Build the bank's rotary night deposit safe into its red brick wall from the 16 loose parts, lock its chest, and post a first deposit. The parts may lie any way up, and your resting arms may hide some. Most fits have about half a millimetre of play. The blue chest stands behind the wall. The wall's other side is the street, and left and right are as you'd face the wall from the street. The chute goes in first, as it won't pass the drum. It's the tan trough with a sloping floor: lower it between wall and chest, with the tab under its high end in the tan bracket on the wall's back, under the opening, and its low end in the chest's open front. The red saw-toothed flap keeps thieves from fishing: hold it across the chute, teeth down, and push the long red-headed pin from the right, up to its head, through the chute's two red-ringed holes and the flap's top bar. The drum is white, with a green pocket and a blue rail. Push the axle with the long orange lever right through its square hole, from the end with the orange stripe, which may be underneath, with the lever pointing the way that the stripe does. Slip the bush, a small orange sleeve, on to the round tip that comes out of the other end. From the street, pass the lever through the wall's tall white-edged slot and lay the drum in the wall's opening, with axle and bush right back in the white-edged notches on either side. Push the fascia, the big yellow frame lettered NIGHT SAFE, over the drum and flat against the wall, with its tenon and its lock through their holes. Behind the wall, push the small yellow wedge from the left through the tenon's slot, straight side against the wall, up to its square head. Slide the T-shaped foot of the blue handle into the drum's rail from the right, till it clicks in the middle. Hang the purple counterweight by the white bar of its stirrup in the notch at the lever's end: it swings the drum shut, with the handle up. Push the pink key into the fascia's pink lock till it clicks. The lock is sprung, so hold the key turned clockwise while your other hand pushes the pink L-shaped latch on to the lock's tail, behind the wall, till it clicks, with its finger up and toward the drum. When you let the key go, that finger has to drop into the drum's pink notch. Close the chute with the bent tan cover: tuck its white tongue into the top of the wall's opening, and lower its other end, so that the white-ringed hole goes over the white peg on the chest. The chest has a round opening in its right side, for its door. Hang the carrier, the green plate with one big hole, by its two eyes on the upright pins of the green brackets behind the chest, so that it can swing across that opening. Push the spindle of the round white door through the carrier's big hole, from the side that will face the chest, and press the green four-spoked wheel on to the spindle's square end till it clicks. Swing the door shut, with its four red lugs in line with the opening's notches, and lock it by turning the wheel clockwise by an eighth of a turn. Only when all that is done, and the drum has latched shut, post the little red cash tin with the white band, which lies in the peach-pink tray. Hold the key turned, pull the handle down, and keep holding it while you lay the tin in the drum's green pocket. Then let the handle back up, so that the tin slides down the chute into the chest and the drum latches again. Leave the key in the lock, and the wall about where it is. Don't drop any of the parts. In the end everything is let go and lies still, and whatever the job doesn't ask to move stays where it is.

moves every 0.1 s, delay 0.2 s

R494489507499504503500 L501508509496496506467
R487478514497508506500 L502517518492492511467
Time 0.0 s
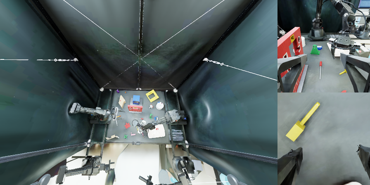C564 R508799268479597509542500591063 L463755294598515491509502600063

R481465522496512509500 L502521527488487515480
R476453529495515512500 L502520530487485516500
R475448530495515514500 L500519530485484516500
R477447530495515514500 L497519529484483516500
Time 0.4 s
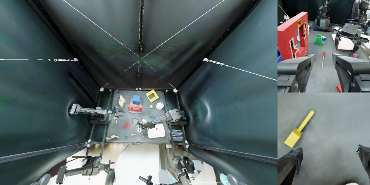C564 R505794272476597509549504587063 L463763299595530499497513599031

R479446531495514514500 L494518527484483516500
R481445532495514514500 L493517526483482515500
R483445534495514514500 L491515524483482514500
R486445533496514514500 L489515522483482514500
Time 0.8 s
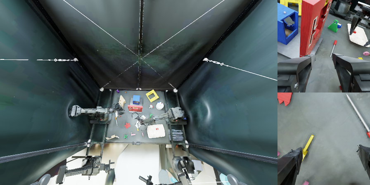C564 R499779283465593509563517576063 L460774310584553510470531590031

R488446534496514514500 L486513520483481514500
R490447535496514514500 L485512519483481514500
R492447537497514514500 L484511517483481513500
R494448539498514514500 L484510516483480512500
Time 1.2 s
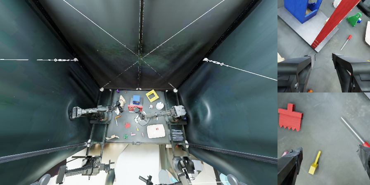C564 R496764294455589511572529564063 L454781316569571514444541572031

R497449540499513514500 L483508513482480512500
R499451542499513514500 L481507510482480512500
R500453544500513514500 L481504508482480512500
R501455545501513513500 L481503507482480512500
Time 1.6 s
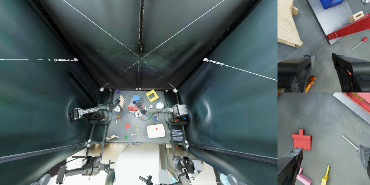C564 R495752307447583516577539551063 L447786319553584511422543546031

R504459548503512513500 L481501505482480512500
R505463550505512512500 L481499503482479511500
R507469552506511511500 L481497501482479511500
R510476553507511509500 L482495500482479511500
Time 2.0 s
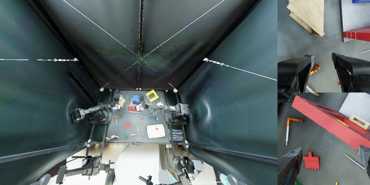C564 R496742320441577524578547541063 L440788320539592503409537519031

R512482554508510507500 L483493499482479511500
R514487554509509506500 L483491498482479511500
R515491553510508504500 L484489497481479511500
R516495553511506502500 L485487497481478511500
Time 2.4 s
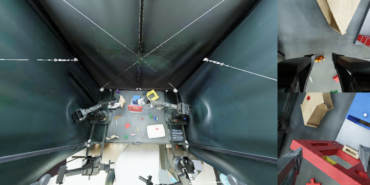C564 R499736337438569537579551535063 L433788319525596488404524486031

R516503550512501498500 L487485498482477510500
R516509548513497495500 L488484499483476510500
R509517535511490491500 L490484504484475510500
R502524522509484487500 L491484507484473510500
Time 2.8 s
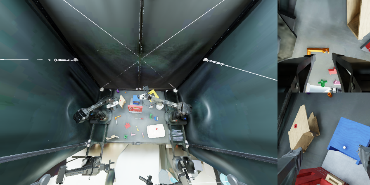C564 R505738357441564549581544540063 L427785318517594470411501454031

R495528507507480487500 L493486513487471509500
R491527500505479488500 L495487518490469509500
R488524495504478490500 L496490524493468508500
R486523492503478491500 L496493527494468508500
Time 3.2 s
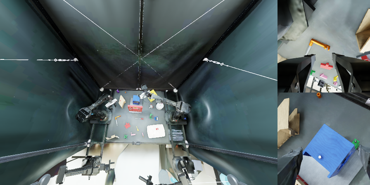C564 R504747360441569542573525563063 L424781321518590459434480428031

R484519491503478494500 L496495530495467508500
R483516492503478496500 L496496532495467508500
R481511492504478498500 L496498531493468506500
R481509493504478499500 L497500531492468505500
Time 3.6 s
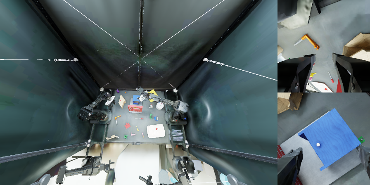C564 R500757355439575526552513584063 L423780331524589460470468410031

R480507493505477501500 L501501527488471503500
R480505494505478503500 L504501522484473501500
R486500498502487503500 L503499514489483499500
R491495502500497503500 L502497507495492499500
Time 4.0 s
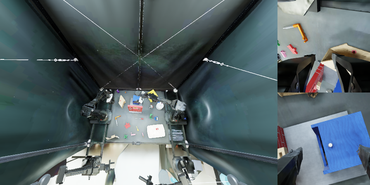C564 R495763351436576514527506596063 L422782339533585459502456410031

R495492505500501503500 L501495503
R496491505500501503500 L501495502
R496492505 L500495502
R497492506 L500495502
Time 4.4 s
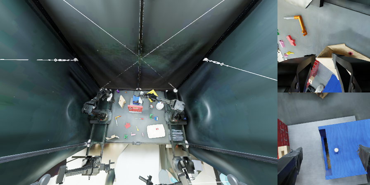C564 R493764349435575509519505598063 L422783342537582456510449414031

R497492506 L500495502
R497492506 L500495502
R497492506 L500496502
R497492506 L500496502
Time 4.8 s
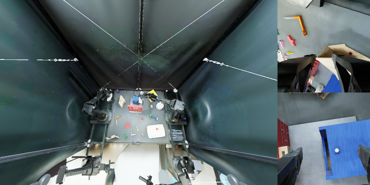C564 R493764349435575509519505598063 L422783342537582456510449415031

R497492506 L500497502
R497492506 L500497502
R497492506 L500497502
R498494505 L500497502
R498496503 L500497502
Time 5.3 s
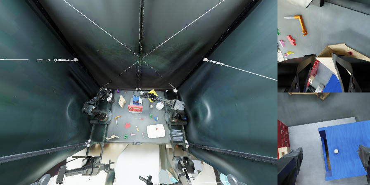C564 R492763350434575509519505598063 L422782342537582456510449415031

R498496502 L500497501
R499498502 L500498500
R499498502 L500498500
R498497501
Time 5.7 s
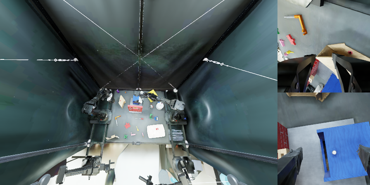C564 R492763350434574509520505598063 L422782342538582456511449415031

R498497501
R499497502
R498497501
R498497501
R498497501
R499497502
R493501498503492502500 L504501504493494498500
R486505494506484503500 L509503508485488495500
R482507492507480505500 L511506509479485493500
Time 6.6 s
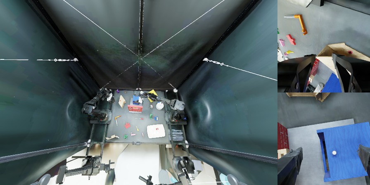C564 R492763350433574508516504599063 L423781342539581456512448416031

R481506492507480506500 L512506510477485492500
R481504493508481507500 L512505512477486492500
R482504494508481508500 L511504513477486491500
R482503496509482509500 L510504515477485490500
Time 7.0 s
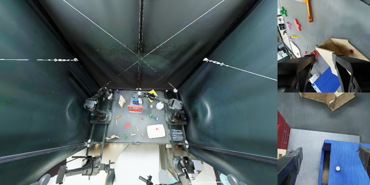C564 R486766347428570497489492599063 L427783347555564446520427434031

R482502497509483510500 L510504516477485490500
R481500498509484511500 L508504518478485490500
R482500499510486512500 L507505519478485489500
R482499500511487512500 L504505522479485489500
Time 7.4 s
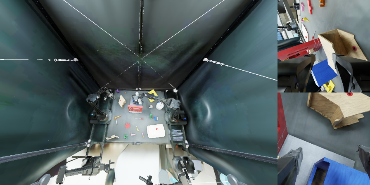C564 R480768345423563489469478592063 L429784352570545444521412456031

R483498502511488512500 L502505523479485489500
R485497503509491511500 L501505520482487491500
R488497504507493510500 L500505517485489492500
R493496502503497506500 L500503509491494495500
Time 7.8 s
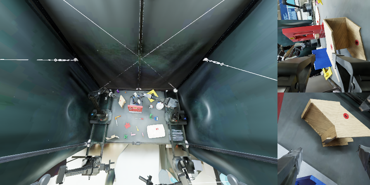C564 R474769345417554485458458580063 L430786360584522450514403482031

R497496500500499503500 L500501503495497497500
R499496499
R499497500 L501500498
R500496500 L501500497
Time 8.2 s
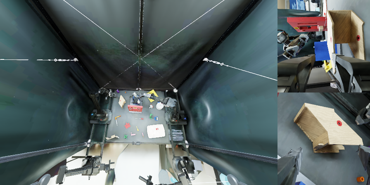C564 R472769346415549484457451576063 L430787364588513455510401491031

R500497499 L501500497
R500496500 L500501497
R500496499 L501501497
R500496498 L501501498
R500496499 L500500497
R500496499 L500500497
R500496499 L501500498
R500496499 L501500498
R500496498 L500500497
R500497500 L501500497
R500498499 L501500498
R500497500 L500501497
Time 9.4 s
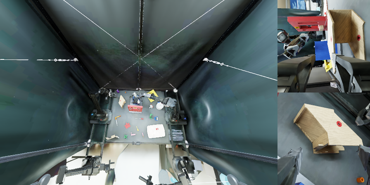C564 R472768346414549483457451576063 L430787364588512455509401492031

R500498500 L507508498498501501500
R500498500 L513516498497502501500
R500497500 L518516496498502501500
R500497500 L521513492
L516507493
L514504490
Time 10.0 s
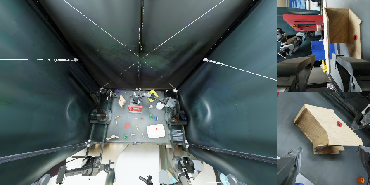C564 R472768346414549483457451576063 L434791364588513454511401493031

L512503489
L513503488
L510502489
L509501490
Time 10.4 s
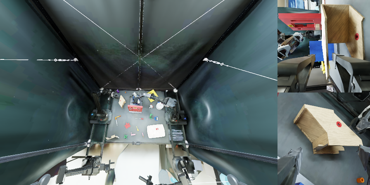C564 R472768346414549483457451576063 L438793363588513454511401493031

L509501490
L510501489
L511501489
L508501490
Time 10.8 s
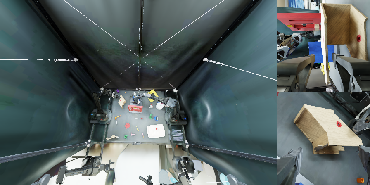C564 R472768346414549483457451576063 L440793361588513454511401493031

L505500492
L503499494
L503499493
L503499493
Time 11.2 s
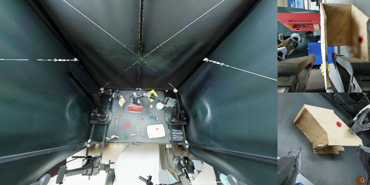C564 R472768346414549483457451576063 L442793360588512454511401494031

L503500493
L503499494
L503499494
L503499494
L503499494
L503499494
L502499495
L501499497
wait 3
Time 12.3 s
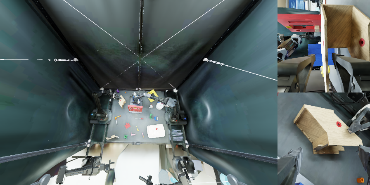C564 R472768346414549483457451576063 L442793359588512453511401494031

hold
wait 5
L500500500500500501469
L500500500500500501469
L500500500499500500483
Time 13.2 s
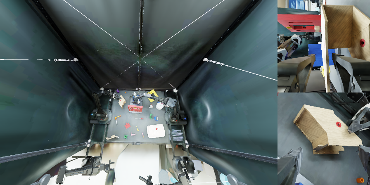C564 R472768346414549483457451576063 L442793359588512453511401494018

hold
hold
hold
hold
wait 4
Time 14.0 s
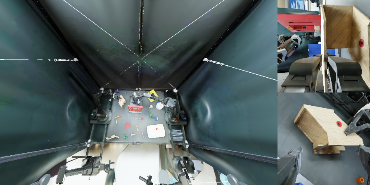C564 R472768346414549483457451576063 L442793359588512453511401494004

R513494492504494498500 L500488500
R526490486509487495500 L500476500
R540491481512482492500 L502464502504500499497
R547496480513481489500 L504459504507499498497
R552501483514481487500 L512459511515497494497
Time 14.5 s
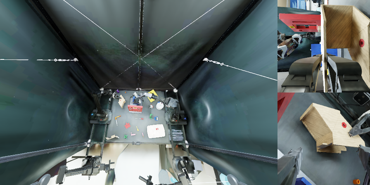C564 R479763342418553477447446566063 L442787359588512453511401495004

R554504484514481486500 L519460517522494490497
R556509488514482485500 L523458520527493487497
R556513490515483484500 L524456522530493486497
R556517494516483484500 L523454521530494486497
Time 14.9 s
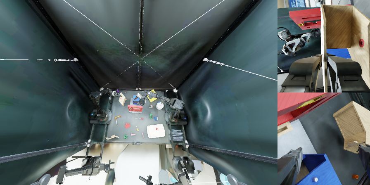C564 R496760337432568471428445541063 L448774363591512460502403476004

R555520496517483483500 L523452519530494487497
R552523500517482483500 L522450515529495487497
R550524503518482483500 L522448511530496486497
R547525506518481483500 L522448506530499486497
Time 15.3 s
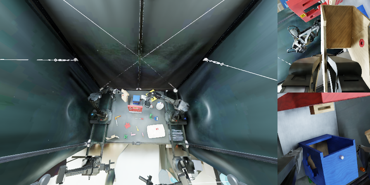C564 R514763336450583476413452513063 L455759369595510470491417445004

R544524508519481483500 L523448501531502486497
R540523509518480483500 L524453493530507488497
R537522509518479483500 L525459487530511490497
R524519503511485487500 L517472491521508494497
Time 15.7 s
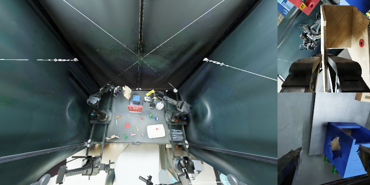C564 R529767340468594490407467484063 L463744368595506469478441422004

R512516499504492492500 L508482497512504496497
R505513496500497495500 L501489502507500498497
R504513496499498496500 L500491504505499498497
R504513495499497496500 L500491504505499498497
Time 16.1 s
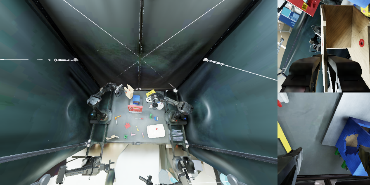C564 R534769342476597497407476471063 L467739365592507462469454417004

R503512495499497496500 L500491504505499498497
R503512496499498496500 L499491505505499498497
R503512496499498496500 L499491505505499498497
R502512496499498497500 L500491504505499498497
R502512496499498497500 L500491505505498498497
R503512495499497496500 L500491505505498498497
R503512496499497496500 L500491505505498498497
R502512495499498496500 L500491505504499498497
R502512496499498497500 L500491504504499498497
R502512496499498497500 L500491504505499498497
R502512496499498496500 L500492505504498498497
R502512496499498496500 L500492505504498498497
R502513496499498496500 L500491505505498498497
R502512496499498497500 L500491504505499498497
R502512496499498497500 L500491505505498498497
R502512496499498497500 L500491505504498498497
R502512496498498496500 L500491505504498498497
R502512495498498496500 L499491505505499498497
R502512496499498497500 L499491505505499498497
R501512496499498497500 L500491504504499498497
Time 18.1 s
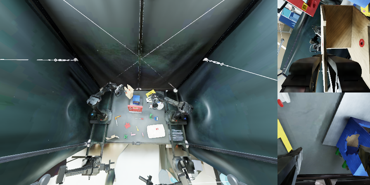C564 R535769342476597497407477471063 L467739365592507462469454417004

R502512496499498497500 L500492505504498498497
R502512496499498496500 L500492505504498498497
R502513496498498496500 L500492505504498498497
R502512496498498496500 L500491504504499498497
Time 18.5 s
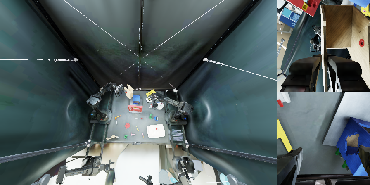C564 R535769342476597497407477471063 L467739365592507462469454417004

R502512496499498497500 L500492504504499498497
R501512497499498497500 L500491504504499498497
R501512497499498497500 L500492505504498498497
R502512496499498496500 L500492505504498498497
R502513496498498496500 L500492505504498498497
R501512496499498497500 L500492505504498498497
R502513496499498496500 L500491505504498498497
R501512496499498497500 L500493504504499499497
R502512496498498496500 L499495503503499499497
R502512496498498496500 L499496502
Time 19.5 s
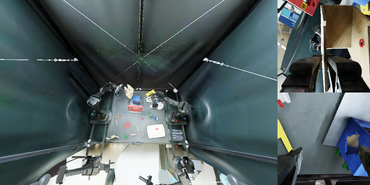C564 R535769342476597497407477471063 L468738365593507463469455416004

R501512496499498497500 L499496502
R501513497499498497500 L499497503
R501512496499498497500 L499497503
R502512496499498496500 L499496503
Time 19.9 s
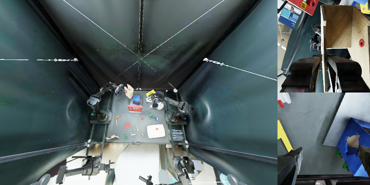C564 R535769342476597497407477471063 L468737365593507463469456416004

R502512496499498496500 L500497502
R502512496498498496500 L499497503
R502512497499498497500 L499497503
R501512496499498497500 L499497503
R501512496499498497500 L499496503
R502512496498498496500 L500497502
R502512496498498496500 L500497502
R512515502505490492500 L506494493509506499497
R522516508512483487500 L513492484516514499497
R529517511516479483500 L516495478519519500497
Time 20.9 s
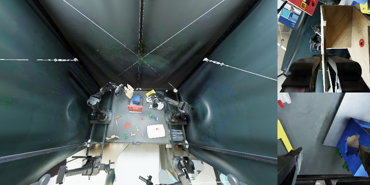C564 R536769342478597499408478468063 L468737365592508462468459414004

R530516512516478482500 L518502475519522502497
R529514513516477481500 L515508478518522503497
R529513515516477480500 L513511480517522503497
R528510515516478479500 L511513481517522504497
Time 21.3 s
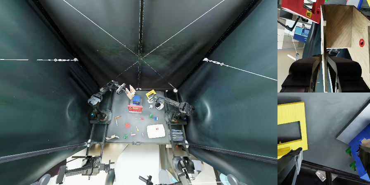C564 R545771348491598516417502445063 L473735356581520444448479417004

R527509516516478479500 L510514482517521504497
R526508517516478478500 L510514483517522504497
R525506518516479477500 L509515485517522504497
R523504517516480477500 L508515487517522504497
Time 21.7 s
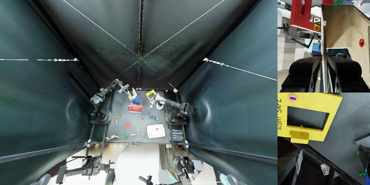C564 R553770353503594533432526432063 L476738350565534432431491428004

R522503517516480476500 L507515488517522504497
R520502517517480476500 L506515489517521503497
R518501516517480475500 L506515490517522503497
R515499515517481476500 L507514492518521504497
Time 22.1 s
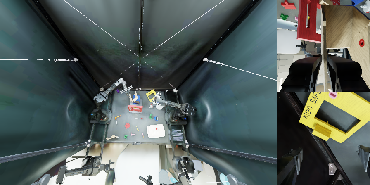C564 R561768361514582556458556428063 L479742344542553426413501451004

R513498515517481476500 L507514494518521504497
R509496513518481476500 L507512495518521504497
R505495512518480476500 L508511496518522504497
R500494509518480476500 L508510497519521504497
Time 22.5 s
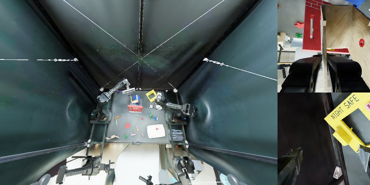C564 R566765367518564575485577438063 L481747341521569431403505476004

R498493508519480476500 L509509497519521504497
R493493505519479477500 L508506497516517503497
R490493502518479478500 L508505498513514503497
R487493498518479479500 L505504501509508502497
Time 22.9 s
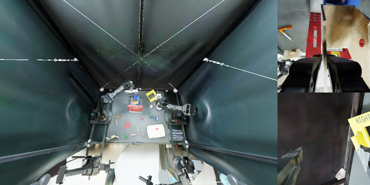C564 R566760370512543590513589456063 L483749338502583444400503502004

R483494495518478479500 L502503502505504501497
R480495492518477479500 L501502503
R478496489518477480500 L501502503
R476499485518477480500 L501502503
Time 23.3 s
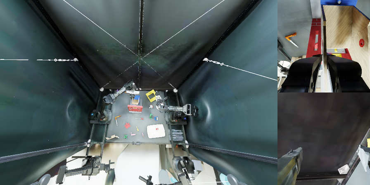C564 R562755370496522598536591481063 L484750338497586449400501508004

R474501481517477481500 L501502502
R473503476517476481500 L502502502
R473504473517476482500 L501502503
R474506469516476483500 L501502503
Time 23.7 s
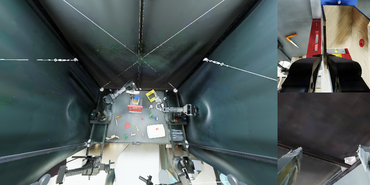C564 R555751365474504596551586510063 L484750338497586449400501508004

R474509466516475483500 L501501502
R475512462516475483500 L501502502
R476514459516475484500 L501502502
R478517456515474484500 L501502502
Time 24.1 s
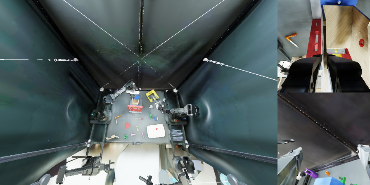C564 R548750356452494588555576535063 L484750338497586449400501509004

R481519454514474485500 L501502502
R484522452514475485500 L501502503
R486525449513475485500 L501501502
R490524454511477487500
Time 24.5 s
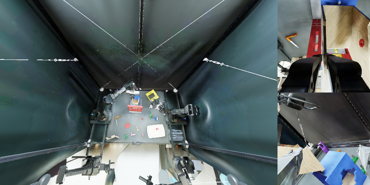C564 R542751343430487570550561562063 L484750338497586450400501509004

R494523459510480488500
R497520474507487491500
R498518484504493493500
R499516491502496494500
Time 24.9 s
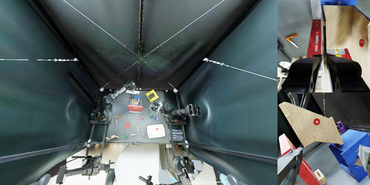C564 R539754330414487549538548579063 L484750339497587450400501509004

R499516492502497494500
R500516493502497494500
R500516494502498494500
R499516494502498494500
R499516494501498494500
R499516494501498494500
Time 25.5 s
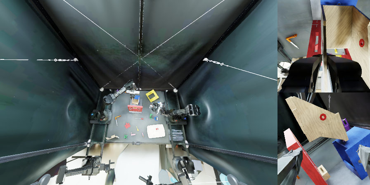C564 R539754329413486548537548580063 L484750339497587450400501509004

R499516494502497494500
R499515494502497494500
R499516494502498494500
R500516495502498494500
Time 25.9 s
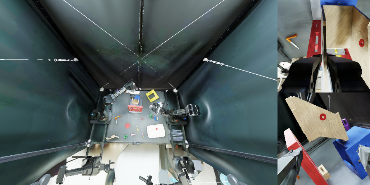C564 R538754328413486547536548580063 L484750339496587450400501509004

R500516495502498494500
R500516495502498494500
R500516495502498494500
R500516495502498494500
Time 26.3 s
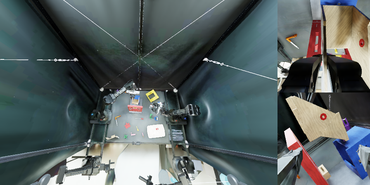C564 R538754329413486548536548580063 L484750339496587450400501509004

R500516495501498494500
R500516495501498494500
R500516495501498494500 L500502497500499499497
R500515495502498494500 L499503494500498498497
R500515495502498494500 L497503491500497497497
R500513495502498495500 L496498489500497496497
R499512495502498495500 L497496492500498496497
R499511496501498496500 L496496492500498497497
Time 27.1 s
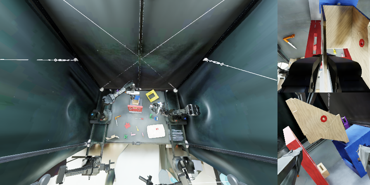C564 R539755329413488548537547580063 L485753337500587450400503506004

R499511496501498496500 L496497491500498497497
R500511496501499496500 L496496492500498497497
R500510497501499496500 L497498493500499497497
R500510496501499496500 L496501493
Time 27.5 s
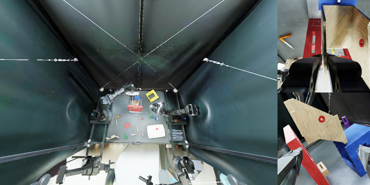C564 R538755328413488547537547580063 L485753335503586450400506504004

R499510496502498496500 L497500494
R500510496502498496500 L497497496
R500510497502498496500 L497495497
R500510498501499496500 L496495497
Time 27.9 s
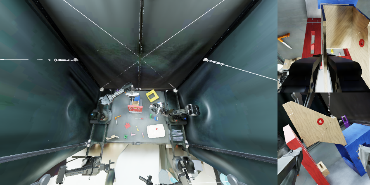C564 R538755328412488547536547580063 L485755334505586449400507503004

R500510498501499496500 L497495498
R500510499501500496500 L497495498
R501509499501500496500 L497495498
R500509499501499496500 L497495498
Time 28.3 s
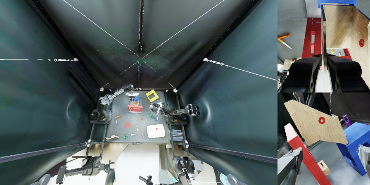C564 R538756328412488546536547581063 L485755334505586449400507503004

R500509497501499497500 L497495498
R500508498501499497500 L497495498
R500509498501499497500 L497495498
R500509498501499496500 L498496498
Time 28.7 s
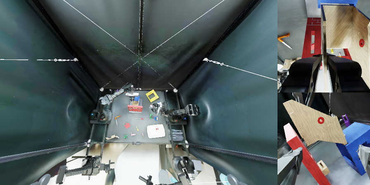C564 R538755328412488547537547580063 L484754334505586449400507503004

R500509498501499497500 L499498499
R500509498501499497500
R500509498502499497500
R500510498501499496500
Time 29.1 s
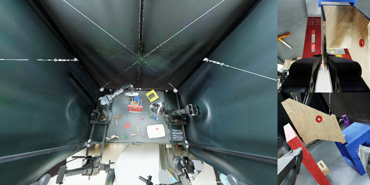C564 R538755328412488547536547581063 L484754333505586450400508503004

R500510498501499496500
R500510498501499496500
R500509498501499497500
R500509499501500497500
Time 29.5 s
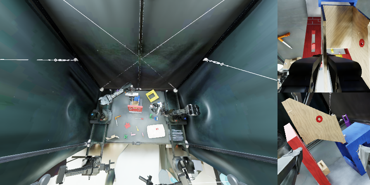C564 R538756328412488546536547581063 L484754333505586450400508503004

R500509499501500497500 L499501500500499500497
R500509499501499496500 L500502500
R500509498501499496500 L500502500
R500509498501499497500
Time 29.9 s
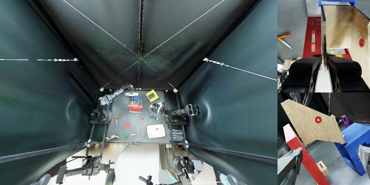C564 R538756328412488547537547580063 L484754333505586450400508503004

R500508498501499497500
R500509498501499497500
R500509498501499496500
R500509498502499497500
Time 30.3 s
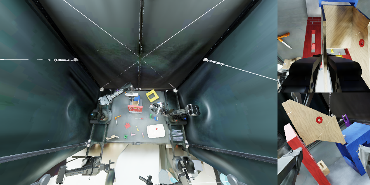C564 R538756328412488546536547581063 L484754333506586450400508503004

R500509499501500497500
R500509498501499497500
R500509498501499496500
R500509498501499496500
R500509498501499497500
R500509498501499497500
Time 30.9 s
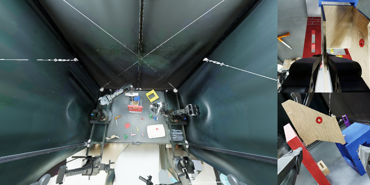C564 R538756328412489546536547580063 L484754333506586450400508503004

R500509498501499497500
R500510498501499496500
R500510498501499496500
R500509498501499496500 L499502500
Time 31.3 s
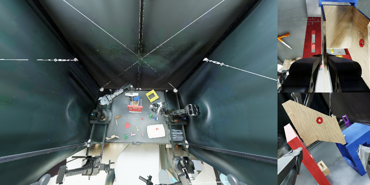C564 R538756328412488546536547581063 L484754333506586450400508503004

R501510498501499496500 L500504500
R500508499501500497500 L500506500
R500509499502500497500 L500506500
R500508498502499497500 L500507500
R500509497501499496500 L500509500
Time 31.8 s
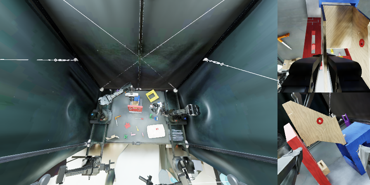C564 R538756328412489547537547580063 L484755333506586450400508503004

R500510498501499496500 L500509501
R500509498501499497500 L501508501
R500508498502499497500 L501508501
R500509498502499496500 L501508501
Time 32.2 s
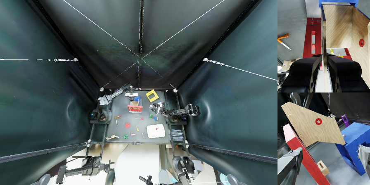C564 R538756328412488547537547580063 L483755333507587450400509503004

R500509497501499496500 L501508501
R500510498501499496500 L501508501
R500509498501499496500 L501508501
R500509498502499497500 L501508501
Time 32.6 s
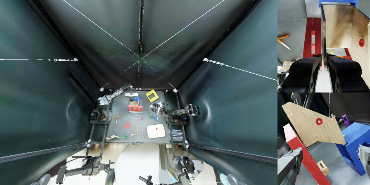C564 R538756328412489547537547580063 L483755333507587450400509503004

R500509498502499497500 L501508501
R500509498501499497500 L500507501
R500510498501499496500 L500507501
R500510498501499496500 L501507501
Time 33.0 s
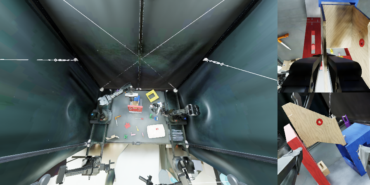C564 R538755328412488547536547581063 L484755333507586450400509503004

R500509498501499496500 L501507501
R500509498501499497500 L501507501
R500509498501499497500 L501507501
R500509498501499497500 L501507501
R500509498501499496500 L500506501
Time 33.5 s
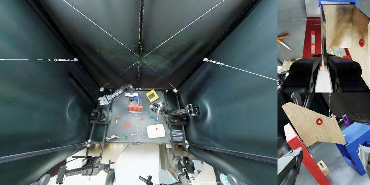C564 R538755328412488546536547581063 L484755333507586450400509503004

R500509498501499496500 L501506502
R500509498501499497500 L500506502
R500509499502500497500 L500506502
R500509499502500497500 L500507502
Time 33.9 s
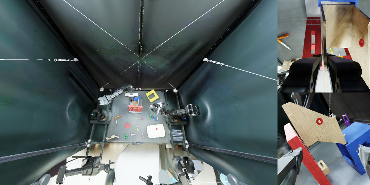C564 R538756328412489546536547581063 L484755333507586450400509503004

R500509498501499497500 L500506502
R500509498501499496500 L500507502
R500510498501499496500 L500506502
R500509498501499496500 L501506502
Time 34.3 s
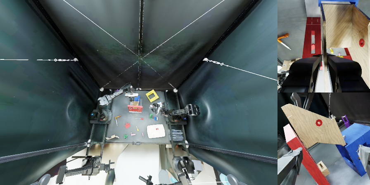C564 R538756328412488547537547581063 L484755332507586450400509503004

R500509498501499496500 L500506502
R500509498501499497500 L500506502
R500508498501499497500 L500506503
R500509498501499497500 L500506502
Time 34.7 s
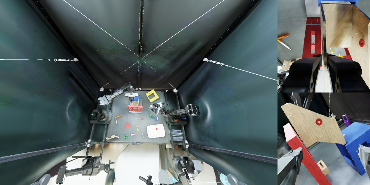C564 R538756328412489547537547580063 L484755332507586450400509503004

R500509498501499496500 L500506502
R500509498501499497500 L501506502
R500509498501499497500 L500501502
R500509498501500496500 L500496502
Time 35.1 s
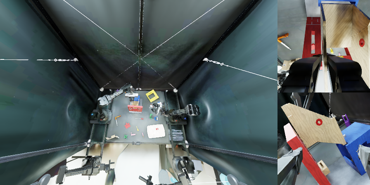C564 R538756328412488546536547581063 L484755332507586450400509503004

R500510498501499496500 L500491502500499502497
R500510498502499496500 L501487502
R499508497502499497500 L501484501
R500509498501499497500 L501483501
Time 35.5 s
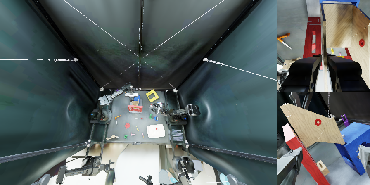C564 R538756328412489547537547580063 L483754333505586450400507503004

R500509498501499496500 L501488501
R500509498501499496500 L502492501
R500509498501499497500 L502495500
R500509498501499497500 L502495500
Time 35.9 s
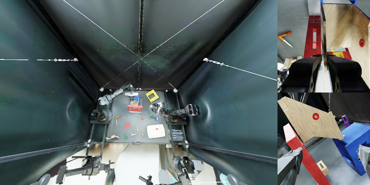C564 R538756328412489547537547580063 L483751333505587450400507503004

R500509498501499497500 L502495500
R500509498501499496500 L502496500
R500509498501499496500 L502496500
R500509498501499497500 L502496501
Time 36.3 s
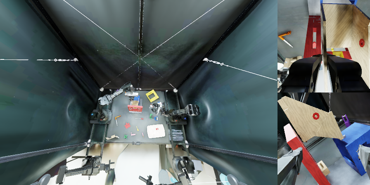C564 R538756328412488547537547580063 L483751333505587450400507503004

R500509498502499497500 L502496501
R500509498502499497500 L502496500
R500510498501499496500 L502496500
R500510499501500496500 L502496500
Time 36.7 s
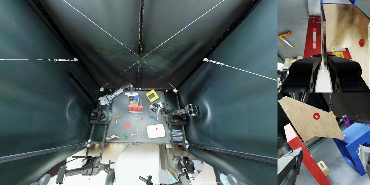C564 R538755328412488546536547581063 L483751333505587450400507503004

R500510499501500496500 L502496500
R500509498501499497500 L502496501
R500509498502499497500 L501496500
R500509498502499496500 L501498500
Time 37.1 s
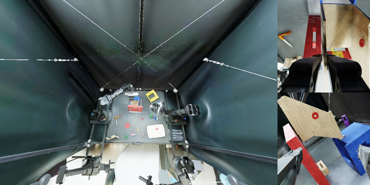C564 R538756328412488547537547580063 L483751333505587450400507503004

R500510498501499496500
R500510498501499496500
R500509498501499497500
R500509498501499497500
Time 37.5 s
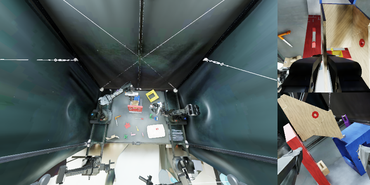C564 R538756328412488547537547580063 L484750333505587450400507502004

R500509498501499496500
R500509498501499496500
R500509498501499497500
R500509498501499497500
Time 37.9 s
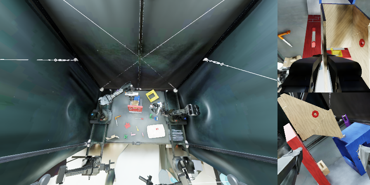C564 R538756328412489546537547580063 L484750333505587450400508502004

R500509498501499497500
R500510498501499496500
R500510498501499496500
R500509498501499496500 L500503500
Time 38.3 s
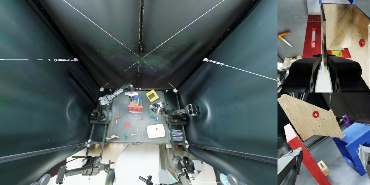C564 R538756328412488546536547581063 L484750333505587450400508502004

R500509498501499497500 L500506500
R500508498501499497500 L500507500500500499497
R500508499502500497500 L499509499
R500509498501500496500 L498509499
R500509498501499496500 L497507499
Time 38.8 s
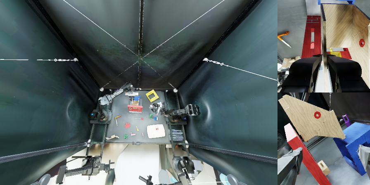C564 R538755328412488546536547581063 L484751333506587450400508502004

R499509497501499497500 L497504499
R499508497502499497500 L496502499
R499508497502499497500 L496500499
R499509496501498497500 L497499499
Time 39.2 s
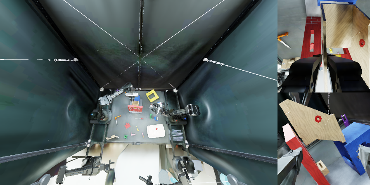C564 R539756328413489547537547580063 L485754333506586450400508501004

R499509497501498496500 L497499499
R500509497501499496500 L497499499
R500509498501499497500 L497499499
R500508498502499497500 L497499498
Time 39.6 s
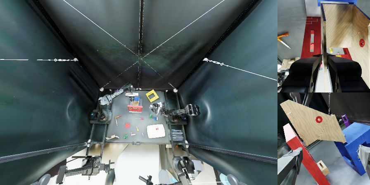C564 R538756328412489547537547580063 L485754333506586450400508501004

R500509498502499497500 L497499499
R500510498501499496500 L497499499
R500510498501499496500 L497498499
R500509498501499496500 L497498499
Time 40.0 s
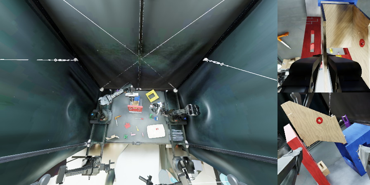C564 R538755328412488547537547581063 L484754333506586450400508502004

R500509498501499497500 L498498499
R500509498501499497500 L498498499
R500509498501499497500 L497497499
R500509498501499497500 L497498499
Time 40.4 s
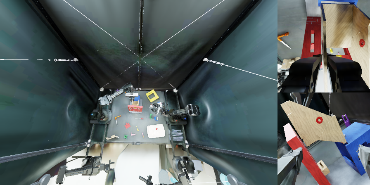C564 R538756328412488547537547581063 L484754333506586450400508502004

R500509498501499496500 L497498499
R500510499501499496500 L497498499
R500509499501499497500 L498498499
R500509499501500497500 L498498500
R501509499501500497500 L498497499
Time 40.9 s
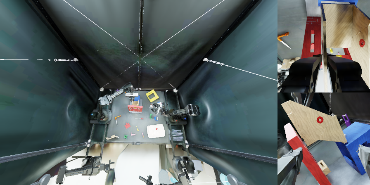C564 R538756327412488546536547581063 L484754333506586450400508502004

R500509499501500496500 L498497499
R500509498501499496500 L498497499
R500509497502499496500 L498497499
R500509498502499497500 L498497499
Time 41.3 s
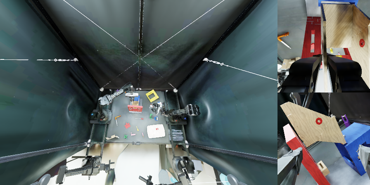C564 R538756328412489547537547580063 L484754333506586450400508502004

R500509498502499497500 L498497499
R500510498501499496500 L498497499
R500510498501499496500 L498497499
R500509498501499496500 L498497499
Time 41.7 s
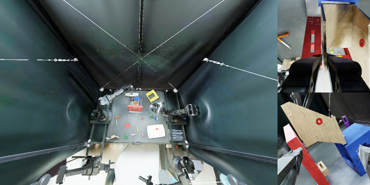C564 R538756328412488547537547581063 L484754333506586450400508502004

R500509498501499497500 L498497499
R500508497501499497500 L498497499
R500509497501499497500 L499497499
R500509498501499497500
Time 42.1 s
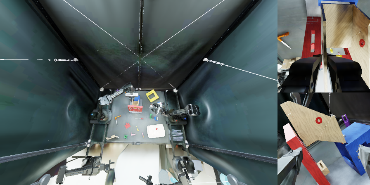C564 R538756328412488547537547581063 L484754333506586450400508502004

R500509498501499496500 L500502500500501499497
R500509498501499496500 L500505500
R500509497501499497500 L500506500500501499497
R500509498501499497500 L500506500
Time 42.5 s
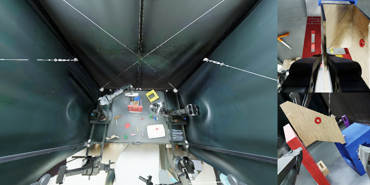C564 R538756328412489547537547580063 L484755332506586450400509503004

R500509498501499497500 L500507501
R500510498501499496500 L500507501
R500510498501499496500 L500505501
R500510498501499496500 L500502501
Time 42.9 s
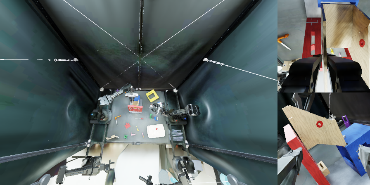C564 R538755328412488547537547580063 L484757332506586450400509504004

R500510498501499496500
R500509498501499497500
R500509497501499497500
R500509498502499497500
R500509498501499496500
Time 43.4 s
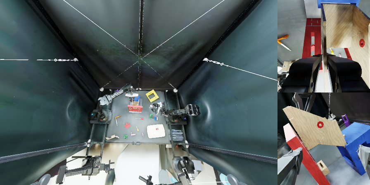C564 R538755328412488547537547580063 L484757332506586450400509504004

R500510498501499496500
R500509498501499497500
R500509499501500497500
R500510498501499496500
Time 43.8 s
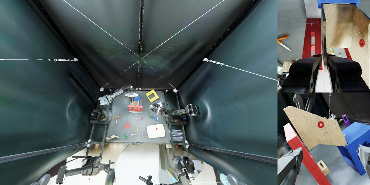C564 R538755328412488546536547581063 L484757333506586450401509504004

R500510498501499496500
R500509498501499497500
R500509498501499497500
R500509498501499497500
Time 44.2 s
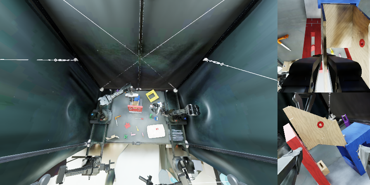C564 R538756328412488547537547580063 L484757333506586450401509504004

R500509498501499496500
R500509498501499496500
R500509498501499497500
R500509498501499497500
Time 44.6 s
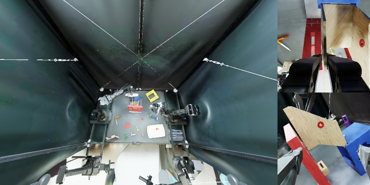C564 R538756328412489547537547580063 L484757333506586450401509503004

R500509498501499497500
R500510498501499496500
R500510498501499496500
R500510498501499496500 L500506499501500500497
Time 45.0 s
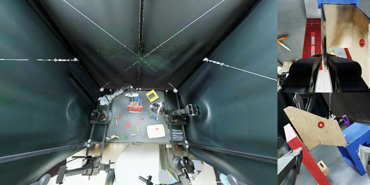C564 R538756328412489546536547581063 L484757333506586450401509503004

R500509498501499497500 L500512498502499501497
R500508498501499497500 L500515497504499501497
R500507499501500497500 L499515496504500500497
R501507499 L499516496504500500497
R500507499 L500516496503500500497
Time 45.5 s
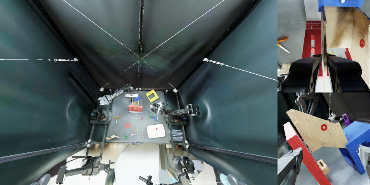C564 R538756328412489546537546581063 L484762332507588452400509502004

R500506498 L500511496
R500506498 L499510498
R500506498 L499511498
R500506497 L499513498
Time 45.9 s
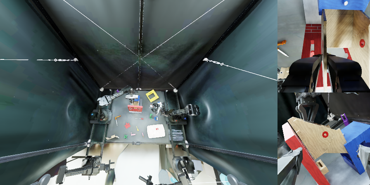C564 R538756328412489547537547580063 L484766332508588454400510502004

R500506498 L500512499
R500506498 L500515500
R500506498 L500516499
R500506498 L500518500
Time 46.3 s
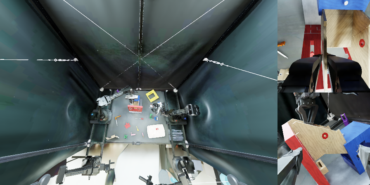C564 R538756328412489547537546580063 L484767332509589455401511502004

R500506498 L500518499500501503497
R500506498 L499515499500501503497
R499504498 L499514499500501503497
R500502498 L499514499500501503497
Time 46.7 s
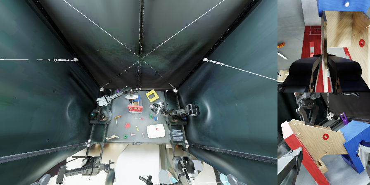C564 R538757328412490547538545581063 L484768332509589455401512502004

L500514500500501503497
L500513500
L500513500
L500513500500501503497
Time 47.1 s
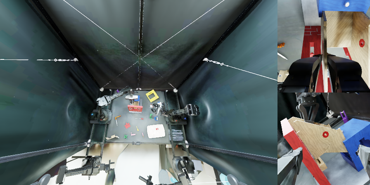C564 R538758327412491546538545581063 L484768332509589455401512502004

L499513499500501503497
L499514499500501503497
L499514499500501503497
L500513500500501503497
L500513500500501503497
L500513500500501503497
L500510499499500503497
L500506499498500504497
L501503499497500504497
L501499500497500503497
L502499500498500502497
hold
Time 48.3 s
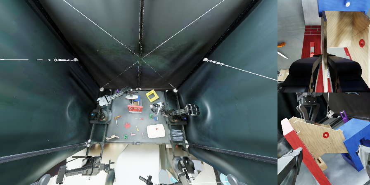C564 R538758327412491546538545581063 L484768331508588453401510503004

L502502501
L501502501
L501502500
L501502501
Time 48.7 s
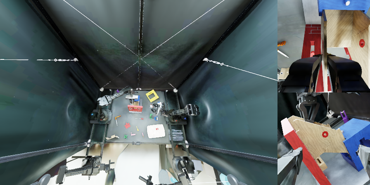C564 R538758327412491546538545581063 L484768331507588453401510503004

L501502501
L501502501
L501502501
L501502500
L501503501
L501502501
L501502501
L501502500
L501503500
L501504500
L501506501
L501507500
L500508500
L499510499
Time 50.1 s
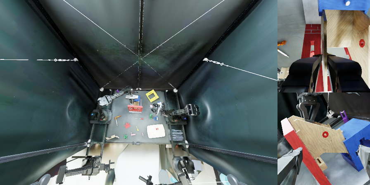C564 R538758327412491546538545581063 L484768332507588452400509503004

L499510499
L499510499
L499511499500500501497
L499511499
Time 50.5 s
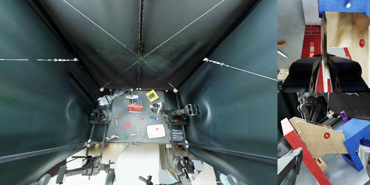C564 R538758327412491546538545581063 L484769332507588453400509502004

L499511499
L499509499
L499508499
L499506499
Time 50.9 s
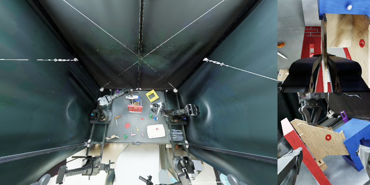C564 R538758327412491546538545581063 L484771332508588453400510501004

L499506499
L499506499
L499506499
L499506499
L499506499
L499506499
L499506499
L499506499
L499506499
L499506499
L499507498
L499509498
L499510498
L499511498
L499512498
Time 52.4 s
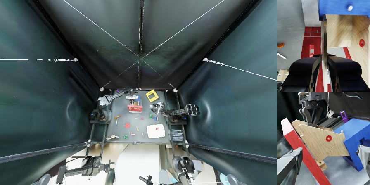C564 R538758327412491546538545581063 L484772332508588453400510501004

L499511498
L499510499
L499508498
L499507498
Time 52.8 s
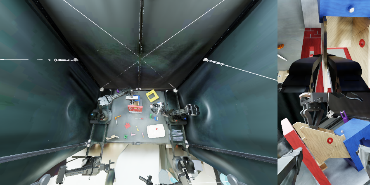C564 R538758327412491546538545581063 L484773332508588453400510501004

L499507499
L499507499
L499507498
L499507498
L499507498
L499507498
L499507498
L499505499
L499503500
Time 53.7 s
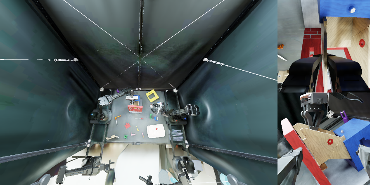C564 R538758327412491546538545581063 L484774332508588453400509501004

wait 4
L499503500
L500505500
L500507499
L500507499
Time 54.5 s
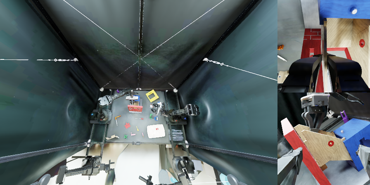C564 R538758327412491546538545581063 L484775331507588453400509502004

L500505498
L500503499
L500503499
L500503499
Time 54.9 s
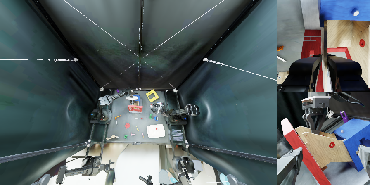C564 R538758327412491546538545581063 L484776331507588453400509502004

L500503498
L500503499
L500503499
L500503499
L500503499
L500503499
L500503499
L500503499
L500503499
L500502499
L500500500
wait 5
L500501500500500500514
L501500500500500499512
L500500499500500500508
L501498499
L501498498
L501497498
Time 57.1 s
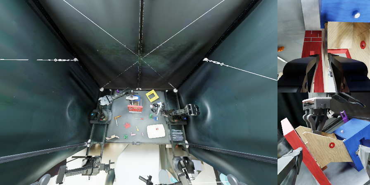C564 R538758327412491546538545581063 L484777332506588453400508502015

L501497498
L501497498
L501497498
L501497498
L501497498
L501497499
L501498500
L501498500
L501498500
L501498500
L500498500
hold
L500498500
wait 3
R495500498491498505500 L499487505
R491500495481497509500 L498475512
R487499492474496511500 L500465517502503497523
R483499489471495512500 L500461519505506496523
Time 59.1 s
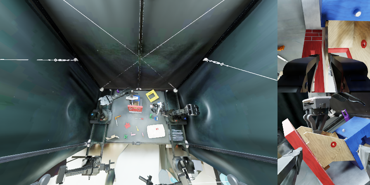C564 R538758327412491546535552578063 L484776332505588452400508502015

R483498489470495513500 L502464515509514494513
R483497489469495513500 L504468509513522492500
R483497488469495513500 L505469503515526491500
R483497488469496513500 L507468497516528490500
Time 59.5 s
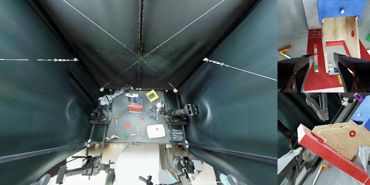C564 R533758324410495544519584550063 L483763337504591458402512518037

R483497487469496512500 L506462487514527490500
R483497487469496512500 L503457479512525491500
R484496487469496512500 L499458469507519492500
R484496486469496511500 L495461463503514494500
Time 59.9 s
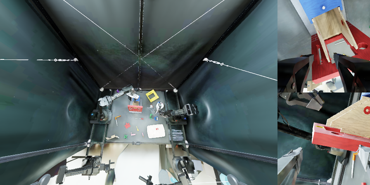C564 R528758320409498541503599512063 L484754334501596472415516551037

R484496486469496511500 L492464460500510495500
R484496486469497511500 L490466458498508495500
R485496486469497510500 L487468457497508496500
R485496484468497510500 L484471457497508497500
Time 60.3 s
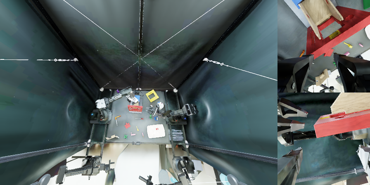C564 R524758315407501538489595471063 L481742320501596472424519562037

R485496485468497510500 L481475457497508498500
R485496484468497510500 L480476457496509498500
R486496484468498510500 L483489456497515496500
R486496484468498509500 L486501457498521494500
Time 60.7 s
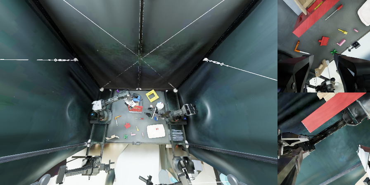C564 R520758311406504535481577439063 L476734307502595468430524568037

R486496484468498509500 L495522465500527492500
R486497484468498509500 L503536474502529490500
R486497484468499508500 L506546481504529489500
R486498484467499508500 L506548483504530489500
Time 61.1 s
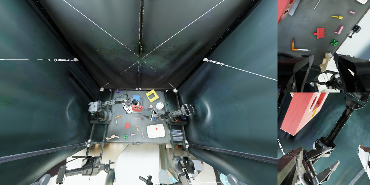C564 R516758306405507531475543413063 L472736293500594466453530583037

R486499484467499508500 L503548483505531489500
R486499485467499508500 L500548484506531489500
R486500486467499508500 L497547485506531490500
R485502486467500507500 L494547486506532490500
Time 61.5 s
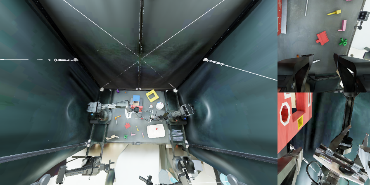C564 R512759300404511527473496404063 L472756287501596472496528596037

R485503486467500507500 L492546488506532490500
R485504486466500507500 L490545488506532490500
R485505487466501506500 L488544489507533491500
R485505488467501506500 L486542490507533491500
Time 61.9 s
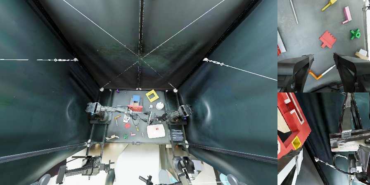C564 R508762296404514523473459413063 L470770284502597477533521592037

R484507487466502505500 L484540491506533492500
R484508488466502505500 L482539492506532492500
R485508488466502505500 L484533494505527493500
R485509487466502505500 L487527495505523495500
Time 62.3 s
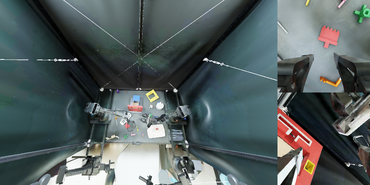C564 R503766292404518519474422443063 L463787281504599484572508569037

R486509488466503504500 L493516497503513497500
R486509487466503504500 L497507499502506499500
R486509486465504504500 L500503500
R486510486465504503500
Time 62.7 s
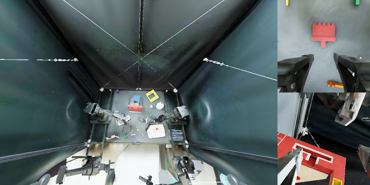C564 R499771288404522515476405482063 L460793280506599487584502554037

R486511486465504503500 L500502499
R486511487465505503500 L500502499
R487511486465505502500 L500502499
R487511486466505502500 L500501498
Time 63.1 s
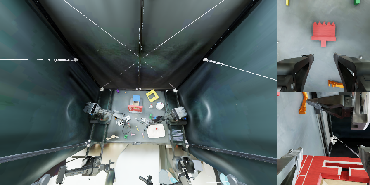C564 R496776285404525511477405520063 L460793280506599488584501554037

R488512486466506501500 L500501498
R488512486466506501500 L500501499
R488511485465507501500
R488511485465507501500
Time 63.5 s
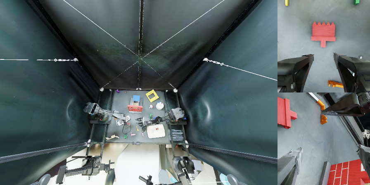C564 R492784281405530507481425564063 L459793280506599488585501553037

R488511484466507501500
R489512485466507500500
R489511485467508500500
R489510485467508500500
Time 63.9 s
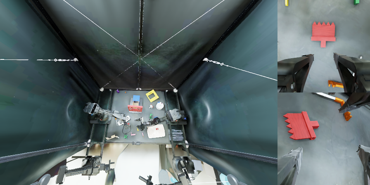C564 R489790277406534503488459591063 L460793280506599488585501553037

R491508486472507500500
R492505488476505500500
R494499492486503500500
R495495495494501501500
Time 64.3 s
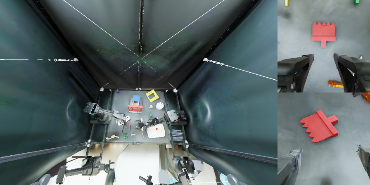C564 R487796273407537500498494600063 L460793280506599488585501553037

R495492497
R495491497
R496491497
R496491498
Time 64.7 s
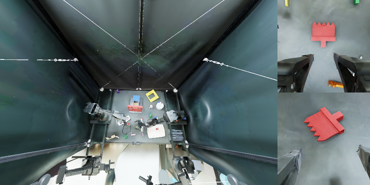C564 R487797272407538499498498600063 L460793280506599488585501553038

R496491497
R496491497
R496491497
R496491497
R496491497
R497492498
R498494499
R499495499
R498495500
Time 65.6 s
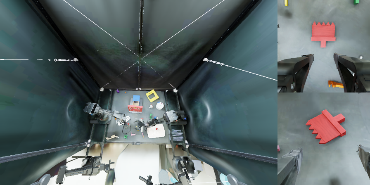C564 R486797272407537499498499600063 L460793280506599488585501553038

R498495500
R498494500
R499495500
R499495500
R499495500
R499495500
R499495500
R499495500
R499495500 L499512500
R499496500 L497525500499501500500
R499497500 L497521500
R499498500 L497520500
L497521501500500501500
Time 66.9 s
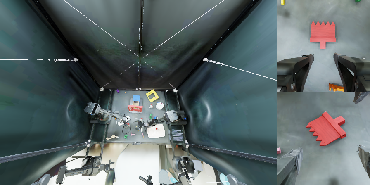C564 R486795272407536499498499600063 L459799280506599487586501552038

L497517501
L498515500
L499514499
L499514499
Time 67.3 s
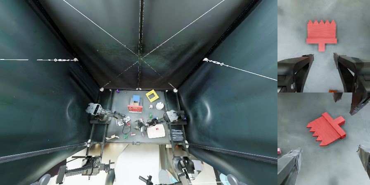C564 R486795272407536499498499600063 L459804280506599487586502551038

L499510499
L498509499
L498509499
L498510499
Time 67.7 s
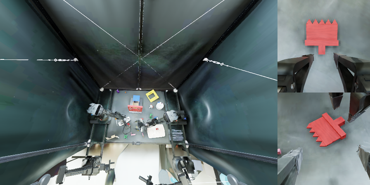C564 R486795272407536499498499600063 L459808279506599487586502552038

L498510499
L498508499
L499505499
L498503499
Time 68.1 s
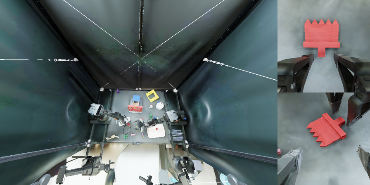C564 R486795272407536499498499600063 L459811279506599487586502552038

L498502500
L498501500
L498501500
L498501500
L498501500
L498501500
L498501500
L498501500
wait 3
L500500501500500500463
L500500501500500500463
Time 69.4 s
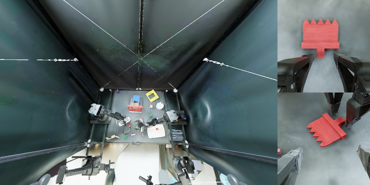C564 R486795272407536499498499600063 L459812279506599487586502551038

L500500501500500500477
L500500501500500500488
L500500501500500500488
L500500500500500500488
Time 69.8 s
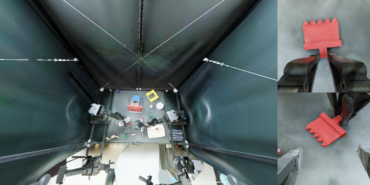C564 R486795272407536499498499600063 L459812279505599487586502551013

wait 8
L500486500
L500473500
L507460498498500497490
L516453494495501494490
L522449490492502491490
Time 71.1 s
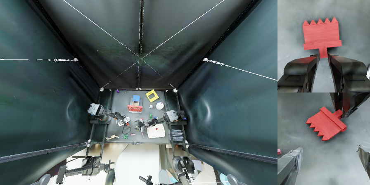C564 R486795272407536499498499600063 L457807279503599487586504551013

L525447488490502489490
L526444489489502488490
L525443490489502487490
R497485503500504503500 L523441491489502487490
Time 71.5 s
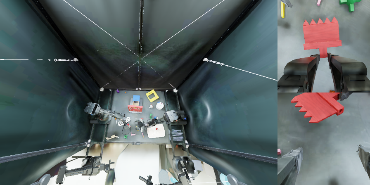C564 R486795272407536499498499600063 L463792274511597477588501547013

R493471507499508507500 L521440492490502487490
R491456510498512510500 L519439495490500487490
R491448512498514511500 L516439496490500488490
R496446514497516510500 L515438500490498489490
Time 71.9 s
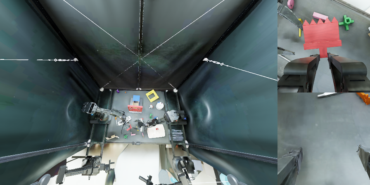C564 R484788274405531506507500600063 L468775271521591466590496544013

R499446515495518510500 L513438503490496490490
R505447517494519508500 L513440513489488494490
R510449517493520506500 L513443521489482499490
R516453516491520502500 L512455530490475505490
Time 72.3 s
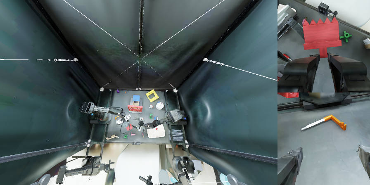C564 R484770280406521526527505596063 L472758271530585457587494549013

R521459514490520500500 L511465535491472509490
R526468511488518496500 L510476537492470512490
R529476508487516492500 L510485539494470513490
R532488507488514487500 L509490538494470513490
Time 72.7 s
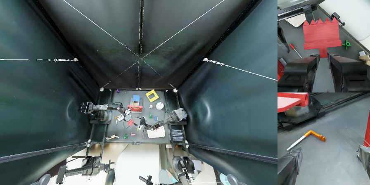C564 R491756286415525546550513585063 L474747281534584458566511574013

R534497505489512483500 L507491538495470513490
R534508505491508479500 L506493539495470513490
R533515505493505477500 L505494539495470513490
R532523506494502475500 L504494540495469513490
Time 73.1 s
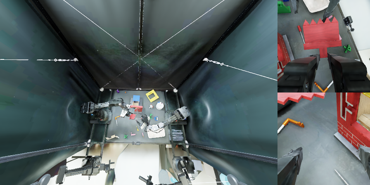C564 R503755289431547554565510575063 L476746293532588464531527591013

R530525509495500475500 L503494540496469513490
R529527512496499474500 L502494540496469512490
R529529512497498474500 L500494540497469511490
R530531511496496474500 L498494540497468511490
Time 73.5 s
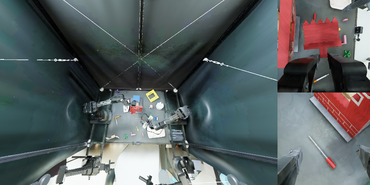C564 R515763291449570551565492575063 L476746305527591469489535593013

R531532510495495473500 L497494540497468511490
R531532509493493474500 L497495540497469511490
R532531508492493474500 L496494540497468511490
R532530504491492475500 L494494539497468511490
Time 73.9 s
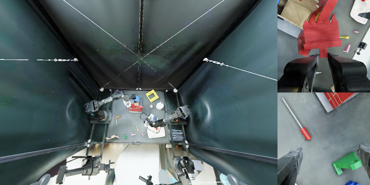C564 R525773294472585544553476581063 L475746317523594474449534579013

R532528502490491476500 L493494539497468510490
R531528499487490477500 L494495538497468510490
R530527498486490478500 L494496538497468511490
R529524496484490480500 L496498536496469511490
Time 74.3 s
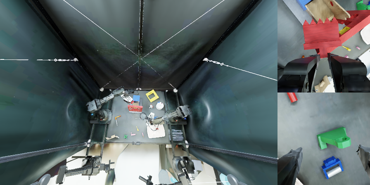C564 R535780294491594533536472589063 L473746327518595476421528554013

R528522493482490481500 L498499535495469512490
R527520490480489483500 L509505526493475511490
R525518488479489485500 L518510518490482510490
R516514492486494490500 L516505510493491505490
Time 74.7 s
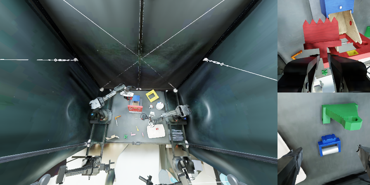C564 R544786292510599514516484597063 L473748338511596475403516519013

R508510497494499495500 L507499507498496502490
R503508499498501498500 L501493506
R502507500 L500492505
R502507501 L500493505
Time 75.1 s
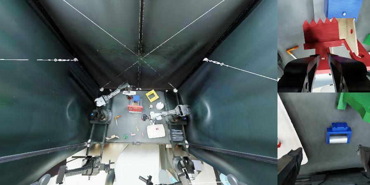C564 R549788289518598501507498600063 L477752340506594468401509508013

R501507501 L499493505
R501507502 L500493505
R501505502 L499493505
R501505502 L500493505
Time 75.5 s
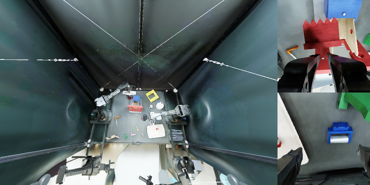C564 R549789289519598501507498600063 L477752340506594468401509508013

R501505502 L499493505
R500504502 L499493505
R500504501 L499493505
R500504501 L500493505
R500504501 L499493505
R500504501 L499494504
R500504501 L499494504
R500503501 L499494504
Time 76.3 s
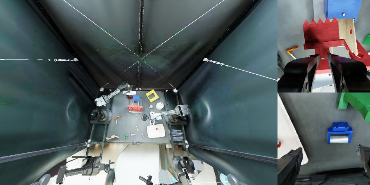C564 R550789289519598501507498600063 L477751340506595468401509507013

R500502501 L499494504
L499494504
L499494504
L499494504
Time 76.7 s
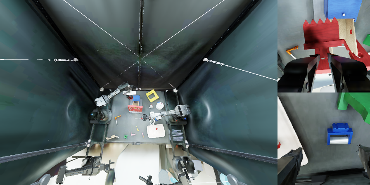C564 R549790289520598500508498600063 L477751340506595468401509507013

L499494504
R507502494492495497500 L513503499496500500490
R513503487483491494500 L526512493490502502490
R515503483477490494500 L534521485486506503490
R514501481475490495500 L536523479485508503490
R510498480474491499500 L531519478488508502490
R508496479474491501500 L524515480490507501490
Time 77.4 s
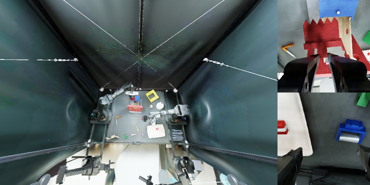C564 R554791285526594480494522597063 L487759337501589454401507510013

R504494479474492503500 L514506488495504500490
R502492479474493505500 L507499495
R499490480474494507500 L503494499
R496488481474495509500 L501493499
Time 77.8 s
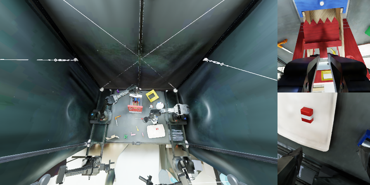C564 R555789278527585455481551584063 L493764333496584446401506516013

R493486482474497512500 L501493499
R490484484475498514500 L501493499
R487483487476499516500 L501494499
R485482489477500517500 L501493499
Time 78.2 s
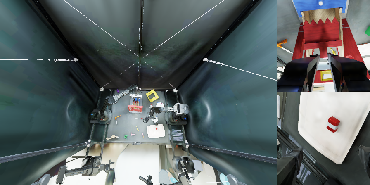C564 R554786273521573435469568566063 L493764333496584446401506516013

R482481493479502519500 L501493499
R481481495480504519500 L501493499
R478481500481506520500 L501493499
R477481503483507521500 L501493499
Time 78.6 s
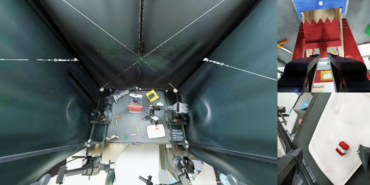C564 R548780271506557418452574547063 L493764333496584446401506516013

R476482510485510521500 L501494500
R475483515487512521500 L500495499
R474487525489516519500 L500496499
R473491533491519517500 L500496499
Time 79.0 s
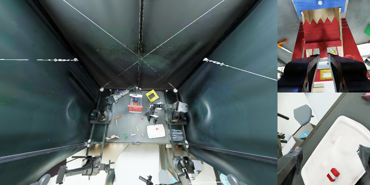C564 R539774274483538409435565539063 L493763333497584446401506516013

R477497540493522512500 L500496499
R479502545494523508500 L500496499
R484504548496523507500 L500496499
R486505549497523507500 L500496499
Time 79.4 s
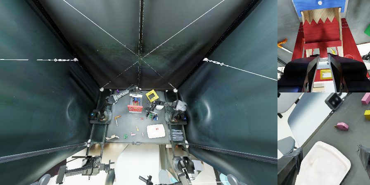C564 R530773288455526415436557551063 L493763333497584446401506516013

R488502549499523509500 L500497499
R489499548501522512500 L500497499
R490494547504521515500 L500497499
R491491545505521516500 L501497499
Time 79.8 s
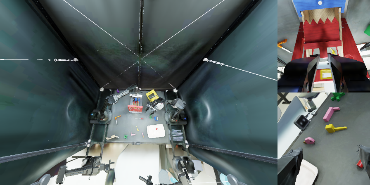C564 R526774306431519430446550568063 L493763333497584446401506516013

R493488543507520517500 L500497499
R495487541509520517500 L500497500
R497486541510520517500 L500497500
R499484541512520517500 L500497500
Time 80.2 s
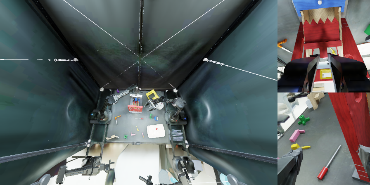C564 R523771322413510451456531584063 L493763333497584446401506516013

R502484541513520515500 L500497500
R504484540513520514500 L500497500
R506486534511517511500 L500497500
R506487528509514509500 L500497500
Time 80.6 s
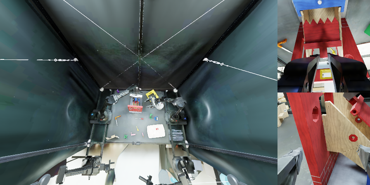C564 R523768335404500472472510595063 L493763333497584446401506516013

R504491516505508506500 L500497500
R502494507501504504500 L500497500
R501496501 L500497500
R501497499 L500497500
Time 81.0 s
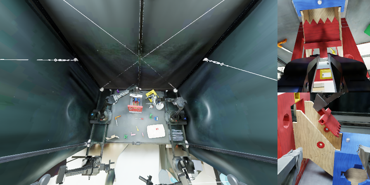C564 R525765344401494486486498599063 L493763333497584446401506516013

R501498498 L500497500
R501498499 L500497500
R501498499 L500497500
R500497499 L500497500
R500498499 L500497500
R500498499 L499497500
R500498499 L500497500
R500498499 L500497500
R500498499 L500497500
R500498499 L500500500
R500498499 L500503499500499499490
R500498499 L500503499
R500498499 L498506498
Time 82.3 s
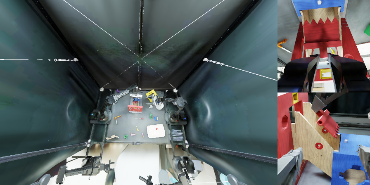C564 R525764344401493487487497599063 L493763333497584447401506515013

R500498498 L498507498500499500490
L498506498
L498503499
L497501499
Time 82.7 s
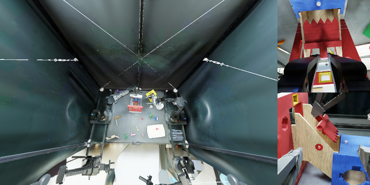C564 R525764344401492487487498599063 L494766332499584446401507513013

L497501499
L497500499
L497500499
L498501499
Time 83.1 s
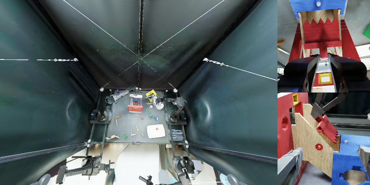C564 R525764344401492487487498599063 L494766332499585447401507513013

L498500499
L498500500
L498500499
L498501500
L498501500
L498501499
L498500499
L497501500
L498502500
L498504499
L498503499
L497503499
L497501499
L497501499
L498500500
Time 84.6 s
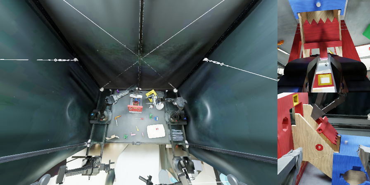C564 R525764344401492487487498599063 L494766332499584447401507513013

L498500499
L497501499
L497501499
L498501500
L498500499
L497500499
L498500500
L498500499
L498501500
L498500499
L498501499
L498500500
L498500499
L497500500
L497501500
L498500500
L498500499
L498500499
L498500499
L498500500
L498500499
L498500499
L498500499
L498500499
L498500499
L498501500
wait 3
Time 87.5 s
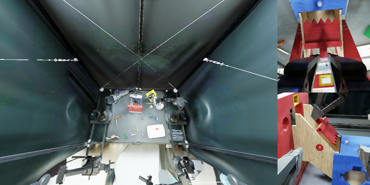C564 R525764344401492487487498599063 L493767332498584447401507514013

hold
hold
L500501501
L500502501
L500502501
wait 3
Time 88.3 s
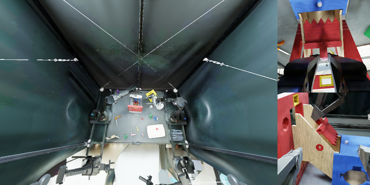C564 R525764344401492487487498599063 L493767332498584447401507514013

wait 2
L500503501
L500504501
L500506500
L500508500
L500508500
L500507501500499501490
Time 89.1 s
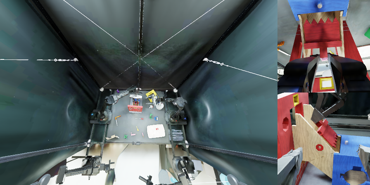C564 R525764344401492487487498599063 L493769332498584446401507514013

L500504500
L500503500
L500502501
hold
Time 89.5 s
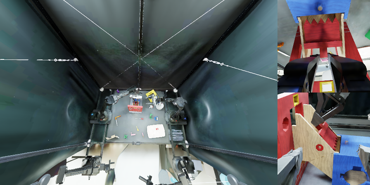C564 R525764344401492487487498599063 L493770332498584447401507514013

hold
L500502501
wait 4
L501505500500499500490
L501508500
L501507500
L500506500500499499490
L500508500
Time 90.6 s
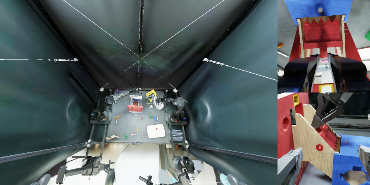C564 R525764344401492487487498599063 L493772332499585447401507513013

L500506500500499498490
L500504500
L501504500500500497490
hold
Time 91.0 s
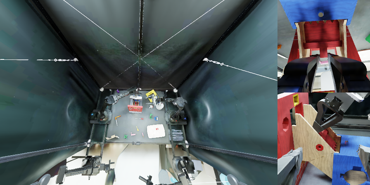C564 R525764344401492487487498599063 L494775332500584447401507511013

hold
L500497502
L500497501
L500497501
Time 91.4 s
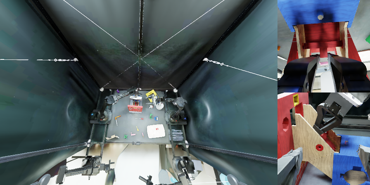C564 R525764344401492487487498599063 L494777331501584446401508512013

L500497501
L500497501
L500497501
L500497501
L500497501
L500498501
L500497501
L501497501
L501497501
L501497501
L501497502
L501497502
L500498502
L501498502
L501497502
L501497502
L501498502
L501498502
L501498501
L500498501
L501497502
L501497501
L500498502
L501498502
L501497501
L501497501
L501498501
L501498502
L501497501
L500498501
L501498502
L501498501
hold
hold
hold
L501498501
hold
L501499502
L501499502
L501499501
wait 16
L500499500500499503490
L501498501501499505490
L501500501500499504490
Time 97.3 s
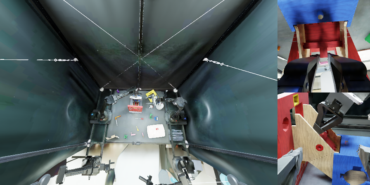C564 R525764344401492487487498599063 L494775332501585447401509512013

L500506499499500504490
L500510499499500503490
L500510498499500503490
L500510498499500503490
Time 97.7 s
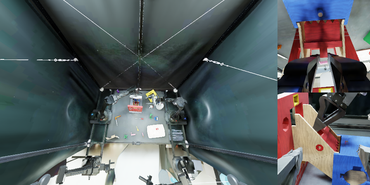C564 R525764344401492487487498599063 L494773333501585448401508511013

L500510498499500503490
L500510498499500503490
L500510498499500503490
L500510498499500503490
L499509498499500503490
L499507498
L499504498
L499503498
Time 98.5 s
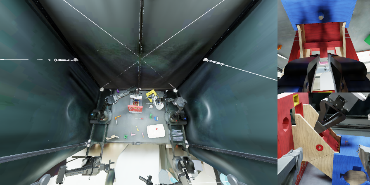C564 R525764344401492487487498599063 L494774333500585447401506511013

L499503498
L499503498
L499502498
L499502498
L499501498
L500501498
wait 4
L500501498
L500502497500500499490
L500502497
hold
L500497499
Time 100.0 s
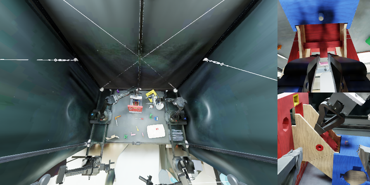C564 R525764344401492487487498599063 L494776332499585447401505510013

L500497499
L500497499
L499496500
L500496500
L500497500
L500496500
L500496500
L500497500
L499497500
L499497500
L500496500
L500496500
L500496500
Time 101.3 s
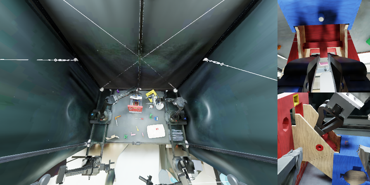C564 R525764344401492487487498599063 L494777332499585447401505510013

L500496500
R498488492498494500500 L500496500
R495477482495488501500 L500496500
R495465474493483501500 L500497500
R495461468493480501500 L500497500
R498460464493479499500
R500461463494478497500
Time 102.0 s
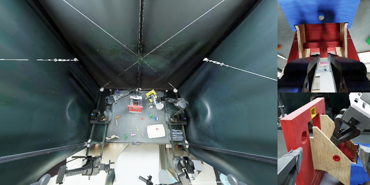C564 R524755336405490471470509595063 L494776332499585447401505510013

R504462462495478494500
R507464462495479491500
R510467461497480488500
R512469461498480486500
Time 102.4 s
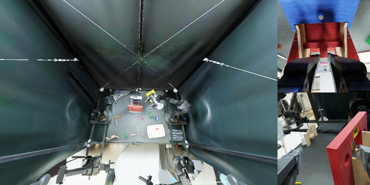C564 R525742322415493448448522582063 L494776332499585447401506510013

R515472462499481484500
R516476463500483482500
R515481466502486480500
R514486469503487478500
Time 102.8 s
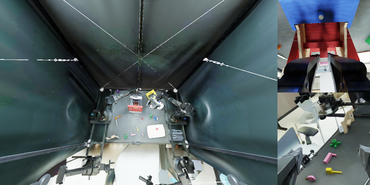C564 R531733308430507429437539567063 L494776332499585447401506510013

R509493472504489477500
R505498474505490477500
R497506474506490477500
R493511474506490478500
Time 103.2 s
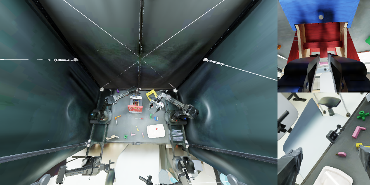C564 R535731297447528420442557559063 L494776332499585447401506510013

R487518474507491478500
R483521474508491478500
R481524472510492479500
R480525471511493480500
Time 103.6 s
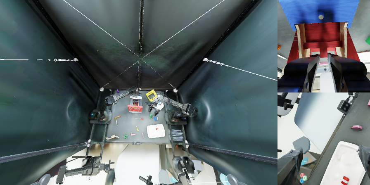C564 R533737287468547418455568557063 L494776332499585447401506510013

R480527471513495482500
R481529471515495483500
R482533478518498485500
R483536484520500486500
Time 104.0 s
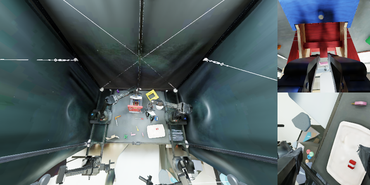C564 R528748276490565425470570565063 L494776332499585447401506510013

R483537497521504489500
R484537507522506491500
R485536517523508493500
R486535523524508495500
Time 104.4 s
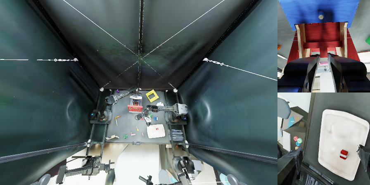C564 R525762273502583444484556581063 L494776332499585447401506510013

R485533528524508497500
R485531530525508499500
R484527533525508501500
R483525534525507502500
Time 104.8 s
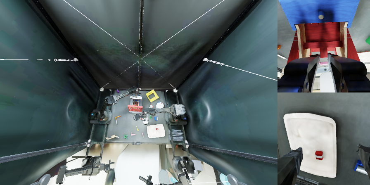C564 R522775282505595470498530595063 L494776332499585447401506510013

R484520531521506503500
R486515527518504503500
R490508516511502503500
R493503507505500502500
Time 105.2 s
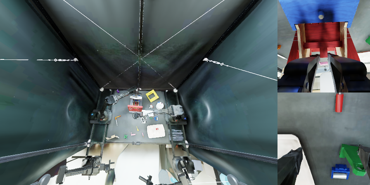C564 R518783292503600496507504600063 L494776332499585447401506510013

R495500501
R495499500
R495499500
R495499500
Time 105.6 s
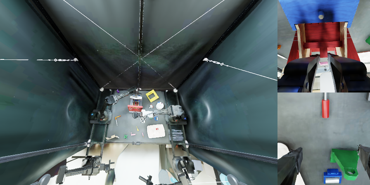C564 R518784294503600500507500600063 L494776332499585447401506511013

R495498500
R495498500
R495498500
R495498499
R496499500
R497498500
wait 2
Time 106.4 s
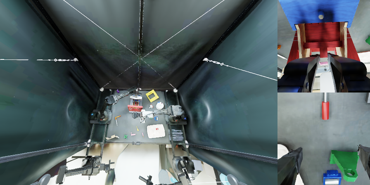C564 R517784294502600500507500600063 L494776332499585447401506511013

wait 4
R494513500501497501474
R488526501502493502474
R493537500501494500486
R503540500500498497500
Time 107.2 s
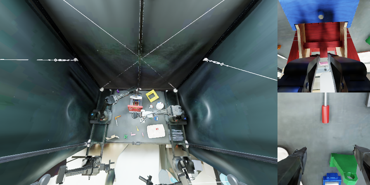C564 R514787294499600501504499600040 L494776332499585447401506511013

R508535500499500495500
R510530500499501495500
R511527500499502496500
R510519501499502497500
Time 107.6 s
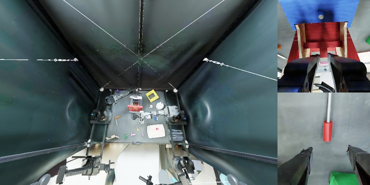C564 R513798294501600501502499600038 L494776332499585447401506511013

R508517501499502498500
R507516502
R508517502
R507513502
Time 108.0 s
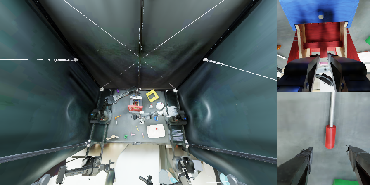C564 R515804293503600500503500600038 L494776332499585447401506511013

R507511503
R507510503
R507511503
R507512503
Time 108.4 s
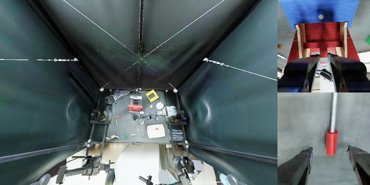C564 R515807293502600500503500600038 L494776332499585447401506511013

R507511502
R507508503
R506505503
R506504503
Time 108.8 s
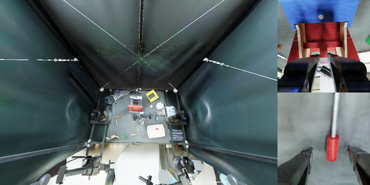C564 R515810293502600500503500600038 L494776332499585447401506511013

R507503503
R507503503
R507503503
R506502503
R506502503
R504501502
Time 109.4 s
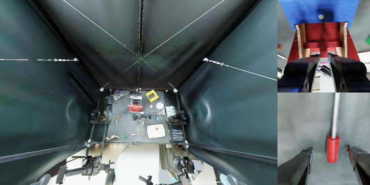C564 R516811293503600500503500600038 L494776332499585447401506511013

R502500501
R502500502
R501500502
R501500502
R501500502
R501500502
R501500502
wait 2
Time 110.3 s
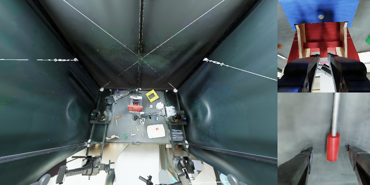C564 R517811294504600500504500600038 L494776332499585447401506511013

hold
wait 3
R500499500500500499462
R500499500500500499462
R499499500500500500477
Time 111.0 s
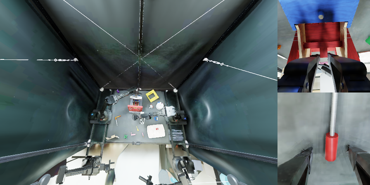C564 R517812294505600500504500600024 L494776332499585447401506511013

R498499500500500500489
R498500499500500501489
R498500499500500501489
R498499499
hold
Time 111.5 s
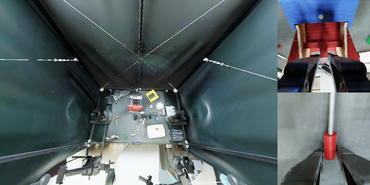C564 R517812294505600500504500600012 L494776332499585447401506511013

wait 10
R499487500
R498475499
R481475491500491500490
R464482483500484501490
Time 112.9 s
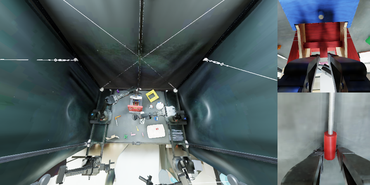C564 R518809294506600500504500600012 L494776332499585447401506511013

R452493473500476500490
R447501467500472499490
R448504467500473499490
R450503469500475500490
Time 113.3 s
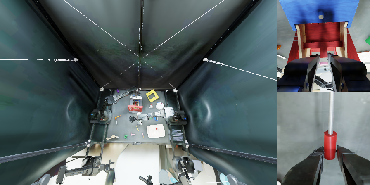C564 R503803287504600501480500598012 L494776332499585447401506511013

R458503476501479500490
R464503479501482500490
R474503484500487500490
R481505486500490500490
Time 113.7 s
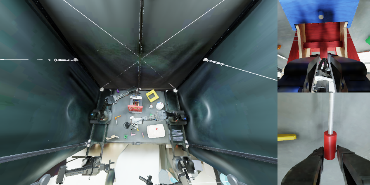C564 R488804278504600502455500589012 L494776332499585447401506511013

R488510490500494500490
R493515493500496500490
R497517494500497500490
R497517495
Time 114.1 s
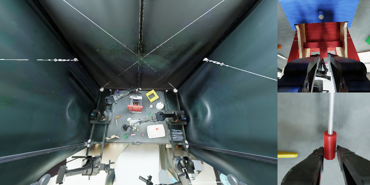C564 R483807276504600502449500586012 L494776332499585447401506511013

R498513495
R500509496
R501506496
R501504496
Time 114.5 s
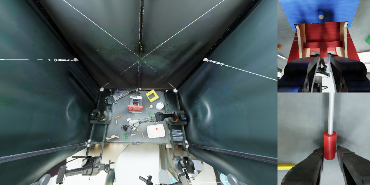C564 R482810275503600502449500586012 L494776332499585447401506511013

R501504496
R501504496
R501504496
R501504496
R501504496
R501502496
R501501497
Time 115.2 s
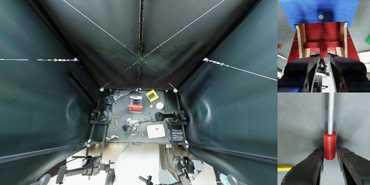C564 R482811275503600502448500585012 L494776332499585447401506511013

hold
hold
hold
hold
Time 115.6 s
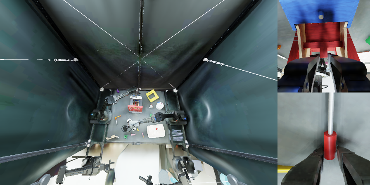C564 R482811274503600502447500585012 L494776332499585447401506511013

R500500500500500500526
R500500501500500500526
R500500501500500500519
hold
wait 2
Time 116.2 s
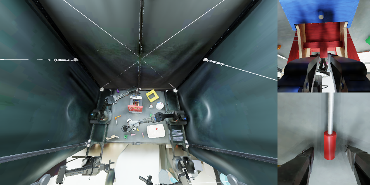C564 R482811274503600502447500585036 L494776332499585447401506511013

hold
R500498500498500503500
R499494500496500507500
R499492500492501513500
R498489499489501517500
R497487500487501521500
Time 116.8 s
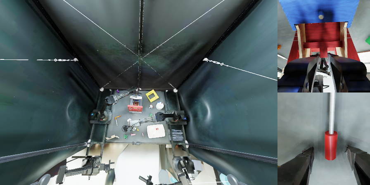C564 R483811273497600498446500584036 L494776332499585447401506511013

R495484504486502524500
R493483505485503526500
R494484505484503527500
R495486505485504524500
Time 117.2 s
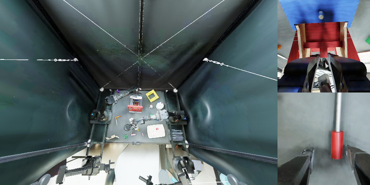C564 R483810272476596484445500583036 L494776332499585447401506511013

R495488505486505521500
R496490505488505516500
R496492506489506513500
R497494506490505511500
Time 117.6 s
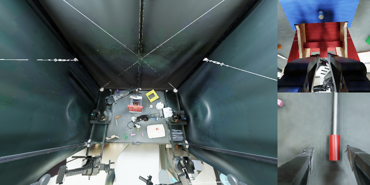C564 R482806272450580467443499582036 L494776332499585447401506511013

R497493505491505510500
R497493505491505510500
R498494505490505510500
R498494504489505511500
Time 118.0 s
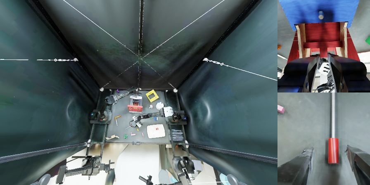C564 R481806272439569461444497583036 L494776332499585447401506511013

R498494505488505512500
R497496505486504515500
R497500505484503517500
R498505505485504515500
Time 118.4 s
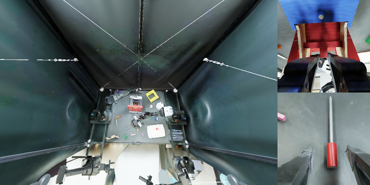C564 R481803272428554455445496583036 L494776332499585447401506511013

R499507506487504513500
R500506505491503507500
R501505505495502502500
R501505506497502500500
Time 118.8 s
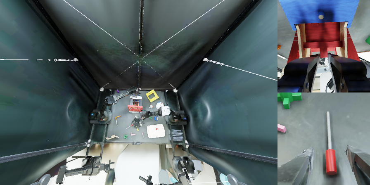C564 R480804272420534450447498585036 L494776332499585447401506511013

R501505505
R501505505
R501504505
R501505505
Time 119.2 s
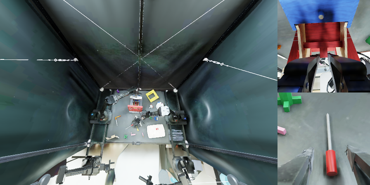C564 R480803272420533450447499585036 L494776332499585447401506511013

R502505505
R501505505
R501505505
R501505505
R501504505
R501504505
R501504505
R501502503
hold
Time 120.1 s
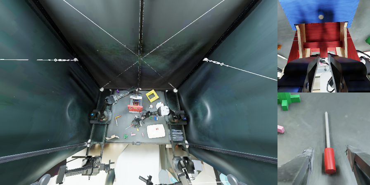C564 R480804273419533451448500585036 L494776332499585447401506511013

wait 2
R499504499
R498507498
R497507497
R496506496
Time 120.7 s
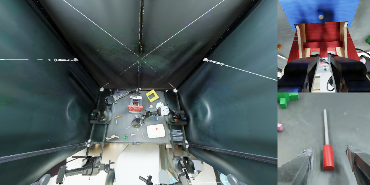C564 R481806274419534451448501586036 L494776332499585447401506511013

R495504496
R494503496
R495500495
R496499495
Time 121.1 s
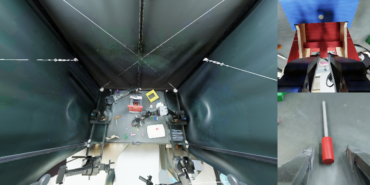C564 R480809274419534452449501586036 L494776332499585447401506511013

R497499495
R497499495
R497499495
R497499495
R498499495
R498499495
R498499495
R498499495
R498499495
R498500495
R499499495
R499498496
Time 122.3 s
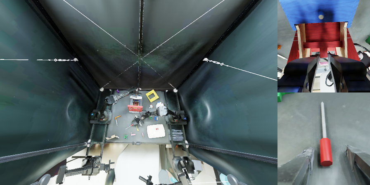C564 R480809274419533452449501586036 L494776332499585447401506511013

R499499497
R500499497
R500499498
R500499498
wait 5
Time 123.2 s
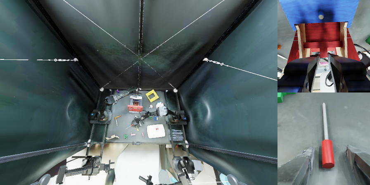C564 R479809273419533451449501586036 L494776332499585447401506511013

hold
hold
R500499501500501500465
R500499501500501500465
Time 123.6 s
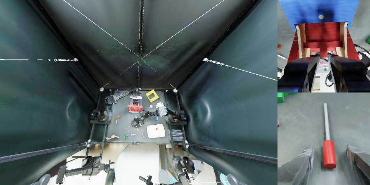C564 R479809273419533451448501586036 L494776332499585447401506511013

R499499500500500500479
R500499499500500500489
R500499500500500500489
R500499500500500500489
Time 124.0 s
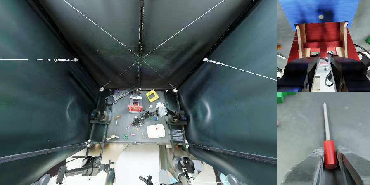C564 R479809273419533452449501586012 L494776332499585447401506511013

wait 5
R500486500
R500472500
R502461492498498498490
R506457484496495496490
R511459476494493493490
R515462471494492490490
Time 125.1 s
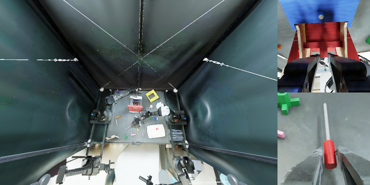C564 R480800270421535449447505585012 L494776332499585447401506511013

R516463473496493489490
R515462476498494490490
R512460483500497492490
R510459486501499493490
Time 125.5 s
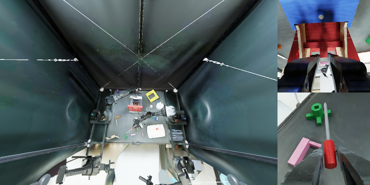C564 R486789261432543440443521579012 L494776332499585447401506511013

R508457493502502494490
R507455497503504496490
R502450506504508500490
R499447512504511502490
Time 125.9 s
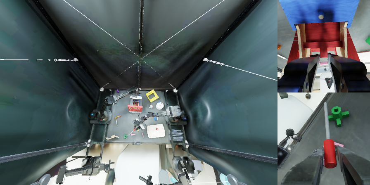C564 R490776257437551441447527580012 L494776332499585447401506511013

R495446519504513506490
R492446524505513509490
R491447528505513512490
R490448530504513513490
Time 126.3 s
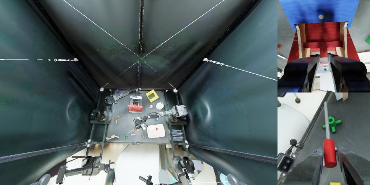C564 R490760262428551453459523588012 L494776332499585447401506511013

R491449534504513514490
R491451537504514514490
R492452542504514514490
R493452544504514514490
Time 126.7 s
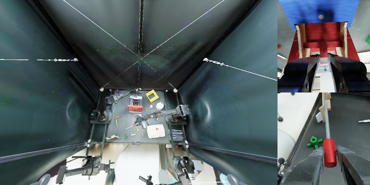C564 R489747269418544464467515593012 L494776332499585447401506511013

R495453545504514514490
R498453545504515514490
R500453545505515515490
R502455545505514514490
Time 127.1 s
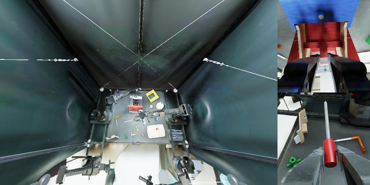C564 R488731283407530480481505598012 L494776332499585447401506511013

R505457545506514513490
R508457546505515513490
R510458545505515513490
R512461545506515512490
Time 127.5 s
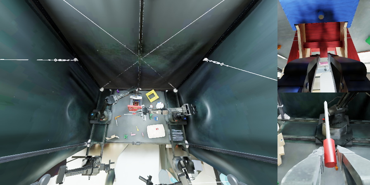C564 R490717296401516496496498600012 L494776332499585447401506511013

R515463545506515511490
R517464544506516511490
R520465543506516511490
R521467543505516510490
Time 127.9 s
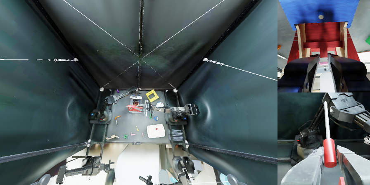C564 R495703309401501512512491599012 L494776332499585447401506511013

R524469542505516509490
R525471542505516509490
R517482529503511506490
R507494517502506502490
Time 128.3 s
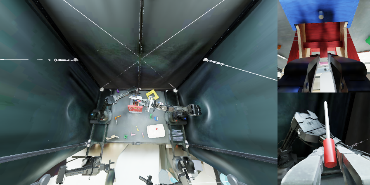C564 R502692320404489527528488595012 L494776332499585447401506511013

R500503509
R499505508
R499505508
R499504507
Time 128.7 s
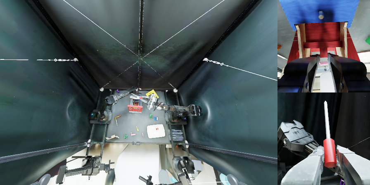C564 R505687324406485532534488593012 L494776332499585447401506511013

R498505507
R498505507
R498505507
R498505507
R498505507
R498505507
R498505507
R497505505
R498503502
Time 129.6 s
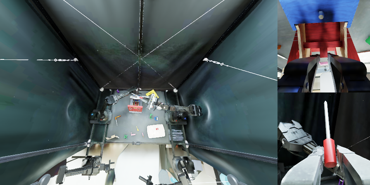C564 R505688325407485533535487593012 L494776332499585447401506511013

R498502501
R498503501
R498502501
R499502501
R498503501
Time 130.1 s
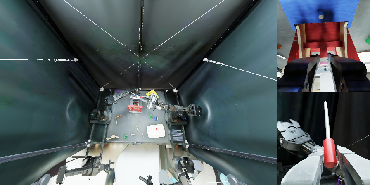C564 R505688325407485533535487593012 L494776332499585447401506511013

R499502501
R498502501
R498502501
R499502501
R499502501
R510491512502506503490
R521480523503511506490
R530472530505514509490
R535470532505515510490
R535474529505514508490
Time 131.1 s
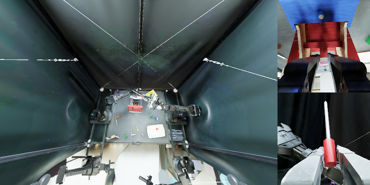C564 R511683331412479542545487589012 L494776332499585447401506511013

R533477525505513507490
R525483519504510506490
R526486519504511506490
R529487521505512506490
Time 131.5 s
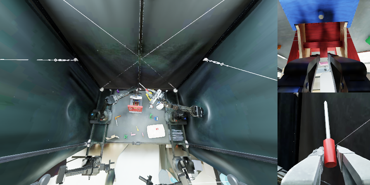C564 R521676340421469552558488581012 L494776332499585447401506511013

R526489519504510505490
R526493522505511505490
R528498525506512505490
R524500523505511504490
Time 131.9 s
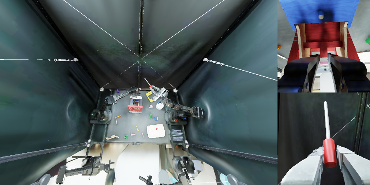C564 R531671348432460561570489571012 L494776332499585447401506511013

R516512522505508501490
R508523522506506500490
R505524520505505499490
R499529517504502496490
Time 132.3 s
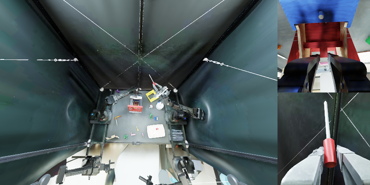C564 R538674356441454566578489562012 L494776332499585447401506511013

R494535515502499495490
R493533514501498495490
R492535512500497494490
R492538511499496494490
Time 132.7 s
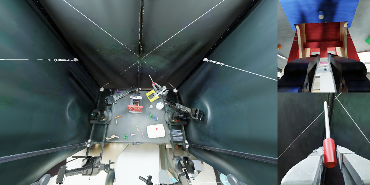C564 R538684362439454565577485561012 L494776332499585447401506511013

R493534509499497494490
R494536509497496494490
R494539508496495494490
R495535508497496495490
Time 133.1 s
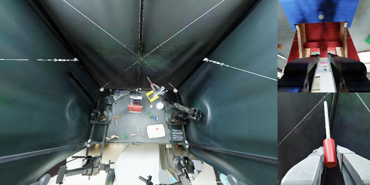C564 R536695364434459562573481566012 L494776332499585447401506511013

R496537507496496494490
R497539506495495494490
R498536505495496494490
R498536504494495494490
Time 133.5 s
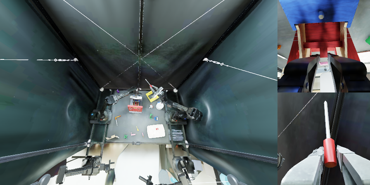C564 R534708367427466560568480571012 L494776332499585447401506511013

R498540502493494494490
R499536502494495495490
R499537500494495494490
R499541497492494494490
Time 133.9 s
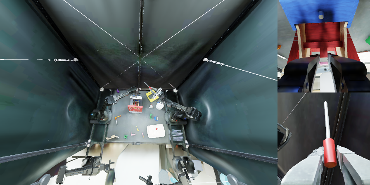C564 R534720368422476557562481576012 L494776332499585447401506511013

R500536497493495495490
R500536495493494494490
R500539492492493493490
R500535493493494494490
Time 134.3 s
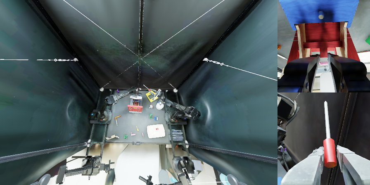C564 R534732366417486553555484582012 L494776332499585447401506511013

R500535490493494494490
R500539486492493493490
R500534487493494494490
R500533485493493494490
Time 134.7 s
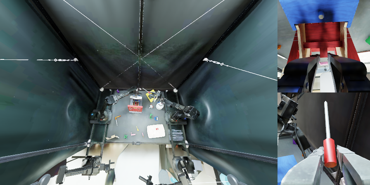C564 R533743363412495548548487587012 L494776332499585447401506511013

R499535481493491493490
R500531483494492494490
R500531480494492494490
R500533476493491493490
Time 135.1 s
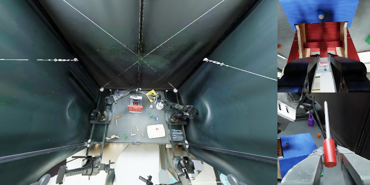C564 R533754358408506539538490592012 L494776332499585447401506511013

R500528478494492494490
R501528476495491494490
R501529473494490493490
R501527474494491494490
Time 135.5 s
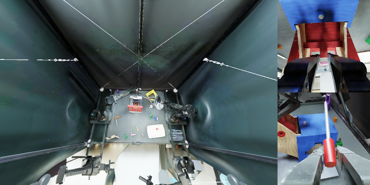C564 R533764351406515529528493596012 L494776332499585447401506511013

R502523476495491495490
R502519478496492496490
R502517480496493496490
R502515484496495496490
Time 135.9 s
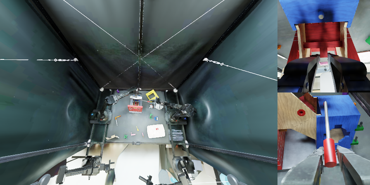C564 R534772343404523518518496598012 L494776332499585447401506511013

R501512486497496497490
R501510489497497498490
R497508490497497498490
R494506492498498499490
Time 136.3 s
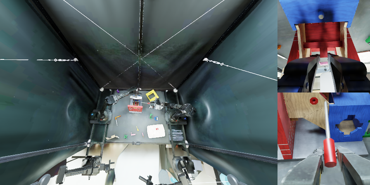C564 R535776338404527512512498599012 L494776332499585447401506511013

R492505493
R490504494499498499490
R491502497
R494500498
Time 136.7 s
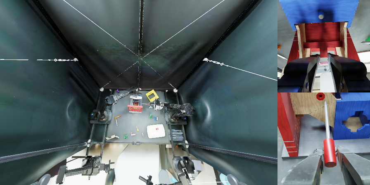C564 R533778336405529510510500599012 L494776332499585447401506511013

R496499499
R496499499
R496499500
R497500499
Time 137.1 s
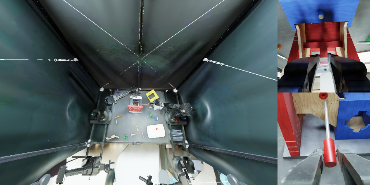C564 R532778336405530509509500600012 L494776332499585447401506511013

R497499500
R497498500
R497498499
R497499499
R497499500
R497499499
R497498499
R497499500
R494500499
R492500500500499501490
R491499500
R491499500
R492498499
R494499498
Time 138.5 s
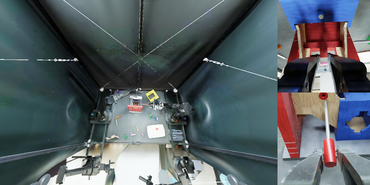C564 R531778336405529509509501600012 L494776332499585447401506511013

R496498499
R497499500
R497499499
R497498499
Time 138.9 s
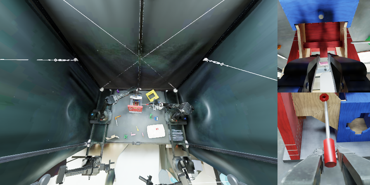C564 R530778336405529508509501600012 L494776332499585447401506511013

R497499499
R497499499
R497499499
R497499499
R497499499
R497499499
R498499500
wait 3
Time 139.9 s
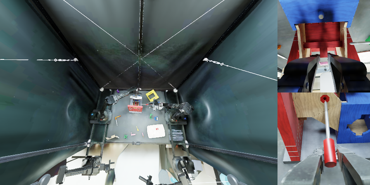C564 R529778336405529508509500600012 L494776332499585447401506511013

R498500500
R497499500500499499490
R498500499
hold
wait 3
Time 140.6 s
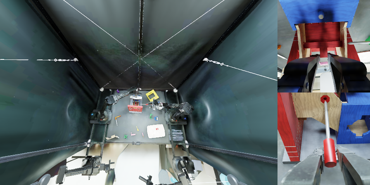C564 R529778336405530507508500600012 L494776332499585447401506511013

R498499500
R497499500500500502490
R497499499
R499500500
hold
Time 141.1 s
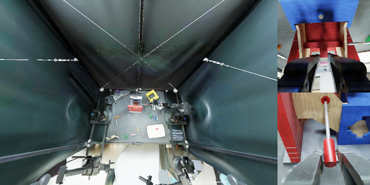C564 R528778336405529507508501600012 L494776332499585447401506511013

hold
hold
R498501501
R496501501
R494500501
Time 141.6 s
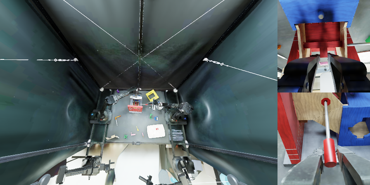C564 R528778336404529507508501600012 L494776332499585447401506511013

R493500500
R495500500
R497499501
R498499500
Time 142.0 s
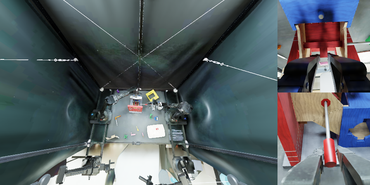C564 R526778336405529507508501600012 L494776332499585447401506511013

R498499500
hold
hold
hold
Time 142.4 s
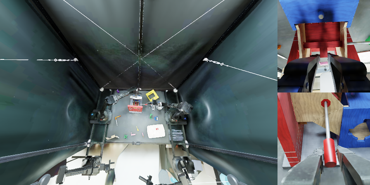C564 R525778336405529507508501600012 L494776332499585447401506511013

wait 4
R498499500
R496498501
R494499500
R493499500500500501490
R495499500
R498499500
hold
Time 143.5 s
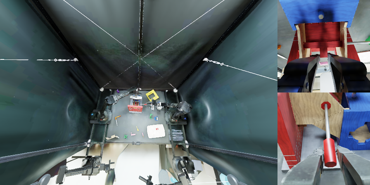C564 R523778336404528508508501600012 L494776332499585447401506511013

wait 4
R494499500
R489499501
R485499502
R484499501
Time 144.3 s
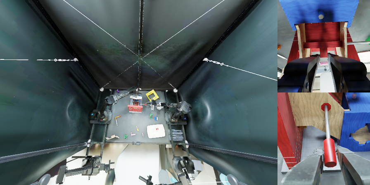C564 R522778336404528507508501600012 L494776332499585447401506511013

R483498502
R484500502
R485499502
R487499501
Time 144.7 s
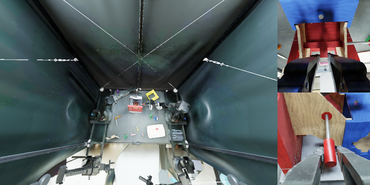C564 R516778337404528507508501600012 L494776332499585447401506511013

R489500501
R493499501
R494500501
R493500501
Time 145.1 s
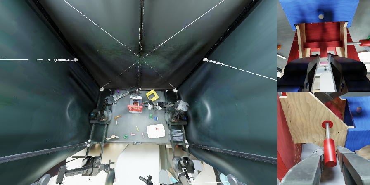C564 R513778337404528507508501600012 L494776332499585447401506511013

R491500501
R492500501
R495500501
R498500500
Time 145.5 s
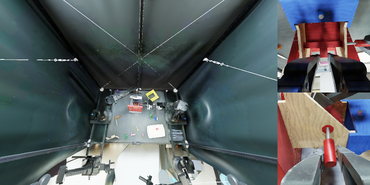C564 R510778337404528507508501600012 L494775332499585447401506511013

hold
hold
hold
hold
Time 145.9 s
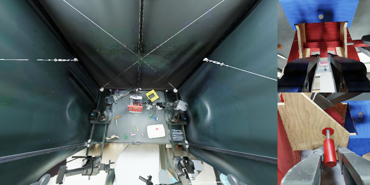C564 R510778337404528507508501600012 L494775332499585447401506511013

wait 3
R498500501
R495499501
R494500501
R493500501
R493499501
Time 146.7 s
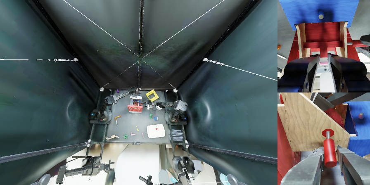C564 R508778337404528507508501600012 L494776332499585447401506511013

R493500501
R493500501
R493500501
R494500500
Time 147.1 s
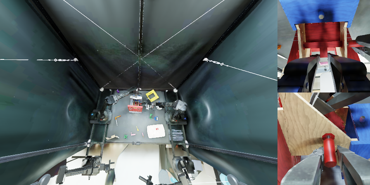C564 R507778338404528507508501600012 L494775332499585447401506511013

R496499500
hold
hold
hold
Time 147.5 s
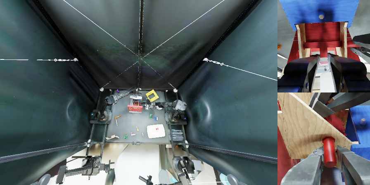C564 R505778338404528508508501600012 L494775332499585447401506511013

R498500500
R497500500
R498499500
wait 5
L500500500500500500514
L500500500500500500510
L500500500500500500507
L497501500
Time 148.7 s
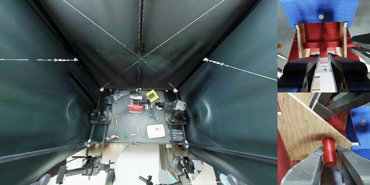C564 R505778338404528507508501600012 L494776332500585447401507510022

L497500501
L497500502
L496500501
L496500501
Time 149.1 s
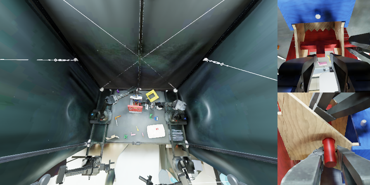C564 R505778338404528507508501600012 L495776332501585447401507510022

L497500502
L496500501
L496500501
L497500502
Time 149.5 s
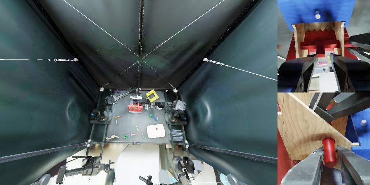C564 R505778338404528507508501600012 L495776332501585447401507510022

L496500501
L496500501
L497500502
L496500501
L496500501
L496501501
L496500501
R499500500500500501514 L496500501
R499501500500500500512 L497500502
R500500500500500500509 L497500502
R503503501 L497500502
R504504501 L497500502
R504504501 L497500502
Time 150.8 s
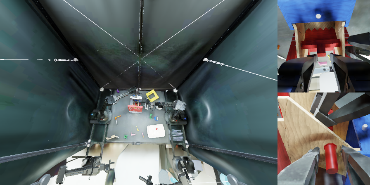C564 R504777337404527507507500600023 L494775332500585447401507510022

R504504501 L497500502
R504504501 L498500502
R504504501 L498500502
R504504501 L499500502
R504504501 L499500502
R504504501 L499500502
R504504501 L499500502
R504504501 L499500502
R504504501 L499500502
R504504501
R503503501
R503503501
R503503501
R516499500 L500491506
R528496499 L500481511
R536494506502502498540 L500477515
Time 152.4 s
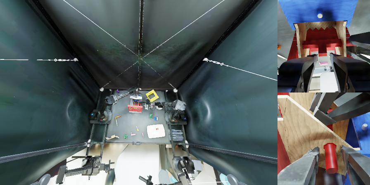C564 R505777337404528507507500600023 L494774332499585447401506511022

R537495512505504497540 L499477518
R530505534515508489526 L491472512502500498500
R523515553524511481507 L484467504504501495500
R524521566528512474500 L472458494508503490500
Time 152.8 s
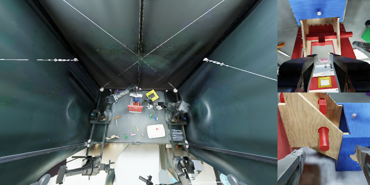C564 R514775340405530510509494599059 L494766336500585448401507512022

R527519572528512470500 L462452489511504487500
R535521571525510466500 L455456485512504487500
R540521567521508463500 L452463483512505487500
R547520559516505460500 L449473482513505488500
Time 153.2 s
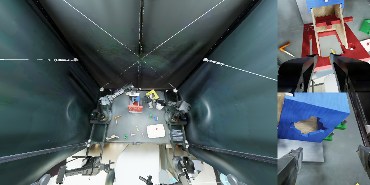C564 R523783363424553538509451587062 L483749333510590458404519520022

R551519551512502458500 L447480482513505489500
R535511532506501473500 L465491489508503493500
R518506515500503489500 L484500495503501498500
R506502505498503498500 L496507501
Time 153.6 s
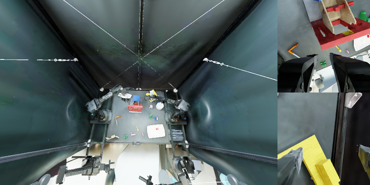C564 R535789379451571550485436575062 L468739327520593471409529529022

R503501503 L499508502
R502500503 L499508502
R502500503 L499507502
R502499504 L500506502
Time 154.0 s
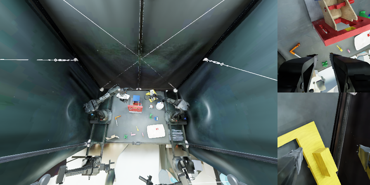C564 R538790381456574550482438576062 L466739326522594472409530530022

R502499504 L499507502
R502500503 L499507502
R503501503 L500506502
R503501503 L500506502
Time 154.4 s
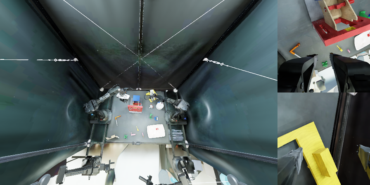C564 R538790381456574550482438576062 L466739326522594472409530530022

R502500502 L499507502
L499506502
L499507502
L499507502
L500506502
L499507502
R519504508499497485500 L480504494504502497500
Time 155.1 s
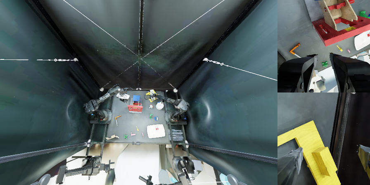C564 R538790382456574551483438576062 L466739326522594472409530530022

R538509515498493469500 L461501487509504493500
R550510512493488462500 L450503483513505491500
R551509505488485462500 L448508483513505491500
R546506492481481466500 L455516485512505493500
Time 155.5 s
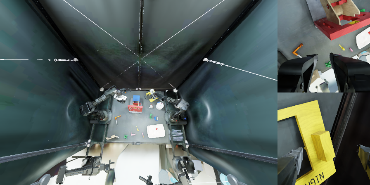C564 R548792385476585546458448574062 L455737321528594481414534538022

R541502484477478470500 L461519488511505494500
R535501474472475476500 L472521493508504497500
R530502468469473480500 L479519495506503498500
R524501462467472486500 L490516499
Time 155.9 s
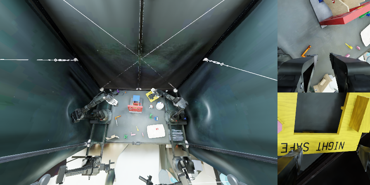C564 R562794383500597525428483567062 L441739316537592492420536548022

R521499459465472490500 L497513501
R517494457464471495500 L501512503498500503500
R514489457463471499500 L502511503498500503500
R511483459462471505500 L502510503498499503500
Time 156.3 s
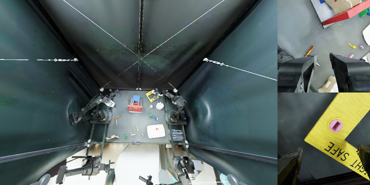C564 R572793369516597484407521531062 L436741314540591496422536551022

R508478459462472508500 L503510503498499503500
R507476465465476510500 L503510502498500503500
R504475469468479512500 L503510502498500504500
R503479477475485511500 L503510502498500504500
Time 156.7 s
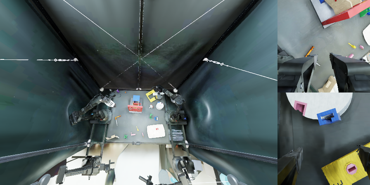C564 R575787357521584450402517487062 L436741315540591496422537551022

R502482482480489509500 L503510503498499504500
R502489488488493505500 L503510502498499503500
R502494493494497502500 L503509502498500503500
R501497496497498501500 L503509502498500503500
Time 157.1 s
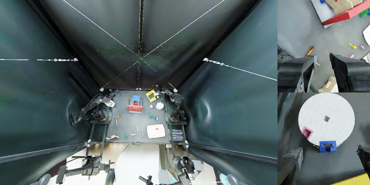C564 R576781351521573435404501471062 L436741315540591496422536551022

R501498496 L503509502498500503500
R501498496 L503509502498500503500
R501498496 L503509501498500503500
R501498496 L503509501498500503500
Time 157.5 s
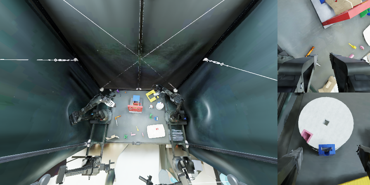C564 R576781351521572434405501470062 L436741315540591496422536551022

R501498496 L503509502498500503500
R501498496 L503509502498500503500
R501498496 L503509502498500503500
R501498497 L503510501498500503500
R501499497 L503509501498500503500
R501499498 L503510502497500504500
L503510502497500504500
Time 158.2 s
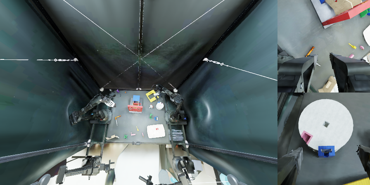C564 R576780351521572434405500469062 L436741315540591496422536551022

L503510502498500503500
L503509502498500503500
L503509502498500503500
L503510502498500503500
L503510502498500503500
L503510502498500503500
L503510502498500503500
L503510502498500503500
L503508502498500503500
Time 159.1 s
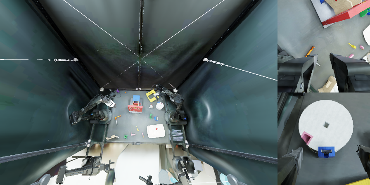C564 R576780350522571433405500469062 L436741315540592496422536551022

L502505501
L501504501
L501503501
L501503501
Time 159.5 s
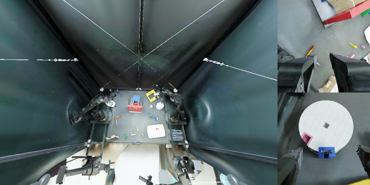C564 R576780350522571433405500469062 L437743315539592495421536551022

L501503501
L501503501
L501503501
L501502501
L501502501
L501502501
L501502501
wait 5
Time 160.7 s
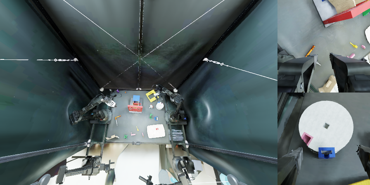C564 R576780350522571433405500469062 L437743315538592494421535550022

hold
hold
R498514506500501500489
R497527513500501500489
R498526511500501500494
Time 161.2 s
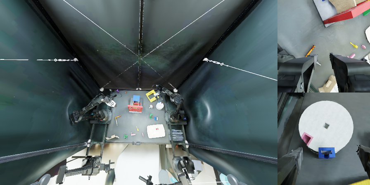C564 R576780350522571433405500469061 L437744315537593494421535550022

R498527513500502500500
R498527512
R499526512
R501521505
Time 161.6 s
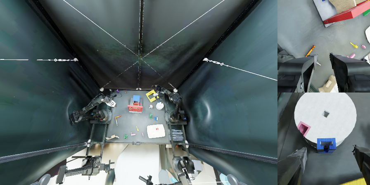C564 R575788353521571433405500470053 L437744315537593494421535550022

R502517499
R504516496
R504513495
R504511495
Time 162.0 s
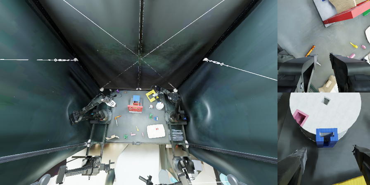C564 R575794354520572433404499471053 L437744315537593494421535550022

R503510495
R503510494
R503510493
R503510493
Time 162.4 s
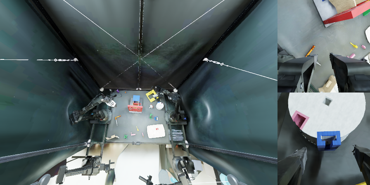C564 R576797352520572433404500471053 L437744315537593494421535550022

R502508495
R501505497
R500503498
R500503498
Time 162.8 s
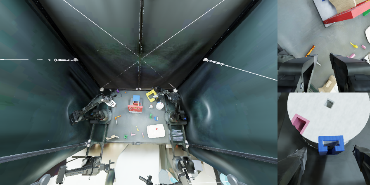C564 R577799351520572433404500471053 L437744315537593494421535550022

R500503498
R500503499
R500503499
R500503499
R500503499
R500503499
R500503499
R500502499
R501501499
R500501499
hold
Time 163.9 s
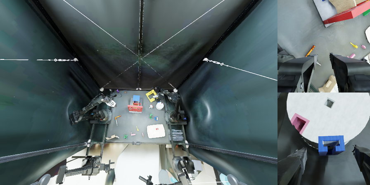C564 R577800351520571433404500471053 L437744315537593494421535550022

hold
R500501498
R500502497
R500502498
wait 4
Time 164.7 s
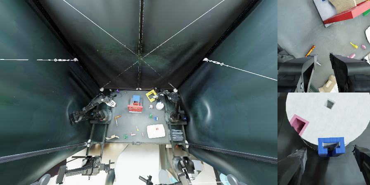C564 R577800350520571433404500471053 L437744315537593494421535550022

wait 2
R500500499499500500460
R500500500500500500460
R500500500500500500462
R500500500500500500473
R499499500500500500473
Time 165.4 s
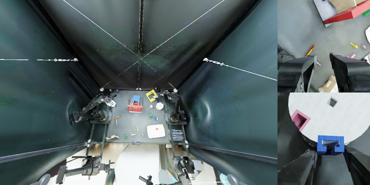C564 R577800350520571433404500471028 L437744315537593494421535550022

R500500500500500500473
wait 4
R500486500
R500473500
R501464502505497498490
R501462507511494496490
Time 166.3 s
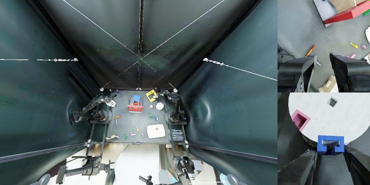C564 R577798349521570431404500471028 L437744315537593494421535550022

R502466510517490494490 L502497501505510500530
R503470512521488493490 L504495501509520501530
R502471514524488494490 L509491501514534502518
R502471515524488494490 L513485501517543501500
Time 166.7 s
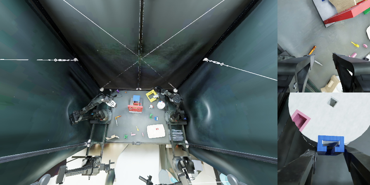C564 R578788350530576443407509463028 L437744316536593494424533556041

R502470515524488495490 L516483501519548501500
R502469515524488495490 L517483502520549501500
R501466515525489497490 L519483500520550502500
R500465515525490498490 L521482499519550502500
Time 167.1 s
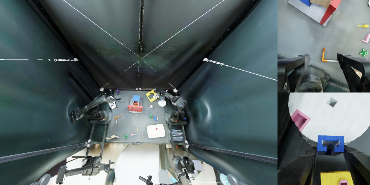C564 R579778355544586474416529454028 L441741317530595496472512595052

R498463515525490499490 L522482498518550502500
R495461515526490500490 L522483497518550501500
R490460514525489502490 L524483495517549501500
R487458514525488503490 L525483493517550502500
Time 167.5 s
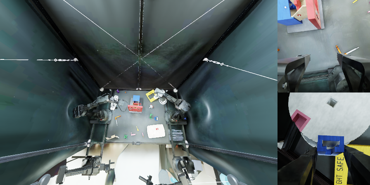C564 R578766359546588506422544454028 L447737317524597501536490593052

R479459512523487506490 L525483491517550502500
R471458511522486509490 L525483489517550502500
R462460509519485511490 L526483487516550503500
R456462507516484512490 L526483485516550503500
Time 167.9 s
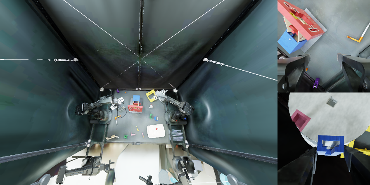C564 R572754361538586535427551455028 L456733316522597506584478549052

R452465503513484512490 L525484483516550503500
R451467501510484513490 L525485481516551503500
R450470498508484512490 L525485478515550504500
R449471495507484512490 L524486477515550504500
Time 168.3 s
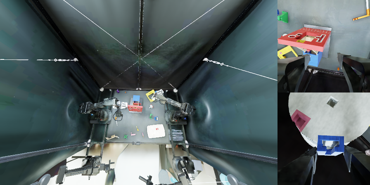C564 R559746361521584550429549449028 L464730313521597510598480491052

R448473492506484512490 L522486474515550504500
R448475490506484511490 L521486472515550504500
R448475488505484511490 L520487470516549505500
R448475485505484511490 L518488469516549505500
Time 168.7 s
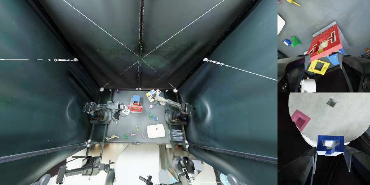C564 R541738357498582558434542438028 L475727304522596515566496425052

R450475483504484511490 L515489471514544505500
R451474481504484511490 L512489473512539504500
R452472479504485511490 L508490479510530503500
R453472478505485512490 L505491483507523502500
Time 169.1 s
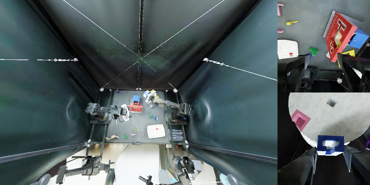C564 R525732351478579557442537427028 L482726294524595519514516402052

R454472475505485512490 L501491489504513500500
R455472473505485512490 L499491495501505499500
R457473470505485513490 L498492498
R458473468505485514490 L498493498
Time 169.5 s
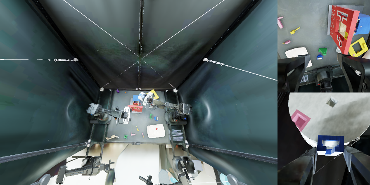C564 R510725341459573554452533419028 L484725290524595520494522403052

R460476466506485514490 L498493498
R462478464507486515490 L498492499
R467488461507487516490 L497492499
R471499458507487515490 L497492499
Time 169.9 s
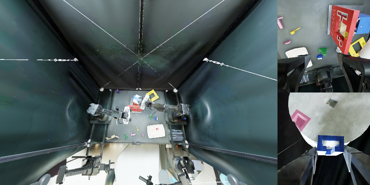C564 R498720329440563549462531413028 L484725290524595520494522403052

R480510457506486513490 L497492499
R487513457505485513490 L497492499
R494514458504485511490 L498492499
R498515458503484510490 L498492499
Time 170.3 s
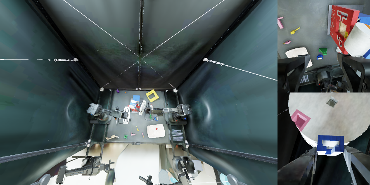C564 R490726314425552541471530409028 L484725290524595520494522403052

R502517458502484508490 L498493498
R505516458501484507490 L497494499
R506513464500486505490 L497494499
R506510470499488504490 L497494499
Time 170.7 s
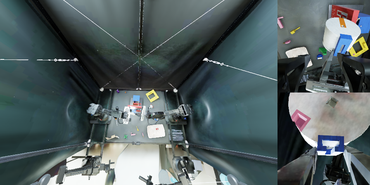C564 R491736300416546528484529406028 L484725290524595520494522403052

R504501482500492504490 L497494499
R501495492501496503490 L497494499
R499490497501498503490 L497494499
R499490498500499503490 L498495499
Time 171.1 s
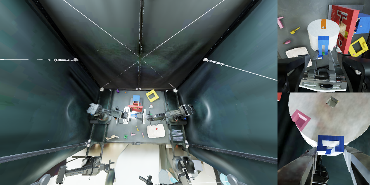C564 R493741293413545520493528404028 L484725290524595520494522403052

R499490498500499503490 L499496500
R499489498501499503490 L499497500
R499489498501498503490 L499498499
R499490498500498503490
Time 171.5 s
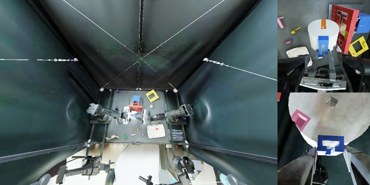C564 R493741293413545520493528404028 L484724289525595519493522403052

R498490499
R498490499 L500498501
R499491500 L500498501
R498490500 L500498501
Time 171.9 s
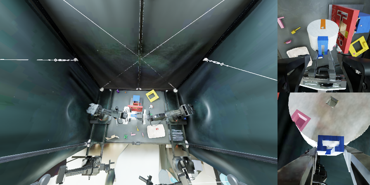C564 R493741292413545519493528404028 L484724289525595519493522403052

R498490501
R498490500
R498490500
R498490501
R498490501
R498490501
R498490501
R498490501
R498490501
R499493501
R499494501
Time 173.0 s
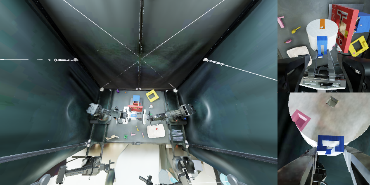C564 R493741292412544518494527404028 L484723289526595519493522403052

R499495501
R499495501
R498496501
R498496501
R499495501
R499495501
R498496501
R498496501
R499495501
R498496501
R498496501
R498496501
R498496501
R498496501
R499496501
R499497501
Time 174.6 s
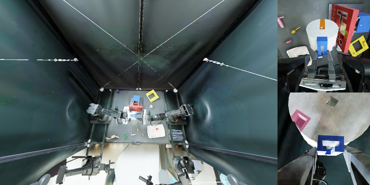C564 R493740292412543518494528404028 L484723289526595519493522403052

hold
R500498501
R500498501
hold
hold
hold
hold
R500498501
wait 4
L502509501
L504517503
L505522504
L504522505
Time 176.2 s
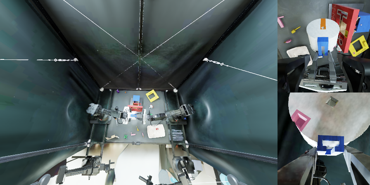C564 R492739292411543518494528404028 L484724289526595519493522403052

L502515505
L502513505
L502512505
L502512504
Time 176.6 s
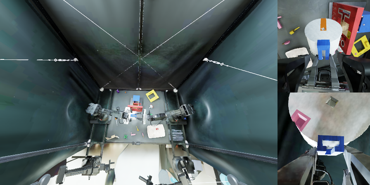C564 R492739292411543518494528404028 L485730290526595519492522403052

L501509503
L501509504
L501509504
L501511504
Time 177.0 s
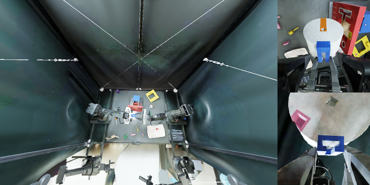C564 R492739292411543518494528404028 L486733291526595519492522403052

L501511504
L501508503
L499505502
L499504502
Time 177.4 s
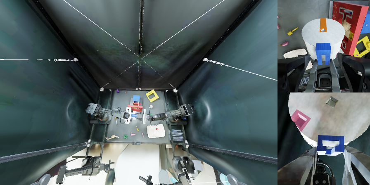C564 R492739292411543518494528404028 L487736291526595519492522403052

L499503502
L499503502
L499503503
L499503502
L499502502
L499502502
L499502503
L499502503
L499502502
L500503502
L500503502
L499503503
L499503503
L499504503
L499505504
L499504504
L499503504
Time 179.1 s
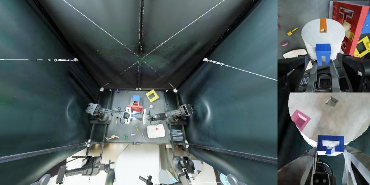C564 R492739292411543518494528404028 L487736291526595519492522403052

L499503503
L499503502
L499503502
L499503502
L499503502
L499502503
L500501502
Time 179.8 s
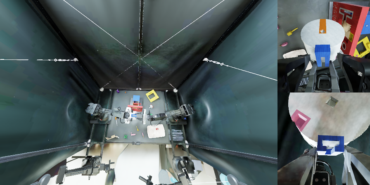C564 R492739292411543518494528404028 L487737292526595519492522403052

hold
hold
hold
L500500500500500500460
L500500500500500500460
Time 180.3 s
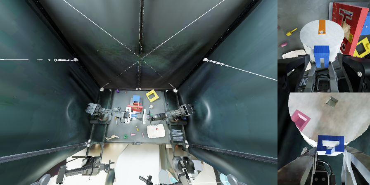C564 R492739292411543518494528404028 L487737292526595519493522403052

L500500500500500500462
L500500501500500499474
L500500501500500500474
L500500501500500500474
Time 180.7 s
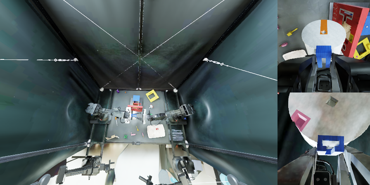C564 R492739293412543518493528404028 L487737292526595519493521403028

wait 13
R499500499501500500514
R499500499501500500514
R500499499500500500511
R501502502 L500501498
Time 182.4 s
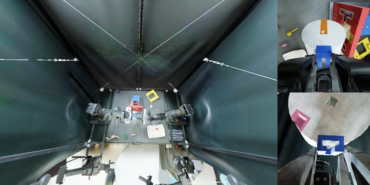C564 R492738292411542518494528404034 L487737292526595519493521403028

R500502503 L501500497
R500502503 L500501498
R501503503 L500500498
R501503503 L500500497
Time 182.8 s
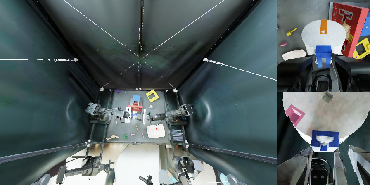C564 R492738292411542518494528404040 L487737293526595519494521402028

R501503503 L500500498
R501503503 L500500498
R501503503 L500500498
R501503503 L500500498
R500503502 L501500498
R500503502 L501500497
R500502502 L501500498
R500502502 L500500498
R500502502 L500500498
R500502502 L500500498
R500502502 L500500498
R500502502 L500500498
R500502501 L501500497
R500502501 L501500498
L501500497
L500500498
R508497499 L501500498
R517493497 L500500498
R525488494 L500500498
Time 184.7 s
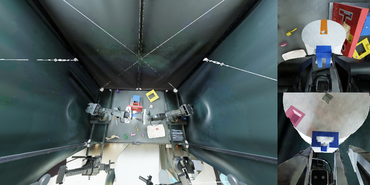C564 R492738292411543518494528404040 L487737293526595519494521402028

R528485490 L500500498
R526487490 L501500497
R523490491 L500500498
R514495493 L490507495495498504490
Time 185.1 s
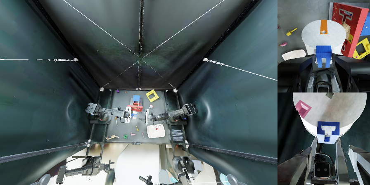C564 R501734291412543519492528404040 L487737293526595519494521402028

R508498494 L480514491489496509490
R503500496 L471517488483494513490
R503500496 L466517486480494515490
R502500496 L465514483479493515490
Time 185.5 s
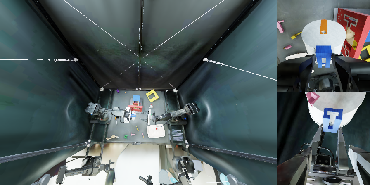C564 R504733291412543519492527404040 L481741291517598509496510401028

R502500497 L465512481478493515490
R502500496 L469513480478492514490
R502500496 L473515481478490513490
R502500496 L481523485478485511490
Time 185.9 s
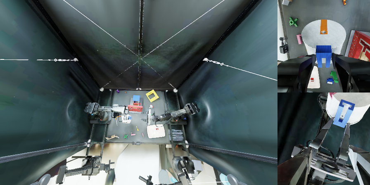C564 R504733291412543519492527404040 L471745286502599487504487401028

R502500497 L488530488479482510490
R501500497 L493534492480478508490
L495534493480476508490
L496532494481475508490
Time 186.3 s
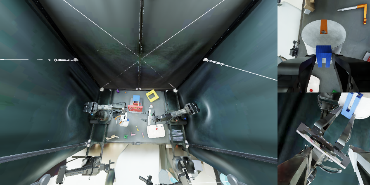C564 R504733290412543519493528404040 L465754282494592462525465410028

L497531495482474508490
L497529497483473508490
L497527499484472508490
L496526501485471509490
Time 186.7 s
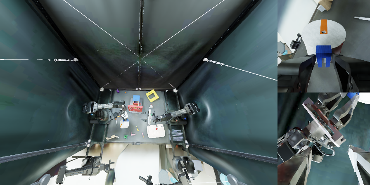C564 R504733290412543519493528404040 L463767282503581441556450434028

L496526502485470509490
L496526504485470509490
L496526505486470510490
L495526507487470510490
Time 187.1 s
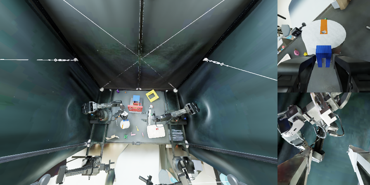C564 R504733290411543518493528404040 L461777284519571432579448467028

L493526507487470511490
L494523506486470512490
L496521505484470513490
L501516502482471513490
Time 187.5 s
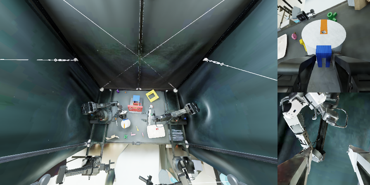C564 R504733290411543518493528404040 L459784287533566432589455500028

L503513500481472514490
L505512500479474515490
L507511500478475515490
L506512500481479513490
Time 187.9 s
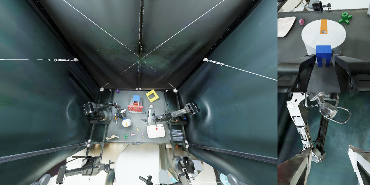C564 R504733290411543518493528404040 L459789288548559434588471538028

L505514500484483511490
L502516499489489508490
L500518499492493506490
L499519498495496504490
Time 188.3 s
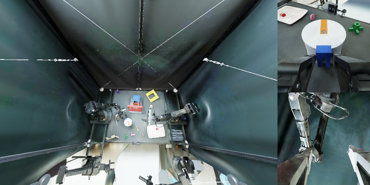C564 R504733290411543518493528404040 L462793289557552436578492562028

L499519497497498503490
L498518496497499502490
L497518496497499502490
L497513496497499502490
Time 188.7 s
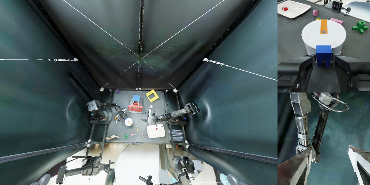C564 R504733290411543518493528404040 L463797290558552437576494565028

L496508496498500503490
L497505496498500502490
L497504496
L497504496498500502490
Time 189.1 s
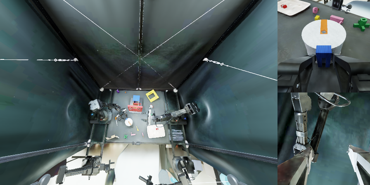C564 R504733290411543518493528404040 L463800290558552437576494565028

L497503496498500502490
L497503496498500502490
L497503496498500502490
L497503496498500502490
L497504496498500502490
L497503496498500502490
L497503496498500502490
L497503496498500502490
L497503496498500502490
L497503496498500502490
L497503496
L498502497
L499501497
L499501499
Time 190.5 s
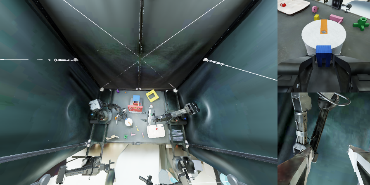C564 R504733290411543518493528404040 L462801290557552437576496565028

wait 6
L500500499500500500520
L501500500500500500520
L500500500500500500516
L500500499
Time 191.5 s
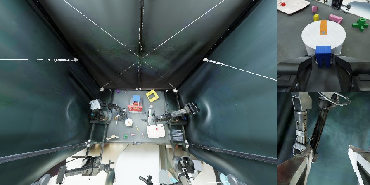C564 R504733290411543518493528404040 L462801289557551436575497566037

hold
hold
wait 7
R494501503493505502523 L494494508
R489503504485510505523 L488489515
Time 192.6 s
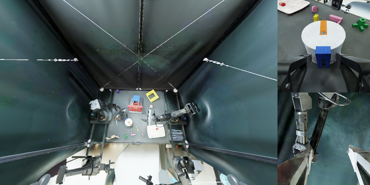C564 R504733290411543518493528404040 L462801289557551436575497566046

R480507507475516509513 L484483522
R474506509468520513500 L481482525
R470507509465521515500 L480486518502492504486
R470508509464521515500 L479491511503485509486
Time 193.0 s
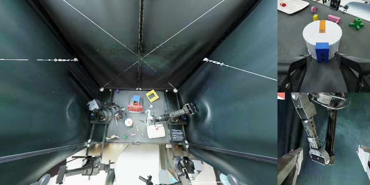C564 R499736290412541522474497403062 L457797294556551435576498565046

R471509509464519516500 L478496504505480512492
R471511509463519516500 L477498503506477514500
R472513508463517516500 L478499502506477515500
R472513507462517517500 L478499500506478515500
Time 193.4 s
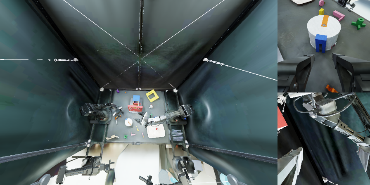C564 R490742291411537526457447427062 L449794296561562451558506581033

R473516506462516517500 L480500501506480513500
R473516505461515517500 L483499502507482511500
R474519504460513516500 L485500503506485510500
R474520503460513515500 L487499503506487509500
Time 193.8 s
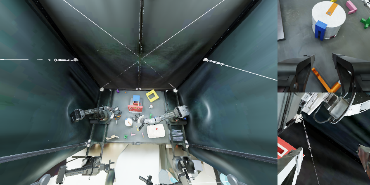C564 R480749291410534527459413473062 L441794295559575470532513594033

R475522502460512514500 L488499504506487509500
R476523501459512514500 L489498503507489508500
R477525500458512514500 L490496503507489507500
R477526499458511513500 L493494504507488507500
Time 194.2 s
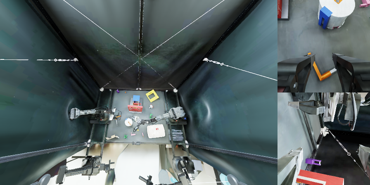C564 R473758290409533524472406520062 L435795294552583481514513598033

R478527497458511511500 L492492504507487508500
R479529498457511510500 L491491504507485509500
R481530497456511509500 L489490503507483510500
R482531497456511508500 L488490502507482511500
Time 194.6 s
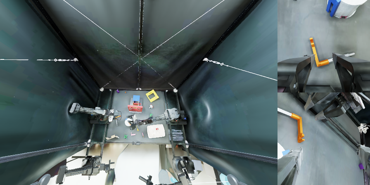C564 R465773287408534518491435575062 L428796294540592496490509599033

R485528497461510507500 L490491501507484510500
R486525498465509505500 L493492501506486509500
R489516499474507504500 L500492500504492504500
R491510501480506504500 L505493500502497501500
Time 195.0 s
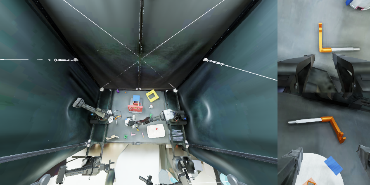C564 R462785284408537512503477597062 L422795294527596508470501596033

R493499504489504504500 L507494500
R494493506495502503500 L508494499
R494488507499502503500 L508494499
R495488508499502503500 L508494499
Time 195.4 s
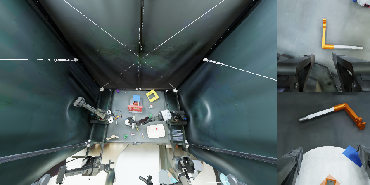C564 R460792282408538508508499600062 L420794295522597511466497594033

R495489507499502503500 L508494499
R495489507499502503500 L508495499
R495488507499502503500 L508495499
R496489507499502503500 L508495499
R496489507499502503500 L508495499
R496489507499502503500 L508494499
R496489508499503503500 L508494499
R496489508499503503500 L508495499
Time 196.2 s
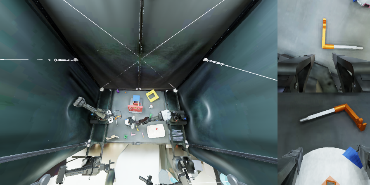C564 R460792282408538507507499600062 L420794295522597511466497594033

R496489507499502503500 L508495499
R496489507500502503500 L508495499
R496489507500502503500 L508495499
R496489507499502503500 L508494499
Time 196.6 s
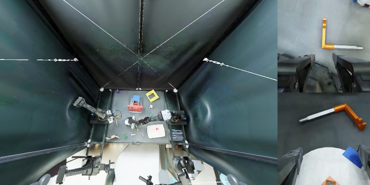C564 R460792282408538508508499600062 L420794295522597511466497594033

R496489507499502503500 L506495500
R496489507499502503500 L506496500
R496489507499502503500 L505496500
R496489508499502503500 L505496500
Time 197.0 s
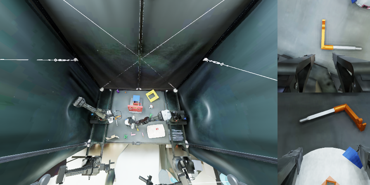C564 R460792282408538507508499600062 L421794294523597511466497594033

R496489508499502503500 L505496500
R496489508499503502500 L505496500
R496489508499503502500 L505496500
R496489507499502503500 L504497500
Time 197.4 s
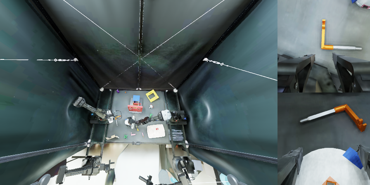C564 R460792282408538507508499600062 L421794294523597511466497594033

R496488507500502503500 L502499500
R496488506500502503500
R496488506499502503500
R496488507499502503500
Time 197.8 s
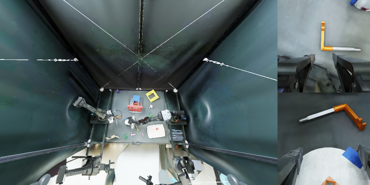C564 R460792282408539508508499600062 L422793294523597511466497594033

R496488506499502503500
R496488507499502503500
R496488507499502503500
R496488507499502503500
R496488506499502503500
R496488507499502503500
R496488506499502503500
R496488507499502503500
R496488507499502503500
R496488507499502503500 L503513504500502500500
R496488507499502503500 L506524507500504500500
R496488507499502503500 L503522508
R496488506499502503500 L500523507
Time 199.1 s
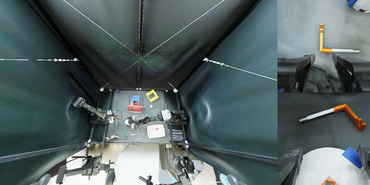C564 R460792282408539508508499600062 L424796295525596510468498595033

R496488505499502503500 L499524506501502501500
R496488505499502503500 L498519505
R496489505500502503500 L498518504
R496489505500502503500 L498517504
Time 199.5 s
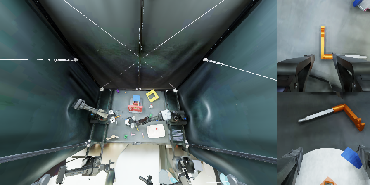C564 R460792283408539508508499600062 L426802297526596510469498595033

R496489505500501503500 L497514504
R497490504 L497513504
R497490504 L496513503
R497491505 L496513503
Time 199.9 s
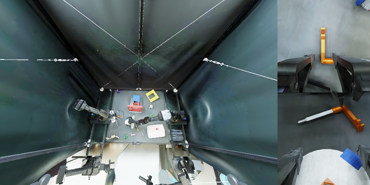C564 R460791283408538508508499600062 L427806297526596510470498595033

R497491505499502502500 L496510502
R497491505499502502500 L495510502
R497491505499502502500 L495511503
R497490504 L495511503
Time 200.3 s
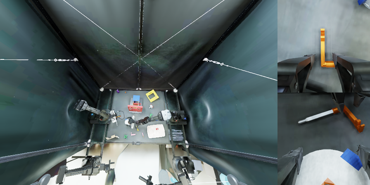C564 R460792283408538508509499600062 L428808297526596510470498596033

R497490504 L494509503
R497490504 L493506502
R497490504 L493505502
R497490504 L493504502
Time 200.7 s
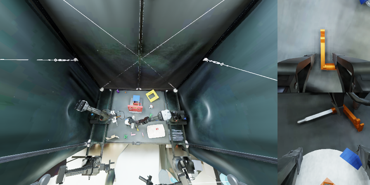C564 R460792283408538509509499600062 L428810298526596510470498595033

R497490504 L493504502
R497490504 L494504502
R497490504 L494504502
R497491504 L493504502
R497491503 L493504502
R498492502 L493504502
R499494501 L493504502
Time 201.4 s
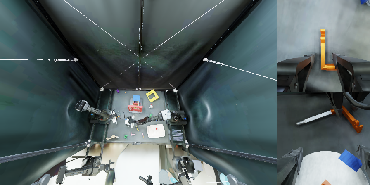C564 R459791284408538509510500600063 L428810298526596511470498595033

R499494501 L493504502
R499493501 L493504502
R499494501 L494503502
R499494501 L493504502
R499494501 L494504502
R499494501 L493504502
R499494500 L493503502
R500495500 L493503502
R500498500 L493503502
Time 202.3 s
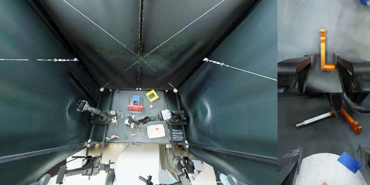C564 R459790284408537509510500600063 L428810298526596511470498595033

L494503502
L493504502
L495503501
L496502500
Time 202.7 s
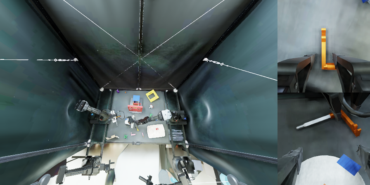C564 R459789284407536509510500600063 L428810298525596511470497595033

L496502500
L496502501
L496502501
L496502500
L496502500
L496502501
L496502501
L496502500
L497502500
L496502501
L494503501
L495502501
L496502500
L496502500
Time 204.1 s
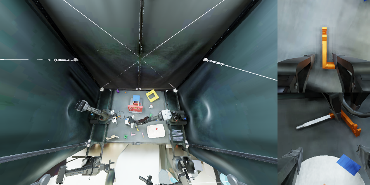C564 R459789284407536509510500599063 L427811298525596511470497595033

L497502501
L497502501
L496502501
L497501501
L496502501
L496502501
L496502501
L496502501
L496502501
L496502501
L497501501
L496502501
L496502501
L497502500
L496502501
L497501501500501501468
L497501501500501501468
L497501501500500500482
L497502500500500500494
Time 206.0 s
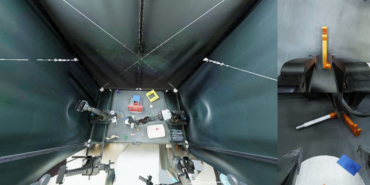C564 R459789284407536509510500599063 L427811298525596511471497596013

L497501500500500500494
L497502500500500500494
L496502500
L496502500
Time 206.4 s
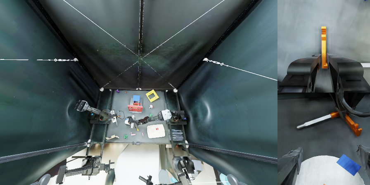C564 R459789284407536509510500599063 L427811298525596511470497595008

L496502500
L496502500
L496502500
L497502500
L497501500
L496502500
L496502500
L497502500
L497502500
L497502500
L497502500
R501493498511496501500 L497491499
R501485496522492501500 L496482500
R503474493536488501500 L498474499
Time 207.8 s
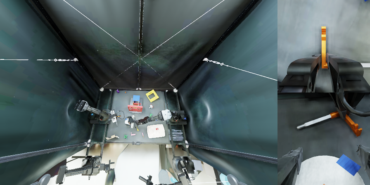C564 R459789284407536510509496600063 L427810299525596511470497595008

R504468490545486501500 L501471498
R506464486549485501500 L502480497
R507464483550486500500 L502490497
R508464484551487499500 L502496497
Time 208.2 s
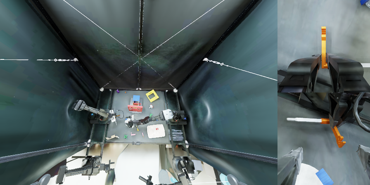C564 R459779284405529512496451587063 L426803299524596511469496595008

R509464485551488499500 L503496497
R510465485551490499500 L502497497
R511468485551491499500 L503497497
R512472485551492498500 L503497497
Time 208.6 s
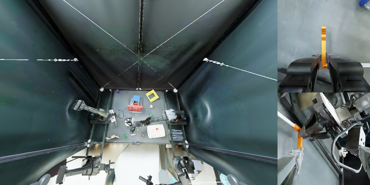C564 R461764281403519514485405526063 L426802299524596511469497595008

R513475486551493496500 L502497498
R515482487552494495500 L506494504506507501494
R516487488552494494500 L510491511513512503494
R517496488552494492500 L519484518523519505494
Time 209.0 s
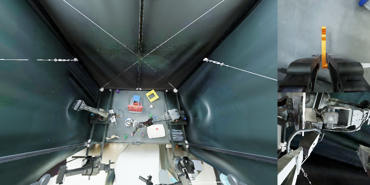C564 R465755278402513516482408466063 L426802299524596512470496595008

R518502489552495490500 L527477523530523505494
R519509491552495489500 L536469522535525503494
R519512491552494489500 L542464520537525501494
R520516492553494488500 L547460511537525498494
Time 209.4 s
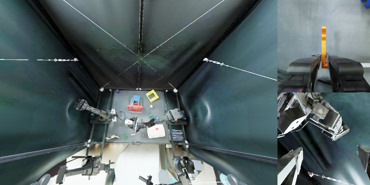C564 R471752277402511518479461410063 L433796308523590538495462592008

R520517492553494487500 L551456505537524496494
R520518492553493487500 L552455493536523493494
R521520493553493486500 L552454485535522490494
R521521494554493486500 L548457471532523487494
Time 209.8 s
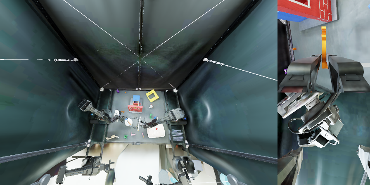C564 R477755278403512519483520403063 L447784312536570562517430569008

R522521495554493486500 L546458461530523485494
R522522496554492486500 L540462449527525482494
R523522496554492485500 L534465441525526481494
R523522498554492485500 L525471439520524482494
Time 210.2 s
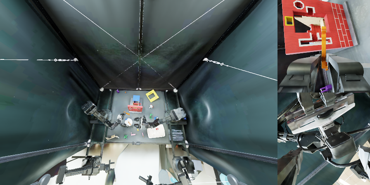C564 R485760279403513521500583445063 L465770302565532569520405526008

R523522498554492485500 L517476442515522483494
R524522500554492484500 L509482453510518486494
R524522501554492484500 L505485463506514489494
R522521501548492485500 L502489478503508493494
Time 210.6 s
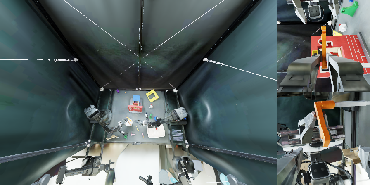C564 R492764281404515523518598510063 L473763283585506552507400500008

R520519501543492486500 L500492489500504496494
R517517500534494489500 L499493495499501497494
R514515499527495491500 L499494497499501497494
R509513496516496494500 L499494496498501497494
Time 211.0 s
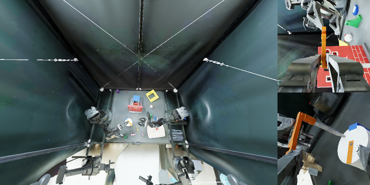C564 R499766284404516525528575560063 L474762279588501547503400496008

R505511495507497496500 L498494497498501497494
R503510494503498497500 L498494497498501498494
R502510494503498497500 L498494497
R502510494503498497500 L498494497
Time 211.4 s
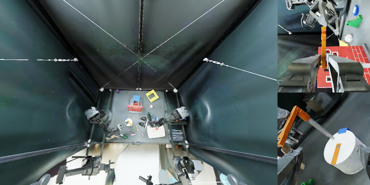C564 R500767284405516525529567569063 L475762279588501547503400497008

R502510494502498498500 L498494497
R502510494502498498500 L498494498
R502510494502498498500 L498494498
R502511494502498497500 L499494499
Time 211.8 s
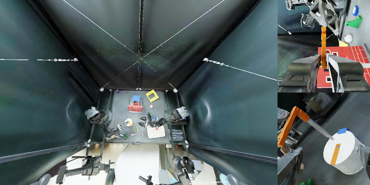C564 R500767284404516525529566569063 L474762278589501546503400497008

R502511494502498497500 L499494499
R502511494502498497500 L499494499
R502510494502498497500 L499494499
R502510494502498497500 L499494499
R502510495501498498500 L499497498
R502510494502498498500 L498501498498500497494
R502511495502499497500 L498503498498500497494
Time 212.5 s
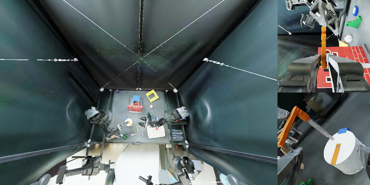C564 R500767284404516524529566569063 L474762278589501546503400497008

R503511495502499497500 L499506497
R502511495502498497500 L499504498
R502510494502498498500 L499504498
R502510494502498498500 L498504499
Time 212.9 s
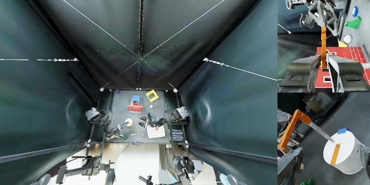C564 R500767284405516525529566569063 L474764278589500546501400498008

R502511494502498497500 L498503499
R502511494502498497500 L498501499
R502511494502498497500 L498499499
R502511494502498497500 L498498499
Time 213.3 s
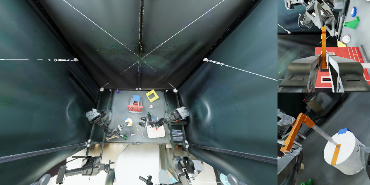C564 R500767284404516525529566569063 L474766278588500547501400498008

R502511494502498497500 L498498499
R502511494502498497500 L498498499
R502510494502498498500 L498498499
R502510495502499498500 L498498499
R502509495 L499498500
R502510496501499498500 L499498500
R501510496501499497500 L499498500
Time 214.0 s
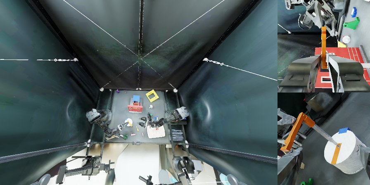C564 R500767283404516524529566570063 L474766277589500546501400498008

R501510496501499497500
R501510496502499497500
R501509496502498498500
R501509496
R501509496
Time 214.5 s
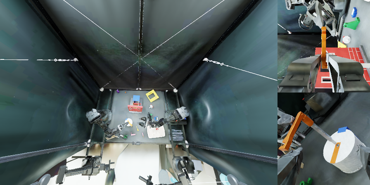C564 R500767283405517525529566570063 L474766277589499546500400498008

R501509497
R501509498
R501509498 L499502500
R501510498 L499504500
R501509498 L500506499
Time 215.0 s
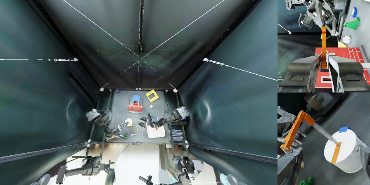C564 R500767283404516524529565570063 L474766277589499546500400498008

R501509498 L500508499
R501509498 L500510499
R501509498 L500510500
R501509498 L500510500
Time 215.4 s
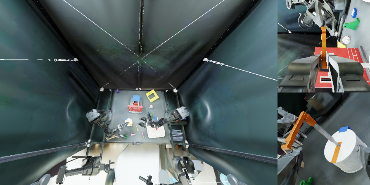C564 R500767283404516524528565570063 L474767277589499546499400500008

R501509498 L500510500
R501507498 L501508500
R501504498 L500506500
R501503498 L500504500
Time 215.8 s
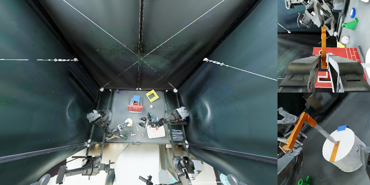C564 R500768283404517524529565571063 L474769277589499546499400499008

R501503498 L500504500
R501503498 L500503500
R501503498 L500504500
R500503498 L500504500
R500502499 L500504500
R500502498 L500504500
R500502498 L500503500
R500502498 L500502500
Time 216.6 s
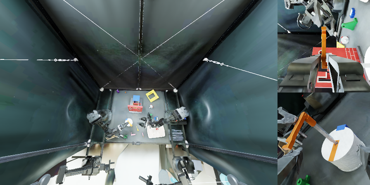C564 R501769283404518524529564571063 L474769277589499546499400499008

R500501498
R500501498
hold
hold
hold
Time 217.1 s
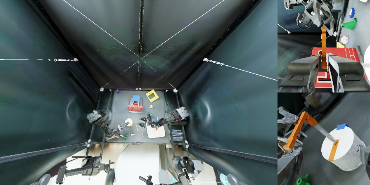C564 R501769283404518523529564571063 L474770277589499546500400499008

hold
L501503500500501501494
L502506500499502502494
L502508500499502502494
L502509502
L501509502
L501509502
L501506502
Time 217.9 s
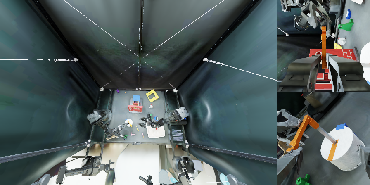C564 R501769283404518523529564571063 L474773277590501544502400499008

L501502502
L501500502
L501499502
L501500503
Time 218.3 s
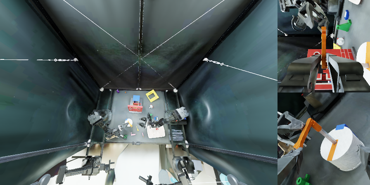C564 R501769283404518523529564571063 L474774276590501543502400499008

L501500503
L501500503
L501500503
L501500503
L501499502
L501500502
L500499502
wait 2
L500504502
L500508501
L500511500
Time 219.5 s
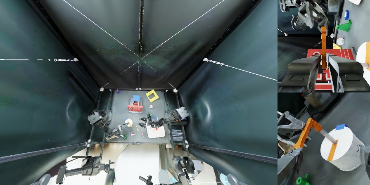C564 R501769283404518523529564571063 L474775277590501544502400500008

L500512500501499499494
L501512500
L501511499
L501506498
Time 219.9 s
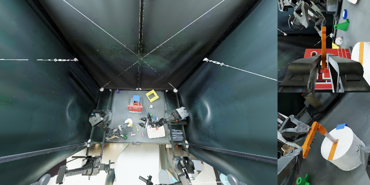C564 R501769283404518523529564571063 L474779277590501544501400499008

L501505498
L501506498499499499494
L501507498
L502507497
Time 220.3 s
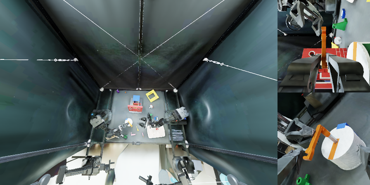C564 R501769283404518523529564571063 L474782277590500544501400498008

L502507498
L501505497
L501504497
L501503498
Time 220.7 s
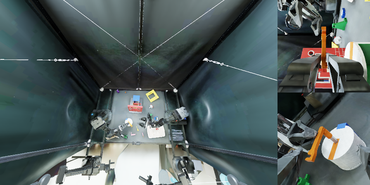C564 R501769283404518523529564571063 L474783277589498545500400497008

L501502498
L501501498
L501501498
L501501497
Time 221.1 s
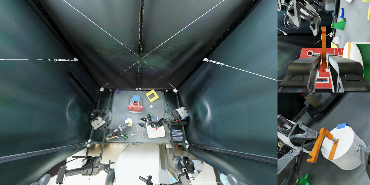C564 R501769283404518523529564571063 L474784277589499545500400498008

L501501497
L501500497
L501500497
L501500497
L501500497
L501500497
L501500497
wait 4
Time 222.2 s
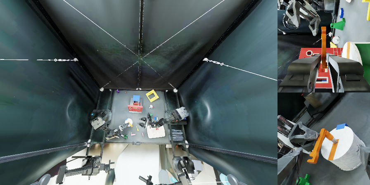C564 R501769283404518523529564571063 L474784277589500545500400499008

L500499500
L499500502
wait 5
L499500501501500500514
L499499501501500500514
L500499501501500500511
hold
hold
hold
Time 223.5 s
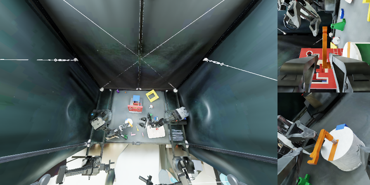C564 R501769283404518523529564571063 L474784277589499545500400499020

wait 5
L491499496
L482497492
L476486487
L474476484
L493474491501496505518
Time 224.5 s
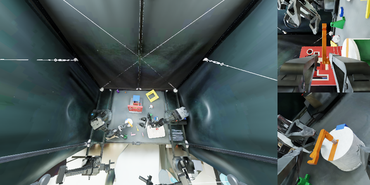C564 R501769283404518523529564571063 L470783275589499546501400497020

L512478496502491511518
L531479502502488515510
L542477505500489515500
L545472507499492513500
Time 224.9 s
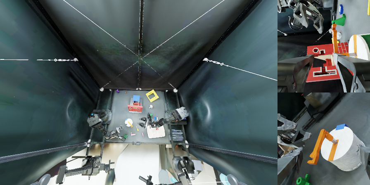C564 R501769283404518523529564571063 L469777273586505551512401491037

L544469508499495512500
L541465508499497509500
L540462509498498507500
L538458511499500505500
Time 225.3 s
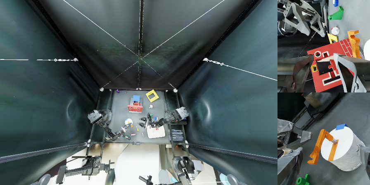C564 R501769283404518523529564571063 L485768277577521560534407488037

L536456513499501504500
L533453515499501502500
L531451516500502501500
L528449517500503500500
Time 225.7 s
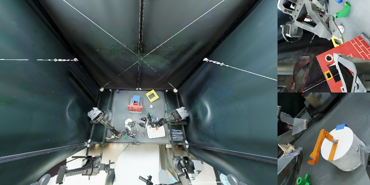C564 R501769283404518523529564571063 L496757283575527561544411485037

L527447519501503499500
L524446521502503498500
L522445522502502498500
L519444524503502498500
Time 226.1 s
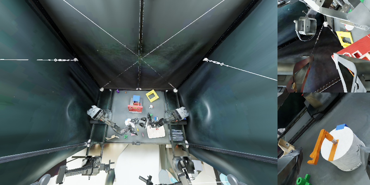C564 R501769283404518523529564571063 L505743290576527560547414479037

L516444526503502497500
L513446529504502498500
L512445532505501498500
L509449536506500499500
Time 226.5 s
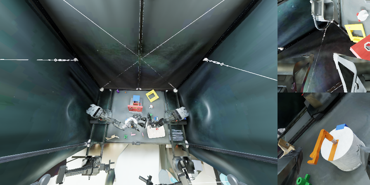C564 R501769283404518523529564571063 L510729299576526560550418472037

L507453539506499500500
L504462544506498503500
L502470548506496506500
R497496504492504503500 L499482550504495508500
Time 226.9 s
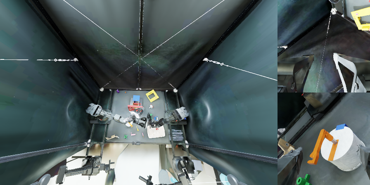C564 R501769283404518523529564571063 L513718312574525563556425464037

R493492509484508505500 L497493549503494510500
R490488514476512508500 L496504546502494511500
R488485519472514509500 L496511544501494512500
R487484522471515510500 L496518541500494514500
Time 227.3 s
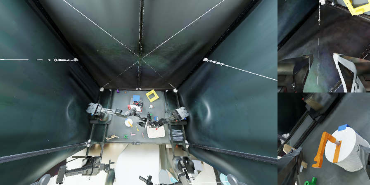C564 R499768284405518527530577557063 L511718330564532570569437465037

R487484524470515511500 L495521541499494514500
R488483523470514512500 L493523540498495514500
R489483523471514512500 L492524539497495514500
R489482523471514513500 L490524537497496514500
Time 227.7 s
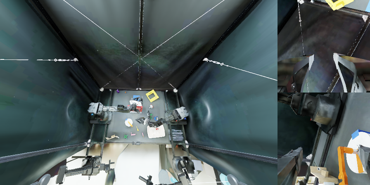C564 R495764290408518536526595518063 L507728344551544574583453471037

R489481523471515514500 L489524537496496514500
R490481522472514514500 L487524536495496513500
R491482522472514514500 L485525536494496513500
R492483523472513515500 L484525534494497513500
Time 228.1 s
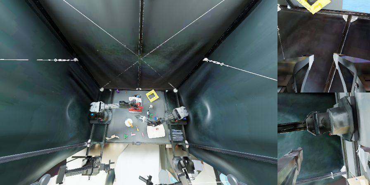C564 R492759296412519544510597478063 L501740357536557574593471477037

R492482523471514516500 L484525534493498513500
R492482523472514516500 L482525532492498512500
R493482522472513516500 L481526532491498512500
R495487516482508510500 L489514521494499507500
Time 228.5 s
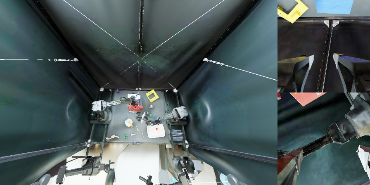C564 R490755301416521550490585448063 L494750367523568570597486482037

R497492511493504505500 L499502511
R499493507498502502500 L506494503
R499494505 L508493501501502497500
R499493505 L508492501501502497500
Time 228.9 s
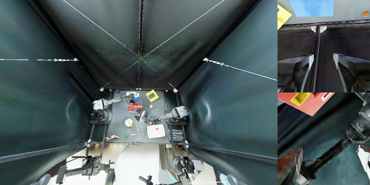C564 R488753304418523553477572434063 L488756374514575565599495485037

R499493505 L508492500501502497500
R499494505 L507492500501501497500
R499493505 L507492500501501498500
R499494505 L507492500501501498500
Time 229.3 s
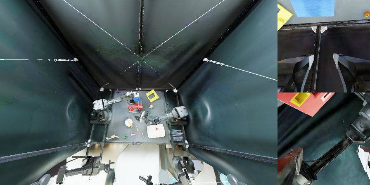C564 R488753304419523553477571434063 L488756374514575565599495485037

R499493505 L507492501501501497500
R499494505 L508493501501502497500
R499494505 L508493500501502497500
R499494505 L507493500501502497500
R497489511491505507500 L497504510497501502500
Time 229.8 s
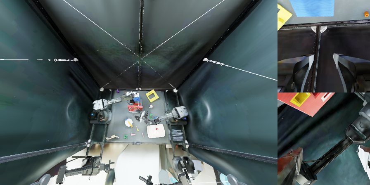C564 R488753304419523553476571434063 L489756374514575565599495485037

R496484517481510514500 L486516519493501508500
R495482520474512517500 L476526527489500511500
R496482520473513518500 L473528530488500510500
R496482519472513519500 L474526527487500508500
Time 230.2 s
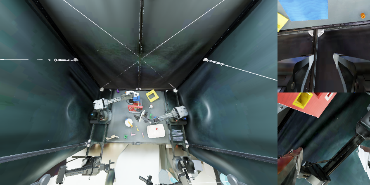C564 R487750308421524556462553424063 L483763378507581559598503483037

R496482519472513519500 L474527525486501507500
R496482519472512519500 L473527523485502506500
R497482518472512520500 L472526523484503505500
R497482518473513520500 L471526521483503503500
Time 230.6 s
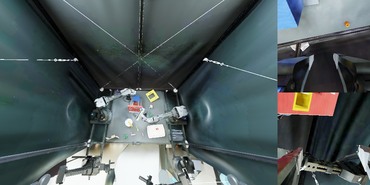C564 R486745313425527560442515420063 L472774385497590543597512480037

R497481517473513521500 L470525520482503501500
R498481517473513521500 L469525519481503499500
R498482517473512521500 L469525519481504497500
R498481517472512522500 L474520516484503494500
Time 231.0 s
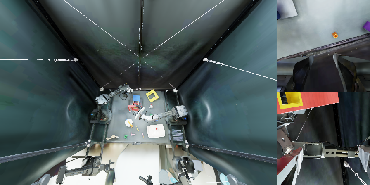C564 R484741318427530562431475432063 L459786391494598520595512472037

R498481516472512522500 L479515514487503493500
R498480516472513522500 L491507509493502494500
R498480515473512523500 L500500506497500496500
R498480515473512523500 L505497505
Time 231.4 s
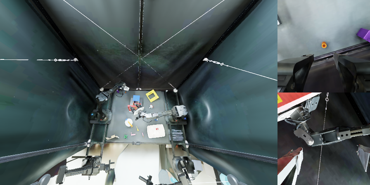C564 R483737322429533562432443454063 L450793394498600504595503468037

R498481514473512523500 L507495505
R498481514473512524500 L507494505502501498500
R498481514473513524500 L507495504502501498500
R498481515473513524500 L507494505502501498500
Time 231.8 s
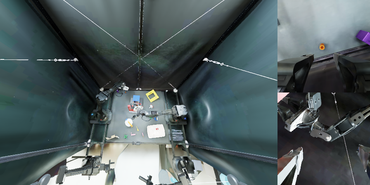C564 R482732326430536562448415491063 L449794394499600500595501469037

R498483516474512524500 L506494506502501498500
R497485517474512525500 L506495505502501498500
R497487518474513525500 L506495505502501498500
R496489520475513525500 L507495505502501498500
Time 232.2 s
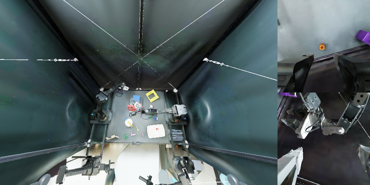C564 R481727331430537561475407527063 L449794394499600500595501469037

R496492521476513525500 L507495505502501498500
R496497525477513525500 L506495505502501498500
R496500528477514526500 L506495505502501498500
R496506530479513525500 L506495505502501498500
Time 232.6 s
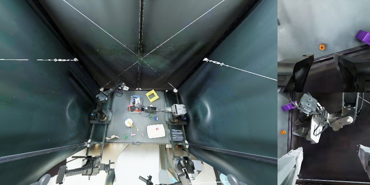C564 R480726337430536562504415553063 L449794394499600500595501469037

R496509532481513524500 L506495505502501498500
R497516532483511522500 L506495505502501498500
R499522532484510520500 L505496504
R500527530485509518500 L504497503
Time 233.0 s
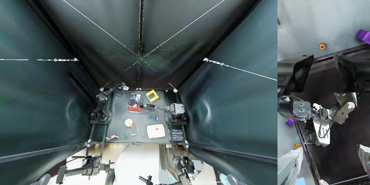C564 R478729348431531566541441570063 L449793395500600501595501468037

R501529529485508517500 L503498502
R502532528485507516500
R503533527484507516500
R504535526484506515500
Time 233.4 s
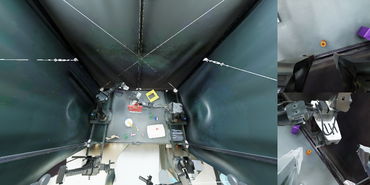C564 R478739358432529567559468574063 L450792396501600502595500468037

R506536524483506514500
R508538523482506514500
R509540522481506513500
R511542520480506512500
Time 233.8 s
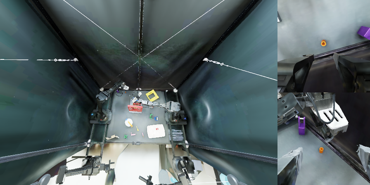C564 R479751366432530567569497572063 L450792396501600502595500468037

R513543519480506511500
R513537516483506509500
R513532513485505506500
R509518508491503503500
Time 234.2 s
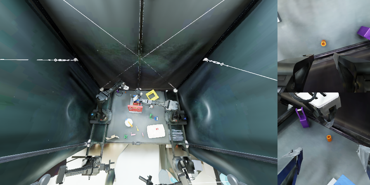C564 R481764372432535564572523565063 L450792396501600502595500468037

R506508504496501501500
R504502502
R504502502
R504500503
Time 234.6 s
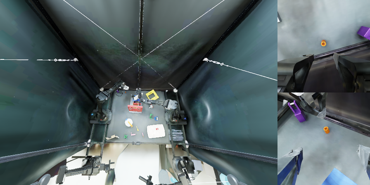C564 R483770374432539562573531561063 L450792396501600502595500468037

R504500503
R504501503
R504501503
R504500503
R504500503
R503500502
R502499501
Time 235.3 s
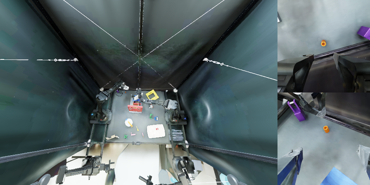C564 R483771374432539562573532560063 L450792396501600502595500468037

R501497500
R500497500
R500497500
R501497500
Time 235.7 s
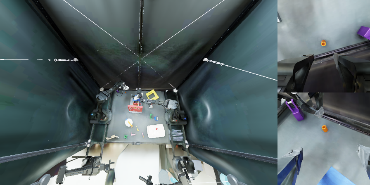C564 R484771374432540562573532560063 L450792396501600502595500468037

R501497500
R500497500
R500497501
R500497500
R501497500
R500497500
R500497500 L501512501
R500497500 L501525501
R500497500 L500522499
R500497500 L499524498
R500497500 L499523497
R500497500 L498520497
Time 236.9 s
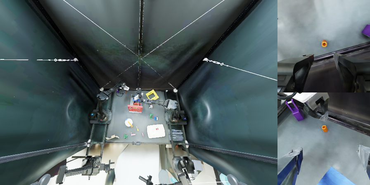C564 R484771374432540562573532560063 L451798397501600503595500468037

R500497501 L498517496
R500497501 L497517497
R500497500 L497517497
R500497500 L497512497
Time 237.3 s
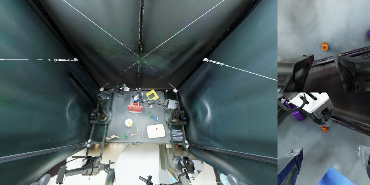C564 R484771374432540562573532560063 L451803397502600503595500468037

R500498500 L498511496
R500497500 L497511496
R500497500 L497512496
R501498500 L497512496
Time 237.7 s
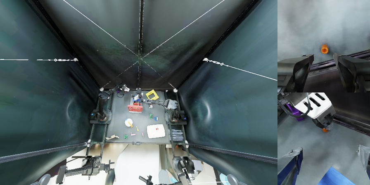C564 R484771374432540562573532560063 L452807397502600503595500468037

R500498500 L497511496
R500498500 L497507496
R500498501 L497505496
R500498500 L497503496
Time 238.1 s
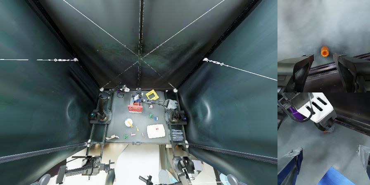C564 R484771374432540562573532560063 L452810397502600503595500468037

R500498500 L497503496
R500498500 L498502497
R500498500 L498501498
R500497500 L498501498
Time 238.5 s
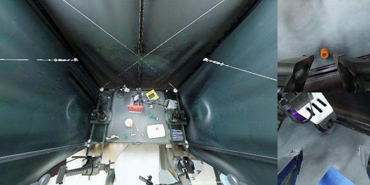C564 R484771374432540562573532560063 L451810397501600503595500468037

R500498500 L499501498
L499501498
L498502498
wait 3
L499500499500500500463
L499500499500500500463
L499499500500500500477
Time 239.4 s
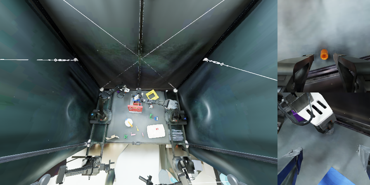C564 R484771374432539562573532560063 L451811396501600502595500468024

L499500500500500500488
L500499500500500500488
L500499500500500500488
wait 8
R510498503495507504500 L500486500
R521496507490515508500 L500473500
R531497507485520510500 L508460503503499498490
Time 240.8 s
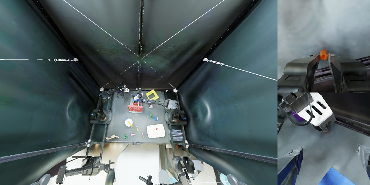C564 R485770375433540563574534558063 L450811396500600501595500468013

R537501506482523510500 L516452507507498494490
R540505503481524510500 L526449508509497491490
R542508502481525510500 L532448508511496489490
R542511498480524509500 L535448506511496488490
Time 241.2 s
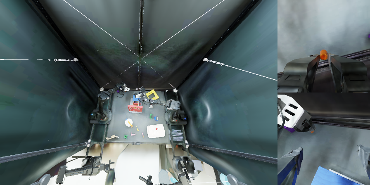C564 R495769377443544570580550533063 L453802396502600504595499469013

R542514495479524508500 L536446505512496486490
R541516490479523507500 L535445503511496486490
R541519487479523506500 L534444502511496486490
R539521481479522505500 L533443500510497485490
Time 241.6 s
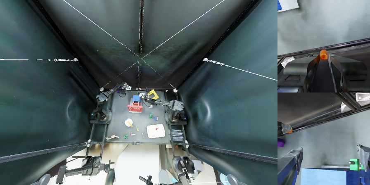C564 R511771376461557572576564490063 L465786397514598516596490474013

R539523478478521504500 L532442498510497485490
R537523473478521504500 L530442496510497485490
R535523471477520504500 L529442494509497485490
R533523467477519503500 L528440492509498484490
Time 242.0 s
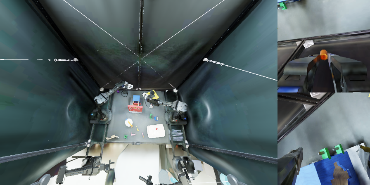C564 R524776369475573564564562455063 L475770396527593526595479476013

R531522464477519502500 L526440491509499485490
R520517475484512500500 L518455494506499489490
R510513488492505499500 L509471498504499493490
R504510496497501499500 L503483502502499496490
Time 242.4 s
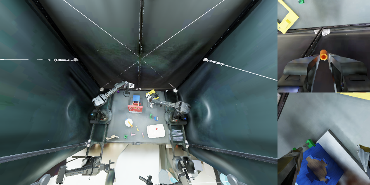C564 R535781358483586548549550428063 L483756393538586533592469475013

R502508499 L502485503502499496490
R502508499 L502485503502499496490
R501508500 L502486502502499496490
R501508500 L502486502502499497490
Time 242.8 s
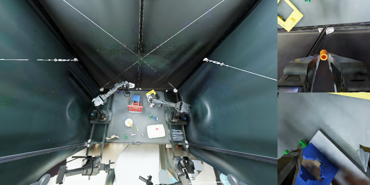C564 R535781357484587547547549427063 L483755393539586533591468475013

R501508500 L501486502502499497490
R501508500 L501486503502499497490
R501508500 L501486503502499497490
R502508499 L502487502502500497490
R501507499 L502487502502499497490
R501507500 L501487503502499497490
R501506500 L501487503502499497490
R501506500 L502487502502499497490
R501506500 L501487503502499497490
R500505500 L502487502502499496490
R501506499 L502487502502500496490
R501506499 L502487502502500497490
R500505500 L501487502502499497490
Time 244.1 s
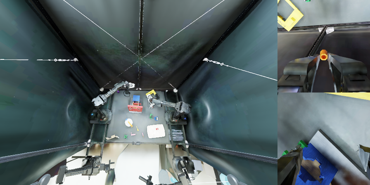C564 R535782357484587547547548426063 L483755393540585534591468475014

R500505500 L500487502502499497490
R500505500 L500487502502499497490
R500505500 L501488502502500497490
R500505500 L501488502502500497490
R500504500 L500488502502499497490
R500502500 L500488502502499498490
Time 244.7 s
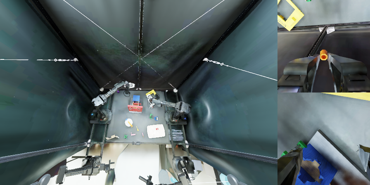C564 R536783357484587546548548426063 L484754393540585534591467475014

L500488502502499498490
L500488502502499497490
L502488501502500497490
L501488502502499497490
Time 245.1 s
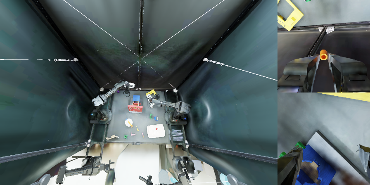C564 R536783357485587546548547426063 L483754393539586534591468475014

L501489502501499497490
L501489502501499497490
L501488501502500497490
L501488502502500497490
L501488502502499497490
L501488502502499497490
L500489502502499498490
L501489501
L501489502501499497490
L501489501501500497490
L501489502501500497490
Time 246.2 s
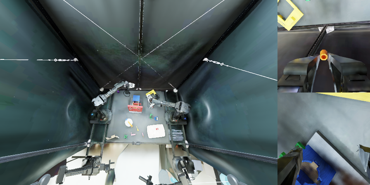C564 R536783357485587546548547426063 L483754393539585534591468475014

L501489502502500497490
L501488502502499497490
L501489502502499498490
L500489503502499498490
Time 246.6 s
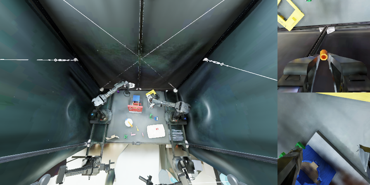C564 R536783357485587546548547426063 L484754393540585534591467475014

L500488502502499497490
L501488502502499497490
L502489501501499497490
L501489502501499497490
L501489502501499497490
L501489501502499497490
R509505485492506501500 L508472496504500493490
R517509470484513502500 L514457491506500490490
R522509458479517503500 L520445484508501488490
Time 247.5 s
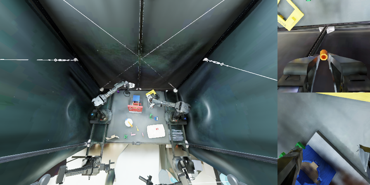C564 R536784356485589544547545424063 L484753393540585535591467475014

R522508455477518503500 L522440481509502487490
R521507452476518503500 L520439480511504488490
R520507452476518503500 L518441479512505490490
R519505452477518502500 L516442476515507493490
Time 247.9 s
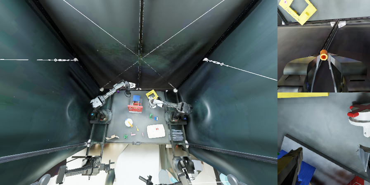C564 R544788341490597521529523407063 L490739387550577540586460469014

R519505451476519501500 L515443473517508495490
R518503451476520499500 L514445471521511500490
R519503452476520498500 L513447470525513504490
R517502453476520498500 L512451468528515507490
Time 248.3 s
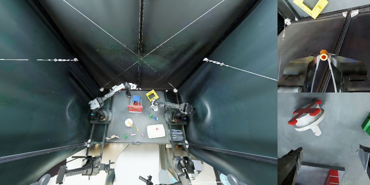C564 R550789327491600499511500401063 L495725379555569546582464456014

R517501454476520497500 L511454467529515509490
R515499455477520496500 L512460464527515509490
R515498455476521495500 L513466460524515510490
R513497456476521494500 L515479457516514508490
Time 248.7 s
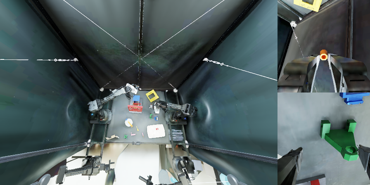C564 R557790310491595471485470406063 L501712366557560557573496431014

R512496457476521494500 L517492455509513507490
R509493459476520494500 L517504457502511505490
R508492460475520493500 L517512459498510505490
R505491463475521493500 L517521460494509505490
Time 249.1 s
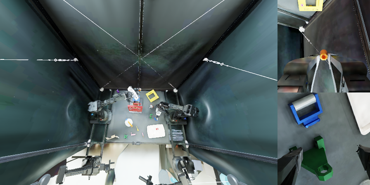C564 R561788296488585449462449423063 L507709350560559554560512421014

R502490465475521493500 L518526459492508505490
R497488469475521494500 L516528459491508505490
R494487472475521495500 L514531458490507506490
R488488478476522496500 L511533458488506507490
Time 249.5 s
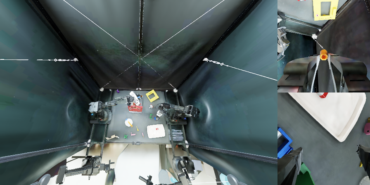C564 R562785285479570431443434450063 L512717335561567542550508414014

R484489482476522496500 L510535457488506507490
R480491490477523496500 L508534458488506507490
R477494495478524496500 L506534457487506507490
R474498503480526496500 L504534455487505508490
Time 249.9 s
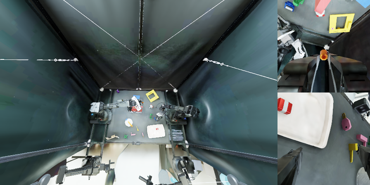C564 R557781279463552423434427483063 L515727321559576528543499410014

R473501509481527496500 L502534455487504509490
R473507516484528495500 L500533454487505509490
R474511521485529495500 L499532454487505509490
R478517525487529493500 L497531455487504509490
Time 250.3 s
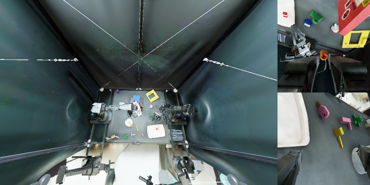C564 R548781282442538428432429518063 L516738305552585511538489408014

R481520529488529492500 L495531454486504510490
R488520526490525492500 L493530454487504510490
R493519523492521492500 L491529453487504511490
R497512513494513495500 L489529453487504511490
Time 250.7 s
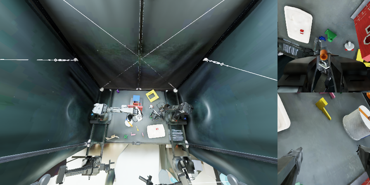C564 R540787291424536446437437546063 L514748290543590495535479409014

R500507505496507497500 L488528453487503512490
R501503500497503498500 L487527454488503512490
R501502499497502498500 L485527454488503513490
R501502498497502499500 L484529456489504513490
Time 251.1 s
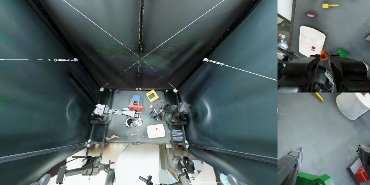C564 R539789295420537453441440554063 L510757274530593480534470411014

R501501498497501499500 L484531457489504514490
R502502497497501499500 L487537465492504514490
R502502497497501499500 L490542472495504514490
R502501497497501499500 L500545492501505510490
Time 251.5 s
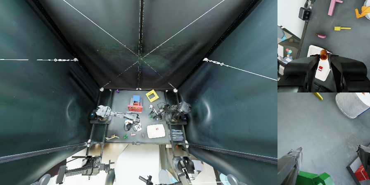C564 R539790295420538454441440554063 L506765261516594469534465413014

R502501497497501499500 L508545508505505506490
R502501497497501499500 L516539524509505502490
R502501497497501499500 L520533533510504500490
R502501497497501499500 L523528540511503498490
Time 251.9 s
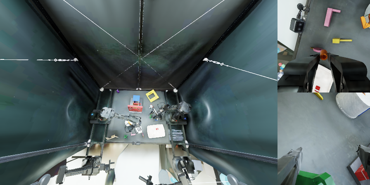C564 R539790295420538454441440554063 L504782258502596471532471410014

R502501497497501499500 L523526544511503497490
R502501497497501499500 L523524545512504497490
R502501497497501499500 L522523546512504498490
R501500498497501499500 L519521543511504498490
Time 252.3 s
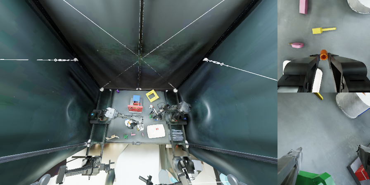C564 R539790295420538454441441554063 L511794272501599486525486404014

L517519540510503498490
L514515531507502498490
L511514523505502498490
L508515514503501498490
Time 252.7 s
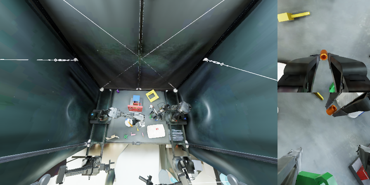C564 R539790295420537454441442556063 L515802285501600498520498402014

L506516508
L503517506
L501519505
L501513505
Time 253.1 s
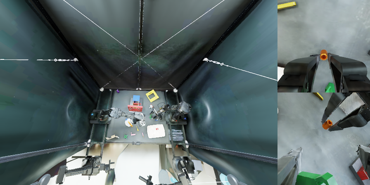C564 R539790295420537454441443557063 L517808287503600501519500402014

L500506505
L500502505
L500501505
L501500505
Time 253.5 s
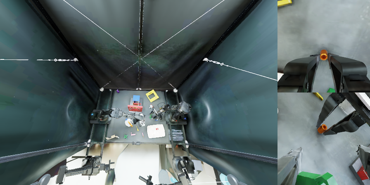C564 R539790295420537454441443557063 L517811287503600501519500402014

L500500505
L501500505
L501500505
L501500505
L501500505
L501500505
L500500504
L500500503
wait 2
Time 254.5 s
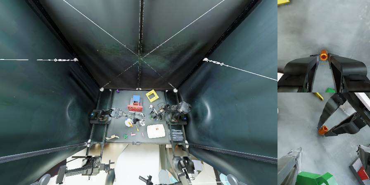C564 R539790295420537454441443557063 L517811288503600501519500402014

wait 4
L501500501500500500520
L500499500500500500520
L500499500500500500515
hold
hold
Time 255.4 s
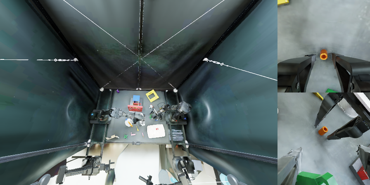C564 R539790295420537454441443557063 L517811288503600501519500402032

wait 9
L501487500
L501473500
L501460498499498499520
L502450496497497498520
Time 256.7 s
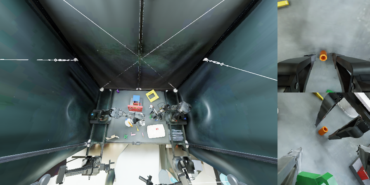C564 R539790295420537454441443557063 L516810288500600501519501402032

R494492492503492504500 L499445491494491498511
R488485485506485508500 L495443487491485500500
R484478479508479512500 L492442484489483501500
R483474476510476514500 L489441483489483501500
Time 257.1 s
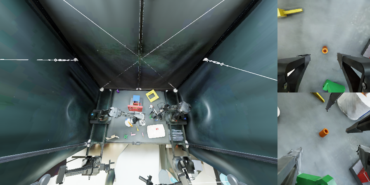C564 R538788292422536449439440551063 L514796286498600495528496404051

R485473475511475515500 L487442483489484502500
R487474474511474515500 L485443482488486502500
R490474474511474515500 L482443484488487502500
R492475475511475515500 L481443485488487502500
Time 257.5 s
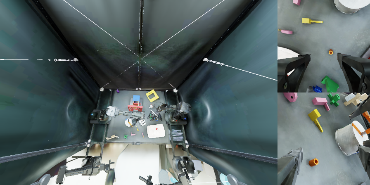C564 R534780283435531431438425525063 L509779280495598482547487412051

R494477476512475515500 L478444487488488502500
R496479477513475515500 L475446488488489502500
R498482479513475516500 L471449492488490501500
R500485481514475516500 L467454494487490501500
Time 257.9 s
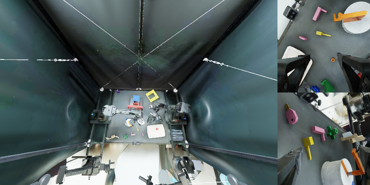C564 R533773274453531417448415497063 L502762276494595469559478423051

R501491485515476516500 L464463497486490500500
R501496488516477517500 L463469499486490499500
R501501491516478518500 L464477500486490498500
R501503493516479518500 L466482500487490498500
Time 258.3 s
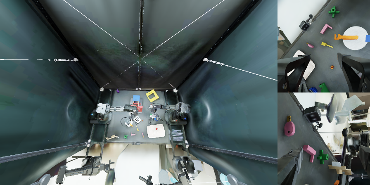C564 R534771268472539412470410469063 L489749275498589454567467434051

R500501497511486512500 L478490499491493499500
R497499499505494506500 L490495497495496500500
R496498501502499503500 L498499496
R496497501501499503500 L500500497
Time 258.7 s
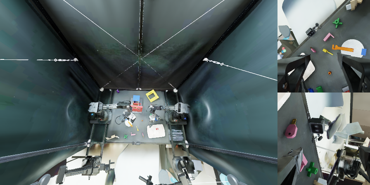C564 R536772266483547414490412454063 L481745275504584446572460443051

R496497501501499503500 L500500498
R495496501 L500500497
R495496501 L500499498
R495496501 L500500498
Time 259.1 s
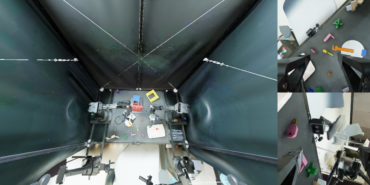C564 R536772266483547414490412454063 L481745275504584445572459443051

R496497501 L500500498
R496496501
R496497501 L500500498
R496497501 L500500498
R496497501 L500500498
R496496501 L500500498
R496497501 L500500498
R496497501 L500500498
R496497501 L499500498
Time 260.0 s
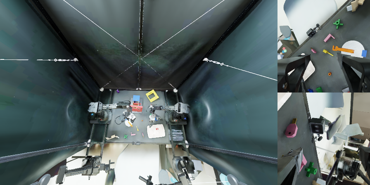C564 R536772266483547414491412453063 L481745275504583445572459444051

R497498501
R497497501
R497497501
R497497501
R497497501
R497497501
R498498500
hold
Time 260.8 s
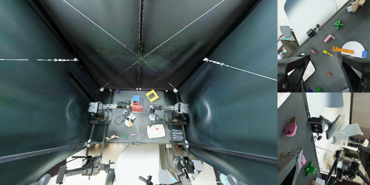C564 R535772266482548414492412453063 L481745275504583444573459445051

R501503499506493507500 L489496500497497498500
R502507498511485513500 L477494500493493497500
R503510497514480517500 L470494501490490497500
R502511499515478517500 L469497501489490497500
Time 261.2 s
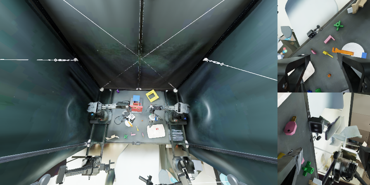C564 R536773266485551415503415448063 L477744274507581442574456449051

R501512500515478517500 L470500500490489497500
R501512501514477517500 L470503499490489497500
R500512502514477518500 L471506498490489497500
R499511504513477518500 L472509498490488497500
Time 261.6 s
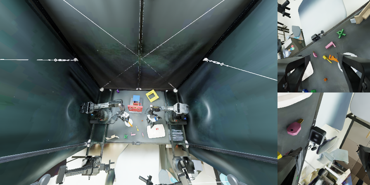C564 R537777266496563422536429440063 L465742274519573434578448465051

R498511504513476517500 L475513499490487498500
R497510506513476517500 L477516500489487498500
R496509506513475517500 L484525505489485501500
R495509507513475516500 L489533509488483504500
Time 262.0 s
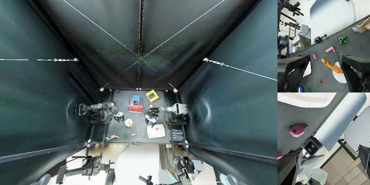C564 R536781267503574433567448446063 L455745273533563430579441484051

R494508507513475516500 L499540516488482508500
R492508508512474516500 L506544522489482511500
R491507508512473516500 L510546527489483514500
R490506509512473516500 L511547529489484516500
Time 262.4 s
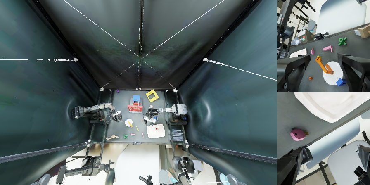C564 R535784270507583445589470466063 L452757277545556430583445510051

R489504509512473516500 L509546530488484516500
R487503509512473515500 L506547529488484516500
R486502509512473514500 L503548528487484516500
R485501510513472514500 L500548527487484516500
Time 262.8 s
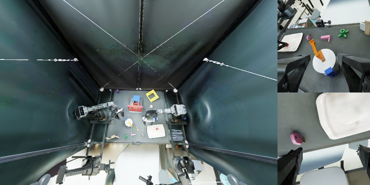C564 R532786272508591459599489495063 L455771288550555433586462533051

R483500510513472514500 L495547526486483516500
R482499510513471514500 L491548525485482516500
R480497510512471513500 L489541519486484513500
R480496510512471513500 L488535514488486511500
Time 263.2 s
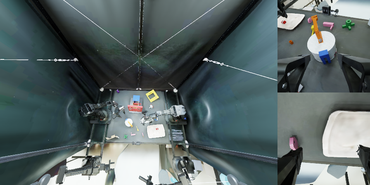C564 R528787275506596473597501525063 L454785296554554435583481553051

R478495512513471512500 L491522506492492507500
R477496513513471511500 L495512501495497504500
R475500520512470508500 L497506497497501502500
R474503526512470505500 L497505497
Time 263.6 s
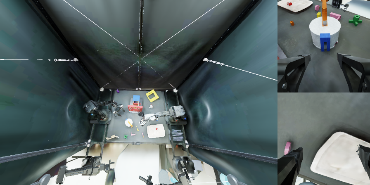C564 R521787278500599489579507561063 L452794301558553438574496567051

R480507529508478501500 L497505497
R486508530505486499500 L497504497
R491504523502494500500 L497504497
R493499515 L497504497
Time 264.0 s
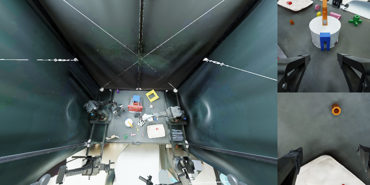C564 R516790285501600498556501583063 L452794301558553438574497567051

R494496508 L497504497
R494495505 L497504497
R495495505 L498503498
R495495505 L497503498
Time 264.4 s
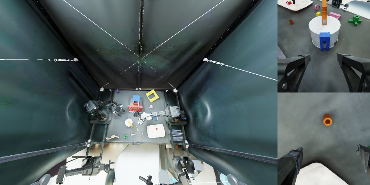C564 R515792288502600498555500584063 L451795301558553438574498567051

R495495505 L498502498
R495495505 L498502498
R495495505 L498503498
R495495505 L498503498
R496495505 L498502498
R496495505 L498502498
R496495504 L498502498
R496495504 L498502498
R496495504 L498502498
R496509504500499500476 L498502498
R497523504500498499476 L499502499
R498521504500499499486
R500521503499499499500
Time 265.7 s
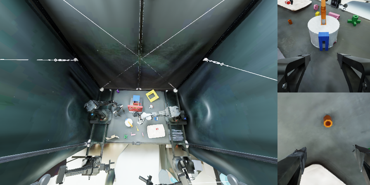C564 R514793288502600499554500584047 L451795301557553437575498566051

R503524502499498498500
R504522502
R504519502
R503517502
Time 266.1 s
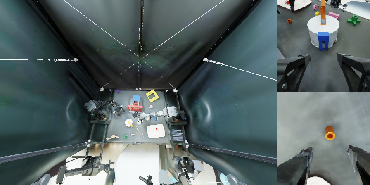C564 R514801288504600498552500586039 L451795301557553437575499566051

R504517503
R504512502
R504510502
R504510503
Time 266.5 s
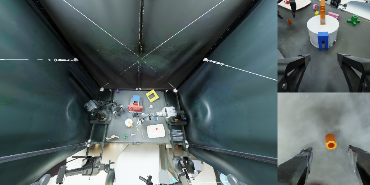C564 R514806288504600498552500586039 L451795300557552436575499566051

R504511502
R504511502
R504511502
R504508502
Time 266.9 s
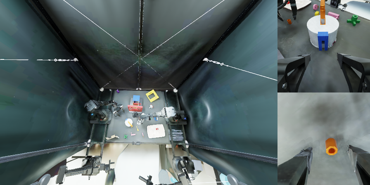C564 R514808288504600498552500586039 L451795300557552436575499566051

R504505502
R504503502
R503502502
R504502501
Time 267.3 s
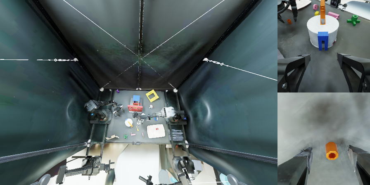C564 R514810288504600498552500586039 L451795300557552436575499566051

R504502502
R504502502
R503501501
R503502502
R504502502
R503501502
R503502502
R504502502
R505503503
R505503503
R505503503
R504502502
R503502503
R503501503
R503501503
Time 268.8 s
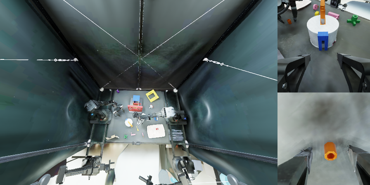C564 R514811288504600498552500586039 L451795300557552436575499566051

R503501503
R503501503
R503501503
R502500502
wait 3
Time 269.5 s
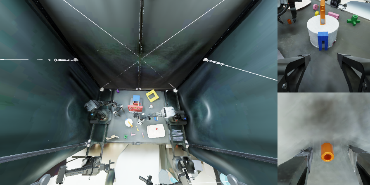C564 R515811289505600498552499585039 L451796300557552436575499566051

R499498499
R498497497
R499498497
R499498497
R499498498
R499498498
R499498498
R499498498
R499498499
R499498499
R499498499
R499498499
R499498499
R499498499
R499498499
R499498499
R498498499
R498498499500500500461
R498498499500500500461
R498498499500500500476
R497498499500500500488
R496498499500500501488
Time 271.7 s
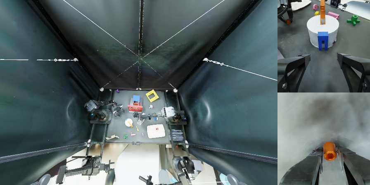C564 R516811289506600498552499585014 L451796300557552436575499566051

R497499499500500501488
R497499499
R497499499
R497499499
R497499499
R497499499
R497499499
R497499499
R498499499
R499499499
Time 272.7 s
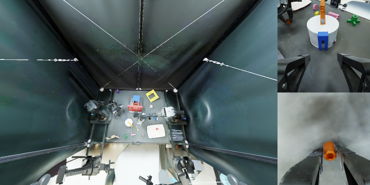C564 R515811289505600498552499585014 L451796300557552436575499566051

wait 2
R499487499
R500476499
R501465499505500501490
R502461500510500502490
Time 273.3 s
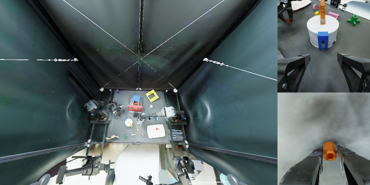C564 R515808289506600498552499585014 L451796300557552436575499566051

R501457499519499507490
R499453499527498512490
R495448499530498518490
R493445501531499522490
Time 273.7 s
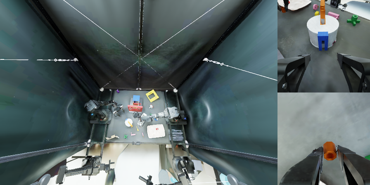C564 R515796289500599513554489583014 L451796300557552436575499566051

R489446505528500526490
R487447508526501529490
R480454512522499532490
R475461515520498533490
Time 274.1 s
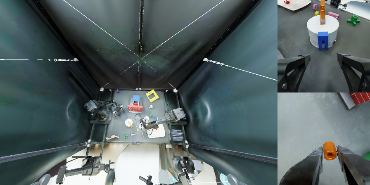C564 R511774288469582548562479575014 L451796300557552436575499566051

R467478519516492533490
R463492518514487532490
R468518512508479523490
R476539508505474514490
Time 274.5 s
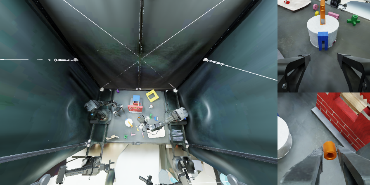C564 R500763291436552557564495576014 L451796300557552436575499566051

R491554503501475503490
R504562498499477495490
R511554497499483491490
R514545499500488490490
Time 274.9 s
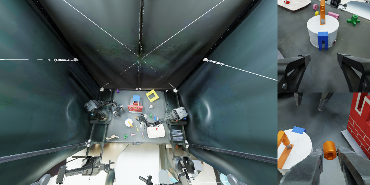C564 R494773292417541538543506590014 L451796300557552436575499566051

R511530503501494493490
R507519505502497496490
R505514506502500497490
R505513508502501497490
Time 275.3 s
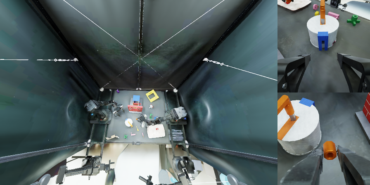C564 R496783289415547524530506595014 L451796300557552436575499566051

R504512508502501497490
R504512508502501497490
R504512508502501497490
R504512508502501497490
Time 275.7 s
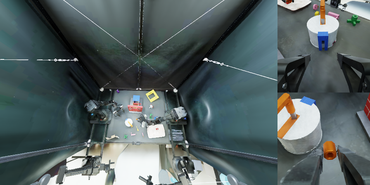C564 R496784289415547523529506595014 L451796300557552436575499566051

R504511508502501497490
R504511508502502497490
R504511509502502498490
R504510508502501498490
R504510508503501498490
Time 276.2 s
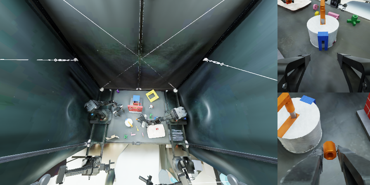C564 R496784289415548523530506595014 L451796300557552436575499566051

R504511509503501497490
R504511508502501497490
R505511507502501497490
R504511508502502498490
R504511508502501498490
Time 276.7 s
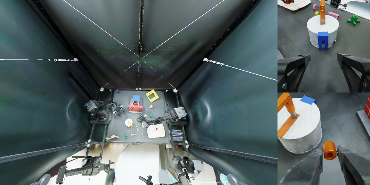C564 R496784289415548523529506595014 L451796300557552436575499566051

R504511508503501497490
R504510508502501497490
R504511508502502497490
R504511508502501498490
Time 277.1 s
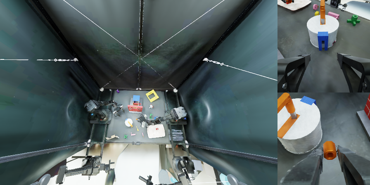C564 R496784289415547523529506595014 L451796300557552436575499566051

R504510507503501498490
R504511508503501497490
R504511508502502497490
R505511507502501497490
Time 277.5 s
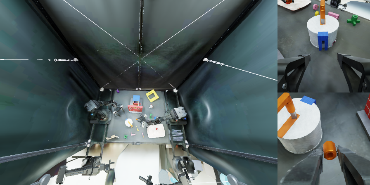C564 R496784289415547523529506595014 L451796300557552436575499566051

R504511507502501498490
R504510507502501498490
R504510507502501497490
R504511507502501497490
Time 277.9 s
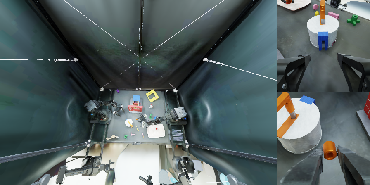C564 R496784289415547523529506595014 L451796300557552436575499566051

R504510507502501498490
R504510507502501498490
R504510508502501498490
R504510508502501498490
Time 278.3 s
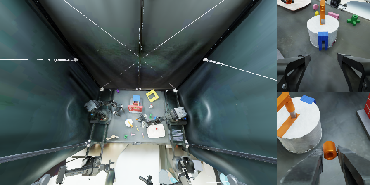C564 R496784289415547523529506595014 L451796300557552436575499566051

R504511508502502497490 L506505494
R505511508503502497490 L512509487
R504510508503502497490 L515513481
R503510507502501498490 L515513478
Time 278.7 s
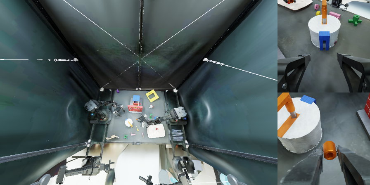C564 R496784289415548523530506595014 L453797300558552437574498567051

R503510507 L509509485
R503510506502501498490 L507508487
R504510507502501497490 L508508489
R504511507502501497490 L505507489
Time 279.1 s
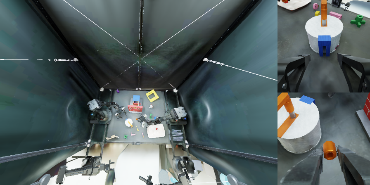C564 R496784289415547523530506595014 L457800295558553437574498567051

R504510507502501498490 L504506490
R503510507502501498490 L505505491
R503509507502501498490 L505505490
R504510508503501498490 L504504492
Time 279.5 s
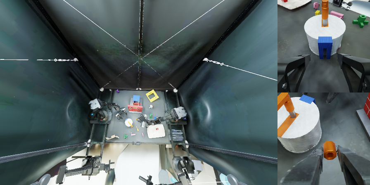C564 R496784289415548523529506595014 L459802292557553437574499567051

R504510507502501498490 L504504493
R503510507502501498490 L504504493
R504510507502501497490 L505504493
R504511508502501497490 L504503493
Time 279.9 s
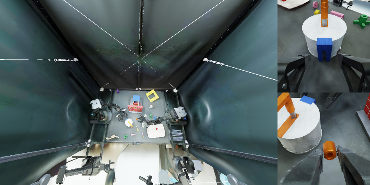C564 R496784289415547523529506595014 L461804290557553437574499567051

R504511508502502497490 L503502495
R504510508502502498490 L503500497
R503510508502501498490 L502500498
R503510507503501498490 L502499498
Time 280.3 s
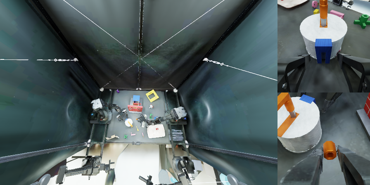C564 R496784289415548523530506595014 L461805289557553437574500567051

R504510507502501498490 L501499498
R504510507502501498490 L501499498
R504511507502501497490 L501499498
R504511508502501497490 L502499498
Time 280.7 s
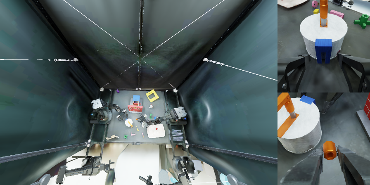C564 R496784289415547523529506595014 L461805289557553437574500567051

R504510508502502498490 L502499498
R504509508502501498490 L501499498
R504510507503501498490
R504510507503501498490
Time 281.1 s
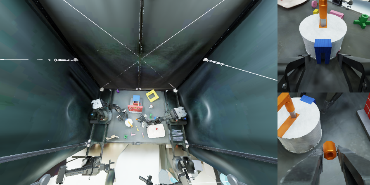C564 R496784289415547523529506595014 L461805289557553437574500567051

R504510508502501497490
R504510507502501497490
R504511507502501497490
R504510508502501498490
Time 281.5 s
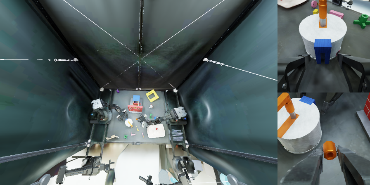C564 R496784289415547523529506595014 L461805289557553437575500567051

R504510508502501498490
R504510508502502498490
R504510508502502498490
R504511508502502497490
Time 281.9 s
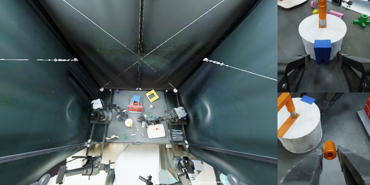C564 R496784289415547523529506596014 L462805288557553437575499566051

R504510507502501497490
R504511507502501497490
R504510507502501498490
R504510507502501498490
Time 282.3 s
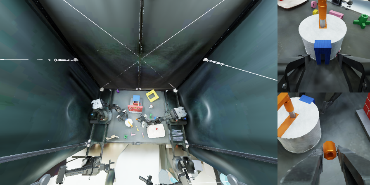C564 R496784289415548523530506595014 L462805288557553437575499566051

R503509507503501498490
R503510508503501498490
R504510507502501498490
R504510507502501498490
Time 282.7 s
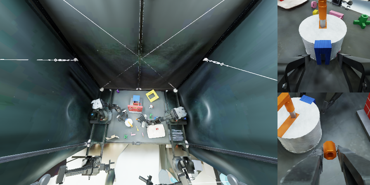C564 R496784289415548523529506595014 L462805288557553437575499566051

R504510507502502498490
R504510508502502497490
R504511507502501497490
R504511506502501497490
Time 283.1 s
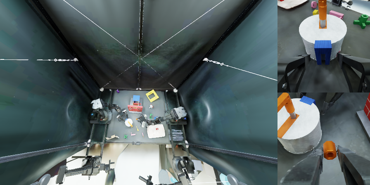C564 R496784289415547524530506595014 L462805288557553437575499566051

R503509507502501498490
R503509507502501498490
R503510507503501498490 L501500500
R504510507502501498490 L502500499
R504510506502501498490
R504510506502501497490
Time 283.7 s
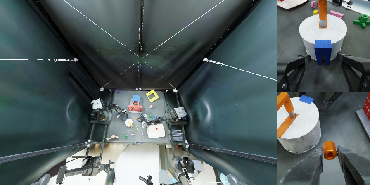C564 R496784289415547524530506595014 L462805289557553437575499566051

R503509507502501498490
R504510507502501498490
R504510506502501498490
R504511507502501497490
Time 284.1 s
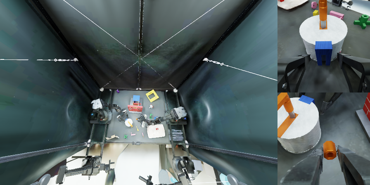C564 R496784289415547524530506595014 L462805288557553437575498566051

R504510507502501497490
R504510507502501498490
R504510507502501498490
R504510507502501498490
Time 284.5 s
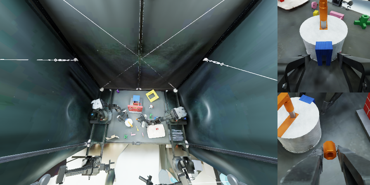C564 R496784289415548523530506595014 L462805288557553437575498566051

R504510507502501498490
R504510508502501497490
R504510507502501497490
R504511508502502497490
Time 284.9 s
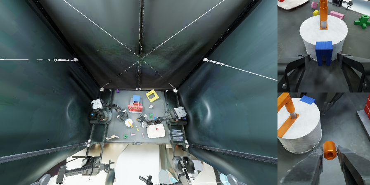C564 R496784289415547523529506595014 L462805288557553437575499566051

R504509508503502498490
R503509508503501498490
R503509507503501498490
R503509507502501498490
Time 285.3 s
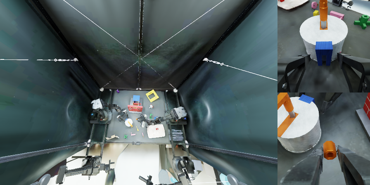C564 R496784289415548524530506595014 L462805288557553437575499566051

R504510506502501498490 L500501500499500500460
R504510506502501498490 L500501500499500500460
R503509506502501498490 L500500500500500500463
R504510507502501498490 L500500501500500500474
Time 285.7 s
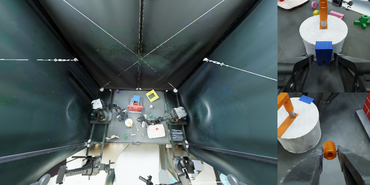C564 R496784289415548524530506595014 L462805288557553437575499566033

R504510507502501498490 L500500501500499500474
R504510507502501497490 L500500501500500500474
R504510507502501497490
R504511507502501497490
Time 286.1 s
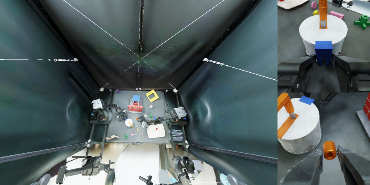C564 R496784289415547524530506595014 L462805288557553437575500566028

R503510507502501498490
R503509507502501498490
R504510507503501498490
R504510508502501498490
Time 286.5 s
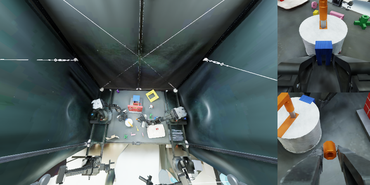C564 R496784289415548523529506595014 L462805288557553436575499566028

R504509507502501498490
R504510507502501498490
R504510508502502497490
R504510507502502497490
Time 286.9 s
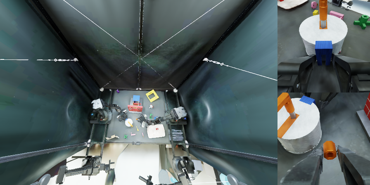C564 R496784289415547523529506595014 L462805288556553436575499566028

R504510507502501498490
R503509506
R503509506502501498490
R504509507502501498490
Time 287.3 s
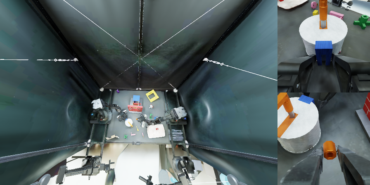C564 R496784289415547523529506595014 L462805288556553436575500566028

R504510507502501498490
R516508501508501496490 L500492500
R530505496513501495490 L500485500
R543500491518500494490 L500480501
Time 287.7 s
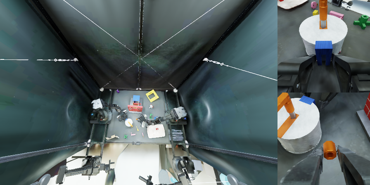C564 R497785290416548525530503595014 L462805288556553436575501566028

R549496489520500494490 L501476501
R546487498521505495490 L502474501
R541478506521510496490 L503473502502500497490
R526466511516516500490 L501472497501501498490
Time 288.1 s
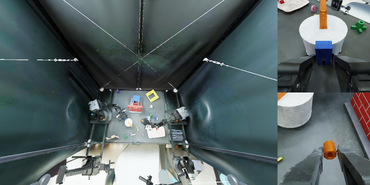C564 R511781285418545536530481593014 L462798288555553436575502566028

R514461513510519503490 L500471494500503499490
R503454513505521506490 L493469481497508501490
R499453512503522507490 L487468471495513503490
R500452511501523507490 L479468463495517507490
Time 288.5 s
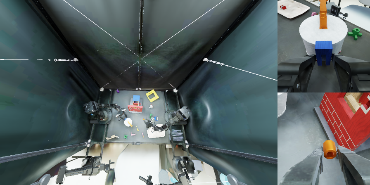C564 R517767288427537557548469582014 L461789286553553434576505565028

R503453510499523507490 L474469463496519509490
R505463508499520504490 L467472466499519511490
R506472506499517502490 L463474470501519513490
R504486502500510500490 L460477477505519513490
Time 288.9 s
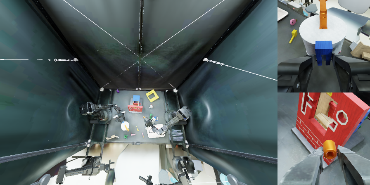C564 R518750292441533574571477567014 L451780274531553421585520548028

R501497501501505499490 L459479482508519513490
R499503500502501498490 L462484490512519511490
R498504500503500498490 L466488496515520508490
R498503500503500498490 L474493504516521504490
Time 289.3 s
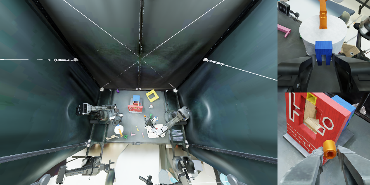C564 R519746292447535578577480561014 L436773268502563422589535531028

R498503500503500498490 L480495508517521502490
R498503500503500499490 L489498512516522498490
R498504500503501499490 L495500513515524496490
R498504500503500499490 L502502514514526494490
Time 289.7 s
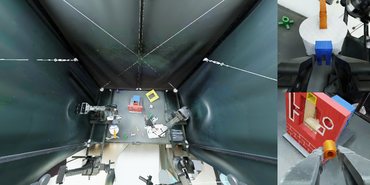C564 R519746292447535578576479561014 L427772271480577439592536515028

R498503500503500499490 L506503514513527493490
R498503500 L511504514512528493490
R498503500 L514504514511528493490
R498503500 L517503513510529493490
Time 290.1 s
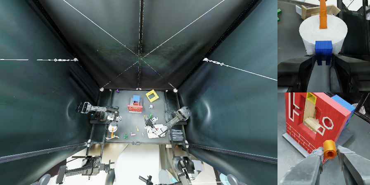C564 R519746292448535578577479561014 L427774276470586459595531494028

R498503500 L519503512510529494490
R498503501 L522503511510530494490
R499502500 L524502510510530495490
L526501508509530495490
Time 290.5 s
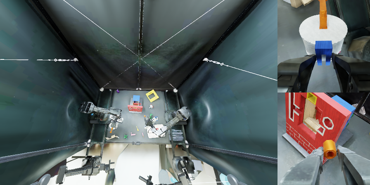C564 R519746292447534578576478561014 L433776283465592485588528462028

L526500507509531496490
L528499505509531496490
L529499504510531497490
L530498502510530498490
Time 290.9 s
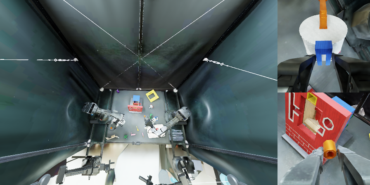C564 R519746292448533578576478561014 L442776287467594509571531436028

L531497500511530498490
L531496498511530498490
L532495497512530499490
L532494496513529499490
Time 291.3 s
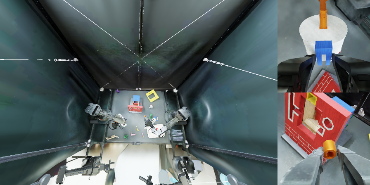C564 R519746292448533579576477560014 L452776289475591531545540420028

L532494495514528499490
L532494494515527499490
L532493494516526499490
L530493494518524499490
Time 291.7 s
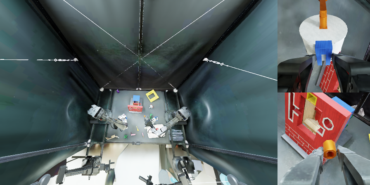C564 R519746292448533579576477560014 L463776288487584553517554418028

L529492494519523498490
L527493494520521497490
L527492493520520495490
L526492493521519493490
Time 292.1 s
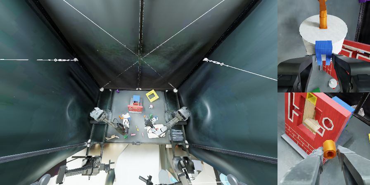C564 R519746292448533579576477560014 L472775287503570571497571430028

L524492494521518493490
L521493493521517492490
L520494492521517491490
L519494488520519490490
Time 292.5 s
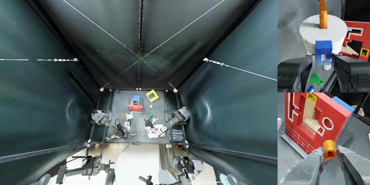C564 R519746292448533579576477560014 L480773286522550584491587451028

L518494486519520490490
L516495483517520490490
L515495481516520490490
L512496493512516493490
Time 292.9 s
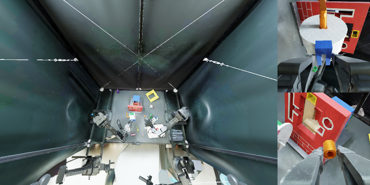C564 R519746292448533579576477560014 L486772283544527586495596473028

L509496504508512496490
L505497507505507498490
L503495505502503499490
L502494501
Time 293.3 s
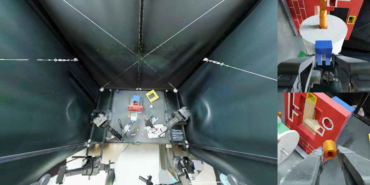C564 R519746292448533579576477560014 L489773282557514581498599484028

L501494500
L501494500
L501494499
L501494500
L501494500
L501494499
L501494500
L501494500
L501494499
L501494500
L501494500
L502493503
L503493506500502500490
L502493505
L502492506
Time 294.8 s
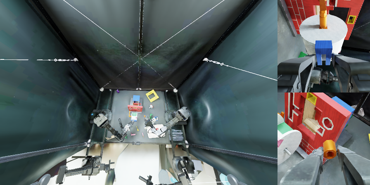C564 R519746292448533579576477560014 L490773283557514581497599484028

L502490507
L502490505
L501491503
L500490501
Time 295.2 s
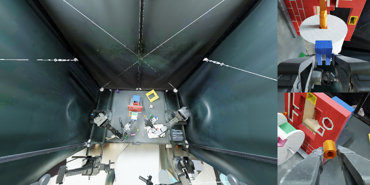C564 R519746292448533579576477560014 L490773285557515581497599484028

L500490500
L501490500
L501491500
L501490500
L500490500
L500490500
L500491500
L500491500
L500491500
L500491500
L501491500
L501493500
L500496500
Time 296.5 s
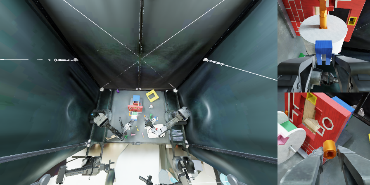C564 R519746292448533579576477560014 L490772285557515581498599484028

L500497500
L500497500
L500497500
L500497500
L500497500
L501497499
L500498500
hold
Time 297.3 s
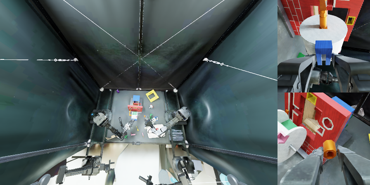C564 R519746292448533579576477560014 L490771285558514580498599484028

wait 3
L501499501
L502499502
L501499503
L501500502
L500500502
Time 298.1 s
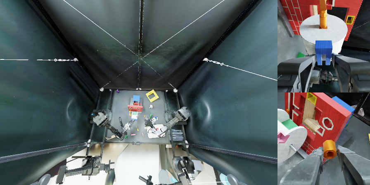C564 R519746292448533579576477560014 L491771286558514580498599484028

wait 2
L501500505
L501500509
L501500512
L501500512
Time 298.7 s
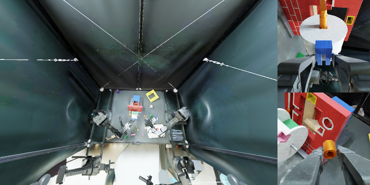C564 R519746292448533579576477560014 L491771287558514580497599484028

L500500511
L500500511
L500500508
L500500507
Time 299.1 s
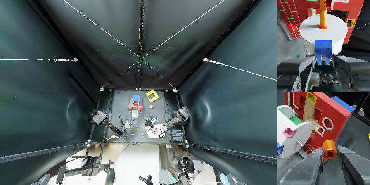C564 R519746292448533579576477560014 L491771290558514580497599485028

L499501508
L498501508
L499500505
L500501502
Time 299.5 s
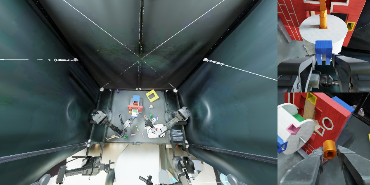C564 R519746292448533579576477560014 L490771293558514580497599484028

L500501502
hold
hold
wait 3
R496517498497495493490
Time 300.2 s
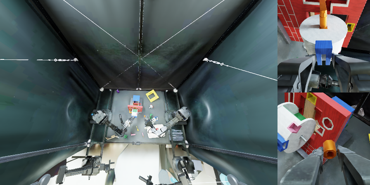C564 R519746292448533579576477560014 L490771294558514580497599484028

R492534496495490486490
R490558491490483478490
R490573491487479473490
R494580484483475473490
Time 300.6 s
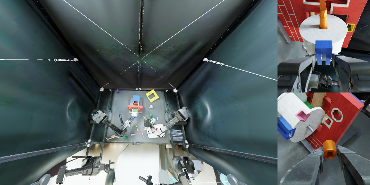C564 R517757290444545570565470570014 L490771294558514580498599484028

R497581479479473475490
R502576471475472481490
R504570467473472486490
R503555464471474494490
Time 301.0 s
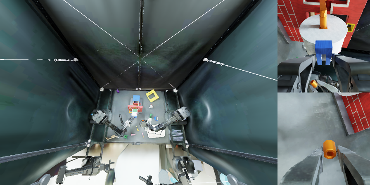C564 R515784282445575537526473593014 L490771294558514580498599484028

R501542464469476501490
R494521473470481511490
R488506481471486519490
R483488498478492527490
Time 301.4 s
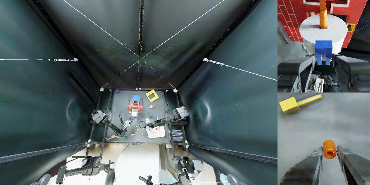C564 R515801269441581491493506600014 L490771294558514580498599484028

R478475513481499534490
R478463538488509539490
R482457554494515540490
R492454567503520538490
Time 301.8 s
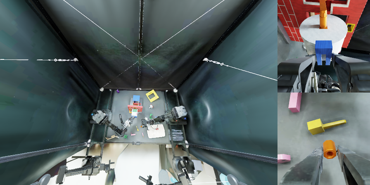C564 R509794271419551470478522595014 L490771294558514580498599484028

R501454575508523536490
R510459571511523529490
R515465564511522524490
R507478545508516515490
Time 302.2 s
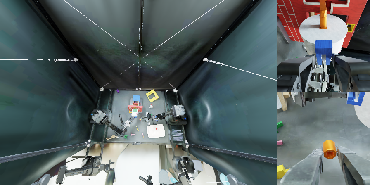C564 R508779293401512492493507599014 L490771294558514580498599484028

R497487530505511509490
R496495517502506504490
R497495511501504503490
R499496509501503502490
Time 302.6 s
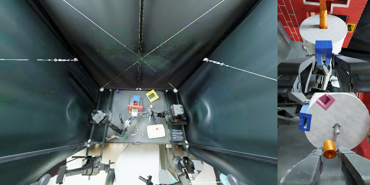C564 R508774303400500505505500600014 L490771294558514580498599484028

R499496508501503502490
R499496508500503502490
R499496508500503502490
R499496507500503502490
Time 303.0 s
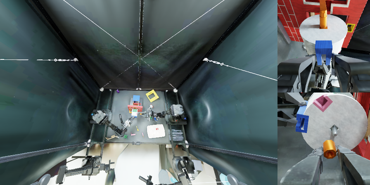C564 R508774303400499505505499600014 L490771294558514580498599484028

R499496507500503502490
R499496506
R499497505
R499496506
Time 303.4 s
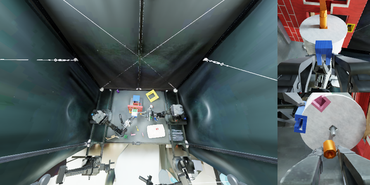C564 R508774304400499506506500600014 L490771294558514580498599484028

R499497506
R499496506
R499496505
R499496505
R499496505
R499496505
R499496505
R500497504
R500498503
R500499503
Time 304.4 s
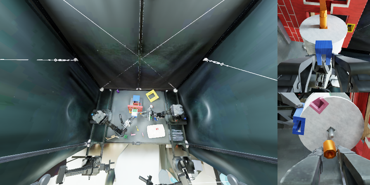C564 R508773304400498507507500600014 L490771294558514580498599484028

R500499502
R500499502
R500499502
R500499502
R500499502
R500499502
R500499502
R500499502
R500499502
R497499503
R495499504
R494500503
R494501502
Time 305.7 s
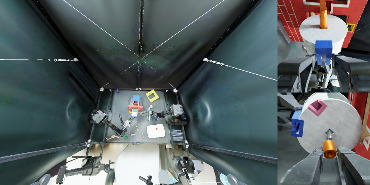C564 R508773305400497508508500600014 L490771294558514580498599484028

R496501501
R498501501
hold
hold
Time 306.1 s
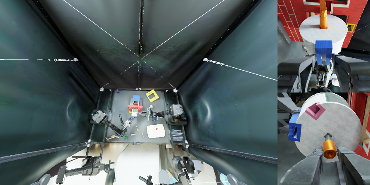C564 R506772306400497508508500600014 L490771294558514580498599484028

hold
R498501500
R497501500
R498500500
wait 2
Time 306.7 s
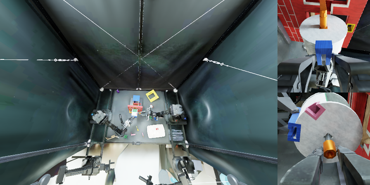C564 R505773306400497508508500600014 L490771294558514580498599484028

hold
R497500501
R495500501
R494501501
R493500501
R493500501
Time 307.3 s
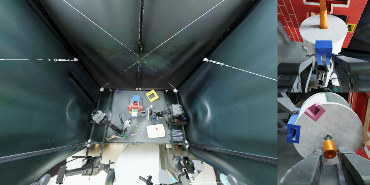C564 R504773306400498508508500600014 L490771294558514580498599484028

R492499501
R494497500
R497497500
R499497500
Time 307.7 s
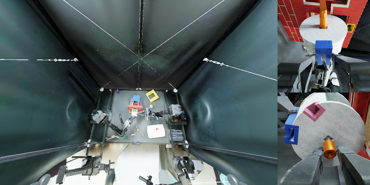C564 R502773306400498508508500600014 L490771294558514580498599484028

R499498500
R499498500
R499497500
R499497500
R499497500
R500498500
R500498500
R500498500
R500498500
R500498500
R500498500
R500498500
R500498500
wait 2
R498499500
R496499500
R493499500
R492499500
R493499501
R494498500
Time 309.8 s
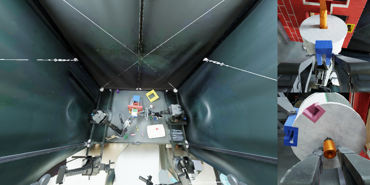C564 R501773306400498508508500600014 L490771294558514580498599484028

R495498500
R496497500
R496497500
R496498500
R496497500
R496497500
R496497500
R496498500
R496498500
R496497500
R496498500
R496497500
R497498500500499497490
R498499500499500492490
R499498501499500490490
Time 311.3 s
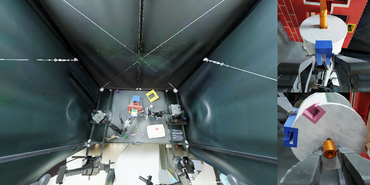C564 R500774306400500508508500600014 L490771294558515580497599484028

R501500501499500489490
R500500500500500493490
R498500501500500496490
R498500500
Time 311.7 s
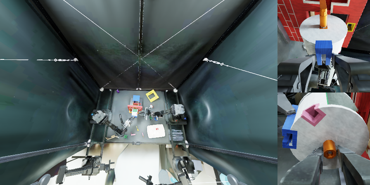C564 R500773306401511508508500600014 L491771294558514580498599484028

hold
hold
hold
hold
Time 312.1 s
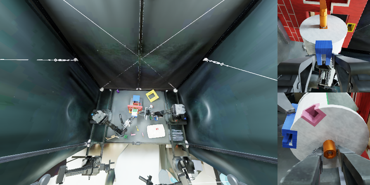C564 R500773306401512508508500600014 L490771294558514580498599484028

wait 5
R498499500
R498499500
hold
R499499500500501500514
R499499500500501500508
R499500500500500500505
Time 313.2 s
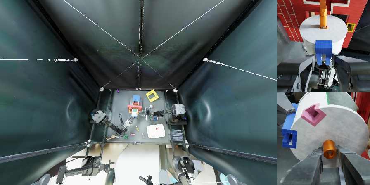C564 R500773306401512508508500600014 L490771294558514580498599484028

hold
R501502499
R501502499
R501502499
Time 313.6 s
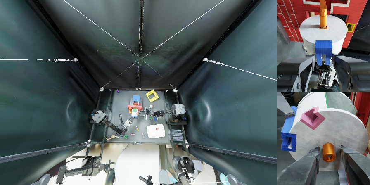C564 R499773307401511508508499600021 L490771294558514580498599484028

R501503500
R501502499
R501502499
R501503499
R501502499
R501502499
R501502500
R501502500
R501502499
R501502499
R501502499
R501502500
R514501499
R527499497
R527488493504503501540
R522480488508505502540
R514473475512507501529
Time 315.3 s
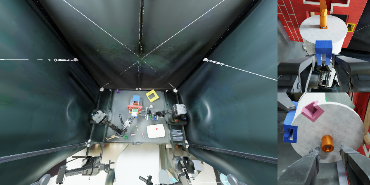C564 R505771307401511510510497599034 L490771294558514580498599484028

R509470468514510500510
R510475482514511494500
R512477499513512491500
R512485515509511490500
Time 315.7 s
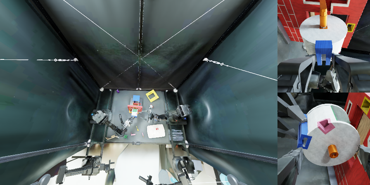C564 R509762298403509522519476595062 L490771294558514580498599484028

R510490515506508492500
R505494507503504496500
R501497500
R498497497
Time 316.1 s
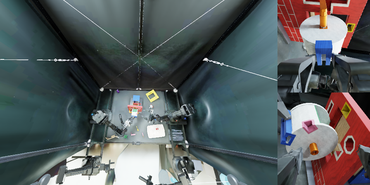C564 R513758304407516534527464589062 L490771294558514580498599484028

R498497496
R497497496
R497497496
R497497496
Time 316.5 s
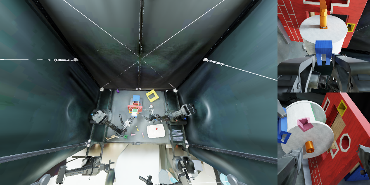C564 R514758304408516535528464589062 L490771294558514580498599484028

R497497496
R497497495
R498498496
R499499496
R499500498
R499500498
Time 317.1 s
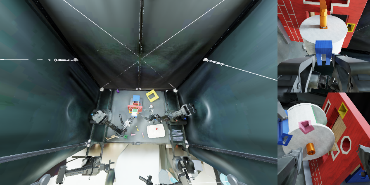C564 R513757304408516535527464589062 L490771294558514580498599484028

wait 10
L500500503
L500500507
L501501510
L501500512
L501499513
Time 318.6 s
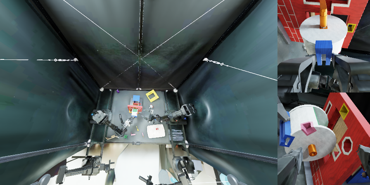C564 R513757303407516534527464589062 L490771295558515580497599484028

L501498515
L501497518
L501497520
L502497521499497499490
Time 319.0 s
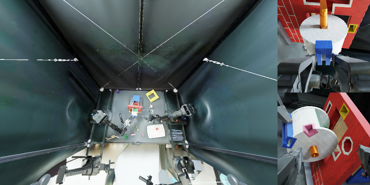C564 R513757303407516534527464589062 L490772295560515579496599485028

L501497523500496499490
L501496525500496499490
L500497523500496499490
L498497512
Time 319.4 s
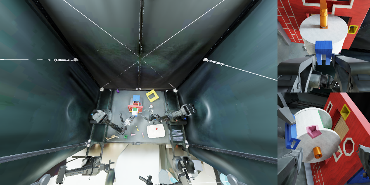C564 R513757303407516534527464589062 L491772298560515579496599485028

L497497506
L497497506
L498496505
L498496505
L498496505
L498496505
L498496505
L498498505
L498499505
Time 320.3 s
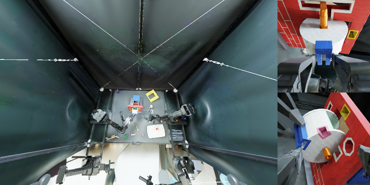C564 R513757303407516534527464589062 L491772302559514580497599484028

L499500504
L499500504
L499500503
L499500503
L499500503
L499500503
L499500502
L499500502
L499499502
L499500502
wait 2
L499500504
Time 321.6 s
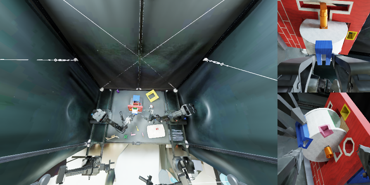C564 R513757303407516534527464589062 L491771302559514580498599484028

L499500506
L499500506
L499501504
L499501503
L499501503
L499501503
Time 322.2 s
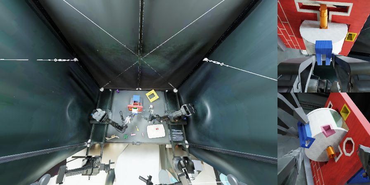C564 R513757303407516534527464589062 L491771303559514580498599484028

L499501502
L499501502
L499501502
L499500502
L499500502
L499501502
L499501502
L499501502
L499501502
L501501503
L502501504
L502501504
L502501501
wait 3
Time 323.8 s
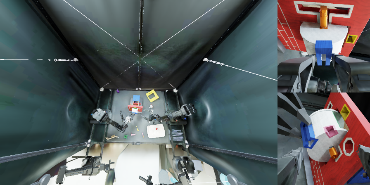C564 R513757303407516534527464589063 L491771305558514580498599484028

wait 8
L501501502
L501501505500499500490
L501500505
L501500508
L501501510
L501500511
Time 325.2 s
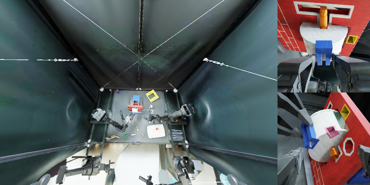C564 R513757303407516534527464589062 L491771305558514580498599484028

L500500512
L500500514
L500500513
L500500513
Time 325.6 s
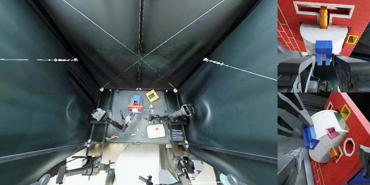C564 R513757303407516534527464589062 L492771306558514580498599484028

L499499512
L499500512
L498500512
L498500512
L499499512
L499499512
L499499511
L499499512
L498500512
L499499512
L499499512
L500500509
L500500507500497500490
L501501505500496500490
L502501502500496500490
L501501503500497500490
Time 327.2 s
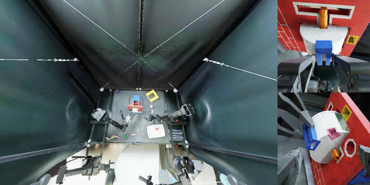C564 R513757303407516534527464589063 L492771306558514580498599485028

L499500503
L499499503
L500498504
L500499504
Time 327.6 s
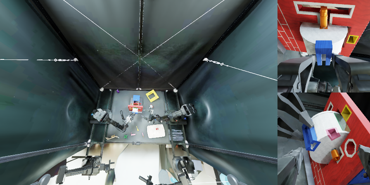C564 R513757303407516534527464589063 L492772306557514581498599485028

L501498504
L501499503
L502499504
L501500503
L500501503
L500501503
L499500504
L499500504
L499498504
L500499504
L501499504
L500499503
L500500503
L500500504
L500500504
L500500504
L500500504
L500500503
L500500503
L500500503
L500499503
L500499503
L500500503
L500499503
L500499503
L500499503
L500499503
L500499503
L500500506
L501499508
L501499509
L501500511
L500500513
L499500512
L498500510
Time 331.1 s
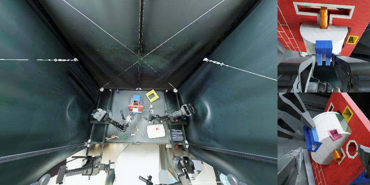C564 R513757303407516534527464589063 L493771307557514581498599485028

L497500508
L497500508
L497500508
L497500508
L497500508
L497500508
L497500508
L497500508
L497500508
L497500508
L497500508
L498500506500498500490
L500500505500497500490
L501500503500496500490
L502500502500496500490
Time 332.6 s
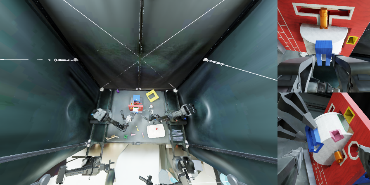C564 R513757303407516534527464589063 L494771307557514581498599485028

L500501503
L499501502
L499500502
L499499502
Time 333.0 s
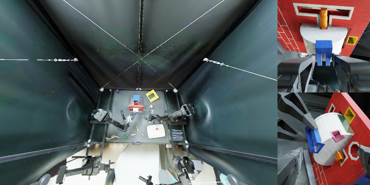C564 R513757303407516534527464589063 L494771307555514583498599485028

L500499502
L501499502
L502499502
L502500501
L501501502
L501501501
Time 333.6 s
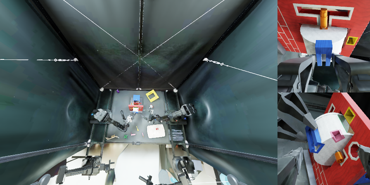C564 R513757303407516534527464589063 L494771307554514583498599485028

L500501502
L499501502
L499499502
L499499502
L500499502
L501499501
hold
L500500502
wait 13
L501500505
L501500507
L501500507
L500500509
L499500510
L499500509
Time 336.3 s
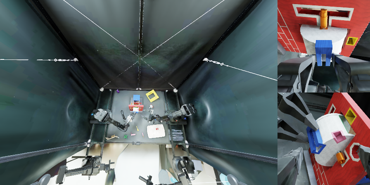C564 R513757303407516534527464589063 L494771308554514583498599485028

L498500508
L498500508
L498500508
L498500508
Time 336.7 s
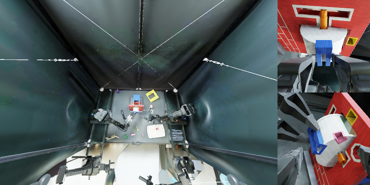C564 R513757303407516534527464589063 L495771308555513583498599485028

L498500508
L498500508
L498500508
L498499508
L498500508
L498500508
L498500508
L498500508
R502506505495501501460 L499500504499498500490
R503511509492503503460 L500500500500497500490
R505518515490504503460 L501499497500496500490
R506520519490506502470 L501499494500495500490
R507521520490506502484 L501500490500496500490
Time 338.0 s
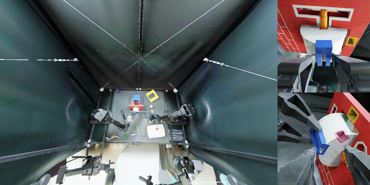C564 R513759304407515534529474592017 L495771308553514584498599485028

R507521519490505502500 L502499487500497500490
R507521519490505503500 L502499487
R507521519491506503500 L501500488
R506520518492505502500 L500500489
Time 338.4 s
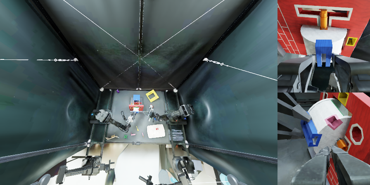C564 R514765310409516537536489593000 L495771308547514587499599485028

R505518516493504501500 L500500489
R505514514495503500500 L501499489
R501510511497503500500 L501499489
R498508509 L501499489
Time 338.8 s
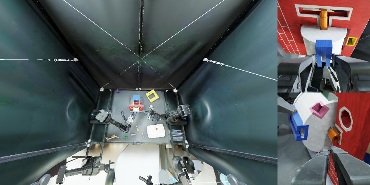C564 R515770314410517539540498592000 L495771308547514587499599485028

R496506509 L500499489
R494503509 L500499489
R493501509 L500499490
R493501508 L500499490
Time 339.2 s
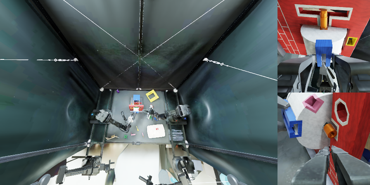C564 R514773316410518540541500591000 L495771308547514587499599485028

R495501507 L500500490
R498501506 L500499490
R499500505 L501500491
R500500505 L500500492
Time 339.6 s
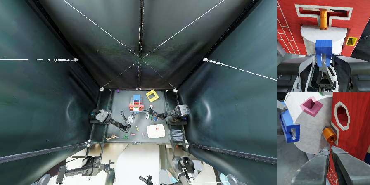C564 R512773317410518540541500591000 L495771308547514587499599485028

R500500504 L500499492
R500500504 L500499492
R501500504 L500500492
R501500504 L500500492
R501500505 L500500492
R501501504 L500499492
R501500504 L500500492
R501500504 L500500492
R501500505 L500500493
R501500504 L500500493
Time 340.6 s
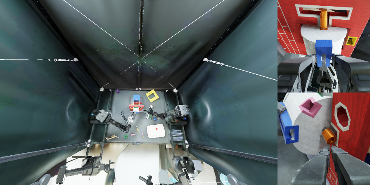C564 R511773317410518540541500591000 L495772307547514587499599485028

R501500504 L500500493
R501500505 L500500494
R501500505 L501499495
R501500505 L501499497
R501500504
R501500504
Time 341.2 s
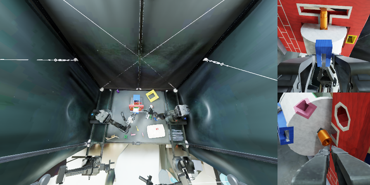C564 R511773317410518540541500591000 L495772306548514587499599485028

R500500503
R500500503
R500500503
R497501504
R494501504
R494501505
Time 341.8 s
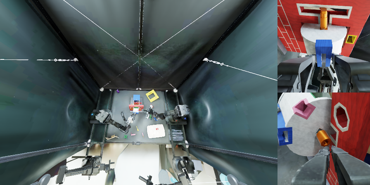C564 R511773317410518540541500591000 L495771306548514587499599485028

R494500504
R493500504
R493501503
R493499503
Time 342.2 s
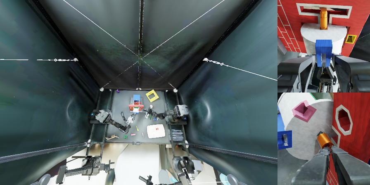C564 R509773318410518541541500591000 L495771306548514587499599485028

R496500503
R497499502
R497498502
R497498501
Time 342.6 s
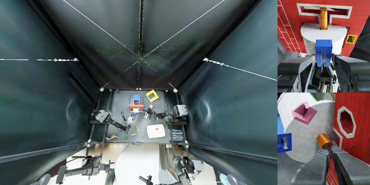C564 R508774318411518541542500591000 L495772306548514587499599485028

R498497501
R498497500
R498497500
R498497501
R498497500
R498497501
R498497501
R498497501
R498497500
R500497500 L501499501500499500490
R503497501 L501499502500498500490
R502497501 L501499503500496500490
R502498501 L502499504500496500490
R502499500 L501500506500497500490
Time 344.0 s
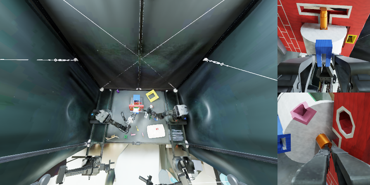C564 R508774319411518541542500591000 L495771306547514587499599485028

R502499500 L501501507
R501499499 L500501509
R501499498 L500501510
R501498497 L500500509
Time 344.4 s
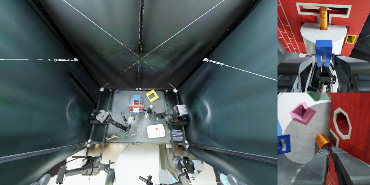C564 R508774319411518542543500590000 L496771306545514588499599484028

R501498497 L499500509
R501498497 L499500509
R501498497 L498500509
R501499497 L498500509
R501499497 L498500509
R500499497 L498500509
R500499497 L498500509
R500499497 L498500509
R500499497 L498500509
R500499497 L498500509
R500499497 L498500509
R500498497 L498500509
R500499497 L498500509
R500499497 L498500506
R500499497 L498500503
R502499496 L498501501
R505499495 L498501498
R507499494 L497501499
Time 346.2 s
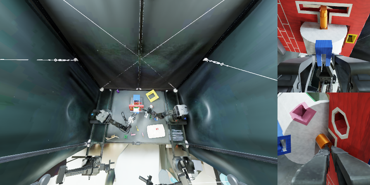C564 R508773320411518542543500590000 L496771306546514588499599484028

R509499494 L497502500
R512499495 L497502500
R512498495 L497502500
R512499497 L497502500
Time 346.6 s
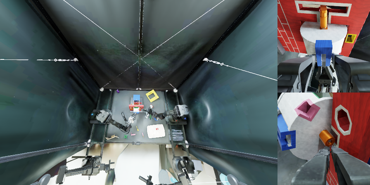C564 R510773318410518541542500591000 L496771306545514588499599485028

R508499498 L497502501
R508500499 L497502501
R509500498 L497502500
R510499497 L497502500
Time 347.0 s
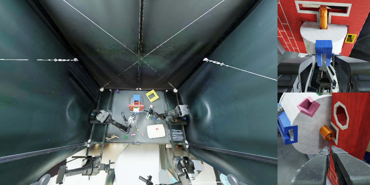C564 R513772317410518541542501591000 L496771306545514588499599485028

R509499496 L497502501
R506500499 L497502500
R504501500 L497503500
R503501501 L497503501
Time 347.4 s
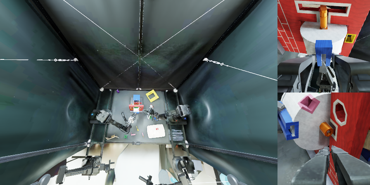C564 R515772315410517541541501591000 L496771306545514588500599485028

R503501501 L497503501
R503501501 L497503501
R503501501 L497503501
R503502501 L497503501
R503502501 L497503501
R503502501 L498502501
R503502501 L498502502
R503502501 L498502501
R502501501 L498502501
R502501501 L498502501
R502501501 L498502502
R502501500 L498501502
L498501501
hold
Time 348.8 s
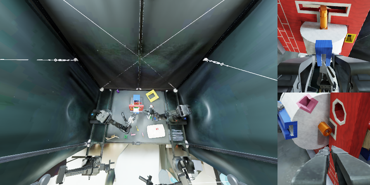C564 R515772316411518541542500591000 L496771306545514588500599485028

L498501502
L499501501
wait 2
L499501503
L499502505500500501490
L499501506
L499502507500501500490
L499501509
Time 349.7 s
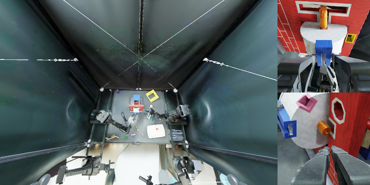C564 R516772315411518541542500591000 L496771306545514588499599485028

L500499510
L500498509
L499497508
L499496507
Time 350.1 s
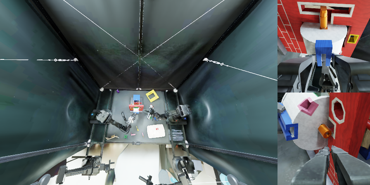C564 R516772315411518541542500591000 L496772307546514587498599485028

L500496507
L499496507
L499496507
L499496507
L500496507
L500496507
L500496506
L499496505
L499496505
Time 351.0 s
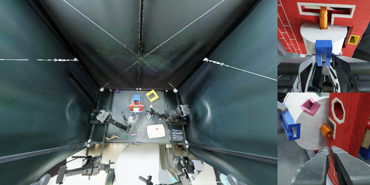C564 R516772315411518541542500591000 L496773307546514587498599485028

L499496505
L500497505
L499496505
L500497505
L500497505
L500497505
L500497505
L500497505
L499497505
L499498504
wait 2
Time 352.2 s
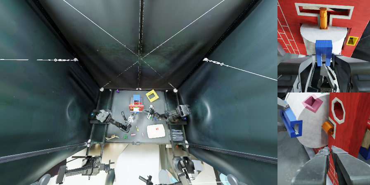C564 R516772315411518541542500591000 L496771309546514588499599485028

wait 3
L500500501
L500500503500501500490
L500500504
L499500506
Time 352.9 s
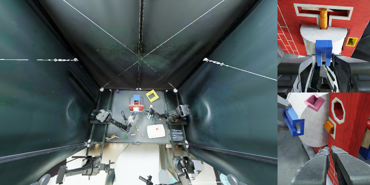C564 R516772315411518541542500591000 L496771309546514588499599485028

L499502507
L500503505
L500502504
L500502503
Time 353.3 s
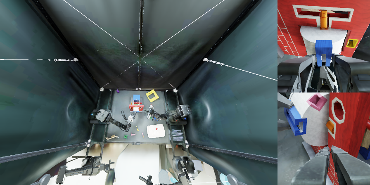C564 R516772315411518541542500591000 L496772310547514587499599485028

L500502502
L500502502
L500502501
L500502501
L500502501
L500501502
L500501502
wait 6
L500501500500500500514
L500501500500500500512
L500501500500500500509
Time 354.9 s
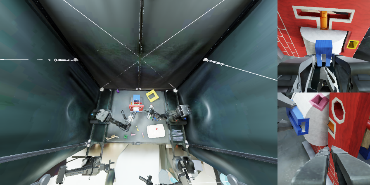C564 R516772315411518541542500591000 L496772311547514587499599485029

L501501497
L501501497
L501501497
L501501497
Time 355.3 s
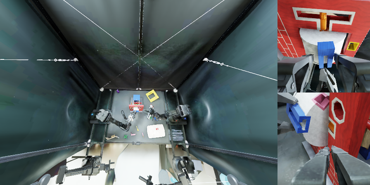C564 R516772315411518541542500591000 L495772311546514588500599485038

L501501497
L501501497
L500501498
L501501497
L500501498
L500501498
L501501498
L501501498
L501501498
L501501497
L501501498
L501501498
R507494497 L495499487
R513487494 L489498476
R516477496500501500540 L483494467498500499500
R516473502501503500540 L480490464496500497500
R514469514502507499540 L477481476486495487500
R512466523503510499533 L474472490476489479500
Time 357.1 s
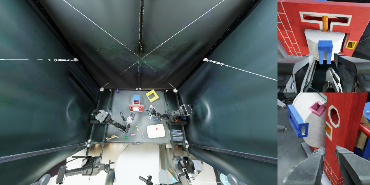C564 R520766315411517543543499590020 L491772306545514588499599484038

R511462527502511499519 L471467498468485473500
R510457529501511499508 L470465500464484471500
R512458531500512499500 L470464499463483469500
R514460533499513499500 L470464498463484469500
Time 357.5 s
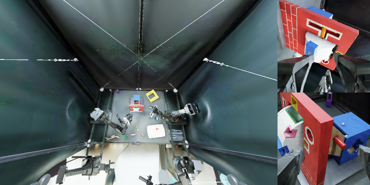C564 R526754323418518554553491584062 L480763304536532588533584456038

R516469538499517497500 L471464497463484470500
R517477542499520496500 L471464497462484470500
R511486529499514498500 L483476496475490480500
R504491514499507500500 L494487495488497490500
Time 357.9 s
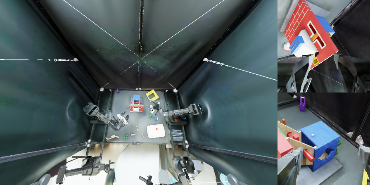C564 R532744336431522569567486573062 L468751305533555576570540441038

R498494504 L501495495496500497500
R496493502 L503496495498501498500
R496493501 L503496495
R496494501 L504496495
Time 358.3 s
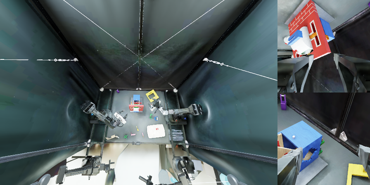C564 R533743339435524573572487568062 L465749305534559573574530440038

R496494501 L504497495
R496494501 L503496495
R496494501 L503496495
R496494501 L503497495
R496494501 L503496495
R497496501 L503496495
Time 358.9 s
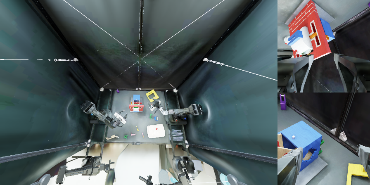C564 R533743339435523573572487568062 L465749305535559573574530440038

R498498501 L503496495
L503496495
L503496495
L503496495
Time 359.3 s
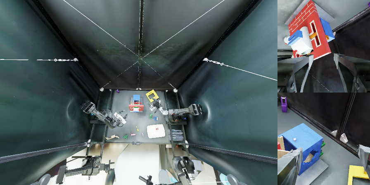C564 R533742339435523573572487568062 L465749305535559573574530440038

L503496495
R508498515500508497500 L492485497486494487500
R518499528500516492500 L481474498473488477500
R527500535498521489500 L474466500465484470500
R530503534496522488500 L473465500463483470500
R531505529494521488500 L476468500466485473500
R531507525492520487500 L479471501470487476500
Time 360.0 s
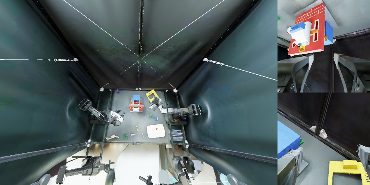C564 R540741350455530584582477552062 L456740306543570556587484453038

R530509521490518486500 L485478499477490481500
R529511517488517486500 L490482498483492485500
R522516515485515486500 L496489497490496492500
R514520514483513487500 L501495496495499497500
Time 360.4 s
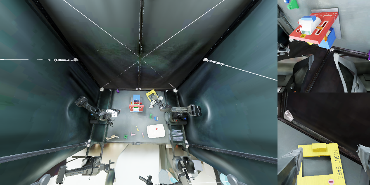C564 R550744359481544588586465537062 L449732307554573543584452476038

R503526516481509488500 L503498495
R496530517479507490500 L504497495
R491533520477506493500 L504497495
R488535521476505495500 L505497495
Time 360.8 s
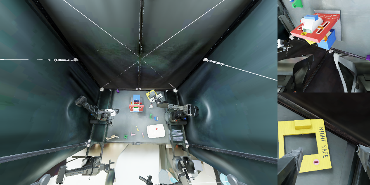C564 R552753365501564577584457535062 L448732307555573541583449478038

R485535524476504499500 L504498496
R484535525476503501500 L504498496
R486527523481502503500 L504498495
R488521520485502504500 L504498495
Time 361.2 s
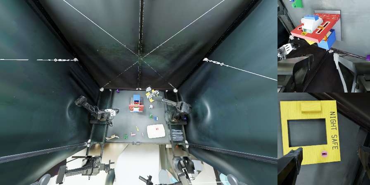C564 R547766374509583555582463543062 L448732307555573541583449478038

R492510510491501504500 L504498495
R495502503496500504500 L504497496
R496497499499500503500 L504498496
R496496498 L504498497
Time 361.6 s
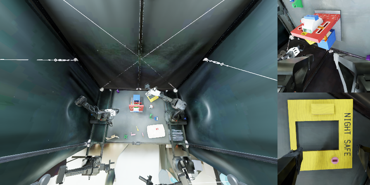C564 R545773379509590543584470546062 L448732307555573541583449479038

R497495499 L504498496
R498496498 L504499496
R498496498 L504499496
R498496498 L503499497
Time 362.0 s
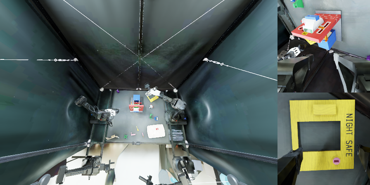C564 R545773379508590542584471546062 L448731307555573540583449479038

R498496498 L503499496
R498496498 L503499496
R498496498 L504499497
R498496498 L504500497
R499496498 L503499497
R499496498 L503499496
R499496499 L504500496
R500509506 L503499497
R501520512 L503499497
R504524513 L503499496
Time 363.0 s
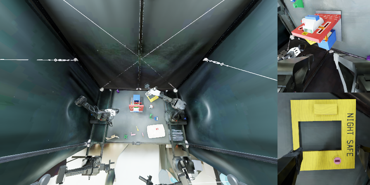C564 R544773379508590542584471546062 L448731307555573540583448479038

R506526512499501500500 L503499496
R506525510 L503499497
R505524508 L504499497
R505520506 L504499497
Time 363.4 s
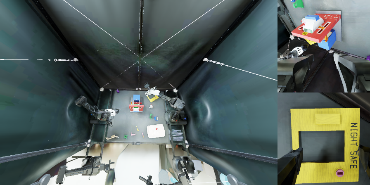C564 R544779384506590543584473547062 L448731307555573540583449479038

R506517505 L503499496
R505514504498501499500 L503499496
R505513503 L503499496
R505512503 L504499497
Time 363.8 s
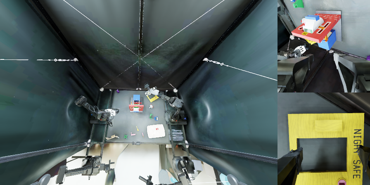C564 R544785387506590542584473547062 L448731307555573540583449479038

R503510504 L503499497
R502510503 L503500498
R503508502 L503500497
R503505501 L503500497
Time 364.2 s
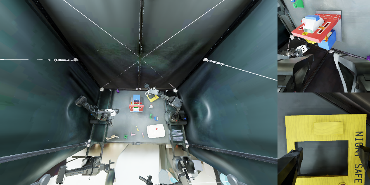C564 R545788388506591541584473546062 L448731307555573540583449479038

R503503500 L502500497
R504503500 L502500498
R503503499 L502500498
R503503499 L502500498
R504503500 L502500498
R503503499 L502500498
R503503499 L502500498
R503503499 L502500497
R503503499 L502499498
R503503499 L502499499
R503503499 L501499499
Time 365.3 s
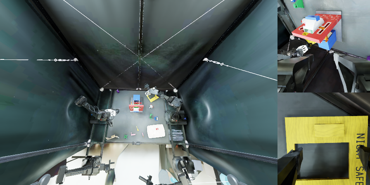C564 R545789388506591541584473546062 L448731306555573540583448479038

R503502499
R502501500
hold
hold
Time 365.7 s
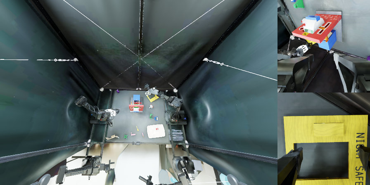C564 R545789388507591541584473546062 L449731306555573540583448479038

hold
R502511505
R502520509
R502519510
R502517509
R501514507
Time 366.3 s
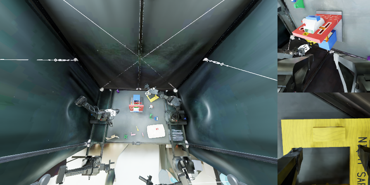C564 R546794391507591541584473547062 L449731306556573540583448479038

R501513506
R501509504
R501507504
R501506503
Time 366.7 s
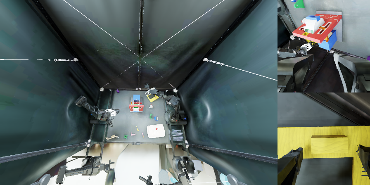C564 R546799393507591541584473547062 L449731306556573540583448479038

R501507504
R501507504
R500507504
R500504503
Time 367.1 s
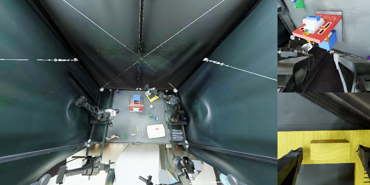C564 R546802394507591541584473547062 L449731306556573540583448479038

R499501502
hold
hold
hold
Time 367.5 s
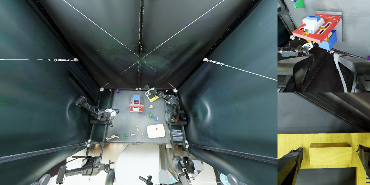C564 R547803394507591541584473547062 L449731306556573540583448479038

hold
R499498501
hold
R499498501
R500498501
R500498501
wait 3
R499499500500500501460
R500499500500500500460
R500499500499500500460
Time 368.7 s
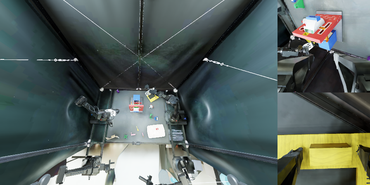C564 R547803395507591541584473546050 L449731306556573540583448479038

R500499500499500500460
R500499500500500500460
R499499500500500500460
hold
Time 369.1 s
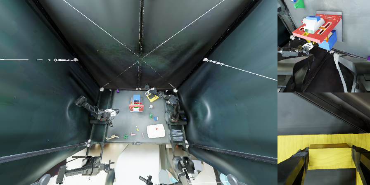C564 R547803395507591541584473547046 L449731306556573540583448479038

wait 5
R499498501
hold
hold
hold
R499486500
R499473500
R495460495502498502490
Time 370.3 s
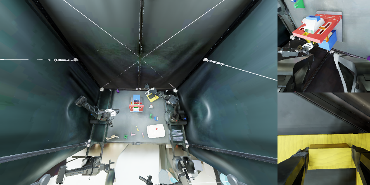C564 R547803394507591540584473547046 L449731306556573540583448479038

R490451491504496504490
R483445479506491506490
R475441468508486507490
R474442456509482506490
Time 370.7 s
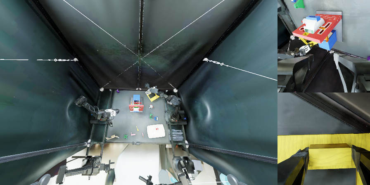C564 R545789393504590543583474549046 L449731306556573540583448479038

R477446451510481504490
R481447449511479501490
R485450448513477498490
R487451447515474494490
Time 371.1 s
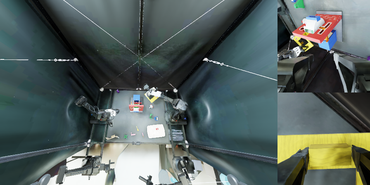C564 R536768377487584552573472563046 L449731306556573540583448479038

R488454446518472491490
R486454447522471487490
R485454448526471484490
R480456452530474482490
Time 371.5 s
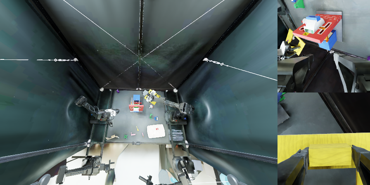C564 R532750359475574563547452574046 L449731306556573540583448479038

R475458455533477481490
R466460456534481483490
R458462455535484485490
R453472451533488489490
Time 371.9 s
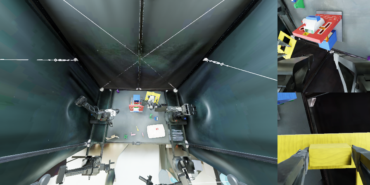C564 R524735342468553578512420559046 L449731306556573540583448479038

R450479448531491492490
R450490445528493495490
R451499444525495497490
R453512446521496500490
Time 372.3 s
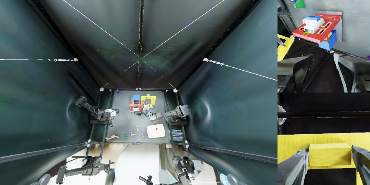C564 R508728325462526589496404527046 L449731306556573540583448479038

R455521447518497502490
R459533453514497503490
R462542457512497503490
R467550465508498503490
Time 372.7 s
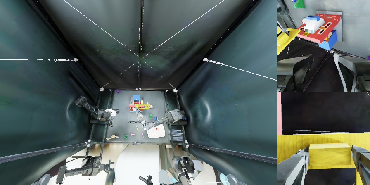C564 R492736308459507591495400505046 L449731306556573540583448479038

R471555471506499504490
R477557480503500504490
R482557486502500503490
R488546495501501503490
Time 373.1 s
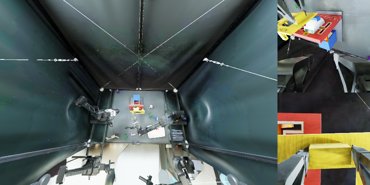C564 R481757298458500591497400499046 L449731306556573540583448479038

R491536500
R496518510
R499507518
R500500516
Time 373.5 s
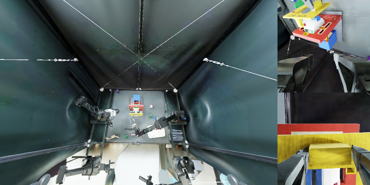C564 R478771297459500591498400499046 L449731306556573540583448479038

R501497510
R501495503
R501495499
R502495499
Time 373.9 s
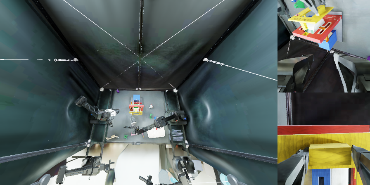C564 R478773302460500592499400499046 L449731306556573540583448479038

R502495499
R501494499
R501494498
R501494498
R502495498
R502495499
R501494498
R501494498
R501494498
R501494498
R502494502500500502490
R502494505
R502493506
R503492508
R503490510
R503489509
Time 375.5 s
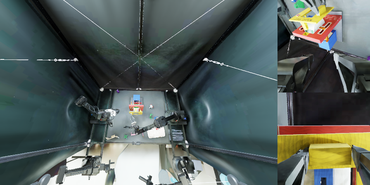C564 R478775303460500591498400500046 L449731306556573540583448479038

R502487506500500503490
R502486503500500503490
R502486501501500503490
R502487500501500503490
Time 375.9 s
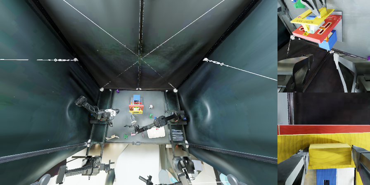C564 R478775305460501592498400500046 L449731306556573540583448479038

R502487500501500503490
R502487500500500503490
R502487501500500503490
R502487500501500503490
R502487500501500503490
R502487500501500503490
R502488500500500503490
R502488500500500503490
R501489500
R502491500
R502491500
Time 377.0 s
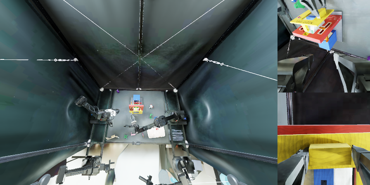C564 R478774305460500592498400500046 L449731306556573540583448479038

R502491500
R502491500
R502491500
R501493500
R501496500
R500498500
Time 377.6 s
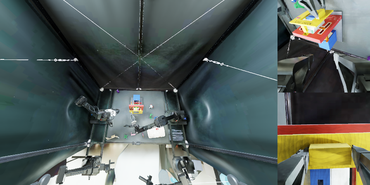C564 R478772305460500592500400500046 L449731306556573540583448479038

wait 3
R500499502
R500499503
R501499503
R500499503
R500500502
hold
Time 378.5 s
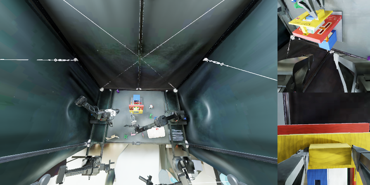C564 R478772306460499592500400499046 L449731306556573540583448479038

hold
R500500503
R500500505
R500500506
R500500507
R500500506
R500501505
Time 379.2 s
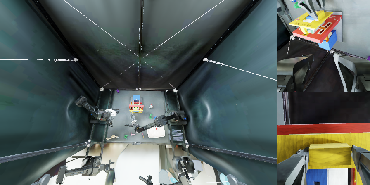C564 R478772307460499592500400499046 L449731306556573540583448479038

R499500504
R500500503
hold
hold
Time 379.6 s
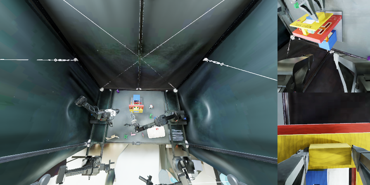C564 R478772309460499592500400499046 L449731306556573540583448479038

hold
R500500505
R500500508
R500500508
R500500508
R500500507501500500490
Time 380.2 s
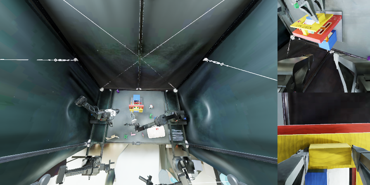C564 R478772310460499592500400500046 L449731306556573540583448479038

R500501508
R500500508
R500500505
R500500503
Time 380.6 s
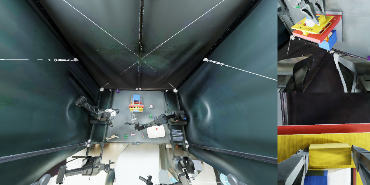C564 R478772312460499592501400499046 L449731306556573540583448479038

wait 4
R500500503
R500500505
R501500508
R500499509
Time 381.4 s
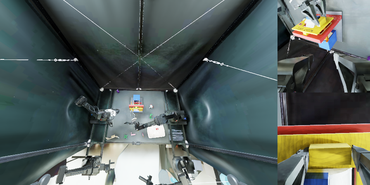C564 R478772314460499592500400499046 L449731306556573540583448479038

R500500508
R500500507
R501500505
R501500505
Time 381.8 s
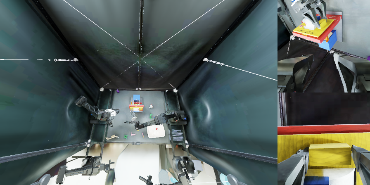C564 R478772317460499592500400499046 L449731306556573540583448479038

R500499503
R500500503
R500500503
R500500503
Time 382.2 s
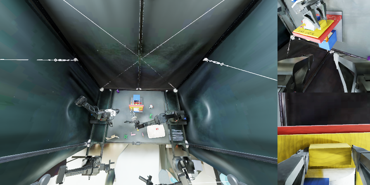C564 R478772317459499591500400499046 L449731306556573540583448479038

R500500503
R500500503
R500500503
R500500503
R500500503
R500500503
R500500502
R500500502
R500500502
R500500502500501500514
R500500502500501500510
R500500502500501500508
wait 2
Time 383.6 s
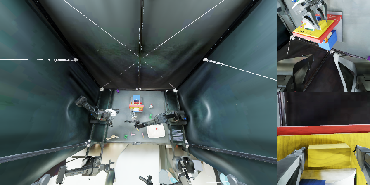C564 R478772318460498591501400498055 L449731306556573540583448479038

hold
hold
hold
hold
R501502499
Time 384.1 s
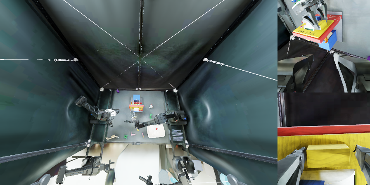C564 R478771318460498592501400499055 L449731306556573540583448479038

R501502499
R501502499
R501502499
R501502499
R501502499
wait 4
R506501488
R510501476
R513503465499497499508
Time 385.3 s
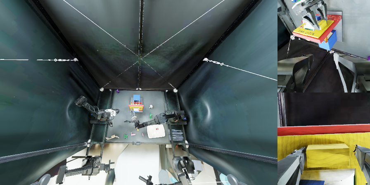C564 R479771317461498592501400499055 L449731306556573540583448479038

R513505457498494498508
R509506453494483496505 L509506492496493500500
R503505453490473495500 L517512485492486500500
R501502463488465499500 L528522474488477501500
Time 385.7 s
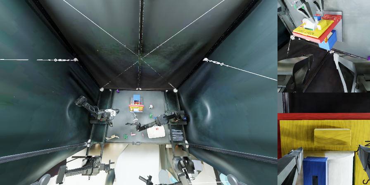C564 R484774308457501590497400500062 L449732306555573540583448482038

R503499472489461504500 L535530468486471501500
R507499480487460507500 L538538464486468502500
R511501486486460508500 L537542465488468503500
R517507485483461505500 L537543464491472505500
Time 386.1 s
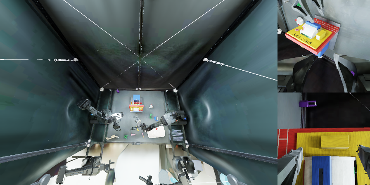C564 R485773298423510563499401514062 L460742294540581544584449519038

R521513481481462502500 L537543463493477507500
R516513481488474499500 L524526477496487505500
R509510486496487497500 L510509492498494502500
R504508490499495497500 L503497501499497499500
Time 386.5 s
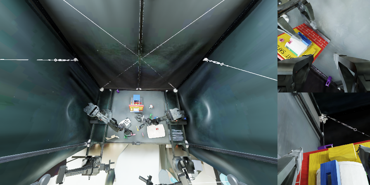C564 R490774296404512526498406533062 L472758281520587545578458546038

R503507492499497498500 L501495502
R504508493498498498500 L501495502
R503508493498498498500 L500495503
R503507494 L500495503
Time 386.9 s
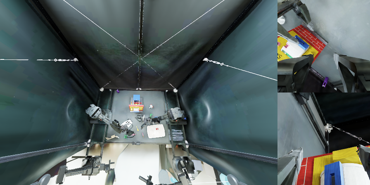C564 R491774295403512522496406533062 L473759281519587546578458547038

R503507494 L500495503
R503507495 L500495503
R503507495 L500495503
R503506495 L500495503
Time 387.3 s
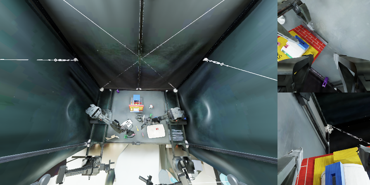C564 R491774294403512522496406533062 L473759281519587546578458547038

R503506495 L500495503
R503506495 L500495503
R503507495 L500495503
R503507495 L500495502
R502506495 L500495501
R501504495 L500496501
R501503496 L500496501
R501503496 L500496501
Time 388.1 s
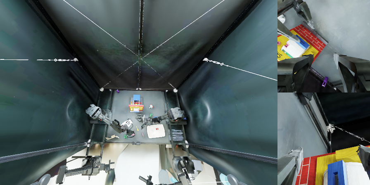C564 R491775294403513522495406534062 L473758281519587546577458548038

R501503496 L500496501
R501503496 L499496501
R501503496 L499496501
R501503497 L499496501
R500502498 L499496500
R500502499 L499496500
L499496500
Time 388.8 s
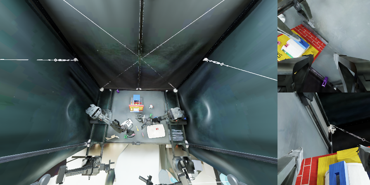C564 R491775294403514521494406534062 L473758281519587546577458548038

R500502498 L500496500
L500496500
L500497500
L500497500
L499498501
L499498501
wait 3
R511509489491489497500 L515514484499499505500
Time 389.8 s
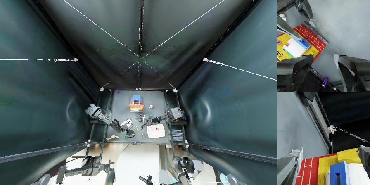C564 R491775293403514521494406534062 L473757281520587545577458548038

R522517478482478494500 L531528468497498510500
R531520471478473489500 L541542456496502515500
R536522470479472486500 L544546453495505517500
R538523465481473482500 L543549454493508517500
R539525463483474479500 L541551455492509516500
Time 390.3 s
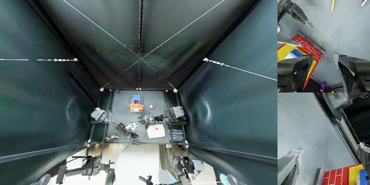C564 R499782284403524491475419553062 L484766271510590542581468549038

R533521468488478479500 L535550462492509514500
R527518474493481481500 L529548467492508512500
R518513482498486486500 L520538475493507509500
R508506489500490491500 L514530482495505507500
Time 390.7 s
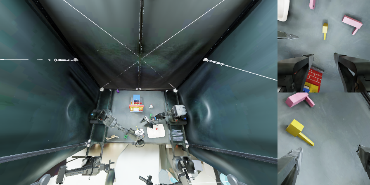C564 R512790271420541457440443557062 L498783256498594533590487543038

R500500497501495496500 L507517490497503504500
R496497502 L502507495498502502500
R495496505 L500501497
R495495505 L500501498
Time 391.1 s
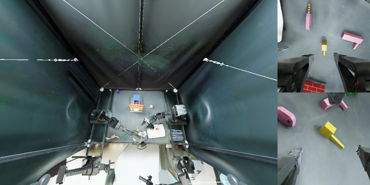C564 R517793265432550446427453549062 L502792251493596528592496539038

R494495505
R494495506
R494495505
R494495506
R494495505
R494495505
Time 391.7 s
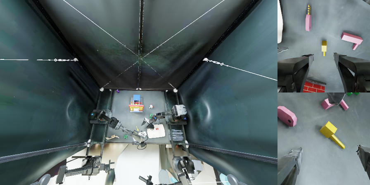C564 R517793265432550446427453549062 L502792251493596528592496538038

R494495506
R494495505
R494495505
R494495505
R494495505 L498511506500501502500
R494495505 L496522512499502503500
R495496505 L495528516499501504500
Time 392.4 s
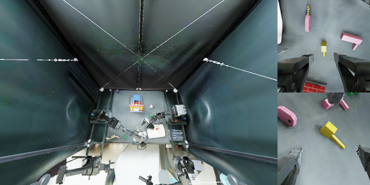C564 R517793265432550446427453549062 L503793251493596527593497537038

R496497504 L494524516499500503500
R498498502 L495514511
L496509506499501500500
L497505504
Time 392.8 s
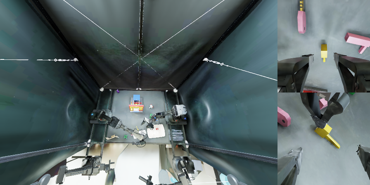C564 R516792267430549448428452550062 L501804256488596527593502537038

L497503504
L498500503
L498498503
L498498503
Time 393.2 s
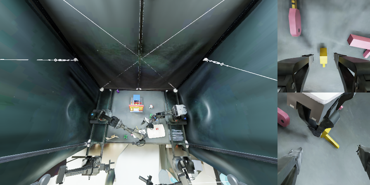C564 R515792267430549448428452550062 L500809257488596526593502536038

L498499503
L498498503
L498499504
L499496502
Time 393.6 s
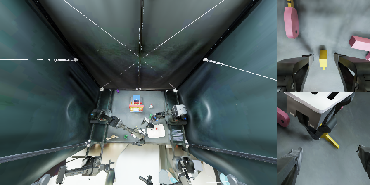C564 R516792267430549448428452550062 L500811258488596526593502536038

L500494502
L499494501
L499493501
L499493502
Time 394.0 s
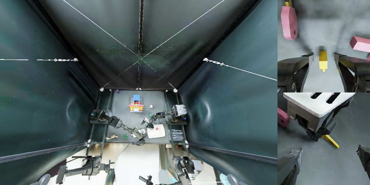C564 R515792267430549448428452550063 L500812258488596526593502536038

L499493501
L499494502
L499493502
L499493501
L499494501
L499494501
L499493501
L499493501
L498494502
L499493502
L499493501
L499493501
L498492502
L498490502
L499490502
L499491502
L499491502
L499491501
L498491501
L498491501
L499491501
L499491501
L499491501
L499491501
L499491501
L499491501
L500492501
L500495501
L499498500
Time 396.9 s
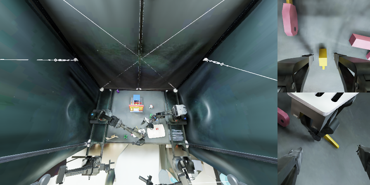C564 R515792267430549448428451550062 L500810258488596526593502536038

hold
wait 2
L500499500500500500462
L500499500500500500462
L500499500500500500477
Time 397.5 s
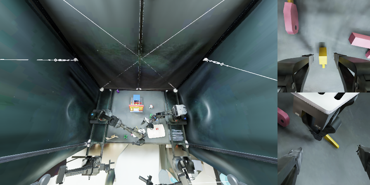C564 R515792267430549448428451550062 L499810258489596526593501536024

L500499500500500500488
L500499500500500500488
L500499500500500500488
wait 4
R503488508497503500500 L500486500
R505474516493507501500 L500474500
R510456529486512501500 L499464505497492497490
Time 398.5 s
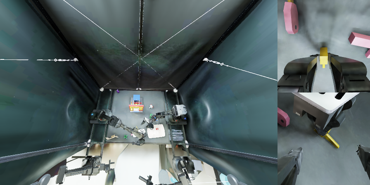C564 R515791267430548447429452551063 L499809259488596526593502536013

R513445537482516502500 L498460510495484494490
R514439542479518503500 L491461521491469492490
R514439543478517503500 L484465530488459492490
R511440545476516503500 L479466531486453493490
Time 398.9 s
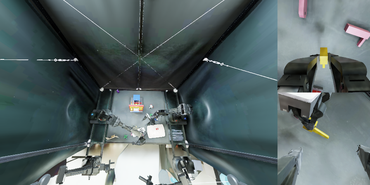C564 R518771279419535453442463572063 L497796261489598519585499553013

R509442546474516502500 L477467530485451495490
R503444550471515500500 L475468524483451498490
R497444553469514499500 L476468521482451499490
R485456560464512493500 L477469518481451502490
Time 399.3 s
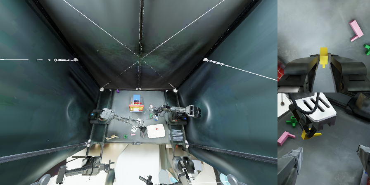C564 R521752294411521460457487589063 L491783271492600499546504589013

R477467565460511488500 L478469516480452504490
R468493566459509481500 L480469514479453507490
R462514564460507477500 L481468512478454508490
R463530552466506478500 L484467510477456510490
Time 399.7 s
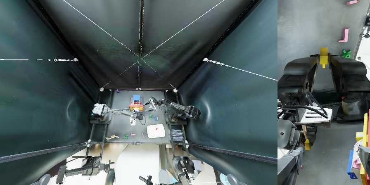C564 R514737318407515467476543587063 L482768278501596470478529593013

R467537541473505480500 L485466510475457512490
R475533528481503485500 L487465510473458514490
R482527520487502489500 L489464510472459515490
R490514512494501494500 L492462512470461516490
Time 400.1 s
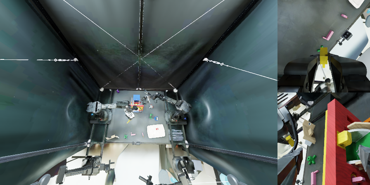C564 R502749333410526465497577564063 L477753282514584448430546555013

R495505507 L494461512468463517490
R497499504 L495462516467465520490
R497499503 L496462519465467521490
R498499503 L498465525463470524490
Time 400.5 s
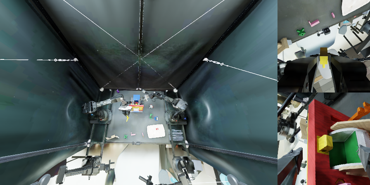C564 R500753335412529463502580559063 L473736287530566431408539497013

R498499503 L499468530462473525490
R498498503 L501476536461477528490
R498498503 L502483542460479531490
R498498503 L505500550460483535490
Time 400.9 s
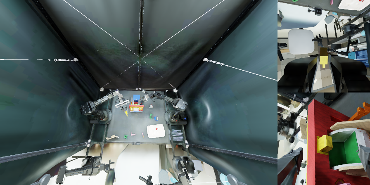C564 R500753335412529463502580559063 L471722297542543420411501454013

R498498503 L506511555460486537490
R498498503 L506528557462491540490
R499499502 L506541558463495542490
R499500502 L503557552465499543490
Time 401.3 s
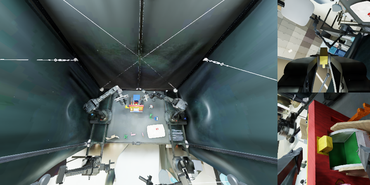C564 R500753336412529463502580560063 L470724314544524413434443451013

L501567547467502544490
L499568535472504539490
L498564525476506534490
L505548511483505524490
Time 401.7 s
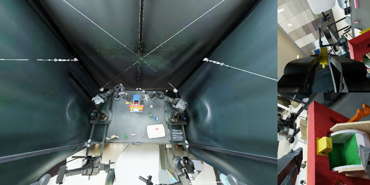C564 R500753336412529463502580560063 L470744330535509407474405481013

L513535500488504517490
L520521493492502509490
L526514488495502505490
L520509491496501503490
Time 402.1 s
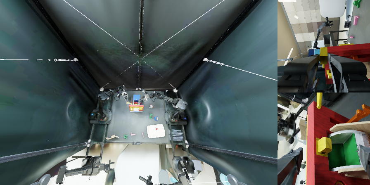C564 R500753336411529464502580560063 L471756332530503405495400495013

L512508497497501503490
L506508500496500502490
L504508501496500502490
L504508501497500502490
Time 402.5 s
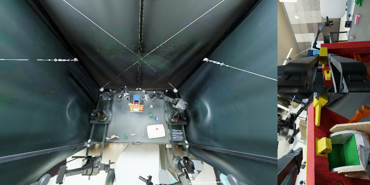C564 R500753336411529464502580560063 L475756329529503404495400495013

L504509501497500502490
L503509501497500502490
L503508501496501503490
L503508501496501503490
L503508501496501502490
L503508501497500502490
L503508501497500502490
L504508501497500502490
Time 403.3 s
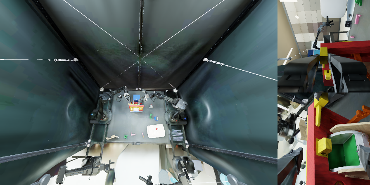C564 R500753336411529464502580560063 L476756329529503404495400495013

L503508501497500502490
L503508501497500502490
L503508501497501502490
L503508500496501502490
L503508501496501502490
L503508501497500502490
L503508501497500502490
L503508501497500502490
L506508500497499503490
L509507500497498503490
L509507500497498503490
L510506499497499502490
L511506498497500502490
L511506498497500502490
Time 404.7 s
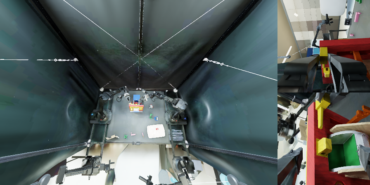C564 R500753336411529464502580560063 L477757330532504405496400495013

L508508498497501503490
L506508499497501503490
L505509499496501502490
L504509500496501503490
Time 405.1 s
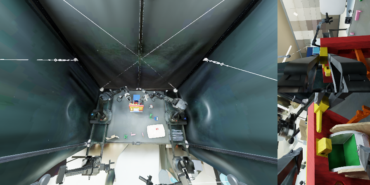C564 R500753336411529464502580560063 L479756329532504405496400494013

L504508499496501502490
L504508499497501502490
L504508499497501502490
L504508499496501502490
L504508499496501502490
L504508499497501502490
L504508499497501502490
L504508499497501502490
L504508499497501502490
L504508499497501502490
L504508499497501502490
L504508499497501502490
L503506499497501502490
L502504500
L501502500
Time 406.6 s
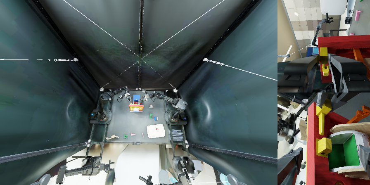C564 R500753336411529464502580560063 L480757329532503405497400496013

L501502500
L501502500
L501502500
L501502500
L501502500
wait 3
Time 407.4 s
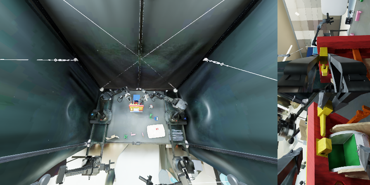C564 R500753336411529464502580560063 L480758329532502405497400497013

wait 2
L502500500501501500490
L503500499501502500490
L503500499502503500490
L503501498502504500490
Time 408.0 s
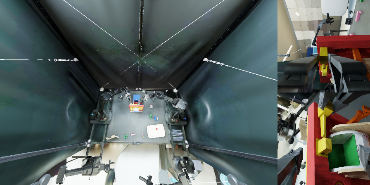C564 R500753336411529464502580560063 L480758329531502405497400497013

L501501499502502501490
hold
hold
hold
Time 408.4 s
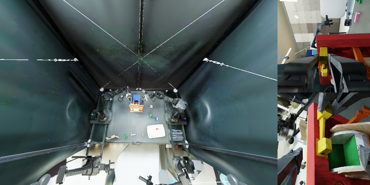C564 R500753336411529464502580560063 L481758329528503404498400496013

hold
hold
hold
hold
hold
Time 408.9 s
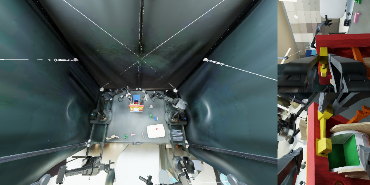C564 R500753336411529464502580560063 L481758329528504404498400495013

L501499501
L503499501
L505500501
L506500500
L506500499
L507501499
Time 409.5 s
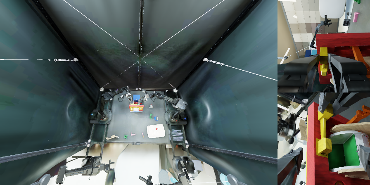C564 R500753336411529464502580560063 L482758329528505404499400494013

L506501499
L505501499
L504501500
L503500500
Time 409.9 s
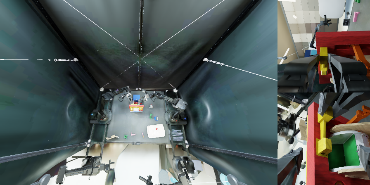C564 R500753336411529464502580560063 L483758329528505404499400494013

L503501500
L502501500
L502501500
L502501500
L502500500
L502501500
L502501500
L502501500
L502501500
L502501500
L502501500
L502501500
L502501500
L502501500
L502500500
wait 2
L503500500
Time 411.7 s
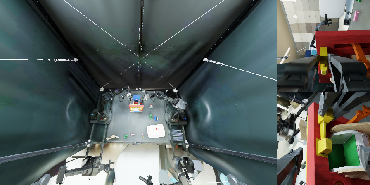C564 R500753336411529464502580560063 L483758329528505404499400495013

L505501500
L506501500
L506500500
L506500500
L507500501
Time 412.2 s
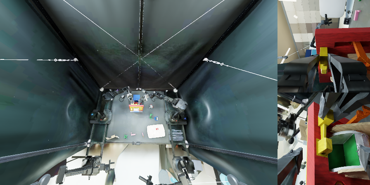C564 R500753336411529464502580560063 L485758329528504404498400495013

L505500501
L503500500
L501500500
hold
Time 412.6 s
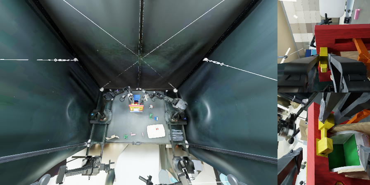C564 R500753336411529464502580560063 L486758329528504404498400495013

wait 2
L503500500
L505500500
L507500500
L508500500
L505500500
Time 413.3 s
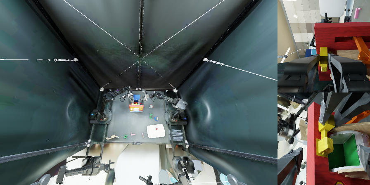C564 R500753336411529464502580560063 L488758329528504404498400495013

L503500500
hold
hold
hold
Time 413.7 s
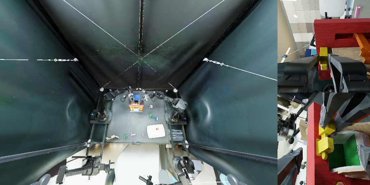C564 R500753336411529464502580560063 L489758329528504404498400495013

hold
L502500500
L504500500
L505499500
L505499500
L505500500
L505500501
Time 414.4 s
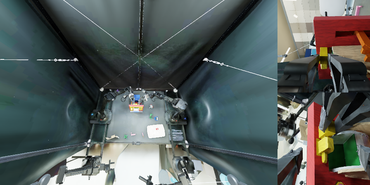C564 R500753336411529464502580560063 L490758329528504404498400495013

L504499501
L502500501
hold
hold
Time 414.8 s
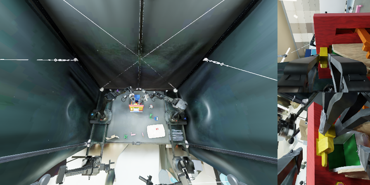C564 R500753336411529464502580560063 L491758329527504404498400495013

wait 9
L501500501500500499514
L501500501500500499506
L501500501
L498500499
L497500499
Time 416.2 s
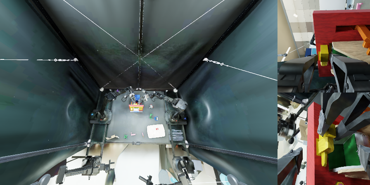C564 R500753336411529464502580560063 L493758329529504404498400495019

L497501499
L496500499
L496500499
L496500499
L496500499
L496500499
L497500499
L498501499
L498501499
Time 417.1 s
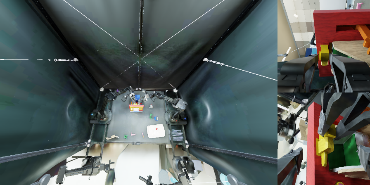C564 R500753336411529464502580560063 L492758329528504404498400495019

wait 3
L496498512
L492496525
L485500530509497501528
L477505532518494502528
R492502515505505501500 L467510528529492502516
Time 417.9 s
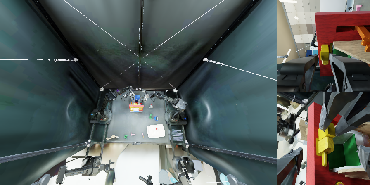C564 R500753336411529464502580560063 L491758332526505404498400494024

R485502531511509502500 L459512523537491501500
R473506552522514503500 L452518522541493501500
R465509565531517504500 L448523523542494501500
R457511569539517503500 L445526525543497501500
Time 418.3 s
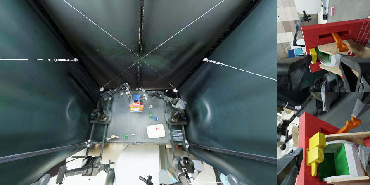C564 R495754345408531476506572570063 L478764342534543416501411455046

R453510567543515501500 L443528526543500501500
R452506554541512499500 L442530526543504501500
R455501548537511498500 L441531527543507501500
R464494535527510499500 L442531528543512501500
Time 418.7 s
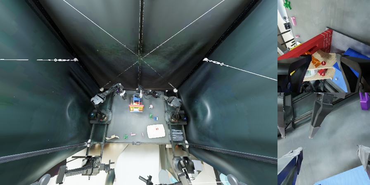C564 R481759370406532511521527594063 L459773350534579449501446416046

R471491526519508500500 L443532528542515502500
R483491512510504501500 L447532528541518504500
R491492503503502501500 L451531528541521505500
R495493497 L456529528540525506500
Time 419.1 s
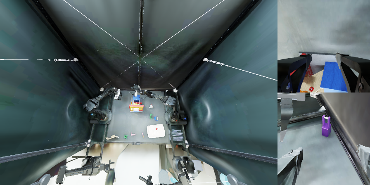C564 R471759381409529529530500595063 L440783358527596490483494402046

R495492495 L460528527539528508500
R495493494 L465526526537530510500
R496493494 L469525526537531511500
R495493494 L474521525536532513500
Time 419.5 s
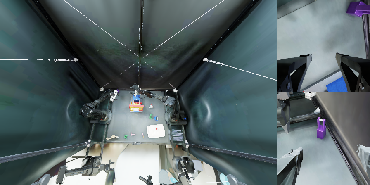C564 R471759382409529530532500595063 L427793366523593528450536421046

R495493494 L478519523536533515500
R495493494 L483514521535534517500
R496494494 L487514519534534518500
R496494494 L491513518534534519500
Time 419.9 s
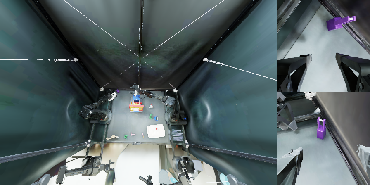C564 R471759382409529530532500595063 L420798374526578557419550469046

R497495496 L494511517534533519500
R497494497 L496509515534531518500
R497495497 L498507514534530517500
R497495497 L498505511530524512500
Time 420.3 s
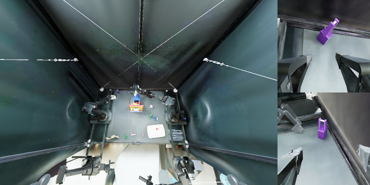C564 R470759381409529530531500595063 L417801381537557574407528525046

R498495497 L497505508526519508500
R498496496 L496505504519513505500
R498495497 L496503503515509502500
R497495496 L498501502509505500500
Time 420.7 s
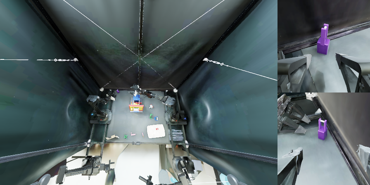C564 R470758381409529530531500595063 L416803385550537578415502553046

R498495497 L499501501504502499500
R498495497
R498496496 L499502499
R498495497 L499502499
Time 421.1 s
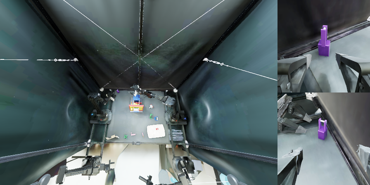C564 R470758381409529530531500595063 L415803386553532579417498556046

R497495496 L499502499
R498495497 L499502499
R498496496 L499502500
R498495497 L499502499
R497495496 L499501499
R498496496 L499501499
R498496496
R498495497 L499501499
R498495497 L505505508
R497495496 L510508515
R498495497 L512507515
R498496497 L513507512
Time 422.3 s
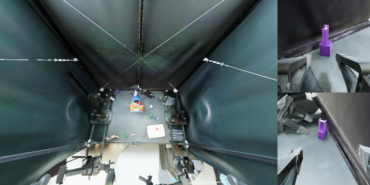C564 R470758381409529530531500595063 L416804389552531580417498555046

R498496496 L511506511
R498496496 L510505510
R497495496 L510505509
R497495496 L507504505
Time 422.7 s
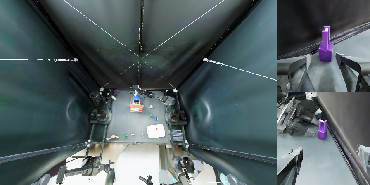C564 R470758381409529530531500595063 L419806393552531579417497556046

R498496496 L506503504
R498496496 L506503505
R498495497 L507503506
R498495497 L508503506
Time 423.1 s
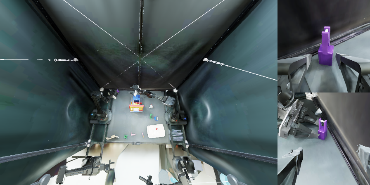C564 R470758381409529530531500595063 L420807395552531580417497556046

R498495497 L507503505
R497495496 L506502503
R498495497 L504501500
R498496497 L503500499
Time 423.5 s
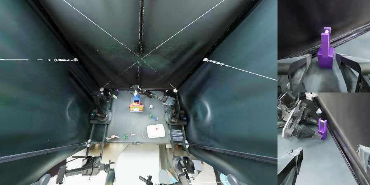C564 R470758381409529530531500595063 L422807397552531579417497556046

R498496497 L503500499
R499496498 L503501499
R499496498 L503500499
R499496498 L503501499
R499496498 L503501499
R499496498 L503500499
R499496498 L503501499
R499496498 L503501499
R499496499 L503501499
R500496500 L503501499
R500497500 L503501499
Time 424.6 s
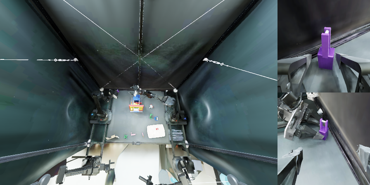C564 R470758381409528530531500595063 L422808397552531579417497556046

R500496500 L503500499
R500496500 L502500499
R500497500
R500498500
R500497500
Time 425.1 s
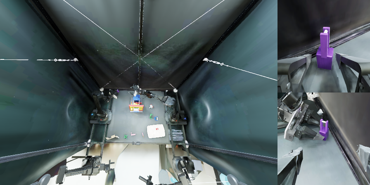C564 R470758381409528530531500595063 L422808397552531579417497556046

R500497500
R500497500
R500497500
R500498500
R500497500
hold
L500499501500500500460
L500500500500500500460
R501498500 L500500500500500500468
L500500501500500500472
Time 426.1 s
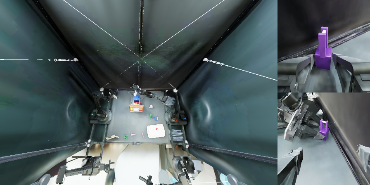C564 R470758381409528530531500595063 L423808397553531579417498556031

L500500501500500500472
L500500501500500500472
hold
hold
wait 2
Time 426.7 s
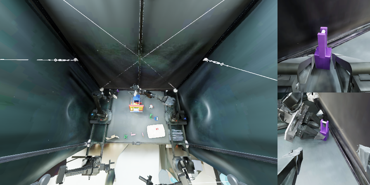C564 R470757381409528530531500595063 L423808397553531579417498556030

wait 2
R497502492495495502500 L499491497
R495504485490491504500 L498482494
R503504477481485503500 L498474490
R512507474475481501500 L499468487
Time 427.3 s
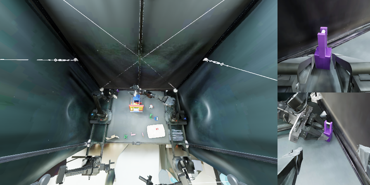C564 R468757377406526523525506597063 L423807397553533578417499556030

R528507474472480495500 L515470473500506499490
R538506474471479491500 L532473459500512499490
R544505474473480486500 L547475446503520503490
R546507474475481482500 L553474440506525506490
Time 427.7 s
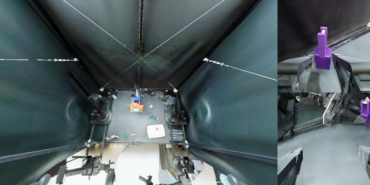C564 R474757365405530489502540592063 L427798389557533575420500561030

R538504479482483482500 L554473439510530507490
R531500484487484483500 L553473440513533508490
R521500491492487487500 L553473443515535506490
R513503496494490490500 L553473444515536504490
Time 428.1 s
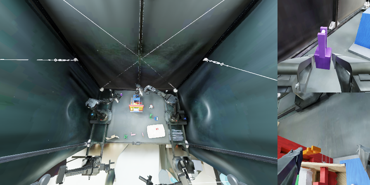C564 R488758356419543459494563577063 L447789369578532554446488584030

R506509503496495494500 L548474453512532501490
R502510506498499497500 L542475461509528500490
R500510508 L533481475506518499490
R500509509 L528486485504510498490
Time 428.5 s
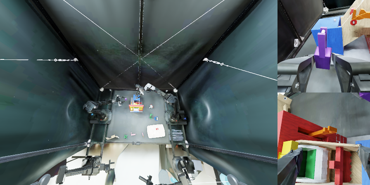C564 R491756353428547449491567574063 L463783351592531523484476596030

R500509509 L524490493502504498490
R500509509 L522493497
R499509508 L514495500
R499510508 L507496502
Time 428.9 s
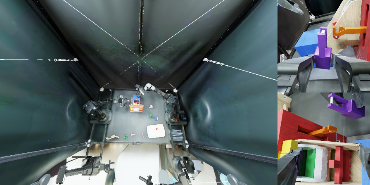C564 R491756353428547449491567574063 L471780347594530515493473596030

R500507506 L503496504
R499505505 L502496504
R500505505 L503496503
R500505505 L502497503
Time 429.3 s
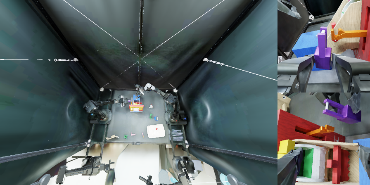C564 R491757353428547449492567574063 L473780346594530515493473596030

R499505505 L502496503
R499505505 L502496503
R499505505 L502496503
R500505505 L502496503
R500505505 L502496503
R500503505 L502496503
R499503504 L503496503
R499503504 L503496503
R499503503 L502496503
R499504503 L502496503
R500504504 L502496502
R500502503 L502496502
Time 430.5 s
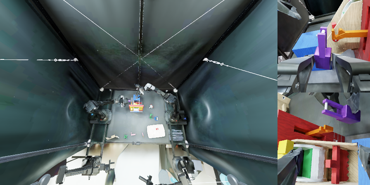C564 R491758354428547449492567574063 L473780346594530515493473596030

R500501503 L502495503
R500501503 L503495502
R500501503 L502496502
R500502502 L502496503
R500501501 L502496503
R500501501 L502496503
L502496503
L502496503
L502497502
L501498501
hold
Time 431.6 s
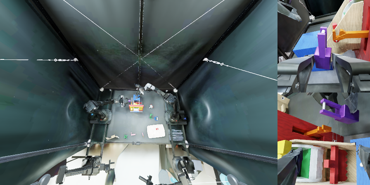C564 R491758354427547450493567574063 L474779347594530516493473596030

hold
hold
L506499501
L512498501500499498490
L516499501500498498490
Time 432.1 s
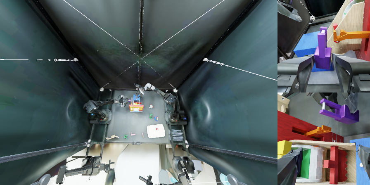C564 R491758355427547450493567573063 L474779347594529516492473596030

L515500501
L512500501
L509499501500498500490
L508500500
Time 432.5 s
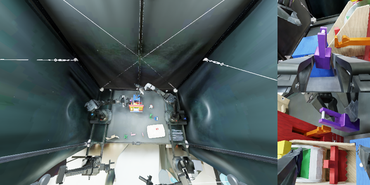C564 R491758355427547450493567573063 L479779347595528517490473596030

L508500499
L505501497
L503501494
L501500496
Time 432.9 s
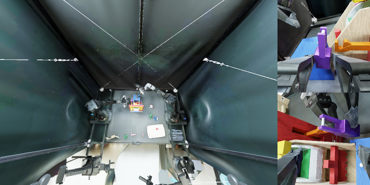C564 R491758355427547450493567573063 L481779347594528519489473596030

L500502497
L499502498
L498502499
L498502498
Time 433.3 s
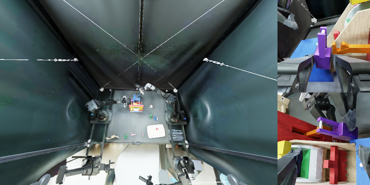C564 R491758355427547450493567573063 L482779346594527519489473596030

L498502498
L498502498
L498502498
L498502498
L499502498
L499501498
L499501498
hold
L499502496
L498503493
L499502492
L499502491
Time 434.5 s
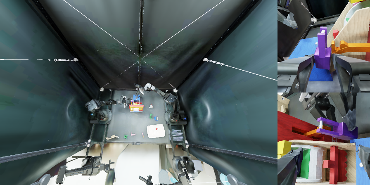C564 R491758355427547450493567573063 L482780345594528519489473596030

L499501492
L500500492
L500499493
L500498496
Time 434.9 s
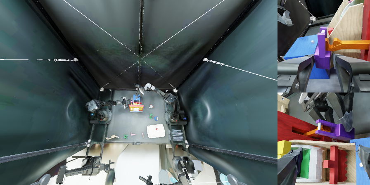C564 R491758355427547450493568573063 L482781343594529519489473596030

L500496499
L500496499
L500496500
L500496500
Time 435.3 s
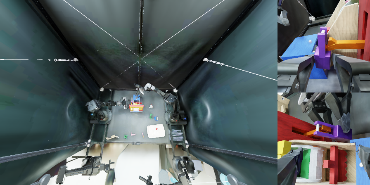C564 R491758355427547450493568573063 L482781342594529519489473596030

L500496500
L500496499
L500496499
L500496499
L500496499
L500496499
L500497499
L500496499
L500501500
L501506501
L500512502
L499517502
L499517502
L499517503
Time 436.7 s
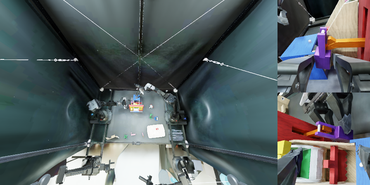C564 R491758355427547450493568573063 L482783342594527519489472595030

L499518502
L499517503
L498517501
L498517499
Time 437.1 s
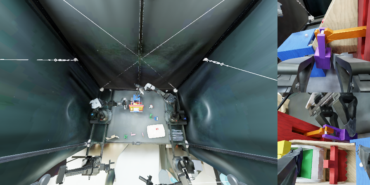C564 R491758355427547450493568573063 L482788342595527518490472595029

L498516498
L498514497
L498512497
L498512497
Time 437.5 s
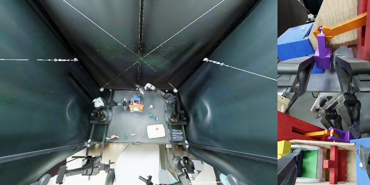C564 R491758355427547450493568573063 L482792342594527519489472595029

L498512496
L498511496
L498509496
L497507497
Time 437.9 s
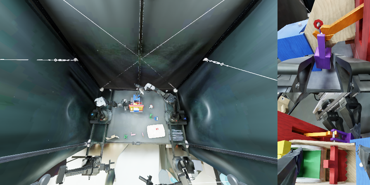C564 R491758355427547450493568573063 L482795341594527519489472595029

L497505498
L498504499
L498504499
L498504499
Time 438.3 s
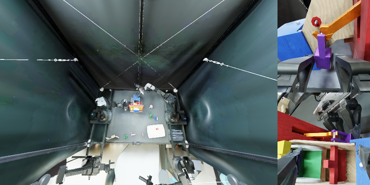C564 R491758355427547450493568573063 L482796340594527519489472595029

L498504499
L498504499
L498504499
L498504499
L498505499
L498503499
L499502500
L499502500
hold
L499502500
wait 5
L500500500500500499520
L500500500500500499520
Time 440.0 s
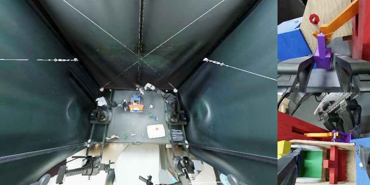C564 R491758355427547450493568573063 L482797340594528519489472596029

L499499500500500499517
L500501498
L500501496
L500501496
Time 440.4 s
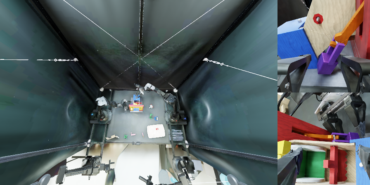C564 R491758355427547450493568573063 L482796341594526520487473595047

L500501496
L500501496
L500501496
L500501496
L500501496
L500501496
L500501497
L500501497
L500501497
L500501497
L500501497
L501501496
L501501497
L501501498
L501501498
L500501497
R504502502508501503500 L492498496
R508504504515503506500 L484497494
R516503504526505510500 L477493495
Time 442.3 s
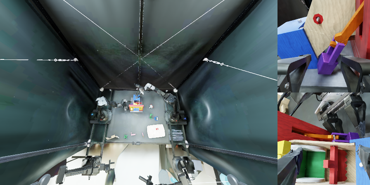C564 R491759355427547450493567574063 L481797341594526520488473595047

R524502503533506512500 L474489498
R531503499536507511500 L476488503
R534506495536508509500 L479489505
R539510490534509505500 L487492504
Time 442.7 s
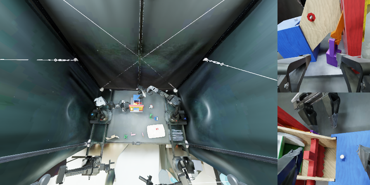C564 R499762356418551474490532594063 L473795337595527517491473596048

R542513485532510503500 L493495504
R547517477529512499500 L498496504
R552522471526514495500 L498497505
R535518478514510495500 L498497505
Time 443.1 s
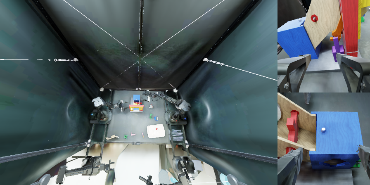C564 R515765354414550508502488599063 L471794337595527517491472596048

R516512487504505497500 L498497505
R504509494 L499497506
R500506495 L499497506
R499506495 L499497506
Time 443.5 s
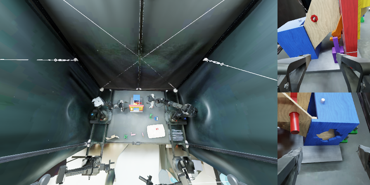C564 R524769350417551523511474596063 L471794337595527517491472596048

R498505495 L498497505
R498505495 L498497505
R498505494 L498498505
R498505495 L499499505
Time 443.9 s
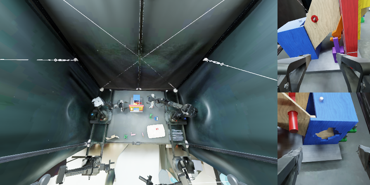C564 R524769350417551524512474596063 L471794337595527517491472596048

R498505494 L499499504
R498505494 L498498504
R498505494 L498498503
R498505494 L499499504
R498505494 L499499504
R498504495 L499499504
R499504497 L498499504
R500504498 L498499504
R500504499 L499499503
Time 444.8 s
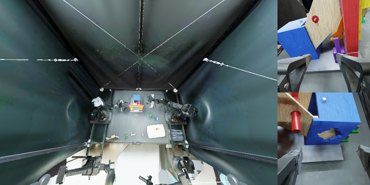C564 R523769349417551523511474596063 L470794337595527518490472596048

R500504498 L499499502
R499504499 L500499502
R500504499 L500499502
R499503499 L500499502
R499503498
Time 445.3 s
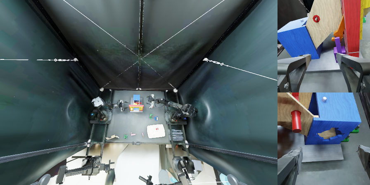C564 R523769349417551523511474596063 L470794337595527518490472596048

R499503498
R500503499
R500503499
R500503499
R500503499
R500503499
R522515486502506494500
R543525473505513489500
R552530457501513484500
R545528458497512486500
R535523466494507487500
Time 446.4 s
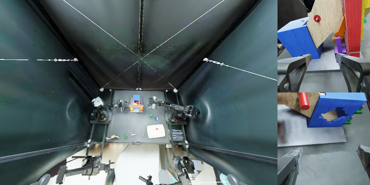C564 R535776341426559533517469594063 L470794338595527519489472595048

R536523459489504484500
R540528445483503482500
R542527431480499480500
R544523430480495478500
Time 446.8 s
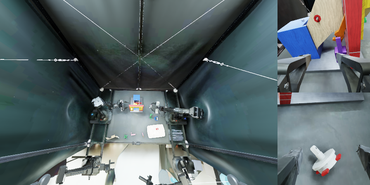C564 R548785326441575530517475595063 L470794338595527519489472595048

R542516436483493479500
R539511443485491481500
R532507457489492485500
R525504468492493489500
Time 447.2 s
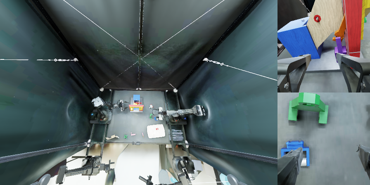C564 R562791303460591508505493600063 L470794338595527519489472595048

R514502483496496494500
R507501493498498497500
R502501498
R501501500
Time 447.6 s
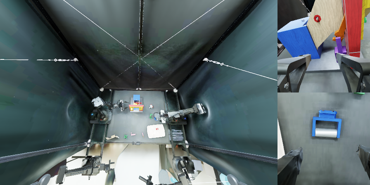C564 R569792295468595500500500600063 L470794338595527519489472596048

hold
hold
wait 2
R498513501501502499500
R495525501500505500500
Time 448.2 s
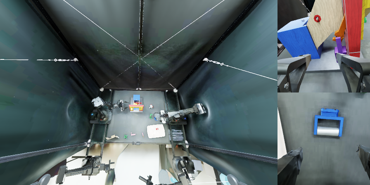C564 R569792295469595499499501600063 L470794338595527519489472596048

R494532501500506500500
R495530500500505500500
R497523500
R497518500500501500500
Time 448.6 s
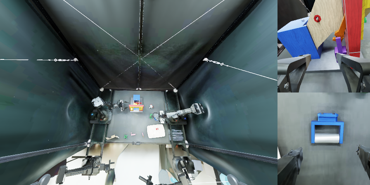C564 R567801295469595502507501600063 L470794338595527519489472596048

R498516500
R498514500
R498510500
R499509500
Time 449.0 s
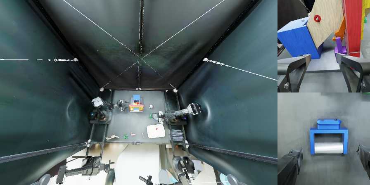C564 R565807295469595502508501600063 L470794338595527519489472596048

R499508501
R499509501
R499509501
R499507501
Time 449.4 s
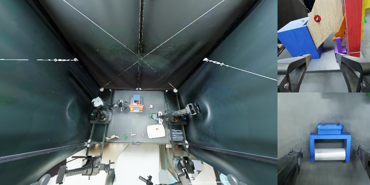C564 R564809295469595502507501600063 L470794338595527519489472595048

R500504501
R501503501
R502502502
R502501502
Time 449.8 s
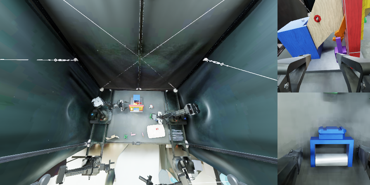C564 R564811295469595502507501600063 L470794338595527519489472595048

R502501501
R502501501
R502501501
R502501501
R502501501
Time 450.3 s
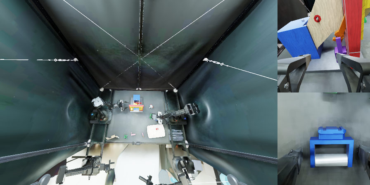C564 R564811295469595502507501600063 L470794338595527519489472595048

R502501501
R502501501
R502501501
R502501501
R502501501500501500460
R501500501500501500460
R500500501500501500460
R500500501500501500460
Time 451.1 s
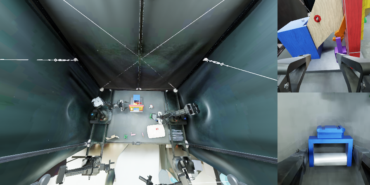C564 R564811295469595502508501600049 L470794338595527519489472595048

R500500501500501500460
R500500500500501500460
hold
hold
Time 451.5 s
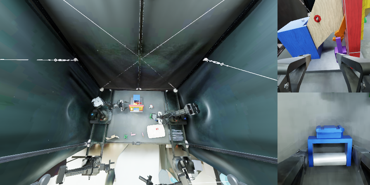C564 R564811295469595502508501600048 L470794338595527519489472595048

hold
hold
R501490501
R500481500
R496470502502497502490
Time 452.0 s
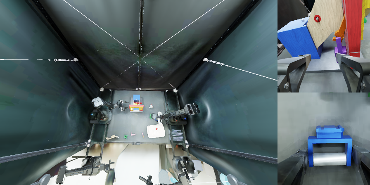C564 R565811295470595502509500600048 L470794338595527519489472595048

R491463504503495504490
R485457515513485504490
R480454524522476504490
R483461520528475493490
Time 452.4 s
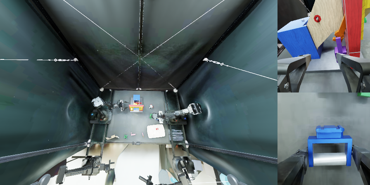C564 R565801297469595506501494600048 L470794338595527519489472595048

R489469511530479483490
R490477503532482476490
R488479502533485475490
R482478504534486476490
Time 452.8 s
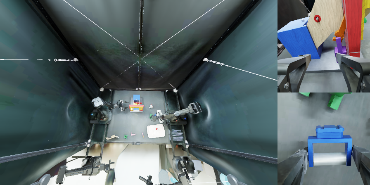C564 R562791303481593532470464588048 L470794338595527519489472595048

R477476506534486478490
R469472507534484479490
R464470507535484479490
R459467507535484478490
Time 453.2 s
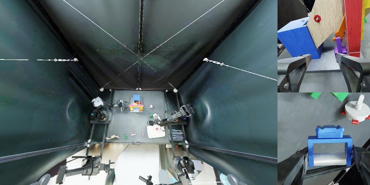C564 R556785305498575566442445560048 L470794338595527519489472595048

R456465506535484478490
R470474503522490487490
R485485499510496496490
R493491497503498501490
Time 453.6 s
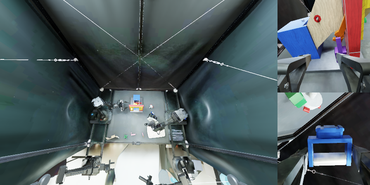C564 R545778308501547588421447529048 L470794338595527519489472595048

R495492497
R497493497
R497493498
R497493498
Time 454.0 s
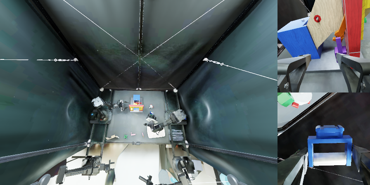C564 R543777308500543590419447525048 L470794338595527519489472595048

R497493498
R497494497
R497494497
R497493498
R497493497
R497493497
R497493497
R497493497
R481482500512495491490
R466473502524492481490
R457469505531493474490
R455467506533496472490
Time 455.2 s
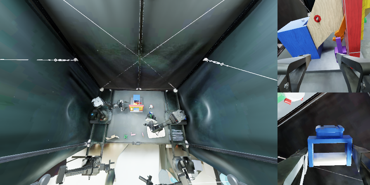C564 R537773308498531595412455513048 L470794338595527519489472595048

R459469509531500474490
R464472509528503476490
R470478509522504481490
R474482509518505486490
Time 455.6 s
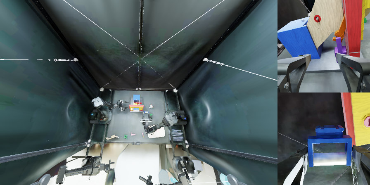C564 R523764309498493600401487497048 L470794338595527519489472595048

R476488510511504493490
R478493511506503497490
R487495509503501499490
R494495506
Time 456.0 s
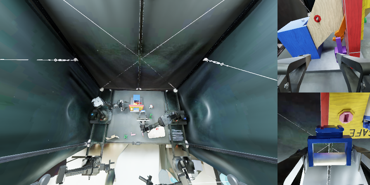C564 R515761311500479598400501500048 L470794338595527519489472595048

R498495503
R499495503
R500496503
R500496503
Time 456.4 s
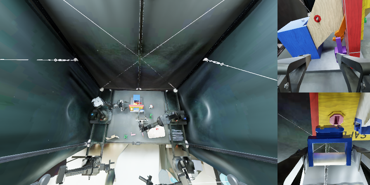C564 R512761312499477597400501500048 L470794338595527519489472595048

R500496503
R500496503
R500495503
R500496503
R500496503
R501496503
R501496502
R501496502
R501496502
R501496502
R501496502
R500497502
R500497501
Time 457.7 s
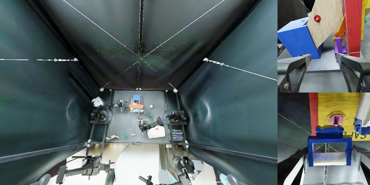C564 R512761313500476597400502500048 L470794338595527519489472595048

R500497500
R500497500
R500497500
R500497500
R500498500
R501498500
R500498500
R500498500
R498498502499500501490
R496498504498500500490
R495498505
R494497505498499500490
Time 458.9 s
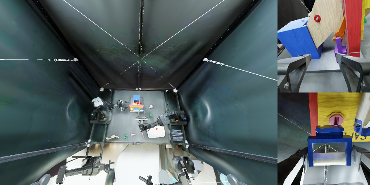C564 R511760314500477597400502500048 L470794338595527519489472595048

R493497504
R492497503
R494497501
R497499500
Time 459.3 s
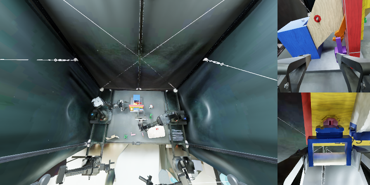C564 R510760315499478598400503500048 L470794338595527519489472595048

hold
R498500500
R498500500
R498500500
R498500500
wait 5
R497500501
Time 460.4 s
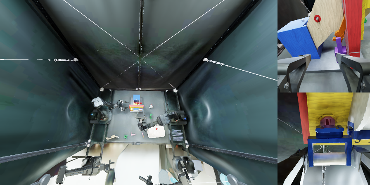C564 R509760315500479598400502500048 L470794338595527519489472595048

R494499501
R493500501
R492500501
R491500501
R491500502
R497503502
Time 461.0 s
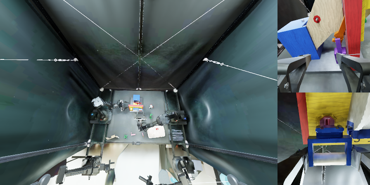C564 R506759315499479598400501499048 L470794338595527519489472595048

R500503501
R501503501
R501503501
R501503501
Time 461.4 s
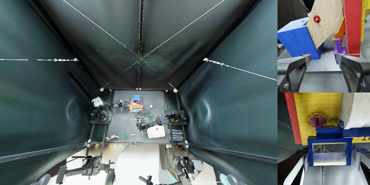C564 R505759315499479598400501499048 L470794338595527519489472595048

R501503501
R501503501
R501503501
R501502501
R501502501
R501502501
R501502501
R501502501
R501502501
R501502501
R501502501
R500503501498502500490
R499503501497504500490
R499502501498503501490
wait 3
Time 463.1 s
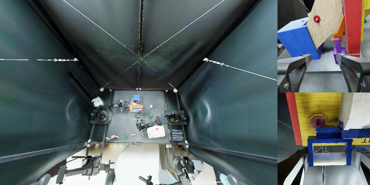C564 R505759315502480598400502502048 L470794338595527519489472595048

hold
hold
hold
hold
R498501501
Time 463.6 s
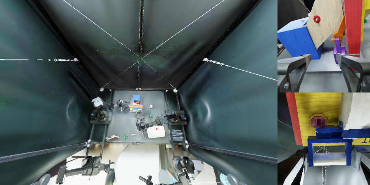C564 R505759315502480598400501502048 L470794338595527519489472595048

R497502501
R496501501
R497502501
R497502501
R497502501
R497502501
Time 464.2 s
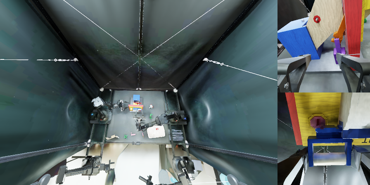C564 R505759315503480598400500503048 L470794338595527519489472595048

R497501502
R497501502
R497502501
R497502501
R497501501
R497501502
R497502501
R497501501
R497501501
R498502501
R500503501
R500502501
R500503502
R500503502
R500503501
R500502502
R500502502
R500502502
R500502501
R500502501
R500502501
R500502502
R500502502
R500502502
R500502502
R500502502
R500502502
R500502501
R500502501
R500502502
R500502501
R500502499
R500502499
R500502499
R500502499
R500502499
R500502499
R500502499
R500502499
R500502499
R500502499
R500502499
R500502499
R500502499
R500502499
R500502499
R500502499
R500502499
R500502499
R500502499501499499490
R500502499503499499490
R500501500504500499490
R500501499505499499490
R500501500503499499490
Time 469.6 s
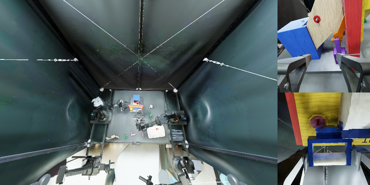C564 R505759315503478598400500503048 L470794338595527519489472595048

hold
hold
hold
hold
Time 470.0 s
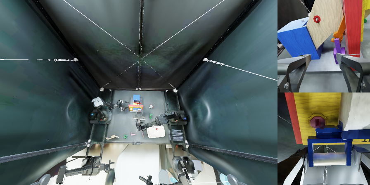C564 R505759315503476597400500503048 L470794338595527519489472595048

hold
R499501500
R498501500
R497501501
R496501501
R496502501
R496502500
R496501501
R496501501
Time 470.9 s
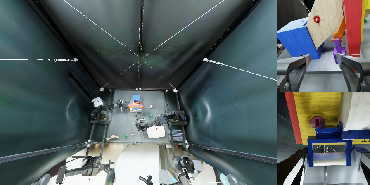C564 R505759315504476597400500504048 L470794338595527519489472595048

R496501501
R496501501
R496501501
R496501501
R496501501
R496501501
R496501501
R496501501
R496501501
R496501501
R496501501
R496501501
R496502501
R496502502
R497503502
R496503502
R496503502
R496503502
R496503502
R496502502
R496503502
R496503502
R496503502
R496503502
R496502502
R496502502
R496502502
R496503502
R496502503
R497502502
R497502503
R497501504
R497501503
R497502503
R497502503
R497502503
R497502503
R497502504
R497502503
R497502503
R497502503
R497502503
R497502503
R497502503
R497502503
R497502502
R497502502
R497502501
R496502500
R496502500
R496501499
R496502499
R497502500
R496501499
R496501500
R496501499
R496501499
R496501500
R496501499
R496502499
R496501500
R496501500
R496501500
R496501499
R496503498
R496503498
R495504497
R495504496
R495503495
R495501495
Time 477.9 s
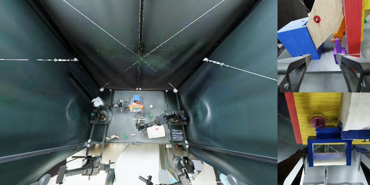C564 R505760315505475597400500505048 L470794338595527519489472595048

R495500496
R496499498
R496499500
R496500502
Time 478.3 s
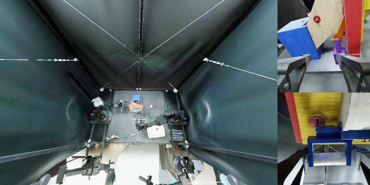C564 R505759315505475597400500505048 L470794338595527519489472595048

R496502503
R496503502
R496505501
R496506499
R496504499
R496502499
R496502499
R496502499
R496503499
R496503499
R496503499
R496502499
R496502499
R496502499
R496502499
R496503499
R496503499
R496503499
R496503499
R495502499
R493502500
R492502500
R491503499
R491503500
R493503500
R496503500
R497503500
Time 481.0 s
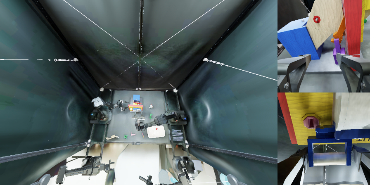C564 R502759315503475597400500503048 L470794338595527519489472595048

R498503499
R498503499
R499503499
R499503499
R499503499
R499503499
R499503499
R499503499
R499503499
R499503499
R499503499
R496502499
R494502500
R492501500
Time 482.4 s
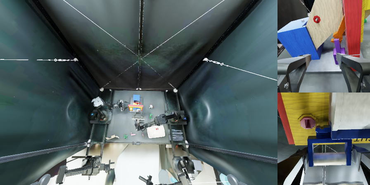C564 R502759315503475597400500503048 L470794338595527519489472595048

R491502500
R490501500
R490502500
R491502500
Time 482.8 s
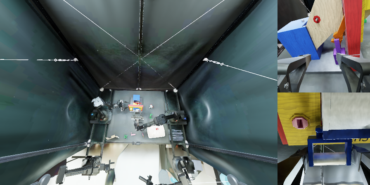C564 R499759315503475597400500503048 L470794338595527519489472595048

R491502499
R494502500
R493502500
R492501499
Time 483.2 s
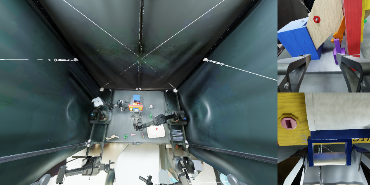C564 R496759315503475597400500503048 L470794338595527519489472595048

R494502500
R494502500
R492502500
R493502500
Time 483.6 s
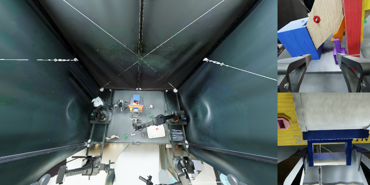C564 R494759315503475597400500503048 L470794338595527519489472595048

R496501500
R498502499
R498502499
R498502499
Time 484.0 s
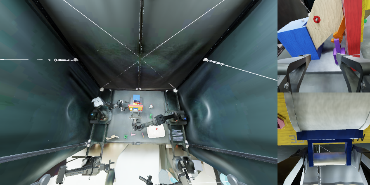C564 R493759315503475597400500503048 L470794338595527519489472595048

R498501499
R498502499
R498502499
R498501499
R498502499
R498502499
R498502499
R498502499
R498501499
R498502499
R497502499
R495502499
R495502500
R495502500
R495502499
R496502499
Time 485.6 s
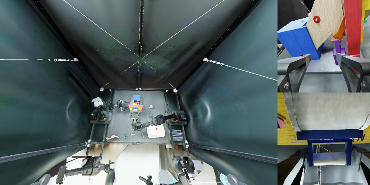C564 R493759315504475597400500504048 L470794338595527519489472595048

R499502500
R501502499
R503501499
R504500499
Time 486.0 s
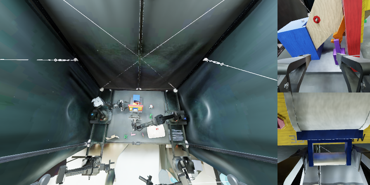C564 R492759315503475597400500504048 L470794338595527519489472595048

R504500500
R504501499
R504500499
R503500500
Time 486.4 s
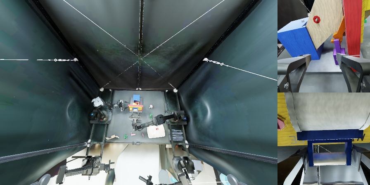C564 R493759315502475597400500502048 L470794338595527519489472595048

R504500500
R504500500
R503501500
R503501500
R503501500
R504500500
R504500500
R503501500
R503501500
R502500500
R501500500500500500490
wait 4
R501499500500500500514
R501499500500500500512
R501500500500500500509
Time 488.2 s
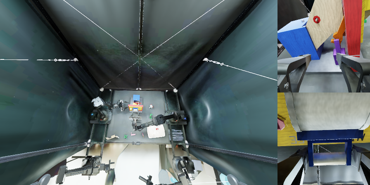C564 R493759315502475597400500502048 L470794338595527519489472595048

R500497498
R500497496
R500497496
R500497496
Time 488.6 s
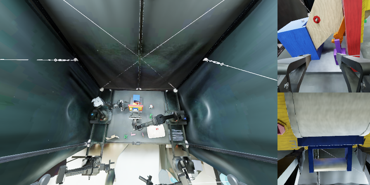C564 R493760316502475597400501502058 L470794338595527519489472595048

R500497496
R500497496
R500497496
R500497496
R500498497
R500498497
R500498497
R500498497
R500499497
R500499497
R500499498
R500499497
R500499498
R500499498
R500499498
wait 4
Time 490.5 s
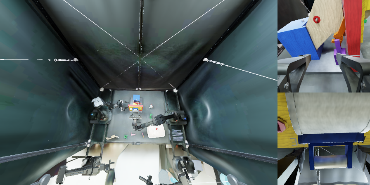C564 R493760316502475597400501502058 L470794338595527519489472595048

hold
R500502489
R499505477
R498509465498500499481
R496513460496499497481
R494519464488497489490
R491524466481495482500
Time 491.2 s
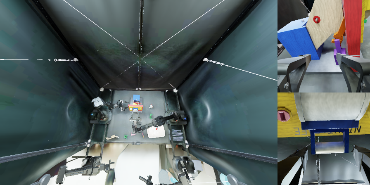C564 R493762306501476597400501501041 L470794338595527519489472595048

R489527465474491476500
R489526463471489474500
R491519460469487474500
R492514460469486475500
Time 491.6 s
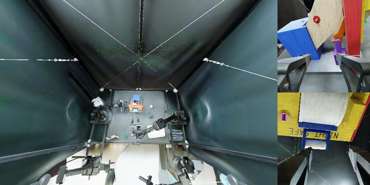C564 R490772293489503599405529489040 L470794338595527519489472595048

R493510462469485475500
R494508463470484475500
R495504467470483476500
R496501469469482476500
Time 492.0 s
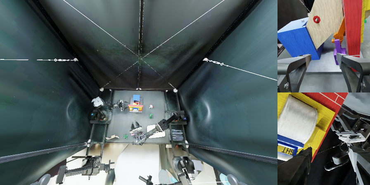C564 R489779280481542589424551459040 L470794338595527519489472595048

R498500472469481477500
R498501476469480477500
R498503478469480478500
R498506478469480480500
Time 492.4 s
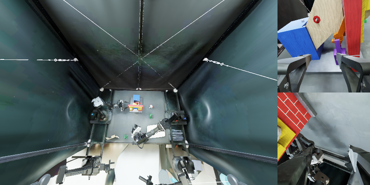C564 R490782268482575563457552426040 L470794338595527519489472595048

R500509470468479482500
R501510463468478484500
R501508461470480487500
R501508460473482490500
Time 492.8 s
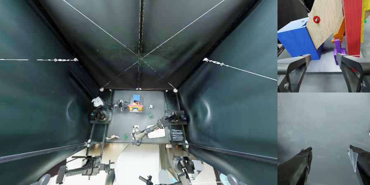C564 R491787259493595530493529405040 L470794338595527519489472595048

R501510467478487493500
R500510473483490494500
R498505486489495497500
R497503494494498499500
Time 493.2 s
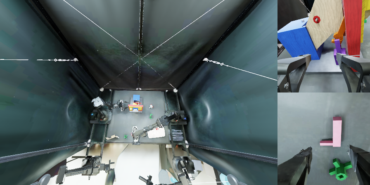C564 R493789247501600503514503401040 L470794338595527519489472595048

R496501500497500500500
R496501501
R496501501
R497502501
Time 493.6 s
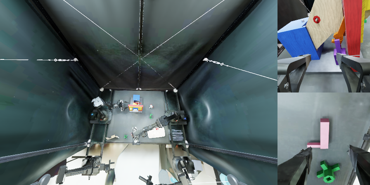C564 R493789245502600500516500401040 L470794338595527519489472595048

R496501501
R497501501
R497501501
R497501501
R497501501
R497501501
R497501501
R497500501
R498500500
hold
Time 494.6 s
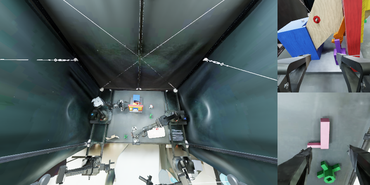C564 R493790245502600499515499401040 L470794338595527519489472595048

hold
hold
R498514500501500501500
R497529500503501502500
R499526500503501501500
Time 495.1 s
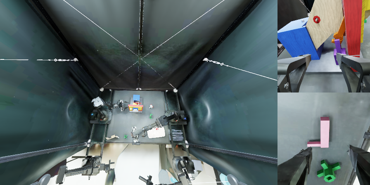C564 R492790245501600499515498401040 L470794338595527519489472595048

R501527499504501500500
R502527499504501500500
R503527497503500500500
R504524496
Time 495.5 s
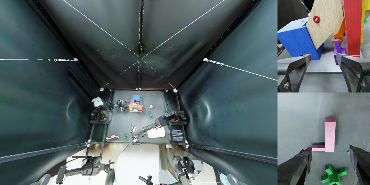C564 R490799247499600502513502401040 L470794338595527519489472595048

R505520496
R505518497
R506513497
R506511497
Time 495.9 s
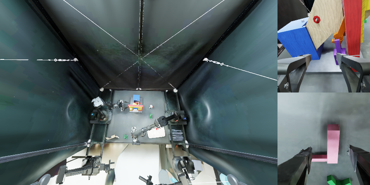C564 R489805247498600503514503401040 L470794338595527519489472595048

R505511497
R505512497
R505513497
R505512497
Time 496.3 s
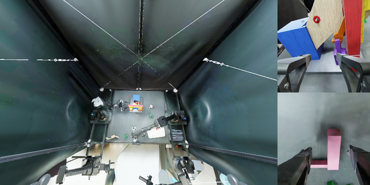C564 R489807247498600503514503401040 L470794338595527519489472595048

R506509498
R506506498
R505504497
R505503497
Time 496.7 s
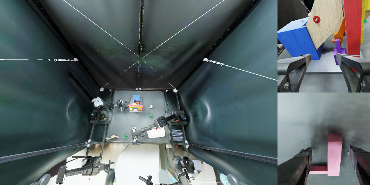C564 R489810247498600503514503401040 L470794338595527519489472595048

R505503497
R505503497
R505503497
R505503497
R504502496
R503502498
hold
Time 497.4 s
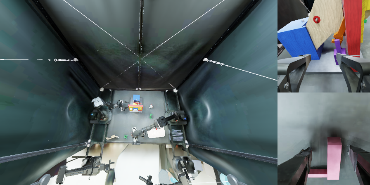C564 R490811246499600503514503401040 L470794338595527519489472595048

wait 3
R498500499
R494499498499500501500
R491499498
R490499498498500501500
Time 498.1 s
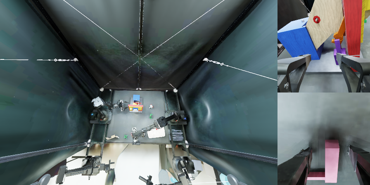C564 R491811246499600504514504401040 L470794338595527519489472595048

R492499498
R494499500
R496499501
R497499502
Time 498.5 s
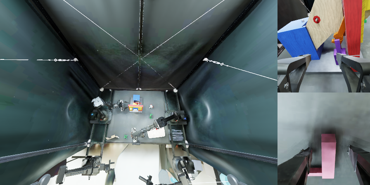C564 R489811245498600502514502401040 L470794338595527519489472595048

R497499502
R497498502
R497498502
R497498501
R497498502
R496498502
R497498501
R497499501
R497499502
R497499501
R498499501
R497498501
R497499502
R497498501
R498499502
R498499501
R497498502
R498499501
R498499501
R498499502
R498499501
R497498501
R498499501
R498499501
R498499501
R497498501500500500461
R498499501500500500461
R498499502500500500475
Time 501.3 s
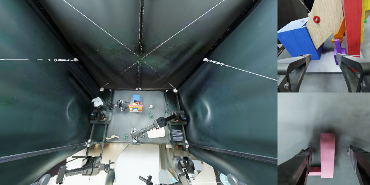C564 R489811244499600502514502401026 L470794338595527519489472595048

R498499502500500501487
R498499502500500501487
R498499503500500500487
R499499502
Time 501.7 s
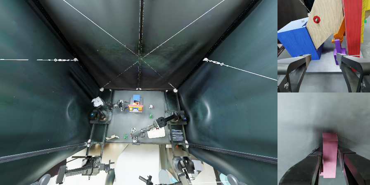C564 R488811244498600502514502401015 L470794338595527519489472595048

R499499502
R498498503
R498499503
R498499502
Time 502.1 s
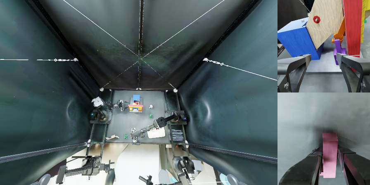C564 R489811244499600502514502401014 L470794338595527519489472595048

R498499502
R498499502
R498499502
R498499502
R498498502
R499499502
R499499501
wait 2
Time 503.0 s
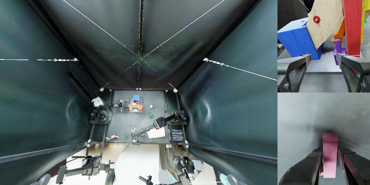C564 R488811245499600502514502401014 L470794338595527519489472595048

R499486500 L495484504499495495484
R499473500 L490468508499489489484
R505465493503500502490 L478447505497484480491
R511460486506498504490 L471435500495483474500
R527456469513502510490 L472434478489492471500
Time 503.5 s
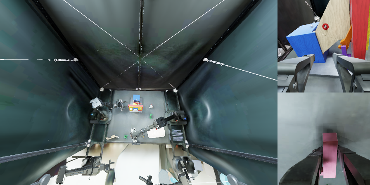C564 R489808245500600503514503401014 L468786340594519527478474594034

R544457453519505513490 L476440459485502470500
R559458448513516513490 L491458438482517478500
R566458453505526511490 L505472426481528485500
R555456469498522506490 L515487420483535494500
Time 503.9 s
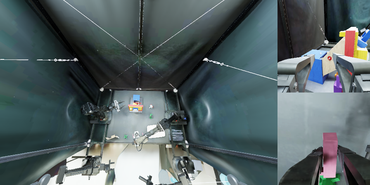C564 R498797237492598519504520402014 L460764332594490533466498594033

R546457478494513501490 L519496416485539500500
R535465485494505498490 L519501416489540504500
R528471487495501498490 L520502416493541506500
R519483490497499499490 L517507416497541510500
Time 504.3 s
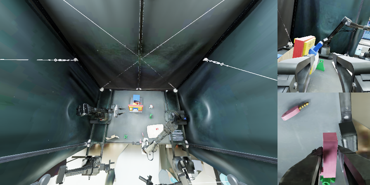C564 R517782224492598520479517404014 L465758300598484490513524596033

R512490494 L514510417499540512500
R506494497 L512515420504540513500
R505496498 L511518423507540512500
R505496498 L514524431513538512500
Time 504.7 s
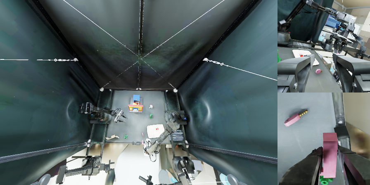C564 R521779222493598517480516403014 L470760272583495445554533578033

R505496498 L515529436516537511500
R505496498 L524536446521533508500
R505496498 L531540455524531505500
R505496498 L542542469525526501500
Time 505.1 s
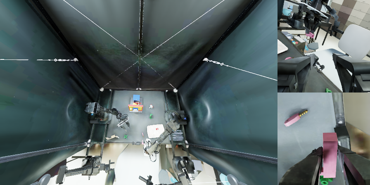C564 R521779222493598517480516403014 L474768252555514417576533556033

R503497498 L550542478525522497500
R502499499 L535526489517513496500
L517510493508506497500
L507499496502502498500
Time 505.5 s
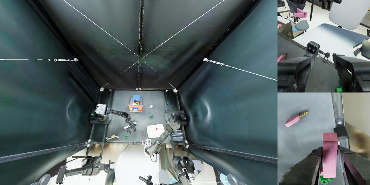C564 R522778222492598517480515403014 L489785242526542413590523537033

L505497496
L503496496
L503496496
L503496496
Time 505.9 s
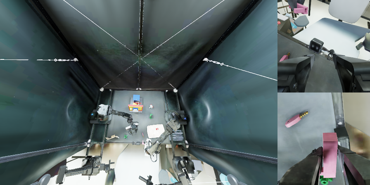C564 R522778222492598517480515403014 L489785242525544413591522537033

L503496496
L503496496
L503496496
L503496497
L502498498
L501499499
hold
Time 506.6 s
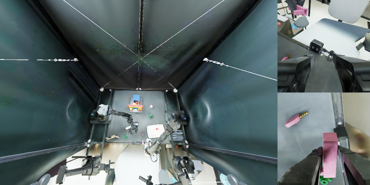C564 R522778222492598517480515403015 L490785242525543413591521536033

L524514500508503497500
L547528501516507494500
L556532504518508492500
L556530507517507491500
L545521508513505492500
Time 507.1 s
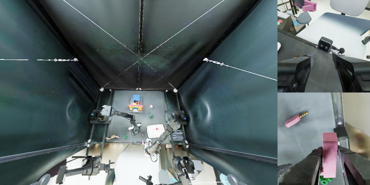C564 R522778222492598517480515403015 L502792242522554419594512533033

L536515508510503493500
L521506506505501495500
L510501504502500497500
L505498503
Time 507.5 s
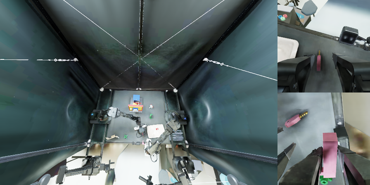C564 R522778222492598517480515403015 L514799244522562424596502529033

L503497502
L503496502
L503496502
L503496502
L503496502
L503496502
L502497502
L502497502
L502497502
L502497502
L502505502
L502512501
L502513501
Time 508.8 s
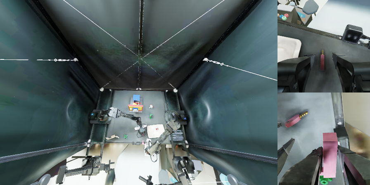C564 R522778222492598517480515403015 L515800245523562425596500529033

L501513501
L500512501
L500512501
L499509502
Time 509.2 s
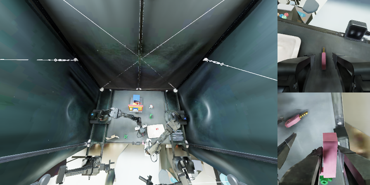C564 R522778222492598517480515403015 L516805245523562425596499529033

L499508502
L498508501
L498510501
L498510501
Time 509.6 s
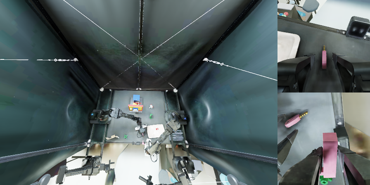C564 R522778222492598517480515403015 L516807244523562425596499529033

L498507501
L497504501
L497503501
L498503502
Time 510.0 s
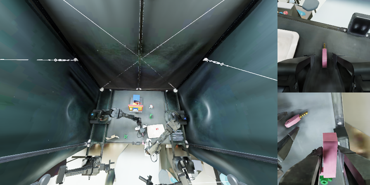C564 R522778222492598517480515403015 L517809244523562425596499529033

L497503502
L497502501
L497502501
L498502502
L497502502
L498502501
L498501501
L498501501
L498501501
L498501501
L498501501
L499501501
L499501501
L498501501
L498501501
L498501501
L499501501500500500467
L498501501500500500467
L499501501500500500482
L498501501500500501494
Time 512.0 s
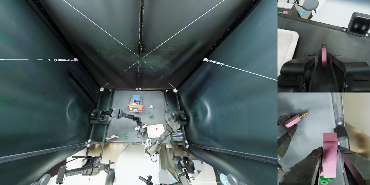C564 R522778222492598517480515403015 L516809244523562425596499529013

L498501501500500501494
L498501501500500501494
L498501502
L498501501
hold
L498501501
L498501501
L498501501
L498501501
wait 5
R508489507499504498490 L500488501
R515478513498507497490 L500475501
R525463526498511496490 L508468505504498492494
R530456538499513495490 L517463508508496484494
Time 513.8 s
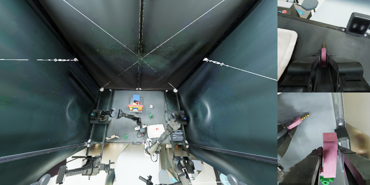C564 R525775223494598516478515404015 L515809245521563425596502529007

R529455550501514498490 L526469514515493474494
R528459558503515500490 L531474517521492467494
R519468566508514504490 L529477517526492465494
R511476571512513507490 L526476517529493466494
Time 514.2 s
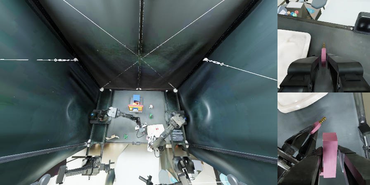C564 R533761236499599516465515408015 L520803250538567436592479532007

R499484575516510510490 L522474518532493469494
R492489577519508512490 L519473521534493471494
R483492577522505513490 L514470522537494473494
R478493576524502513490 L511469523539494474494
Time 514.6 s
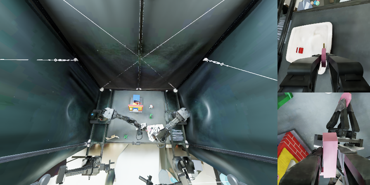C564 R536751260491595530450522416015 L528799258566567466575437521007

R475494575527498511490 L506467525539490479494
R473495574528495509490 L503466526539489482494
R475497567526494505490 L499465526540488485494
R478499560524494502490 L496463527540487487494
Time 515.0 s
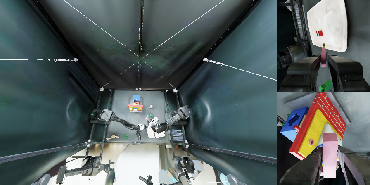C564 R527747290475578558444537426015 L532791269585552507552417481007

R484503546519494498490 L492467527541484491494
R487505535515495496490 L490470526541483494494
R492506519509497497490 L489470523540481496494
R496506509505499497490 L488469521539479497494
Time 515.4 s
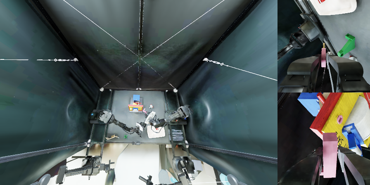C564 R521746307469562572447551432015 L529780280585530543551432447007

R497506503503499497490 L485471520537476500494
R498506502503499497490 L482472519535474501494
R498506502503499497490 L479476517533472503494
R498506502502499497490 L478478516531470504494
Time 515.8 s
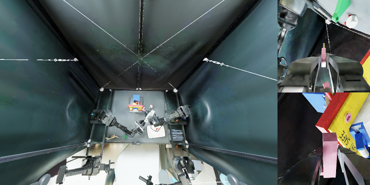C564 R521746309469561573447553433015 L524771288572508569565458437007

R497506502502500497490 L476482514528468505494
R498506502502500497490 L475486515526466505494
R497506501502500498490 L476492515521466505494
R497506501502499498490 L478495517517467504494
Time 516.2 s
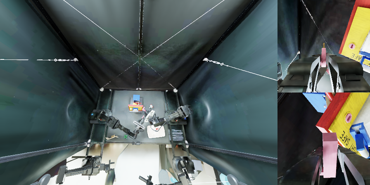C564 R521746309469561573448553433015 L514765294540479589590491457007

R498505501502499498490 L483498518513473503494
R497505501502500498490 L486499518510479502494
R498505502502500498490 L492498519506487500494
R497505501502500498490 L497496520503493499494
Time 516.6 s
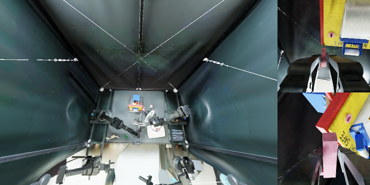C564 R521747309468561573448553433015 L508765299512465593599503489007

R497505501502500498490 L500496514501497499494
R497505501502500498490 L500497507
R497505501502500498490 L500496501
R497505501502500498490 L500495500
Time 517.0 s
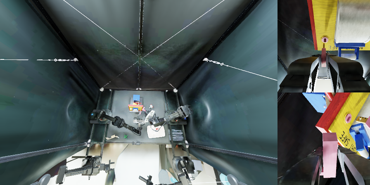C564 R521747309468561573448553433015 L507765305506463593600504495007

R497505501502500498490 L500495500
R497504501 L500495499
R498504501 L499495499
R498503501 L500495500
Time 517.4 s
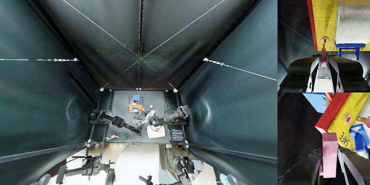C564 R520747309469560574448554434015 L507765305506463593600504495007

R499503501 L500495499
R499503501 L499496499
R499503501 L499496499
R498502501 L499496499
R498502501 L499496500
R499503501 L499496500
R499503501 L500496499
R499503501 L500497500
R498502501 L500498500
R499503501 L500498500
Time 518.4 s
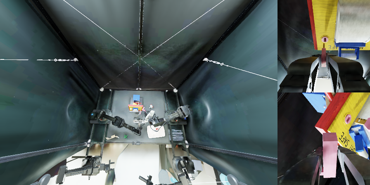C564 R520747309469560574448554434015 L507765304506462592600503495007

R499502501 L500498500
R499502501 L500498500
R499503501 L500498500
R499502501 L500498500
R499502501 L500498500
R499502501 L500498500
R499502501 L500498500
R499502501 L500498500
L500498500
R501505500493504502490 L500498500
R503509500486509505490
R504511499477518512490
R505509497470524517490
R505507497468529519490
R504506496468533520490
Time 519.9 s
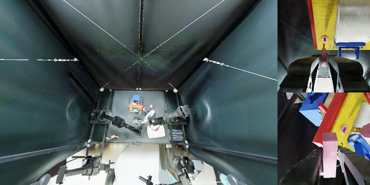C564 R522752309475573563431533435015 L507765304506462592600503495007

R502505497470536521490
R501504497471537521490
R500503498472539520490
R498502499472541520490
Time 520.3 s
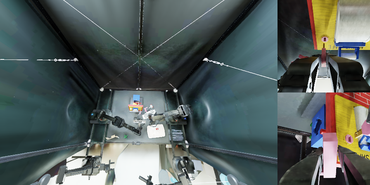C564 R524755308480587546407499462015 L507765304506462592600503495007

R497500499473542519490
R495500499474543518490
R493499498474543518490
R491498497474543518490
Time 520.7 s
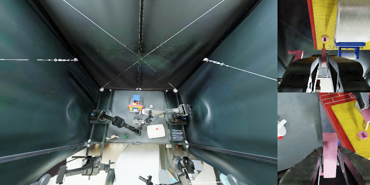C564 R524758309479594525407473526015 L507764304506462592600503495007

R490497497476538516490
R491498498479534514490
R492497498483526511490
R493497497486520508490
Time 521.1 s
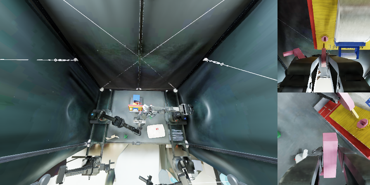C564 R521757309472595512434471569015 L507764304506462592600503495007

R495497497491511505490
R497497497496505503490
R498498498498502502490
R498498497498501502490
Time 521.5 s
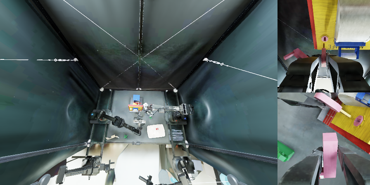C564 R519757309467594507452477585015 L507764304506462592600503495007

R498498497498501502490
R498498497
R499498498
R499498498
R498497498
R498497498
R498497497
R498497498
R498497498
R498497498 L499501502
R498497498 L499502505
R498497498 L499502507
R498497498 L499502508
R499498499 L499502508
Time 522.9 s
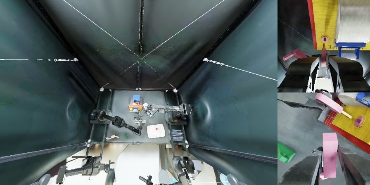C564 R519757309466594506453478585015 L507764305506463593600502495007

L499502507
L499503505
L499502502
L499502501
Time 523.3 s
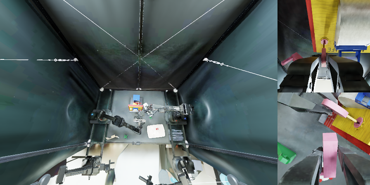C564 R519756309466594505453478586015 L507764308505463593600502495007

L499502500
L499502500
hold
hold
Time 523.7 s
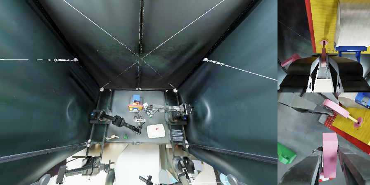C564 R519756309465594505453478586015 L507765308505463593600502495007

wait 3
L501500502
L501499505
L500499507
L500500508
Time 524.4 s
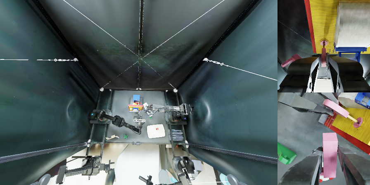C564 R519756309465594505453478586015 L507765308506462592600503494007

L500500506
L500500503
L500500503
L501500503
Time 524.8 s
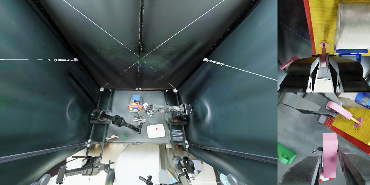C564 R519756309465594505453478586015 L507765309506463592600503494007

L501500503
L501500503
L501500503
L500500503
L501500503
L500500503
L500500503
L500500503
L500500503
L500499504
L500498504
L500498505
L500498507
L500498507
L500498504
hold
L499499497
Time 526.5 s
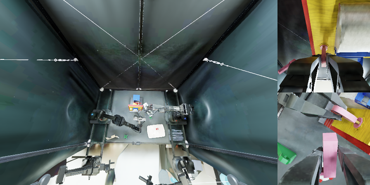C564 R519756309465594505453478586015 L507765312505463593600503495007

L499499497
L500499498
L499499498
L499499498
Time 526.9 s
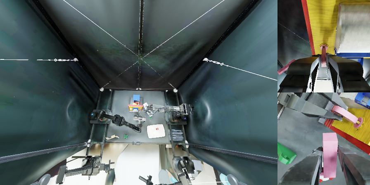C564 R519756309465594505453478586015 L507765312506462592600503495007

L499499498
L499499498
L499499498
L500499498
L500499498
L500499498
L500499500
L500499501
L500499503
L500499505
L500499507
L500499508
L501500507
L500500507
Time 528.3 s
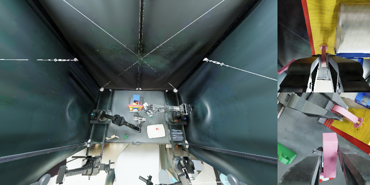C564 R519756309465594505453478586015 L507765312507463593600503494007

L501500507
L501500507
L501500507
L501500507
L501500507
L501500507
L500499506
L500500503
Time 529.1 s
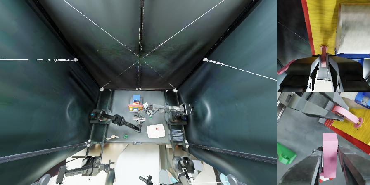C564 R519756309465594505453478586015 L507765313506463593600503494007

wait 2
L500499500
L500499499
L500499498
L500500497
L500500497
L500500497
L500500497
L500499497
L500499497
L499499497
L499499497
L500499497
L500499497
L500499497
L500499497
L500499497
L499499498
L500500498
L500500498
L500500498
R498494499493507503490 L500500499501500507494
R495487497486513506490 L500500501502500515494
R490475500477522511490 L500500500502501520494
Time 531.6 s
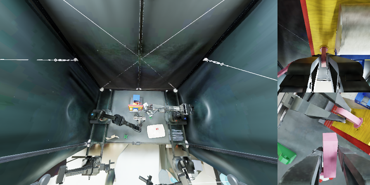C564 R519756308465594504456480587015 L507765313506463593600505496007

R486466503471528514490 L500500500501501522494
R484462515467532517490 L500500500500501522494
R484463524467533518490 L500500500500502522494
R485473542468535519490 L500500500500502522494
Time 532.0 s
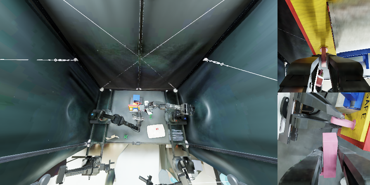C564 R515749310454588490483502598015 L507765313513463592596527497007

R487483556470536518490 L500500500500502522494
R492508564469537516490 L500500500500502523494
R495529566469538514490 L500500500500501522494
R496546554465538511490 L500501501500501522494
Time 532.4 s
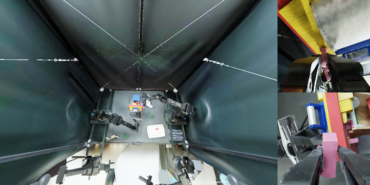C564 R510739326430570484521540589015 L507765313523467592586551497007

R496553541463537509490 L501500500500502522494
R495550525462534508490 L501500500500502523494
R495546516463532506490 L501501500500502523494
R497537506469525504490 L500501500500502522494
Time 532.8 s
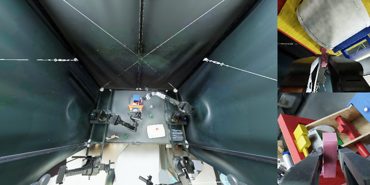C564 R508754347415553496547578541015 L508764313532475592566575497007

R499531500475520503490 L500501499500502522494
R500521488484512501490 L500501500500501514494
R499515477491505500490 L500502500500501507494
R498509477497500499490 L500501500500501503494
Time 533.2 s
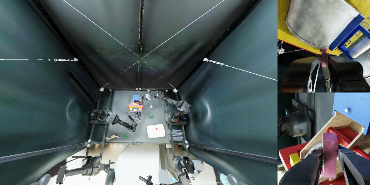C564 R508764350413549505549587500015 L508764313537483591547588497007

R499503484 L500501500500502502494
R501502491
R501502493
R501502493
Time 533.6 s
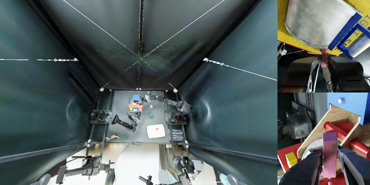C564 R508765346413549505549587496015 L508764313537483591546589497007

R501503493
R501502493
R501503493
R501502493
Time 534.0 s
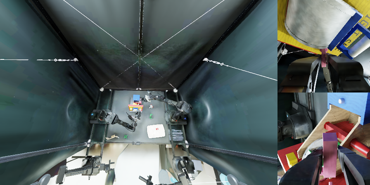C564 R508765346413549505549587496015 L508764313538484591546589497007

R501502493
R501502493
R501502493
R501502493
R500502493
R500502495
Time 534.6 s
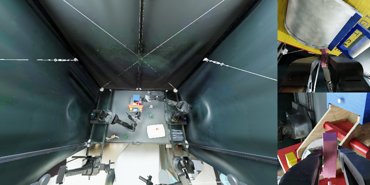C564 R508765346413549505549587496015 L508764313538484591545589497007

R499501497
hold
hold
hold
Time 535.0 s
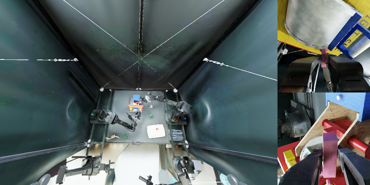C564 R508766345413550504549587497015 L508764313538484591545589497007

R499500496
R499500493
R499501492
R500500492
R500500493
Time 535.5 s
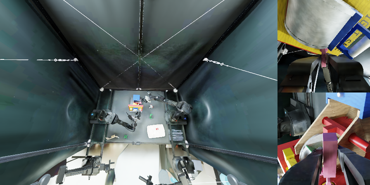C564 R507766343413550503549587497015 L508764313538484591545589497007

R500500493
R500500496
hold
hold
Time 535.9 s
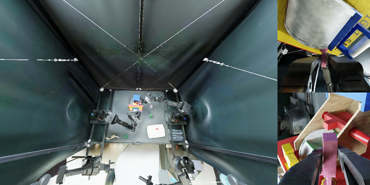C564 R507766341413549503549587497015 L508764313538484591545589497007

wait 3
R501501499
R501501496
R500500495
R499500494
R499500494
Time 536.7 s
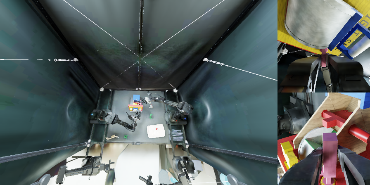C564 R508766340413550504550587497015 L508764313539484591545589497007

R499499493
R499500493
R499499494
R499499494
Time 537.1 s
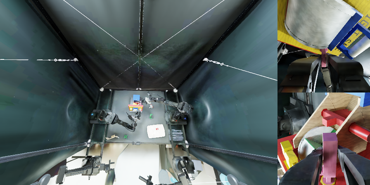C564 R508766339413550505550587497015 L508764313539484591545589497007

R499500494
R499500494
R499500494
R499499494
R499499494
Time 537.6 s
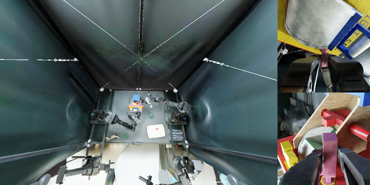C564 R508766339413550505549587496015 L508764313539484591545589497007

R499500494
R499500494
R499500494
R499500494
R499500494
R499500494
R499500494
R499500495
R499500495
R499499495
R499499495
R498498496
R498498496
R498498494
R498497492
R498498492
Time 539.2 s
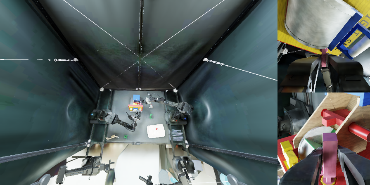C564 R508766339413550505550587496015 L508764313539484591545589497007

R498498492
R498498493
R498498493
R498498493
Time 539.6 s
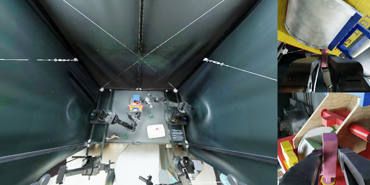C564 R508766339414550506550587497015 L508764313539484591545589497007

R498498493
R498498492
R498498492
R498498493
R498498493
R498498492
R498498492
R498498493
R498499492
R498498493
R498497492
R498498492
R498498495
R498498498
R498499499
R499499502
R498499503
R498499503
R498500502
R498499502
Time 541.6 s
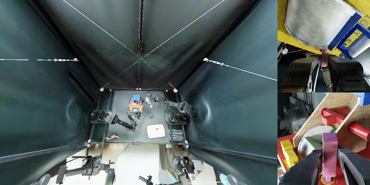C564 R508766339413550504550587497015 L508764313539484591545589497007

R498499502
R498500503
R498499502
R498500503
R498499502
R498499503
R498499503
R498499503
R498500502
R498499502
R498500502
R498499502
R498500503
R498500505
R498500507
R498499509
R498500511
R498499511
R499500511
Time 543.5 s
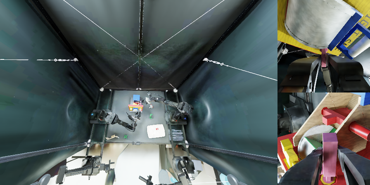C564 R508766339413550503550587498015 L508764313539484591545589497007

R499499511
R499499511
R499499511
R499500511
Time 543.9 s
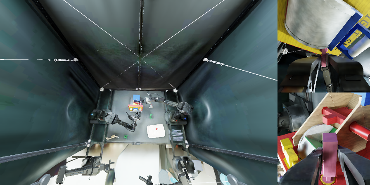C564 R508766339413550502550587499015 L508764313539484591545589497007

R499500511
R499500511
R499500510
R499500511
R500500510
R499500509
R499499509
R499499510
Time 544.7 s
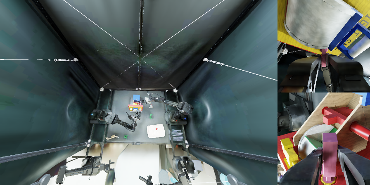C564 R508766339413550502550587499015 L508764313539484591545589497007

R500500510
R500500510
R500500510
R500500510
R499500507499500500490
R498499502498498500490
R498499498
R498499496
R499500497
R499500496
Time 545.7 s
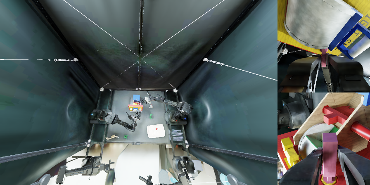C564 R507766339413550499550587498015 L508764313539484591545589497007

R499499494
R499499493
R499499492
R500499491
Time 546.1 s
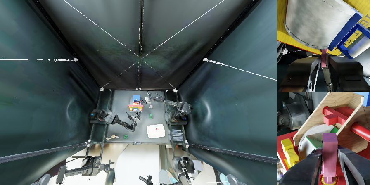C564 R507766339413550500550587498015 L508764313539484591545589497007

R500500491
R500499491
R500500492
R500500491
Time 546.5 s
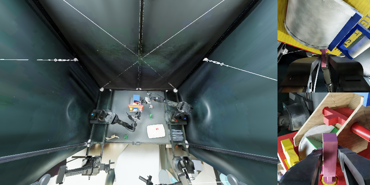C564 R507766339413550501550587498015 L508764313539484591545589497007

R499499491
R499499491
R500499491
R499499491
R499500491
R500500492
R499499491
R499500491
R499499491
R501500492
R502502494
R503503493
R503504493
R502503493
R502501495
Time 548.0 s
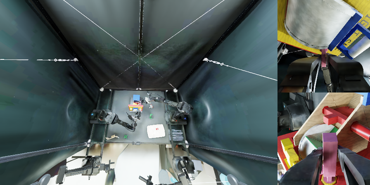C564 R507766339413549501549587498015 L508764313539484591545589497007

R501499495
R499498495
R500499495
R500500495
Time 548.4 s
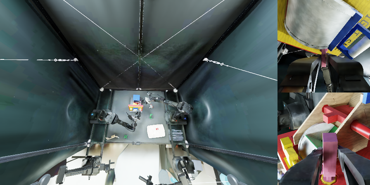C564 R507766338413549500549587497015 L508764313539484591545589497007

R500499495
R500499495
R500499495
R500499495
R500499495
R500500495
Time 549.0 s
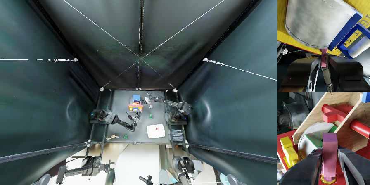C564 R507766338413550500550587497015 L508764313539484591545589497007

R500500495
R500500495
R500500495
R500500495
R500500496
R500500496
R500500496
R500500496
R500500496
R500501494
R500500493
R500501492
R500500490
R500501490
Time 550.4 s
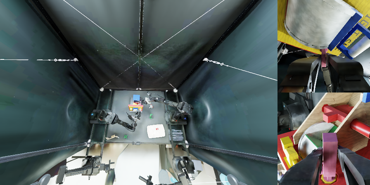C564 R507766338413550501550587497015 L508764313539484591545589497007

R500501488
R499501487
R499501487
R499500489
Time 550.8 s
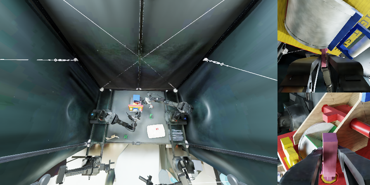C564 R508766337413550502550587496015 L508764313539484591545589497007

R500500495
R500501496
R500501496
R500501496
R500501496
R500501496
R500500496
R500500496
R500500496
R500500496
R500500496
R500500496
R500500496
R500500498
R500500501
R500500502
R500500504
R500500504
R500501503
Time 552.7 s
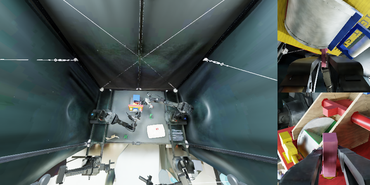C564 R507766336413550500550587497015 L508764313539484591545589497007

R500501504
R500500504
R500500504
R500500504
R500500504
R500500504
R500500504
R500500504
R500500504
R500500504
R500500504
R500500504
R500500504
R500500504
R500500504
R500500504
R500500504
R500500504499500501518
R500500504499500501518
R500501505500500500514
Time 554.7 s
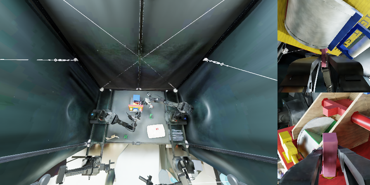C564 R507766335413550500550587498017 L508764313539484591545589497007

R501502509
R501502511500503499500
R501501511500503500500
R501501512500503500500
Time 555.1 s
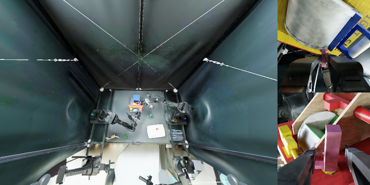C564 R507765333413549497549587499031 L508764313539484591545589497007

R501501512500503500500
R501501512500503500500
R501501512500503500500
R501502512501503500500
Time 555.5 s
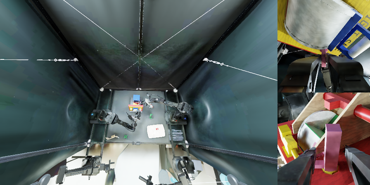C564 R507765333413549497549587498031 L508764313539484591545589497007

R501502512501503500500
R502502512500503499500
R502502512500503499500
R501502512500503500500
R501501513500504500500
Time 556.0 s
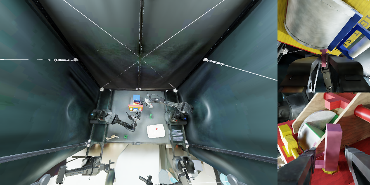C564 R507765333413549497549587499031 L508764313539484591545589497007

R501501512500504500500
R501502512500503500500
R502502512500503500500
R502502512500503499500
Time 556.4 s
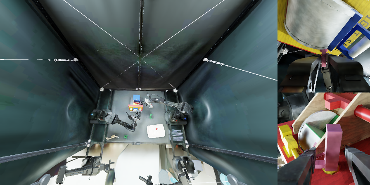C564 R507765333413549497549587498031 L508764313539484591545589497007

R502503513500503499500
R502502513500503499500
R501501513500503500500
R501501513500504500500
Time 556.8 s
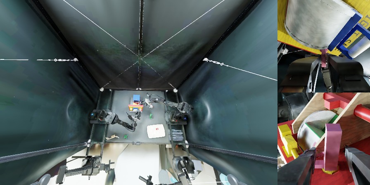C564 R507765333413549497549587499031 L508764313539484591545589497007

R511496513500504500500
R521490513501503500500
R518492513501503500500
R520493517500504499500
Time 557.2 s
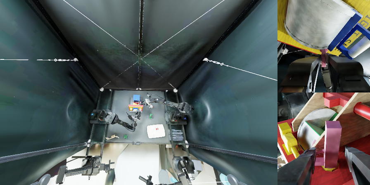C564 R509764332413549496549587499031 L508764313539484591545589497007

R520494515500504499500
R521493515500505500500
R517494516500505500500
R514497515500504499500
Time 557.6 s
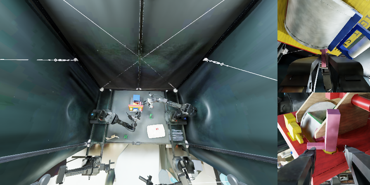C564 R514761332413549496549587499031 L508764313539484591545589497007

R513498515500504499500
R512498515500504499500
R511498515500505499500
R511498516500505500500
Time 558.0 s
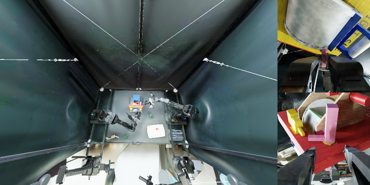C564 R519758332413549496549587500031 L508764313539484591545589497007

R509500515500504500500
R507501516500504499500 L501500499499500493494
R504503515500504499500 L500500500499500486494
R503502514500505499500 L500501500499499482494
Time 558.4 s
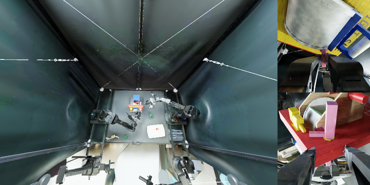C564 R521757332413549496549587500031 L508764313539484591547588496007

R503502515500505500500 L500500500500499481494
R503502514499504500500 L500501500500499480494
R502502514500504500500 L500500499500499480494
R502503514500504499500 L500500500499499480494
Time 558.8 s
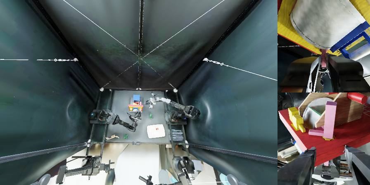C564 R521757332413549496549587500031 L508764313534476591566575495007

R503503515500504499500 L500500500499499480494
R502502515500505500500 L500500500500499479494
R502502515499505500500 L500499500500499479494
R502503515500504500500 L500499500499499480494
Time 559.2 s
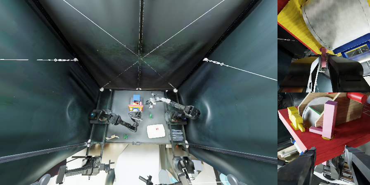C564 R521757332413549496549587500031 L507764313527470591582556494007

R502503514500504499500 L500499500499499479494
R503503514500504499500 L500500500499499479494
R503503515499504499500 L499500500499499479494
R502502515499504500500 L499499500500499486494
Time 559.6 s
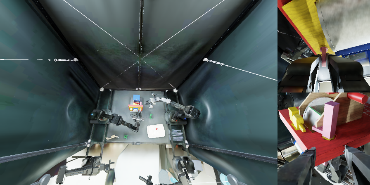C564 R521757332413549496549587500031 L507765313519465592594534494007

R502502515499505500500 L499500500500499494494
R502502516500505500500 L499499500
R502502516500505500500
R502503515500504499500
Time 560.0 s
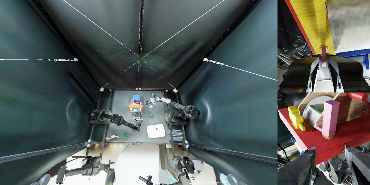C564 R521757332413549496549587499031 L507765313515464592597525494007

R503504515500504499500
R502503515500504499500
R502502515500504500500
R502502515500505500500
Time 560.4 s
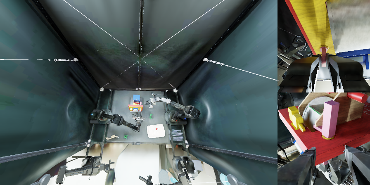C564 R521757332413549496549587500031 L507765313515464592597525494007

R502502515500505500500
R502503515500504499500
R502502514500504499500
R502503514499504499500
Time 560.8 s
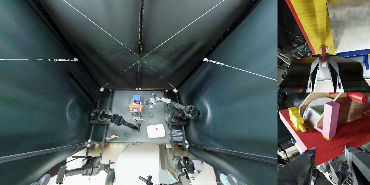C564 R521757332413549496549587499031 L507765313514464592597524495007

R502502514500504500500
R502502514500504500500
R502501515500504500500 L500499500500500499522
R502502515500504500500 L500500500500500499522
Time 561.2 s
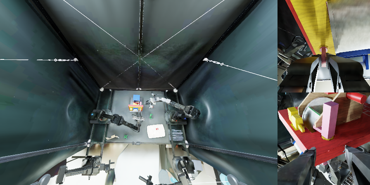C564 R521757332413549496549587499031 L507765313514464592597524495007

R502502514500504500500 L501500500500500500516
R502502515500504500500 L502502499
R502503515500504499500 L502503499
R502502515500504499500 L501503499
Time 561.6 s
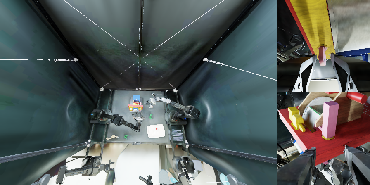C564 R521757332413549496549587500031 L507764314512462592597522496026

R502503515500505499500 L501503499
R502502515499505500500 L501503499
R501501514499504500500 L502503499
R502501514500504500500 L501503499
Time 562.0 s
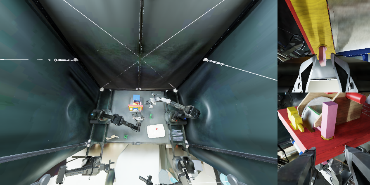C564 R521757332413549496549587500031 L507764314512462592597522496026

R502502514500504500500 L501502499
R502502515500504500500 L502503499
R502502515500504500500 L502503499
R502502515500504499500 L501502499
R502502515500504499500 L501502499
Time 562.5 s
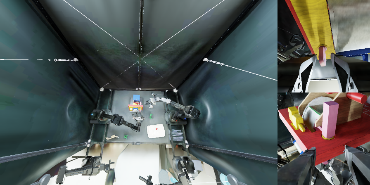C564 R521757332413549496549587500031 L507764314512462592597522496026

R502503515500504499500 L501503499
R502501515499505500500 L501503499
R502501515499505500500 L501503499
R502502515499505500500 L501503499
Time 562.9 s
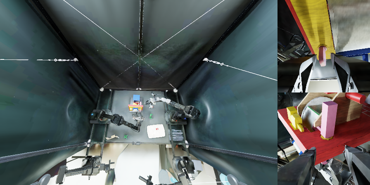C564 R521757332413549496549587500031 L507764314512463592597522496027

R501501515499504500500 L501503499
R505500515500504500500 L501502499
R512496515500504500500 L501502499
R514495516500505500500 L501502499
R511497516500505500500
R506501515500505499500
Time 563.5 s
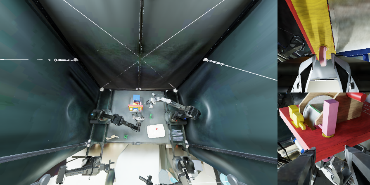C564 R523755332413549496549587500031 L507764314513463592597523496028

R504503514499505499500
R503503514499504499500
R503503514499504499500
R503503515500505500500
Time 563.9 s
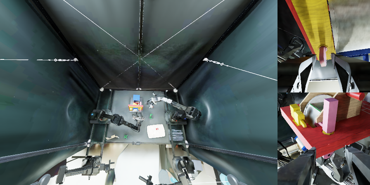C564 R524755332413549496549587500031 L507764314513463592597523496028

R502502516500505500500
R502503516500505500500
R502502515500504499500
R502503515500504499500
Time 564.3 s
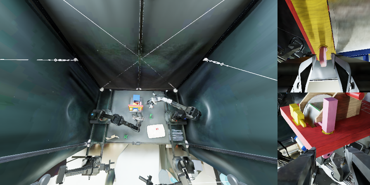C564 R524755332413549496549587500031 L507764314513463592597523495028

R502502515499505500500
R502502516499505500500
R502502515499505500500
R502502515500504499500
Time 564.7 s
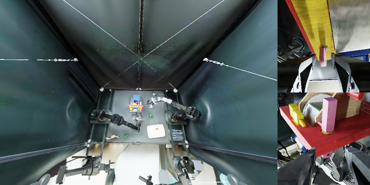C564 R524755332413549496549587500031 L507764314513463592597523495028

R502502516500505499500
R502502516500504500500
R501501516500505500500
R501502515500504500500
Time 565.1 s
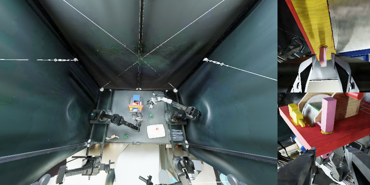C564 R524755332413549496549587500031 L507764314513463592597523495028

R502502515500504500500
R502502515500504500500
R502502515499505500500
R502502515499505499500
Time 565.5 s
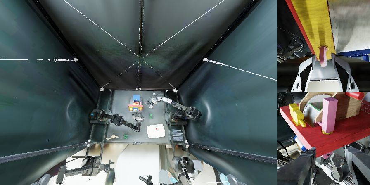C564 R524755332413549496549587500031 L507764314513463592597523495028

R502503515500505499500
R502502515500504500500
R502502515500504500500
R502502515500504500500
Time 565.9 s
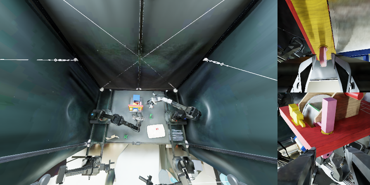C564 R524755332413549496549587499031 L507764314513463592597523495028

R502502515500505500500
R502502515500505500500
R502503516500505499500
R502503515499504499500
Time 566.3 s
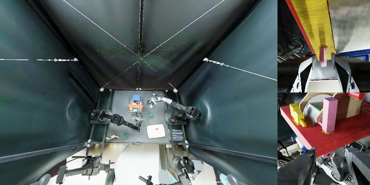C564 R524755332413549496549587500031 L507764314513463592597523495028

R502502514499504499500
R502502515500504500500
R501502515500505500500
R502502515500505500500
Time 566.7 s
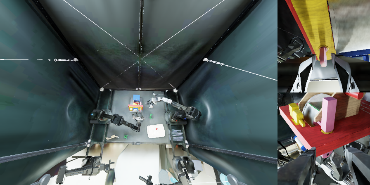C564 R524755332413549496549587500031 L507764314513463592597523495028

R501502515500504500500
R502502515499504500500
R502502514499504499500
R502503515500504499500
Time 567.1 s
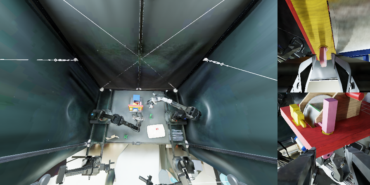C564 R524755332413549496549587500031 L507764314513463592597523495028

R502503516500505499500
R502502516500505500500
R501501516500505500500
R501502515500504500500
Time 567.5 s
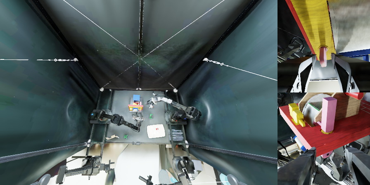C564 R524755332413549496549587500031 L507764314513463592597523495028

R502502515500504500500
R507511512507498495532 L498504487
R512520509515493489532 L496510476
R521532506524485482519 L494512467496501500535
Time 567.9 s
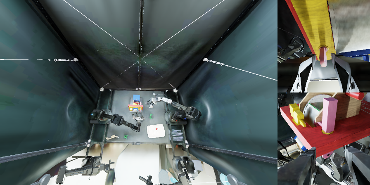C564 R524755332413550496550587501037 L507765314513463592597523496028

R527538504531479478500 L493511463492502499535
R531539501533473476500 L487508470480502499522
R533538501533470475500 L481506478470503500505
R535535502532469474500 L473500479461504497500
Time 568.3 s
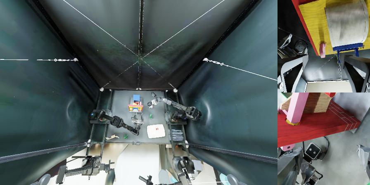C564 R533767330429570495561565545062 L504771303514472595597525493062

R535532502531469474500 L468499478458504495500
R534528503529467474500 L462501474457503494500
R532525503528466474500 L459504471456502493500
R528521505527466473500 L455505467456501493500
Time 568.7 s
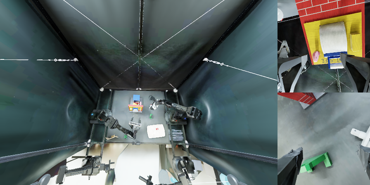C564 R543776327452587500550527583062 L495772297517512598597517481062

R523518505526466472500 L452506464456500492500
R514515507525465471500 L448508460456498492500
R508512509524465471500 L446509458456497493500
R498507511522468474500 L443510455456495494500
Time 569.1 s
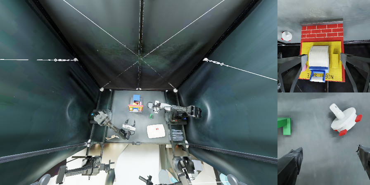C564 R553784325482597518501482598062 L477775284521562576597494478062

R491505513520471477500 L441511454455494495500
R491503511512484486500 L461507467470496498500
R493501509505495494500 L482503483486498499500
R496500509 L495502493496499500500
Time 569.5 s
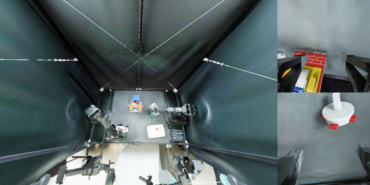C564 R553787326498593537458466584062 L459778271523589540597480490062

R496501508 L498501497
R496502507 L499500496
R497502507 L499500496
R497501507 L499500496
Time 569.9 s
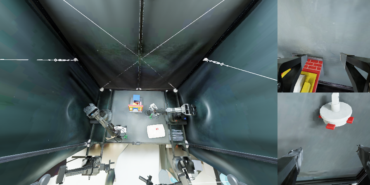C564 R553787326499593538457465583062 L458779270522590539598480491062

R497501507 L499500496
R497501507 L499500496
R497501507 L499500496
R497501507 L500500496
R497501506 L499500496
R498500505 L499500496
R499501503 L499500496
R499500502 L500500496
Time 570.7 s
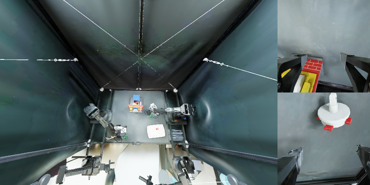C564 R552787327500592538458465584062 L458779270522590539598480491062

R499500502 L499500496
R500500502 L500500497
R500500502 L500500497
R500500502 L500500497
L500500497
R500500502 L499500497
L499500497
L499500497
L500500498
L500500498
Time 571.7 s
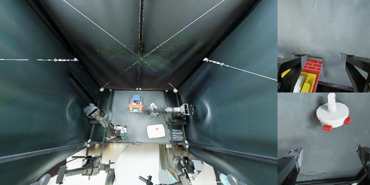C564 R552787328500592538458465584062 L457779270522590538598480491062

L500500498
L500500498
L500500498
hold
R497501501503495496500 L477504482484496500500
R495502503506490492500 L455508466469492500500
R496501501505491493500 L441509456461489502500
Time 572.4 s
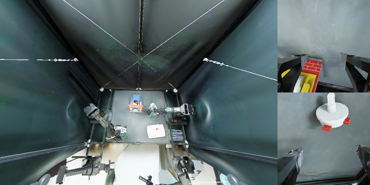C564 R552787328500592539458465584062 L455780268521592533598479495062

R497500498503494497500 L437511453459488505500
R499499498501497499500 L442510459463487507500
R499500497 L447509464467487509500
R499500498 L460507473475489508500
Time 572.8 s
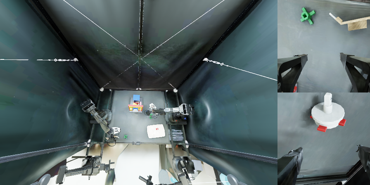C564 R551787329502590543451463579062 L434782252518598489597484519062

R499500498 L470506480481491507500
R499499498 L484505489490495505500
R499499497 L493504495496498502500
R499499497 L498503498
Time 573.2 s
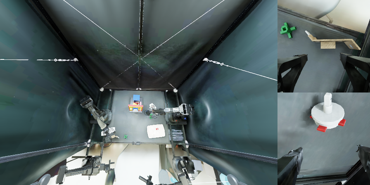C564 R551787329502590543451464579062 L424784245514594467595497532062

R500500498 L499503499
R500500498 L500503499
R500500498 L500504499
R500500497 L501504499
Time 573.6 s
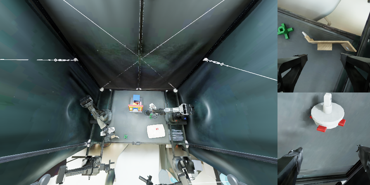C564 R551787329502590543451464579062 L422784244514593465594499533063

R500500498 L501503499
R500500497 L500503500
R500500498 L500504500
R500500498 L500504500
R500500498 L500504500
R500500498 L500504500
R500500498 L501503499
R495511501 L500503500
R491521505 L500503500
R491521505 L500503500
R494518506 L500503500
R496517508 L500503500
R498516509499502499500 L500503500
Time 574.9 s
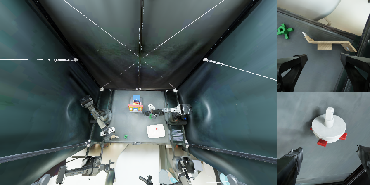C564 R547794329501590543448464577062 L422784244514593465594499533063

R499514508 L500502499
R500510507 L501502500
R500508506 L501502500
R501508506 L500502499
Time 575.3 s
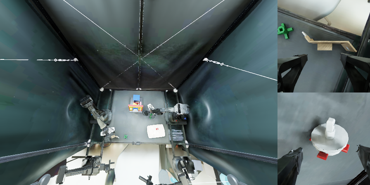C564 R546799331503591542448465578062 L422784244513593465594499533063

R502508507
R503508507
R504507505
R505505504
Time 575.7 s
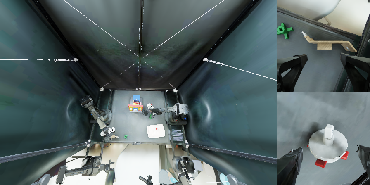C564 R545801333502591542448465578062 L422784244513593465594499533063

R505503503
R506503502
R506502502
R506502502
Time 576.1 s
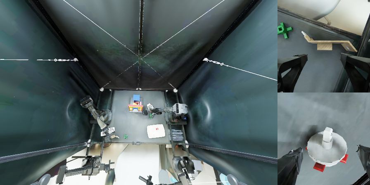C564 R545802333502591543448464578062 L422785244513593466594499533063

R506502502
R506502502
R506502502
R505502502
R504502501
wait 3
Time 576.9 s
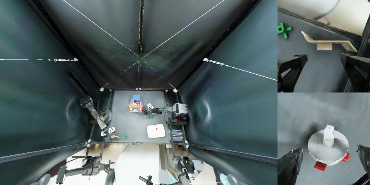C564 R546802334503591542449465579062 L422785244513593466594499533063

R501504502
R501508503
R500509504
R501506503
R501505503
R501506503
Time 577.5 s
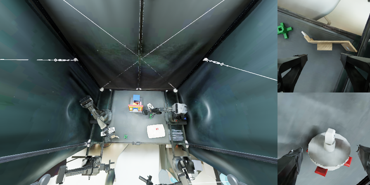C564 R546804335503591542449465579062 L422785244513593466594499533063

R501508504
R501508504
R501505503
R501502501
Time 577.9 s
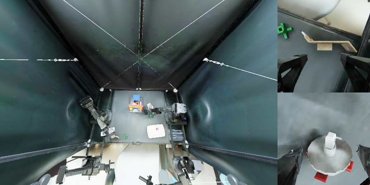C564 R546807336503591542449465579062 L423785244513593466594499533063

hold
hold
R500500500500500500460
R500500500500500500460
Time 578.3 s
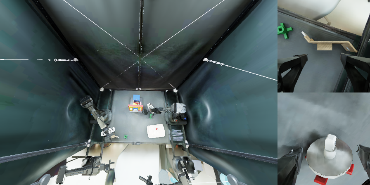C564 R546807336503591542449465579062 L423785244513593466594499533063

R500500500500500500460
R500500500500500500460
R500500500500500500460
hold
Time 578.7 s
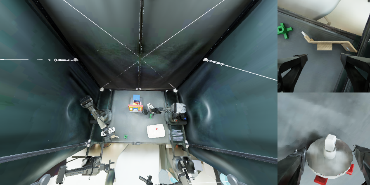C564 R546807336503591542449465579054 L423785244513593466594499533063

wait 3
R500488500
R500475500
R491466492502499502490
R480463483503499505490
R465467463505498510490
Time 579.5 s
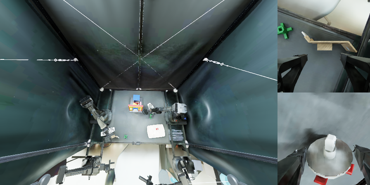C564 R548802336504590543450465579054 L423785244513593466594499533063

R454471448507498514490
R447472439508503521490
R445473437508507526490
R445475440507513533490
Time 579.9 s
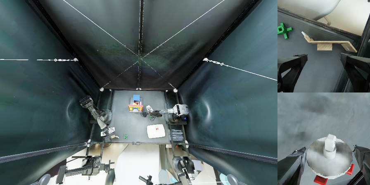C564 R536793321493587549458453578054 L423785244513593466594499533063

R444476443505516539490
R445479450502517542490
R445481454499517544490
R445484459495515546490
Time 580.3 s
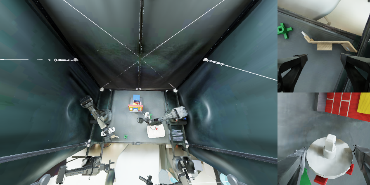C564 R519787302469575558502439579054 L423785244513593466594499533063

R445486462493513546490
R445492464491508546490
R445495464489504545490
R447505464489497541490
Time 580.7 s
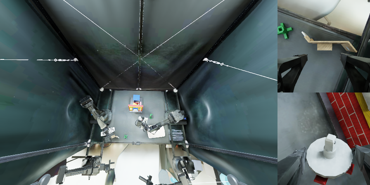C564 R502785290445556562550462578054 L423785244513593466594499533063

R449512463490492537490
R460519467495487525490
R470521472500485516490
R481517479503488509490
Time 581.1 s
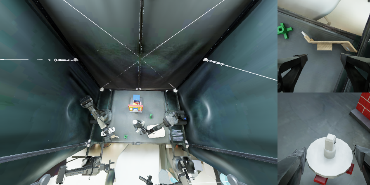C564 R486793280423536553556498582054 L423785244513593466594499533063

R489515485503492505490
R493511490501496503490
R494510493501498503490
R494501494500499504490
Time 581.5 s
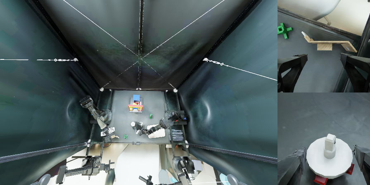C564 R483803277417531546548499588054 L423785244513593466594499533063

R495494495500499504490
R495489494500499503490
R495489495
R495489495
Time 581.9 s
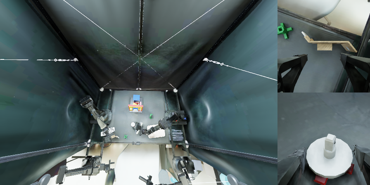C564 R483806276417531546548499588054 L423785244513593466594499533063

R496489495500500503490
R496489495500500503490
R495489495501499503490
R496489495501499503490
R496489495501499503490
R496489495
R496489495
R496489495
R496491495
R496493495
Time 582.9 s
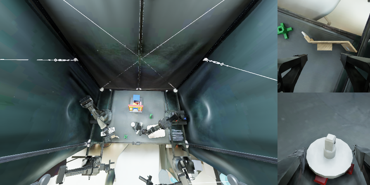C564 R483805276416530546548499588054 L423785244513593466594499533063

R498496495
R498497495
R499496496
R499496496
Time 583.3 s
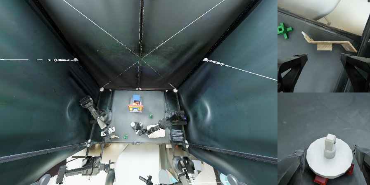C564 R482805276416529546548499588054 L423785244513593466594499533063

R499496496
R499496496
R499496496
R499496497
R499497499
R499497500
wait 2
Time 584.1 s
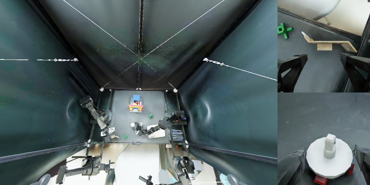C564 R482804275416529545547499588054 L423785244513593466594499533063

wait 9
R500499500499500500514
R499499500499500500511
R499499500500500500509
hold
hold
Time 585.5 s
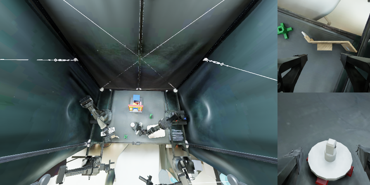C564 R482804275415528545547499588062 L423785244513593466594499533063

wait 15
R500488501
R501477500
R498467497497500501500
R497465496495499501500
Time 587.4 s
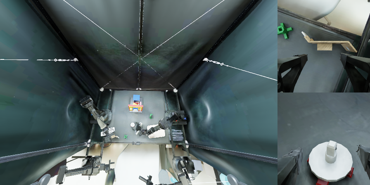C564 R481802275415528545547499588062 L423785244513593466594499533063

R486467480490492500500
R475468464486485499500
R465470451490478498500
R461472447495474498500
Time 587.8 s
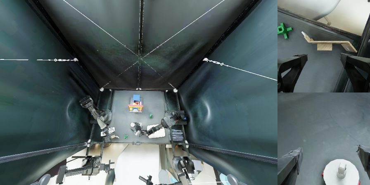C564 R477789267412533534539509592062 L423785244513593466594499533063

R463474451495477501500
R467474458492481503500
R475482470492487503500
R481490478493491502500
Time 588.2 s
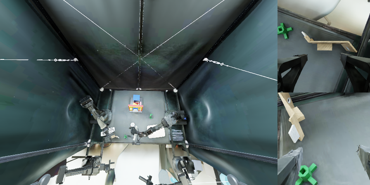C564 R466779251406534508514516598062 L423785244513593466594499533063

R489498488496495500500
R494503496
R497506501
R497507503
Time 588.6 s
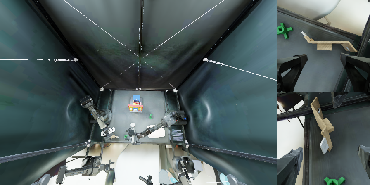C564 R461773243405532495503523597062 L423785244513593466594499533063

R498507502
R498507502
R498507502
R498507502
R498507502
R498506503
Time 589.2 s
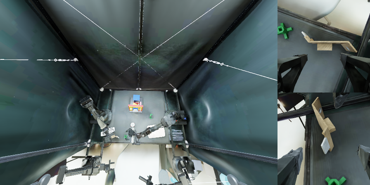C564 R461774243405532495503523597062 L423785244513593466594499533063

R499503502
hold
hold
hold
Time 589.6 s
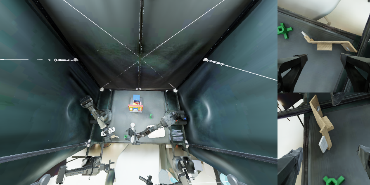C564 R461775244406533495503523597062 L423785244513593466594499533063

hold
L499511500500501501500
L498523500
L498520502
L498521501
L499522500
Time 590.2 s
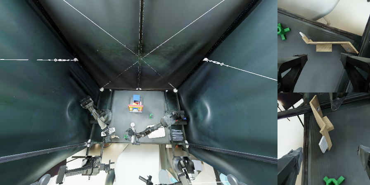C564 R460775244406533495503523597062 L422789243512593465595500532063

L498519501
L499516500
L499515499
L498515499
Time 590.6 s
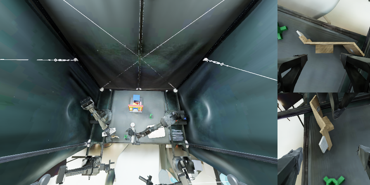C564 R460775244406533495503523597062 L423793242513593465594500533063

L497511500
L497510500
L498510500
L498511500
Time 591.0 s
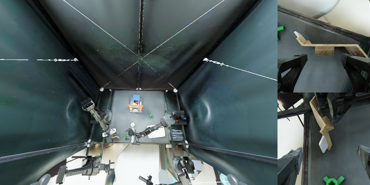C564 R460775244406533495503523597062 L423797241513593465594500533063

L498512500
L497510501
L497507502
L497505502
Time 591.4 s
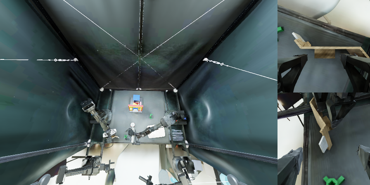C564 R460775244406533495503523597062 L424799240513593465594500533063

L497505503
L497504503
L497503503
L497503503
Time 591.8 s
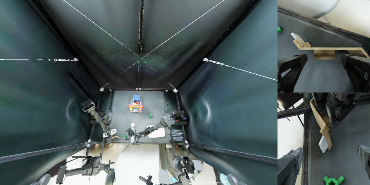C564 R460775244406533495503523597062 L424800240513593465594500533063

L497503503
L497503503
L497503503
L497503503
L497502502
L499501501
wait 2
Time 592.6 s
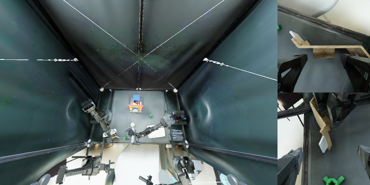C564 R460775244406533495503523597062 L423801241512593466595500533063

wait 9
L500504499
L500506498
L500507497
L500507496
L500507496
L500507496
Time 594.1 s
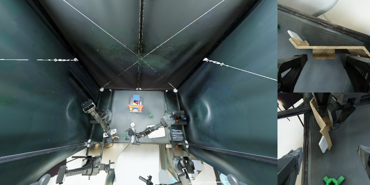C564 R460775244406533495503523597062 L423802240512593466594500533063

L500505497
L499503498
L500501499
hold
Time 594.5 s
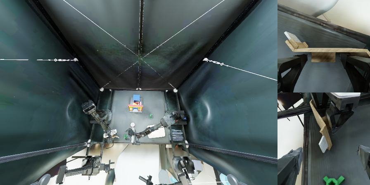C564 R460775244406533495503523597062 L423805239512593466594500533063

hold
L500500500500501500460
L500500500500501500460
L500500500500500501460
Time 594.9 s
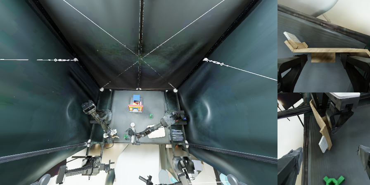C564 R460775244406533495503523597062 L423805239512593466595500532050

L500500500500500501460
L500500500500499500460
L500500500500499500460
hold
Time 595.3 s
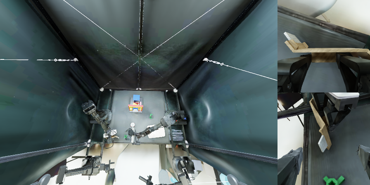C564 R460775244406533495503523597062 L423805239511593466595500531043

hold
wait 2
L500486500
L500473500
L505463503496490503490
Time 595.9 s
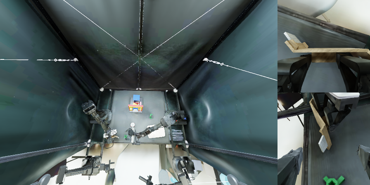C564 R460775244406533495503523597062 L423805240511594467595501532043

L510461506492480506490
L516464514488466511490
L519466520485457514490
L519466522483451517490
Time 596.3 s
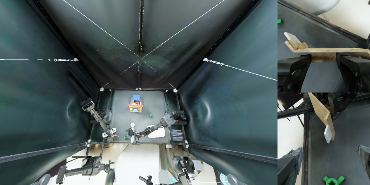C564 R460775244406533495503523597062 L423794243509593464585511551043

L516468525482450519490
R505489509506501501500 L515468525481451520490
R510478520513502502500 L515466525480452520490
R517462537518505503500 L515463525479453520490
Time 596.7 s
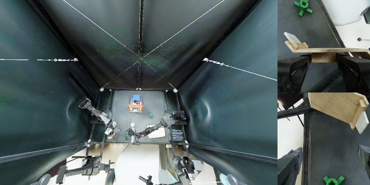C564 R461775244406533496503521598062 L429783251515587453535540585043

R522450551519508503500 L515460524478454520490
R524450562516512502500 L517454524476455519490
R524454568513514501500 L520449524474456518490
R525460571509516499500 L524445525473458517490
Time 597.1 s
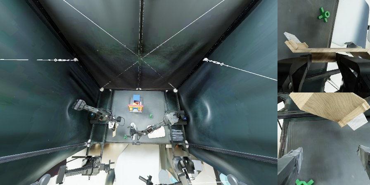C564 R466762258405530510510497599062 L433771259524578442470562572043

R527464572507518498500 L526443527472459517490
R529470573503520497500 L530442531470461516490
R531474573500521496500 L533441535469461516490
R534479572497521495500 L539444543467462516490
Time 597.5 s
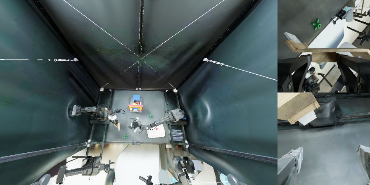C564 R474749283410529532530487595062 L442753269540564435428566521043

R537482571495522495500 L544446549466464515490
R541487570491524495500 L548454558466466514490
R544491569488525494500 L550461563466468514490
R548496565484525494500 L550473568466470513490
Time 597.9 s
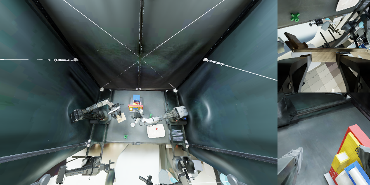C564 R483742306421535551550488586062 L454739284556550434419547466043

R550498563480526495500 L549481570466472511490
R552500557475528496500 L547493573467473510490
R552501552470529497500 L546500575468474510490
R546504539466527499500 L543510574470475510490
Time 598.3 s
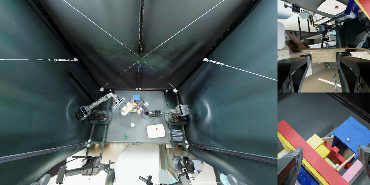C564 R502741332447556564577500563062 L473732311574533442437503422043

R539505530463525501500 L541517573470475510490
R526504518461521504500 L537526570471476509490
R516503512460518506500 L534531567472477509490
R498504509460512508500 L528532558476479508490
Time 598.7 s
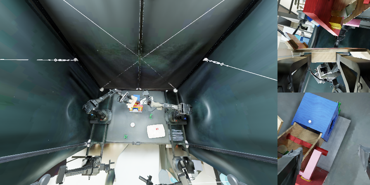C564 R516743345466579551592517535062 L486740333584527453462467414043

R485507510460507509500 L523531549480482507490
R475511513465501510500 L517525537484486505490
R469514515469497511500 L513520530487488504490
R470516513478495510500 L508516518492492501490
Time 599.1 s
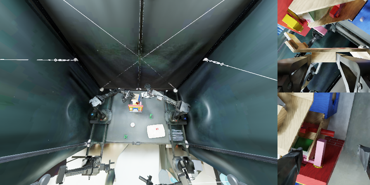C564 R516744350463592509593537507063 L495757353591527467490437423043

R474516511484495508500 L505513509495494500490
R483510506491497505500 L502505505498497499490
R491504502496498503500
R495500501 L500495501
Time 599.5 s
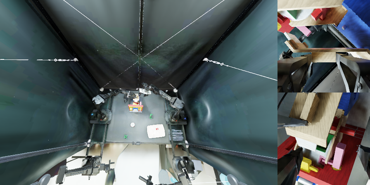C564 R508749354456589489589545502063 L497764357592527472498431427043

R496500500 L500493501
R497501501 L500493501
R497501501 L500494500
R497502501 L500493500
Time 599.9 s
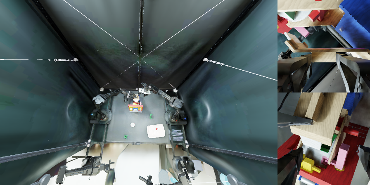C564 R507749354455588487589546502063 L497765357592527472499431428043

R497502501 L500493500
R497502501 L500494500
R497502501 L500494500
R497502501 L500494500
R498501501 L500495500
L500495500
L500495500
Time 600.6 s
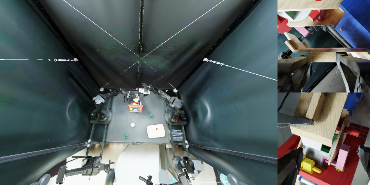C564 R507750354454588486589546502063 L497765357592527472498431428043

L500496500
L500496501
L500496501
L500497500
L500497501
L500496501
L500497501
L500497500
L500497501
L499497500
L499497500
L500497501
L500496501
R495495501506495501500 L500499497
R490490503511490502500 L499501493
R490493502514484500500 L500500489
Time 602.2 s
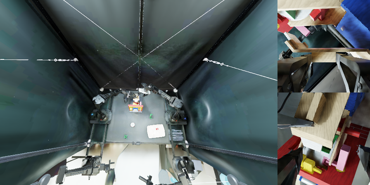C564 R506749355454588487588547504063 L497764357592526472498430428043

R492501498515480497500 L500498487
R495505491511481496500 L500496485
R496505487507484496500 L500495484
R497502489503491497500 L500495490
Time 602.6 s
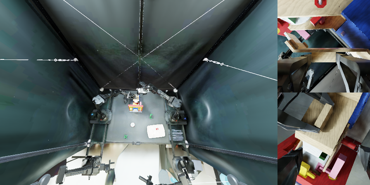C564 R504748356456589493585544530063 L497766354592526472499430429043

R498501492501496498500 L501495494
R498500494 L501495497
R499500494 L501495497
R499501495 L500495496
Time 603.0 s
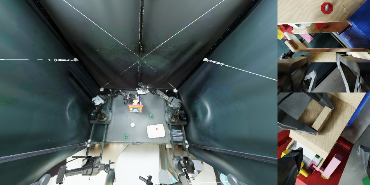C564 R504749355458591492583541537063 L497766352592526472499430429043

R499500495 L500495496
R498500494 L501495497
R498500494 L501495497
R498500494 L501495497
R499501494 L501495497
R499500495 L501495497
R498500494 L501496497
R498500494 L501496498
R498500495 L501498498
R499500495 L500498499
R499501494 L500498499
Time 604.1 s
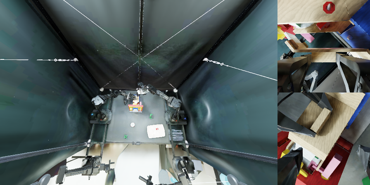C564 R504749355458591492583541537063 L497765352592526472498431428043

R498500494 L500498499
R498500494 L500498499
R499501494 L500498499
R498500494 L500498499
R499500495
R498500494
R499501494
R498500494
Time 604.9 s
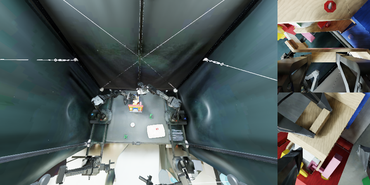C564 R504749355458591492583541537063 L497765352593526472498431428043

R498500494 L500501496
R498500494 L500501493500501500490
R498500494 L501501494
R499500495 L500501494
R498500494 L500500493
R498500494 L500500495
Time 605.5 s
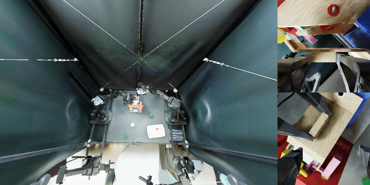C564 R504749355458591492583541537063 L497765350592526471497431428043

R498500495 L501501494
R498500495 L500501494
R499500495 L500500495
R498500494 L500500497
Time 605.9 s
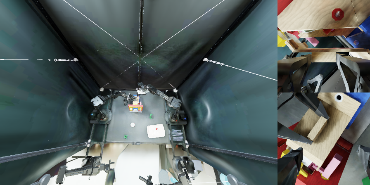C564 R504749355458591492583541537063 L497765347592526471497431428043

R498500494
R499500494
R498500494
R499500494
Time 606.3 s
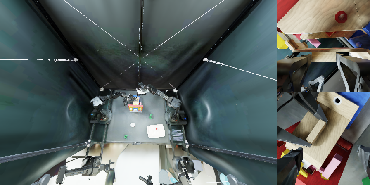C564 R504749355458591492583541537063 L497765346592526472497431428043

R499500494
R498500494
R498500494
R499500494
R498500494
R499500495
R499500494
R499500495
R499500494
R499500495
R499500494
R499500494 L500501498
R499500495 L499502497
R499500494 L499501494
R498500494 L500500493499501500490
R499500494 L500499493
R499500495 L500499494499500500490
R499500494 L499499493
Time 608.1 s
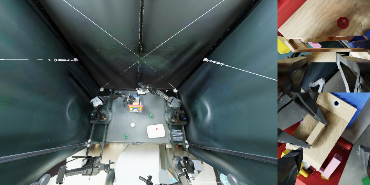C564 R504749355458591492583541537063 L497766345592526471497430428043

R499500494 L500499493499500500490
R498500494 L500499496
R499500494 L500499498
R498500494
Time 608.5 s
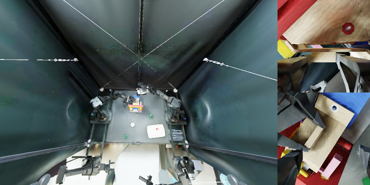C564 R504749355458591492583541537063 L497766342592526470497429429043

R499500495 L500498500
R499500494
R499500494
R498500494 L500498500
R498500494
R499500494
R499500494
R499500494
R499500494
R498500494
R499500495
R499500496
R500500498
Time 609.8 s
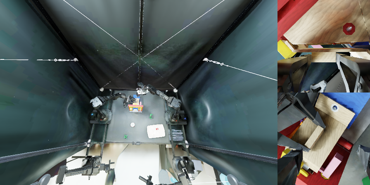C564 R503749354459591492583541537063 L497766342592526470497429429043

R500500498
R500500498
hold
R500500498
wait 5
L500501500497500500490
L500501500495500499490
L499502501494500500490
L500504501493500500490
L500504502492500500490
L500504504492499499490
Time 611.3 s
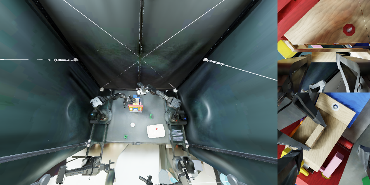C564 R503749354459591492583541538063 L497766342592525470497428431044

L500504503493499500490
L500504503495499500490
L500505503496499501490
L500504503496499501490
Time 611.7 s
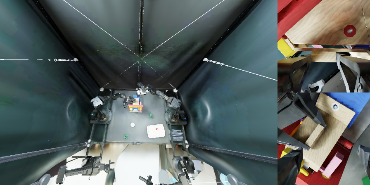C564 R503749354459591492583541538063 L496766342592523469496426433044

L500504503496499501490
L501505503496499501490
L500504503496499501490
L500504503496499501490
L500504503496499501490
L500504503496499500490
L500504503496499501490
L501505502497500501490
L501504502497500501490
L501505502497499501490
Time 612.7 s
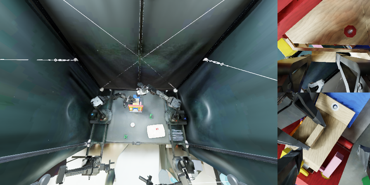C564 R503749354459591492583541538063 L496766342592523468496425434044

L501504502
L500504503
L500504502
L501505500
L501504499
L501504498
L501505499
L501504499
L501504498
L501505499
L501505499
L501505499
L501505499
L501505499
L501505498
L501504498
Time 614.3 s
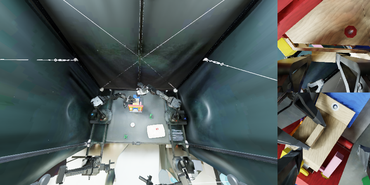C564 R503749354459591492583541538063 L497766342592522469496424435044

L500504499
L500504499
L500504499
L501504498
L502504497
L503504496
L504504495
L503504496
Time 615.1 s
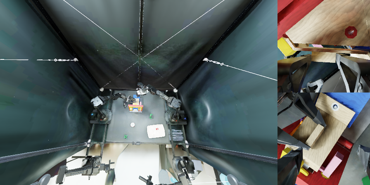C564 R503749354459591492583541538063 L497766342593522469497423436044

L502503497
L502503497
L502503497
L502503497
L502503497
L502503497
L502503497
L502503497
L502503497
L502503496
L502503497
L502503496
L502503497
L502503497
L502503498
L501504499
L500505500
L499505501
L500505501
L500505501
L500505501
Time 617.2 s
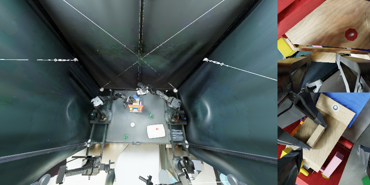C564 R503749354459591492583541538063 L497767342593522469498422437044

L500505501
L500504500
L500504501
L500504501
L500504501
L500504501
L500504501
L500504501
L500503500
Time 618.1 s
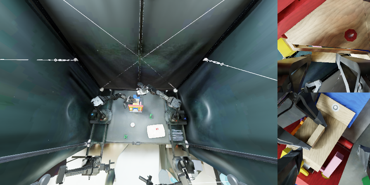C564 R503749354459591492583541538063 L497767342593521469497422438044

L500504500
L500504500
L500504500502501500520
L500504500502501500520
L500503500502501501517
hold
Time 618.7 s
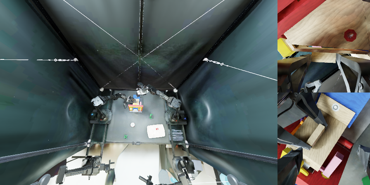C564 R503749354459591492583541538063 L497768342592522469498421438060

L499499501
L499498500
L499498500
L499498500
L500498501
L499498501
L499498500
L500498501
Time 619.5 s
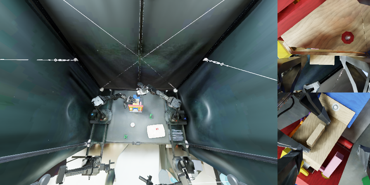C564 R503749354459591492583541538063 L497768342592523469498422438062

L500498501
L500498501
L499498501
L499498501
L499498501
L499498501
L499498501
L499498501
R513504493504493496493 L488495505
R525509485507487491493 L478493509
R540517471511479487495 L468490513
R550524462512474484500 L464488516
R551530454511473486500 L466489515
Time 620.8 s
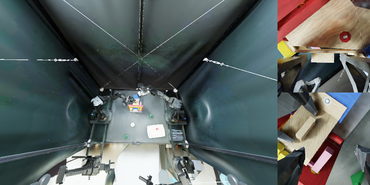C564 R511752349468594494580531551056 L492767343592523467497423437062

R550534452510474488500 L470490512
R544538450509477493500 L481493506
R540540449507479497500 L491496503
R525529467504486499500 L496498500
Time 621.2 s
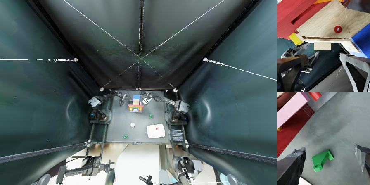C564 R528761332481598499562513577056 L482764347592523468497423436062

R512517486502494498500 L497498500
R505509498 L498498501
R503507501 L498498501
R501506501 L498498501
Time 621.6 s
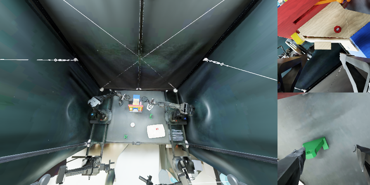C564 R534767324481598501552509585056 L482764347592523468497423436062

R501506501 L497498501
R501506501 L498498501
R501506501 L498497501
R501506501 L498498502
R501506501 L498498502
R501506500 L498498502
R501506500 L498498502
R501505500 L498498502
R500504500 L498498502
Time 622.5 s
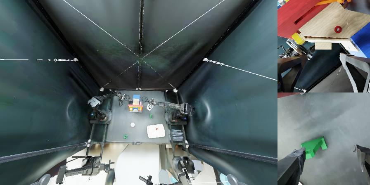C564 R534767324481598501552509585056 L481764347592523467497423436062

R500503500 L499499502
R501504500
R501503499
R500503500
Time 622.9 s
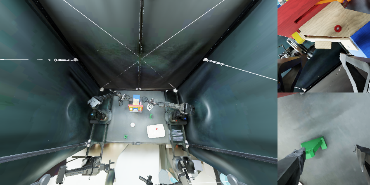C564 R534768324482598501552509585056 L481764347592523468497423437062

R500503500
R500503500
R500503500
R500503500
R500503500
R500503500
R512515481503493502500
R523527463506486505500
R525525453508480509500
R523521456510479511500
R518514468509482510500
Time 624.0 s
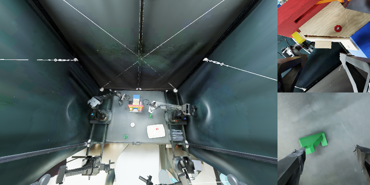C564 R541774314477597504541506591056 L481764348592523468497423437062

R513509477508485509500
R507505488505491505500
R502503495502496502500
R500503499
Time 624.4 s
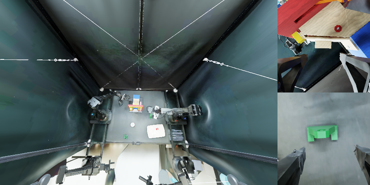C564 R546777305464593507522501597056 L481764348592523468497423437062

R500502499
R500503500
R500503500
R500502500
R500503500
R500503500
R500503500
R500503500
R500503500
R500502500
R503509499499498492500
R504516497497496484500
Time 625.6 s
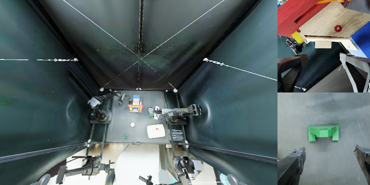C564 R546777305464593507522501598056 L481764348592523468497423437062

R505518497496495480500
R504518498496495480500
R503517498496496480500
R503517498496496479500
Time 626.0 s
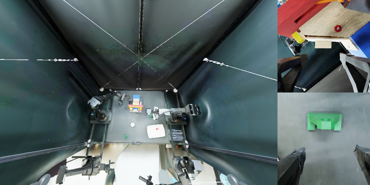C564 R548784303482598503516499599056 L481764348592523468497423437062

R501515499496497479500
R500514500496499479500
R499513501497500479500
R498512502497500479500
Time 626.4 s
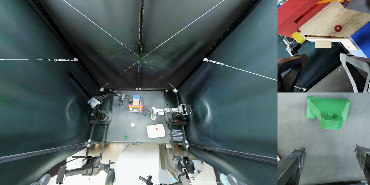C564 R550792302512599499510500599056 L481764348592523468497423437062

R493509501497501481500
R490507502497501484500
R491502502498501491500
R491499502499501496500
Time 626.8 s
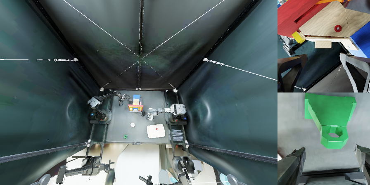C564 R549797302536593497510500600056 L481764348592523468497423437062

R490497502
R490497503
R489496503
R489496502
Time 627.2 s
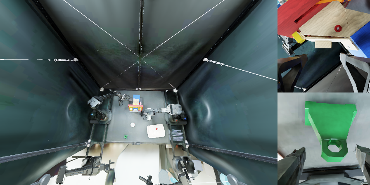C564 R547798303539592496510500600056 L481764348592523468497423437062

R489496503
R492496502499501500500
R495496502
R497496502
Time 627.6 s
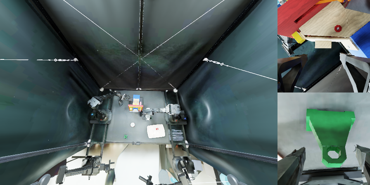C564 R544799303540592496510500600056 L481764348592523468497423437062

R497495502
R497495501
R498496501
R498496501
R498496501
R498496502
R497495501
R498496501
R498496501
R499496501
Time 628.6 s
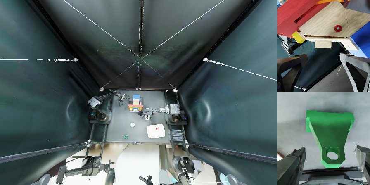C564 R543798303540592495510500599056 L481764348592523468497423437062

R499496501
R499496501
R499496501
R499496501500500500460
R498497501500500501460
R499498501500500501460
R499498501500500501474
R499498500500500500474
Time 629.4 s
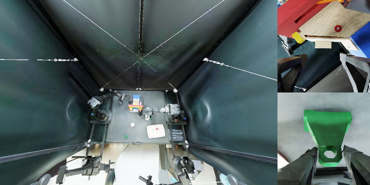C564 R543798303540591495511500599028 L481764348592523468497423437062

R499498501500500500474
R498498501
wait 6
R504496497
R509492493
R512486486
R515482479
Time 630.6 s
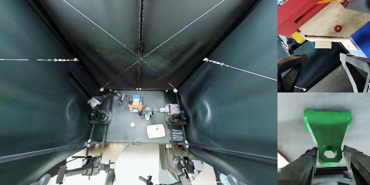C564 R543797303540592495511501599028 L481764348592523468497423437062

R513480471501498501490
R511479468502497502490
R490486467508494509490
R471492467515491516490
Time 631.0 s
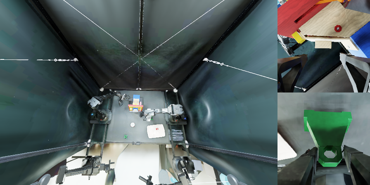C564 R546790296538592497510500599028 L481764348592523468497423437062

R453496471521494524490
R443499476525498529490
R439501484525504532490
R439502489524507534490
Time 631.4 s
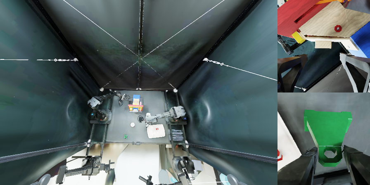C564 R534788287515597520509479597028 L481764348592523468497423437062

R439501492520509536490
R439499493518509538490
R439497492514507540490
R439496491512504542490
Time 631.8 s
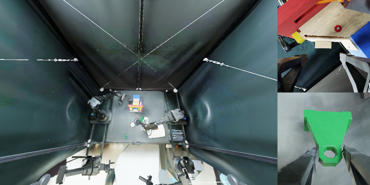C564 R513789285480587545536464586027 L481764348592523468497423437062

R441495487509499542490
R444495483508495541490
R454496480508490535490
R463498478508487529490
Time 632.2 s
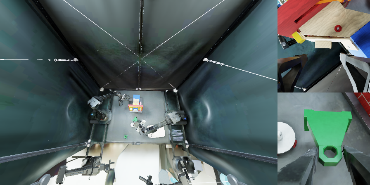C564 R493787282444561556558481579027 L481764348592523468497423437062

R475503481507487520490
R485507483506489514490
R493513487505492507490
R499517490503495503490
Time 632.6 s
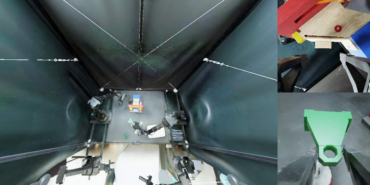C564 R482787278424538552554493584027 L481764348592523468497423437062

R502512492502497500490
R503506494
R503502494
R503501494
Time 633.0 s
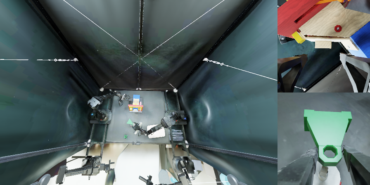C564 R481791277422536551552492585027 L481764348592523468497423437062

R503501494
R503501494
R502501495
R502500497
hold
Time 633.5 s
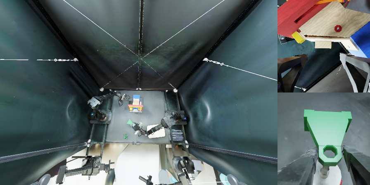C564 R481792276421535550550492586027 L481764348592523468497423437062

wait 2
R501504499
R501507499500500498490
R501509500500500497490
R501507499500500497490
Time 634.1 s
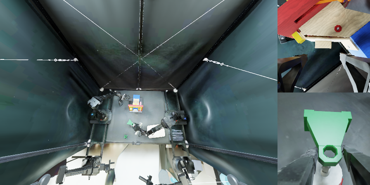C564 R482793275421536550550492586027 L481764348592523468497423437062

R500508499
R499508500
R498507499
R498504499
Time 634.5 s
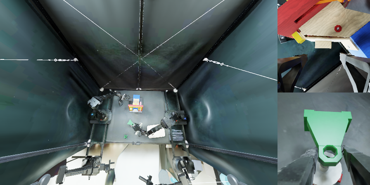C564 R482795276422537550550490586027 L481764348592523468497423437062

R498501499
R498499499
R498499499
R498499499
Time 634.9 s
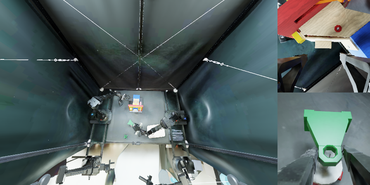C564 R482797275422538550550490586027 L481764348592523468497423437062

R498499499
R498499499
R498499499
R498499499
R498499499
R498499500
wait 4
R500504501
R500508500
R500510500
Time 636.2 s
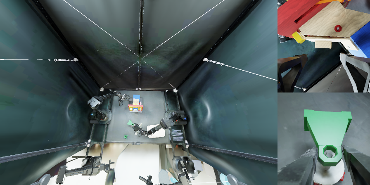C564 R482797275422538550550490586027 L481764348592523468497423437062

R499510500500499500490
R499506500
R500506501
R500507502
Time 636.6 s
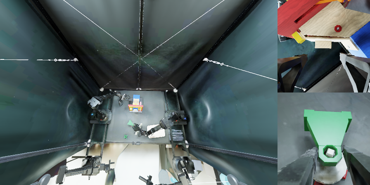C564 R482800275421538549549490586027 L481764348592523468497423437062

R501507502
R500506502
R500508502
R500507502
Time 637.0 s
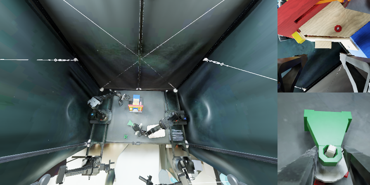C564 R482802275421538549549490587027 L481764348592523468497423437062

R500503502
R500500502
R500500502
R500500502
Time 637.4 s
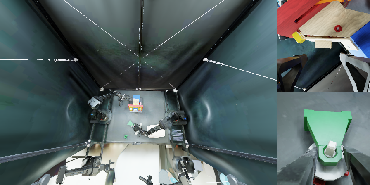C564 R482804275421538549549490587027 L481764348592523468497423437062

hold
R500499502
R500499502
R500499502
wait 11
R500500500500500500516
R500500501500500499516
R500500500500500499513
hold
hold
hold
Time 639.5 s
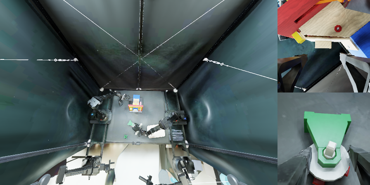C564 R482804275421538549549490587041 L481764348592523468497423437062

hold
hold
hold
hold
hold
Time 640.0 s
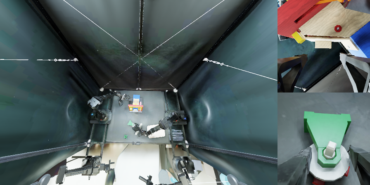C564 R482804275422538549549490586041 L481764348592523468497423437062

hold
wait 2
R506493497 L499487488507507495488
R511487494 L498474478513513490488
R515479490 L496459462523521483493
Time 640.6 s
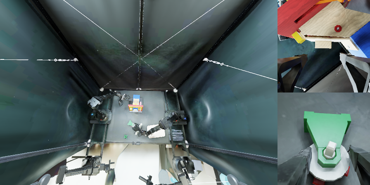C564 R482804275422539549549490586041 L481763347592522467495424435058

R517475487 L494451452531527479500
R514472484503497496505 L492454446537529476500
R509472484505497492505 L490461447540529475500
R499481480507493483500 L489470451541527474500
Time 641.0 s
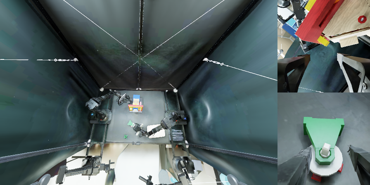C564 R486795272422539549549488586043 L479749332584516449460455420052

R488491475508490476500 L488476454542526473500
R483497472504487473500 L489482457542525472500
R481500472499485473500 L490487458542525471500
R481505474493482473500 L491491460540526469500
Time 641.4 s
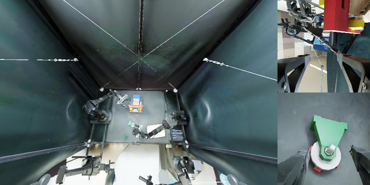C564 R484790265429554546531466589046 L474740315571522434430513430052

R481507477489481475500 L492494462540526468500
R480505477485479479500 L492497462538526467500
R480504476483476482500 L493498462537527465500
R479503475481473486500 L492499459535528464500
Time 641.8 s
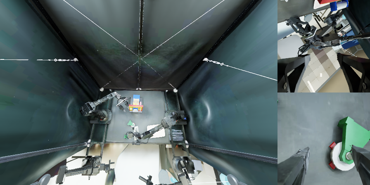C564 R478791256442578523495468595046 L470738301559532426430567473052

R479502475480472490500 L491500457533530463500
R481501478481474495500 L490502455527529466500
R483501479483476498500 L488503455522527470500
R486500483487482500500 L488504462515522478500
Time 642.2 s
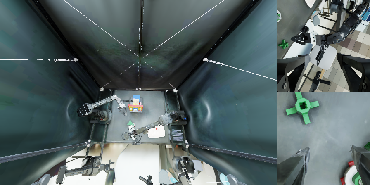C564 R472791249454588488456489589046 L466738286548540422467591526052

R489500485490486501500 L489503469510518483500
R494501490493493501500 L494503482505510490500
R497502494496498500500 L498502491503504495500
R497503497 L501500497
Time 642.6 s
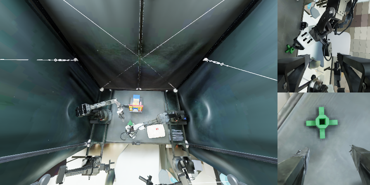C564 R468790244457585469439498579046 L462739275539542418494590543052

R497503498 L501500498
R497503498 L501501498
R498503498 L501501498
R498502498 L501501498
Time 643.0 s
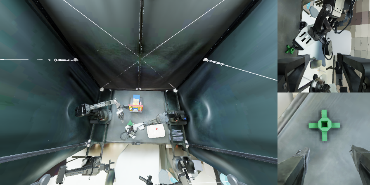C564 R468790244458585468439499579046 L462739274540542418495590543052

R498502498 L501501498
R498502498 L501501498
R498502498 L501501498
R498502498
R498502498
R498502497
R498502497
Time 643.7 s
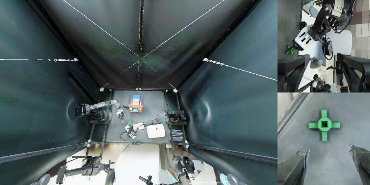C564 R468790244458585468439499579046 L462739274540542418496590544052

R498502498
R499503497
R499503497
R494513494
R489524490
R487530487
R488527487
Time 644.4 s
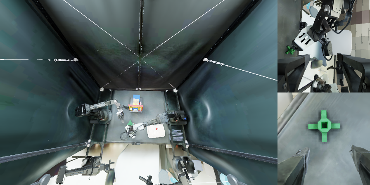C564 R467792244458585468439499579046 L462740274540542418496590544052

R491519486
R492515486
R494513485
R494511487
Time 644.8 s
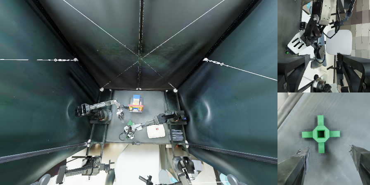C564 R463801242458585468439499579046 L462740274540542418496590544052

R496508489
R496506489
R497507489
R496508489
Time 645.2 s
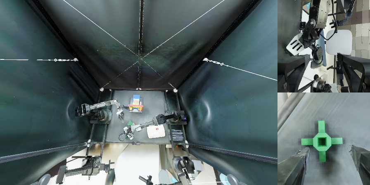C564 R462804241458585468439499579046 L462740274540542418496590544052

R496509488
R497506488
R498504489
R500502491
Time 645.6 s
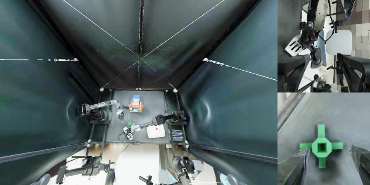C564 R460806240458585468439499579046 L462740274540542418496590544052

R500501491
R501501491
R501501491
R501501491
R501501491
R501501491
R501501491
R500501493
R500500495
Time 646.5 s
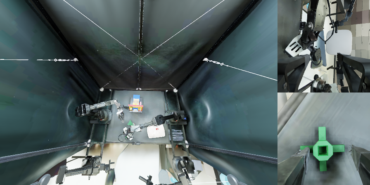C564 R460807239458585468439499579046 L462740274540542418496590544052

R500500498
R499500500
hold
R499500500500500501460
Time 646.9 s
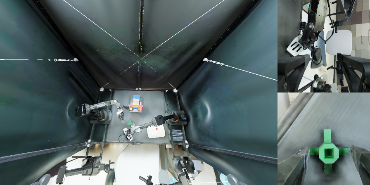C564 R461807238458585468439500579046 L462740274540542418496590544052

R499500500500500501460
R500500500500500500468
R501501500500500500480
R501501500500500500480
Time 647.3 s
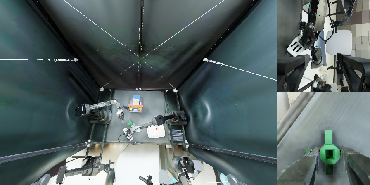C564 R460806238457584467439499579022 L462740274540542418496590544052

R501501500500500500480
R502501500
hold
R502502500
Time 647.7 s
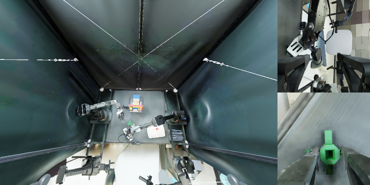C564 R460806238456584467439499580022 L462740274540542418496590544052

hold
R502502500
R502502500
R502502500
R502502500
R502502500
R502502500
R502501500
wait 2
R505489502502498500490 L503503494500501500495
R508477505504497501490 L507506488500500500495
R507472507517490505490 L507507485
R503468508528484510490 L506507486
R502465506537480512490 L503506492
R500459504542478514490 L501504497
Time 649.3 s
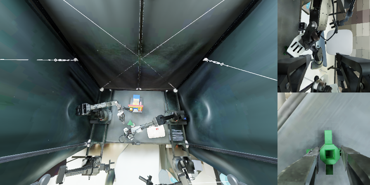C564 R463804241457587475434489574022 L464741270540542418497589545047

R499450507545481514490 L499503500
R499443510545483515490 L499503500
R501437514545487514490 L499503500
R502433517545491513490 L499503500
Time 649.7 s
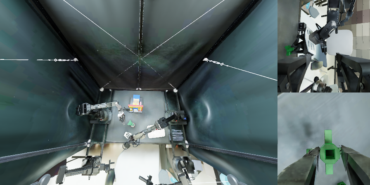C564 R465797242449586508422450539022 L465742269540542418497589545047

R505434521546495512490 L499502500
R505431524546497513490 L498502500
R505429525545498512490 L499502500
R506430525546500511490
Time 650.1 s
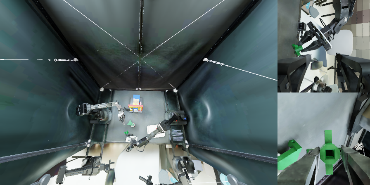C564 R468778248435560547429430490022 L465742269540542418497589545047

R506437522542501510490
R505441520539502510490
R504453514531502508490
R503460510524501506490
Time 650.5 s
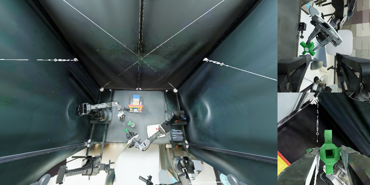C564 R469761255430523567436439454022 L465742269540542418497589545047

R502473506514501504490
R501482504506501503490
R501485503502501503490
R501486503502501503490
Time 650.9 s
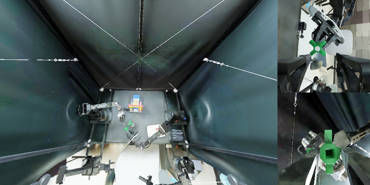C564 R469755257429508570437446443022 L465742269539542418496590544047

R501486503502501503490
R501486503501501503490
R501487503501501503490
R501487503501501503490
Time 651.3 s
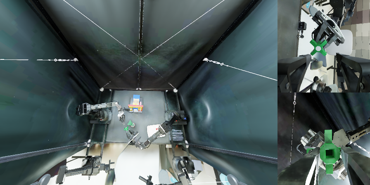C564 R470754257430507571437447443022 L465742269539542418496590544047

R501487503501501503490
R501487503501501503490
R501487503501501503490
R501487502
R501487502
R501487502
R501487502
R501487502
R500488502
R500491502
R500493501
R500494501
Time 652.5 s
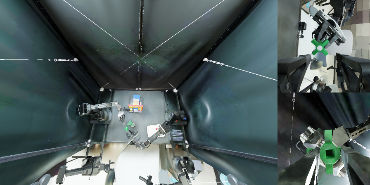C564 R470753258430506571438447443022 L465742269539542418496590544047

R500495501
R499495501
R499495501
R499495501
R500495501
R500495501
R499495501
R499496501
R499497501
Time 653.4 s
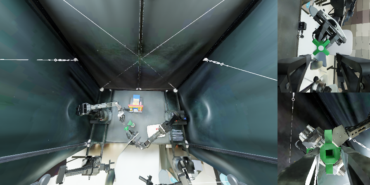C564 R470752258430505571438446443022 L465742269539542418496590544047

R500497501
R500497501
R500497501
R500497501
R500497501
R500498501
R500498501
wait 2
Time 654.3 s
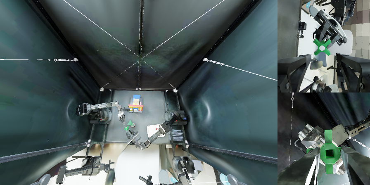C564 R470751258430505571438446443022 L465742269539542418496590544047

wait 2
L503503493
L507506486499501500500
L505506486
L505508486
L506509487
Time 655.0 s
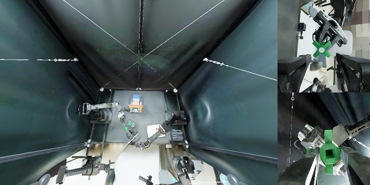C564 R470751258430505571438446443022 L466743266540542418497590544047

L505508488
L504507489
L504507490
L504507491
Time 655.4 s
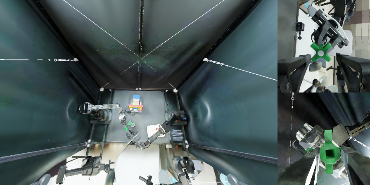C564 R470751258430505571438446443022 L468745263539541418497590544047

L503507491
L503506492
L503506491
L502506493
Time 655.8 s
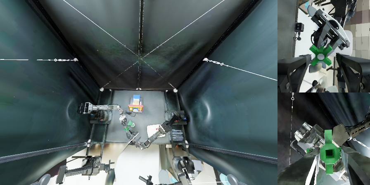C564 R470751258430505571438446443022 L470746260540541418497590544047

L501505496
L500503498
L500502498
L500502498
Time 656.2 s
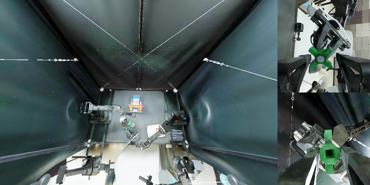C564 R470751258430505571438446443022 L470747258539541418496590544047

L499503498
L499503498
L500502499
L500503499
L500502499
L499502499
L499502499
L499502499
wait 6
L500500500500500499460
L500500500500500499460
L501499500500500499468
R499502501 L501498500500500499474
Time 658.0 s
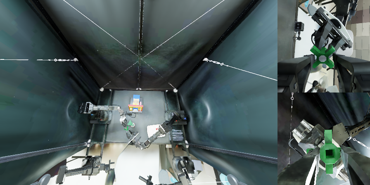C564 R470750257430505571439446443022 L470748258539542418496590544027

R499502501 L501498500500500499474
R500502501 L501498500500500499474
L501498500
R500502501 L501498500
R500502501 L501498500
L501498500
L501498500
L501498500
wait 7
R500501500500500499516
R500501500500500500516
R499501501500500500513
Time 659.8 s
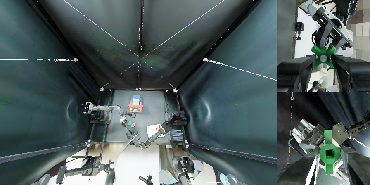C564 R470751258430505571438446443023 L470748258539542418497590544027

hold
hold
hold
hold
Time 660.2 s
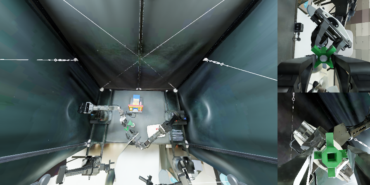C564 R470751258430505571439445444036 L470748258539541418498590544027

hold
hold
hold
hold
hold
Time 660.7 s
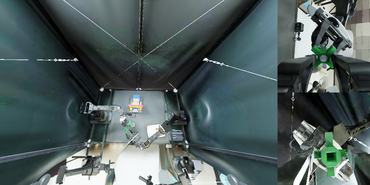C564 R470751258430505571439445443036 L470748258539541418497590544027

R510500490 L497497507
R519500480 L494495514500499501490
R523506480488500505509 L497504517504497507490
R523511481476499511509 L502513517508495512490
R521521490463503516505 L508529515515490520490
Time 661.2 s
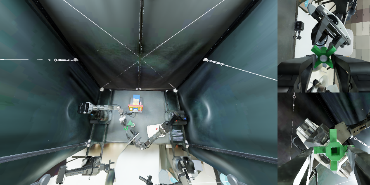C564 R472752256431505572438445444038 L469747260538543418495589544027

R520531499455507518500 L513541515520486527490
R522543504453513519500 L517545513523481529490
R524550505453518518500 L518543513525478529490
R528557506455523516500 L520538513524473527490
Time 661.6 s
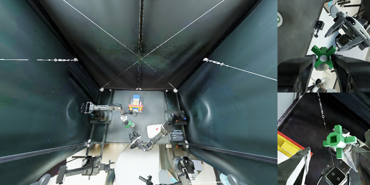C564 R480764254433527569452413488045 L472759265532569435458572556027

R530561507457527516500 L520536512523471525490
R529558509462528514500 L521536512523468524490
R526554509467527513500 L520537512523467524490
R519541506475522510500 L517536512521470521490
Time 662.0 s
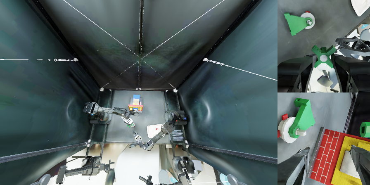C564 R488783256445548568473413540045 L477770268522590463422540549027

R514529504482517508500 L514534512519474518490
R508516502490510505500 L509529511515480513490
R505508500495505502500 L506526510512486509490
R503504500 L503524507507493505490
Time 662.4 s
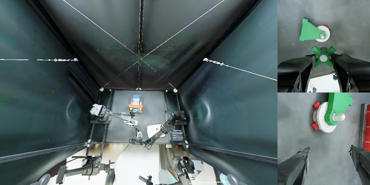C564 R494796258455562564498427568045 L483784271504600492402505518027

R503503500 L502522505504497503490
R502503500 L501514504
R502503500 L499509504
R502503500 L498505504
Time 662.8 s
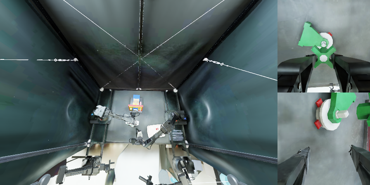C564 R494796258455562564499428569045 L485790271500600497401500512027

R502503500 L497505504
R502503500 L497504504
R502502500 L497504504
R502502500 L497504504
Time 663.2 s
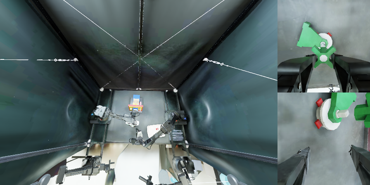C564 R495796258455562564499428569045 L485790271500600497401501512027

L497504504
L497504504
L497504503
L498503502
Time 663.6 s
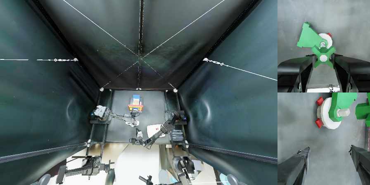C564 R495797258456563564499428570045 L485790272500600497401500512027

L499502501
hold
hold
hold
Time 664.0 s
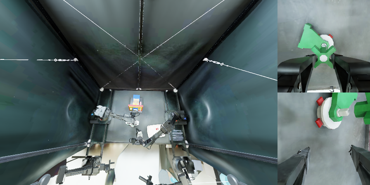C564 R495797258456563564500428570045 L484791272499600498401500512027

L501503501
L501506501502500500490
L501506502
L501506501
L500507500
L500505499
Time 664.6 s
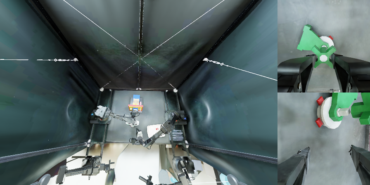C564 R495797258456563564500428570045 L485793273499600500401499512027

L500502499
hold
hold
hold
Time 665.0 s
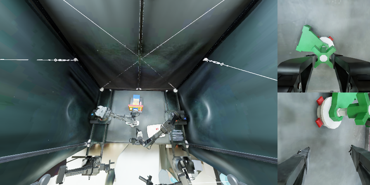C564 R495797258456563564500428570045 L485795273499600500401499512027

L500502500
L500503500501500500490
L499505499
L499505499
L499506500
L500506500
L500504501
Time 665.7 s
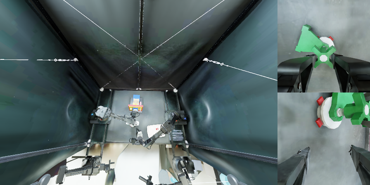C564 R495797258456563564500428570045 L485796272499600501401499512027

L500503501
L500503501
L500503501
L500503501
L500503501
L499502501
L500501501
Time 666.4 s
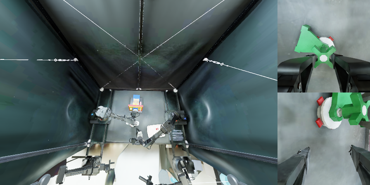C564 R495797258456563564500428570045 L485797272499600501401499512027

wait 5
L500501500
L500503500
L500505500
L500507500
L500507500
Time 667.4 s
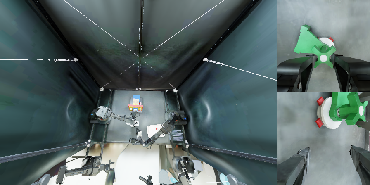C564 R495797258456563564500428570045 L485798272499600501401499512027

L500507500
L500505500
L500505500
L500505500
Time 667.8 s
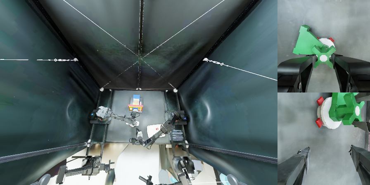C564 R495797258456563564500428570045 L485799272499600501401499512027

L500505500
L500504501
L500504500
L500505500
L500504500
L500505500
L500505500
L500505500
L500505501
L500505501
L500505500
L500505500
L500506500
L500508500
L500508500
L500507500
L500507501
L500507500
L500507500
L500507500
L500507500
L500507500
L500507500
L500507500
L500507500
L500507501
L500507500
L500503500
L500500500
L499497500
L499494500
L500490501
L501487500
L504487499
L505488499
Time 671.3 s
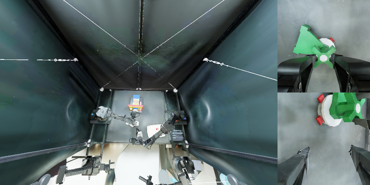C564 R495797258456563564500428570045 L483799273496600501401496512027

L506489499
L506490499
L506490498
L506490498
L506490498
L506490499
L506490499
L505491498
L505491498
L504491498
L504491499
L505490499
L505491499
L505491499
L504491499
L504491499
L503492499
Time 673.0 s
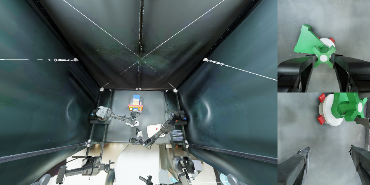C564 R495797258456563564500428570045 L484798273497600501401497512027

L503494499
L503494499
L503494499
L503494499
L503494499
L502495499
L502497499
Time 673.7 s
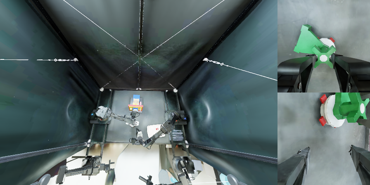C564 R495797258456563564500428570045 L484797273498600501401497512027

L502498500
L501499500
hold
hold
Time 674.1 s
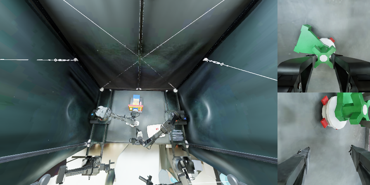C564 R495797258456563564500428570045 L485796272499600501401498512027

R498488504505499504491 L501490500
R497477508511498508491 L500481500500499500490
R496466510522493508495 L504470502499489500490
R496458507529488507500 L507466504498480500490
R496459504535486500500 L509463509499474500490
R494460504539486495500 L508462514499471501490
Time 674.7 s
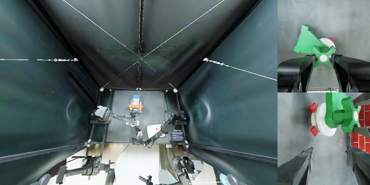C564 R493789263447544573501415552037 L486788272498600500400498501027

R491462509536493494500 L507462517500470501490
R489466513532498495500 L506463519501471500490
R490473515523502498500 L505464520501471500490
R490477516516504501500 L505465520501470500490
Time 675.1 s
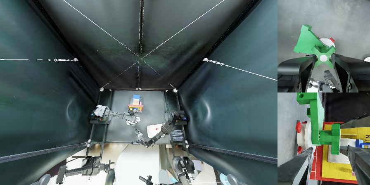C564 R490775264439514578491401511037 L489775277498600499406498465027

R493487512508504501500 L505470518500474500490
R497495506504502501500 L505474515500477500490
L503484509500487500490
L501493505500494500490
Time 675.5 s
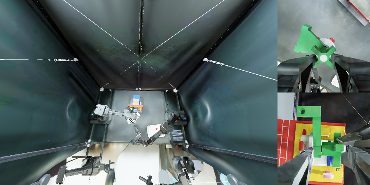C564 R488769269442504581492400499037 L491765283498600500421498438027

R500502500 L500499502
R499502500
R500503500
hold
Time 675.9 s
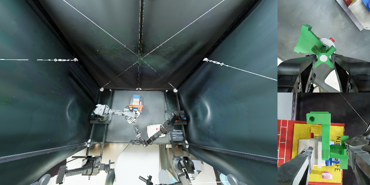C564 R488769269442503581492400498037 L491762284499600500426499432027

hold
hold
hold
hold
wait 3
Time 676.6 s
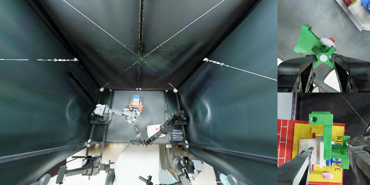C564 R488769269442502581492400497037 L491762285499600500427499432027

R495500507500502501500
R491500514500504502500
R489500519501504501500
R490500520501503501500
R491500516
R492500512
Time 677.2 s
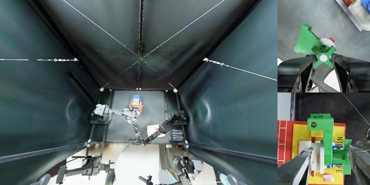C564 R485769274445501584494400497037 L491762285499600500427499432027

R495500507
R495500506
R495500507
R495500508
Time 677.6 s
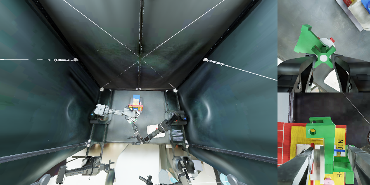C564 R483769276445501584494400497037 L491762285498600500427499432027

R495500509
R495499509
R495500508
R496500506
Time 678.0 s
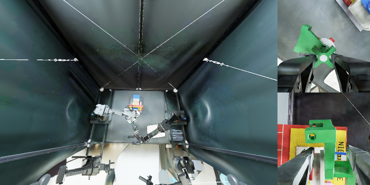C564 R481769278445501584494400497037 L491762285498600500427499432027

R498500503
R499500502
hold
hold
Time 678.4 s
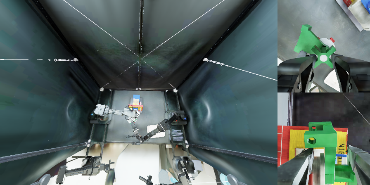C564 R480770280445501584494400497037 L491762285498600500427499432027

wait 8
R500499500500500500464
R500500500500501500464
R500500500500501500478
R501500500500500500490
R500500500500500500490
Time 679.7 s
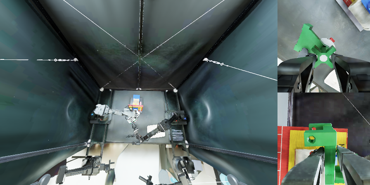C564 R480769280445500584494400497012 L491762284498600500427498432027

R500500500500500499490
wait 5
L500500501500500500518
L500500500500500500518
L500500500500500500514
hold
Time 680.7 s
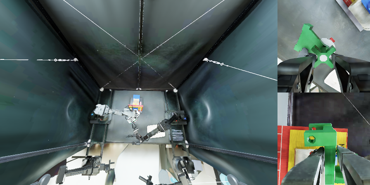C564 R480770280445501584493400497012 L491762284498600500427499432035

hold
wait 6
L500485500
L500470499
R517499499494502501490 L489465495
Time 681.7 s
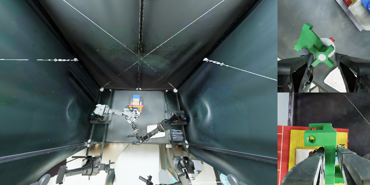C564 R480770280445501584493400497012 L491761285498600500427499432043

R534500497488504501490 L478467492
R555497496479506502490 L473474489
R567495492474506503490 L473479486
R569495498469507504490 L482491489
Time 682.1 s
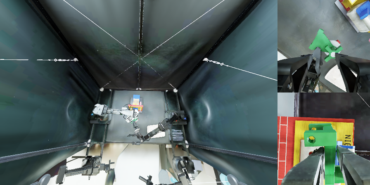C564 R489770282450511586495401510012 L486749284500600500428499431043

R567498507467508503490 L491499493
R560502520465510501490 L496504496
R555505527465511499490 L497505496
R549509537464513497490 L499507500506509503500
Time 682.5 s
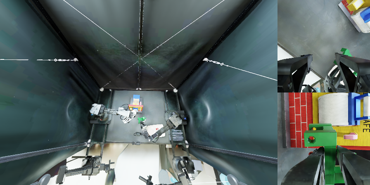C564 R512766283457542580503412548012 L482745282500600499427500431043

R544511544464514496490 L501509503512516503500
R536510546465512497490 L503512505520528505500
R531510545467511498490 L507515506525535508500
R523508542471509501490 L506515505527539512500
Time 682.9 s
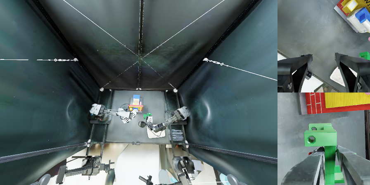C564 R527766299470574560512440579012 L482747284499599511417506445043

R517506539475508502490 L505513504528540514500
R511504538479506504490 L505511502527540518500
R508504539481506504490 L503510501527540521500
R505506541483506504490 L503509501527538524500
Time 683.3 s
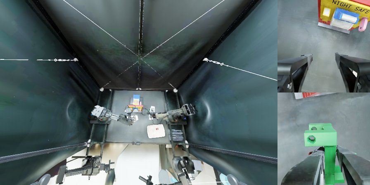C564 R534765316473588538522467592012 L483750286499591542400502494043

R503508542484506503490 L503509500527536526500
R500511547485506502490 L502510500528534530500
R496511551485505502490 L503509500528532532500
R491518558485504501490 L505508501529529534500
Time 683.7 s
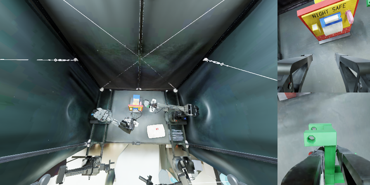C564 R536765330472592526528482594012 L483751287500576565409473532043

R488522563486504501490 L507507501529527535500
R483526565489503501490 L510508503529524537500
R479528564491502502490 L513508504530521538500
R476530560494501502490 L516509507529515535500
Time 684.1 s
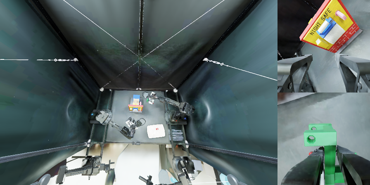C564 R535770355473595512533497595012 L484752289501549587452424543043

R474531558497500501490 L518510509527511532500
R475528546 L516510509522507524500
R476525536 L514509510517504518500
R475520521 L508506507511501510500
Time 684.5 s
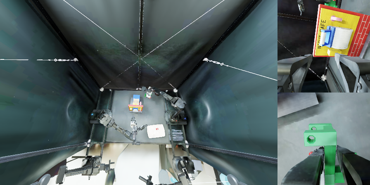C564 R529778373473596509533500594012 L489754292502525597490404525043

R475516512 L504505505506500505500
R474513505 L502504501503500502500
R473512501 L501503499
R478509497 L501503499
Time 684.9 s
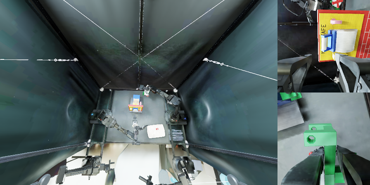C564 R523783381473596509533500594012 L491755294502516599501401516043

R484507495 L501503499
R489505496 L501503500
R491505498 L501503500
R492505497 L501503500
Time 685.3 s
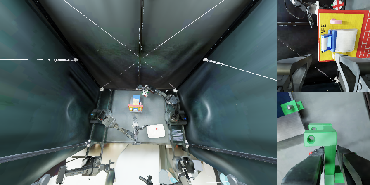C564 R519785382473596509533500594012 L491755294502515599502401515043

R492505497 L501502500
R492505497 L501502500
R492505497 L501502500
R492505497
R492505497
R492505497
R492505497
R492505497
R492503497
R494501498
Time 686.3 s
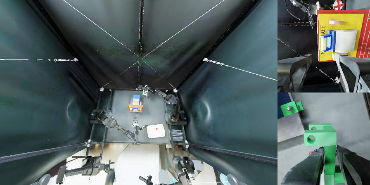C564 R519785382473596509533501594012 L492756294502514599502401514043

R497500499
R498500499
R498500499
hold
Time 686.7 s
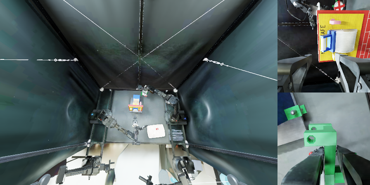C564 R517786381472596508533501594012 L492756294502514599503401514043

hold
R495501497
R491502495
R488503493
R488501494
R492501497
R494500499
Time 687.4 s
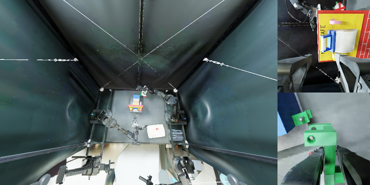C564 R514786379472596508533502595012 L492756294502514599503401514043

R495501499
R496501498
R494501497
R493501497
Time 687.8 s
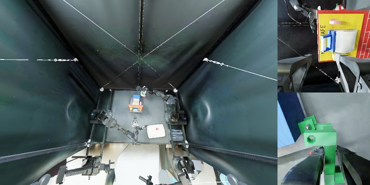C564 R512786379471595508533502594012 L492756294502514599503401514043

R495501498
R497500498
R499499500
hold
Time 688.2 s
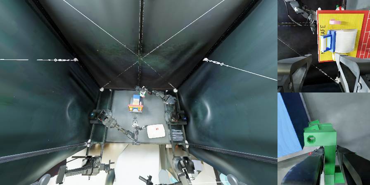C564 R510786378471595508532502595012 L492756294502514599503401514043

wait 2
R502501501
R502503501
R502504501
R502504501500500501490
R503505501
R503504500
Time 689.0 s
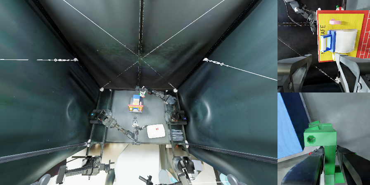C564 R510786378471595508533501595012 L492756294502514599503401514043

R504504499
R505503499
R505503499
R504503500
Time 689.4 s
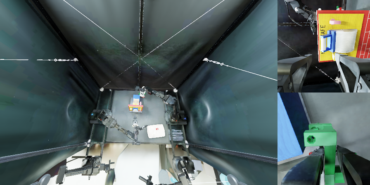C564 R509787378470595509532502595012 L492756294502514599503401514043

R504503500
R504503500
R504503500
R504503500
R503502499
R503501500
R502500501
R502499501
R502499501
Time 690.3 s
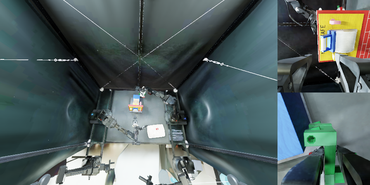C564 R510788378471595508532502595012 L492756294502514599503401514043

R502499501
R502499501
R502499501
R502499501
R502499501
hold
R502499502
hold
R502499501
R503499502
R503499502
R503499503
R503500503
R502500502
R503500502
R503500502
R503500502
R503500502
R503500502
R503499502
R502499502
R499498500
R499498500
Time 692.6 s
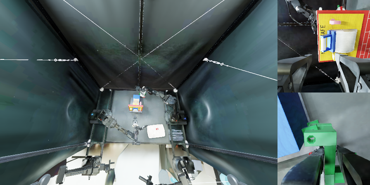C564 R510788378471595508533502595012 L492756294502514599503401514043

R499498500
R499498500
R499498500
R499498500
R499500500
R499502500
R499503499
R499505499
R500507499
R499508499
R500508499
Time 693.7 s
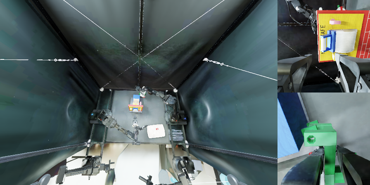C564 R510788378470595508533502594012 L492756294502514599503401514043

R500507498
R500507499
R501506499
R500506499
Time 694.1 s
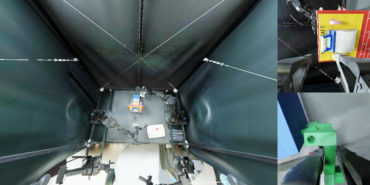C564 R510789378470595509533502594012 L492756294502514599503401514043

R500506499
R500506499
R500506499
R500506499
R500506499
R500506499
R500505499
R500506499
R500505499
R500505499
R500506499
R500504499
R500503499
R500502498
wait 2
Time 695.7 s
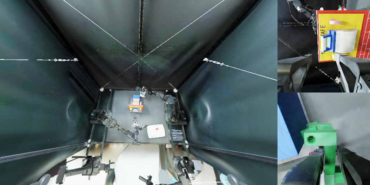C564 R510790378470595508533502595012 L492756294502514599503401514043

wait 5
R500503499
R500506499
R501508500
R501510499
R501508499
R501504500
R501503500
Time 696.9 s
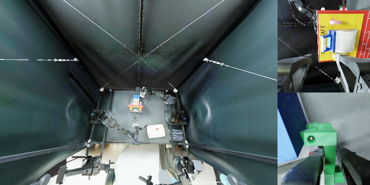C564 R510792378470595509532501595012 L492756294502514599503401514043

R501503499
R501503499
R501503499
hold
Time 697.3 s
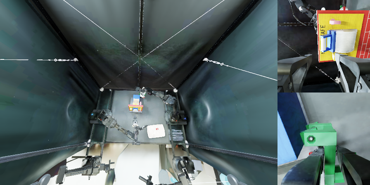C564 R510792378470595509532501595012 L492756294502514599503401514043

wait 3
R500501500499500499514
R500501500499500499511
R500500500500500500508
R498496502
R498496502
R498496502
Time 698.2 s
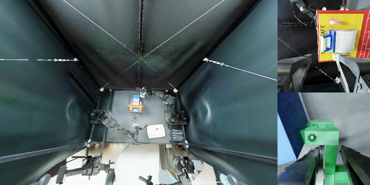C564 R511794377472596507532502595022 L492756294502514599503401514043

R498496502
R498496503
R499496501
R498496502
R498496502
R498496502
R498496502
R498496502
R499496502
R499496501
R498496502
R499496501
R499496501
R499496501
R499496501
R499496501
R499496501
R499496501
R499496501
R499496501
R499497501
R501489500
R504481499
R506476501
R507477503
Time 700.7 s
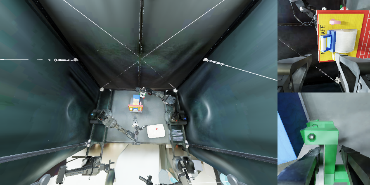C564 R511792377472596508532502595022 L492756294502514599503401514043

R507486510500501500486
R508493517500500500485
R506502516500500500493
R504510513
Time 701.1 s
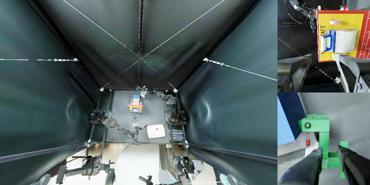C564 R514785380471595508532501595006 L492756294502514599503401514043

R499519506
R496522501
R497520497
R498518494
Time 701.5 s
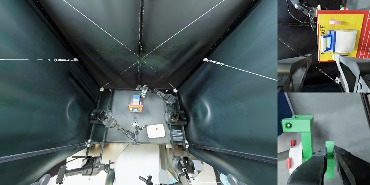C564 R514787384471595509533501594005 L492756294502514599503401514043

R500516489
R501514486
R500513483
R499508482
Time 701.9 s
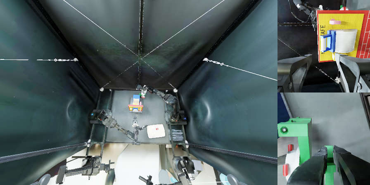C564 R515790384470595510533501594005 L492756294502514599503401514043

R499504482
R498502482
R498502482
R498503481
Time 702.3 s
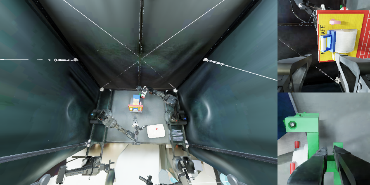C564 R515792380471595509533501594005 L492756294502514599503401514043

R498503481
R498503481
R498503484
R499503489
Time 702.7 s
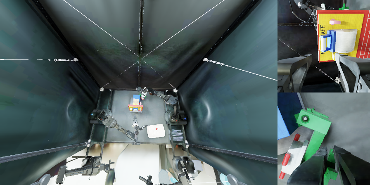C564 R515791377471595509534501594005 L492756294502514599503401514043

R500495492
R502486494
R504484493497496503525
R504484493496492506525
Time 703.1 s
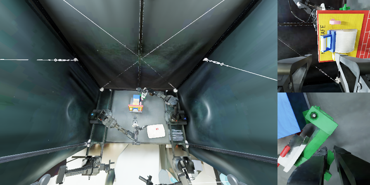C564 R516790375472596508533502594005 L492756294502514599503401514043

R506491494493488509514
R509499493490487510500
R509504492488486511500
R508505490488486512500
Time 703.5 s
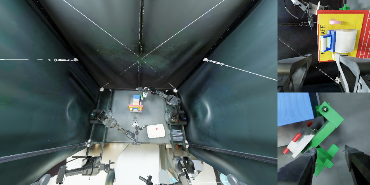C564 R516785373463593500520508598029 L492756294502514599503401514043

R507506490487486511500
R507508488487486511500
R507511488486485510500
R507511489486485510500
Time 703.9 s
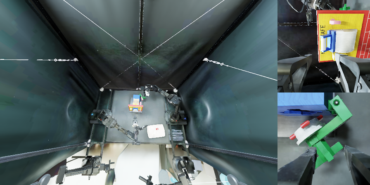C564 R519783372452586482499520598029 L492756294502514599503401514043

R506511489486485510500
R505508491487485511500
R502507493490490508500
R501505496494496503500
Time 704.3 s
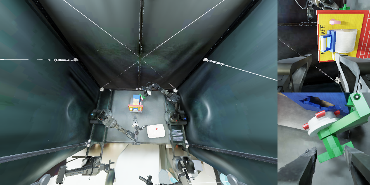C564 R522785369447576462477530592029 L492756294502514599503401514043

R499505496496499501500
R498505496497499500500
R498506496
R499506496
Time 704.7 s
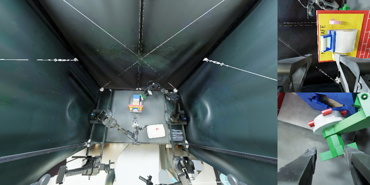C564 R522785369446571456470533590029 L492756294502514599503401514043

R499506496
R499506496
R499506496
R499506496
R499505497
R498503497
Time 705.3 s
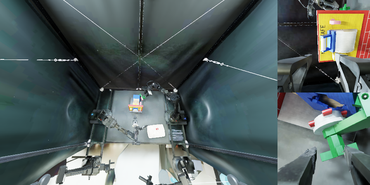C564 R522785369446571455470534589029 L492756294502514599503401514043

R499502498
R499501498
hold
R499501498
R499501498
hold
R498501501503493499500
R497502503507486498500
R496502504509481497500
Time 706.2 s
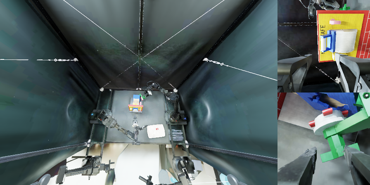C564 R522786369447571453469535588029 L492756294502514599503401514043

R496501504510479496500
R497505503508483496500
R499507501506488497500
R500507500504493498500
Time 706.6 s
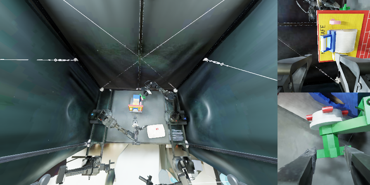C564 R521787370460577451450527582029 L492756294502514599503401514043

R500506499502496499500
R500507499
R500507498
R500507498
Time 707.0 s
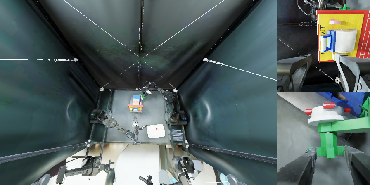C564 R522790370464579450446526580030 L492756294502514599503401514043

R501505497
R501504497
R501503496
R501503497
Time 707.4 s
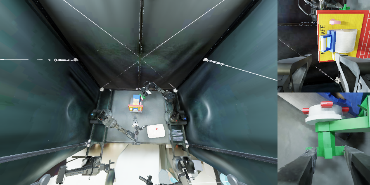C564 R521791370464579451446525580030 L492756294502514599503401514043

R501503497
R501502497
R501503496
R501503497
R500501498
R501501498
R501501498
R501502498
R501502498
R501502498
R500501498
R500501498
hold
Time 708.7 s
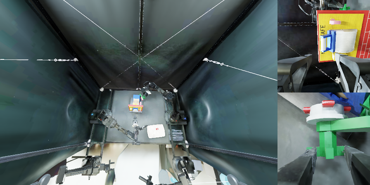C564 R522791370464579451445525580030 L492756294502514599503401514043

hold
hold
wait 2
R499499500501500500471
R499499500501500500471
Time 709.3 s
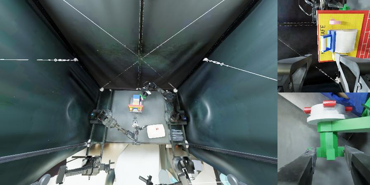C564 R522792370465579451445525580030 L492756294502514599503401514043

R499499499500500500484
R500498500500500500493
R500498500500501500493
R500498500500501501493
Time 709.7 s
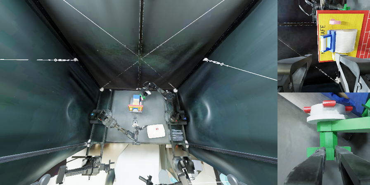C564 R522792369465580451445525580009 L492756294502514599503401514043

R500498501
R501498501
R501498501
R501498501
R501497502
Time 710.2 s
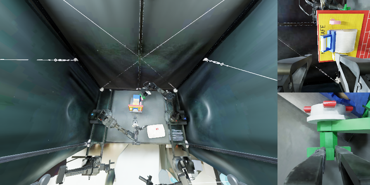C564 R521792369464579450445526580009 L492756294502514599503401514043

R501498502
R501498501
R501498502
R501498502
R501498502
R502498502
R502498502
R501498502
R501498500504503499493
R501499497507506499493
R499499495509508500493
R499500494509508501493
R499500493509509501493
R498500493508509502493
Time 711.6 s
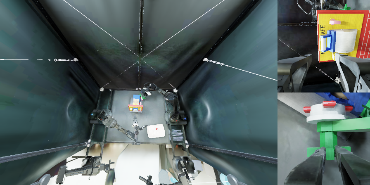C564 R521792368460583461452518586009 L492756294502514599503401514043

R498501493507509502493
R498500493507509503493
R497500492507510503493
R496500492507510502493
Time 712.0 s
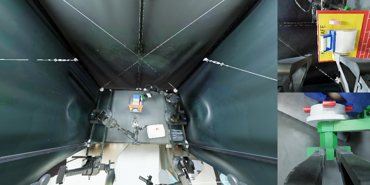C564 R521792366454585473461508592009 L492756294502514599503401514043

R496501492505511501493
R495501492502512501493
R497501495501508500493
R499500497500503500493
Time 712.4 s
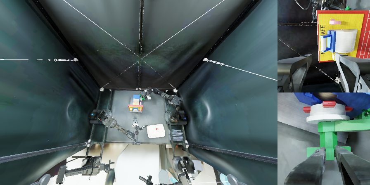C564 R519792364449585486474501596009 L492756294502514599503401514043

hold
hold
hold
hold
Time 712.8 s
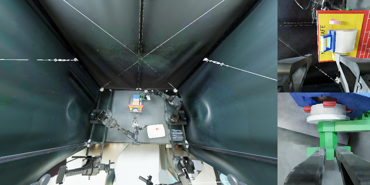C564 R519792363449585487476500597009 L492756294502514599503401514043

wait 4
R499500499500504500493
R497500497500507500493
R495500496501508499493
R495500495501508499493
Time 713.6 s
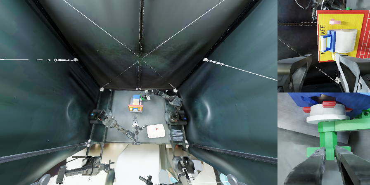C564 R519792363448585489481501598009 L492756294502514599503401514043

R495501494501507500493
R495500496501507500493
R495500496501507500493
R495500496501507500493
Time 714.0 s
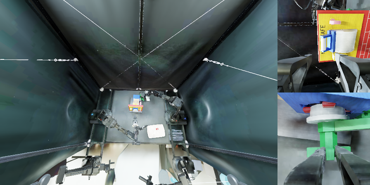C564 R518792361448585495492501600009 L492756294502514599503401514043

R496500497501505500493
R498500498
hold
hold
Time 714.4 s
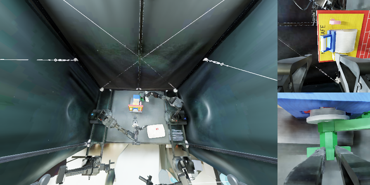C564 R517792361448585499499501600009 L492756294502514599503401514043

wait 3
R498500499500501500493
R497500498500503501493
R496500497500504501493
R496501497500505501493
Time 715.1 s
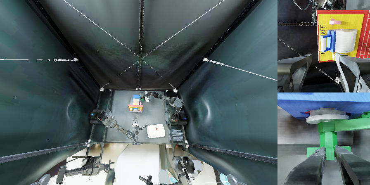C564 R516792360448585500500500600009 L492756294502514599503401514043

R496500497500505501493
R496500498500505501493
R497500498
R497499498
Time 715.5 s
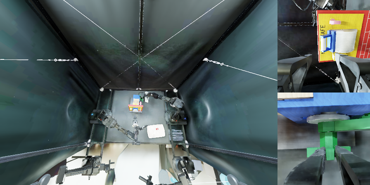C564 R515792360447585503507501600009 L492756294502514599503401514043

R498500499
R497500498
R497500498
R498500499
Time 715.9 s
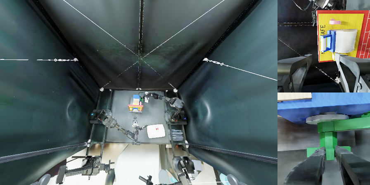C564 R515792360447585504509501600009 L492756294502514599503401514043

R498500499
R497500498
R497500498
R498500498
R498500498
R498500498
R497499499
R498500499496499501493
R498500500491498501493
R498500501487498501493
R498501502486499501493
R498501501486499502493
R498501501486499502493
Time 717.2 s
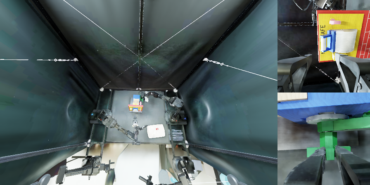C564 R515791360446584494508512599009 L492756294502514599503401514043

R499501502486499501493
R499501501485499501493
R499501502486499501493
R499501502486499501493
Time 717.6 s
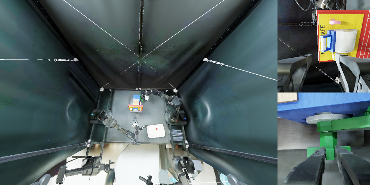C564 R515792361445581481507528596009 L492756294502514599503401514043

R499502502486499501493
R499501502485499502493
R499502502485499501493
R499502502485499501493
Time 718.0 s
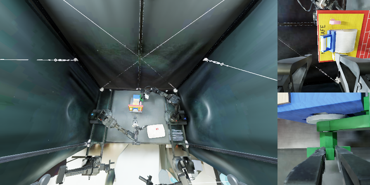C564 R515792361444577468506542590009 L492756294502514599503401514043

R499502501486499501493
R499501502486500502493
R500502502486500501493
R499502501486500501493
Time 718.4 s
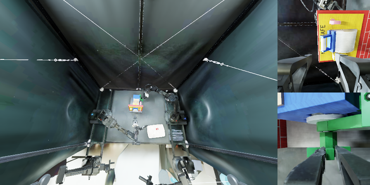C564 R515792362444570455505556582009 L492756294502514599503401514043

R499502501486499502493
R499502501486499502493
R499501501490500501493
R499501501495500501493
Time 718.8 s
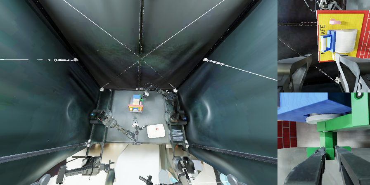C564 R515793362443563446505567574009 L492756294502514599503401514043

hold
hold
hold
hold
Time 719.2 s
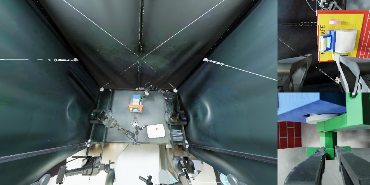C564 R515793362443559443505571570009 L492756294502514599503401514043

hold
hold
hold
hold
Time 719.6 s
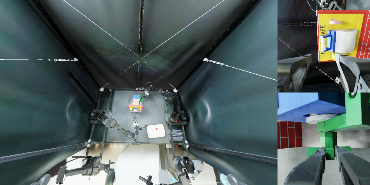C564 R515793362443558442504572569009 L492756294502514599503401514043

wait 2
R499500500500500500518
R499500499500500500518
R499500500500500500513
R501498502
R502497504
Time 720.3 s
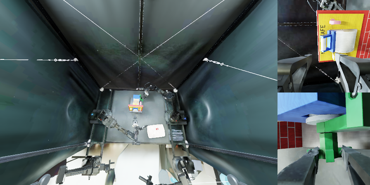C564 R515794361444558441504573569025 L492756294502514599503401514043

R502497504
R502497504
R502497504
R502497505
R502497504
R502497504
R502497504
R502497504
R502497504
R502497503
R502497503
R501498503
R502497503
R502497503
R501498503
R502498503
R506495506
R509493508
R518492506
R526491504
R526484497502500492500
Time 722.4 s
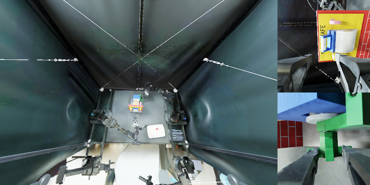C564 R517793362443558441504573568025 L492756294502514599503401514043

R522477492502499483500
R512461483504503472500
R502449476506506464500
R493435468510513463500
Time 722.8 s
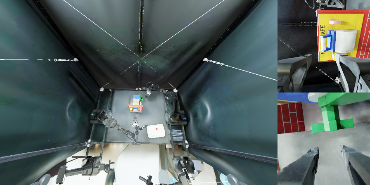C564 R525787361454568442522571567025 L492756294502514599503401514043

R490430463513518464500
R490428458514525469500
R490430453514529473500
R489437448514533478500
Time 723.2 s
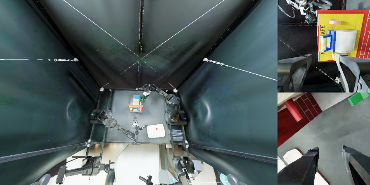C564 R522766348480588457566544561025 L492756294502514599503401514043

R488444444515535481500
R483463441516537484500
R479478441517538486500
R476501454517530490500
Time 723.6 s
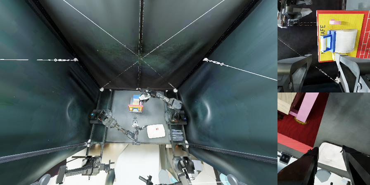C564 R518748327493597477595513527025 L492756294502514599503401514043

R475517467517523493500
R479528485512513495500
R483528497508506498500
R490518504504503499500
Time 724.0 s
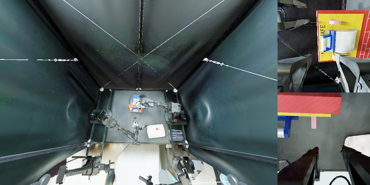C564 R511750311499600495600501498025 L492756294502514599503401514043

R496511506503502499500
R499507505502502499500
R500506504
R500505505502501499500
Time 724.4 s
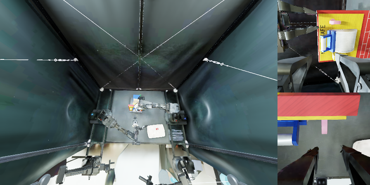C564 R508753311499600497600501497025 L492756294502514599503401514043

R501505504
R501505504
R500504504
R500504504
R500504504
R500504504
R500504504
R500504504
R500504504
R501503503
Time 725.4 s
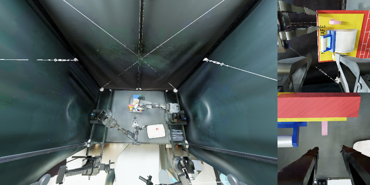C564 R508754312499600497600501496025 L492756294502514599503401514043

R500502502
hold
hold
hold
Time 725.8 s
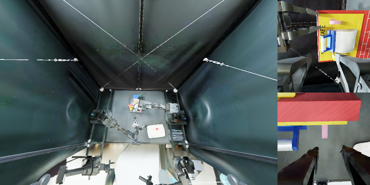C564 R508755312500600498600500496025 L492756294502514599503401514043

hold
R499507501
R497515502501501500500
R498513502
R499513502
R500513502
R500510501
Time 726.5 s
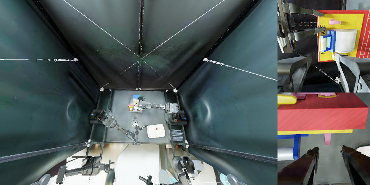C564 R508759313500600499600500496025 L492756294502514599503401514043

R500510501
R501509500
R501509500
R500509500
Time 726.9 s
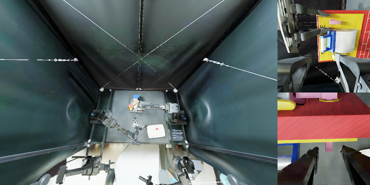C564 R507763313500600499600500496025 L492756294502514599503401514043

R500509500
R501509500
R501506500
R501503500
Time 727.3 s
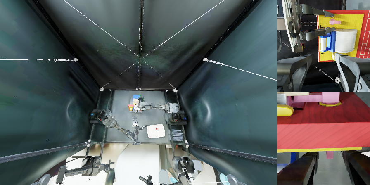C564 R507765313500600499600500496025 L492756294502514599503401514043

hold
hold
hold
R500500500500500500476
R500500500500500500476
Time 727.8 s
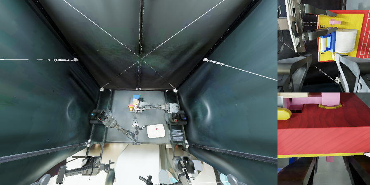C564 R507766313500600499600500496025 L492756294502514599503401514043

R500500500500500500488
R500500500500500500494
R500500500500500500494
R500500500500500500494
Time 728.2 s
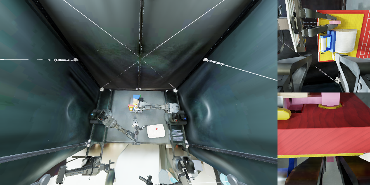C564 R507766313500600499600500495007 L492756294502514599503401514043

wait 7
R500500501501500508494 L500500500500500499489
R499500501501500515494 L500500501500500499489
R499500501501500520494 L500500500500500500493
R499500501501500521494
R499499501501500522494 L500501512
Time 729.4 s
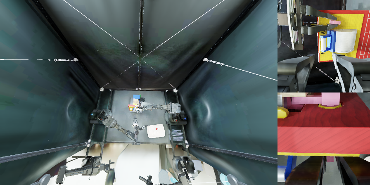C564 R507766313486599501599514495008 L492756294502514599502401514033

R499500501501499522494 L501503525
R499499502501499521494 L500502534
R499499502501500518494 L500498533
R499499501501500514494 L499497527
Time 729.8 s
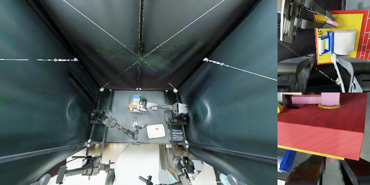C564 R507766313460592501592540496008 L492758300502513599504401513032

R500499502501500514494 L499497521
R500500502501499513494 L499497516
R500499502500500512494 L499496515
R500499502500500510494 L499496512
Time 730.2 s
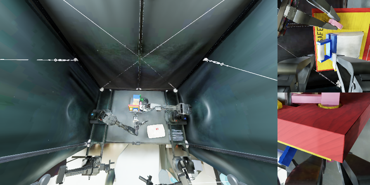C564 R507766313445583502583555496008 L492759307502514599504401514032

R500499502501500510494 L499496511
R499500502501500510494 L498496511
R500499502501500511494 L499496511
R500499502501500511494 L499496511
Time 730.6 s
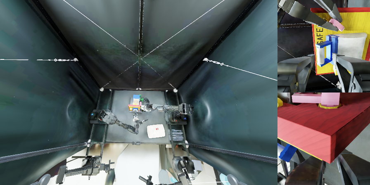C564 R506766313435576502576565496008 L492760310502514599504401514032

R499499503500500507494 L498495509
R500499502500501503494 L498495506
R500499502 L498495503
R500499502 L498495502
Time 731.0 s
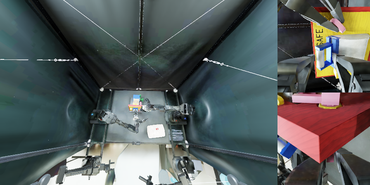C564 R506766313429570502570571497008 L493760312502514599504401514032

R500499502 L498495502
L498495502
L498495502
L499496502
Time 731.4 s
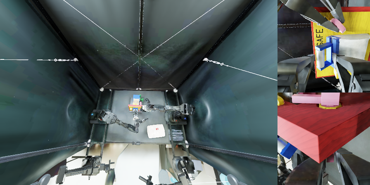C564 R506766313429570503570572496008 L492760313502514599504401514032

R500499502 L499498502
L499499502
R500499502
hold
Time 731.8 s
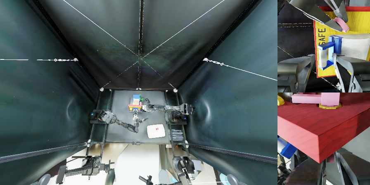C564 R506766313429570503570572496008 L492759313502514599503401514032

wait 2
L500499502500500499494
L501499503500500500494
L501499502500500500471
L500500501500501500473
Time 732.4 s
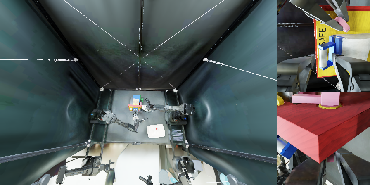C564 R506766313428570503570572496008 L492759313502514599502401514027

L500500500500501500487
L500500499500500500491
L500500499500500500491
L500500499500500500491
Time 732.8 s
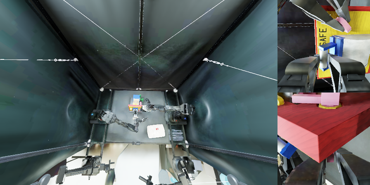C564 R506766313428570503570572496008 L492758314502514599502401514011

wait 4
L500502497
L500504493
L499507490
L499510488
L500514484
L500517482
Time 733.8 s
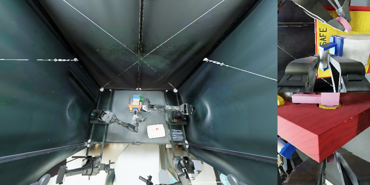C564 R506766313428570503570572496008 L492759314502514599500401514011

L500516484
L500515487
L500514489
L500515489
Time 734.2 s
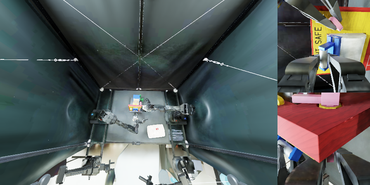C564 R506766313428570503570572496008 L492761310502514599500401514011

R499500501500500496494 L500515489
R499500501499500491494 L500515490
R499500501500500490494 L500515491
R499501501500500487494 L500514492
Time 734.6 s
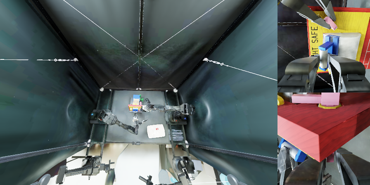C564 R507766313431573502572569496008 L492763308502514599500401514011

R499502500499500484494 L500513493
R499501501500500489494 L500511494
R499502500500500494494 L501510495
R498501500 L500509496
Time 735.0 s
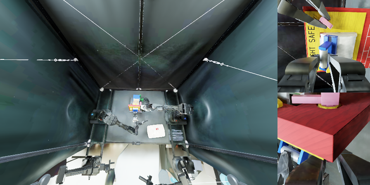C564 R507766313442582501582558496007 L492765307502514599500401514011

R498501500 L500509496
R498501500 L500509496
R498501500 L500509496
R498501500 L500509496
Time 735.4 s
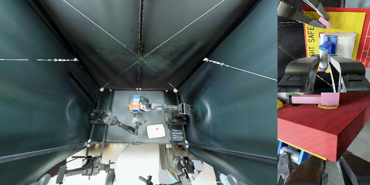C564 R507766313443582501582557496007 L492765307502514599500401514011

L500509496
R498501500 L500507496
R498501500 L500504498
R498501500 L500502499
R498502500
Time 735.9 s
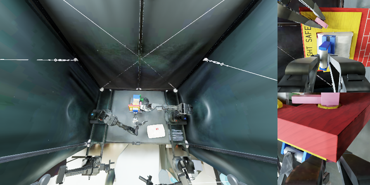C564 R507766313443582501582557496007 L492767306502514599501401514011

R498501500
hold
R498501500
R498501500
R498501500
R498501500
R498501500501500499516
R498501500501500499516
R498501500501500499512
R496500492
R496501491
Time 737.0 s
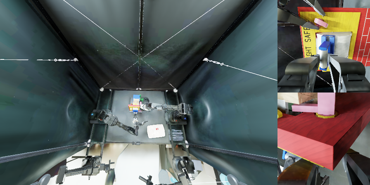C564 R508766316444583503583556495021 L492767306502514599502401514011

R496500491
R496501491
R496501491
R496500491
R496501491
R497501492
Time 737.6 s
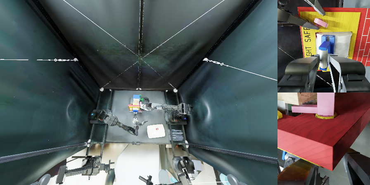C564 R508766316444583504583556495022 L492767306502514599502401514011

R497500492
R497500492
R497501492
R497501492
R497501492
R497501492
R497501492
R498501492
R498501493
R498501493
R498500493
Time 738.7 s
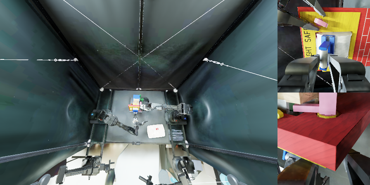C564 R507766315445583504583556495022 L492767306502514599502401514011

R498501493
R498501494
R498500494
R499500495
R499500496
R499500496
R499500496
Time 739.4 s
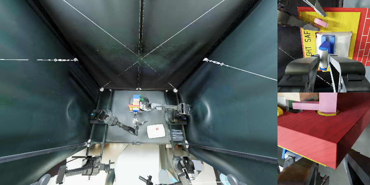C564 R507766315445583503583556496022 L492767306502514599502401514011

R499500496
R499500496
R499500497
R499500498
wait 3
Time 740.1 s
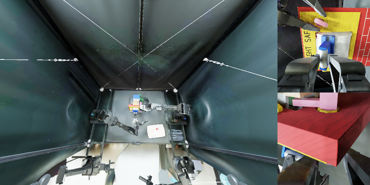C564 R507766314445583503583555496022 L492767306502514599502401514011

hold
R507489499 L501503499
R514478499 L500505498
R524476492503496498524 L500511496
R529480486507492496524 L500515495
R540503472516481490514 L500520496
R550523461524472485500 L500523496
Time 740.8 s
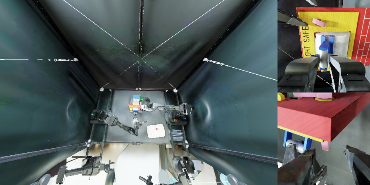C564 R513760312446584503584554500044 L492769305502513599502401513011

R557535456530464484500 L500525499
R561538456532460485500 L500526500
R560539458530458489500 L500527503
R558539460527458492500 L500527506
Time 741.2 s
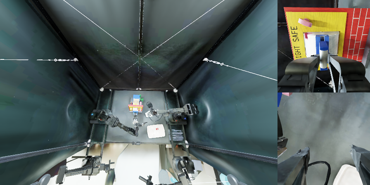C564 R530768296458590512582532548046 L492777304502514599502401514011

R555539461522458496500 L500527510
R553539461518457498500 L500526513
R552537462514458500500 L500524515
R552537463511459501500 L500521516
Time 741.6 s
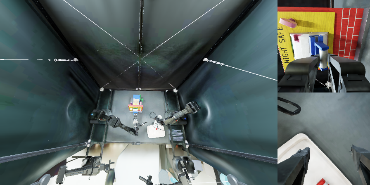C564 R549780280454588514546510588046 L492785306502514599501401514011

R547532468508464502500 L499516515
R543528473505469502500 L499514514
R533522482504477501500 L499510511
R526518489503482501500 L499507510
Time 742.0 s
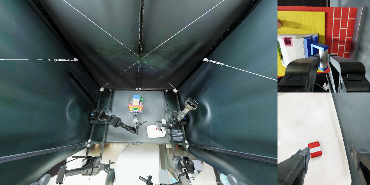C564 R564789267449586501506503600046 L492790309502515599502401515011

R514512498503491500500 L499505508
R507508504502496500500 L499504507
R503507507 L499504506
R502507507 L499503505
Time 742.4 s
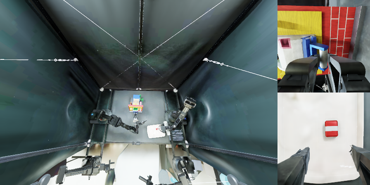C564 R571793261448585491486502599046 L492791311502515599502401515011

R502506507503501499500 L499502505
R502506508503501499500 L499502505
R502506507503501499500 L499502504
R502506507 L499502504
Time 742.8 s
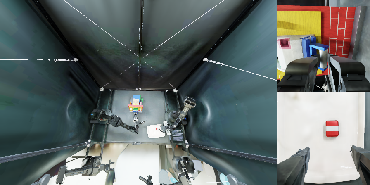C564 R571793261447584490486502599046 L492792311502514599502401514011

R502506507 L499502504
R502506507 L499502504
R502506507 L499501503
R502506507 L499501503
R502506506 L499501503
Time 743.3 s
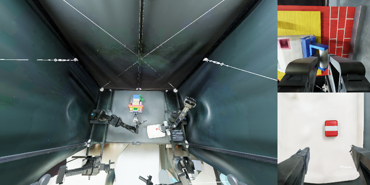C564 R572793261447585491486502599046 L492792311502514599502401514011

R501504504 L499501503
R501502503 L499501503
R500502502 L499501503
R500501502 L499500502
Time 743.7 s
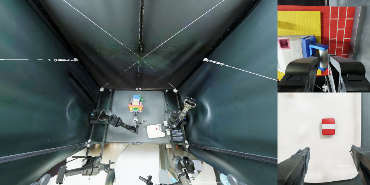C564 R572794262448585492487501599046 L492792312503514599502401514011

R501502502 L499500502
R501502502
R501502502
L499500502
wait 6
R495510499500500500493
R489520498500499500493
R486525499
R486523501
R489518500
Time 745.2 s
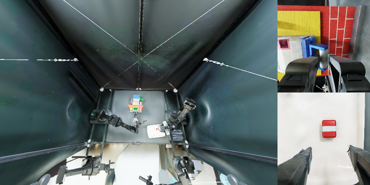C564 R569800262448585493486500599040 L492792312503514599502401514011

R491515500
R492512501
R493510502
R495507502
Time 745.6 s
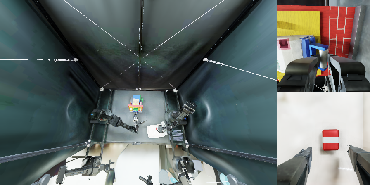C564 R566805261448585492485500599040 L492792312503514599502401514011

R496506502
R495506502
R495507502
R495506501
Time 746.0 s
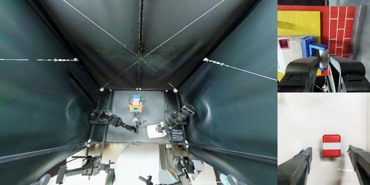C564 R565808261448585492485500599040 L492792312503514599502401514011

R496503501
R497501501
R497499501
R497499501
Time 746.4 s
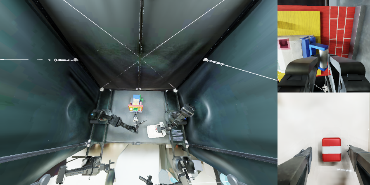C564 R564810261448585492484499599040 L492792312502514599502401514011

R497499501
R497499501
R497499501
R498499501
R498499501
R498499501
R498499501
R498499501
R498499501
R498499501499501500461
R498499501499501500461
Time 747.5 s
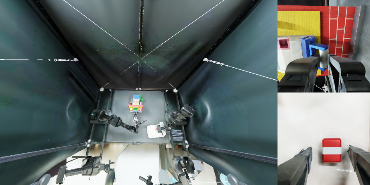C564 R564810261448585492484499599040 L492792312502514599502401514011

R498499501500501500476
R499499500500500500480
R499498500500500500480
R499499500500500500480
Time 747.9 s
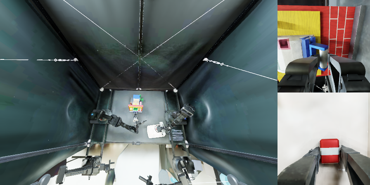C564 R564810261448585492485500599022 L492792312502514599502401514011

R498498500
R499498499
hold
hold
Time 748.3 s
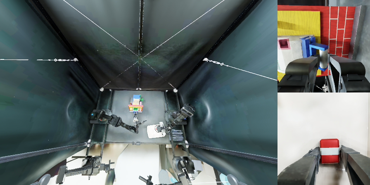C564 R564810261449585492485500599022 L492792312502514599502401514011

hold
hold
hold
R499499499
hold
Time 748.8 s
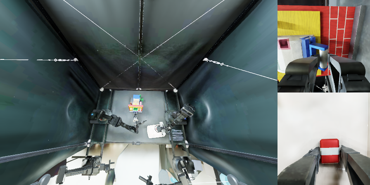C564 R564810261449586493485500599022 L492792312502514599502401514011

hold
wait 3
R498493501
R497486501
R495479502
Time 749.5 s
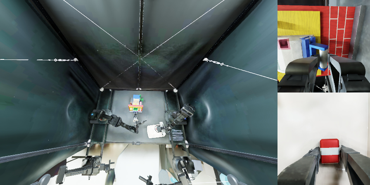C564 R564810262449586492484499599022 L492792312502514599502401514011

R494475502499503501490
R481471508501514500490
R468467514503523500490
R457461523505535497490
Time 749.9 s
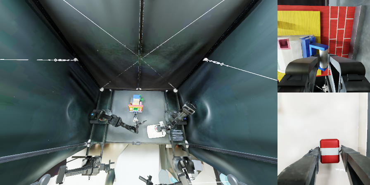C564 R561802263448585495488498599022 L492792312502514599502401514011

R453458529506542494490
R454457531505545491490
R458456530504543490490
R459457528502540490490
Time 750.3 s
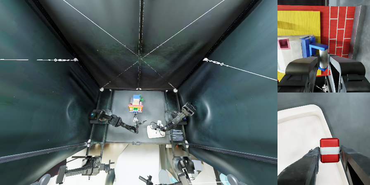C564 R545788272458587525534490593022 L492792312502514599502401514011

R459458527500538491490
R456460528499536495490
R454461530500534497490
R469474519500522500490
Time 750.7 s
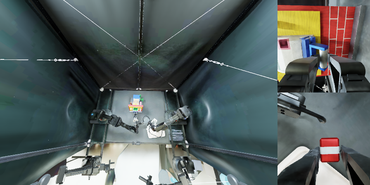C564 R530774283484590541572482567022 L492792312502514599502401514011

R486486509500510501490
R496493499
R498495497
R498496497
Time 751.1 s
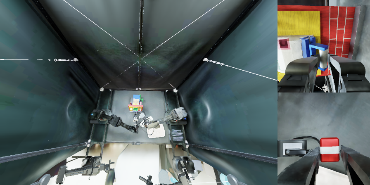C564 R523769288494590544583480552022 L492792312502514599502401514011

R498496497
R498495497
R498495497
R498497498
R498497498
R499496498
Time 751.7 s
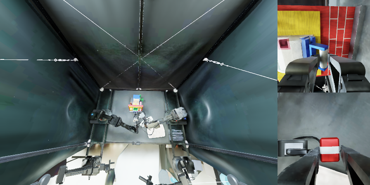C564 R522768288493590543583481552022 L492792312502514599502401514011

R499497498
R499497498
R499497498
R499497498
R499496498
R499497498
R499497498
R500498498
R500498498
R500498498
R500498498
R500498498
R500498499
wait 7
R481489513500511502490
R463480526502522504490
R453481540504530505490
R451485547505532507490
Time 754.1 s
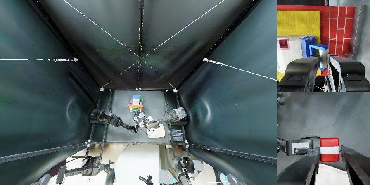C564 R516763289494590544589485544022 L492792312502514599502401514011

R454490543506528508490
R459494539507525509490
R468499532506519508490
R476504528505515507490
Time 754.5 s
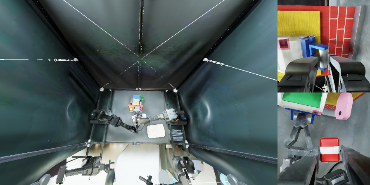C564 R500758303500586550599494510022 L492792312502514599502401514011

R485510525503509504490
R491515523502505501490
R495513517
R498509511
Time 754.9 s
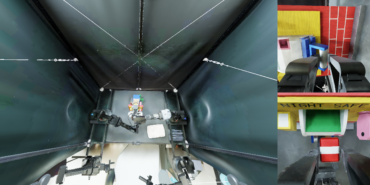C564 R493759309501584554600500498022 L492792312502514599502401514011

R500506507
R501506506
R501506506
R501506506
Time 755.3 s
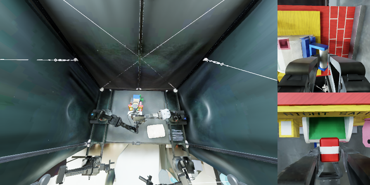C564 R493760311501584554600501497022 L492792312502514599502401514011

R501506506
R501506506
R501506506
R501506506
R501505506
R502504505
R501502503
R501502501
hold
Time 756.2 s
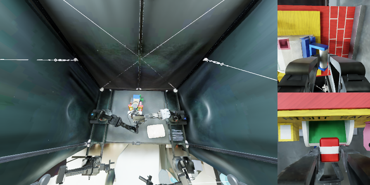C564 R493761312502584554600500496022 L492792312502514599502401514011

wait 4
R501505504
R501509508
R500510512499500500490
R500508512
R500504509
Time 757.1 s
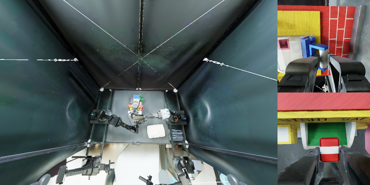C564 R493764314503584554600499496022 L492792312502514599502401514011

R501502506
R501501504
R501500503
R501499504
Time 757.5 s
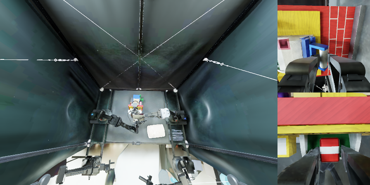C564 R493768317504584554600498496022 L492792312502514599502401514011

R501500506
R501500505
R501500503
R501498501
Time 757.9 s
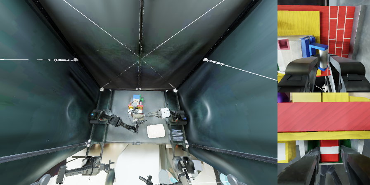C564 R493768318503584554600499496022 L492792312502514599502401514011

R501497499
R501497499
R501497499
R501497499
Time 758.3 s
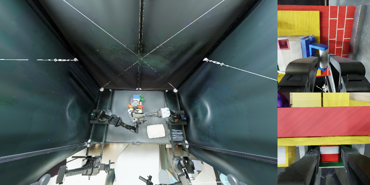C564 R493769319503584554600499496022 L492792312502514599502401514011

R501497499
R501498499
R501498499
R500498499
R500498499
R500498499
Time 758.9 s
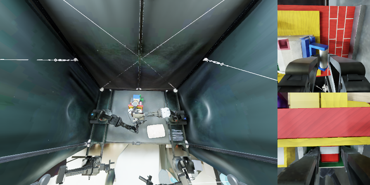C564 R493769319503584554600499496022 L492792312502514599502401514011

R500498499
R500499499
R500500500
hold
L500498499
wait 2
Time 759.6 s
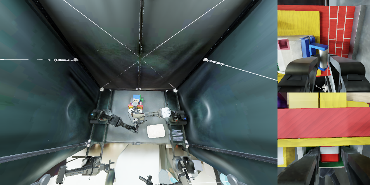C564 R493769319503584554600500496022 L492792312502514599502401514011

L500498499
hold
L500499498
hold
hold
L499499498
hold
L500498499
hold
R500500500500500500514
R500500500500500499507
L500499498
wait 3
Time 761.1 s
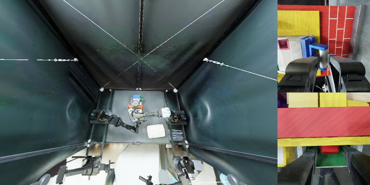C564 R493769319503585553600499496028 L492792312502514599502401514011

hold
hold
hold
R498501500
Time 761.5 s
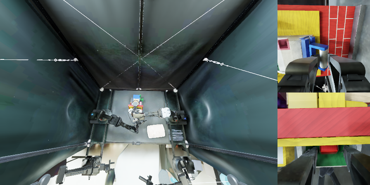C564 R493768319503585553600499496028 L492792312502514599502401514011

hold
hold
hold
hold
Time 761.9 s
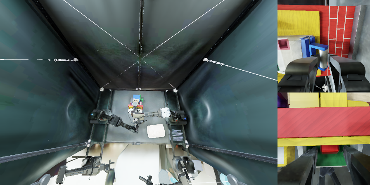C564 R493769319503585553600499496028 L492792312502514599502401514011

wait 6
R500489493
R499479486
R500472480
R499471475
R508473474496507506536
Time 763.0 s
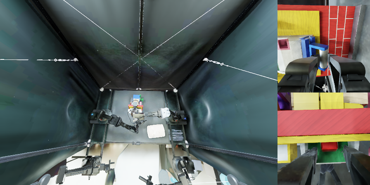C564 R493763317503584554600499495028 L492792312502514599502401514011

R517475476492514512536
R530475488488523519523
R541473498486528523505
R548480511486530524500
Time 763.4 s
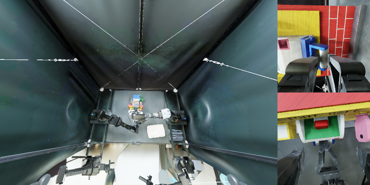C564 R497755309501588547597510479062 L492792312502514599502401514011

R550487524487531523500
R550498530489530522500
R549505530490529522500
R533507518494518514500
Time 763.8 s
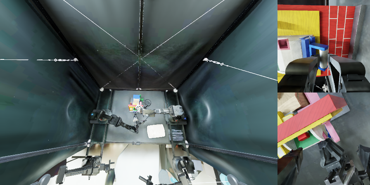C564 R513748316489593535575531442062 L492792312502514599502401514011

R516506508497508506500
R506508499
R503507498
R503506498
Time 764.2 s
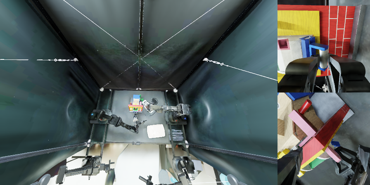C564 R521749321482593533561537430062 L492792312502514599502401514011

R503506498
R503505498
R502503499
R502503499
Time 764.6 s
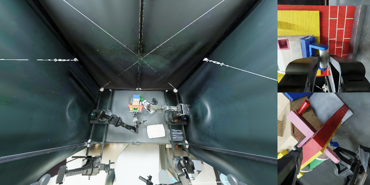C564 R521750320482593532561536429062 L492792312502514599502401514011

R502503499
R501503499
R501503499
R501503499
R501503499
R501503499
R501502499
R501502500
R501502499
R501502499
R501502499
R501502500
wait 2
R513508509497510509500
R526515517494519518500
R527519520492522523500
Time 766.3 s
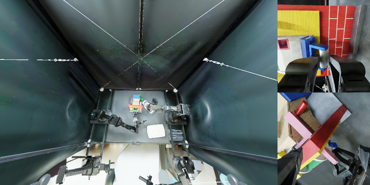C564 R523751320481593531557536427062 L492792312502514599502401514011

R521522517493521523500
R511521509494515519500
R505519504494511515500
R501512502496506508500
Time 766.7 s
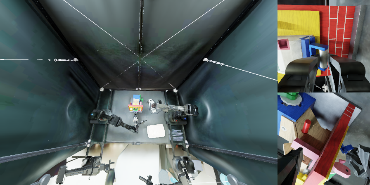C564 R531757326464588530525540412062 L492792312502514599502401514011

R500507501498502503500
R499504501
R499503501
R500503502
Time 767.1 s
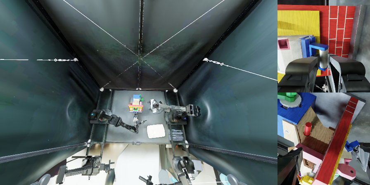C564 R531760326458586529518539410062 L492792312502514599502401514011

R500503502
R499503502
R499503502
R499503502
R499503502
R499503502
R500503502
R499503501
R499503500
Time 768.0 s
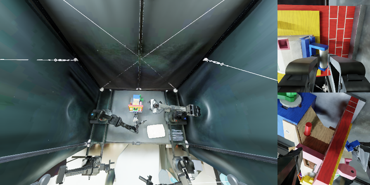C564 R531760326458586529517539409062 L492792312502514599502401514011

R500503500
R500503500 L500495495
R500503500 L500491490
R500503500 L499487487
R500503500 L500484484
R500503500 L501480482
L502478482
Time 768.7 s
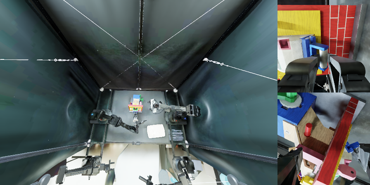C564 R531760326458586529517539409062 L491791311501513599503401513011

L502475482499502498491
L502475483499502498491
L503473485499502497491
L503474487498501497491
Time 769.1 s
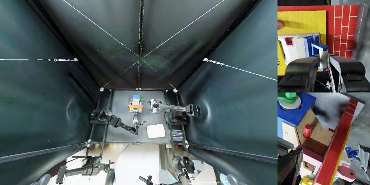C564 R531760326459586529517539409062 L491787308500512599505401512011

L503473489498502497491
L503474491498502497491
L503474493498502497491
L503475495499501497491
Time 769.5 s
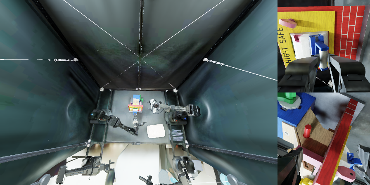C564 R531760326459586529517539409062 L491782305501512599505401512011

L504475497499501497491
L504475498498501498491
L504476500498502498491
L504476502498502498491
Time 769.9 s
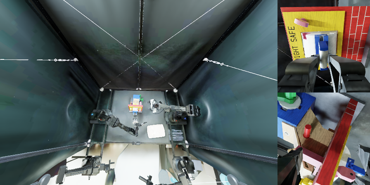C564 R531760326459586529517539409062 L491776305501512599504401512011

L504478503498502498491
L504480505498502498491
L504482505
L504482506
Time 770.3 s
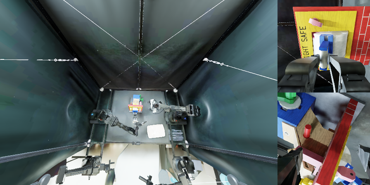C564 R531760326459586529517539409062 L491768306501512599503401512011

L504484507
L504485508
L504487508498502499491
L504488508498503500491
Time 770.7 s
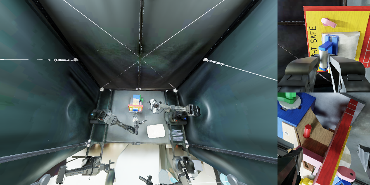C564 R531760326459586529517539409062 L491762310500512599502401512011

L504489509498503500491
L504491510498503500491
L504494504498503500491
L504498498498503500491
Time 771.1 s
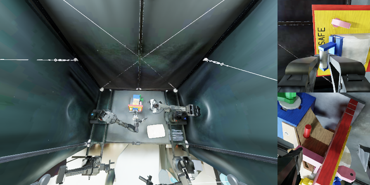C564 R531760326459586529517539409062 L491758314500512599502401512011

L503499498499503500491
L503499498498503499491
L504499498498503500491
L504499498498502499491
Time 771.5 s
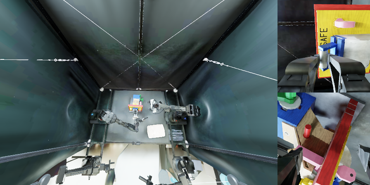C564 R531760326459586529517539409062 L491758315500512599503401512011

L503499498
L503499498
L504498498
L503498498
L503499498
L503499498
L503499498
L504498498
L502499499499501500491
L501500499
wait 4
L501500499499501500517
L501500499500501500517
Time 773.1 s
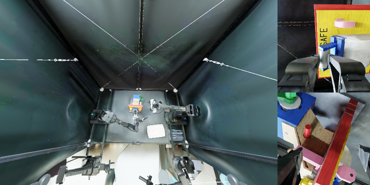C564 R531761326459586529517539409062 L491758315500512599503401512011

L501499499500501500513
L503500495
L503500495
L503500495
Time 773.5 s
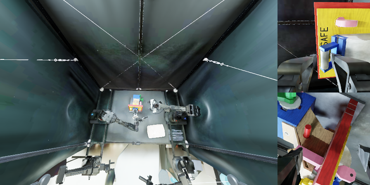C564 R531761326459586529517539409062 L491758316499512599503401512025

L503500495
L503500495
L503501494
L503501495
L503500495
L503501495
L503501495
L503501495
L503500495
L503501495
L503500495
L503500495
L502500495
L502500495
L503500495
L502500495
L502499488
L502498480
L502498469
L503496460500503499500
L505498463500504499500
L505498465500505499500
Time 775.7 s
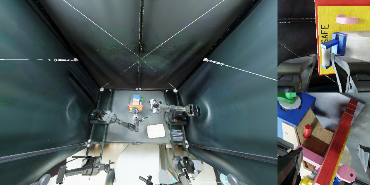C564 R531761326459586529517539409062 L490757312496513599503401513026

L504499468500504500500
L504498470501504499500
L504498470501504499500
L504499475500504499500
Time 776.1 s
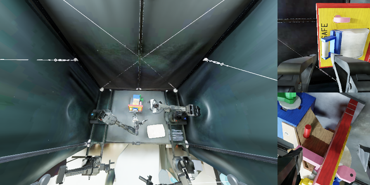C564 R531761326459586529517539409062 L490756305497513599503401513026

L504500478500504500500
L504500478500504500500
L503499477501504499500
L503499477501504499500
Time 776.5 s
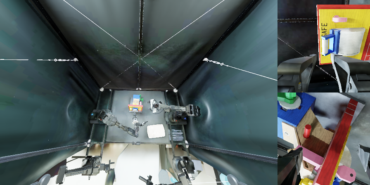C564 R531761326459586529517539409062 L490756302496513599503401513026

L503499477501504499500
L504500480500505499500
L503500483500505499500
L503500484500504499500
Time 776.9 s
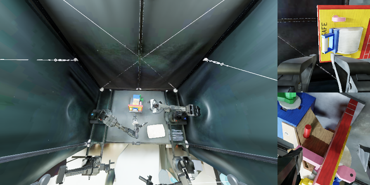C564 R531761326459586529517539409063 L490756299496513599503401513026

L503500486500504499500
L503500486501504499500
L504500486501504499500
L504500486501504499500
L503500486501504499500
L504499486500504499500
L504499486500504499500
L503499486501504499500
L503500486501504499500
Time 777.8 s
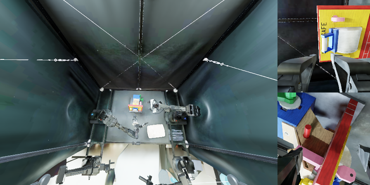C564 R531761326459586529517539409063 L490756299496513599503401513026

L503500486501504499500
L503500486501505499500
L503500486501505499500
L504500486501505499500
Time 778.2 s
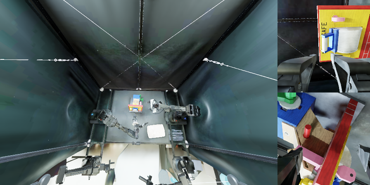C564 R531761326459586529517539409063 L490756299496513599503401513026

L503500486501504499500
L503500486500504499500
L503500486501504500500
L503500486501504499500
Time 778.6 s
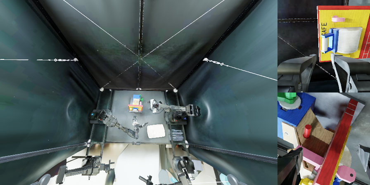C564 R531761326459586529517539409063 L490756299496513599503401513026

L503500486501504499500
L503500486501505499500
L503500486501505499500
L504500486501505499500
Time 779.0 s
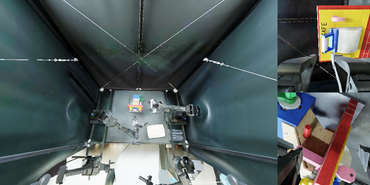C564 R531761326459586529517539409063 L490756299496513599503401513026

L503500486500504499500
L503500486501504499500
L503500486501504499500
L503500486501504499500
L503500486501504499500
L503500486501505499500
L503500486500504499500
L503500486500505499500
L503500486501504499500
done
